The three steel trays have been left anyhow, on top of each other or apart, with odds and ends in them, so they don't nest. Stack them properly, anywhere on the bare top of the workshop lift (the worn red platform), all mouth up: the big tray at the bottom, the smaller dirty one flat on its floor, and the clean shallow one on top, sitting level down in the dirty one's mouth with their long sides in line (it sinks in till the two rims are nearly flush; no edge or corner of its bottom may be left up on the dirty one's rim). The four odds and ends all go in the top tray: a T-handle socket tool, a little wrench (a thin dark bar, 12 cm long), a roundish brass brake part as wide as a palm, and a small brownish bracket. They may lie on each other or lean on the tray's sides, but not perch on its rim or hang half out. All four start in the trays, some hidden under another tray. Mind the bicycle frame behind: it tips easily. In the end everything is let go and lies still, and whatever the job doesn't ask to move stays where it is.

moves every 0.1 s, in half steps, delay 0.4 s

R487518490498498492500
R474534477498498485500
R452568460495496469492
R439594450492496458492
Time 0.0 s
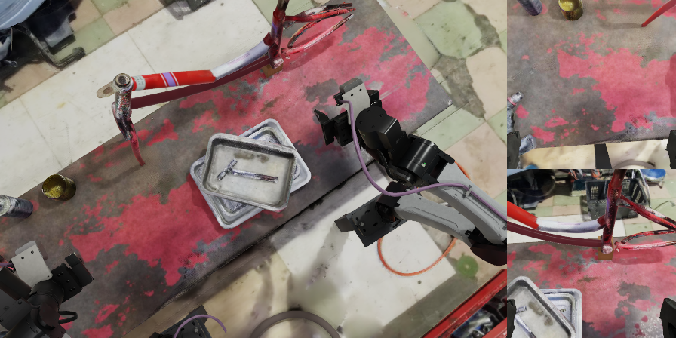C579 R547729334458555572587501550090 L398732243478589540586499550090

R432614443491498448489
R431622440492500444494
R430620437494500443490
R426608437494498448493
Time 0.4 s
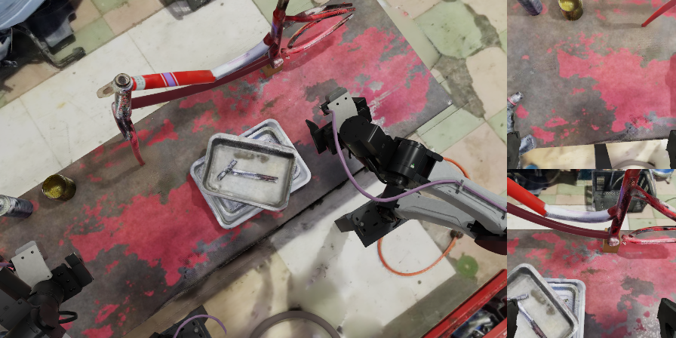C579 R540735328458561568583495556084 L398732243478589540586499550090

R419594437494496452490
R415594435491492453494
R416602429488488451490
R420608424484486449493
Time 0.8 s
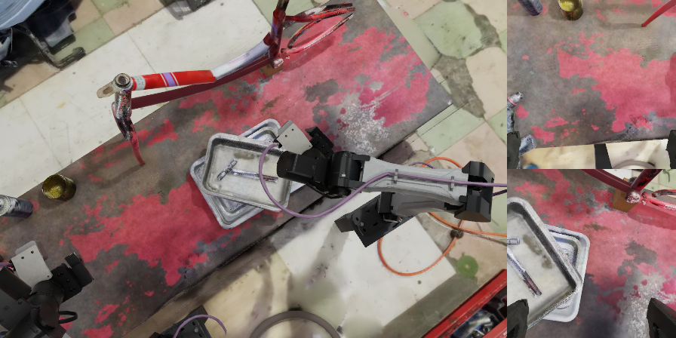C579 R526758316478578559571471564072 L398732243478589540586499550090

R423612419478484447490
R424614417475482443493
R433616418474480442490
R441616419472478441494
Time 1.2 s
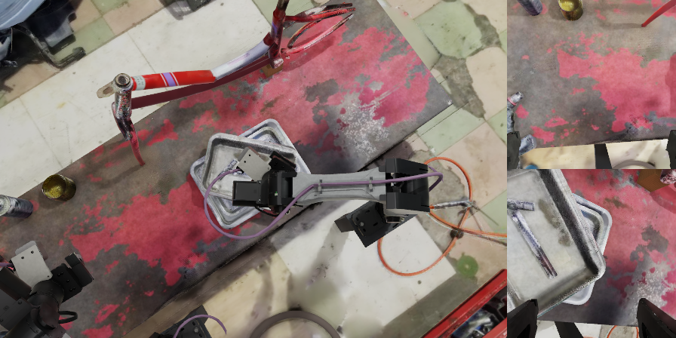C579 R510776305496584554557458571059 L398732243478589540586499550090

R469616435474480445494
R492614451477482449500
R526594480485488459500
R540574499491492469500
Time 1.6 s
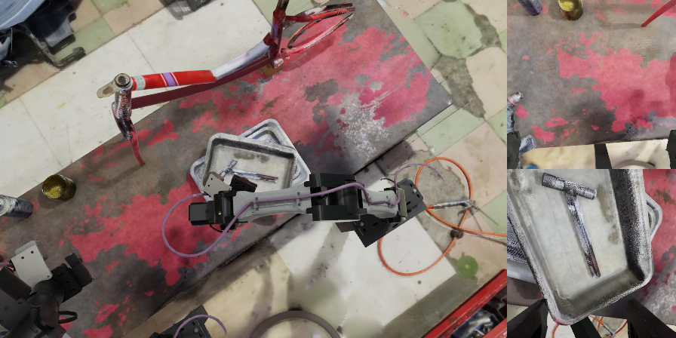C579 R491796293511589544540456580047 L398732243478589540586499550090

R540538503495494476500
R528518503498496485500
R521512503498498487500
R521512503498498487500
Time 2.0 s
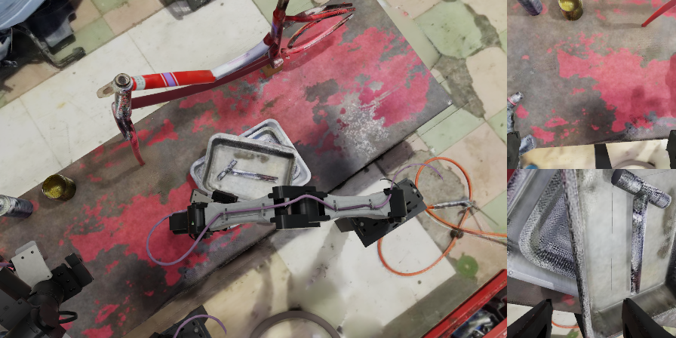C579 R485814287523590536527459587043 L398732243478589540586499550090

R524512503498500487500
R523512504500500488500
R523510504500500488500
R523510504501500487500
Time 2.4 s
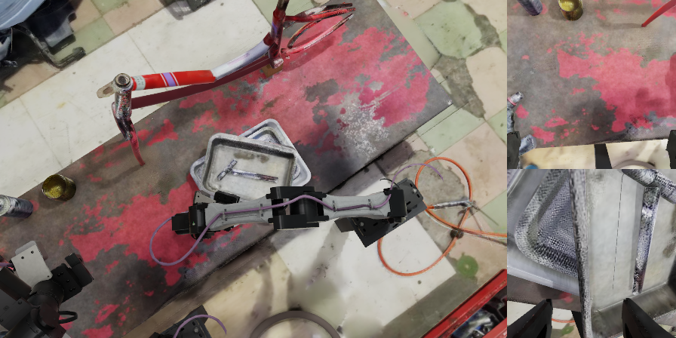C579 R487816286525590535524459588043 L398732243478589540586499550090

R525510505501500487500
R523510504501500487500
R523510504501500487500
R523510504501500487500
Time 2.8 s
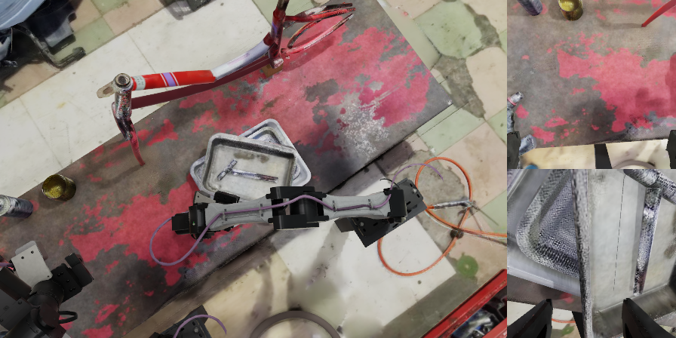C579 R487817286525590535524459588043 L398732243478589540586499550090

R523510504501500487500
R523508504501500487500
R521508503500500488500
R517502503500500493500
R510498503
R510498503
R510498503
R510498503
R510498503
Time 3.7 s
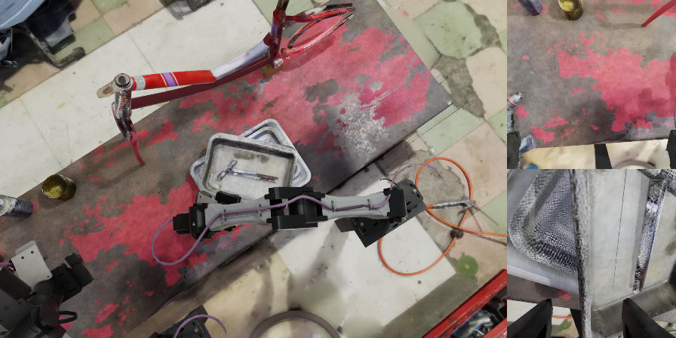C579 R488818286528589535522458588043 L398732243478589540586499550090

R510498503
R509498501
R507496500
R505496499
R505496499
R508518507500500496500
R510540518500502496500
R512558523501504494500
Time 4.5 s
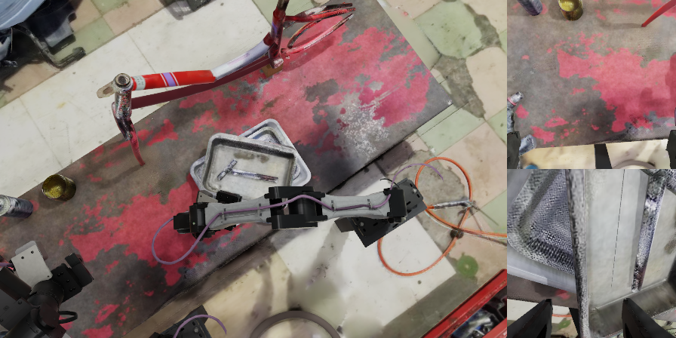C579 R489818287529589535522458588043 L398732243478589540586499550090

R514572527501504494500
R513570524500502496495
R511562521500500500495
R505546515501498503494
R501536510
R496530507501498505495
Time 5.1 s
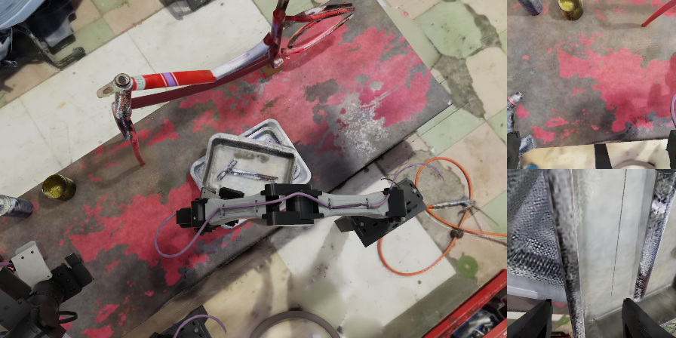C579 R491825290533588534522457588042 L398732243478589540586499550090

R497528505
R499526506502498504494
R502526508
R502522508503498499470
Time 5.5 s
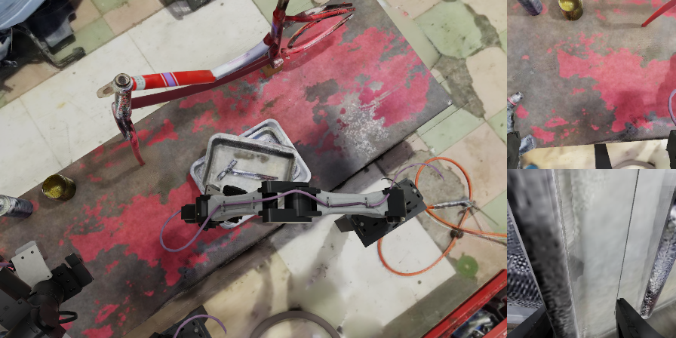C579 R494831292534588534522458588034 L398732243478589540586499550090

R500516507503500499472
R499512506503500499489
R497510505
R497510505
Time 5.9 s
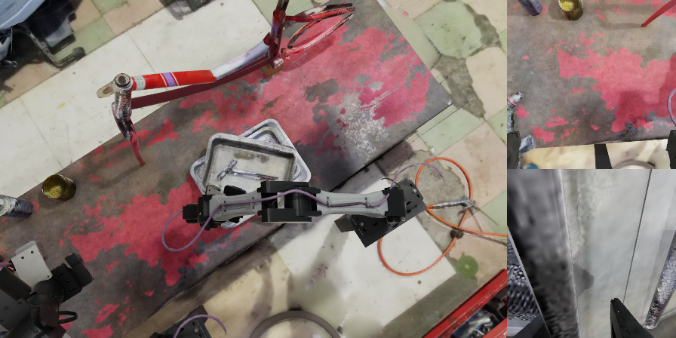C579 R494834293533588533522458588020 L398732243478589540586499550090

R497510505
R497490505
R497468505
R497444505
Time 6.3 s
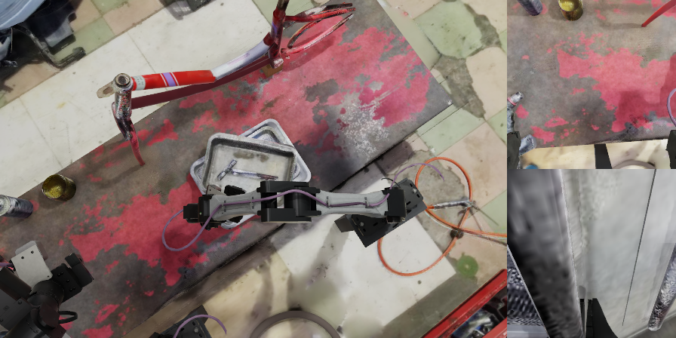C579 R494834293533588533522458588002 L398732243478589540586499550090

R498418503
R498400503
R498384503
R495392509506498501498
R495408513510498503498
R495424516511498502498
R498436515511498502498
R498438515511498502498
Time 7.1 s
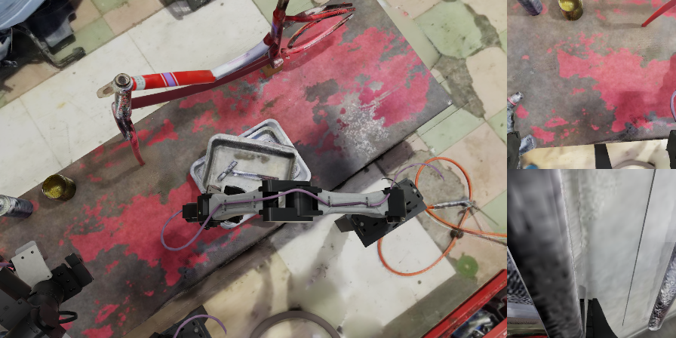C579 R494830291534589530522461589002 L398732243478589540586499550090

R497438517512498503498
R494436518512498503498
R494436518512498503498
R493436516512498503498
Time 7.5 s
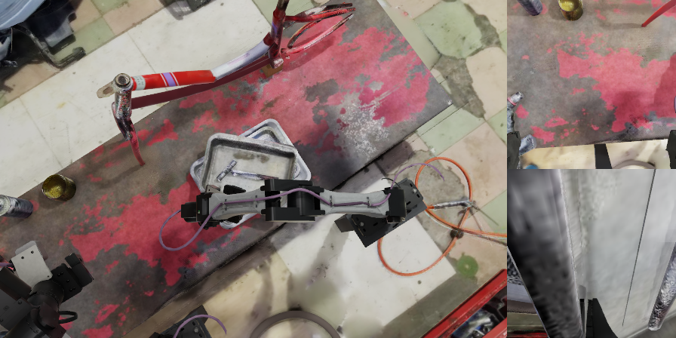C579 R494827291534589529522462590002 L398732243478589540586499550090

R493436516512498503498
R493436516512498503498
R493436516512498503498
R491436518511498504498
R490438517513498505498
R488442516513498505498
R490448517513498505498
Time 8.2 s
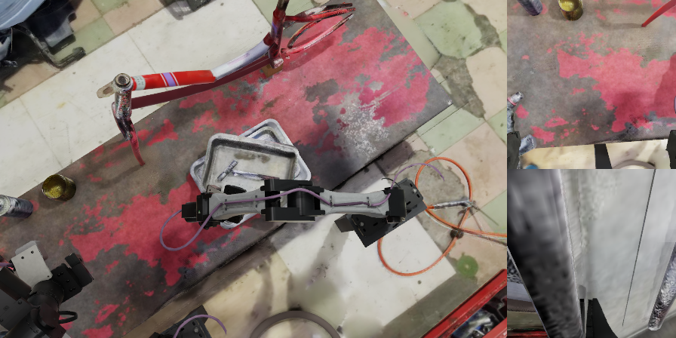C579 R495827291535589529522462590002 L398732243478589540586499550090

R493450516512498503498
R493450516511498504498
R491450518511498504498
R490450517511498504498
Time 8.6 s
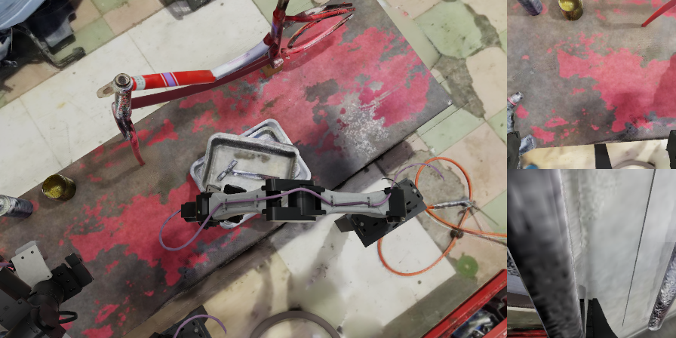C579 R495826291535589529522462590002 L398732243478589540586499550090

R490450517511498504498
R490450517511498504498
R490450517511498504498
R490450517511498504498
R490454517511498504498
R491466515511498504498
R493482512510498503498
R497498505
R501506503
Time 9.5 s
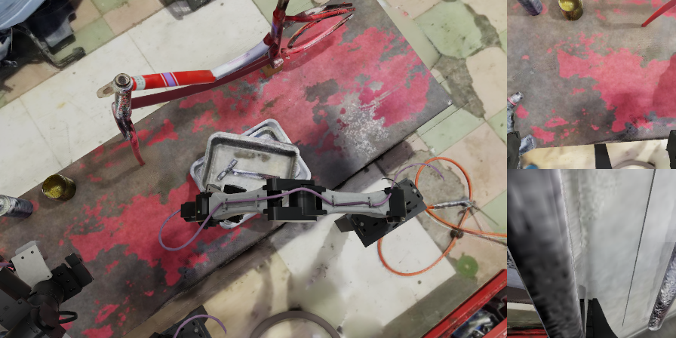C579 R495823291535589530522461590002 L398732243478589540586499550090

R500508500
R500508500
R515508509 L519514507498506503500
R530510520 L536526514499512506500
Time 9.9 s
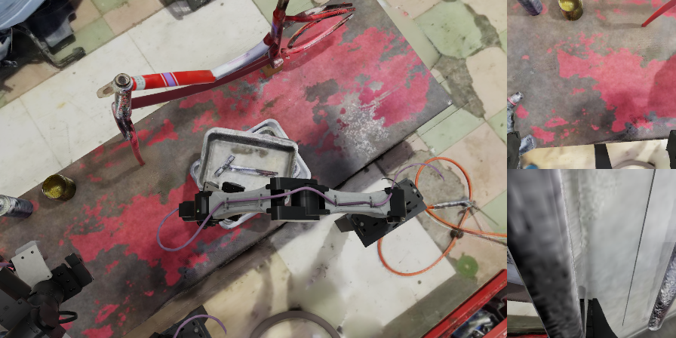C579 R494819293533588534521458588002 L398732243478589540586499550090

R567512544 L569552525495522513493
R588516564 L588562532496526519493
R607520582501498505498 L605572542496530526490
R608524592501496510498 L607578547497530528494
R607528594502494513498 L605582554498528531491
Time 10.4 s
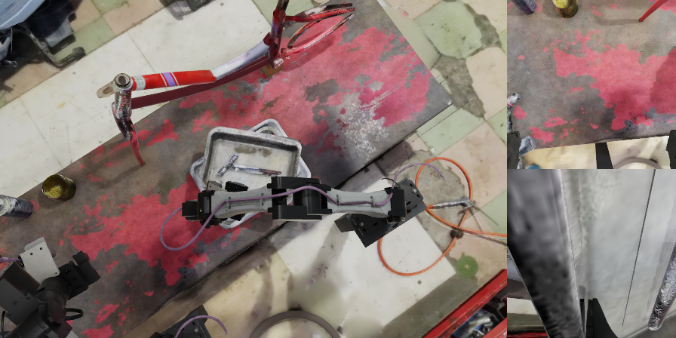C579 R498818294534588534521458588002 L402735244480590540589500546088

R604532595503492514498 L602584556499526532494
R601532595505490515498 L600582559501524533491
R600532597505488515498 L600586562501524533494
R603532601506486513498 L603588566499524532491
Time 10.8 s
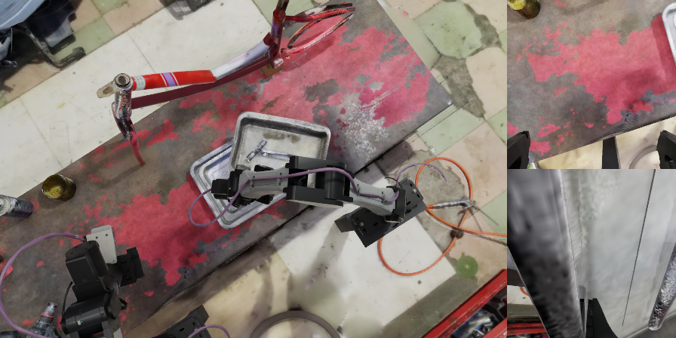C579 R520817306538587532522458588002 L424750250482590539597510520076

R604530604507486511498 L607588566499526532494
R601528607510484511498 L610586566500528531491
R600528609510482511498 L613586565500530531494
R584534601512480512498 L616582567501532529491
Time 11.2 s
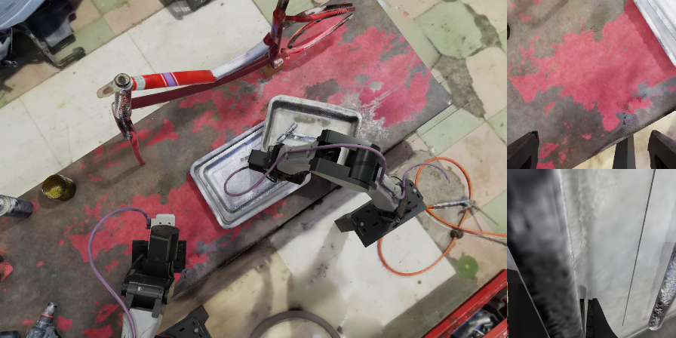C579 R543818320537588529525460588002 L445766258479590538597525495065

R566540596513478510498 L623576575502532527493
R530560578514478511498 L627574576504534525491
R505578566514478511498 L627576571500538528494
R484594546514482511498 L624580565496540530491
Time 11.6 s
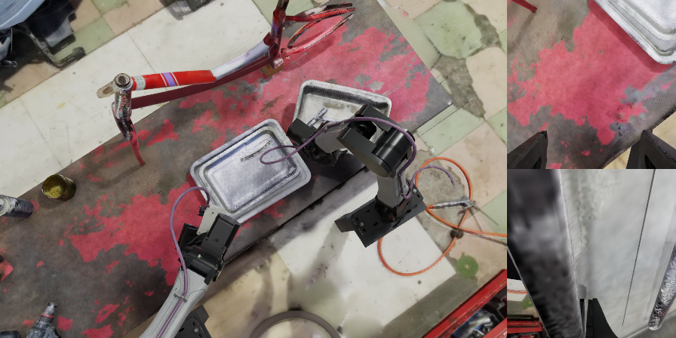C579 R567821333537589526528463589002 L465784265473589536588538472054

R479598532513486510498 L622584561492542533494
R475578530513492513498 L618586556489542533491
R471562534517494515498 L612590550486542536494
R469550537519496516498 L580596545486538536493
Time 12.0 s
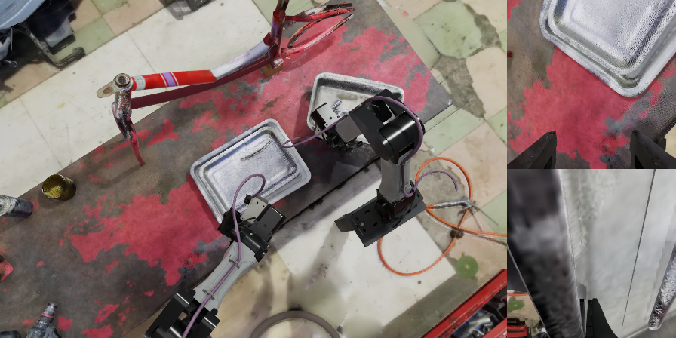C579 R577827341536589527524463590002 L488799275471587539576546454043

R471548534519496516498 L548602540486532536500
R476550525515498514498 L498588527486522531500
R483552518513498513498 L472574520490512524500
R484544516512498512498 L462540510493506519500
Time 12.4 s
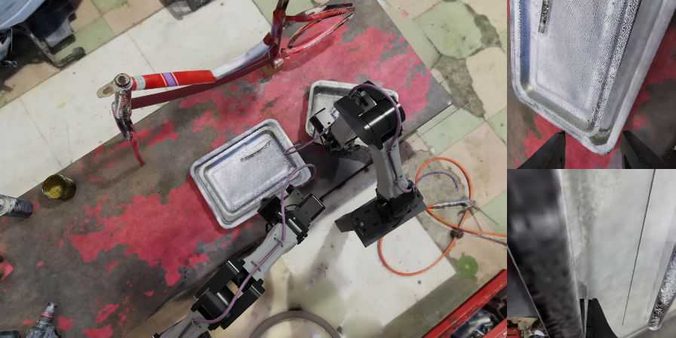C579 R578837341536589527519465591002 L512815287472586543560551438033

R483534518512498512498 L470516512498502515500
R483524518512498512498 L480504509501502510500
R483522518512498512498 L487502506501502510500
R485522514512498512498 L485504502501502510500
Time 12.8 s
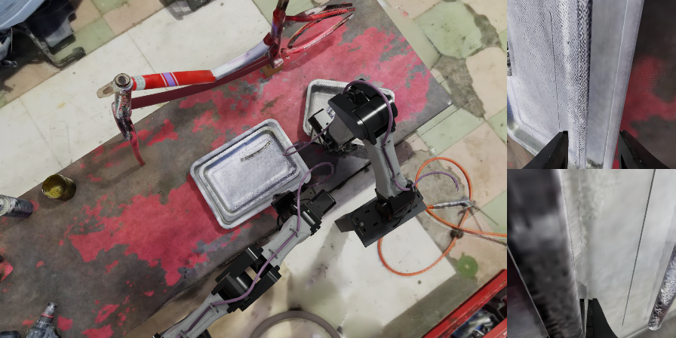C579 R577841342535589529520463591002 L517830291469586541547552429030

R486522512510498511498 L483504501501500510500
R486522512510498511498 L483504501501500510500
R486522512510498511498 L484504500499500509500
R486522512510498511498 L484504500499500509500
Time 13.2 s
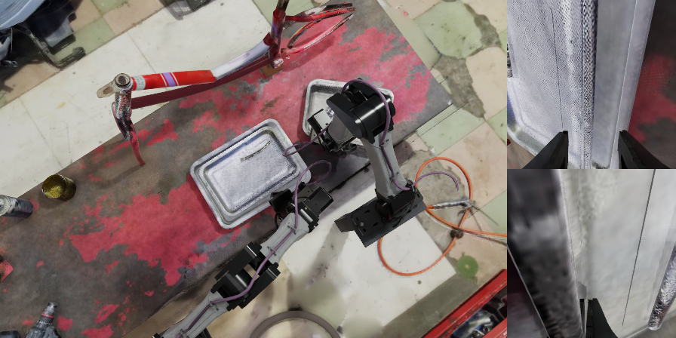C579 R576842343535589529520462591002 L516830292468585541546552428030

R486522512510498511498 L484504500499500509500
R486522512510498511498 L484504500499500509500
R486522512510498511498 L484504500499500509500
R486520512510498511498 L484506500499500509500
R486514512510498511498 L485506498499500509500
R488508509507498509498 L488506497499500506500
R489506507505498508498 L490504497
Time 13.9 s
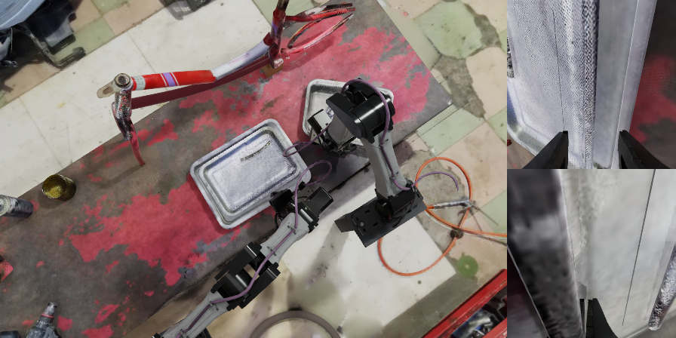C579 R576843343534589530520462590002 L516830292468585542546552428030

R489506507505498508498 L492504498
R489506507505498508498 L492504498
R489506507505498508498 L492504498
R489506507505498508498 L492504498
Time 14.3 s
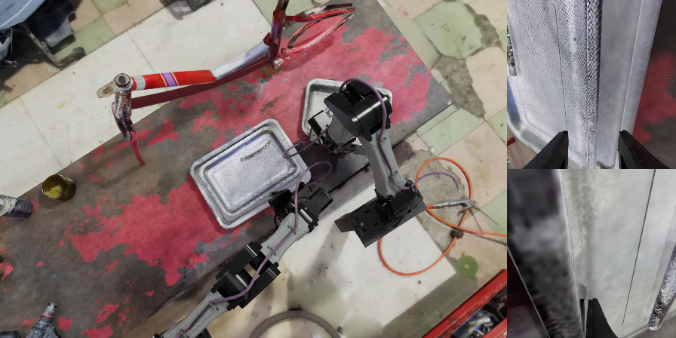C579 R576844343533589532520461590002 L515830292466584542544554428030

R489506507505498508498 L492504498
R490504506505500508498 L492504498
R490502506503500507498 L493504496
R491500507504500505498 L495502497
R492500505 L497502498
R492500505 L497502498
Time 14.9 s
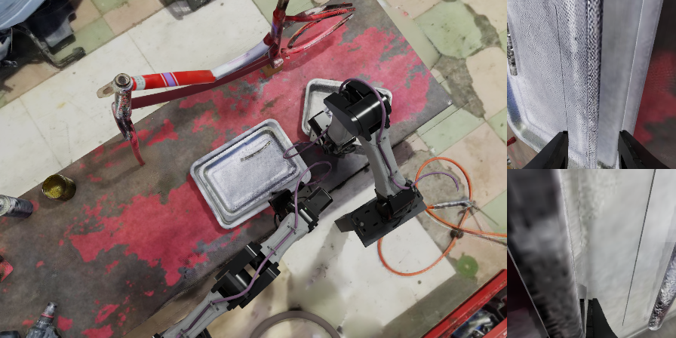C579 R575845344532589533520460589002 L515830292466584542544554428030

R492500505 L497502498
R491500507 L497502498
R491500507 L498502496
R491500507 L493518503502498508500
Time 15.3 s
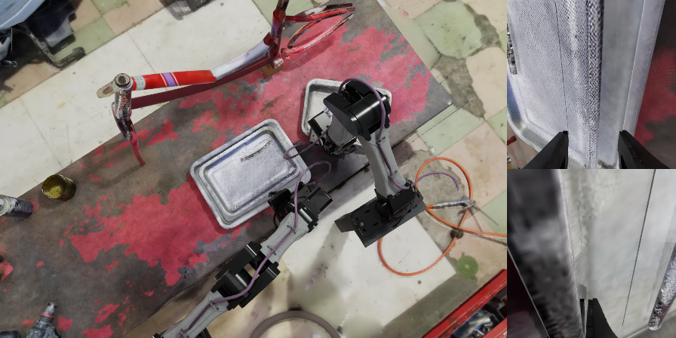C579 R575845343532589533520460589002 L515830292465584542544554428030

R491498507 L489532510506498513500
R491498507 L486546515510496518493
R492498505 L482548515511496521493
R491498507 L488526512511496513500
R492498505 L494504506508498507500
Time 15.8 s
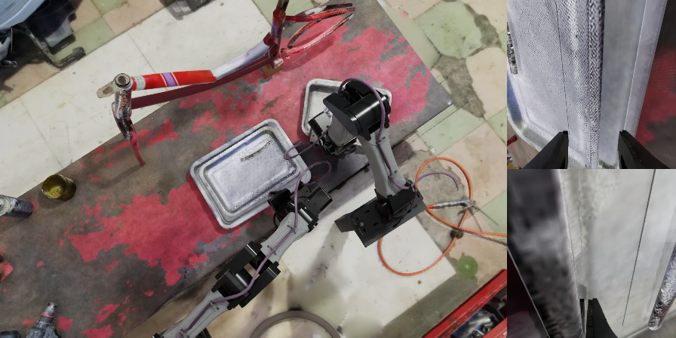C579 R575845343532589533520460589002 L515831293464583543543555429030

R492498505 L500488504506498501500
R492498505 L504486505505498499500
R492498505 L505486503
R492498505 L505488503
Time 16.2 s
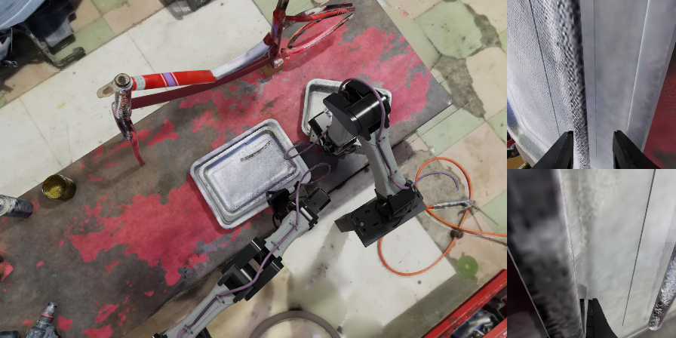C579 R575845343532589533520460589002 L512840295457578545538561431024

R492498505 L505488503
R494498506 L506488501
R494498506 L505488503
R497498505 L505488503
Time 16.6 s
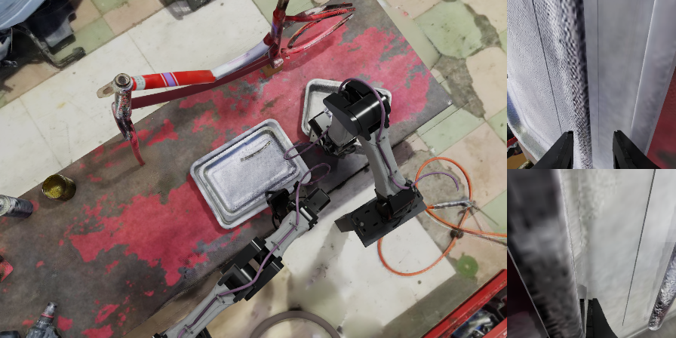C579 R575845343532589533520460589002 L511840295456577545537562431024

R498498503 L505488503
R498498503 L506488501
R498498503 L506488501
R498498503 L505488503
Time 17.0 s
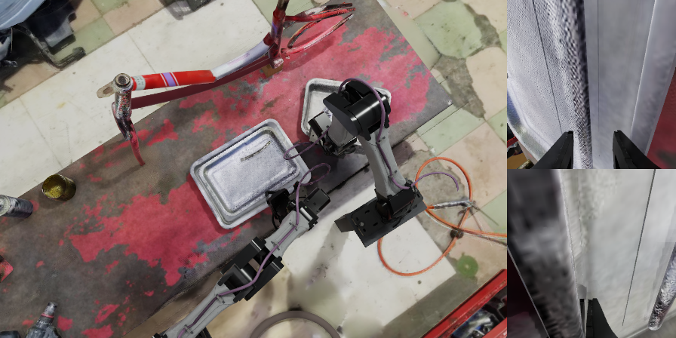C579 R575845344531589534521459589002 L511840295456577546538562431024

L506488501
R498498503 L506488501
R498498503 L505488503
R498498503 L506488501
R498498503 L506488501
L506488501
L506488501
L506488501
L506488501
L505488503
L503490502
L500498507
L496506511
L493512516503500499494
L487518518502500501494
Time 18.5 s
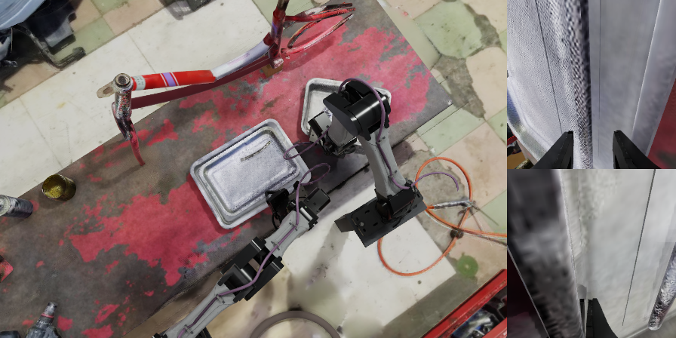C579 R575845344531589534521459589002 L511840295456577546538563432023

L485522517500500500495
L486526515
L488530512
L490534508
L494530506499504502483
L497524505499504502483
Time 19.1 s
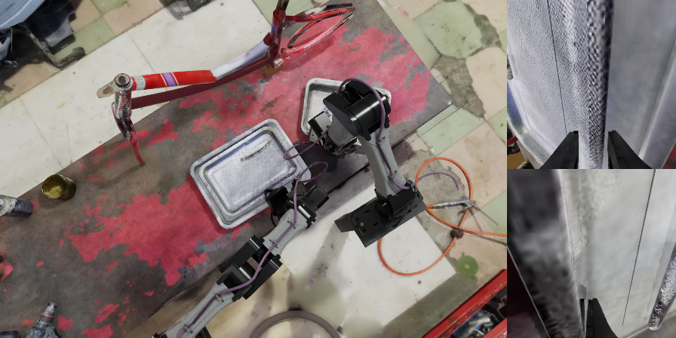C579 R575845344531589534521459589002 L510839297456577546540563434017

L498518503
L499518502
L499520502
L499520502
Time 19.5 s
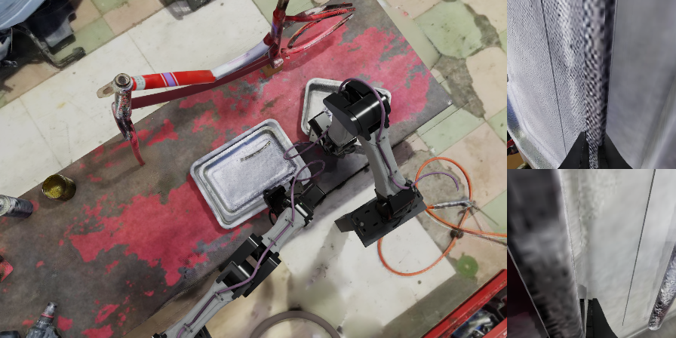C579 R575845344531589534521459589002 L509841298456577547540563434003

L499500502499502502499
L499478502502502504499
L499454502504502505499
L497428501508502507499
L500410504510502506499
L506394513514502504499
L514402523518502501499
L515416525518502501499
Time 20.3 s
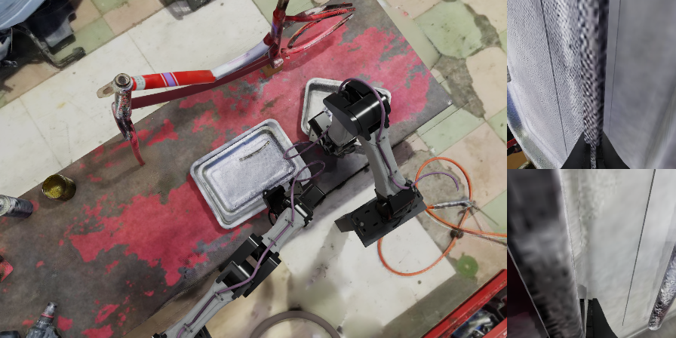C579 R575845344531589534521459589002 L508841298454576547538564433002

L513436522517502503499
L508448519514500504499
L505448519514500504499
L507448520514500504499
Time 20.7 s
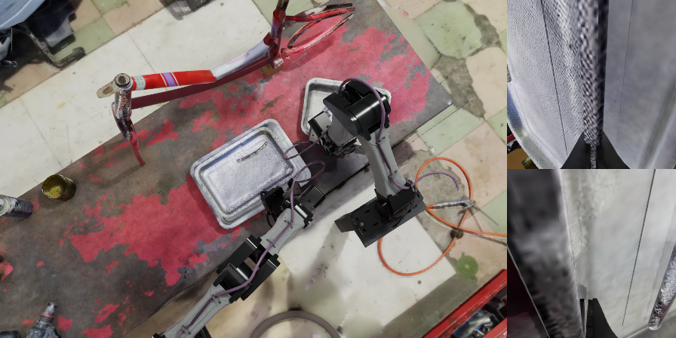C579 R575845344531589534521459589002 L507835296453576546537564432002

L507448523517500503499
L507448523517500503499
L509448524518500501499
L509448524518500501499
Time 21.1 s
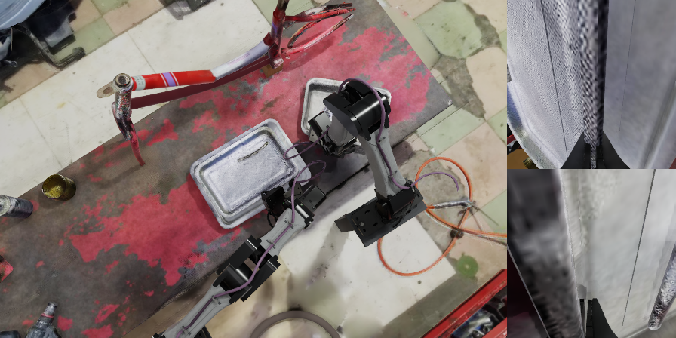C579 R575845344531589534521459589002 L507834296453576546537564432002

L509448524518500501499
L509448524518500501499
L509448524518500501499
L510450522515500502499
L508458519513500501499
L503474514509500501499
L502486508
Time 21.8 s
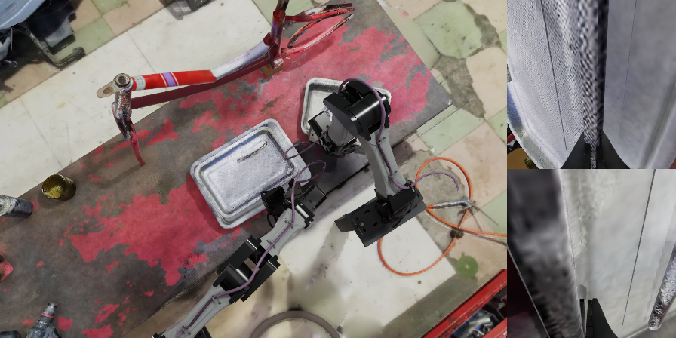C579 R575845344531589534521459589002 L507833296453575546537564433002

L501492505
L501494505
L501494505
L501494505
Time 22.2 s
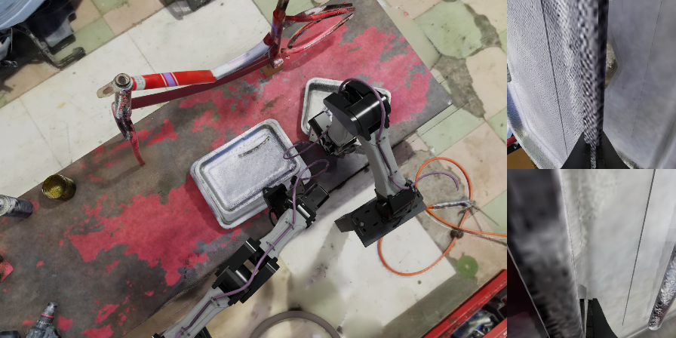C579 R575845344531589534521459589002 L508828298453573550537568436002

L501494505
L501494505
L501494505
L501494505
L502496504
L502496504
L502496504
L502496504
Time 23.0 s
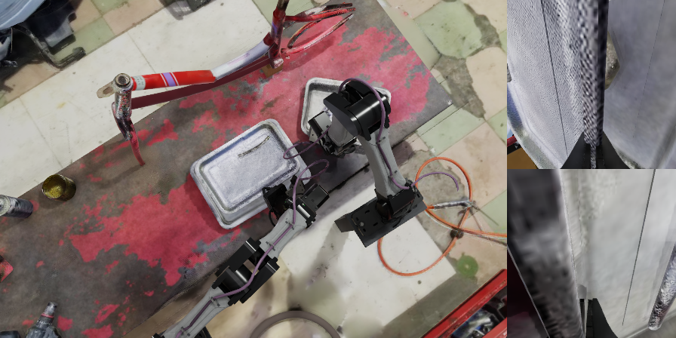C579 R575845344531589534521459589002 L508828298452572550536568436002

L490498494
L476498486
L443500463501498498499
L419502452
L398504437504496498499
L384506438506494494499
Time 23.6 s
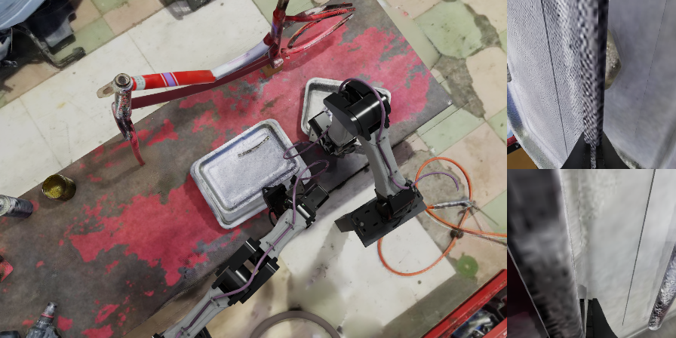C579 R575845344531589534521459589002 L507828298452572551536569437002

L375508437509492493499
L373508436510494492499
L377510436511494490499
L380510436511496490499
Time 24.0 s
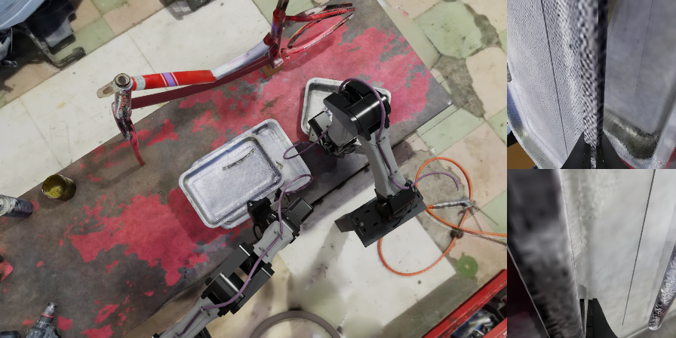C579 R575845344531589534521459589002 L493827286450572549535568436002

L382510437510496492499
L382512437510498492499
L387516440510498492499
L392520443510500492499
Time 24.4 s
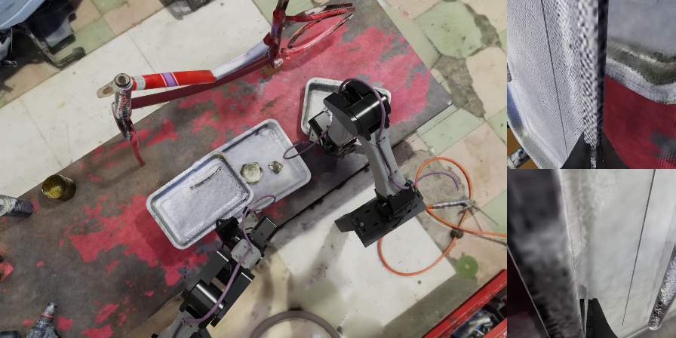C579 R575845344531589534521459589002 L470827272448572546539568438002

L425528462508502491499
L453534481509506489499
L484556500509508489499
L496576500504510489499
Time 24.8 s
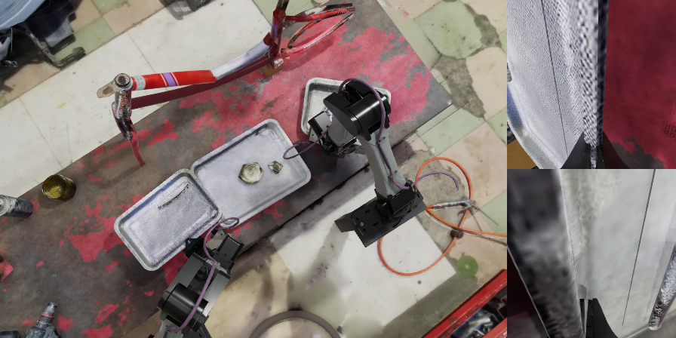C579 R575845344531589534521459589002 L447827257446571544542569441002

L503586495501508491499
L505584499502506489499
L512568503503506488499
L510556499502506489499
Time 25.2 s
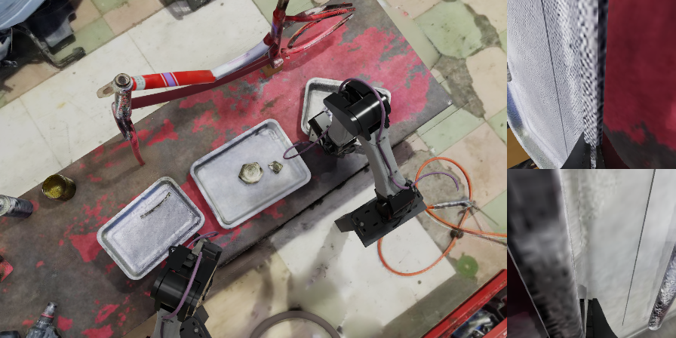C579 R575845344531589534521459589002 L437831253445569546543571445002

L507548492499506490499
L503550483496504491499
L501552479493504491499
L502552478493504491499
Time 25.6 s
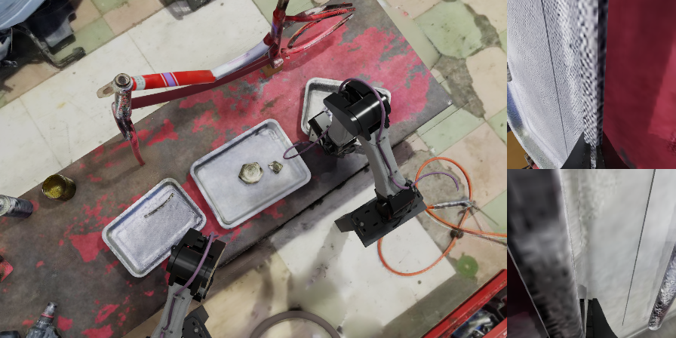C579 R575845344531589534521459589002 L437841255445569548543572445002

L501542479493504491499
L500532477492504493499
L500526477492504493499
L500524477492504493499
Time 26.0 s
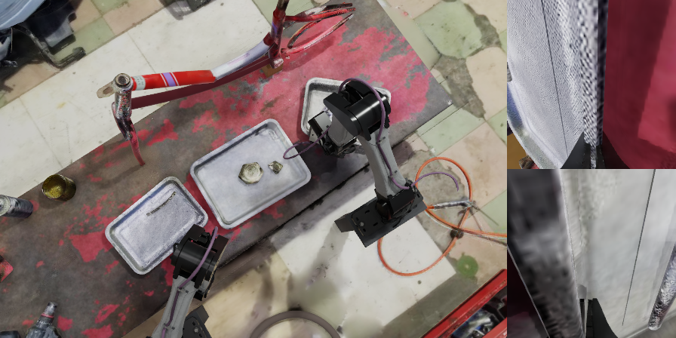C579 R575845344531589534521459589002 L438845256446568550543573447002

L499524474492504493499
L499524474492504493499
L498524473492504493499
L498526473492504493499
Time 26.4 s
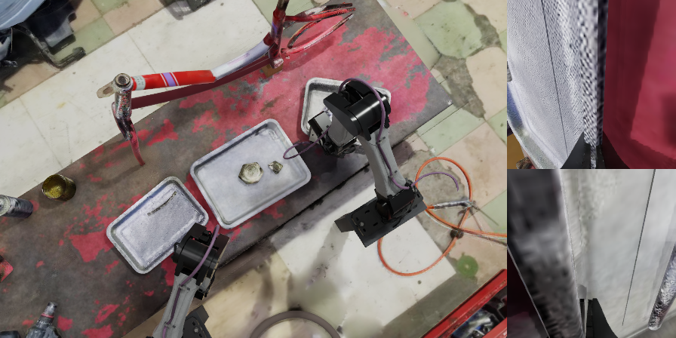C579 R575845344531589534521459589002 L438847256446568550543573447002

L499526471490504494499
L497526470490504494499
L497526470490504494499
L499526471490504494499
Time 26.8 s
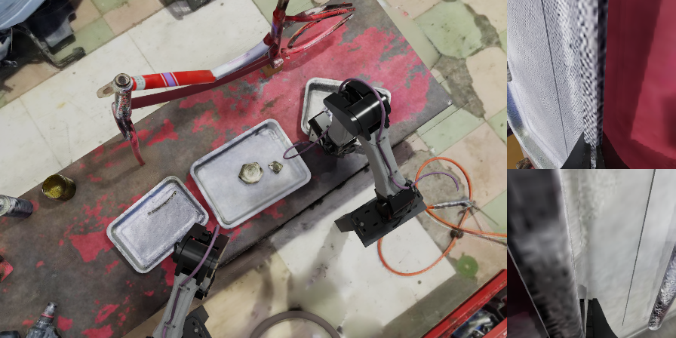C579 R575845344531589534521459589002 L438847257447568550544573448002

L497526470490504494499
L497526470490504494499
L497526470490504494499
L497526470490504494499
L497526470490504494499
L498522473490504494499
L500514481494502494499
L505510491498502492499
L508508498500500493499
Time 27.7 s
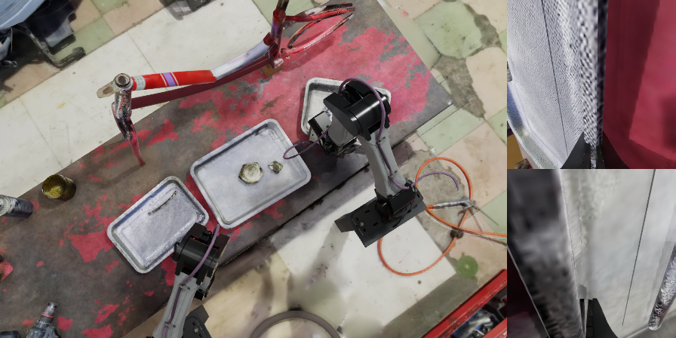C579 R575845344531589534521459589002 L438848256447568550544573447002

L508510498500500493499
L508510498500500493499
L508510498500500493499
L508510498500500493499
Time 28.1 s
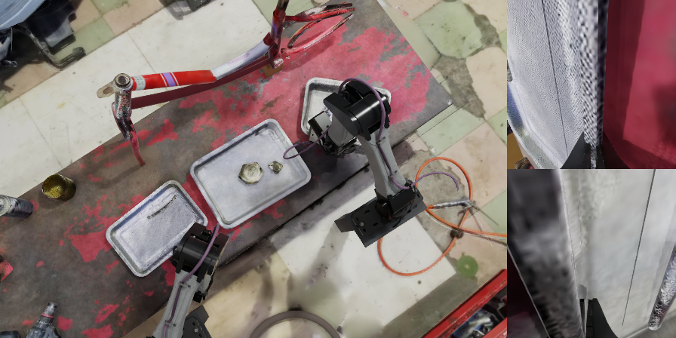C579 R575845344531589534521459589002 L437849253447569549542571444002

L508510498500500493516
L508510498500500493516
L516490489498500492512
L523472477494502494500
L529444466492502498500
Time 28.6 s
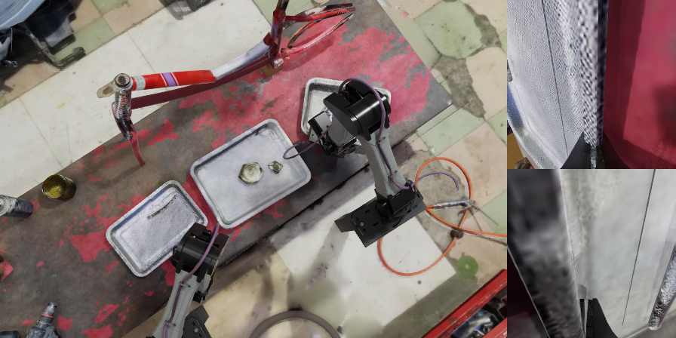C579 R575845344531589534521459589002 L437849253447569549542571444003

L536422468494502499500
L531406479493500500500
L517398482489496503500
L527406514483494497510
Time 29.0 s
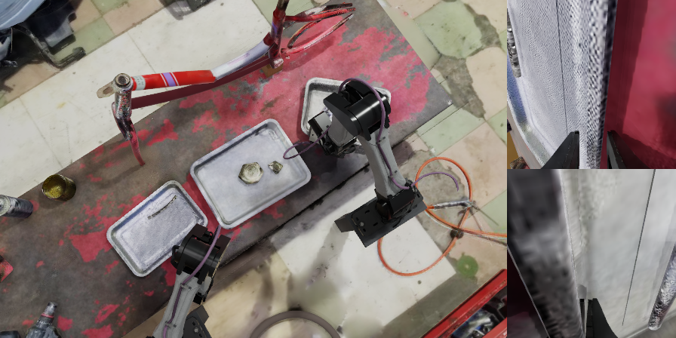C579 R575845344531589534521459589002 L439846253449570550545571446016

L544420540477492488510
L565452567468492476517
L581476579464492467512
L585496576458492461519
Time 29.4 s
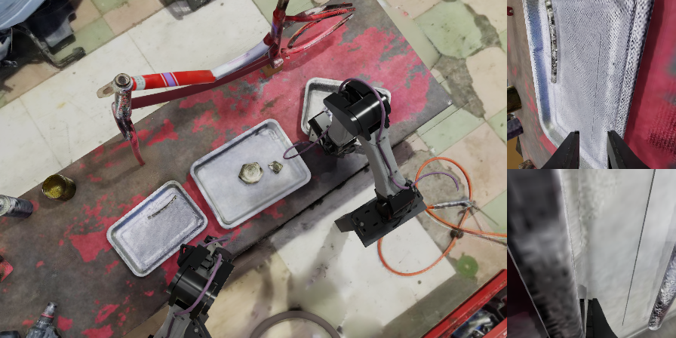C579 R575845344531589534521459589002 L447830255454570554548571449018

L591504570456494457513
L595512568452492455519
L596516566452492455513
L598512566452492455519
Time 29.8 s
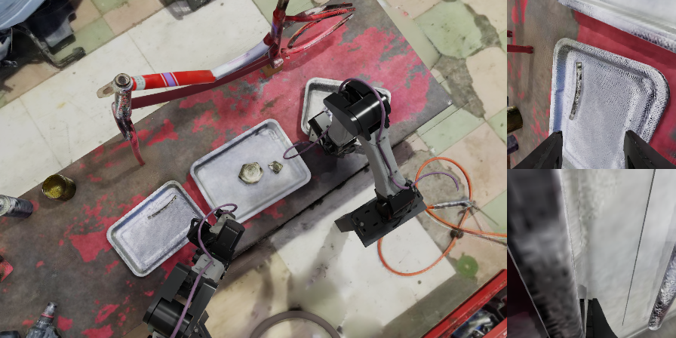C579 R575845344531589534521459589002 L461819275463577552561562452040

L598508566453492453512
L590510556454492456516
L583512547455490459510
L566536526457492467511
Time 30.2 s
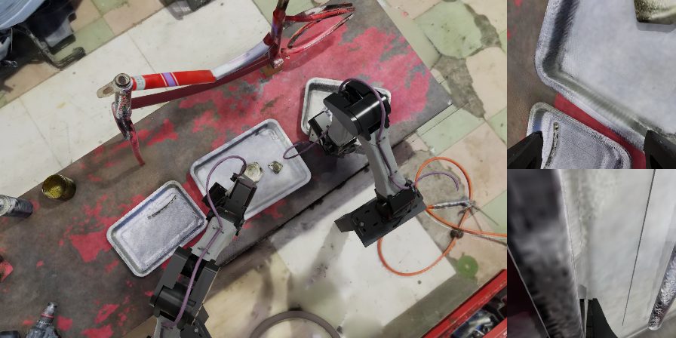C579 R575845344531589534521459589002 L478817296481589543576540450065

L555554509458494473506
L529572478464498483500
L512576465470500492500
L501550459477502496500
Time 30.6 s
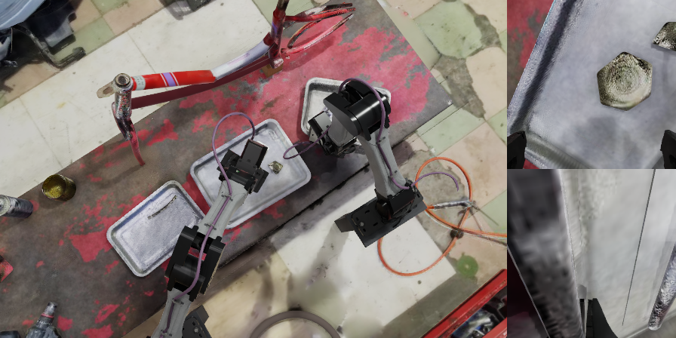C579 R575845344531589534521459589002 L494817315501594533586516451084

L502524473483502497500
L501504482489504496500
L502500485490504497500
L500500484490504497500
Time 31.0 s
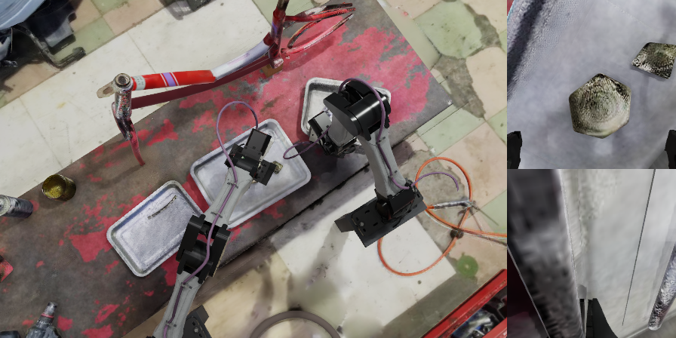C579 R575845344531589534521459589002 L499827317508597523588504452088

L500500484490504497500
L500500484489504498500
L500500484491504499500
L500500484491504499500
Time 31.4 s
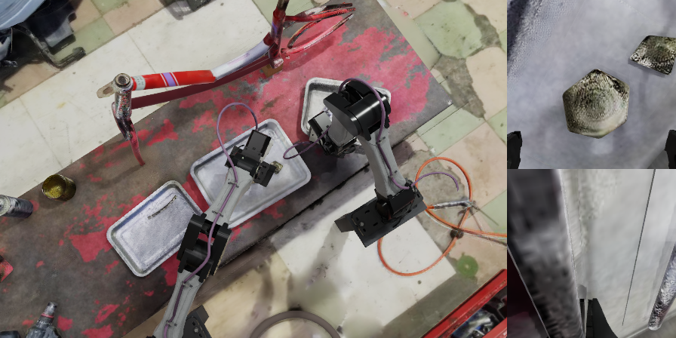C579 R575845344531589534521459589002 L499829316508597521588503453088

L500502484491504499500
L500502484491504499500
L500502484491504499500
L500502484492504498500
L500502484492504498500
L499502486491504499500
L499502486491504499500
L499502486491504499500
L498502487492504498500
L498502487492504498500
L500502488494502499500
L498502487494502499500
L498502487494504499500
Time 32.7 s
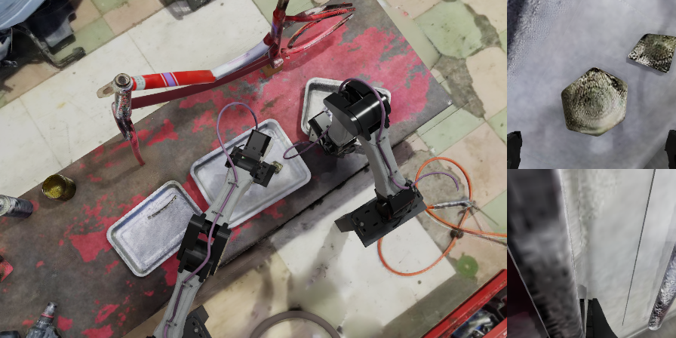C579 R575845344531589534521459589002 L499828316508598520588502452088

L498502487494504499500
L498502487494504499500
L498502487494504499500
L498520487494504499500
L497538489493504500500
L496560488495504501500
L496578491495504501500
L498572496
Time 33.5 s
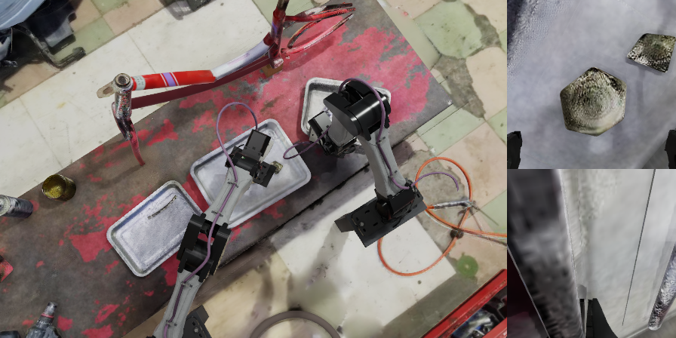C579 R575845344531589534521459589002 L499828316509598520588501452088

L501560503
L504532509504504498500
L507508516505504496500
L509494517507504497500
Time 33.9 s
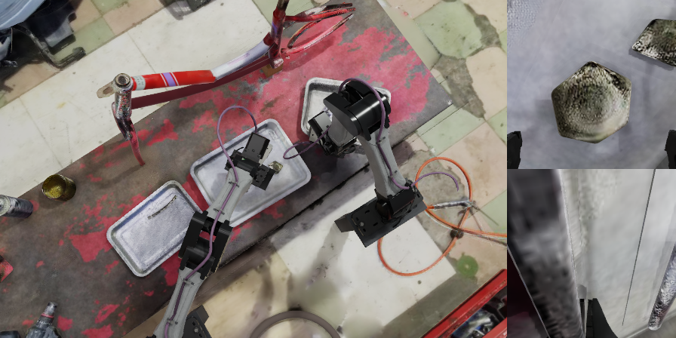C579 R575845344531589534521459589002 L498837314508598516588501452088

L507492516505502496500
L504494512
L504496509
L504496509
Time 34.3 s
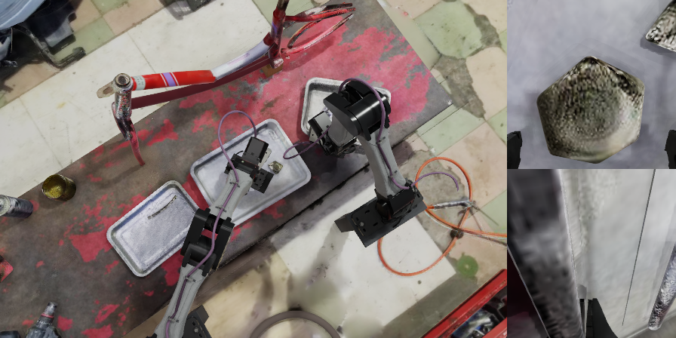C579 R575845344531589534521459589002 L498843313508599515587500451088

L505496508
L505496508
L505496508
L505496508
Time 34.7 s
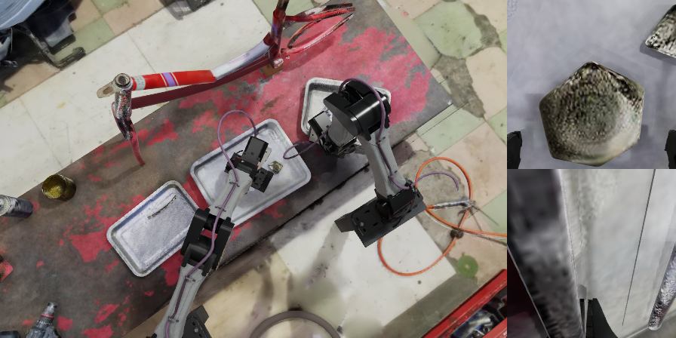C579 R575845344531589534521459589002 L498843313509598516587500451088

L506496506
L506496506
L505496508
L505496508
L506496506
L506496506
L505496508
L506496506
L506496506
L506496506
L504496505
L504496505
L504496505
L504496505
L504496505
L504504505
L503512507
L501522505
L501530503
L500530500
L502526501
L501518505
L503514507
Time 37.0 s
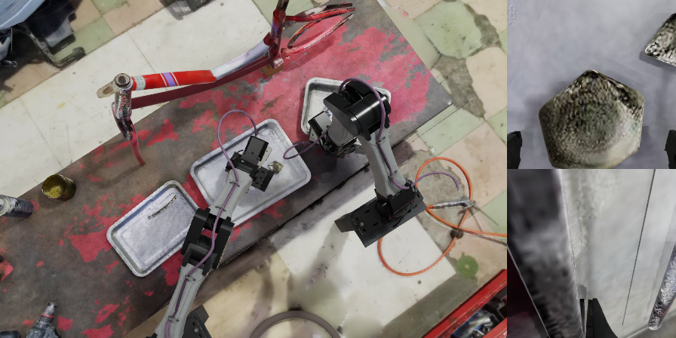C579 R575845344531589534521459589002 L499844314510598517587500451088

L503514507
L502516504
L501512503500502500460
L501508503500502500460
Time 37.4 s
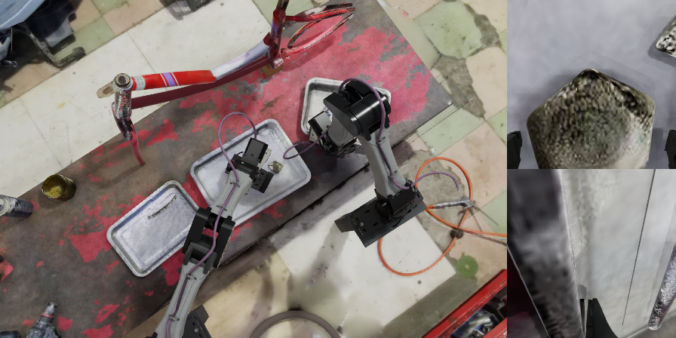C579 R575845344531589534521459589002 L498848314509598516587500451088

L503506502500502500460
L503506499500502500460
L503504499500502500460
L503482499
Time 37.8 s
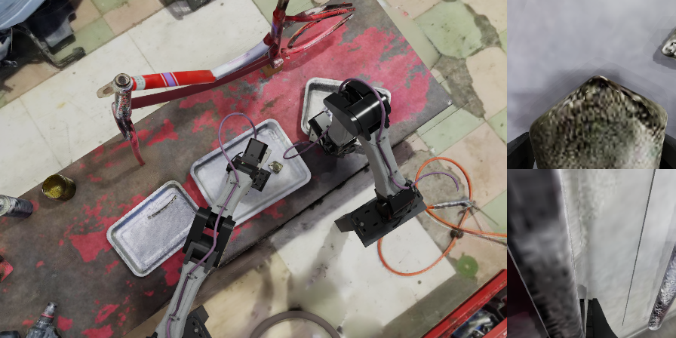C579 R575845344531589534521459589002 L498850314509598517587500451070

L501460498
L501424498
L501386498
L506368506
L511356521508502495490
L513382524510502494490
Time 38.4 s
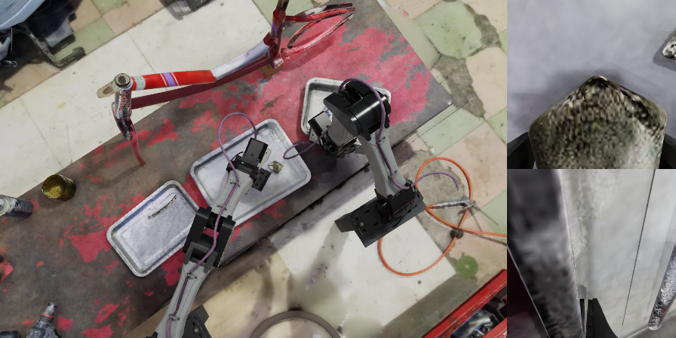C579 R575845344531589534521459589002 L498850314509598516587500451071

L508418514507502497490
L503448507
L502460501
L504458505
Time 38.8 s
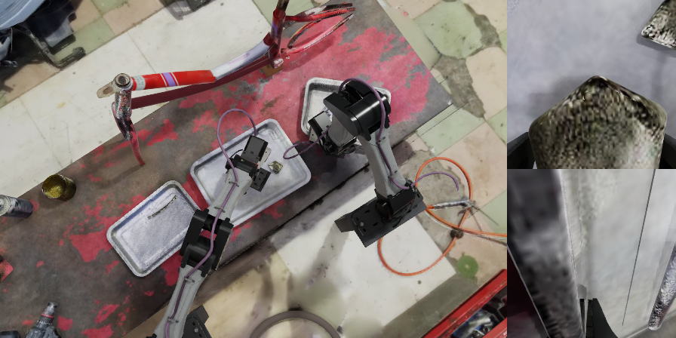C579 R575845344531589534521459589002 L498839313509599515587500450071

L506458510
L506458510507500497490
L506458510507500497490
L506458510507500497490
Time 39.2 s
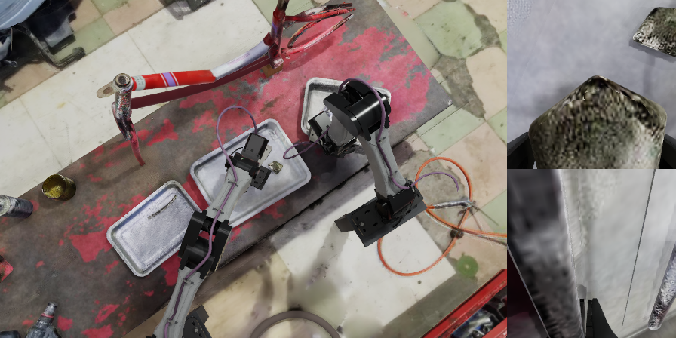C579 R575845344531589534521459589002 L498836313509599514587500450071

L509454517507500497490
L509450520509500496490
L509452520509500496490
L509452520509500496490
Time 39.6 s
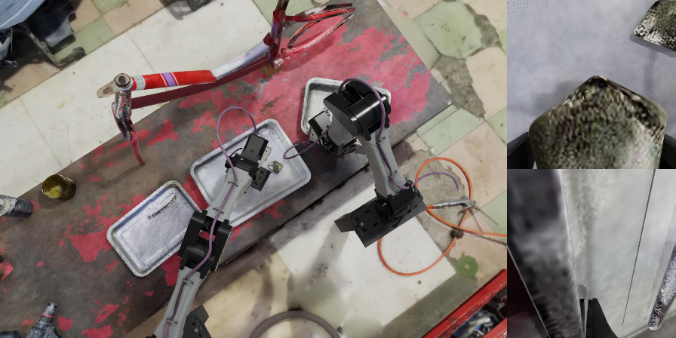C579 R575845344531589534521459589002 L497836312508599513587500450071

L508454519509500496490
L509454517507500497490
L509456517507500497490
L509456517507500497490
L509456520509500496490
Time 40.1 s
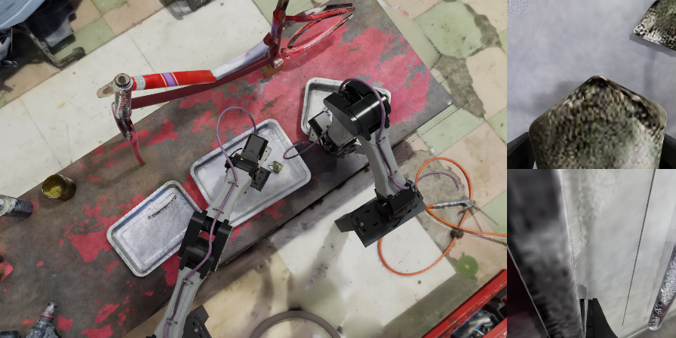C579 R575845344531589534521459589002 L497836312508599513587500450071

L509456520509500496490
L509456517507500497490
L509456517507500497490
L509456517507500497490
L509456517509500496490
L509456520509500496490
L509456517507500497490
L509456517507500497490
L509456517507500497490
R500500500500500500516 L497458510509498496490
R500500500500500500516 L486458501509496496490
R499502497497500501512 L452460476507488497490
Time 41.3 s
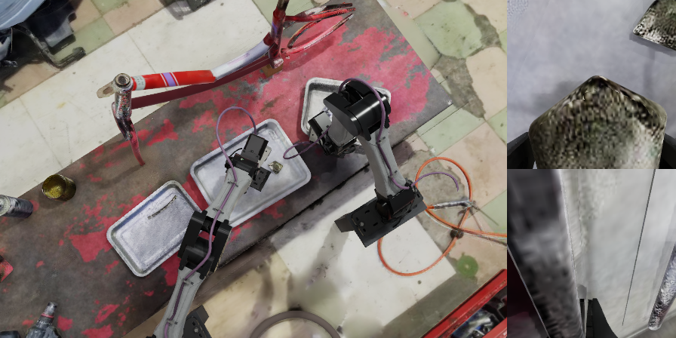C579 R575845344531589534521459589002 L497836312508599513587500450071

R498508487492498502500 L426460468509480496490
R493488480492498502500 L396462452512472496490
R489468475492498502500 L378466446515468495490
R484440467492498502500 L373470443518466497490
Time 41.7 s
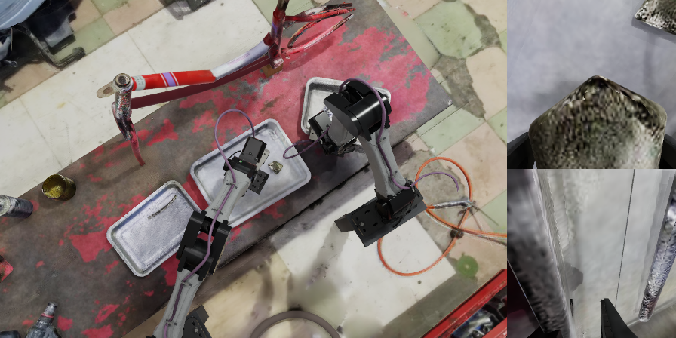C579 R575844346532587537521456587017 L495836308507599512587499451071

R480424460490498501500 L372474445521466496490
R470416449486502503500 L374476446521466496490
R467420434481504505500 L372478445520468498490
R440446406474512520515 L368480444519468500490
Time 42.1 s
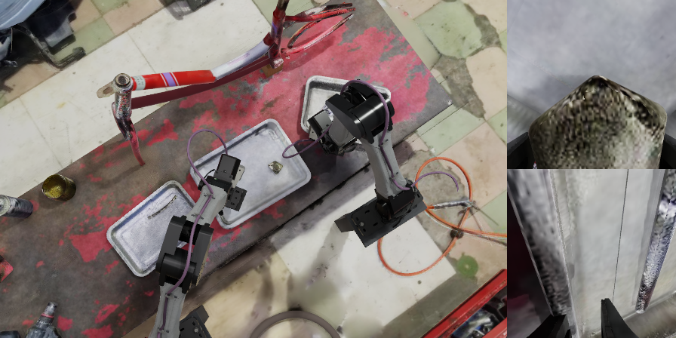C579 R574840346531587538521455587017 L476835292505600508593499463071

R409470390470520535515 L365484441518470501490
R379492383464528553522 L376492442518474501490
R364502384460536563514 L386498449517480503490
R357504389459540569521 L418516470515488502490
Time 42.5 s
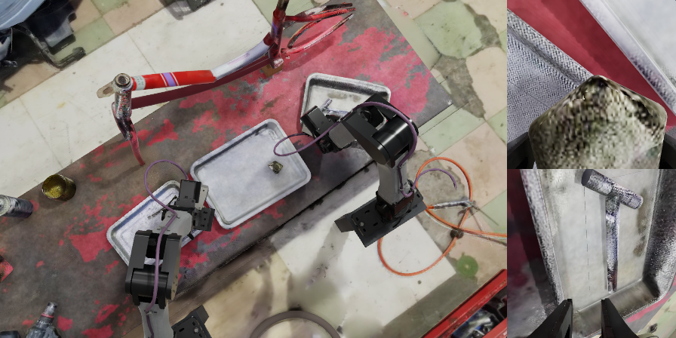C579 R564822346524586545524450583020 L453835276503599511598499482071

R351504390458542570514 L443532487515494502490
R365526403458538563516 L472550509513502501490
R376546419461534558509 L493570508509504501490
R420570443465524540505 L505562503504506500490
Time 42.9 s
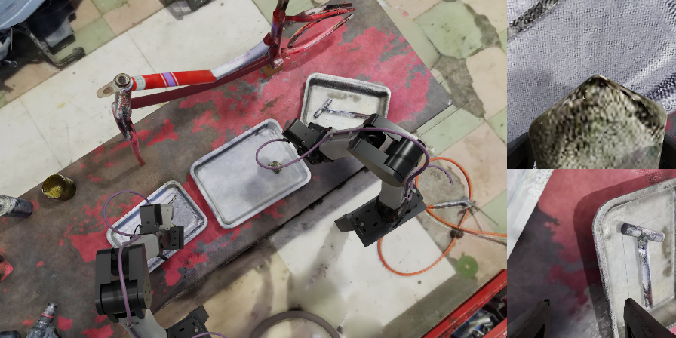C579 R544817335505592540543462582048 L432836261500599513600500501071

R458584457471514522500 L503542511504504500490
R480564467477506512500 L499524521509504501490
R487540471481500508500 L498522522509502501490
R491524472484498504500 L503524514
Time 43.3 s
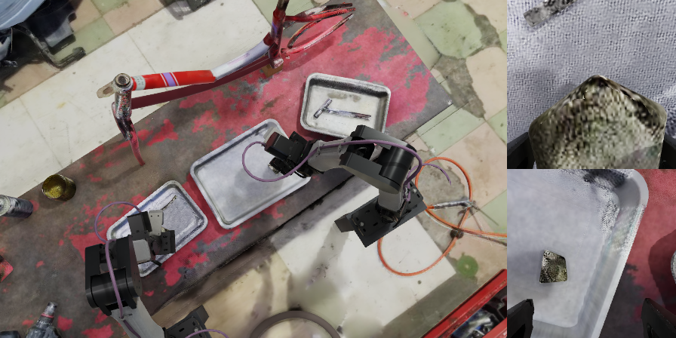C579 R524818325481593532564487576067 L426843259499599516600500504071

R497524470483496501500 L504528505
R502526469484494500500 L505520503
R502526469483494497500 L504514505
R505528468483494497500 L504508505
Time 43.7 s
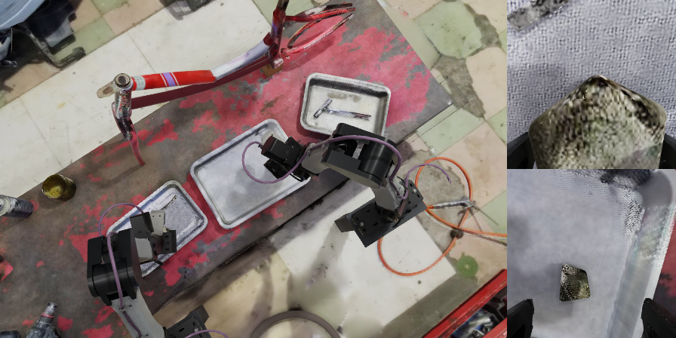C579 R521825323477593530570494572067 L426848261499598519600500503071

R506528466483492497500 L503508502
R506528466483492497500 L505508499
R506528466483492497500 L505508499
R508528467482492494500 L505508499
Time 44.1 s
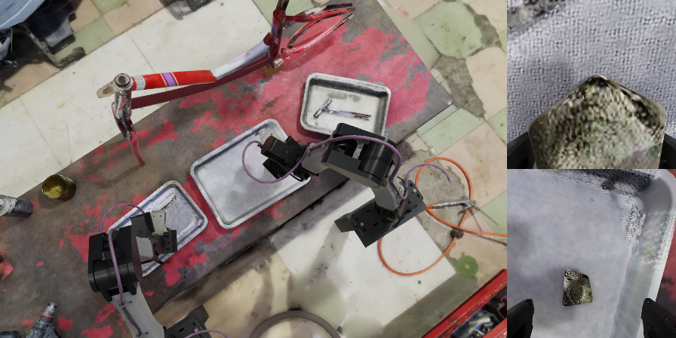C579 R520824324475592530570495571067 L426850261499598519600501503071

R509530466482492494500 L505508499
R510528468484494495500 L505508499
R508526470484494495500 L505508499
R509524473487494495500 L504508498
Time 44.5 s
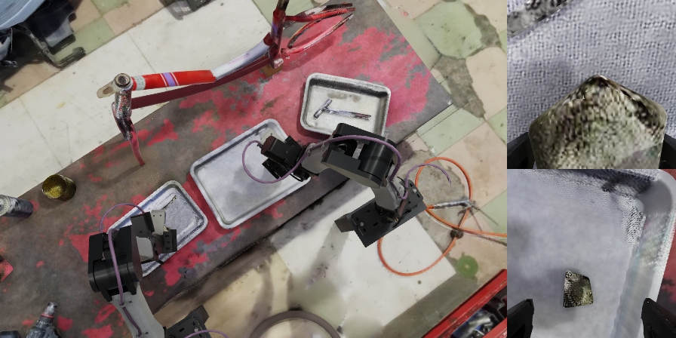C579 R519824324475592530570496571067 L426850261499598520600501503071

R509524473487494495500 L504508498
R509524473487494495500 L504508498
R511524474487494495500 L504508498
R510524476487494495500 L504508498
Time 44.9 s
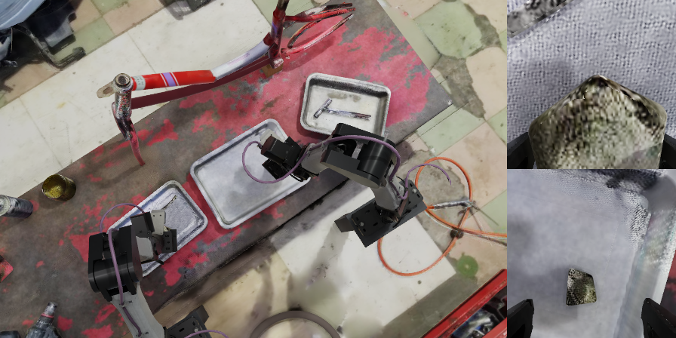C579 R519825323475592529570497572067 L426850261499598520600501503071

R510524476487494495500 L504508498
R510524476487494495500 L504508498
R510524476487496495500 L504508498
R510524476487496495500 L504508498
R509520477489496496500 L504508498
R507514481490496497500 L504508498
R507514481490496497500 L504508498
R506514482490496497500 L504508498
R506514482490496497500 L504508498
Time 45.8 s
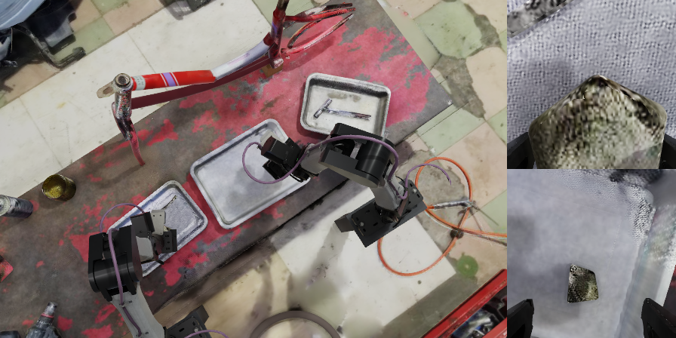C579 R520826322475593527569498572067 L426850261499598520600501503071

R507514484490496497500 L504508498
R509536482491498495500 L504508498498502499515
R509560482491500495500 L504508498498502499515
R507580481493500496500 L504508498498502499514
R502584485494500499500 L504504493
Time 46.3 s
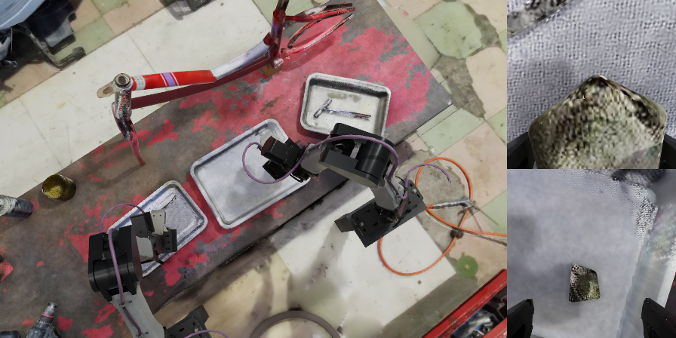C579 R520826322475593526569498572067 L426850261499598520600501503071

R491572492 L503482488
R482564499498500508500 L502460485
R482550499498500508500 L497418477
R485542498499500506500 L492380479500498500500
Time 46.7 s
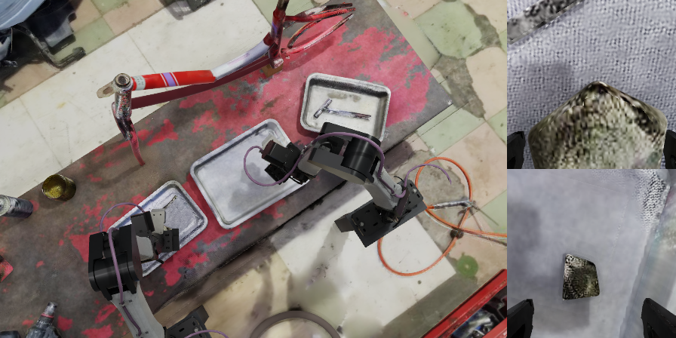C579 R522835320479595524569497572067 L426850262499598520600500503084

R489530496 L483352469502492501500
R494524494 L476344451501484503500
R498522492 L470350417497472501500
R501524491 L468360397496462500500
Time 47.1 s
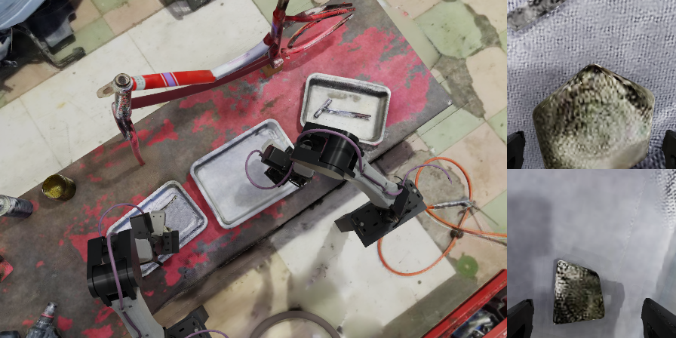C579 R522845320478595524569498572067 L426844261499598520600500502084

R503526490 L464370381496452500500
R503526490 L463376375498446499500
R506522490496498500460 L466392377499446497500
R506518490494498499460 L472406383499450495500
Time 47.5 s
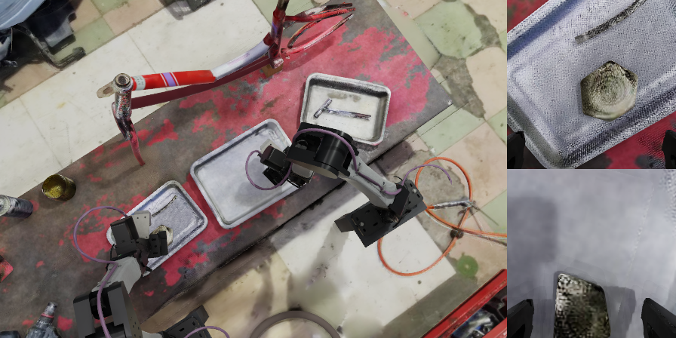C579 R520847320476594525570499572067 L421817259495595529599502510084

R509518489495498497460 L486436399493460491500
R512518488494498494467 L494452420493470491500
R512518488494498494467 L503470453494482494500
R512518488494498494467 L505482473496490495500
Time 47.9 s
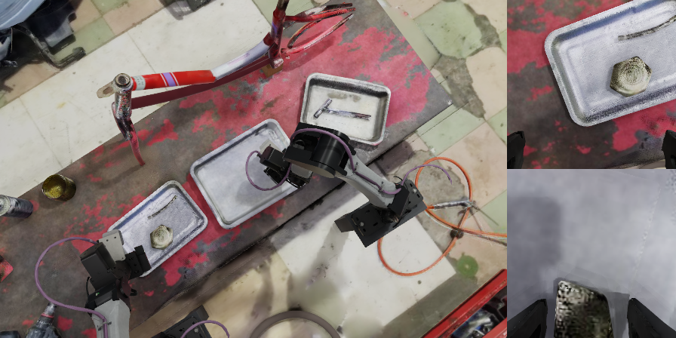C579 R519848321475593525570499572042 L412794246484592536593502536084

R514494488494498494490 L506490485498494496500
R515470486494498494490 L501490491
R515432486494498494490 L498488496
R509394489 L497486498
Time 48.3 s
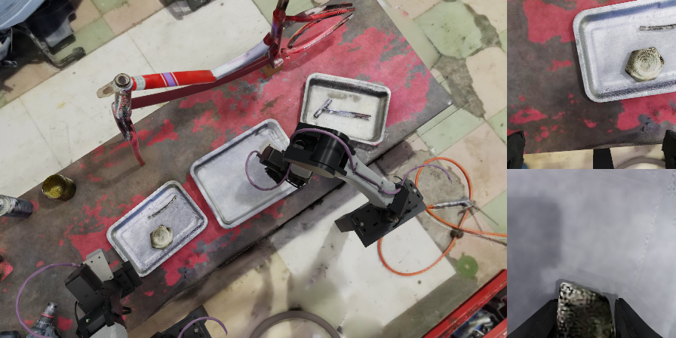C579 R519848321474593526570499572034 L410787236481593532587501549084

R499388495 L497486498
R501406494 L497486498
R518456485492500493490 L496486500
R530492481491498488490 L496486500
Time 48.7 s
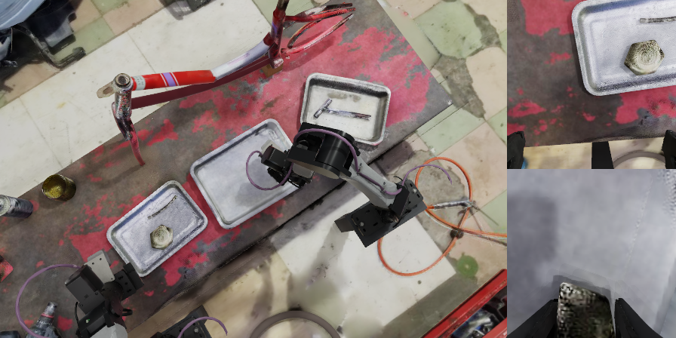C579 R521844320477594524570498572034 L411788235482594530587501549084

R527506481493498489490 L496486500
R518504485494498494490 L496486500
R512500488 L496486500
R509498489 L496488500
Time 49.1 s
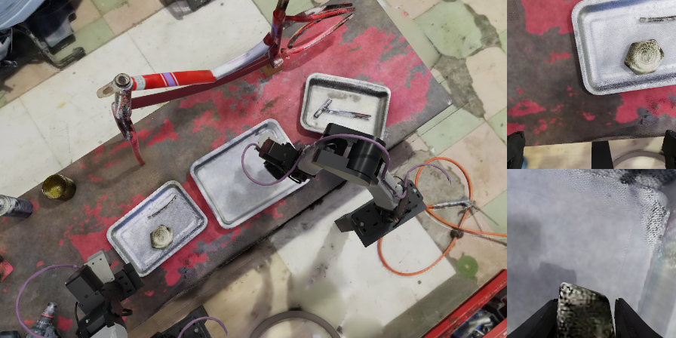C579 R518829321473593526570500572034 L411788235482594530587500549084

R508498491 L497492498
R505498491 L499496497
R505498491
R505496491
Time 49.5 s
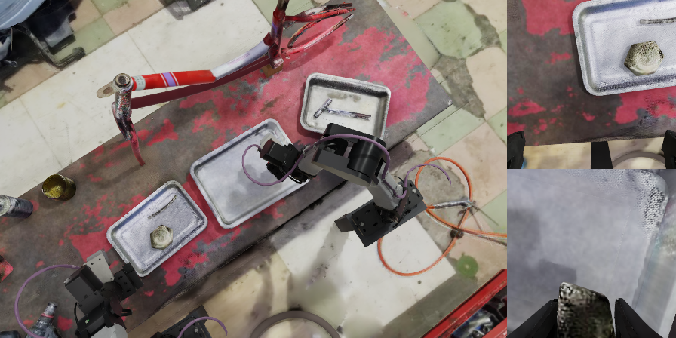C579 R520830320476594525570499572034 L411787235482593531587500550084

R505496491
R505498491
R505498491
R505498491
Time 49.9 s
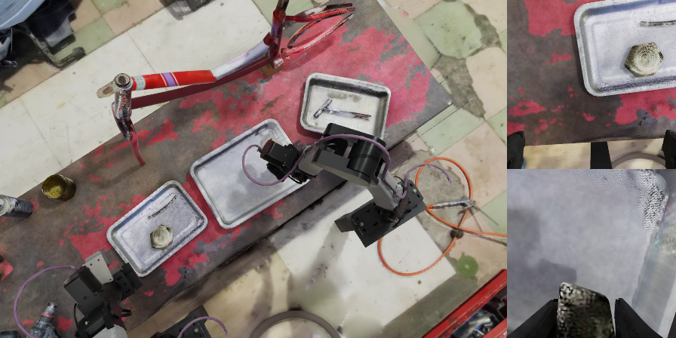C579 R520830320476594525570499572034 L410786234482593531586500551084

R505498491
R505496491
R505496491
R501496494
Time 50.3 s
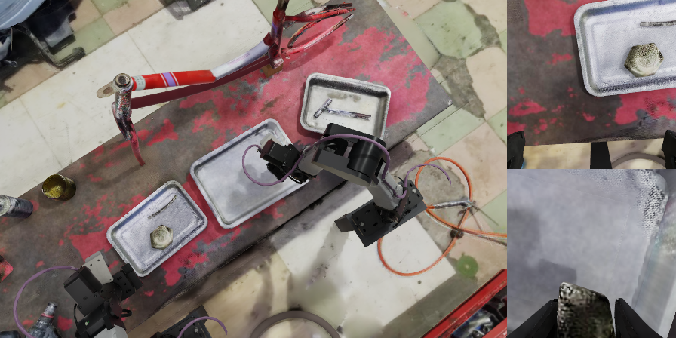C579 R520830320476594525570499572034 L410786234481593531586500551084

R498494496
R495492497
R495492497
R495492497
R495492497
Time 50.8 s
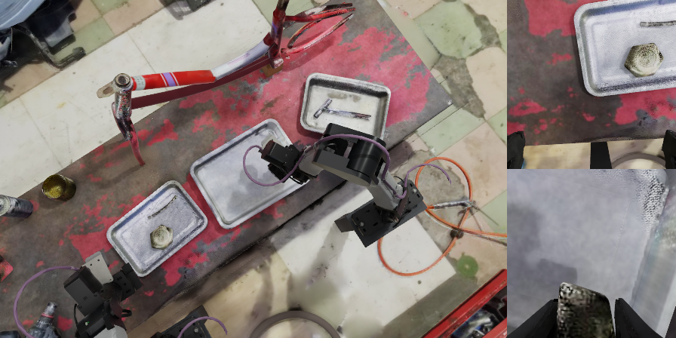C579 R521830319477594524570499572034 L410786234481593531586500551084

R495492497
R495492497
R497494498
R497494498
R476494486499494502490
R455496473497488501490
R416496450497478501490
R387498435497472501490
R371510419498466496490
R376520407496464491490
R377524406496464488490
R379524407496462488490
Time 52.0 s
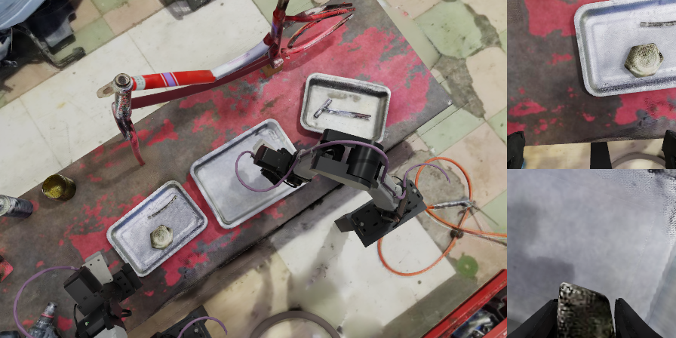C579 R512828315474594522563500578034 L410786234481593531586500551084

R378524408497460489490
R380524408500458488490
R385526408500456488490
R389528408500456488490
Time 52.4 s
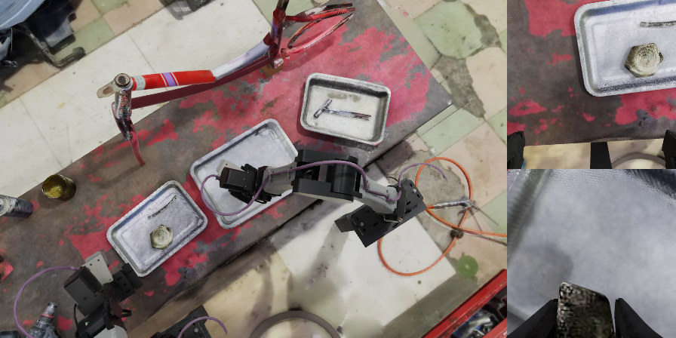C579 R486828301468593516546501589034 L410786234481593531586500551084

R413538423501462487490
R438546440501468487490
R472568460502476485490
R489582475502482485490
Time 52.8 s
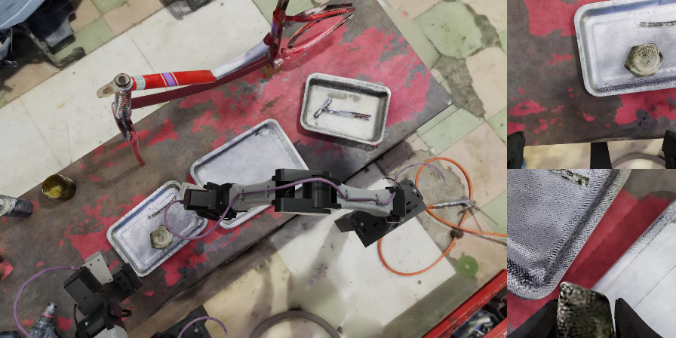C579 R461828287463592509526501596034 L410786234481593531586500551084

R505594487501488487490
R511596493500492488490
R513578494500494493490
R506556494499496497490
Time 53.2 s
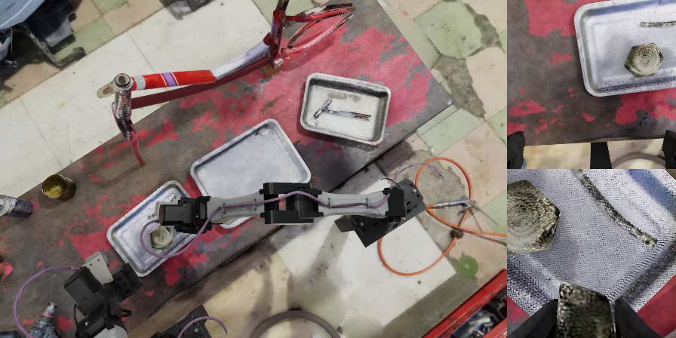C579 R446831277462592504512500599034 L410786234481593531586500551084

R499538495
R490532494
R491536495
R494542494
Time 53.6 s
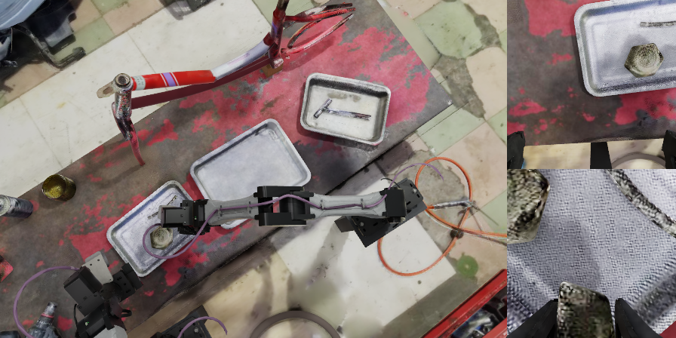C579 R448843277468595504509499600034 L410786234481593531586500551084

R499536495
R497528493
R498522496
R498522496
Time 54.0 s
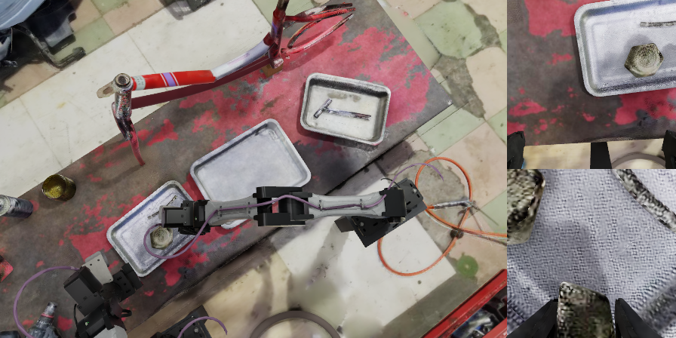C579 R448845277467594504509499600034 L410786234481593531586500551084

R499522495
R499522495
R498522496
R499522495
R499522495
R499522495
R499522495
R498522496
R498522496
R499522495
R500522496
R500522496
R500522496
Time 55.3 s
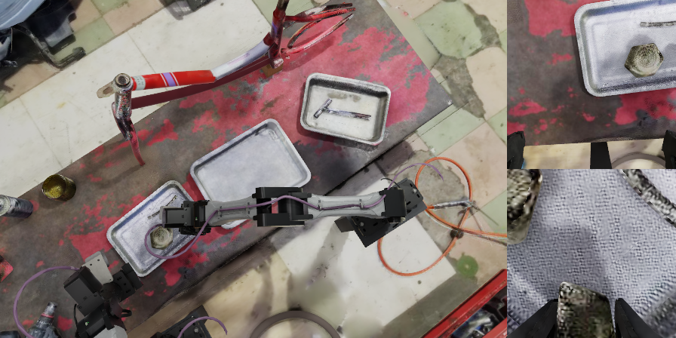C579 R448847277467594504509499600034 L410786234481593531586500551084

R500522496
R500522496
R500522496
R500522496
R500522496
R500520496
R504518498
R507514500
R511512502
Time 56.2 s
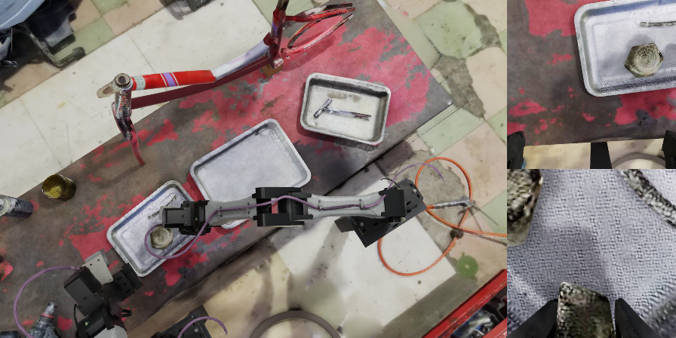C579 R447847276466594504508499600034 L410786234481593531586500551084

R510512503
R510512503
R511512502499500495515
R510512503499500495515
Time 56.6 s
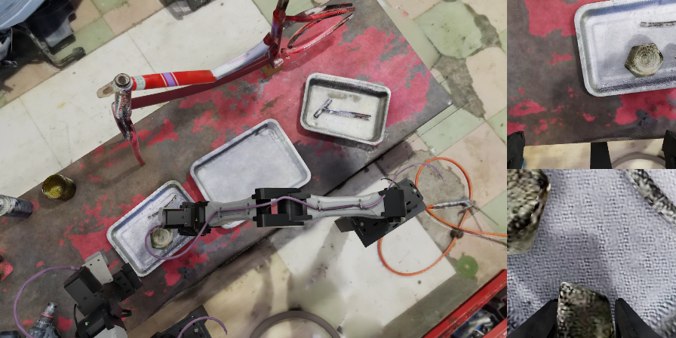C579 R446848276465594503507500600034 L410786234481593531586500551084

R513490505500500496514
R518466506
R528422512
R537380515499502495500
R555348533497512501500
R567332544493520508500
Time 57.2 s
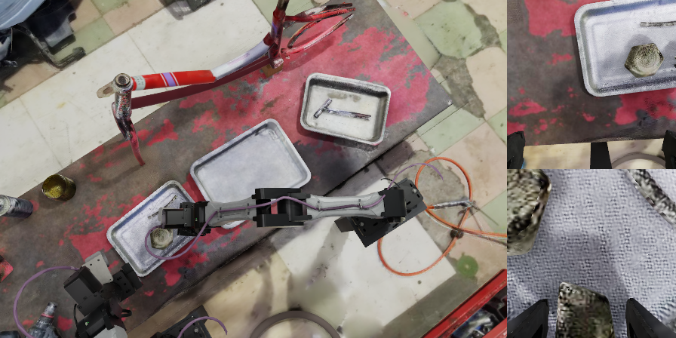C579 R446848276465594503507500600047 L410786234481593531586500551084

R591366566490532513500
R602406582487542518500
R617448589484548519500
R624470588484550519500
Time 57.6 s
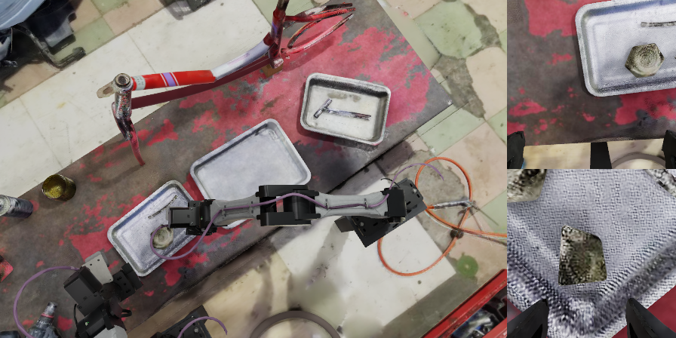C579 R457838276471596503507499600047 L410786234481593531586500551084

R619468582482550522500
R610458582485550526500
R602452582484550530500
R604454583485550529500
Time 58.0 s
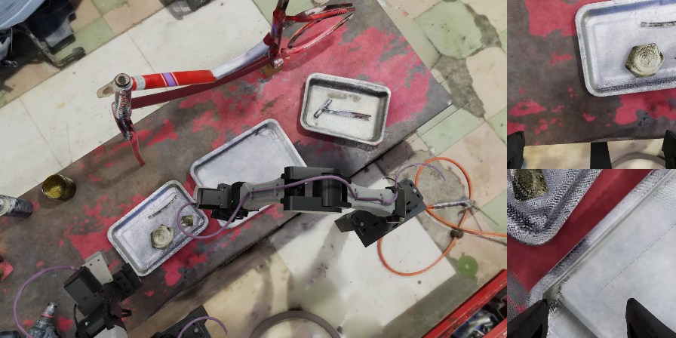C579 R480827288472596504526504597047 L410786234481593531586500551084

R610462584485548529500
R616466583485546526500
R621470582486544524500
R624470581487542522500
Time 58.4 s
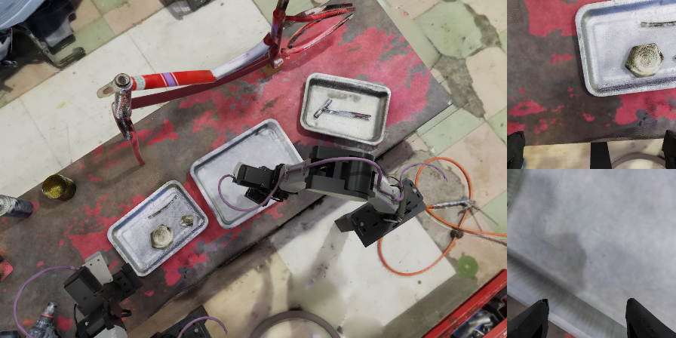C579 R506827300470595504549512586047 L410786234481593531586500551084

R626472578487538522500
R630476575488536521500
R636480569487532518500
R639482564487528518500
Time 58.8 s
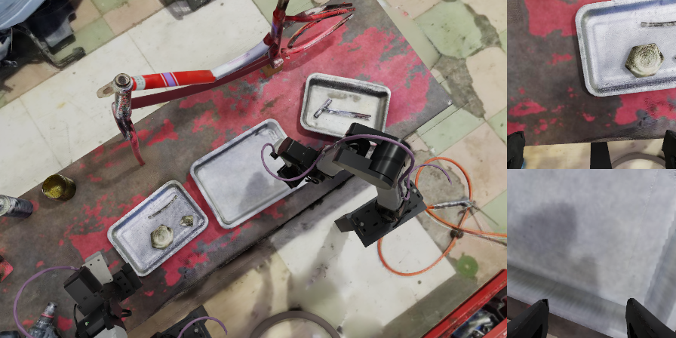C579 R529825312465594505571523567047 L410786234481593531586500551084

R642484554484524516496
R643484546482522515500
R638486545481520517500
R639492536475520518500
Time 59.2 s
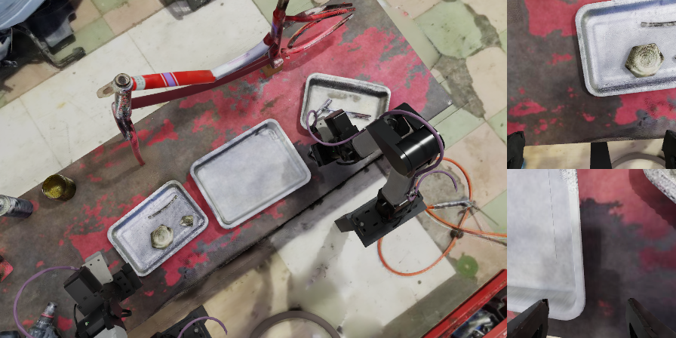C579 R553823327460591510585533542047 L410786234481593531586500551084

R635494524470522519500
R628490523469524521500
R624488523469526521500
R621486523468528523500
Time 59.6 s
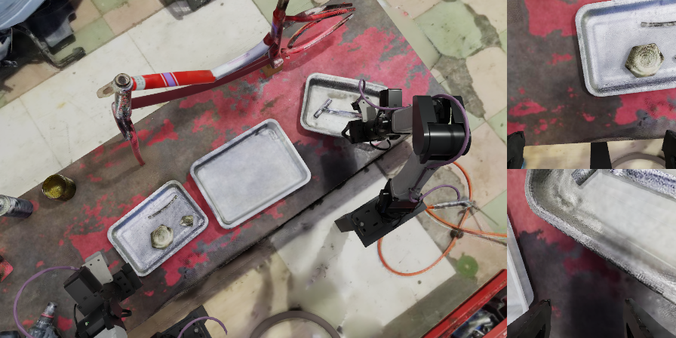C579 R579821342458589515590539520044 L410786234481593531586500551084

R598508519467528524500
R572526515469526525500
R516542496474516524500
R475546480479510520500
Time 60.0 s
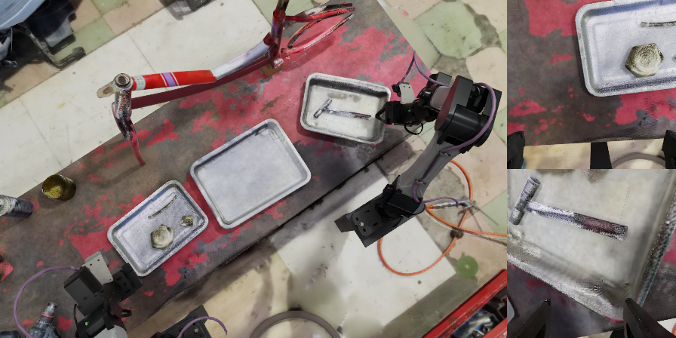C579 R605822355457589516590544500044 L410786234481593531586500551084

R462524475485506517500
R468506483490504513500
R476496486494504510500
R481494484494504510500
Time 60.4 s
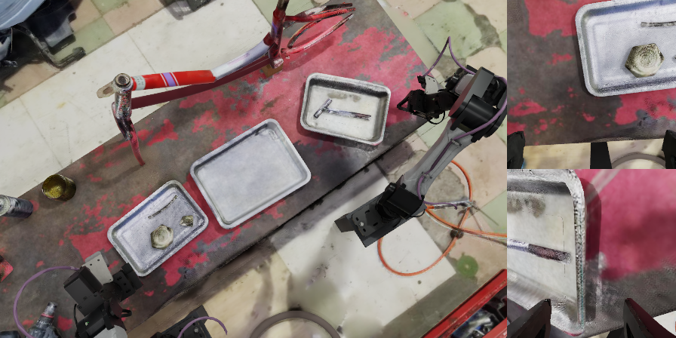C579 R620828361454588513587548485044 L410786234481593531586500551084

R481494484494504510500
R480494483494504510500
R480494483494504510500
R481494482494504510500
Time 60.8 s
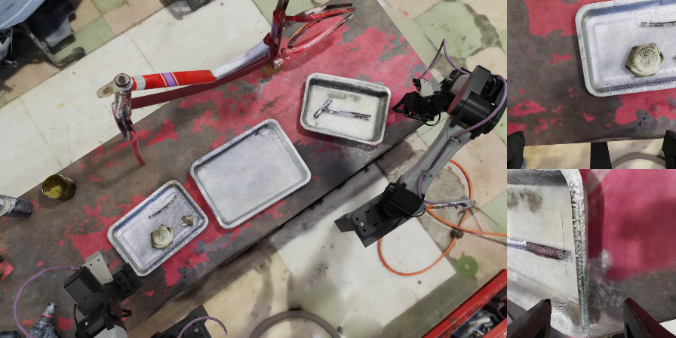C579 R618831361452587511586549483044 L410786234481593531586500551084

R481494482494504510500
R481494482494504510500
R481494482494504510500
R481494482494504510500
R481494482494504510500
R484492484494502510500
R490492489496502507500
R492492493497502505500
R493494491
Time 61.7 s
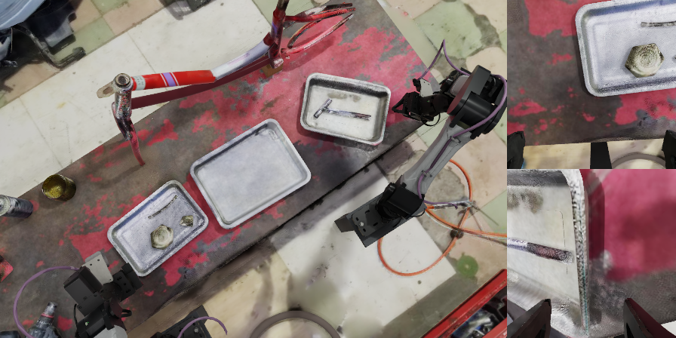C579 R618831360452587511585550482044 L410786234481593531586500551084

R495494492
R495494492
R495494492
R495494492
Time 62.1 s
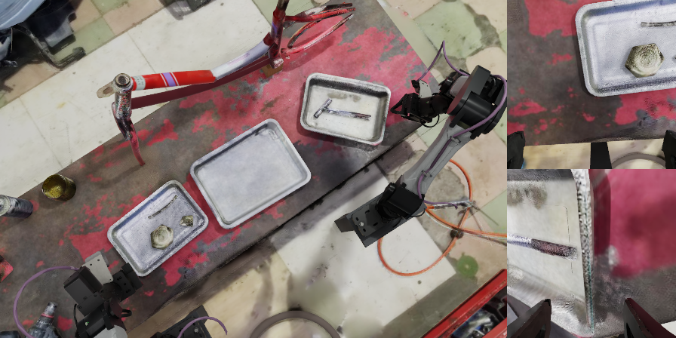C579 R616831359450586511584551481044 L410786234481593531586500551084

R495494492
R496494495
R496494495
R496494495
R486514496
R475536499
R466554503
R460564504
R464558506499502502494
R472550511501502498494
R480538514503502499493
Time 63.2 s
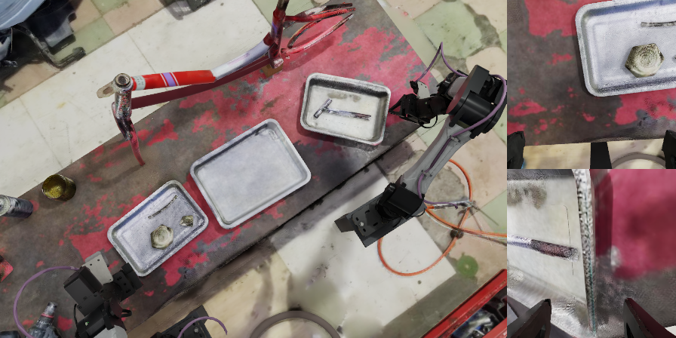C579 R615833359449586511583552480044 L410786234481593531586500551084

R486532512
R489524507503502499495
R491520507
R491516507500502500494
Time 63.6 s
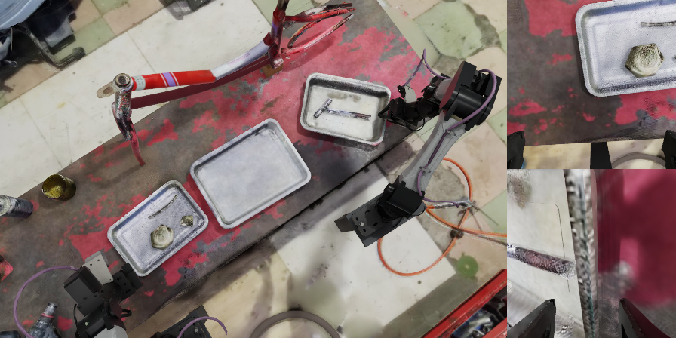C579 R609842359449585509583552480038 L410786234481593531586500551084

R491518504500502500495
R493514500499500502469
R496508502500500500472
R499504502500500500489
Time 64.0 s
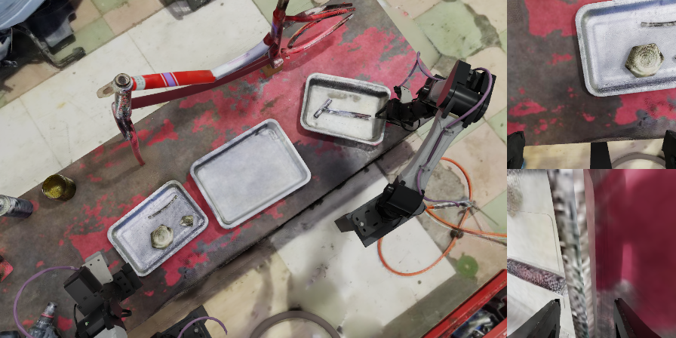C579 R607845360449586510583552480031 L410786234481593531586500551084

R499504502
R499504502
R499504502
R499486502
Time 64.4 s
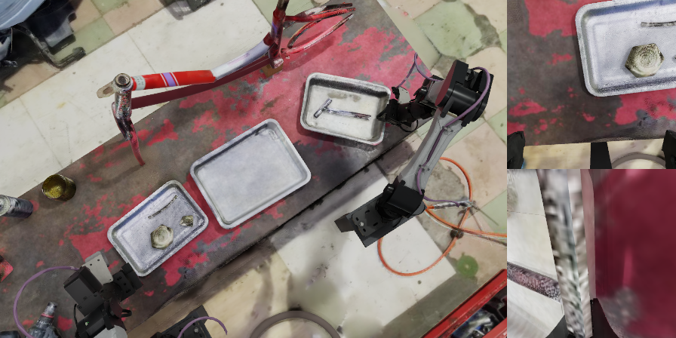C579 R606847360449586510583552480003 L410786234481593531586500551084

R499468502
R499446502
R500422500
R501404505
R499392509
R490394513504502509498
R485400510503502514498
R481424505502502515498
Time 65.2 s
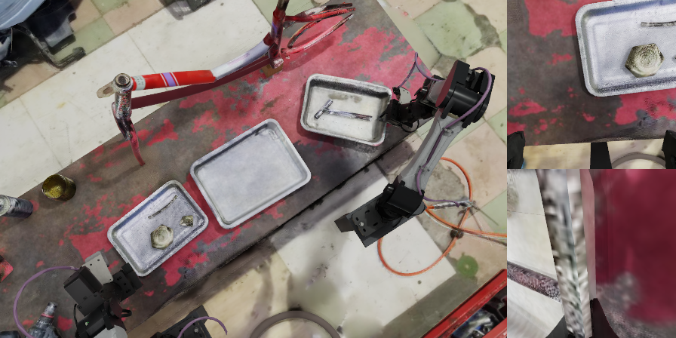C579 R607844359452587508585549479003 L410786234481593531586500551084

R480442502502502515498
R480456502502502515498
R483458506505502515498
R484456511506502513498
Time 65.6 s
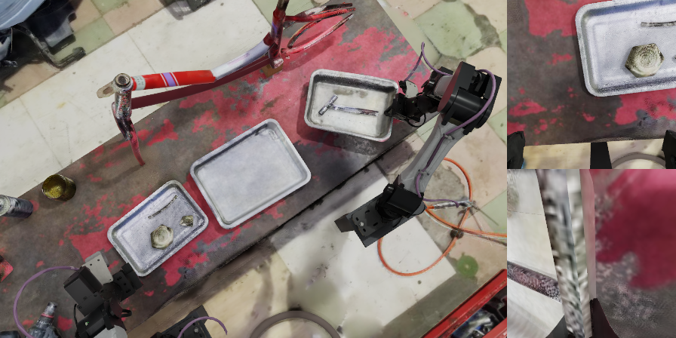C579 R609834360455589508586546479003 L410786234481593531586500551084

R484456511506502513498
R483456513506502513498
R486456512506502513498
R486456512506502513498
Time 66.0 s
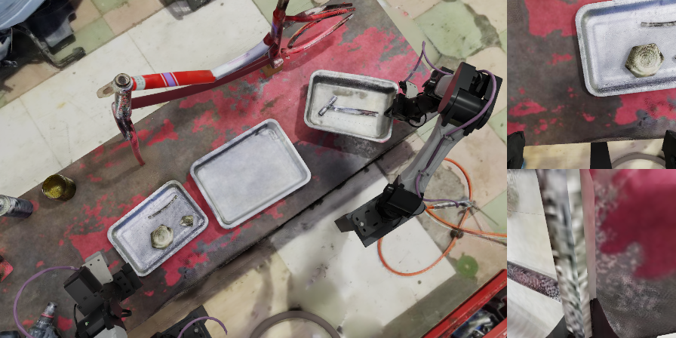C579 R608833359454589507586546478003 L410786234481593531586500551084

R486456512506502513498
R485456514508502514498
R485456514508502514498
R486460515509502512498
R485464514509502512498
R485466514509500512498
R485466514508500514498
R485466514509502512498
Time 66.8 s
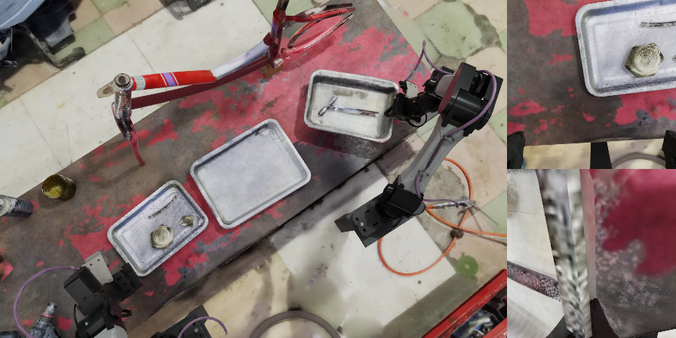C579 R608832358454589506586546478003 L410786234481593531586500551084

R485466514509502512498
R485466517509500512498
R487466518509502512498
R487466518509502512498
R487466518509502512498
R487466518509502512498
R487466518509502512498
R487468518509502512498
R485476517509500512498
R486484512506500510498
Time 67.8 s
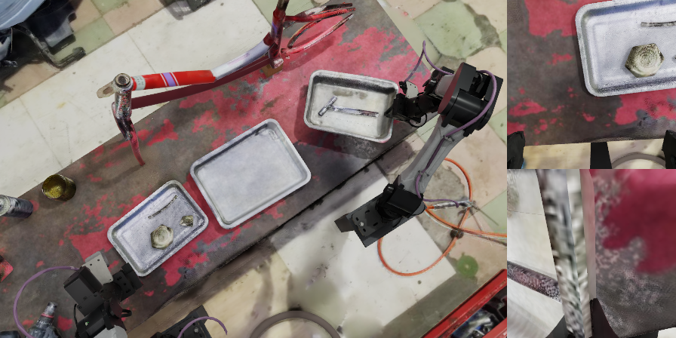C579 R608831358454589506586546478003 L410786234481593531586500551084

R490492508505500508498
R494496506504500505498
R498496508
R495496509
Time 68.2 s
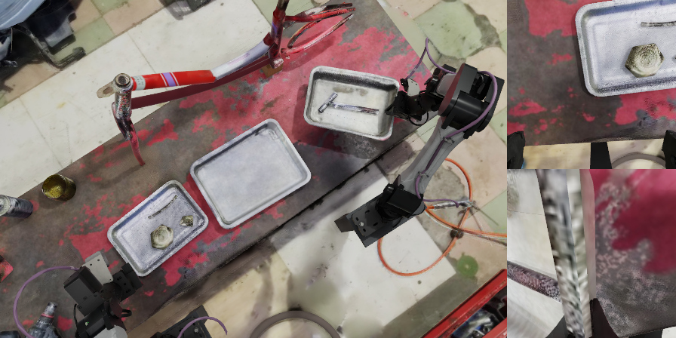C579 R607828359452587508585549479003 L410786234481593531586500551084

R498474503504498505498
R502452497504496505498
R474438482504486505498
R446434466504478505498
R399462447500468504498
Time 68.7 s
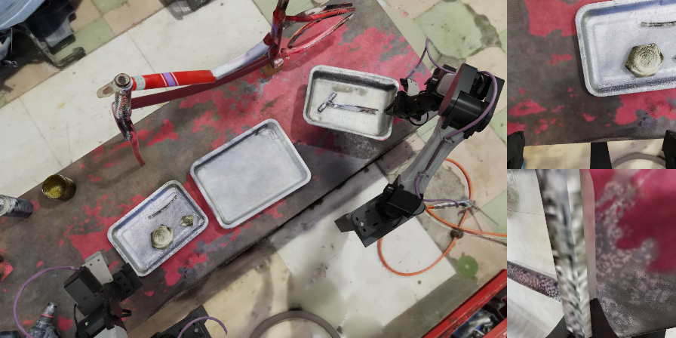C579 R607828359451587508584550478003 L410786234481593531586500551084

R362488431496462507498
R343510427493458508498
R347518432496460507498
R359514448502466504498
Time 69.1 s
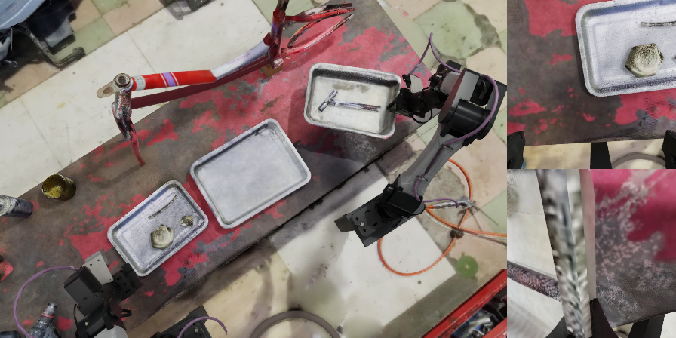C579 R605818358452587509586549485003 L410786234481593531586500551084

R360510461507470504498
R355508465507472504498
R349508464506472506498
R346510462503474507498
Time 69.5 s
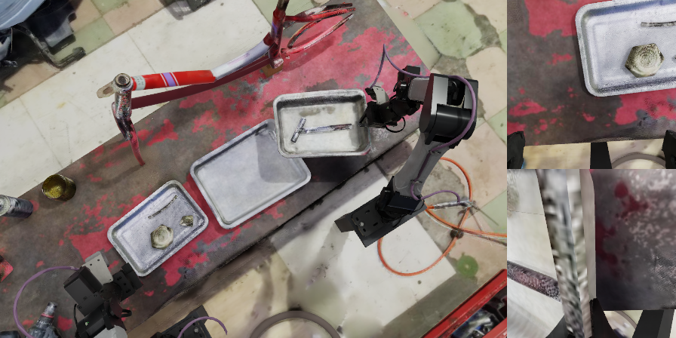C579 R580818345450586491586551504003 L410786234481593531586500551084

R342508460503474507498
R346512462502476508498
R347516467502478508498
R373534483502484508498
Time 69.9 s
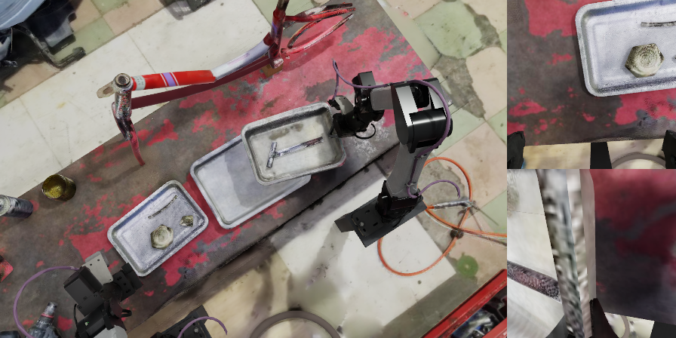C579 R558819336454587481584549524003 L410786234481593531586500551084

R398552491502490508498
R436574502503498507498
R460588513505502508498
R472588520507504509498
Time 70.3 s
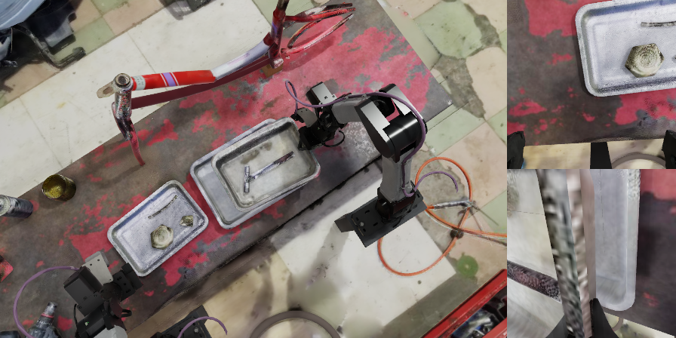C579 R535819327459587472577550540003 L410786234481593531586500551084

R473582526510502511498
R471564529512502512498
R473552530513500513498
R475544527512500512498
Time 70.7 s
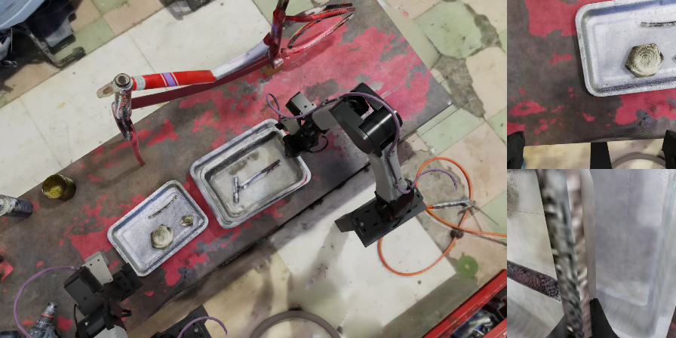C579 R528829323461586468577550541003 L410786234481593531586500551084

R478544522510500511498
R483548518508500510498
R485550514508500510498
R485540514507500509498
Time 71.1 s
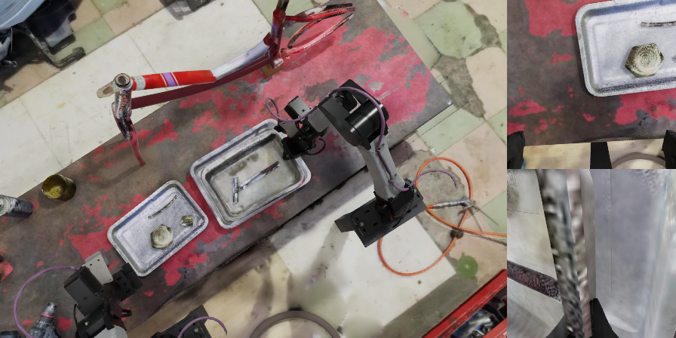C579 R527837324461586469577550540003 L410786234481593531586500551084

R485528514508500510498
R483520518508500510498
R484518516508500510498
R485518514507500509498
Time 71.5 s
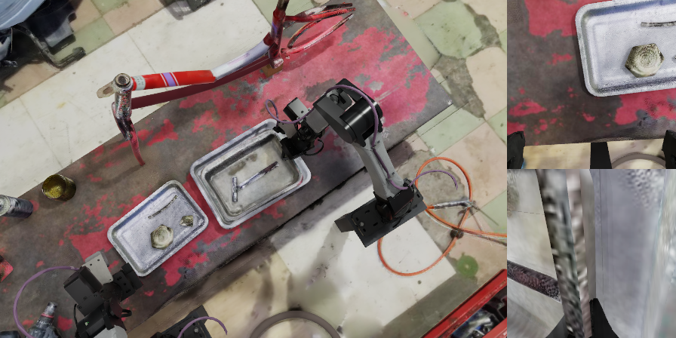C579 R526841324460586469577550540003 L410786234481593531586500551084

R486518512507500509498
R486518512507500509498
R487518511507500509498
R487518511507500509498
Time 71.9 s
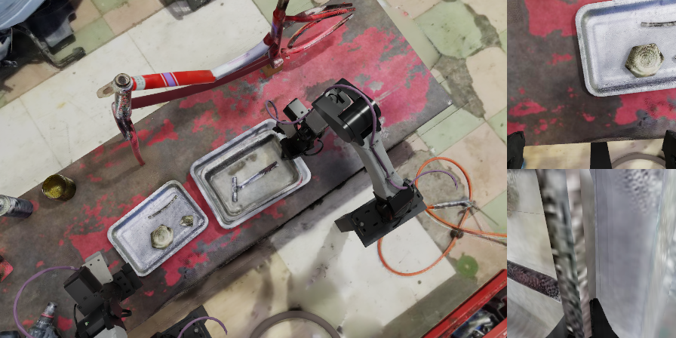C579 R526842325460586470576550541003 L410786234481593531586500551084

R487518511507500509498
R487518511507500509498
R487518511505500508498
R488516509506500506498
R488512509506500506498
R488512509506500506498
R489512510505500508498
R489512510506500506498
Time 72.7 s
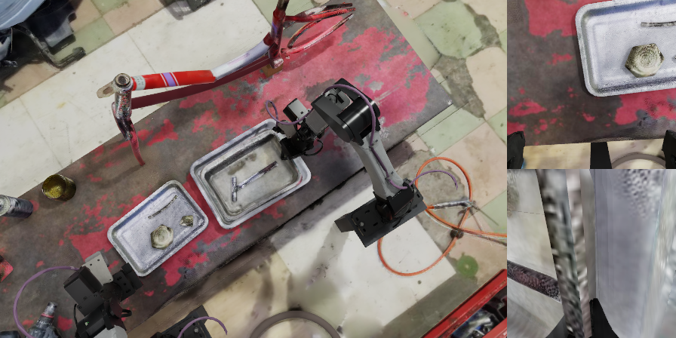C579 R526843325459586470576550541003 L410786234481593531586500551084

R489512510506500506498
R488512509505500508498
R489512510505500508498
R489512510506500506498
R488512509506500506498
R488512509506498506498
R489512510505500508498
R489512510506500506498
R489512510506500506498
R489512510506500506498
R489512510505500508516 L517504515497508501500
R489512510506500506516 L534510529493516503500
R494514510507500504512 L566518558488530504494
R504520512509500496500 L583526575484538507494
R519504516510500492500 L597528595483544509491
R525486520510500492500 L600524609486544512494
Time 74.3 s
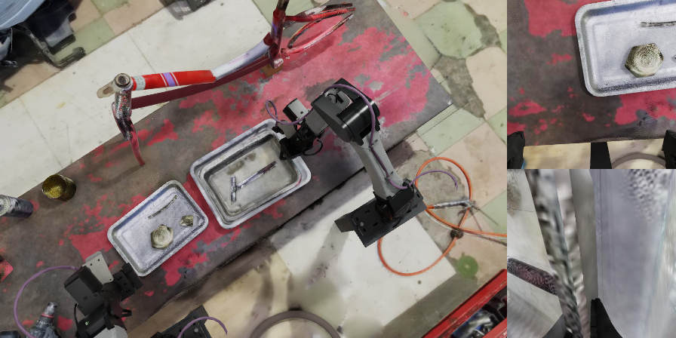C579 R524842325456585469575553540012 L412786235482593531587501549084

R534458525510500492500 L607524617487546513492
R542432535512500491500 L609526618488548512494
R554414539515500490500 L611528618488552509492
R565410539514498488500 L612530613486554508494
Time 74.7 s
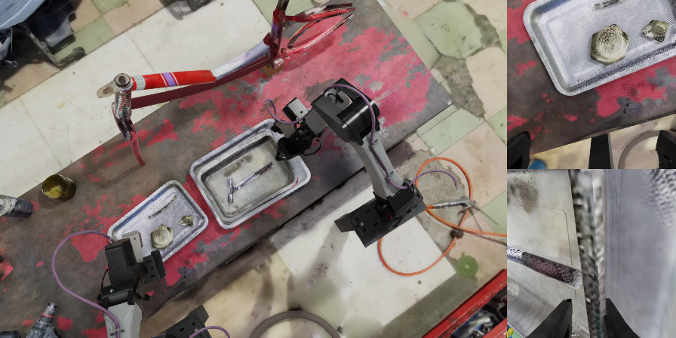C579 R523841324454582467572556540018 L428792246489596524597505522075

R603422543510498480500 L617532609486558508492
R633434547505498475500 L618536598481562508494
R642450547504496474500 L619538590478566506492
R634454545505492475500 L618542584475568506494
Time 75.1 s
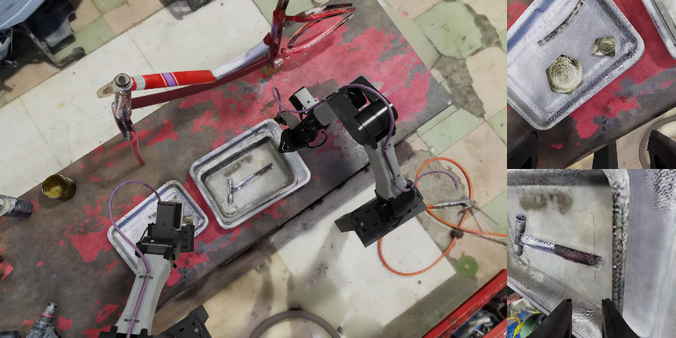C579 R524827330449580470570560540018 L448796266492598520599510492065

R609470528505488475500 L615542576475568504492
R593480516504486474500 L613544568473568502495
R569500502502486473500 L599544549473564502494
R554512495504488474500 L586544535472558504500
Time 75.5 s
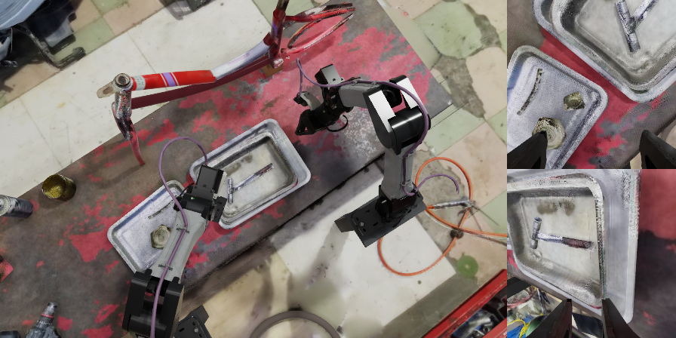C579 R538812340446580473571560537018 L469801288496598518591511461055

R545520494504490474500 L561546511472548504500
R541522497506492474500 L548546498474540505500
R541524501506494474500 L527548481474532505500
R539524505508494475500 L519550479475526506500
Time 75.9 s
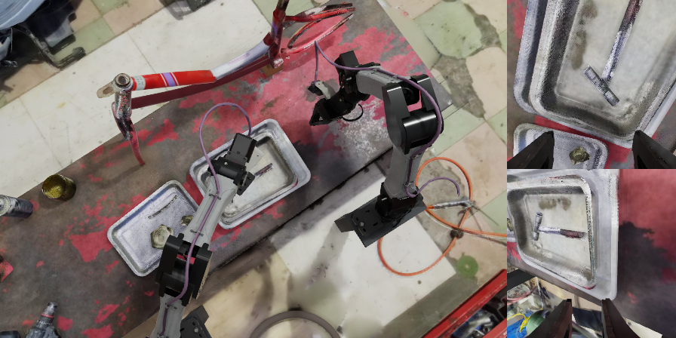C579 R546805344446579472569561538018 L488805307501599515574509434047

R539524505508494475500 L514556473479520504500
R539524505508494475500 L509562473482518503500
R539524505508494475500 L504566465482512503500
R539524505508494475500 L501566470484510504500
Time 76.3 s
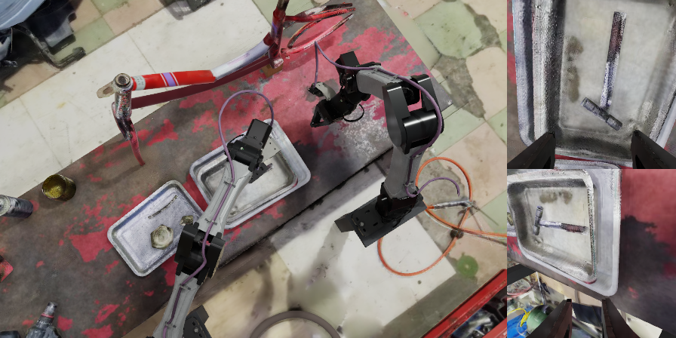C579 R547805342446579470569561539018 L497809314503599511561507421046

R538524506508496475500 L502560473486506503500
R536522505507496476500 L503558476487506502500
R536522505507496476500 L502544480490504501500
R536522505507496476500 L502538480491504499500
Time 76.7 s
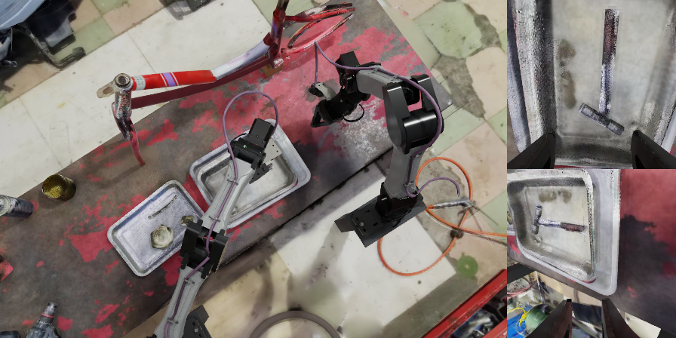C579 R547805342447579470569561539018 L498814313503600507556504417046

R536522505507496476500 L503538479490504501500
R536522505507496476500 L502536478490504501500
R536522505507496476500 L502528480490504501500
R532520505506498478500 L502528480490502501500
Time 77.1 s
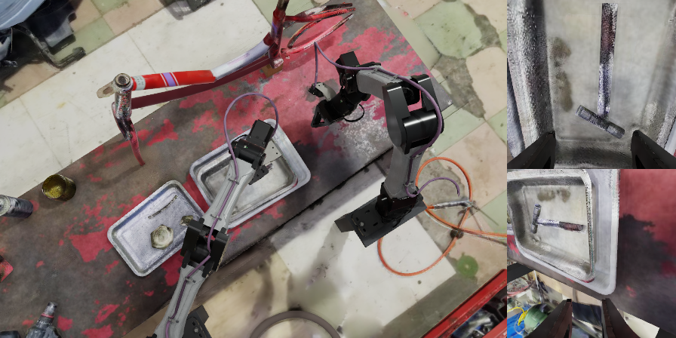C579 R547805342447579470569561540018 L497817313502600506555504416046

R527518505504498481500 L503528479490502501500
R521514503505498484500 L502528478490502501500
R518512501504498486500 L503528479490502501500
R517512503503498488500 L503528479490502501500
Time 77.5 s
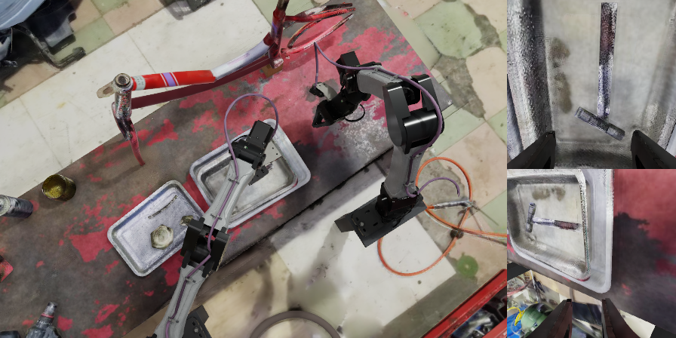C579 R548806343450581470570558541018 L497818312502600505555503416046

R515510502503498488500 L503528479490502501500
R515510502503498490500 L503528479490502501500
R515510502503498490500 L502528478490502501500
R515510502503498490500 L502526480490502501500
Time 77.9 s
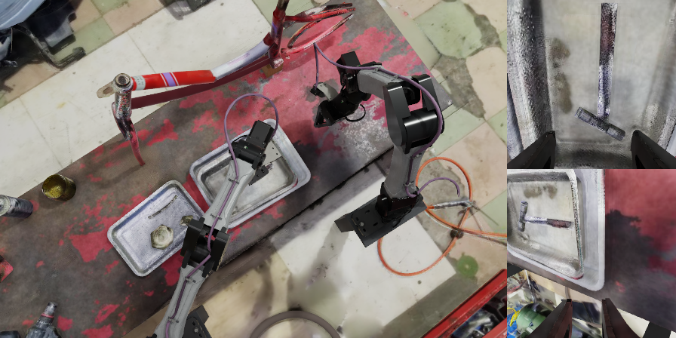C579 R550807343452583471572556541018 L497818312502600506555503416046

R513510501503498490500 L501520482493502500500
R513510501503498490500 L500516484495502501500
R512510503502500489500 L501510487
R513510501502500489500 L502502492
R513510501502500489500 L504498498
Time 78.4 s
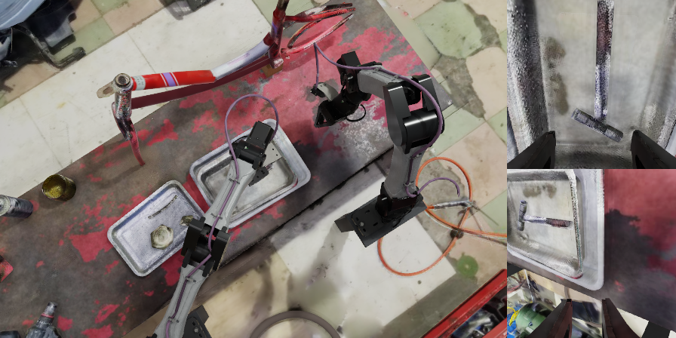C579 R550807343452583471572556541018 L497820312502600504554502416046

R513510501502500489500 L504498498
R512510503502500489500 L504498498
R513510501502500489500 L504498498
R511508502503500490500 L504498498
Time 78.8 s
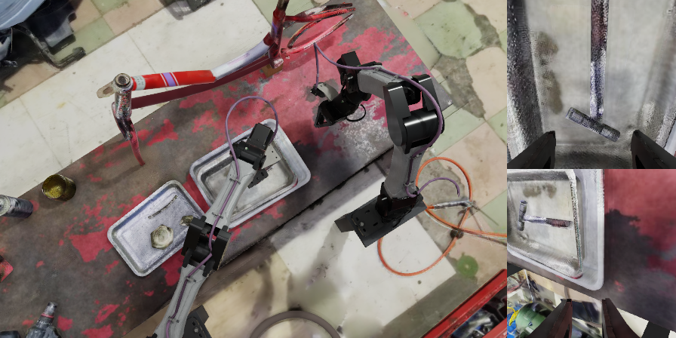C579 R550807343452583471572556542018 L497822310501600502554501416046

R511508502502500492500 L504498498
R509508501502500492500 L504498498
R509506501502500492500
R509508501502500492500
R509508501502500492500
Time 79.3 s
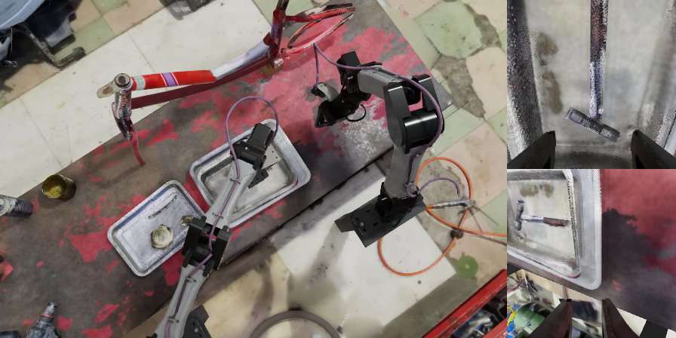C579 R550807343453583471572555542018 L497822310501600502554501416046

R509506501502500492500
R509506501502500492500 L497504498
R509506501501500494500 L495508497
R509506501501500494500 L486526492
R507506500501500494500 L482532491
R507506500501500494500 L476546493507502497500
R509506501501500494500 L476548505511502493500
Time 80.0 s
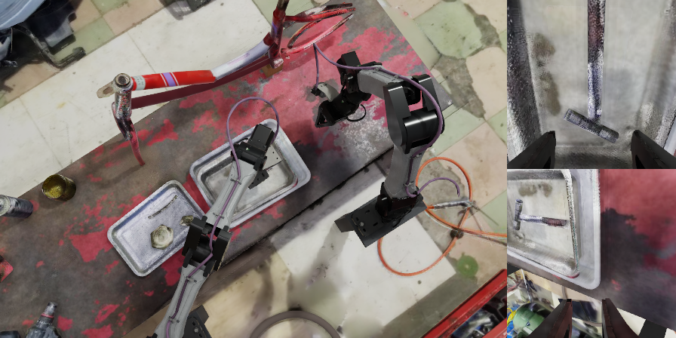C579 R551807343454584471572555542018 L497824309501600501554500416046

R507506500501500494500 L482540522517502491500
R507506500501500494500 L488534532519500492500
R509506501501500494500 L497528540519498492500
R509506501501500494500 L502532536515498495500
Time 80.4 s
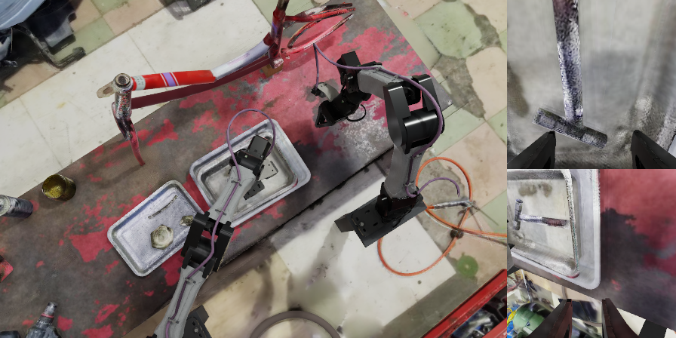C579 R551807343454584471572555542018 L494836301498600494552496415046

R507506500501500494500 L500534523509498496500
R507506500501500494500 L494538510
R507506500501500494500 L491536507
R509506501501500494500 L491530507
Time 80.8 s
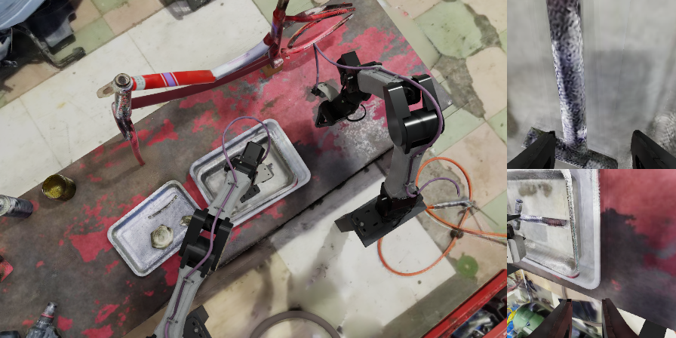C579 R551807343454584471572555542018 L492843302501600499552498414046

R507506500501500494500 L491526507
R507506500501500494500 L492524509
R507506500501500494500 L492518509500498500460
R506506501 L492514509500498500460
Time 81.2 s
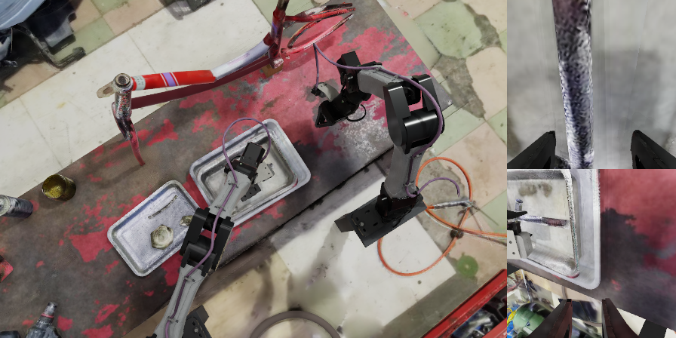C579 R551807343454584471573554542018 L492847303502600501552500414046

R506506501 L492512505500498500475
R504504500 L492512505500498500483
R504504500 L491512504499498502483
R504504500 L492512505499498502483
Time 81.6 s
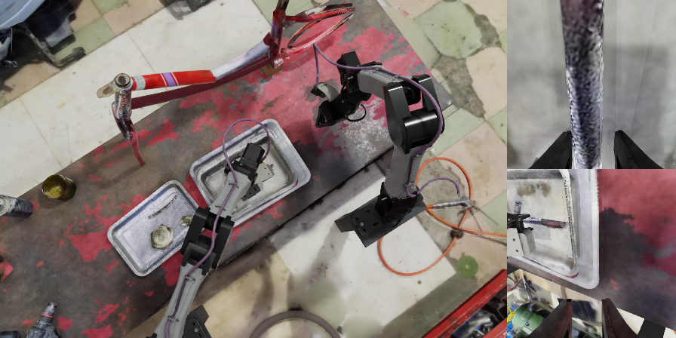C579 R551807343454584471573554542018 L492849303502600502552500414021

R504504500 L492492505
R504504500 L493474503
R504504500 L492440502
R503504499 L492406502
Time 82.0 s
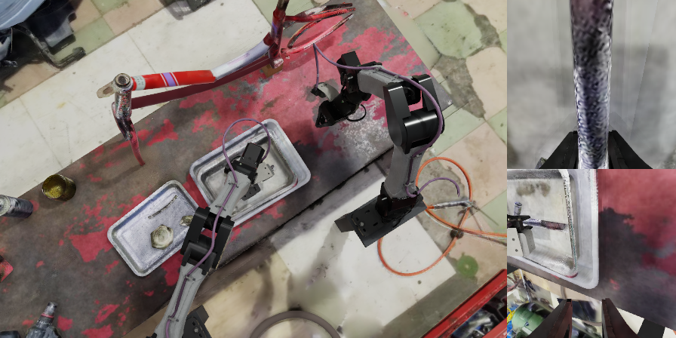C579 R551807343454584471573554542018 L492849303502600501552500414018

L492374502
L498348515
L500352523508498498490
L499372521508498498490
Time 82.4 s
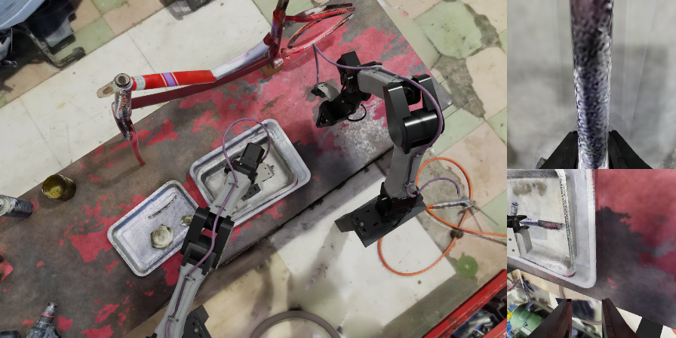C579 R551808343456585472574553542018 L492848302502600500552499414018

L496414511
L492444505
L492458505
L494460510
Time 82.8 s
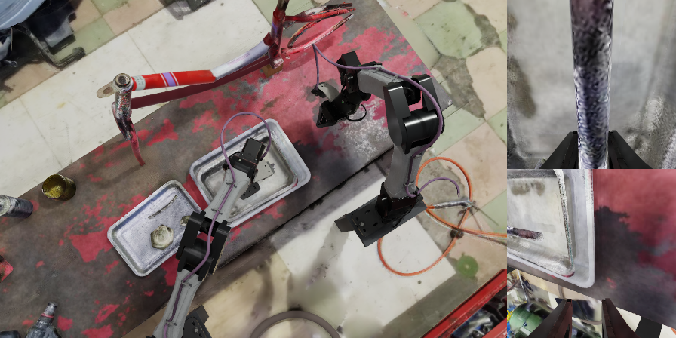C579 R552808343456585472574552542018 L492833302501600500552499414018

L496460511
L496460514
L496460514
L496460514
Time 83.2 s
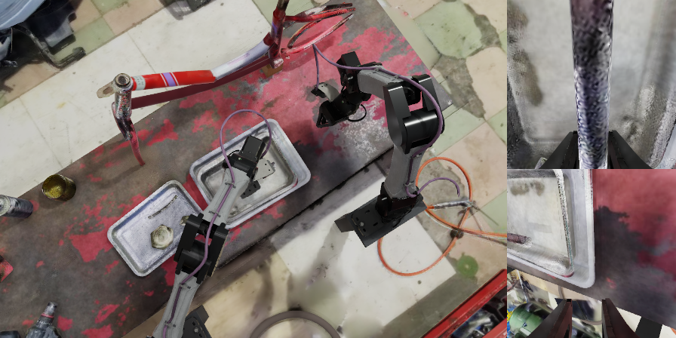C579 R552808343456585472574552542018 L492829302501600499552499414018

L496460514
L496460514
L496460514
L496460514
L496460514
L498460515
L498464515505498499490
L497476512
L497488510
L498492508
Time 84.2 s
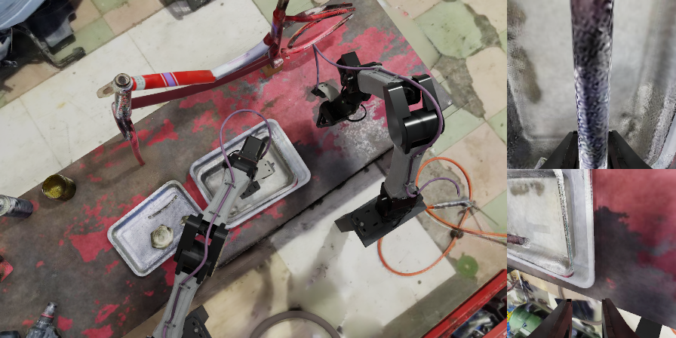C579 R552808343456585472574552542018 L492828302501600499552498414018

L498492511
L498492511
L500492512
L500492512
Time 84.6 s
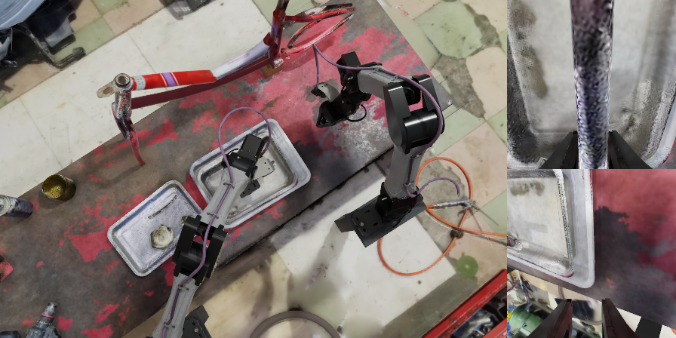C579 R552808343456585472574552542018 L492825302501600500552499414018

L500492512
L500492512
L500492512
L481494505
L461496495
L418500477
L387502467505502499490
L359504463508502498490
L348506465511504497490
L346510466514508497490
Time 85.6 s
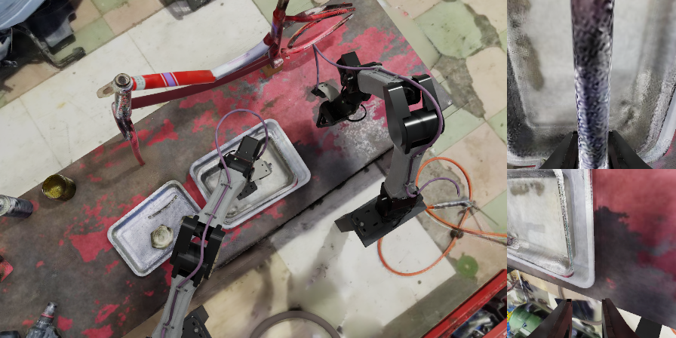C579 R552808343456585472574552542018 L488825299501600498552498415018

L347514464515510498490
L346514462514512499490
L345516459512514500490
L347516460512514500490
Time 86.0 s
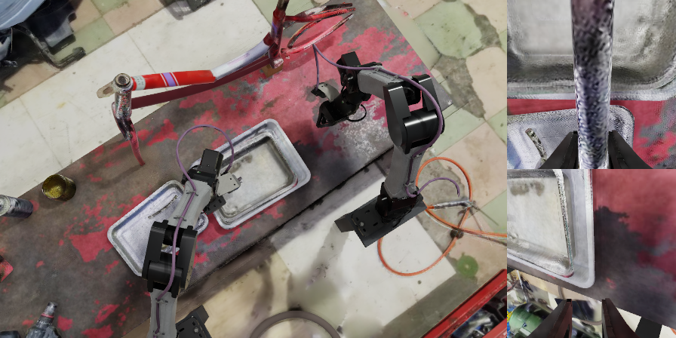C579 R552808343456585472574552542018 L463826288501600494555495417018

L349518457511514502490
L377530464508516502490
L403542472508516502490
L442564489506516501490
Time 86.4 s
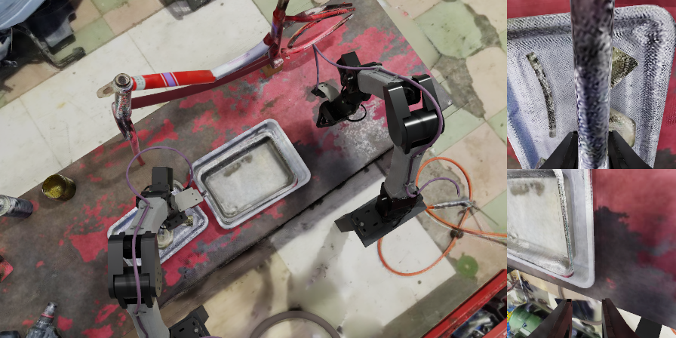C579 R552808343456585472574552542018 L437827277502600496556496417018

L472586493503514502490
L493604491498512499490
L503608488497508498490
L504584493
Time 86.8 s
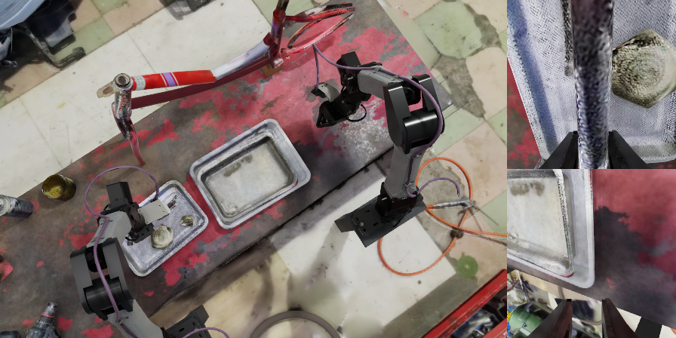C579 R552808343456585472574552542018 L415829271501600500555500417018

L503564499
L501550505
L500548504
L503550499
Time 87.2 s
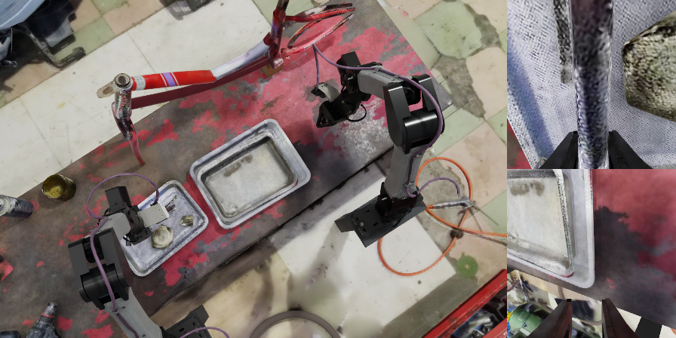C579 R552808343456585472574552542018 L413840269501600500551499414018

L504552493
L505544491
L505538491
L504532493
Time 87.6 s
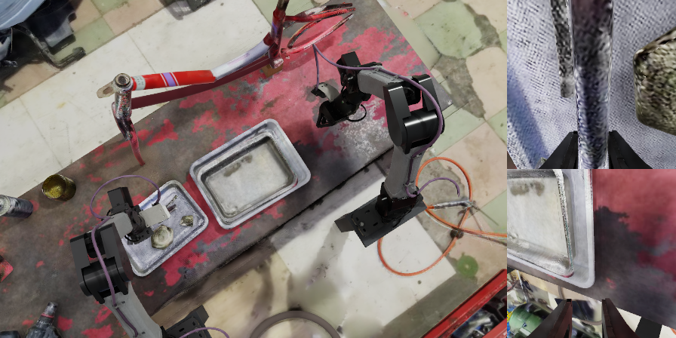C579 R552808343456585472574552542018 L413844271501600502550502413018

L504530493
L505530491
L506532490
L506532490
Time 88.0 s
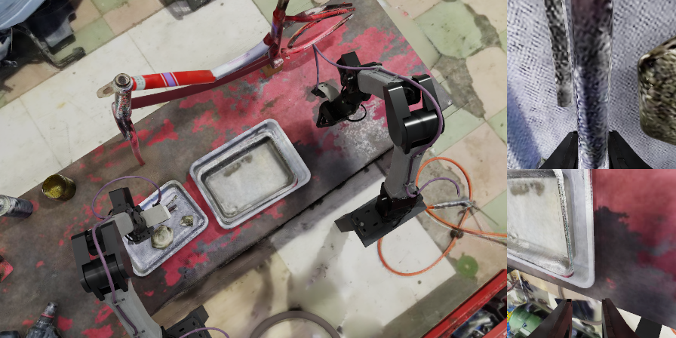C579 R552808343456585472574552542018 L413847271501600502550502413018

L506532490
L506532490
L507532488
L507532488
L507526488
L505520491
L505518491
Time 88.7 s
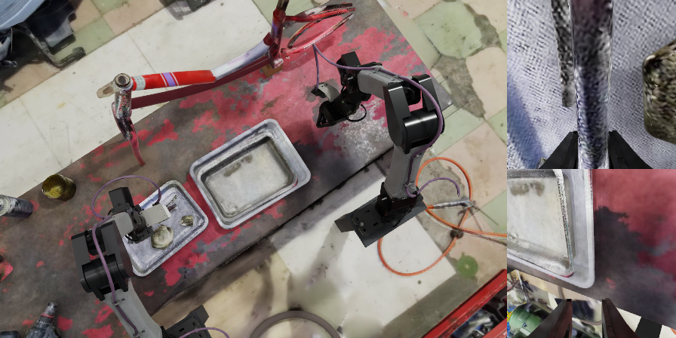C579 R552808343456585472574552542018 L413847271500600503550502413018

L505518491
L505518491
L505518491
L505518491
L505516491
L503512495
L503510495
L503510495
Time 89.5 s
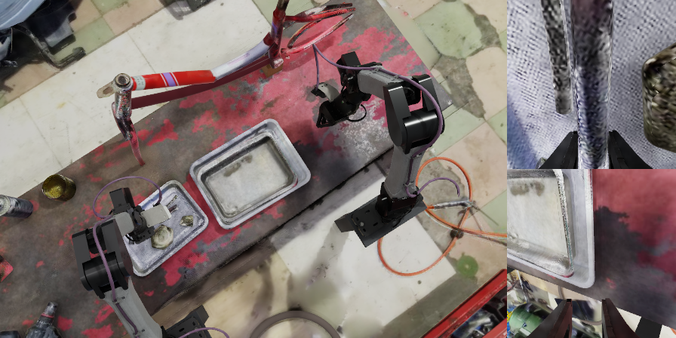C579 R552808343456585472574552542018 L413849270501600502550501413018

L503510495
L503510495
L503510495
R480502490 L501510494497500501515
R459504478503500499500 L501510494497500501515
R421508457505498499500 L501510494497500501513
R392512447509498501500 L501504494
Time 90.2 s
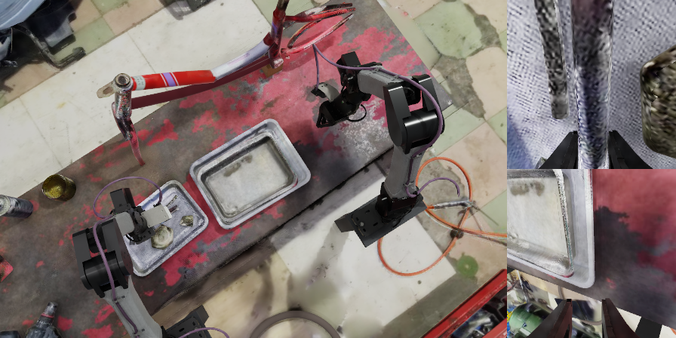C579 R552808343456585472574552542018 L413849270501600502550501413018

R364516442512500500507 L498474492
R352518444513506501507 L494450490
R343518446515510502507 L490400482498496499500
R340518449515512502500 L484354476500492500500
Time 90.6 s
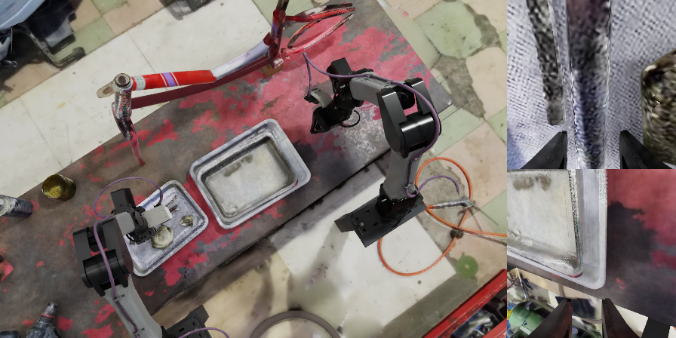C579 R545809337458586470574551544018 L413850270502600501550500413031

R339520450515514502505 L470346464505466491500
R337526449513514501500 L463362448507442484500
R334530450514514499505 L467420427503422472500
R335530448514514499500 L478462419500412465500
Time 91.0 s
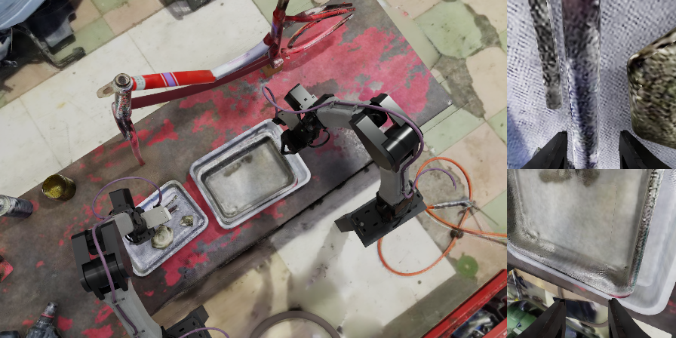C579 R523811322462588471571548551026 L413844269502600501550500413031

R336528447514514499506 L487486427500408461505
R338530443513514498500 L489488440504406458505
R345536440511512497505 L482480452506404459500
R351542437510510494500 L479478457504404458500
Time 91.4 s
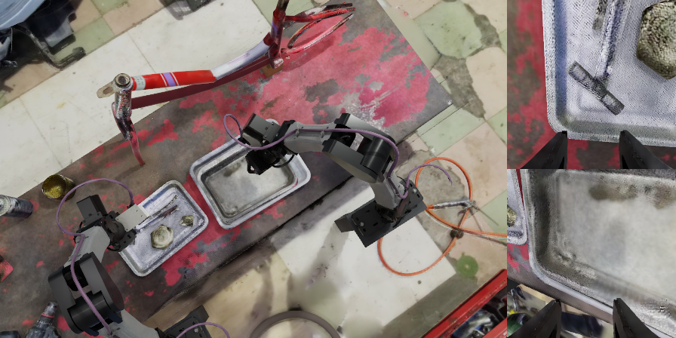C579 R498814309462590476571544555032 L403825265505599509572503430031

R377564445510510492500 L482478456501404456500
R397582455511510490500 L484478456498406452500
R440596476507510488500 L484482456496406449505
R471598494506510490500 L483484458492408447505
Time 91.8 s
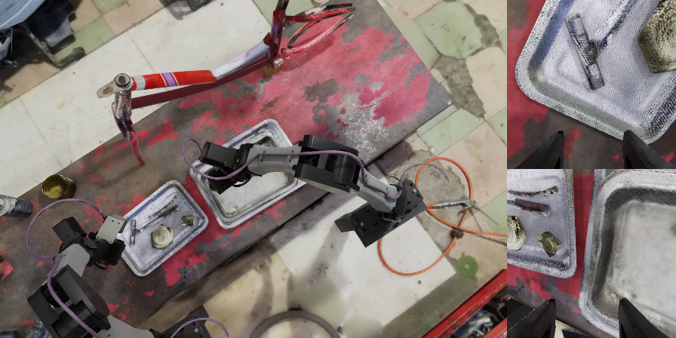C579 R471815297460590482570542558039 L398826255517597515595488471035

R494574506505508491500 L494508466489416444500
R495546513505506496500 L507528472489422444500
R488524512504506500500 L528546491491446457500
R485518510505504503500 L539552505494466471500
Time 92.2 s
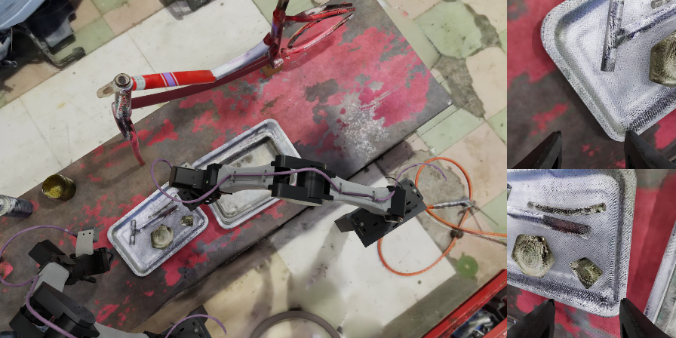C579 R453824288462591484570540559039 L391824247525593526594470517039

R489522510503504502500 L528532512498482485500
R489522510 L518514513501490491500
R489522510 L514500508501494494500
R489522510 L512496503501496494500
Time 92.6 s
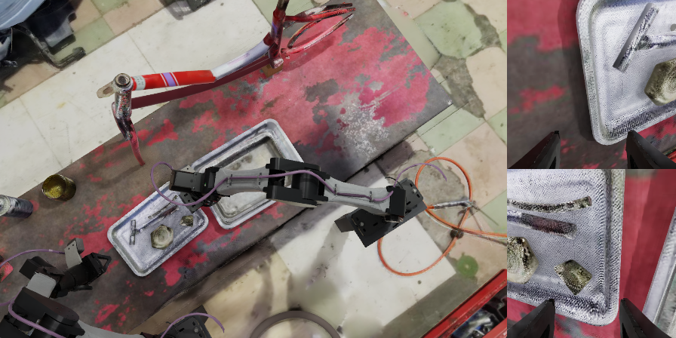C579 R454828288465592485573537558039 L390830243535588531574454549040

R490522508 L513496501501496494500
R492524509 L513496501501498494500
R493522508 L513496501501498494500
R493520508 L514496499501498494500
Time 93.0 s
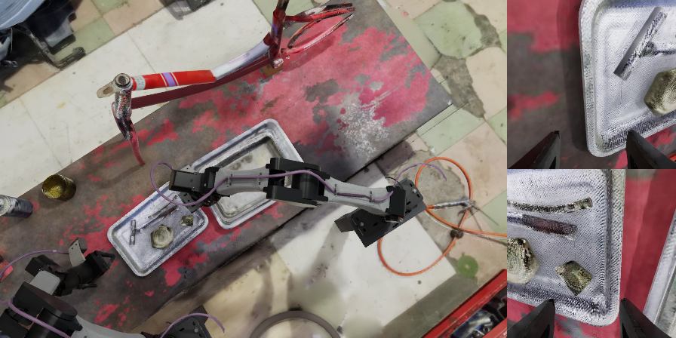C579 R454828288465592485573537557039 L391833244535588533570452553040

R493518508 L514496499501498494500
R493520508 L514498499500498496500
R493520508 L514498499499498495500
R493518508 L514498499499498495500
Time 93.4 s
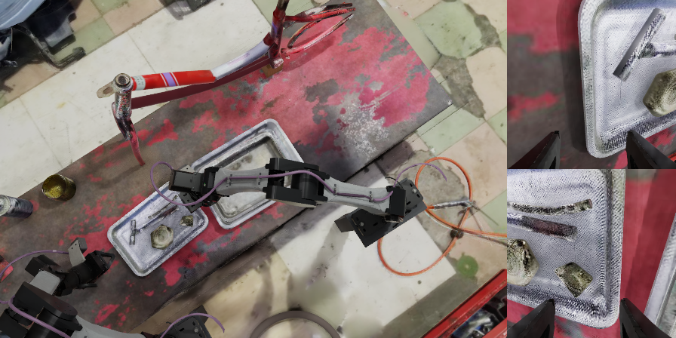C579 R454829288465592485573537557039 L391833245535587533570452553040

R493520508 L515496498500498493500
R493518508 L515496498500498493500
R493520508 L515496498499498495500
R493520508 L515498498499498495500
R493518508 L515498498500498493500
R493518508 L515496498500498493500
R493518508 L515496498499498495500
R493520508 L515496498500498493500
R493520508 L515498498500498493500
R493516508 L515496498500498493500
R493512508 L515496498499498495500
R491508507 L515496498499498495500
R491508507 L515496498499498495500
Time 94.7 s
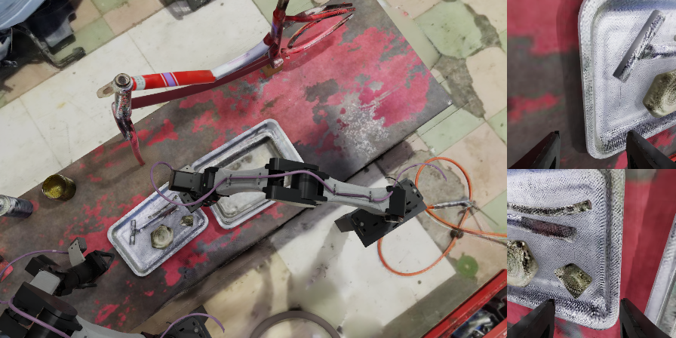C579 R454829288465592486573537557039 L391833245535587533570452553040

R491508507 L523520504500498493500
R491508507 L529540510500498493500
R491508507 L536560514500498493500
R494508506 L536564517500498493500
R497506505 L531556518
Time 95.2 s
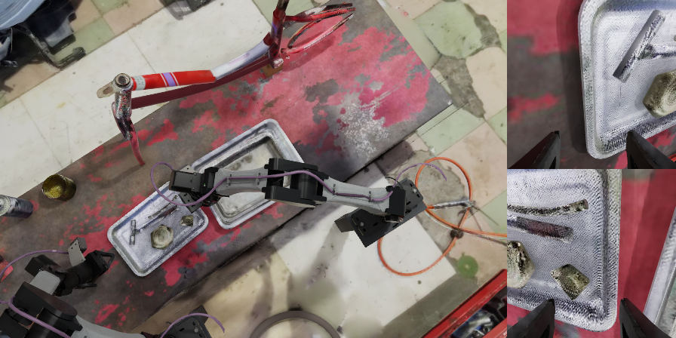C579 R454830288465593486574536557039 L391833245535587533570452553040

R498504503 L524548522
R498504503 L517536519504496500495
R498504503 L514526515504496500495
R498504503 L510518511503496499493
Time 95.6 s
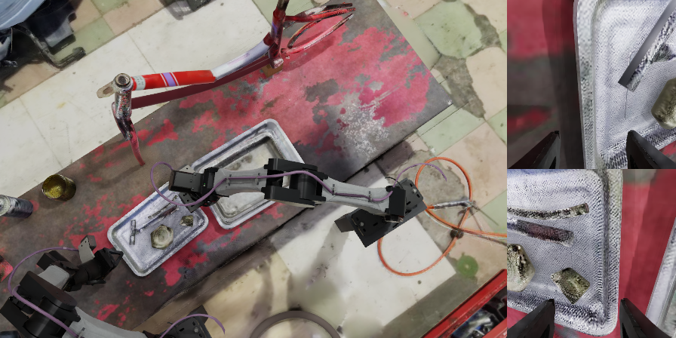C579 R453831288464592486573537557039 L396842246538587532569450553040

R499504502 L512516507
R498504503 L516516505500498496494
R498504503 L516516505
R498504503 L515516502499500497490
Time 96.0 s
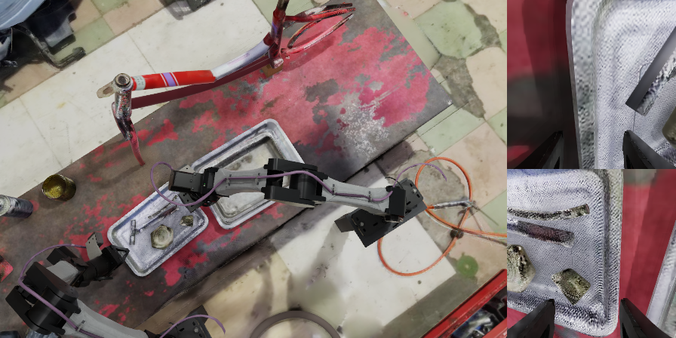C579 R453831288464592486573537557039 L398848249537587533569450553035

R499504502 L515514502499500497490
R499504502 L516512500499500497490
R501504503 L514510499499500497490
R499502502 L514508497498500496491
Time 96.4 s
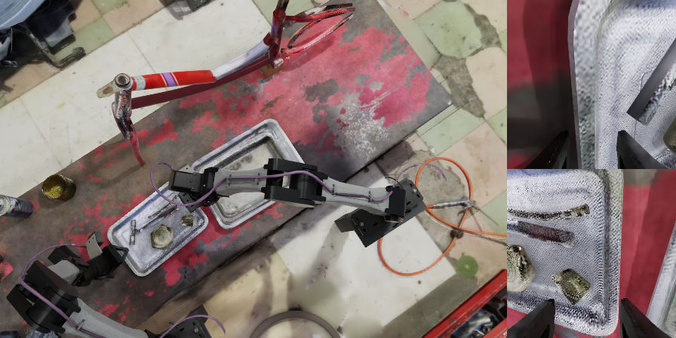C579 R453831288464592486573537557039 L397849250536587534568450554027

R499504502 L513508494497500498493
R501504503 L510508492497502498495
R501504503 L510508492497502498495
L510508492496502500495
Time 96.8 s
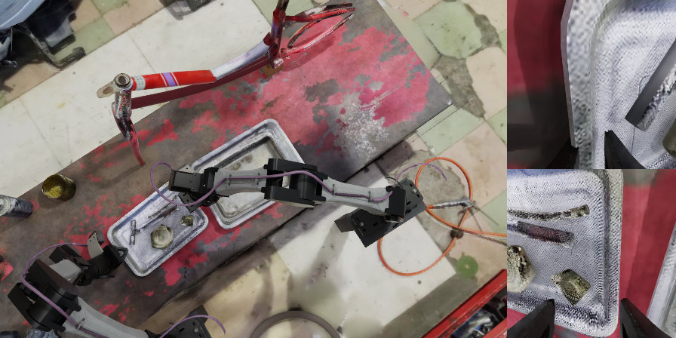C579 R453831288464592487573537557039 L398849251537586535568449553012

R501504503 L501508487495504501505
L495506481495504501500
L489506475495504501500
L486504473495504501500
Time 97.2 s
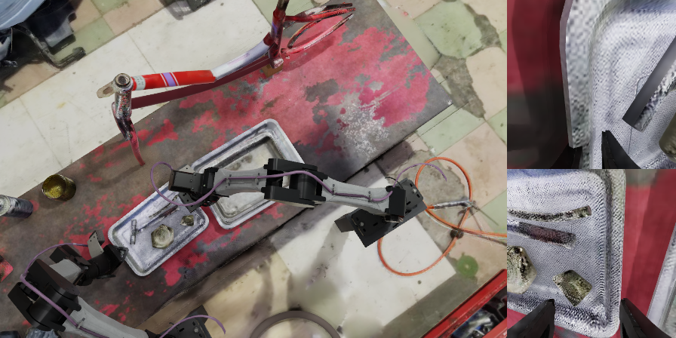C579 R453831288464592487573537557039 L399849251538585536566448554010

L482502468493504503500
L478502466493504503500
L484502472493504503500
L487502478493504503500
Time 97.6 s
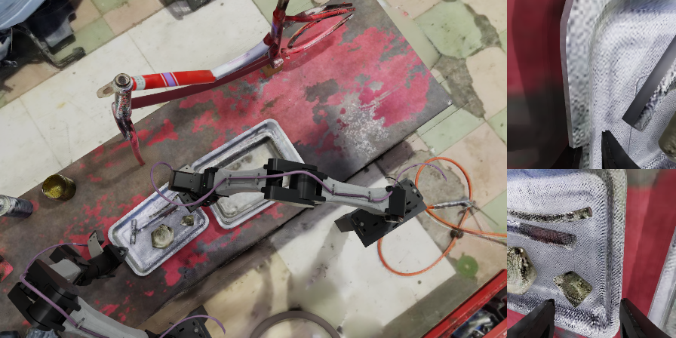C579 R453831289464592487573537557039 L398849251539585537566447553010

L492502481492504505500
L493502484492504505500
L493502484492504505500
L493502484493504503500
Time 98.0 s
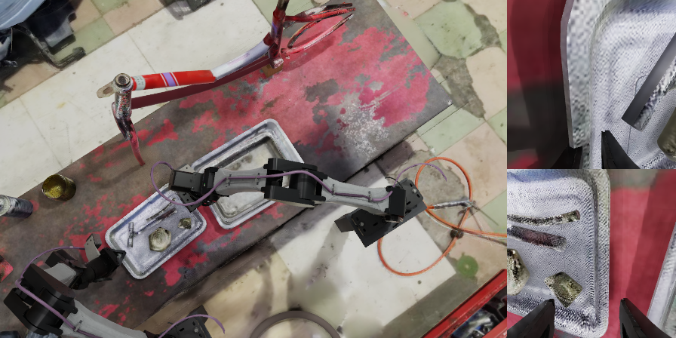C579 R453831289464592487573537557039 L397849249539584537566446553009

L493502484493504503500
L495502485493504503500
L494502483492504505500
L494504483492504505500
L494504483492504505500
L496502484492504505500
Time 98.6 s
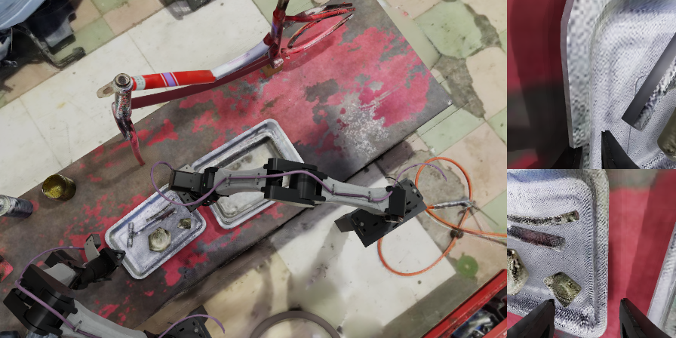C579 R453831289464592487573537557039 L396849249539584537566446553009

L496502484493504503500
L496502484493504503500
L496502484493504503500
L494502483492504505500
L494502483492504505500
L496502484493504503500
L495502485493504503500
L495502485493504503500
L497502486493504503500
L497502486493502503500
L497502486493502503500
L497502486493502503500
L497502486493502503500
R493522496 L497502486493502503500
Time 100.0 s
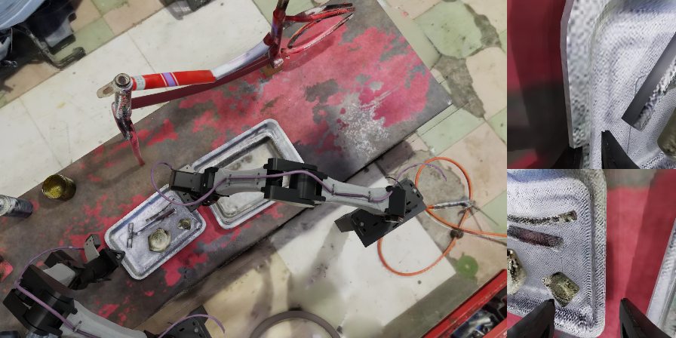C579 R453831289464592487573537557039 L396849249539584537566446553009

R489546491 L497502486493502503500
R483562490 L497502486493502503500
R475562487 L497502489493502503500
R465544488501502505496 L499502490493502503500
R454528487502500508500 L498502492495502504500
R463516487502500508495 L498502492495502504500
R472510488 L498502492495502504500
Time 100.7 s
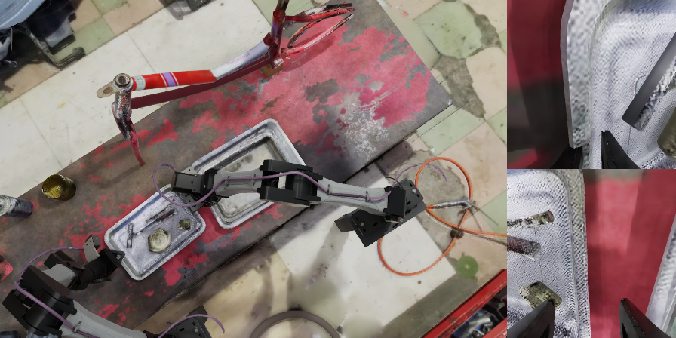C579 R454841289467593487575535556039 L396849248539584537566446553009

R481506489 L498502492495502504500
R484508488 L498502492495502504500
R488512488502498501495 L498502492495502504500
R494518487501498498495 L500502493495502504500
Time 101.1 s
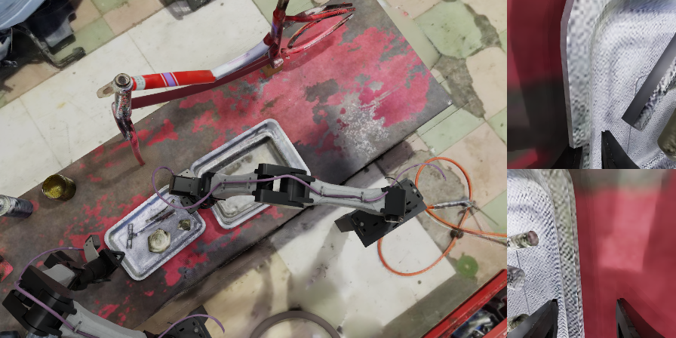C579 R450847288465593487575536556034 L396849248539584537566446553009

R497516486501498498490 L499502495
R501516487499498497490 L498502496
R505514484500498496490 L497502498
R508516486500498496490 L497502498
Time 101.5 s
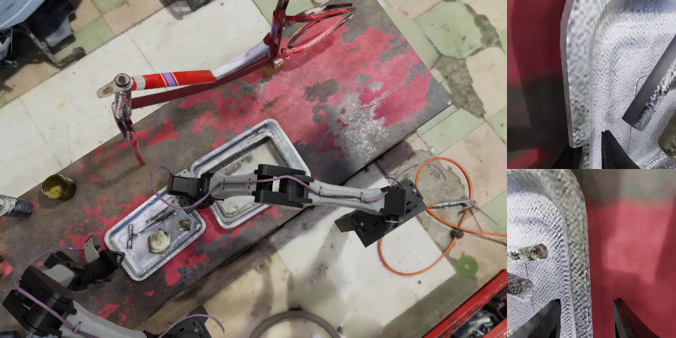C579 R448848289463592488575538555030 L396849248539585536566447553010

R509518489500498496491 L497502498
R512518491500498493493 L497502498
R516520493500498493494
R516520493500498493495 L497502498
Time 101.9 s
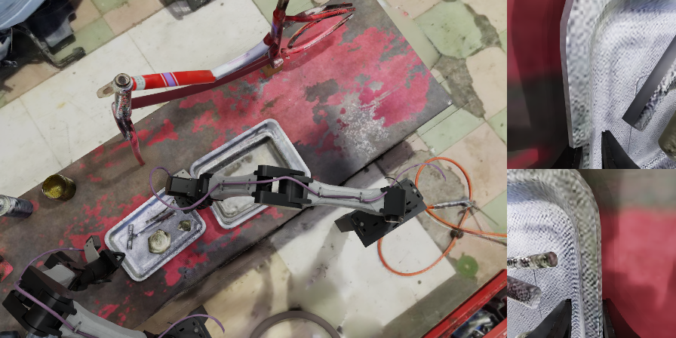C579 R446848288461591488574539555016 L396849247539585536566447553010

R516520493500498493495 L497500498
R516520493501498491505 L498500496
R516520493501498491500 L496502495
R516520493501498491500 L497502498
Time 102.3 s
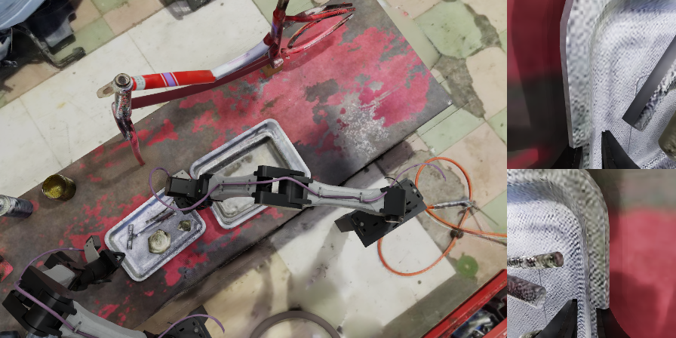C579 R445847288460591488573539555011 L396849247539585536566447553010

R517520494502498492500
R517520494502498492500
R517520494502498492500
R517520494502498492500
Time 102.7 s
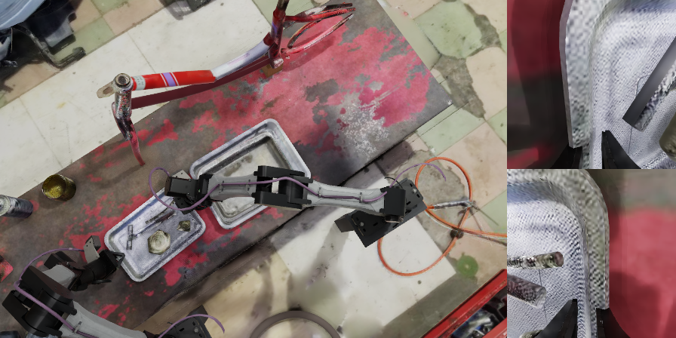C579 R445847287460591487573540555011 L396849247538585535567448553010

R517520494502498492500
R517520494502498492500
R516520496502498492500
R516518496502498492500
R516494496502498492500 L498478499
R514468497502498492500 L498454499
R514428499501500494500 L500414500
R513384505501500494500 L502378508
R530354525504502493500 L521362531509500493500
R537330548508502498500 L534358555516498493500
R566350572510504499500 L565390583520498491500
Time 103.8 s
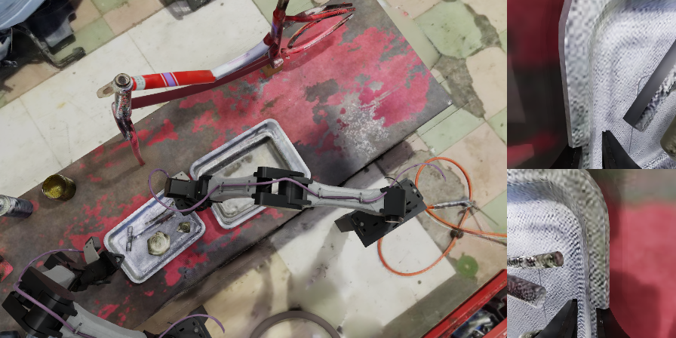C579 R445847286460591486573540556011 L396848245537588532568452555010

R588382590509504501500 L588424599520498491500
R605412602510504503500 L604456611520498491500
R607428606509504505500 L609470614521496492500
R603432608511504509500 L607470617520496493500
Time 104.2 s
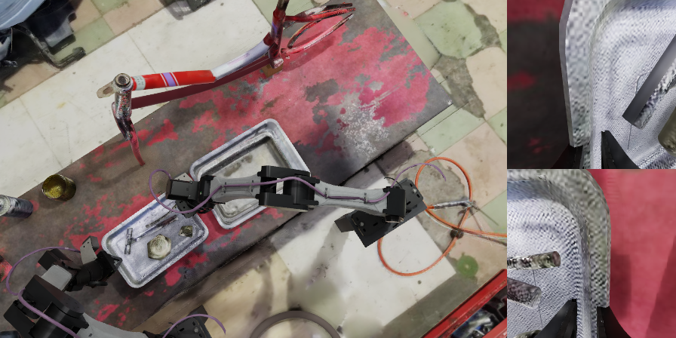C579 R451836284463592484575539554012 L400831244536590525572456554009

R599432611512504512500 L606468619522496494500
R598430609512504514500 L607468622521496492500
R599432608512504514500 L610470617520496491500
R601434604511504513500 L613472611516494489500
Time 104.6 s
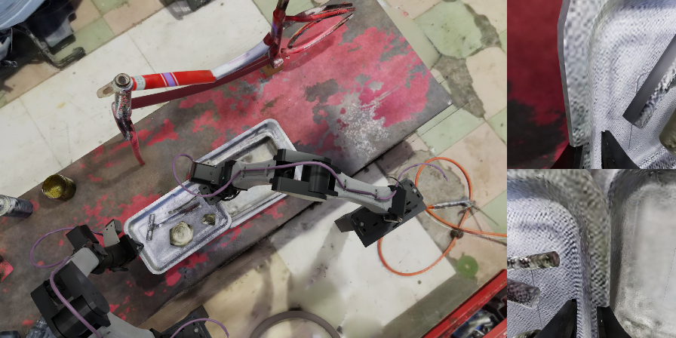C579 R471831293468593484578535551012 L419827256538590522574456551009

R591436601510504518505 L621470614515494483505
R577436590512500523500 L638466631521498477500
R573440585511498525505 L651468634521500473500
R500500500500500500505 L500500500500500500500
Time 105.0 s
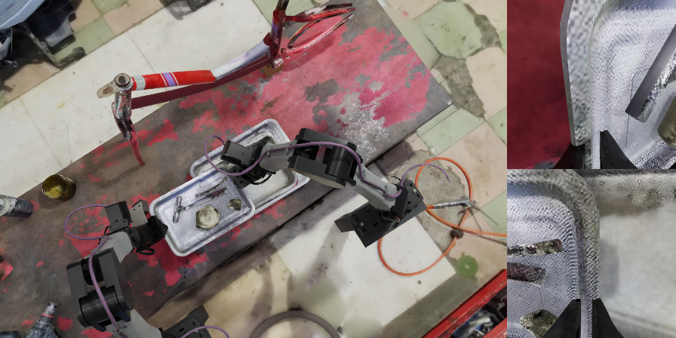C579 R494830306471595487582531548006 L435827269534591522578459547008

R500500500500500500500 L500500500500500500500
R478496487501496503505 L487500483
R497480505500502507500 L513492510502504497500
R488472521503506511500 L523488521508508491500
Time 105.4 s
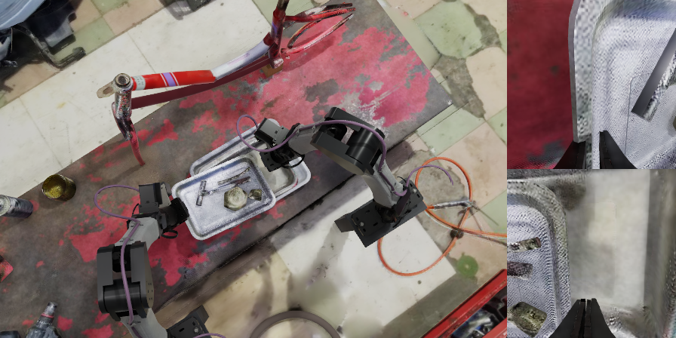C579 R516829319474596490586528542001 L450826282531592524581461545007

R479470520503504514500 L524486522509508489500
R477470514503502514500 L525486520509508489500
R476470516503502514500 L525486520509508489500
R476470516503502514500 L525486520509508489500
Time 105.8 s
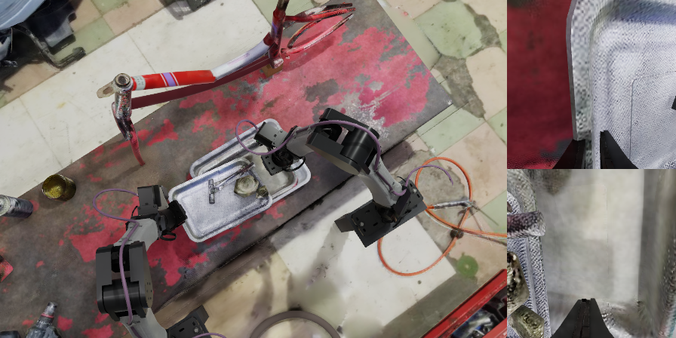C579 R517832315479597488586524544000 L446827278526594521580467550008

R476468516503502514500 L525486520510508487500
R476470516503502514500 L525486520510508487500
R475468515503502514500 L519490516506506490500
R476470516503502514500 L507496504502502497500
R476470516503502514500 L500500500500500500500
R476468516503502514500
R476470516503502514500 L503500502
R475468515503502514500 L508498502503504495500
R475470515503502514500 L511496504503504495500
R476470516503502514500 L512496503502504492500
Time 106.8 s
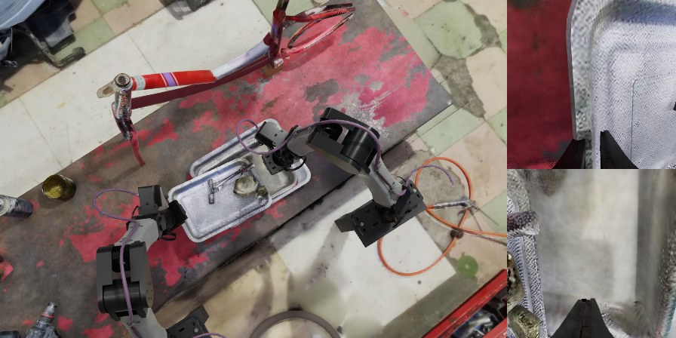C579 R517832315480597488587524544000 L445828278524595520580469551008

R476468516503502514500 L512496503502504492500
R475468515503502514500 L512496503502504492500
R475470515503502514500 L514496504504504493500
R476470516503502514500 L513496505504504493500
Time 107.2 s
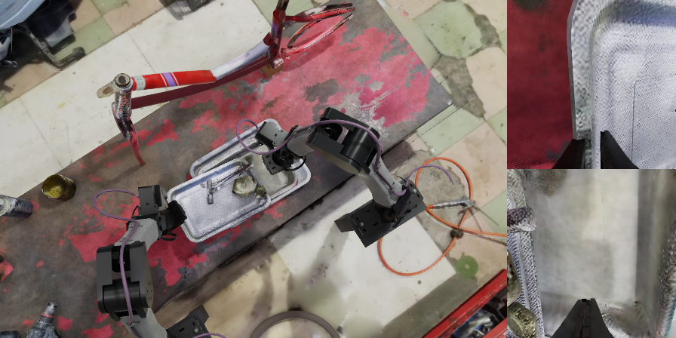C579 R517832316479597488587524544000 L444828278522595520580471552008

R476468516503502514500 L514496504504504493500
R475468515503502514500 L512496503502504492500
R476470516503502514500 L512496503502504492500
R476470516503502514500 L512496503502504492500
R475468515503502514500 L514496504502504492500
R476470516503502514500 L514496504504504493500
R476470516503502514500 L513496505504504493500
R476470516503502514500 L514496504502504492500
R475470515503502514500 L512496503502504492500
R475468515503502514500 L512496503502504492500
R476470516503502514500 L514496504502504492500
R476470516503502514500 L514496504502504492500
R475470515503502514500 L514496504502504492500
R476470513502502513500 L514496504502504492500
R476470513502502513500 L513496505504504493500
R476470513502500513500 L513496505504504493500
R476470513502500513500 L512496503502504492500
R482478510501500510500 L512496503502504492500
R493492503501500503500 L512496503502504492500
R500500500500500500500 L512496503502504492500
L512496503502504492500
L512496503502504492500
R496494500 L512496503502504492500
R493492500 L512496503502504492500
R493492500 L512496503502504492500
R493492500 L512496503502504492500
R495492501 L512498503501504494500
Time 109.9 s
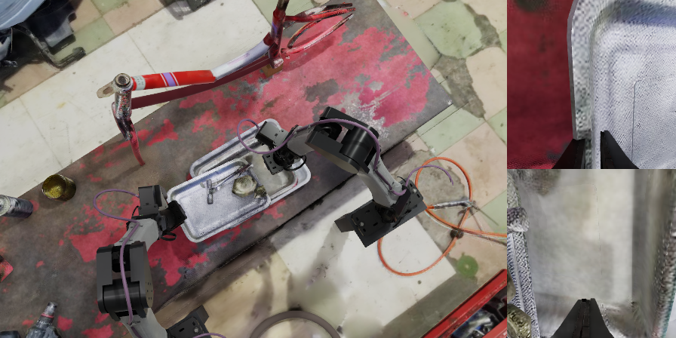C579 R518833316480597488587523543000 L444828278522596520581471552008

R495492501 L511498502
R495492501 L511498502
R495492501 L511498502
R495492501 L511498502
R493492503 L511498502
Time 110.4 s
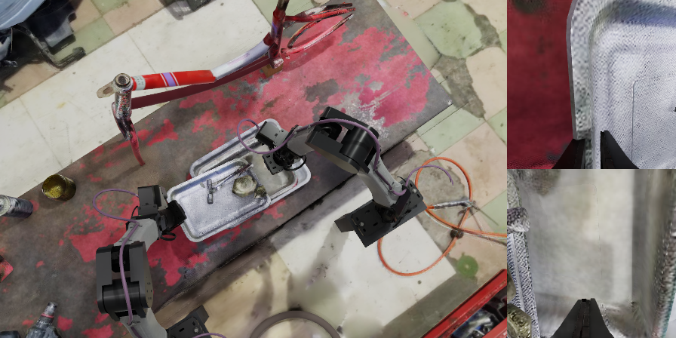C579 R518833316480597488587523543000 L444828278522595521581470551008

R493492503 L511498502
R493492503 L511498502
R493492503 L511498502
R493492503 L509498501
R493492503 L509498501
R493492503 L508498502
R493494503 L506498501
R495494501 L506500501
R495494501 L506498501
R495494501 L506500501
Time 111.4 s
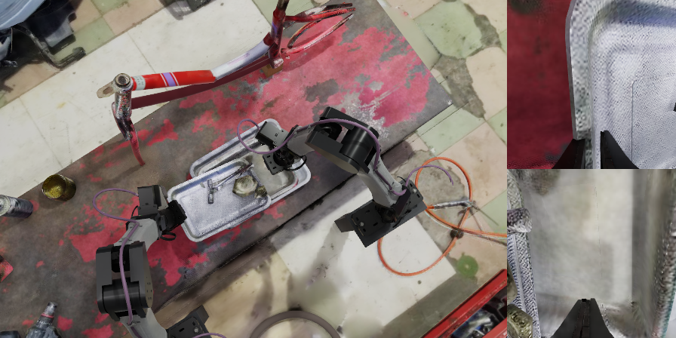C579 R518833316480597488587523543000 L445828279523595521581469550008

R496496502 L506500501
R496496502 L506500501
R496496502 L506498501
R496496500 L506498501
R506494478 L504502500502500497500
R516490458 L504506498505500496500
R528486430 L504508498508500495500
R527484416 L501512494509500496500
R524484412 L498514492509498496500
R523484414503504507500 L497514493509498496500
R512488417503506507500 L496514495508500498500
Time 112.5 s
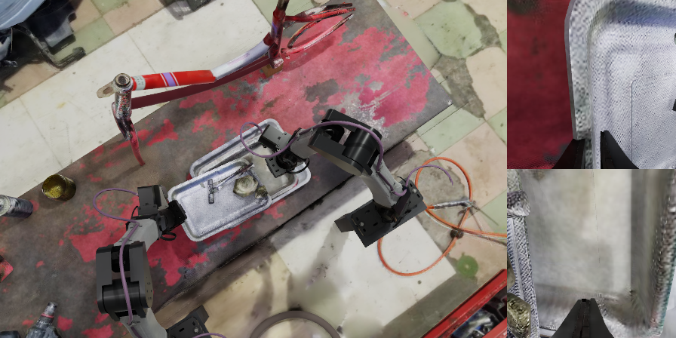C579 R521832312481597487587523544000 L445828279524594522581468549008

R506490415504508505500 L496514495508500498500
R480502425505506503500 L496516495508498498500
R462510435507506500500 L494518494508498498500
R440520452507508497500 L494520494508498498500
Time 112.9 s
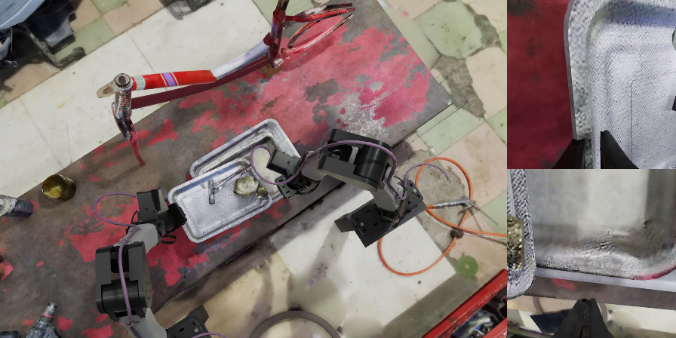C579 R528830295482597486586522546000 L445829278526593527581464547008

R430532465509506493500 L493520496508498498500
R435540468507506488500 L493522496508498498500
R448544469507504484500 L493522496508498498500
R459542471507502484500 L493522496508498498500
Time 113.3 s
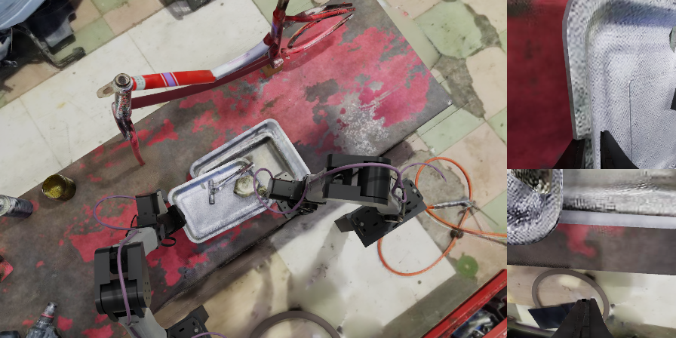C579 R526829281482597487584522549000 L445830278527591530580461545008

R467542473507500484500 L493522496507498500500
R489534487506502485500 L494520494507498500500
R507528497505502487500 L494520494505496499500
R519522504504504489500 L493520496505496499500
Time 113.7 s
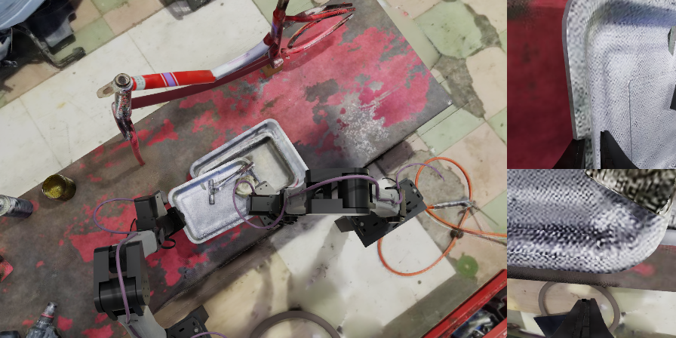C579 R513832275483598489584520550000 L445831278529589534580458543008

R518520506506504490500 L493522496505498499500
R513520505505502491500 L493522496507496500500
R511520504504502493500 L492522493507496500500
R508520502503500495500 L492520493505496499500
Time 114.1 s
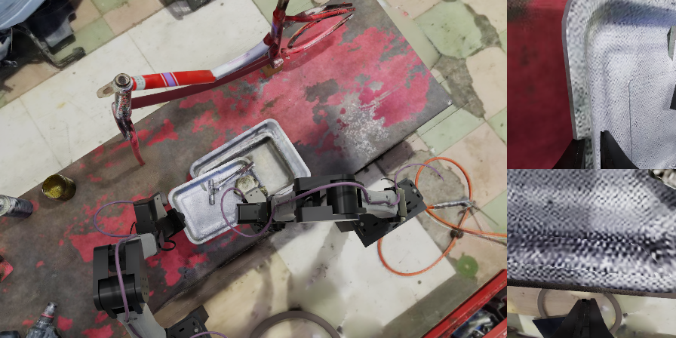C579 R508835272486599490584517551000 L445832278530588537580455541008

R508518502503500495500 L492520493504496500500
R508520502503500495500 L492520493504496500500
R508520502503500495500 L492522493504496500500
R508518502503502495500 L492522493505496499500
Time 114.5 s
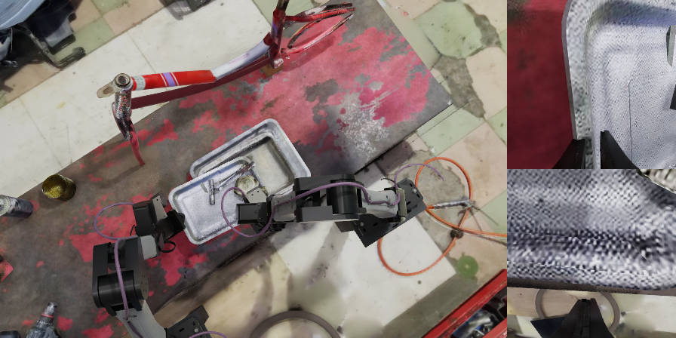C579 R509835272487599491585515550000 L445833278531586541579453539008

R508518502503502495500 L492522493505496499500
R508520502503500495500 L491522492504496500500
R508520502503500495500 L491522492504494500500
R508520502503500495500 L491522492504494500500
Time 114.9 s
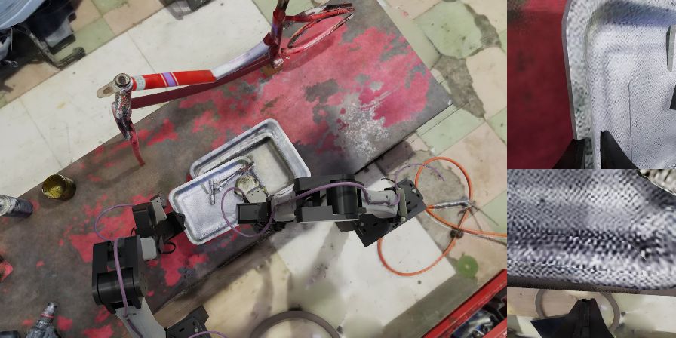C579 R509835272487599491585515550000 L445834278532584543579451537008

R508518502503500495500 L491522492504494500500
R508520502503500495500 L491520492
R508520502503500495500 L491516492
R508518502503502495500 L491516492499494502500
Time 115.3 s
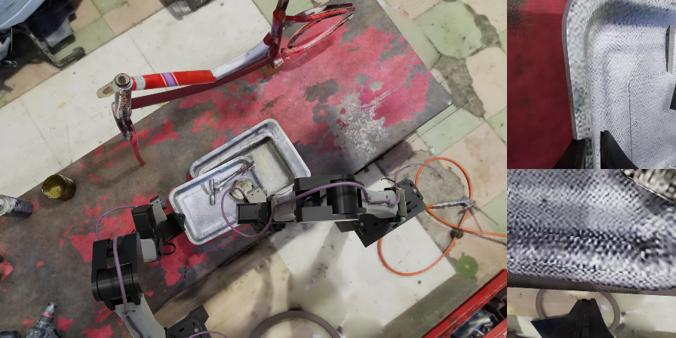C579 R509835272487599491585515550000 L445835278534582546578448535008

R508518502503502495500 L491514492499494502500
R508520502503500495500 L491514492499494502500
R508520502503500495500 L491514492497494501500
R508520502503500495500 L491514492497494501500
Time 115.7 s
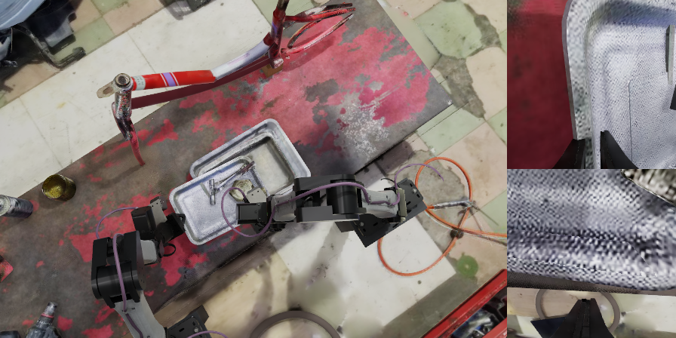C579 R509835272487599491585515550000 L445836278534581548578447533008

R508520502503500495500 L491514492499494502500
R508518502503500495500 L491514492499494502500
R508520502503500495500 L491514492497494501500
R505516503 L491514492496494502500
R503512502 L491514492496494502500
R501510503 L491514492497494501500
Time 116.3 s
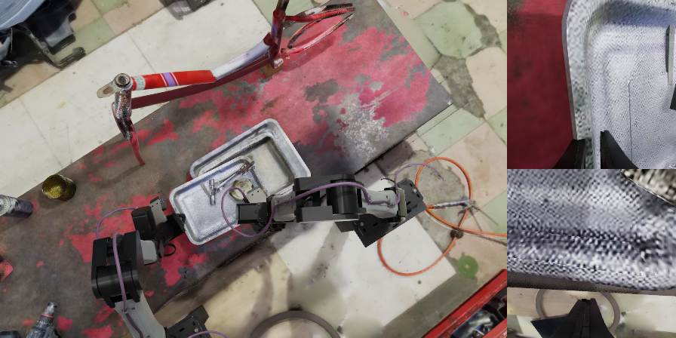C579 R509835272488599491585515550000 L445836278534581548578447533008

R501510503 L491514492497494501500
R501510503 L491514492496494502500
R502510501 L491514492496494502500
R503510502 L491514492496494502500
R503510502 L491514492497494501500
R503508502 L491514492497494501500
R503508502 L491514492496494502500
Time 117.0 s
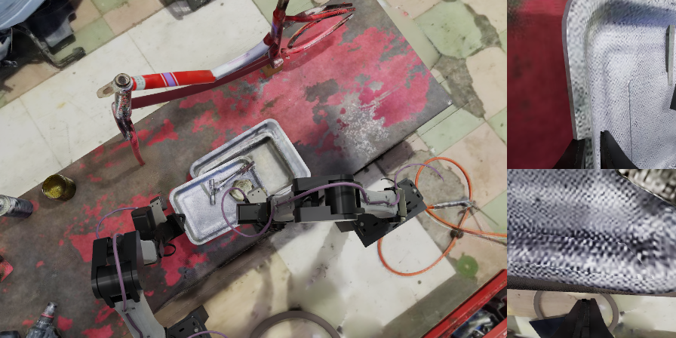C579 R509836272488599491585514550000 L445836278534581548578447533008

R503508502 L492514490496494502500
R503508502 L491514492496494502500
R503508502 L491514492496494502500
R502506501 L492514490496494502500
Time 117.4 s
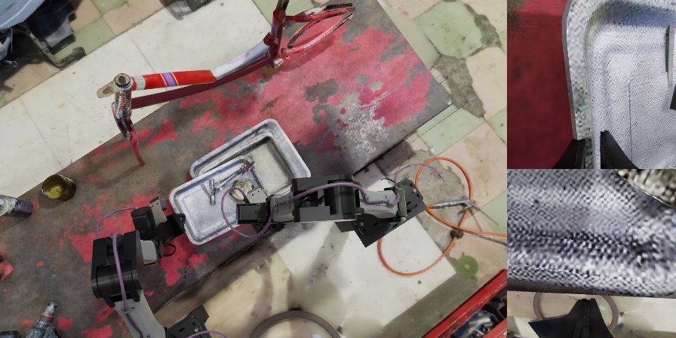C579 R509836272489599492585514550000 L445836278534581548578447533008

L492514490496494502500
L491514492496494502500
L492514490496494502500
L491514492496494502500
L491514492496494502500
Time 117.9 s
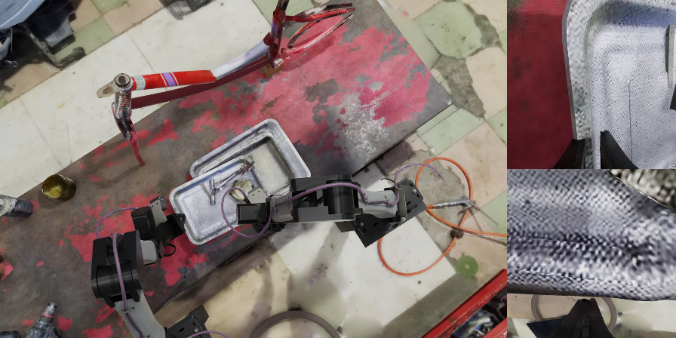C579 R510837273490599492586513550000 L445836278534580548578447533008

R497500505 L491514492496494502500
R492500514 L492514490496494502500
R488500521 L492514490496494502500
R488500523 L492512490496494502500
R491502527 L491510492496494502500
R495502525 L490508497497494505500
R494504526 L489506498496492507500
R490504532 L488504500498492508500
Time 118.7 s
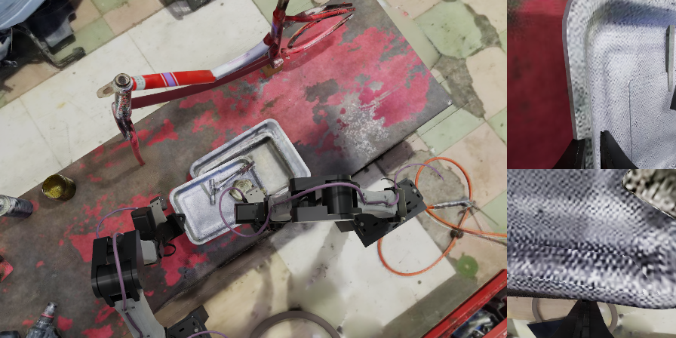C579 R508837273489599492585513550000 L445836278535580549578447533008

R488504535 L488504504498492508500
R484504539505504503500 L487502506497492510500
R483504541507504504500 L486500508497492512500
R479504543507504504500 L488498509497494512500
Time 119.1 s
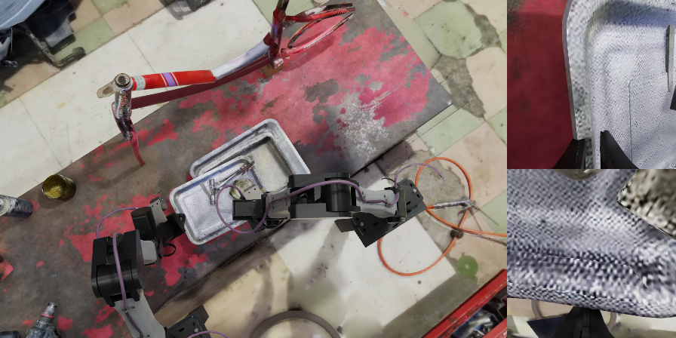C579 R507837274491599490585513551000 L445836278534580549578447533008

R476504544507502504500 L487496511499494513500
R473504545508502507500 L487496511499494513500
R472504546509502508500 L487494511500494516500
R470504547508502510500 L486492512500496516500
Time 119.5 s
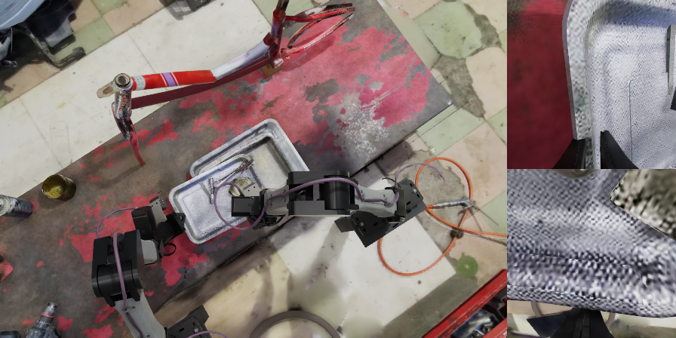C579 R507837276492599489585512551000 L445836279533580549578447534008

R472504544508504510500 L486490512500496516500
R470502543510504511500 L484488516501496517500
R470502543512504512500 L486484515500496519500
R471502541512504512500 L488478516499496521500
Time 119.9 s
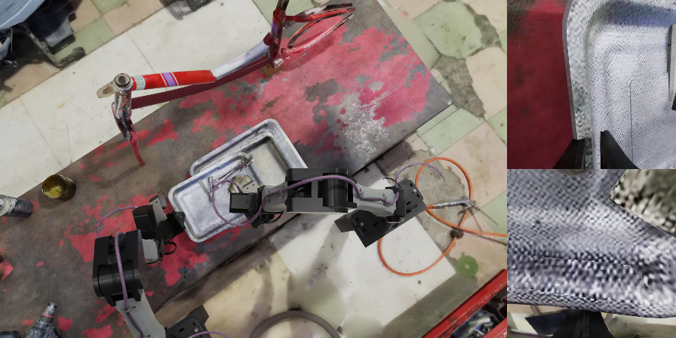C579 R507837277495599488585511551000 L445836280532581549578448536008

R471502541512504512500 L488474516498496522500
R469502540511504513500 L490472517499498521500
R470502538511504513500 L490470517499498521500
R469502537511504513500 L491470518499500521500
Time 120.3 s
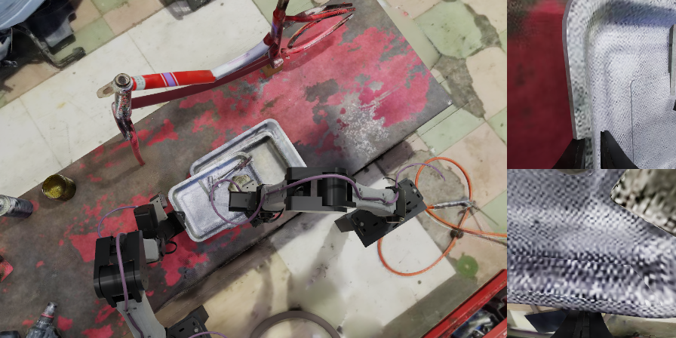C579 R507837278495599487585511551000 L445836280530582548578450537008

R470502535511504513500 L490474517501500517500
R470502535511504513500 L490480517502500515500
R470500535511504513500 L489484514503500514500
R468500534511504513500 L489484514506500513500
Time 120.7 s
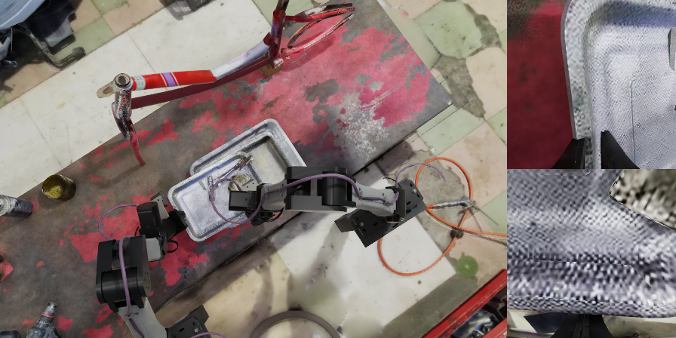C579 R507838278496599488585510551000 L445834280525585546580455539009

R469500533511504513500 L489484514506500513500
R469500533511504513500 L488484516506500513500
R471500534511504513500 L488484516506500513500
R469500533511504513500 L488484516506500513500
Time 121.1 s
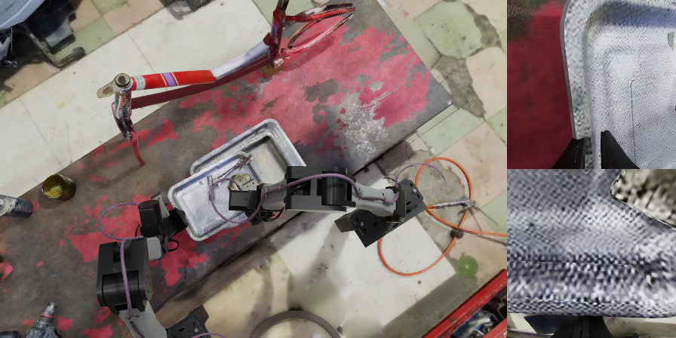C579 R507838278496599488585510551000 L445833280524586545581457540009

R469500533511504513500 L488484516506500513500
R469500533511504513500 L488484516506500513500
R469500533511504513500 L488486516506500513500
R469500533509504512500 L489490514506500510500
R477498523506502510500 L493494508
R487498511 L495496504
R488498509 L495496504
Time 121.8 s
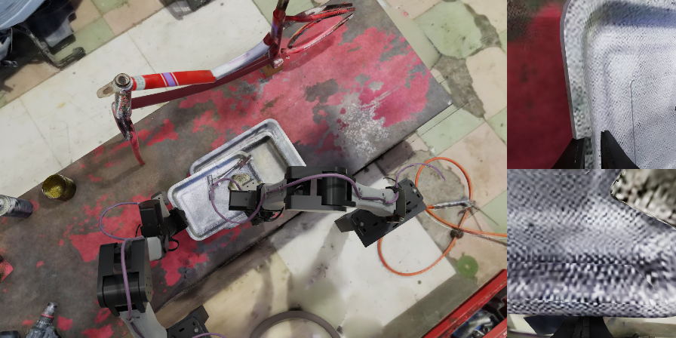C579 R507838279495599489585510551000 L445832281522587545582459540009

R488498509 L495496504
R488500509 L495496504
R488500509 L495496504
R488498509 L495496504
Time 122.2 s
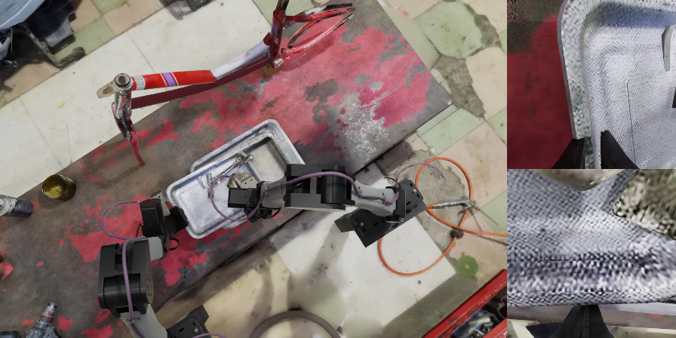C579 R505838281492599491586511550000 L444831282519587546584461539009

R488498509 L495496504
R488498509 L495496504
R488498509 L495496504
R488498509 L495496504
R489500510 L495496504
R488498509 L496496502
R490500508 L498498503
R490500508
R491500507
R491500507
R502494489
R514488473
R522454478
R532418486
R544398531 L509504505502500497500
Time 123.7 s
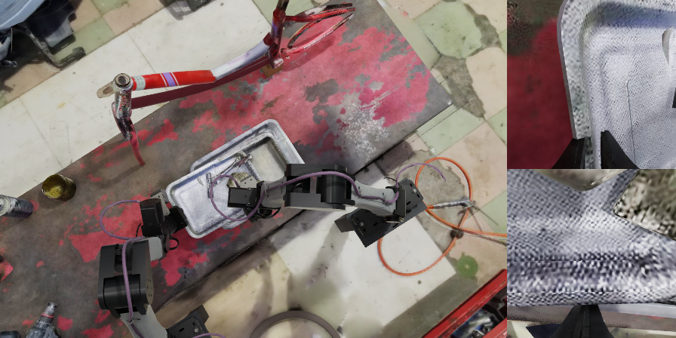C579 R505838282491599491585512551000 L444831282519587546584461538009

R562402572490500501500 L516510507504500493500
R595442615489498496500 L526514515505498491500
R614476629485494491500 L536518522506498490500
R613492619484486493500 L546520528507500488500
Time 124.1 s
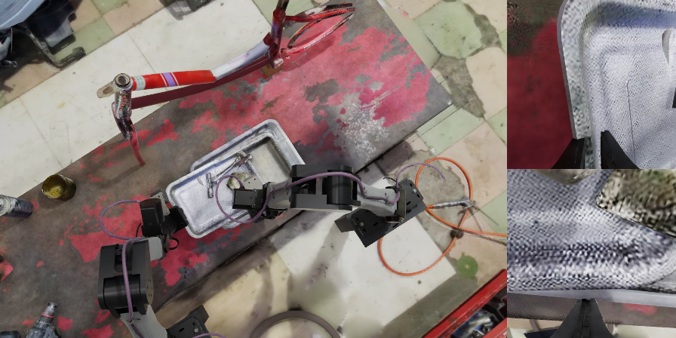C579 R506834283487599496585513550000 L444831282519587546584461538009

R600488609479480499500 L552520533507500488500
R583482596481476505500 L553518532507500488500
R572480582480476507500 L554516530505500487500
R545480553480476507500 L554516527505500487500
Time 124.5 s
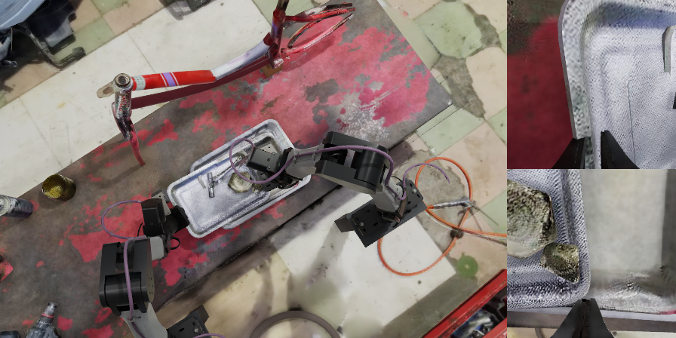C579 R516825308484599499589515543000 L445832283519586547583460539009

R531486526480476507500 L555516526504500489500
R517496482476478502500 L555514526504500489500
R510500452474482501500 L555514521503500488500
R502500443474486501500 L555514521501500487500
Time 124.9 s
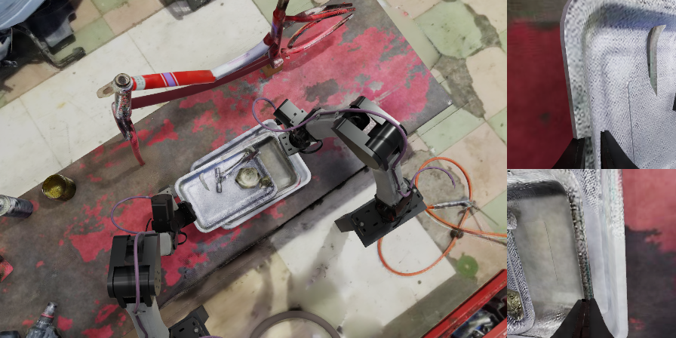C579 R531824333483599499589516542000 L450834287521584549583458537008

R498496445476490502500 L556514519501500487500
R497496447477492503500 L553516517501500487500
R494496448477494503500 L548516513501500487500
R493496449477494503500 L545518511501502487500
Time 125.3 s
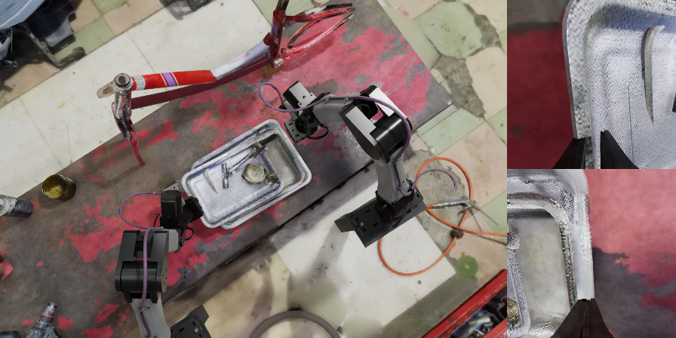C579 R534823340482598498586517548000 L455835291521583551582457537008

R495496450477494503500 L543520509501502487500
R495496450477494503500 L543522507499502486500
R495496450477494503500 L544524505499502486500
R495496450477494503500 L541524501499502486500
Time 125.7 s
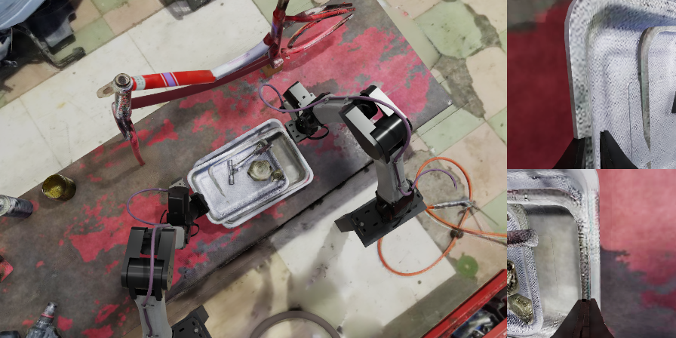C579 R534823340482598497586517549000 L459835294522582552582455536008

R495496450477494503500 L542524500498502485500
R495496450479496504500 L536524494497502486500
R495496450479496504500 L533524492496502488500
R494496452479496504500 L529524490496502488500
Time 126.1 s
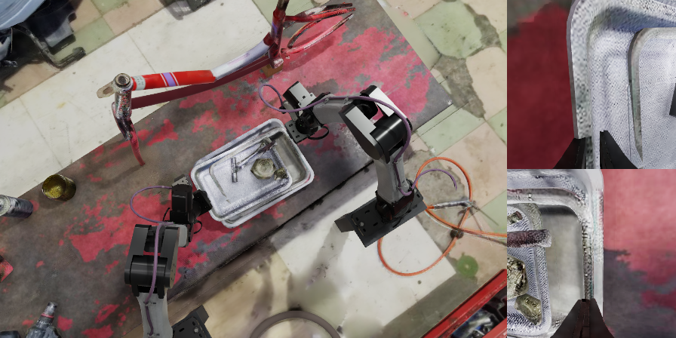C579 R534823339482598496585517549000 L462836296523581554581453535007

R495496450480496502500 L529524487494502490500
R495496450479496504500 L528524489494502490500
R494496452480496502500 L529522487493502489500
R495496453480496502500 L528522489493502489500
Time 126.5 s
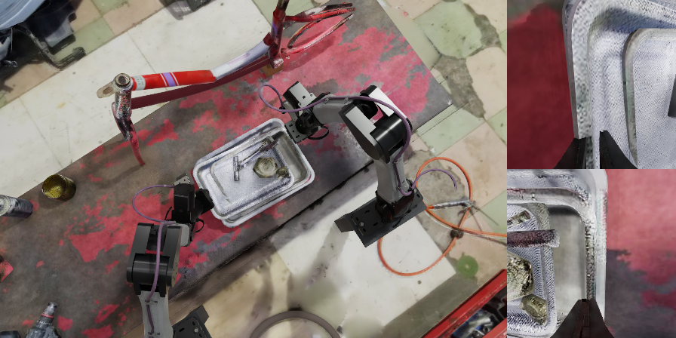C579 R534823339482598496585517549000 L463836298524580555580452535007

R495496450479496504500 L527524486493502489500
R495496453479496504500 L526522488493502489500
R496496451480496502500 L526522488493502489500
R495496450479496504500 L527522486493502489500
R495496450480496502500 L527524486493502489500
R494496452480496502500 L527524486493502489500
R495496450479496504500 L527522486493502489500
R495496453479496504500 L527522486493502489500
R495496453480496502500 L527522486493502489500
R495496450480496502500 L527522486493502489500
R494496452479496504500 L527524486493502489500
R495496453480496502500 L524522487494504490500
R495496453480496502500 L519520483492504493500
R495496450480496502500 L512520479491504495500
R495496453480496502500 L512520479491504495500
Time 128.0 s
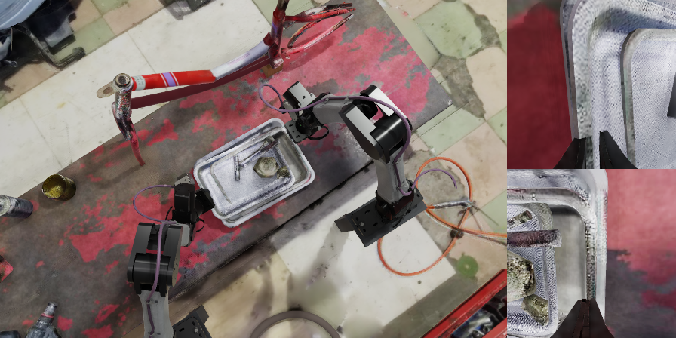C579 R534823339482598496585517549000 L464836298524579556580451535007

R495496453479496504500 L512520479491504495500
R495496453480496502500 L511520478491504495500
R495496453480496502500 L511520478491504495500
R492508467480496502500 L510518480491504495500
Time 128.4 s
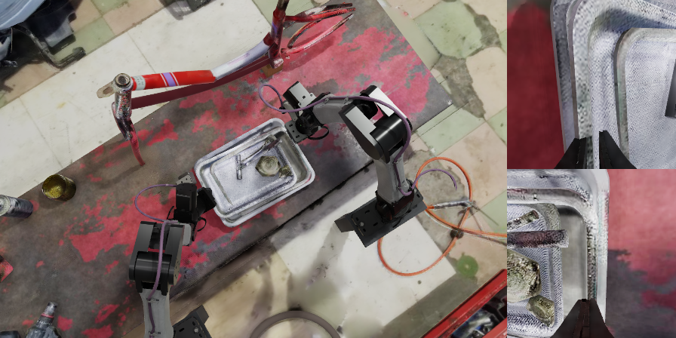C579 R534823339482598496585517549000 L465836299526578556579449535007

R490518485480496502500 L507514481490504497500
R487528499480496502500 L504512481490504497500
R488530509479496504500 L503510483490504497500
R487530502479496504500 L503510483490504497500
R486530489479494504500 L503510483490504497500
R483528466479494504500 L503510483490504497500
R481526454479494504500 L501510482490504497500
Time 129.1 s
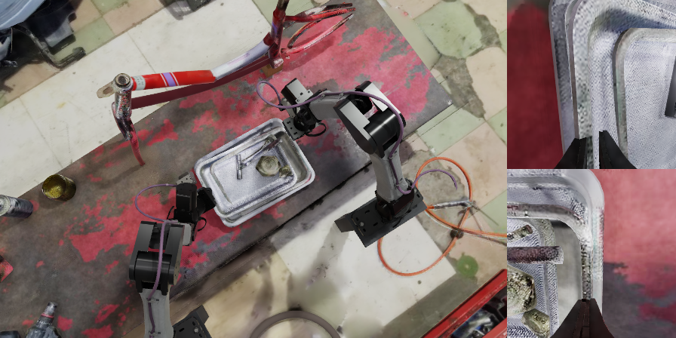C579 R533827344483598496585517549000 L465836299526578556579449534007

R479524450481496505500 L501510482490502497500
R475524452483496506500 L501510482491502495500
R474514454483496506500 L501510482491502495500
R477506456483496506500 L501510482491502495500
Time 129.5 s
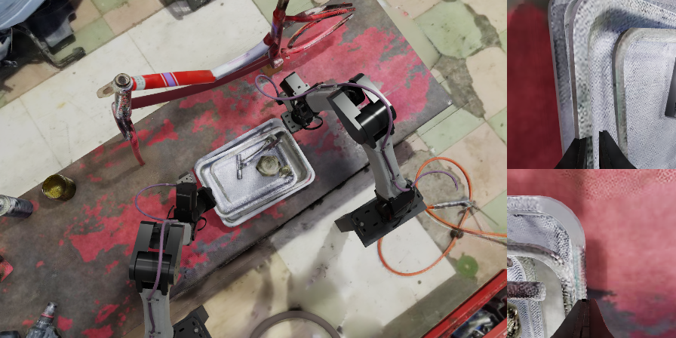C579 R533833349483598495585517549000 L465836299526579556579449535007

R481498458483498506500 L501510482490502497500
R483494458481498505500 L501510482490502497500
R485496454481498505500 L501510482490502497500
R485496454481498505500 L501510482492502498500
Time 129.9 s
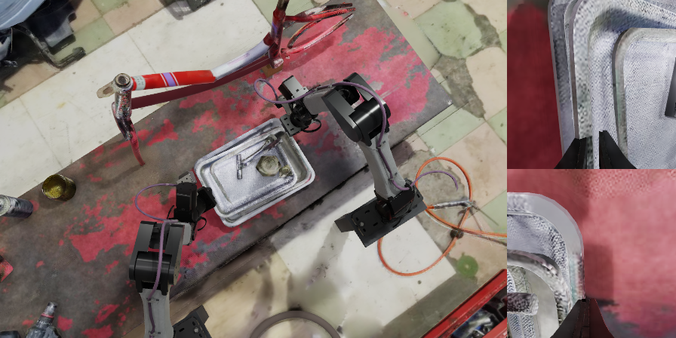C579 R532837348484599495585517550000 L465836299526579556579449535007

R486496452479498504500 L501510482492502498500
R489496452479498504500 L501510482492502498500
R488496451479498504500 L501510482492502498500
R488496451479498504500 L501510482492502498500
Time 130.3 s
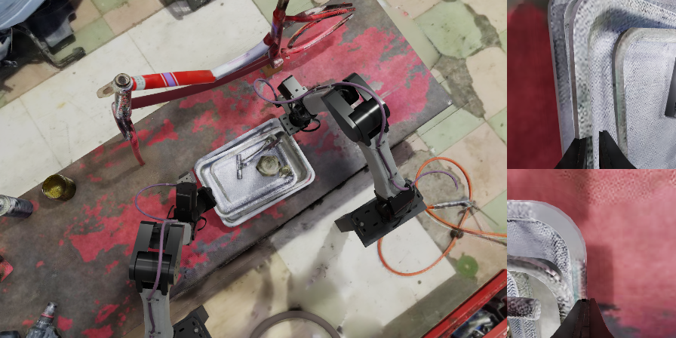C579 R531837349483598496585517550000 L465836299526579556579449535007

R488496451479498504500 L501510482492502498500
R488496451479498504500 L501510482492502498500
R489496452479498504500 L501510482492502498500
R490498454480498502500 L501510482492502498500
R495498465485498502500 L500510484494502499500
R498498473487498502500 L500510484494502499500
R497498477489498503500 L500510484494502499500
R497498477489498503500 L500510484493502500500
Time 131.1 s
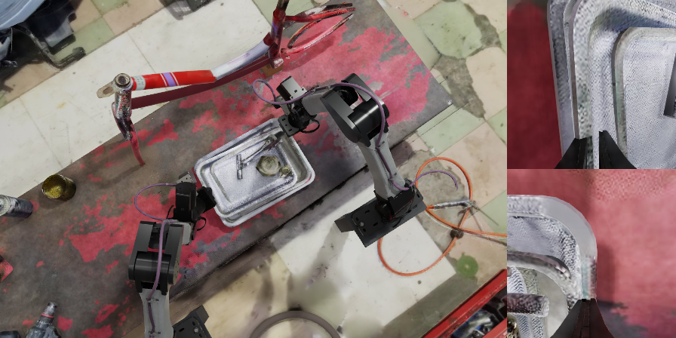C579 R530837347482598493585519550000 L465836299527578556578448534007

R499498478490500501500 L500510484493502500500
R499498478490500501500 L500510484495502501500
R499498478490500501500 L502510485
R499498478490498501500 L501510487
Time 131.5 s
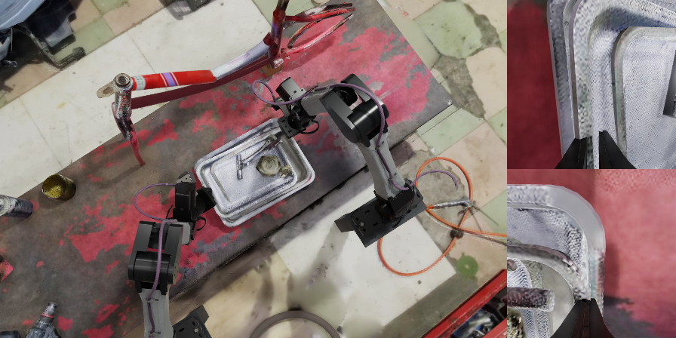C579 R530837346482598491584520550000 L465836299528578555578448534006

R499498478490498501500 L500510484495502501500
R499498478490498501500 L500510484495502501500
R499498478490500501500 L500510484495502501500
R494500471490500501500 L500510484495502501500
R487502467490500501500 L500510484495502501500
R482506464493498500500 L500510484495502501500
R482508464493498500500 L501510487
R487512467491500499500 L501508487
R489516472493502500500 L501508487
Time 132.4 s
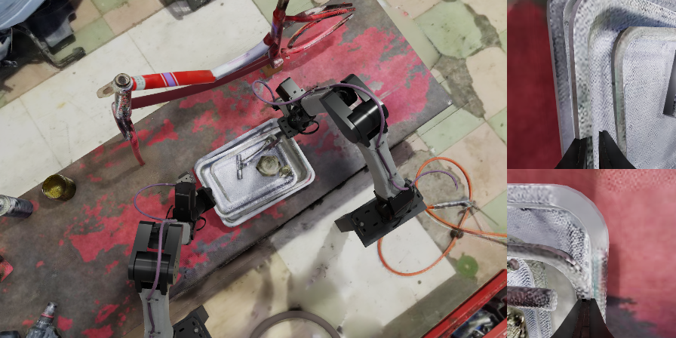C579 R529837345481598491584521549000 L465836299528578555578448534006

R488514477493502500500 L501508487
R483512478 L501508487
R477508479 L501508487
R471504478 L500508488
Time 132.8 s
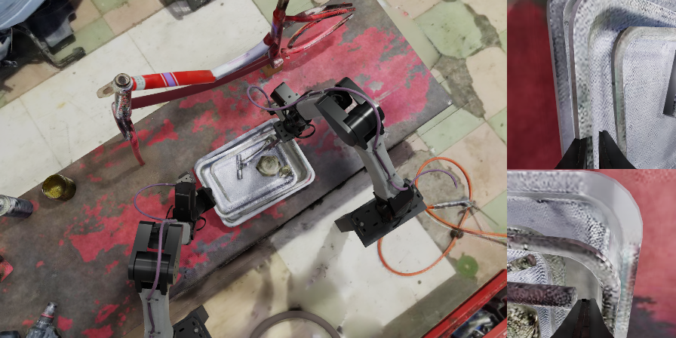C579 R526837342482598489584521550000 L465836299528578555578448534006

R467502478 L500508488
R465502477 L500508488
R465504477 L499508490
R467506478 L499508490
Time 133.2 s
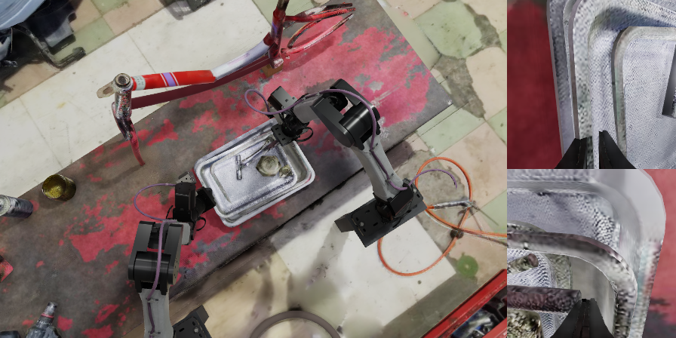C579 R525839339483598488584521549000 L465836299528578555578448534006

R469508477 L499508490
R471510478 L499508490
R471512478 L499508490
R471510478 L501508491
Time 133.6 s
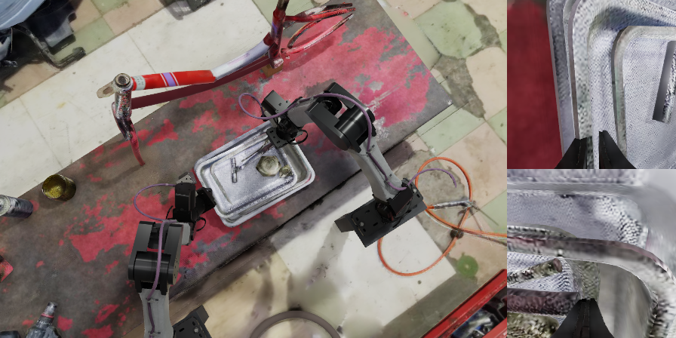C579 R521840337483598488584521550000 L465836299528578555578448534006

R473504479 L499508490
R473500479 L501508491
R487498487 L501508491
R497496493 L500508493
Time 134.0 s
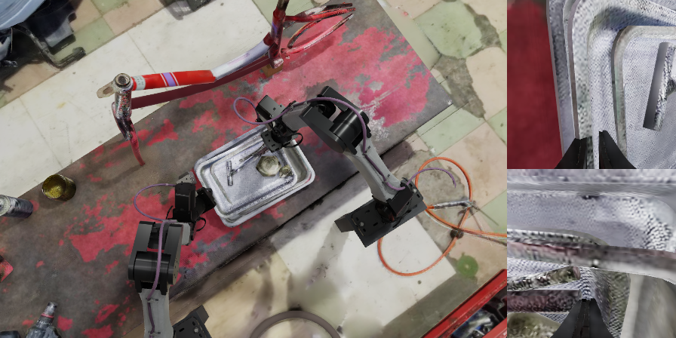C579 R517841335483598488584521550000 L466836299528578555578448534006

R510490499 L500508493
R520484502 L498508492
R532470498 L498508492
R543452498 L500506493
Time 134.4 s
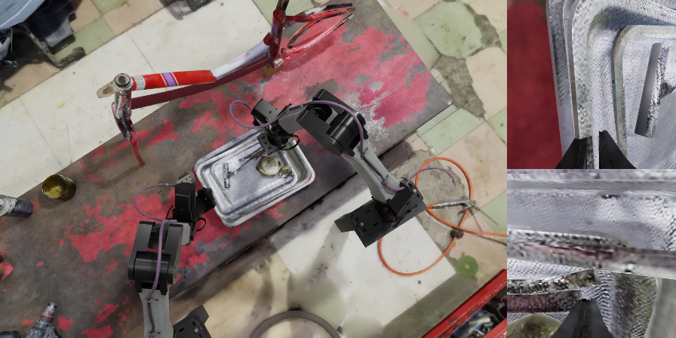C579 R515842333483598488584521549000 L466836298529578555578448534006

R541450485 L498506492
R540458472501498505500 L498508492
R536474459501496505500 L498506492
R531484456501496505500 L497506493
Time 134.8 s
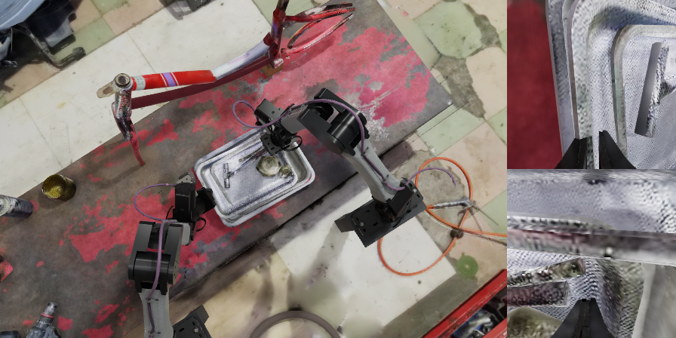C579 R518842332484598487585521548000 L466836298529578555578448534006

R513484475502498508500 L497506493
R494480494504498509500 L497506493
R481478505506498510500 L497506493
R483476506504498509500 L497506493
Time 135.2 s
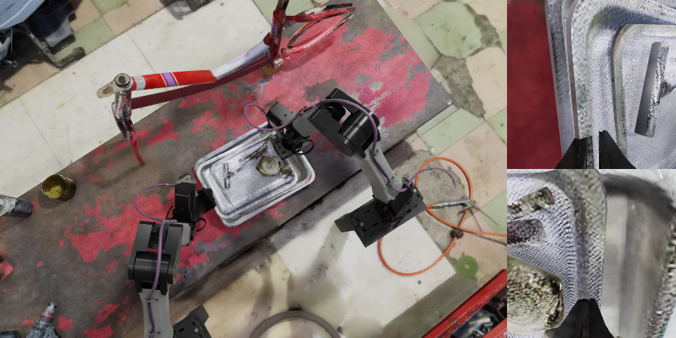C579 R527838327485598486586520548000 L466836298529578555578447534006

R486478501502498508500 L497506493
R488478500501498505500 L497506493
R488478500501498505500 L496506495
R489478498501498505500 L496506495
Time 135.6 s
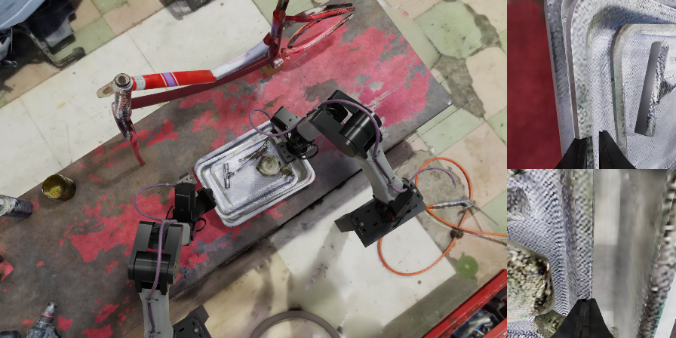C579 R529839325484598486585521548000 L466836298529578555578447533006

R489478498501498505500 L496506495
R489478498501498505500 L496506495
R489478498501498505500 L496506495
R489478498501498505500 L496506495
R492482498 L495506497
R498492496 L495506497
R504500493 L495506497
R506502494 L495506497
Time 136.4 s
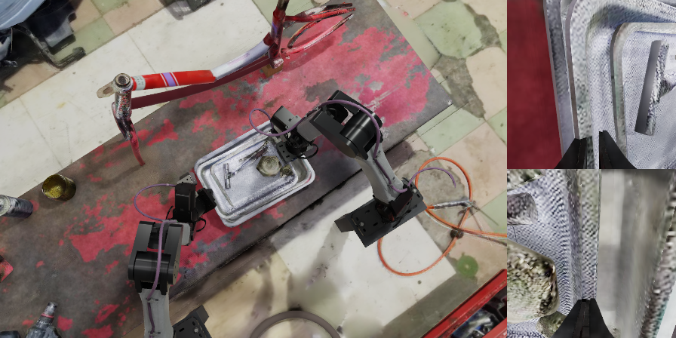C579 R528838326483598487585521548000 L466836298530578554578447533007

R506502494 L494506499
R505502496 L494506499
R505502496 L494504499
R504502498 L494506499
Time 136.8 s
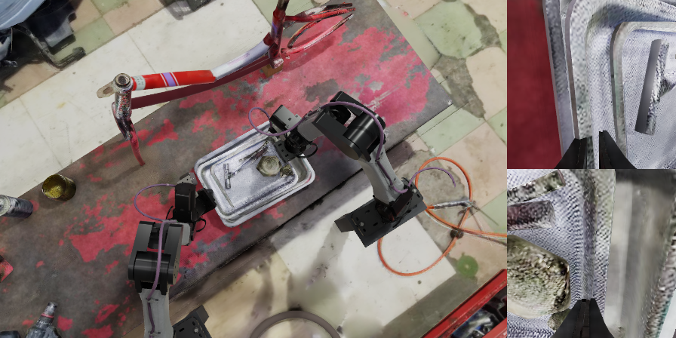C579 R527836326481597488584523549000 L466836298530579554578447533007

R504502498 L493504500
R504502498 L493504500
R504502498 L493504500
R504502498 L493504500
R504502498 L493504500
R504502498 L493504500
L493504500498496503500
L492504502500496504500
L490504501500494504500
R499510497 L490504501500494504500
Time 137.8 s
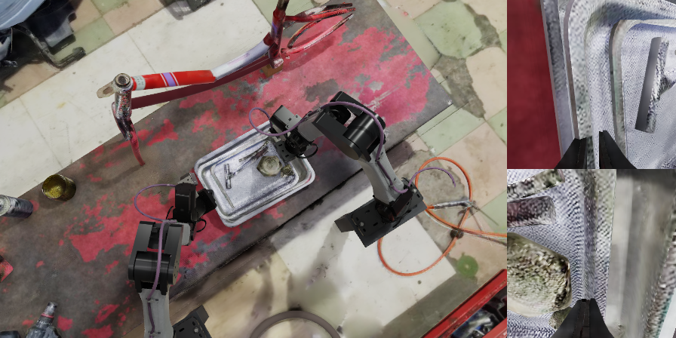C579 R527836325481597487584523549000 L467836297531579553578447533007

R496520495 L490504501500494504500
R491526492 L490504501500494504500
R487534490 L489504503500494504500
R482536487 L489504503500494504500
R477532488 L489504503500494504500
R468524490 L489504503500494504500
R467520489 L489504503500494504500
R469516486 L488504504500494504500
R470516484 L488504504500494504500
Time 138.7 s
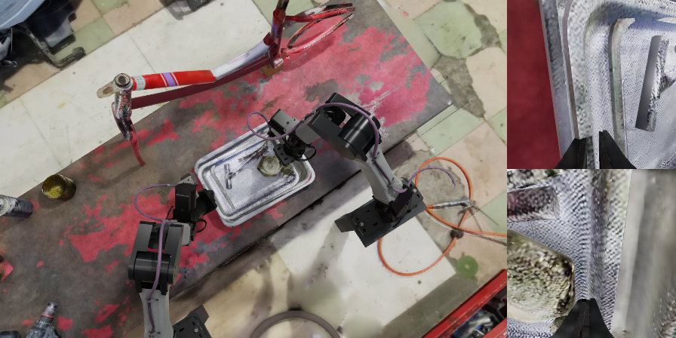C579 R526839323482597486584522550000 L467836297532579553578447533007

R469514482 L488504504500494504500
R467514481 L488504504500494504500
R467514481 L488504504500494504500
R467514481 L488504504500494504500
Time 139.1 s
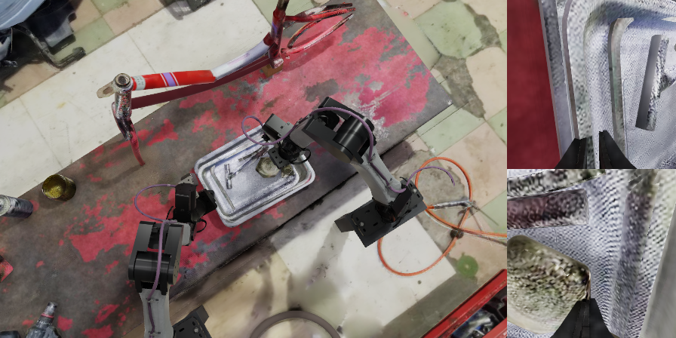C579 R522839321481597487583523551000 L467836297532579553578446533007

R469514482 L487502506501494505500
R472512481 L487502506501494505500
R491512495 L487502506501494505500
R511512509 L487502506501494505500
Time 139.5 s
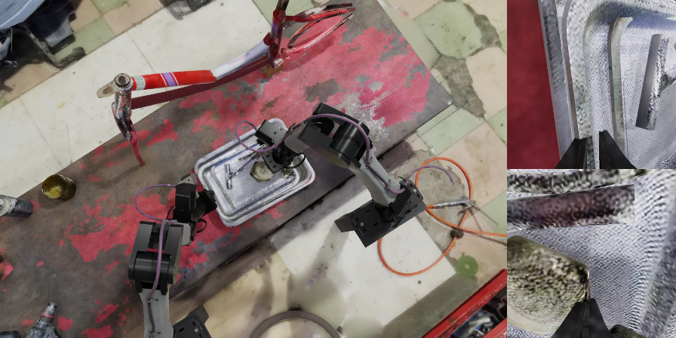C579 R517839318481597487583523551000 L467836297532579553578446533007

R527502521499506497500 L487502506501492505500
R537490527 L487502506501492505500
R547470538498504499514 L481502505501492505500
R545448545501500503506 L477502503501492505500
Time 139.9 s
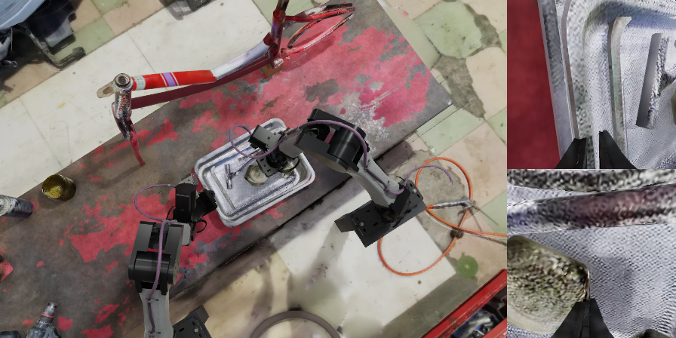C579 R513839315480597487583524551000 L468837297532579552578446532007

R538448546493500519512 L474500501501492505500
R536464540486500531508 L470500499501492505500
R537486527476500540524 L468500499500492507500
R528496519474498547517 L468498499501494505500
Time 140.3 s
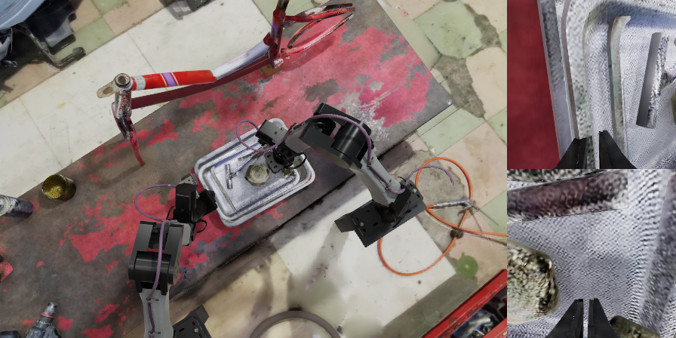C579 R520837318482597486585523548006 L468837296533579552578446532007

R510496515478496549519 L465496500501492505500
R501500510480494546510 L461496500500492507500
R498506496486494531505 L463496504502492508500
R494506490490494520500 L466498506502492508500
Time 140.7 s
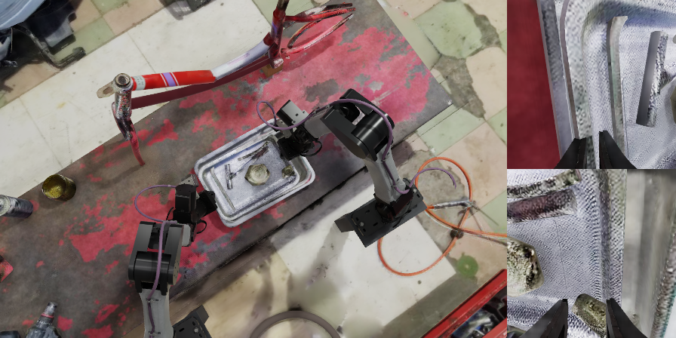C579 R527831325469593480583537541027 L468836296533578552578446532007

R492504490495494513500 L468498507502492508500
R495508492496496507500 L468498507502492508500
R497510493497498505500 L470498508502490508500
R499512495 L470500508502490508500
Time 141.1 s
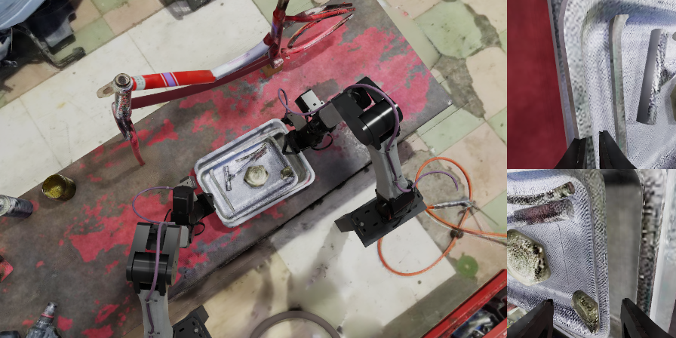C579 R529831328452583473575555536041 L467836294534579552578446532007

R499512495 L469500509502490508500
R500512493 L469500509502490508500
R500512493 L469500509502490508500
R501512491 L469500509502490508500
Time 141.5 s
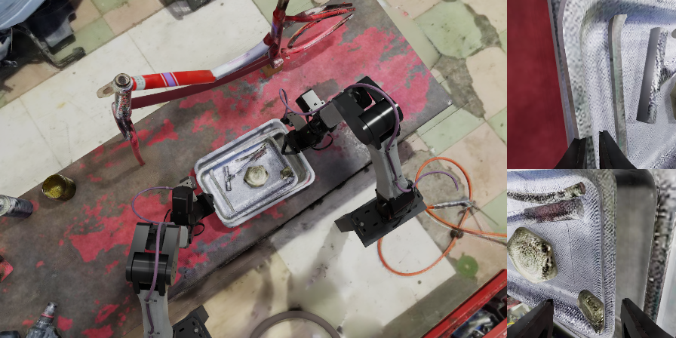C579 R528830328449581472572558537041 L467836294534579551578445531007

R502512492 L469500509502490508500
R501512494 L469500509501490510500
R501512494 L471500510501490510500
R500512493 L471500510501490510500
R501512491 L470500512501488510500
R501512494 L470500512501488510500
R501512494 L470500512502488508500
R501512494 L470500512502488508500
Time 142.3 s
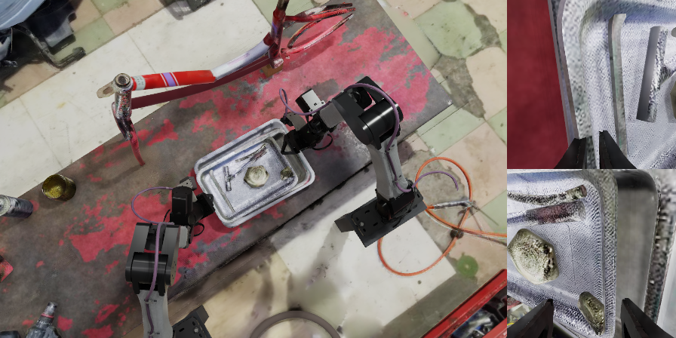C579 R528830328449581472572558538041 L467836294535579551578445531007

R500512493 L470498512504488509500
R500512493 L470498512504488509500
R500512493 L470498512504488509500
R501512494 L470500512502488508500
R501512494 L468500514504488509500
R501512494 L468500514503488511500
R500510496 L468500514503488511500
R500510496 L468498514504488509500
R500522493501496491500 L475500511502490508500
R498532492506494482500 L480500509501492505500
R497542493509494477495 L484500507501494505500
R496548495511496474495 L488500504501496503500
R498546499509500477494 L492500502
R501542503507502484500 L495500501500498500500
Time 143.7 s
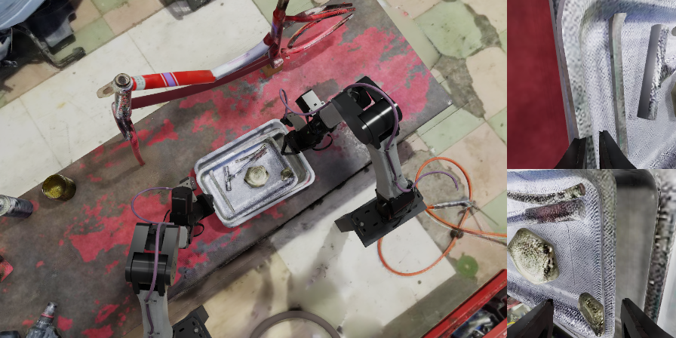C579 R528831327450581471572558538041 L467836293535579551578445531007

R497538505507504488500 L493500503
R493534508505504491500 L493500503
R489532507506504494500 L491500504
R489532507505504496500 L491500504
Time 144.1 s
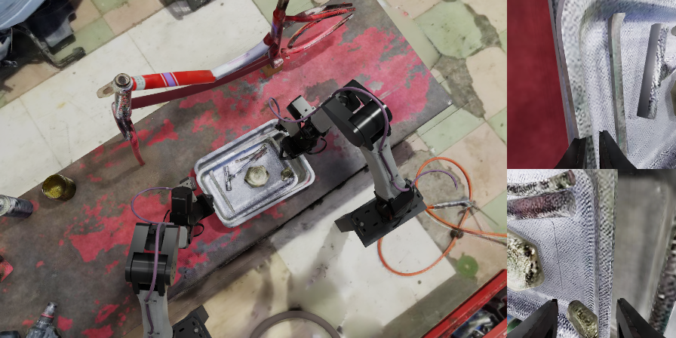C579 R527836325458586472575550543035 L467836293536579551578445531007

R491528507504504498495 L491502504
R491526507502502497495 L491500504
R493524508504502498495 L491500504
R492524505 L491502504
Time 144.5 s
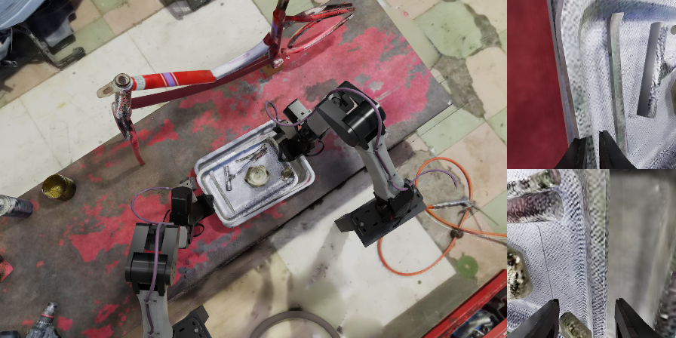C579 R526839324461588473576548543034 L467836293536578550578445530007

R493524503 L491502504
R495526501 L491502504
R493526503 L490500506
R493526503 L490502506
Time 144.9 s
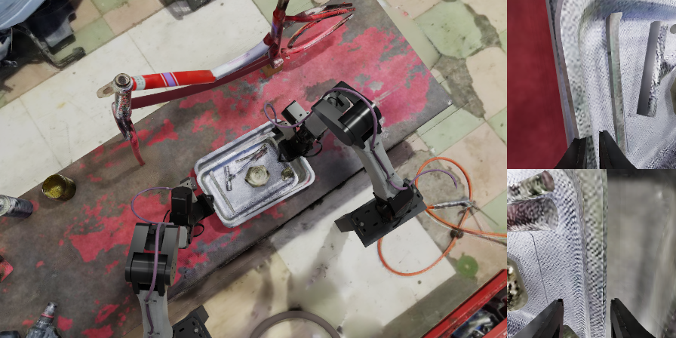C579 R525841324461588473576548543028 L467836293537578550577444530007

R494520506502502497495 L490502506501496503500
R497516505503502495495 L490502506500496504500
R499514506503504495490 L490502506500494504500
R501514505503502495490 L490502506500494504500
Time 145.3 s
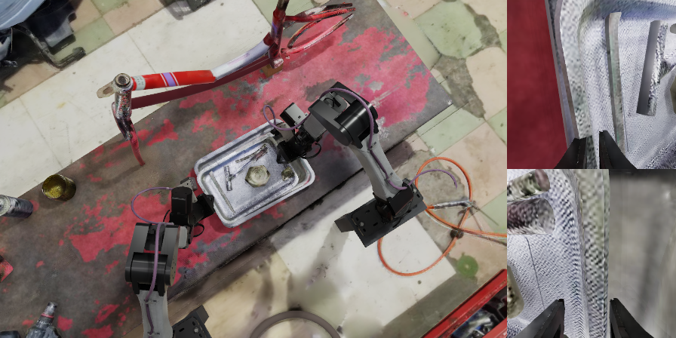C579 R525844323461588473576548543027 L467836293537578550577444530007

R501514505502502497490 L488502504500494504500
R503514507503502495492 L488502504500494504500
R505514508504502493493 L488502504500494504500
R505516508504504493495 L488502504500494504500
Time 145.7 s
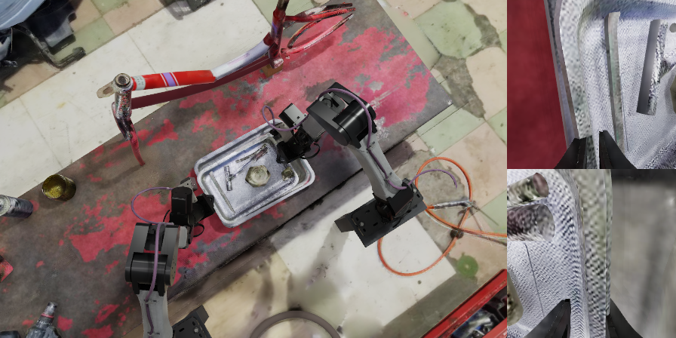C579 R524844323460588473576548543017 L467836293537578550577444530007

R506516506504504493495 L488502504501494505500
R506516506504504493505 L488502504501494505500
R505516508504504493500 L488502504500494504500
R505516508504504493500 L487502506500494504500
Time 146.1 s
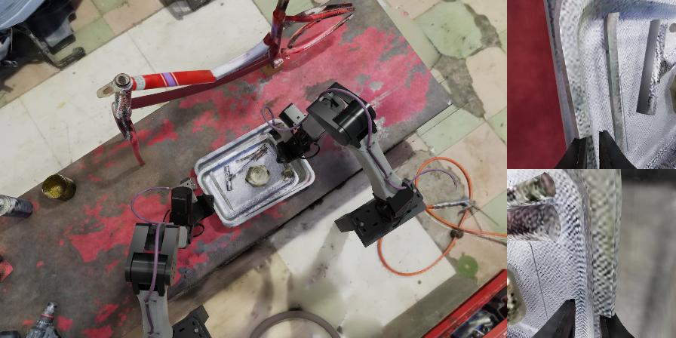C579 R523844323460587472575549544014 L467836293537578550577444530007

R506516506504504493500 L488502504500494504500
R505516508504504493500 L488502504500494504500
R505516508504504493500 L487502506500494504500
R506516506504504493500 L490502506500494504500
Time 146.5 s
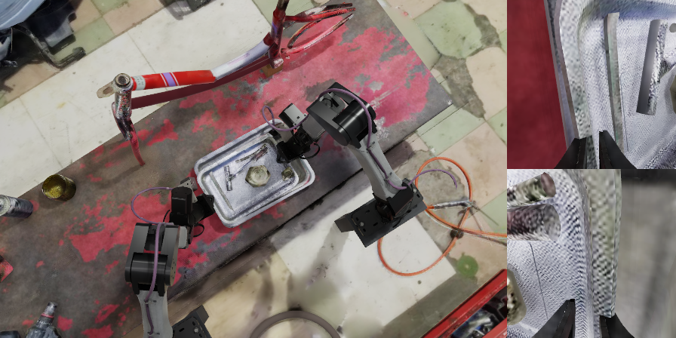C579 R523844323459587472575549544014 L467836293537578550577444530007

R506516506504504493500 L489502507501494505500
R506516506504504493500 L489502507501494505500
R505516508504504493500 L489502507501494505500
R505516508504504493500 L487502506500494504500
R505514508504504493500 L487502506500494504514
R504514505503504495500 L488502504500494504510
R506514506503504495500 L491504511502494504505
R506514506502504492500 L494500522506492501500
R507514504502504492500 L493502524504492500500
R507514504502504492500 L493504528505490499500
R509514505502504492500 L493504528507490500495
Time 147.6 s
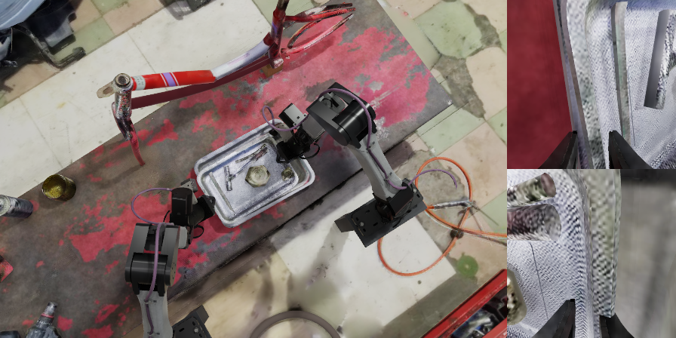C579 R523844323459587472575549544014 L467837291537580548579446530018

R510514503501504491500 L492502530507488500495
R510514503501504491500 L488500528506488501492
R510516503501504491500 L486500527506488501493
R510516503501504491500 L483502525506486501495
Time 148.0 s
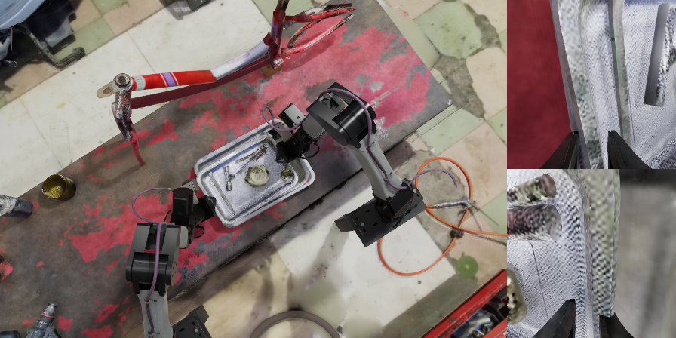C579 R523844323459587473575550544013 L468838291537580547579446529016

R510516503501504491500 L483502525505488503495
R510514503501504491500 L483502525507488504495
R510514503501504491500 L483504525506490506505
R510514503502504492500 L483504525508492507500
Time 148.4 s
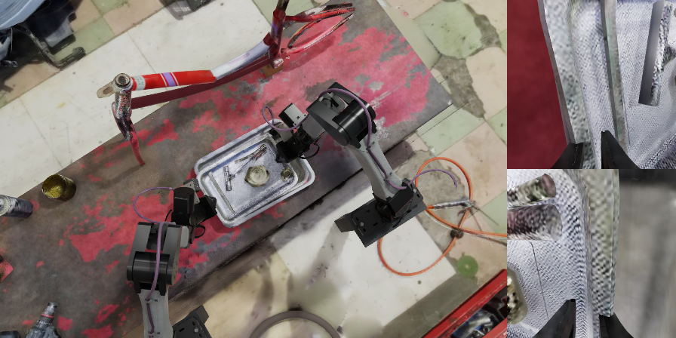C579 R523844324458587473575550544013 L469837291538580547578445529009

R510514503502504492500 L481504524508492507500
R508514502502504492500 L481504524507492509500
R508514502502504492500 L482504522507492509500
R508514502502504492500 L482506522507492509500
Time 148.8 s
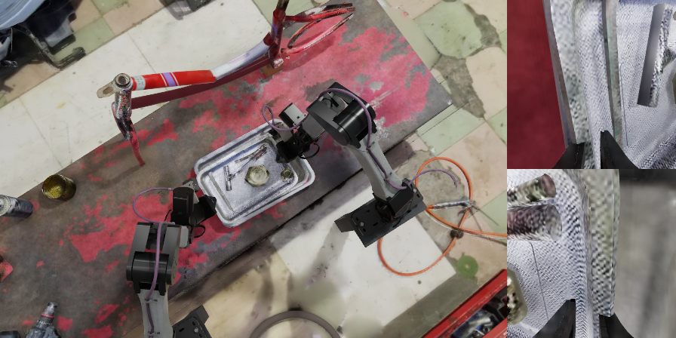C579 R523844323459587473575550544013 L469837291539579547577444531008

R508514502502504492500 L482506522507492509500
R508514502502504492500 L482506522507492509500
R508514502502504492500 L482506522507492509500
R508508502502504492500 L483502520508494507500
R508500502502504492500 L484500519508494507500
R506494501502504492500 L485498517506494506500
R506488501501504494500 L486496515507494504500
R504482500501504494500 L487494513507496504500
R503476502503504495500 L488492512507496504500
R502470504503504495500 L489490510506496501500
R500464504502504497500 L489486510506496501500
R498460508 L489484510506496501500
R497456510 L489482510506498501500
R496454511 L491480511506498501500
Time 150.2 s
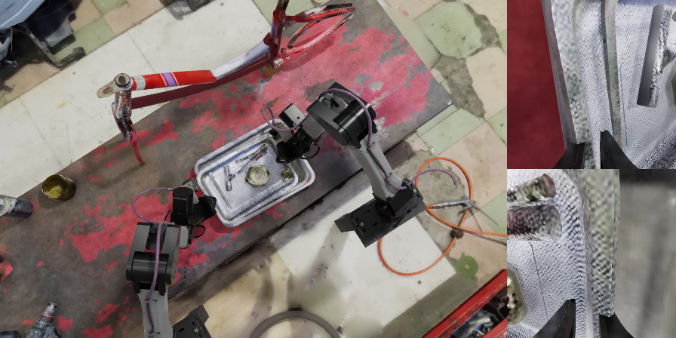C579 R523844323459587473575549544013 L469837291540579547576443531008

R493452512505504503500 L491478511507498500500
R490450517507504504500 L492474514509498501500
R488448521507504504500 L491472515509498501500
R485454526508504507500 L487472522510498503500
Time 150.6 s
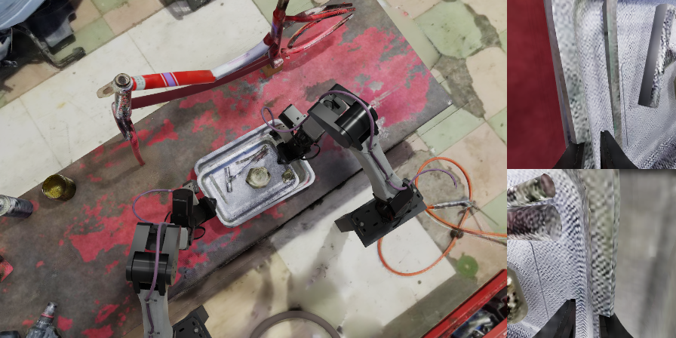C579 R524842322461588472576547544013 L469837290541578547576442531008

R483460529509504508500 L486472527511498504500
R481464533511504509500 L485474529513498505500
R481464533511504509500 L485474529513498505500
R481464533511504509500 L485474529513498505500
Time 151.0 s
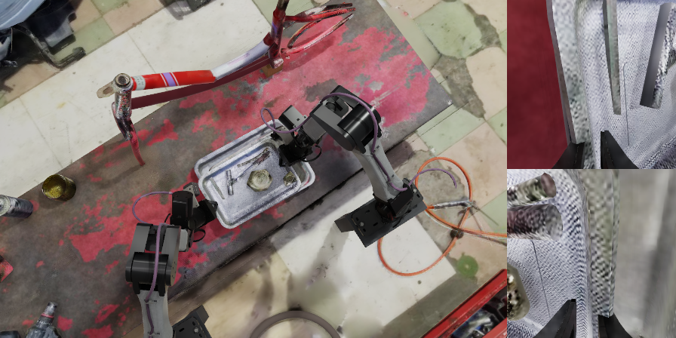C579 R525839319464588470577547543012 L470837288543578545574441532008

R481464533511504509500 L485474529513498505500
R481464533511504509500 L485474529513498505500
R481464533511504509500 L485474529513498505500
R481468533509504508500 L488476528513498505500
R481476528509504508500 L490482524511498504500
R485486521505504508500 L493488519507498504500
R490492517504504505500 L495494516505498503500
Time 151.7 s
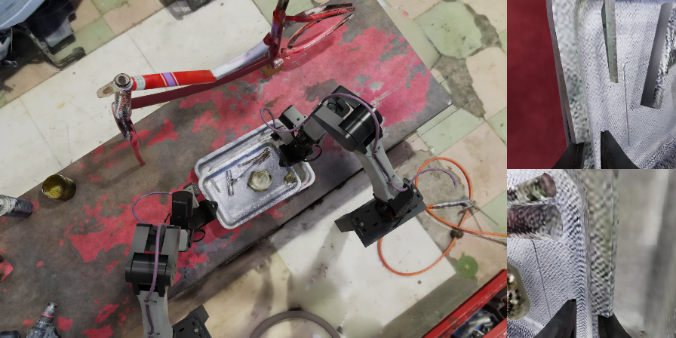C579 R525838319464588470577546543012 L470836288543578545574441531008

R490492517504504505505 L495494516505498503500
R490492517504504505500 L495494516505498503500
R490492517504504505500 L495494516505498503500
R490492517504504505500 L495494516505498503500
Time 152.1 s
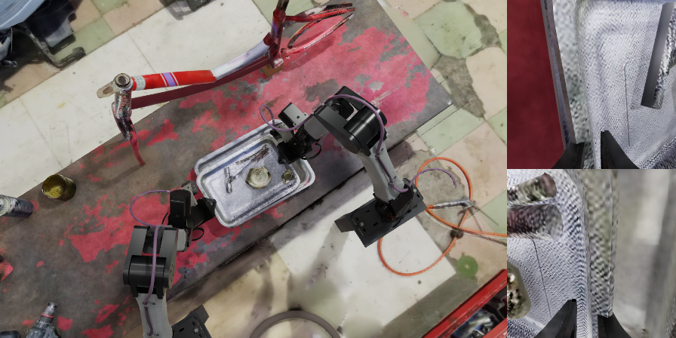C579 R524835321463589472577546544012 L469835289542577547575441530009

R490492517504504505500 L495494516505498503500
R491494515502504504500 L496494514505498503500
R493496512 L497494510
R492498509 L498496508
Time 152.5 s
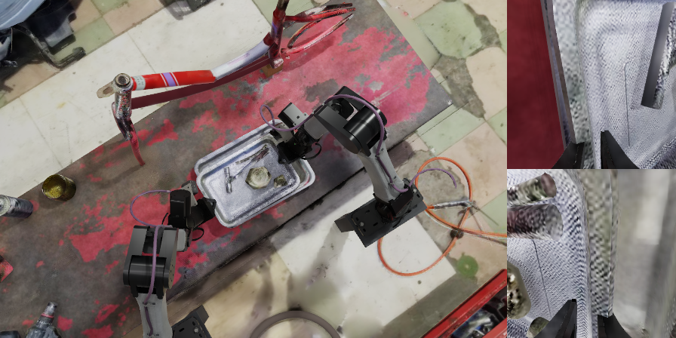C579 R524835321463589472577546544012 L469835289542577547575441530009

R493498508 L499496506
R493498508 L499496506
R494498506 L499496506
R493498508 L499494506
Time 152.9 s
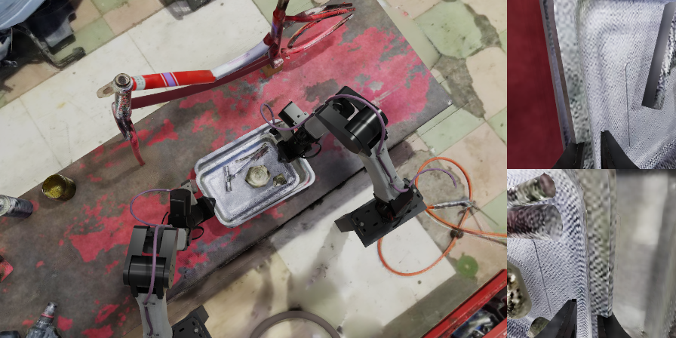C579 R524835322462588474577547544012 L469834290541577548575441530009

R494498506 L499496506
R503498511 L507496511
R511498513 L516496516503500499500
R520500517 L523496521
R526500515 L528498519503502499500
R529502510498504499500 L533502515
R532504505 L536504510
R535506504497504498500 L537508508497502493500
R535508504495504497500 L538510511497502493500
R528510503496504495500 L533512508497502493500
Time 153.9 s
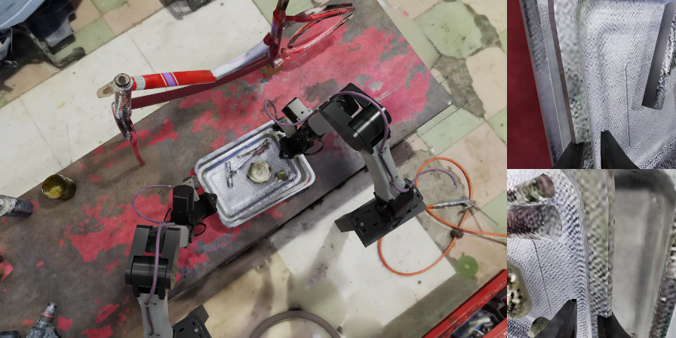C579 R525834325459588475576548545012 L470833294540577550577442528009

R523512500496502495500 L528516503497502493500
R519512495496502495500 L526518499497500493500
R519514495496502495500 L525520496498500492500
R519520492496502495500 L524524495495500492500
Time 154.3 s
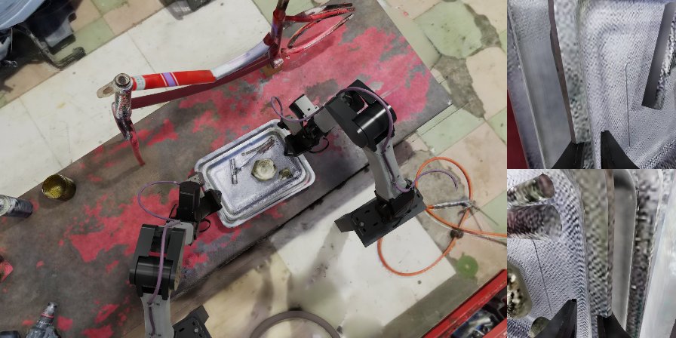C579 R529834327458588476576548544012 L474833296539578549578443528009

R514522492496502495500 L522528494495500492500
R512526491496502495500 L517530494497500493500
R511530490495502497500 L517532491497500493500
R510534487493502496500 L516532489497502493500
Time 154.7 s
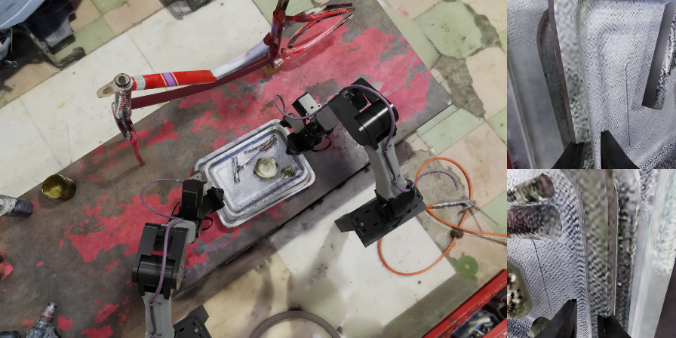C579 R531834328458588476576548544012 L475833298539577550578443527009

R508536486493502496500 L516534489494502494500
R508534486493500496500 L517530487494502494500
R508530486493500496500 L516526489494502494500
R508526486493500496500 L516522489495502492500
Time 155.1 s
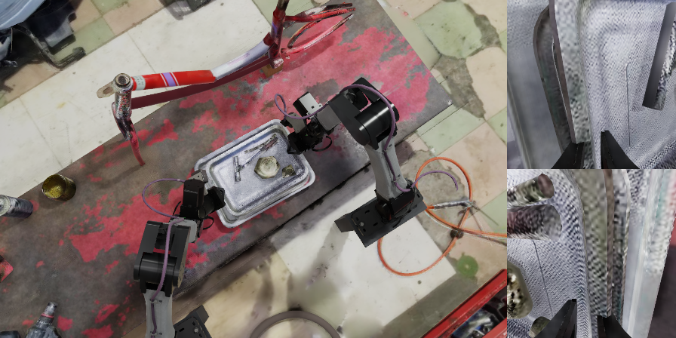C579 R531835329458588478576547544012 L476834298540577550577443527009

R507526488492500498500 L514522488495502492500
R508526486492500498500 L514522488495502492500
R508526486492500498500 L514520488497502493500
R507524488492500498500 L514520488496502495500
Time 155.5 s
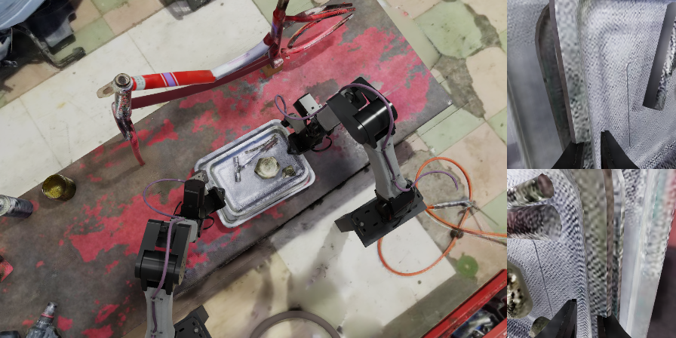C579 R531836329459588477577547544012 L476836298540577550577443527009

R507524488492500498500 L514520488496502495500
R508524486492500498500 L514520488497502493500
R507524488493500496500 L514520488497502493500
R507524488493500496500 L514520488496502495500
R507524488492500498500 L514520488496502495500
R507524488492500498500 L514520488496502495500
R507524488492500498500 L514520488497502493500
R507524488492500498500 L514520488497502493500
R506524485492500498500 L514518488496502495500
R505520487495500497500 L513514489496502495500
R505512491 L511508493
R503508495 L512506496
R503508495 L512506496
R505508496 L511506497
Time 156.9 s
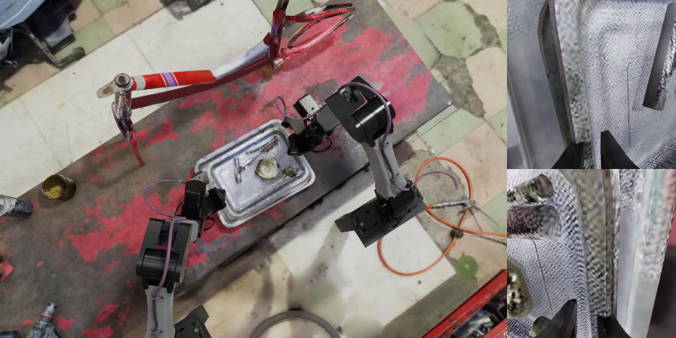C579 R532838328459588476577548543012 L476837297540578549577443528009

R503508495 L512506496
R503508495 L511506497
R503508495 L511506497
R503508495 L511506497
R504510493 L512508496
R505512491 L513510494
R506512490 L514510492
R508512491 L514510492
R508510491 L513508494
R508510491 L513508494
R508508491 L514506492
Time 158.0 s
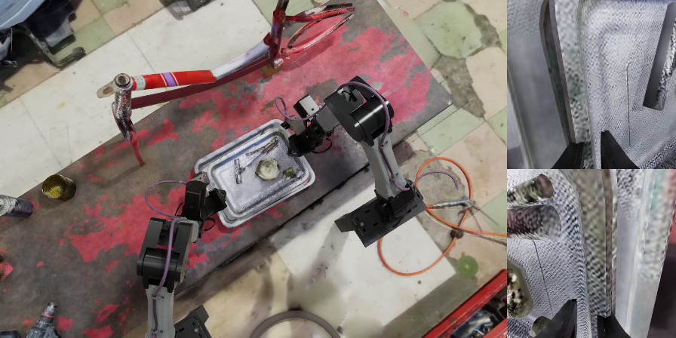C579 R532838328459588475577548543012 L476838297540578548577443528009

R508508491 L513506494
R508508491 L514506492
R508508491 L514506492
R508508491 L514506492
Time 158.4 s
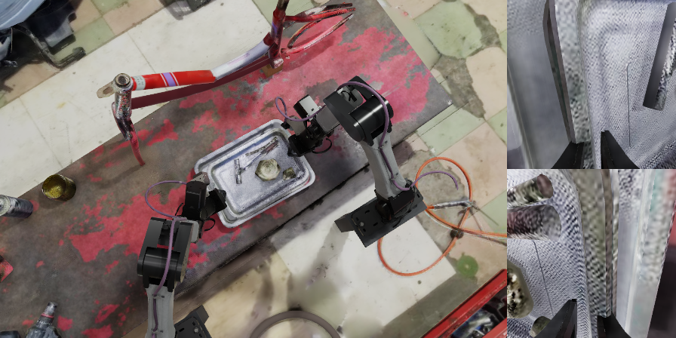C579 R532839328459588476577548543012 L476838297540578549577443528009

R507506492 L513504494
R505504491 L513504494499502495500
R504504493 L510502494
R504502493 L509502496
R504502493 L509502496
R504502493 L509502496
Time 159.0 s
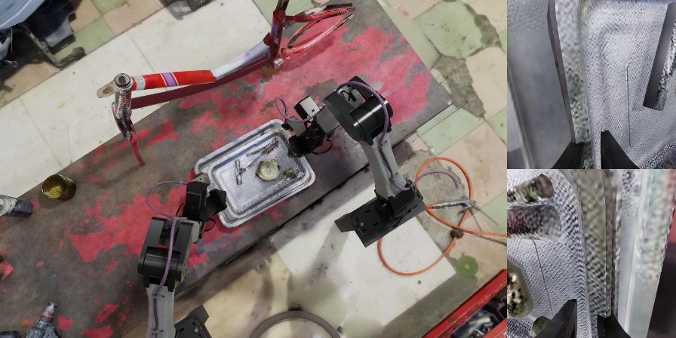C579 R532839327459588476577548543012 L477839297540578548577443528009

R504502493 L509502496
R504502493 L509502496
R504502493 L509502496
R504502493 L509502496
R504502493 L509502496
R504502493 L509502496
R504502493 L508502498
R504502493 L508500498
R503502495 L508500498
R503502495 L508500498
R503502495 L508500498
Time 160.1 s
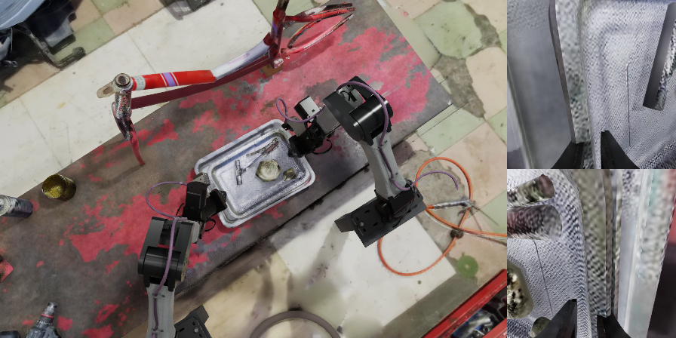C579 R532839327458588476577548543011 L477839296540578548577443529009

R503502495 L508500498
R503496495497500498514 L508496498502502497514
R503492495497500498507 L508490498502502497509
R503488495498498499520 L505482503502500497520
R505486499501498498514 L492468521507496497513
R512476500502496497514 L479448520507492497509
R520470505502496497505 L470430515507492497500
R527448509502496497500 L464402509509490496500
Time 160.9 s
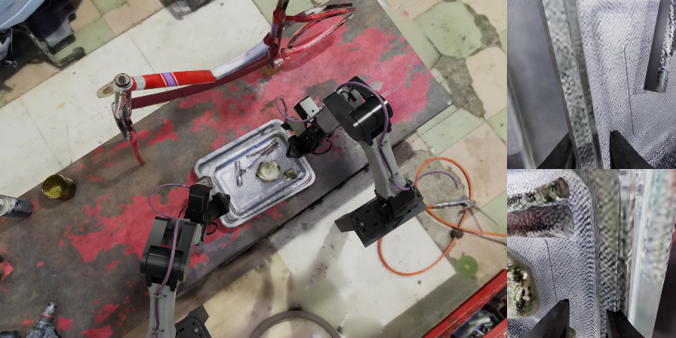C579 R532839327457587475577549541023 L479841293542579545578443527022

R533428515 L456382516514490497500
R535412516502494501500 L449368511514490497500
R526404511501488505500 L449364504511490497500
R530396501500484504500 L444354492509490496500
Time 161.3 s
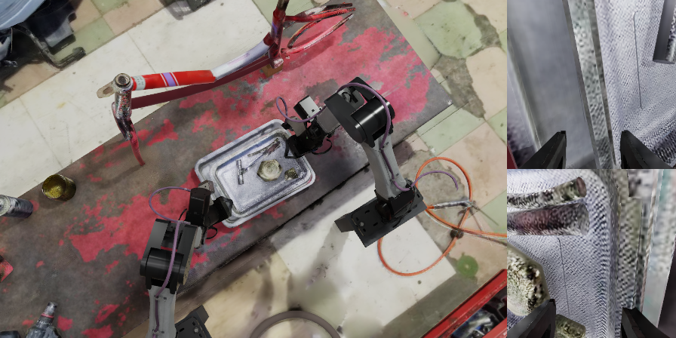C579 R532837327458588476578548540038 L479839288543581541579444527033

R537384496498484503500 L441348481507492497500
R539374500497484505500 L446366482504492498500
R536366505497484505500 L454390484503492499500
R528388500497484505500 L468436488498494499500
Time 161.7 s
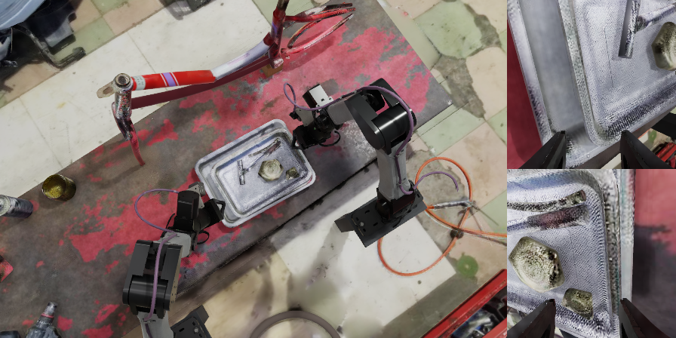C579 R537825332459589480581545537039 L474823285543579544578443526033

R522410490495484504500 L476468490497494498500
R515444479492484505500 L479480499499492497500
R508466479494484506500 L480476509504490498500
R501476487498486508500 L481474517507490497500
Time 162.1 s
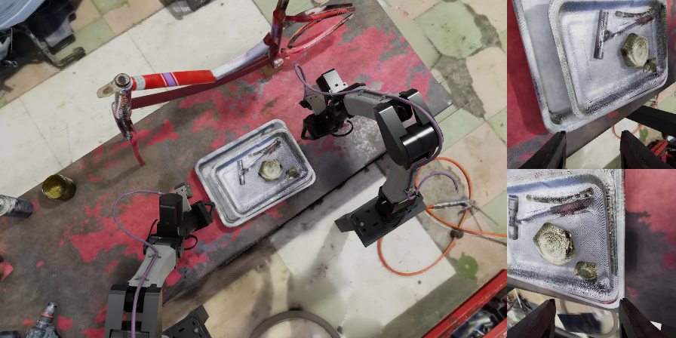C579 R543807336460589481581545537039 L469804283543577547578442524033

R494478494502486508500 L481470521508490498500
R492478498504488509500 L481470524508490498500
R493478500506488510500 L479470523508490498500
R490478501504488512500 L481468524511490497500
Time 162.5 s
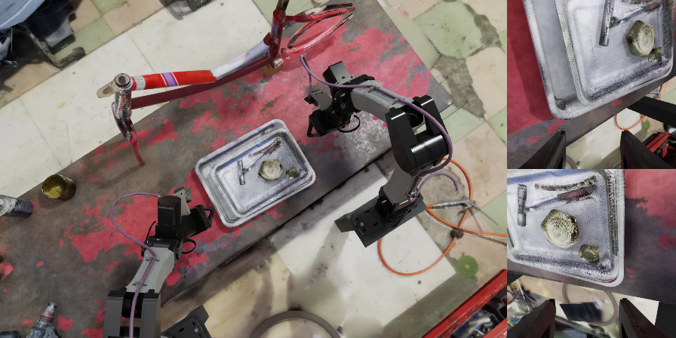C579 R546801334462589477582545537039 L468805279543579543578443526033

R490478501504488512500 L480468525511488497500
R490478501504488512500 L480468525511488497500
R490478501504488512500 L479468527511488497500
R490478501504488512500 L481466528511488497500
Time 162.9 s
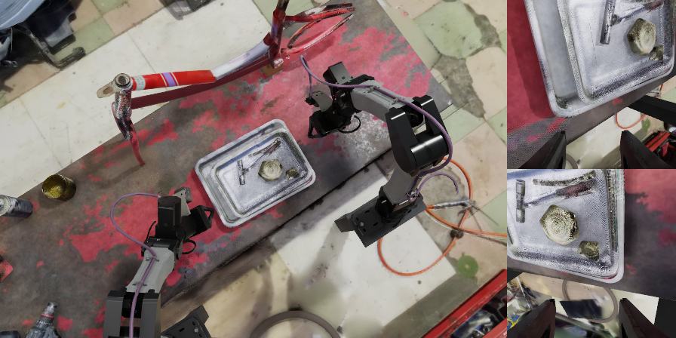C579 R546801334462589476582544537039 L468805279543580542578444526033

R490478501503490511500 L481466528511488497500
R489482503504492509500 L481466528511488497500
R491488499500496507500 L481466528511488497500
R495494497 L481466528511488497500
R495494497 L484468527511490497500
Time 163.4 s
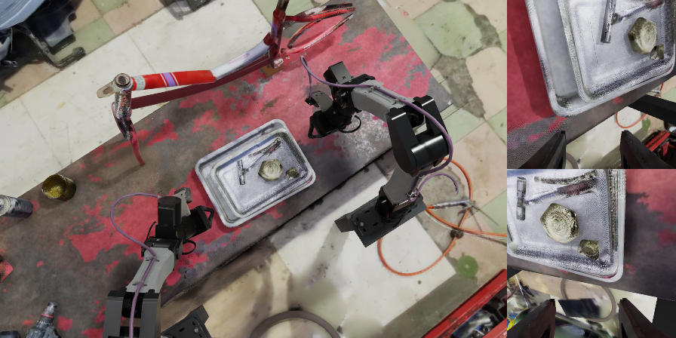C579 R546800334462589476580545539039 L468805278543580542578444526033

R494494499 L488474523510492499500
R494496499 L494482518507496500500
R496496500 L496488514
R496496500 L497488512
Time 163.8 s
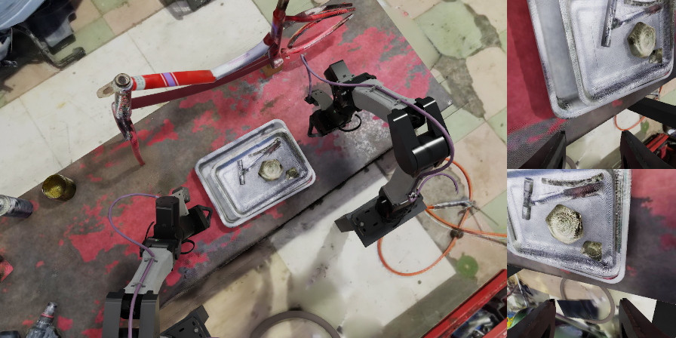C579 R546799334461589476579546541039 L467804279543579544577443528033

R496496500 L497488512
R494496499 L497488512
R494496499 L497488512
R494496499 L497490512
R496496500 L497490512
R496496500 L497492512
R496496500 L497494510
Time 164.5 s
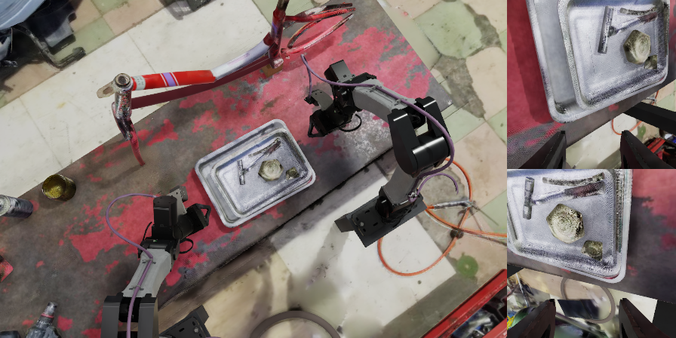C579 R546799334460588475578547541039 L466802280542578546577442528033

R497498501 L497494510
R497498501 L497494510
R497498501 L497494510
R497498501 L497494510
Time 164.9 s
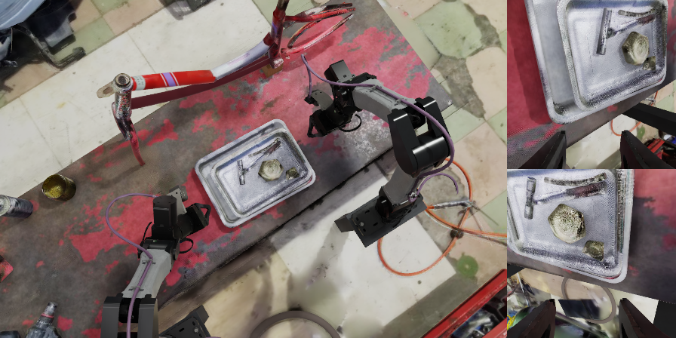C579 R546799334460588475578547541039 L466802281542578546576442528033

R497498501 L497494510
L498494508
L499494506
L500496504
L500498504
L500498504
L498498503
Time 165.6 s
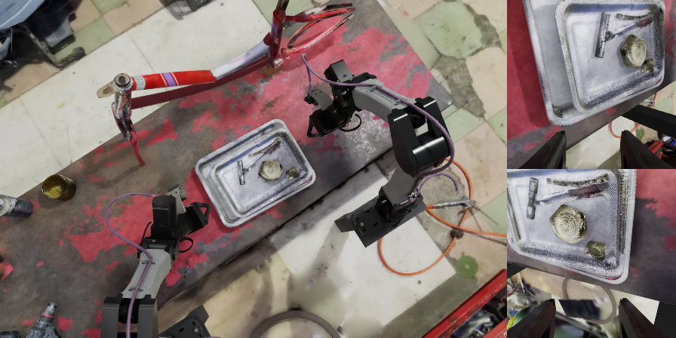C579 R545798334459588475578548541039 L466801281542577547576442528033

done
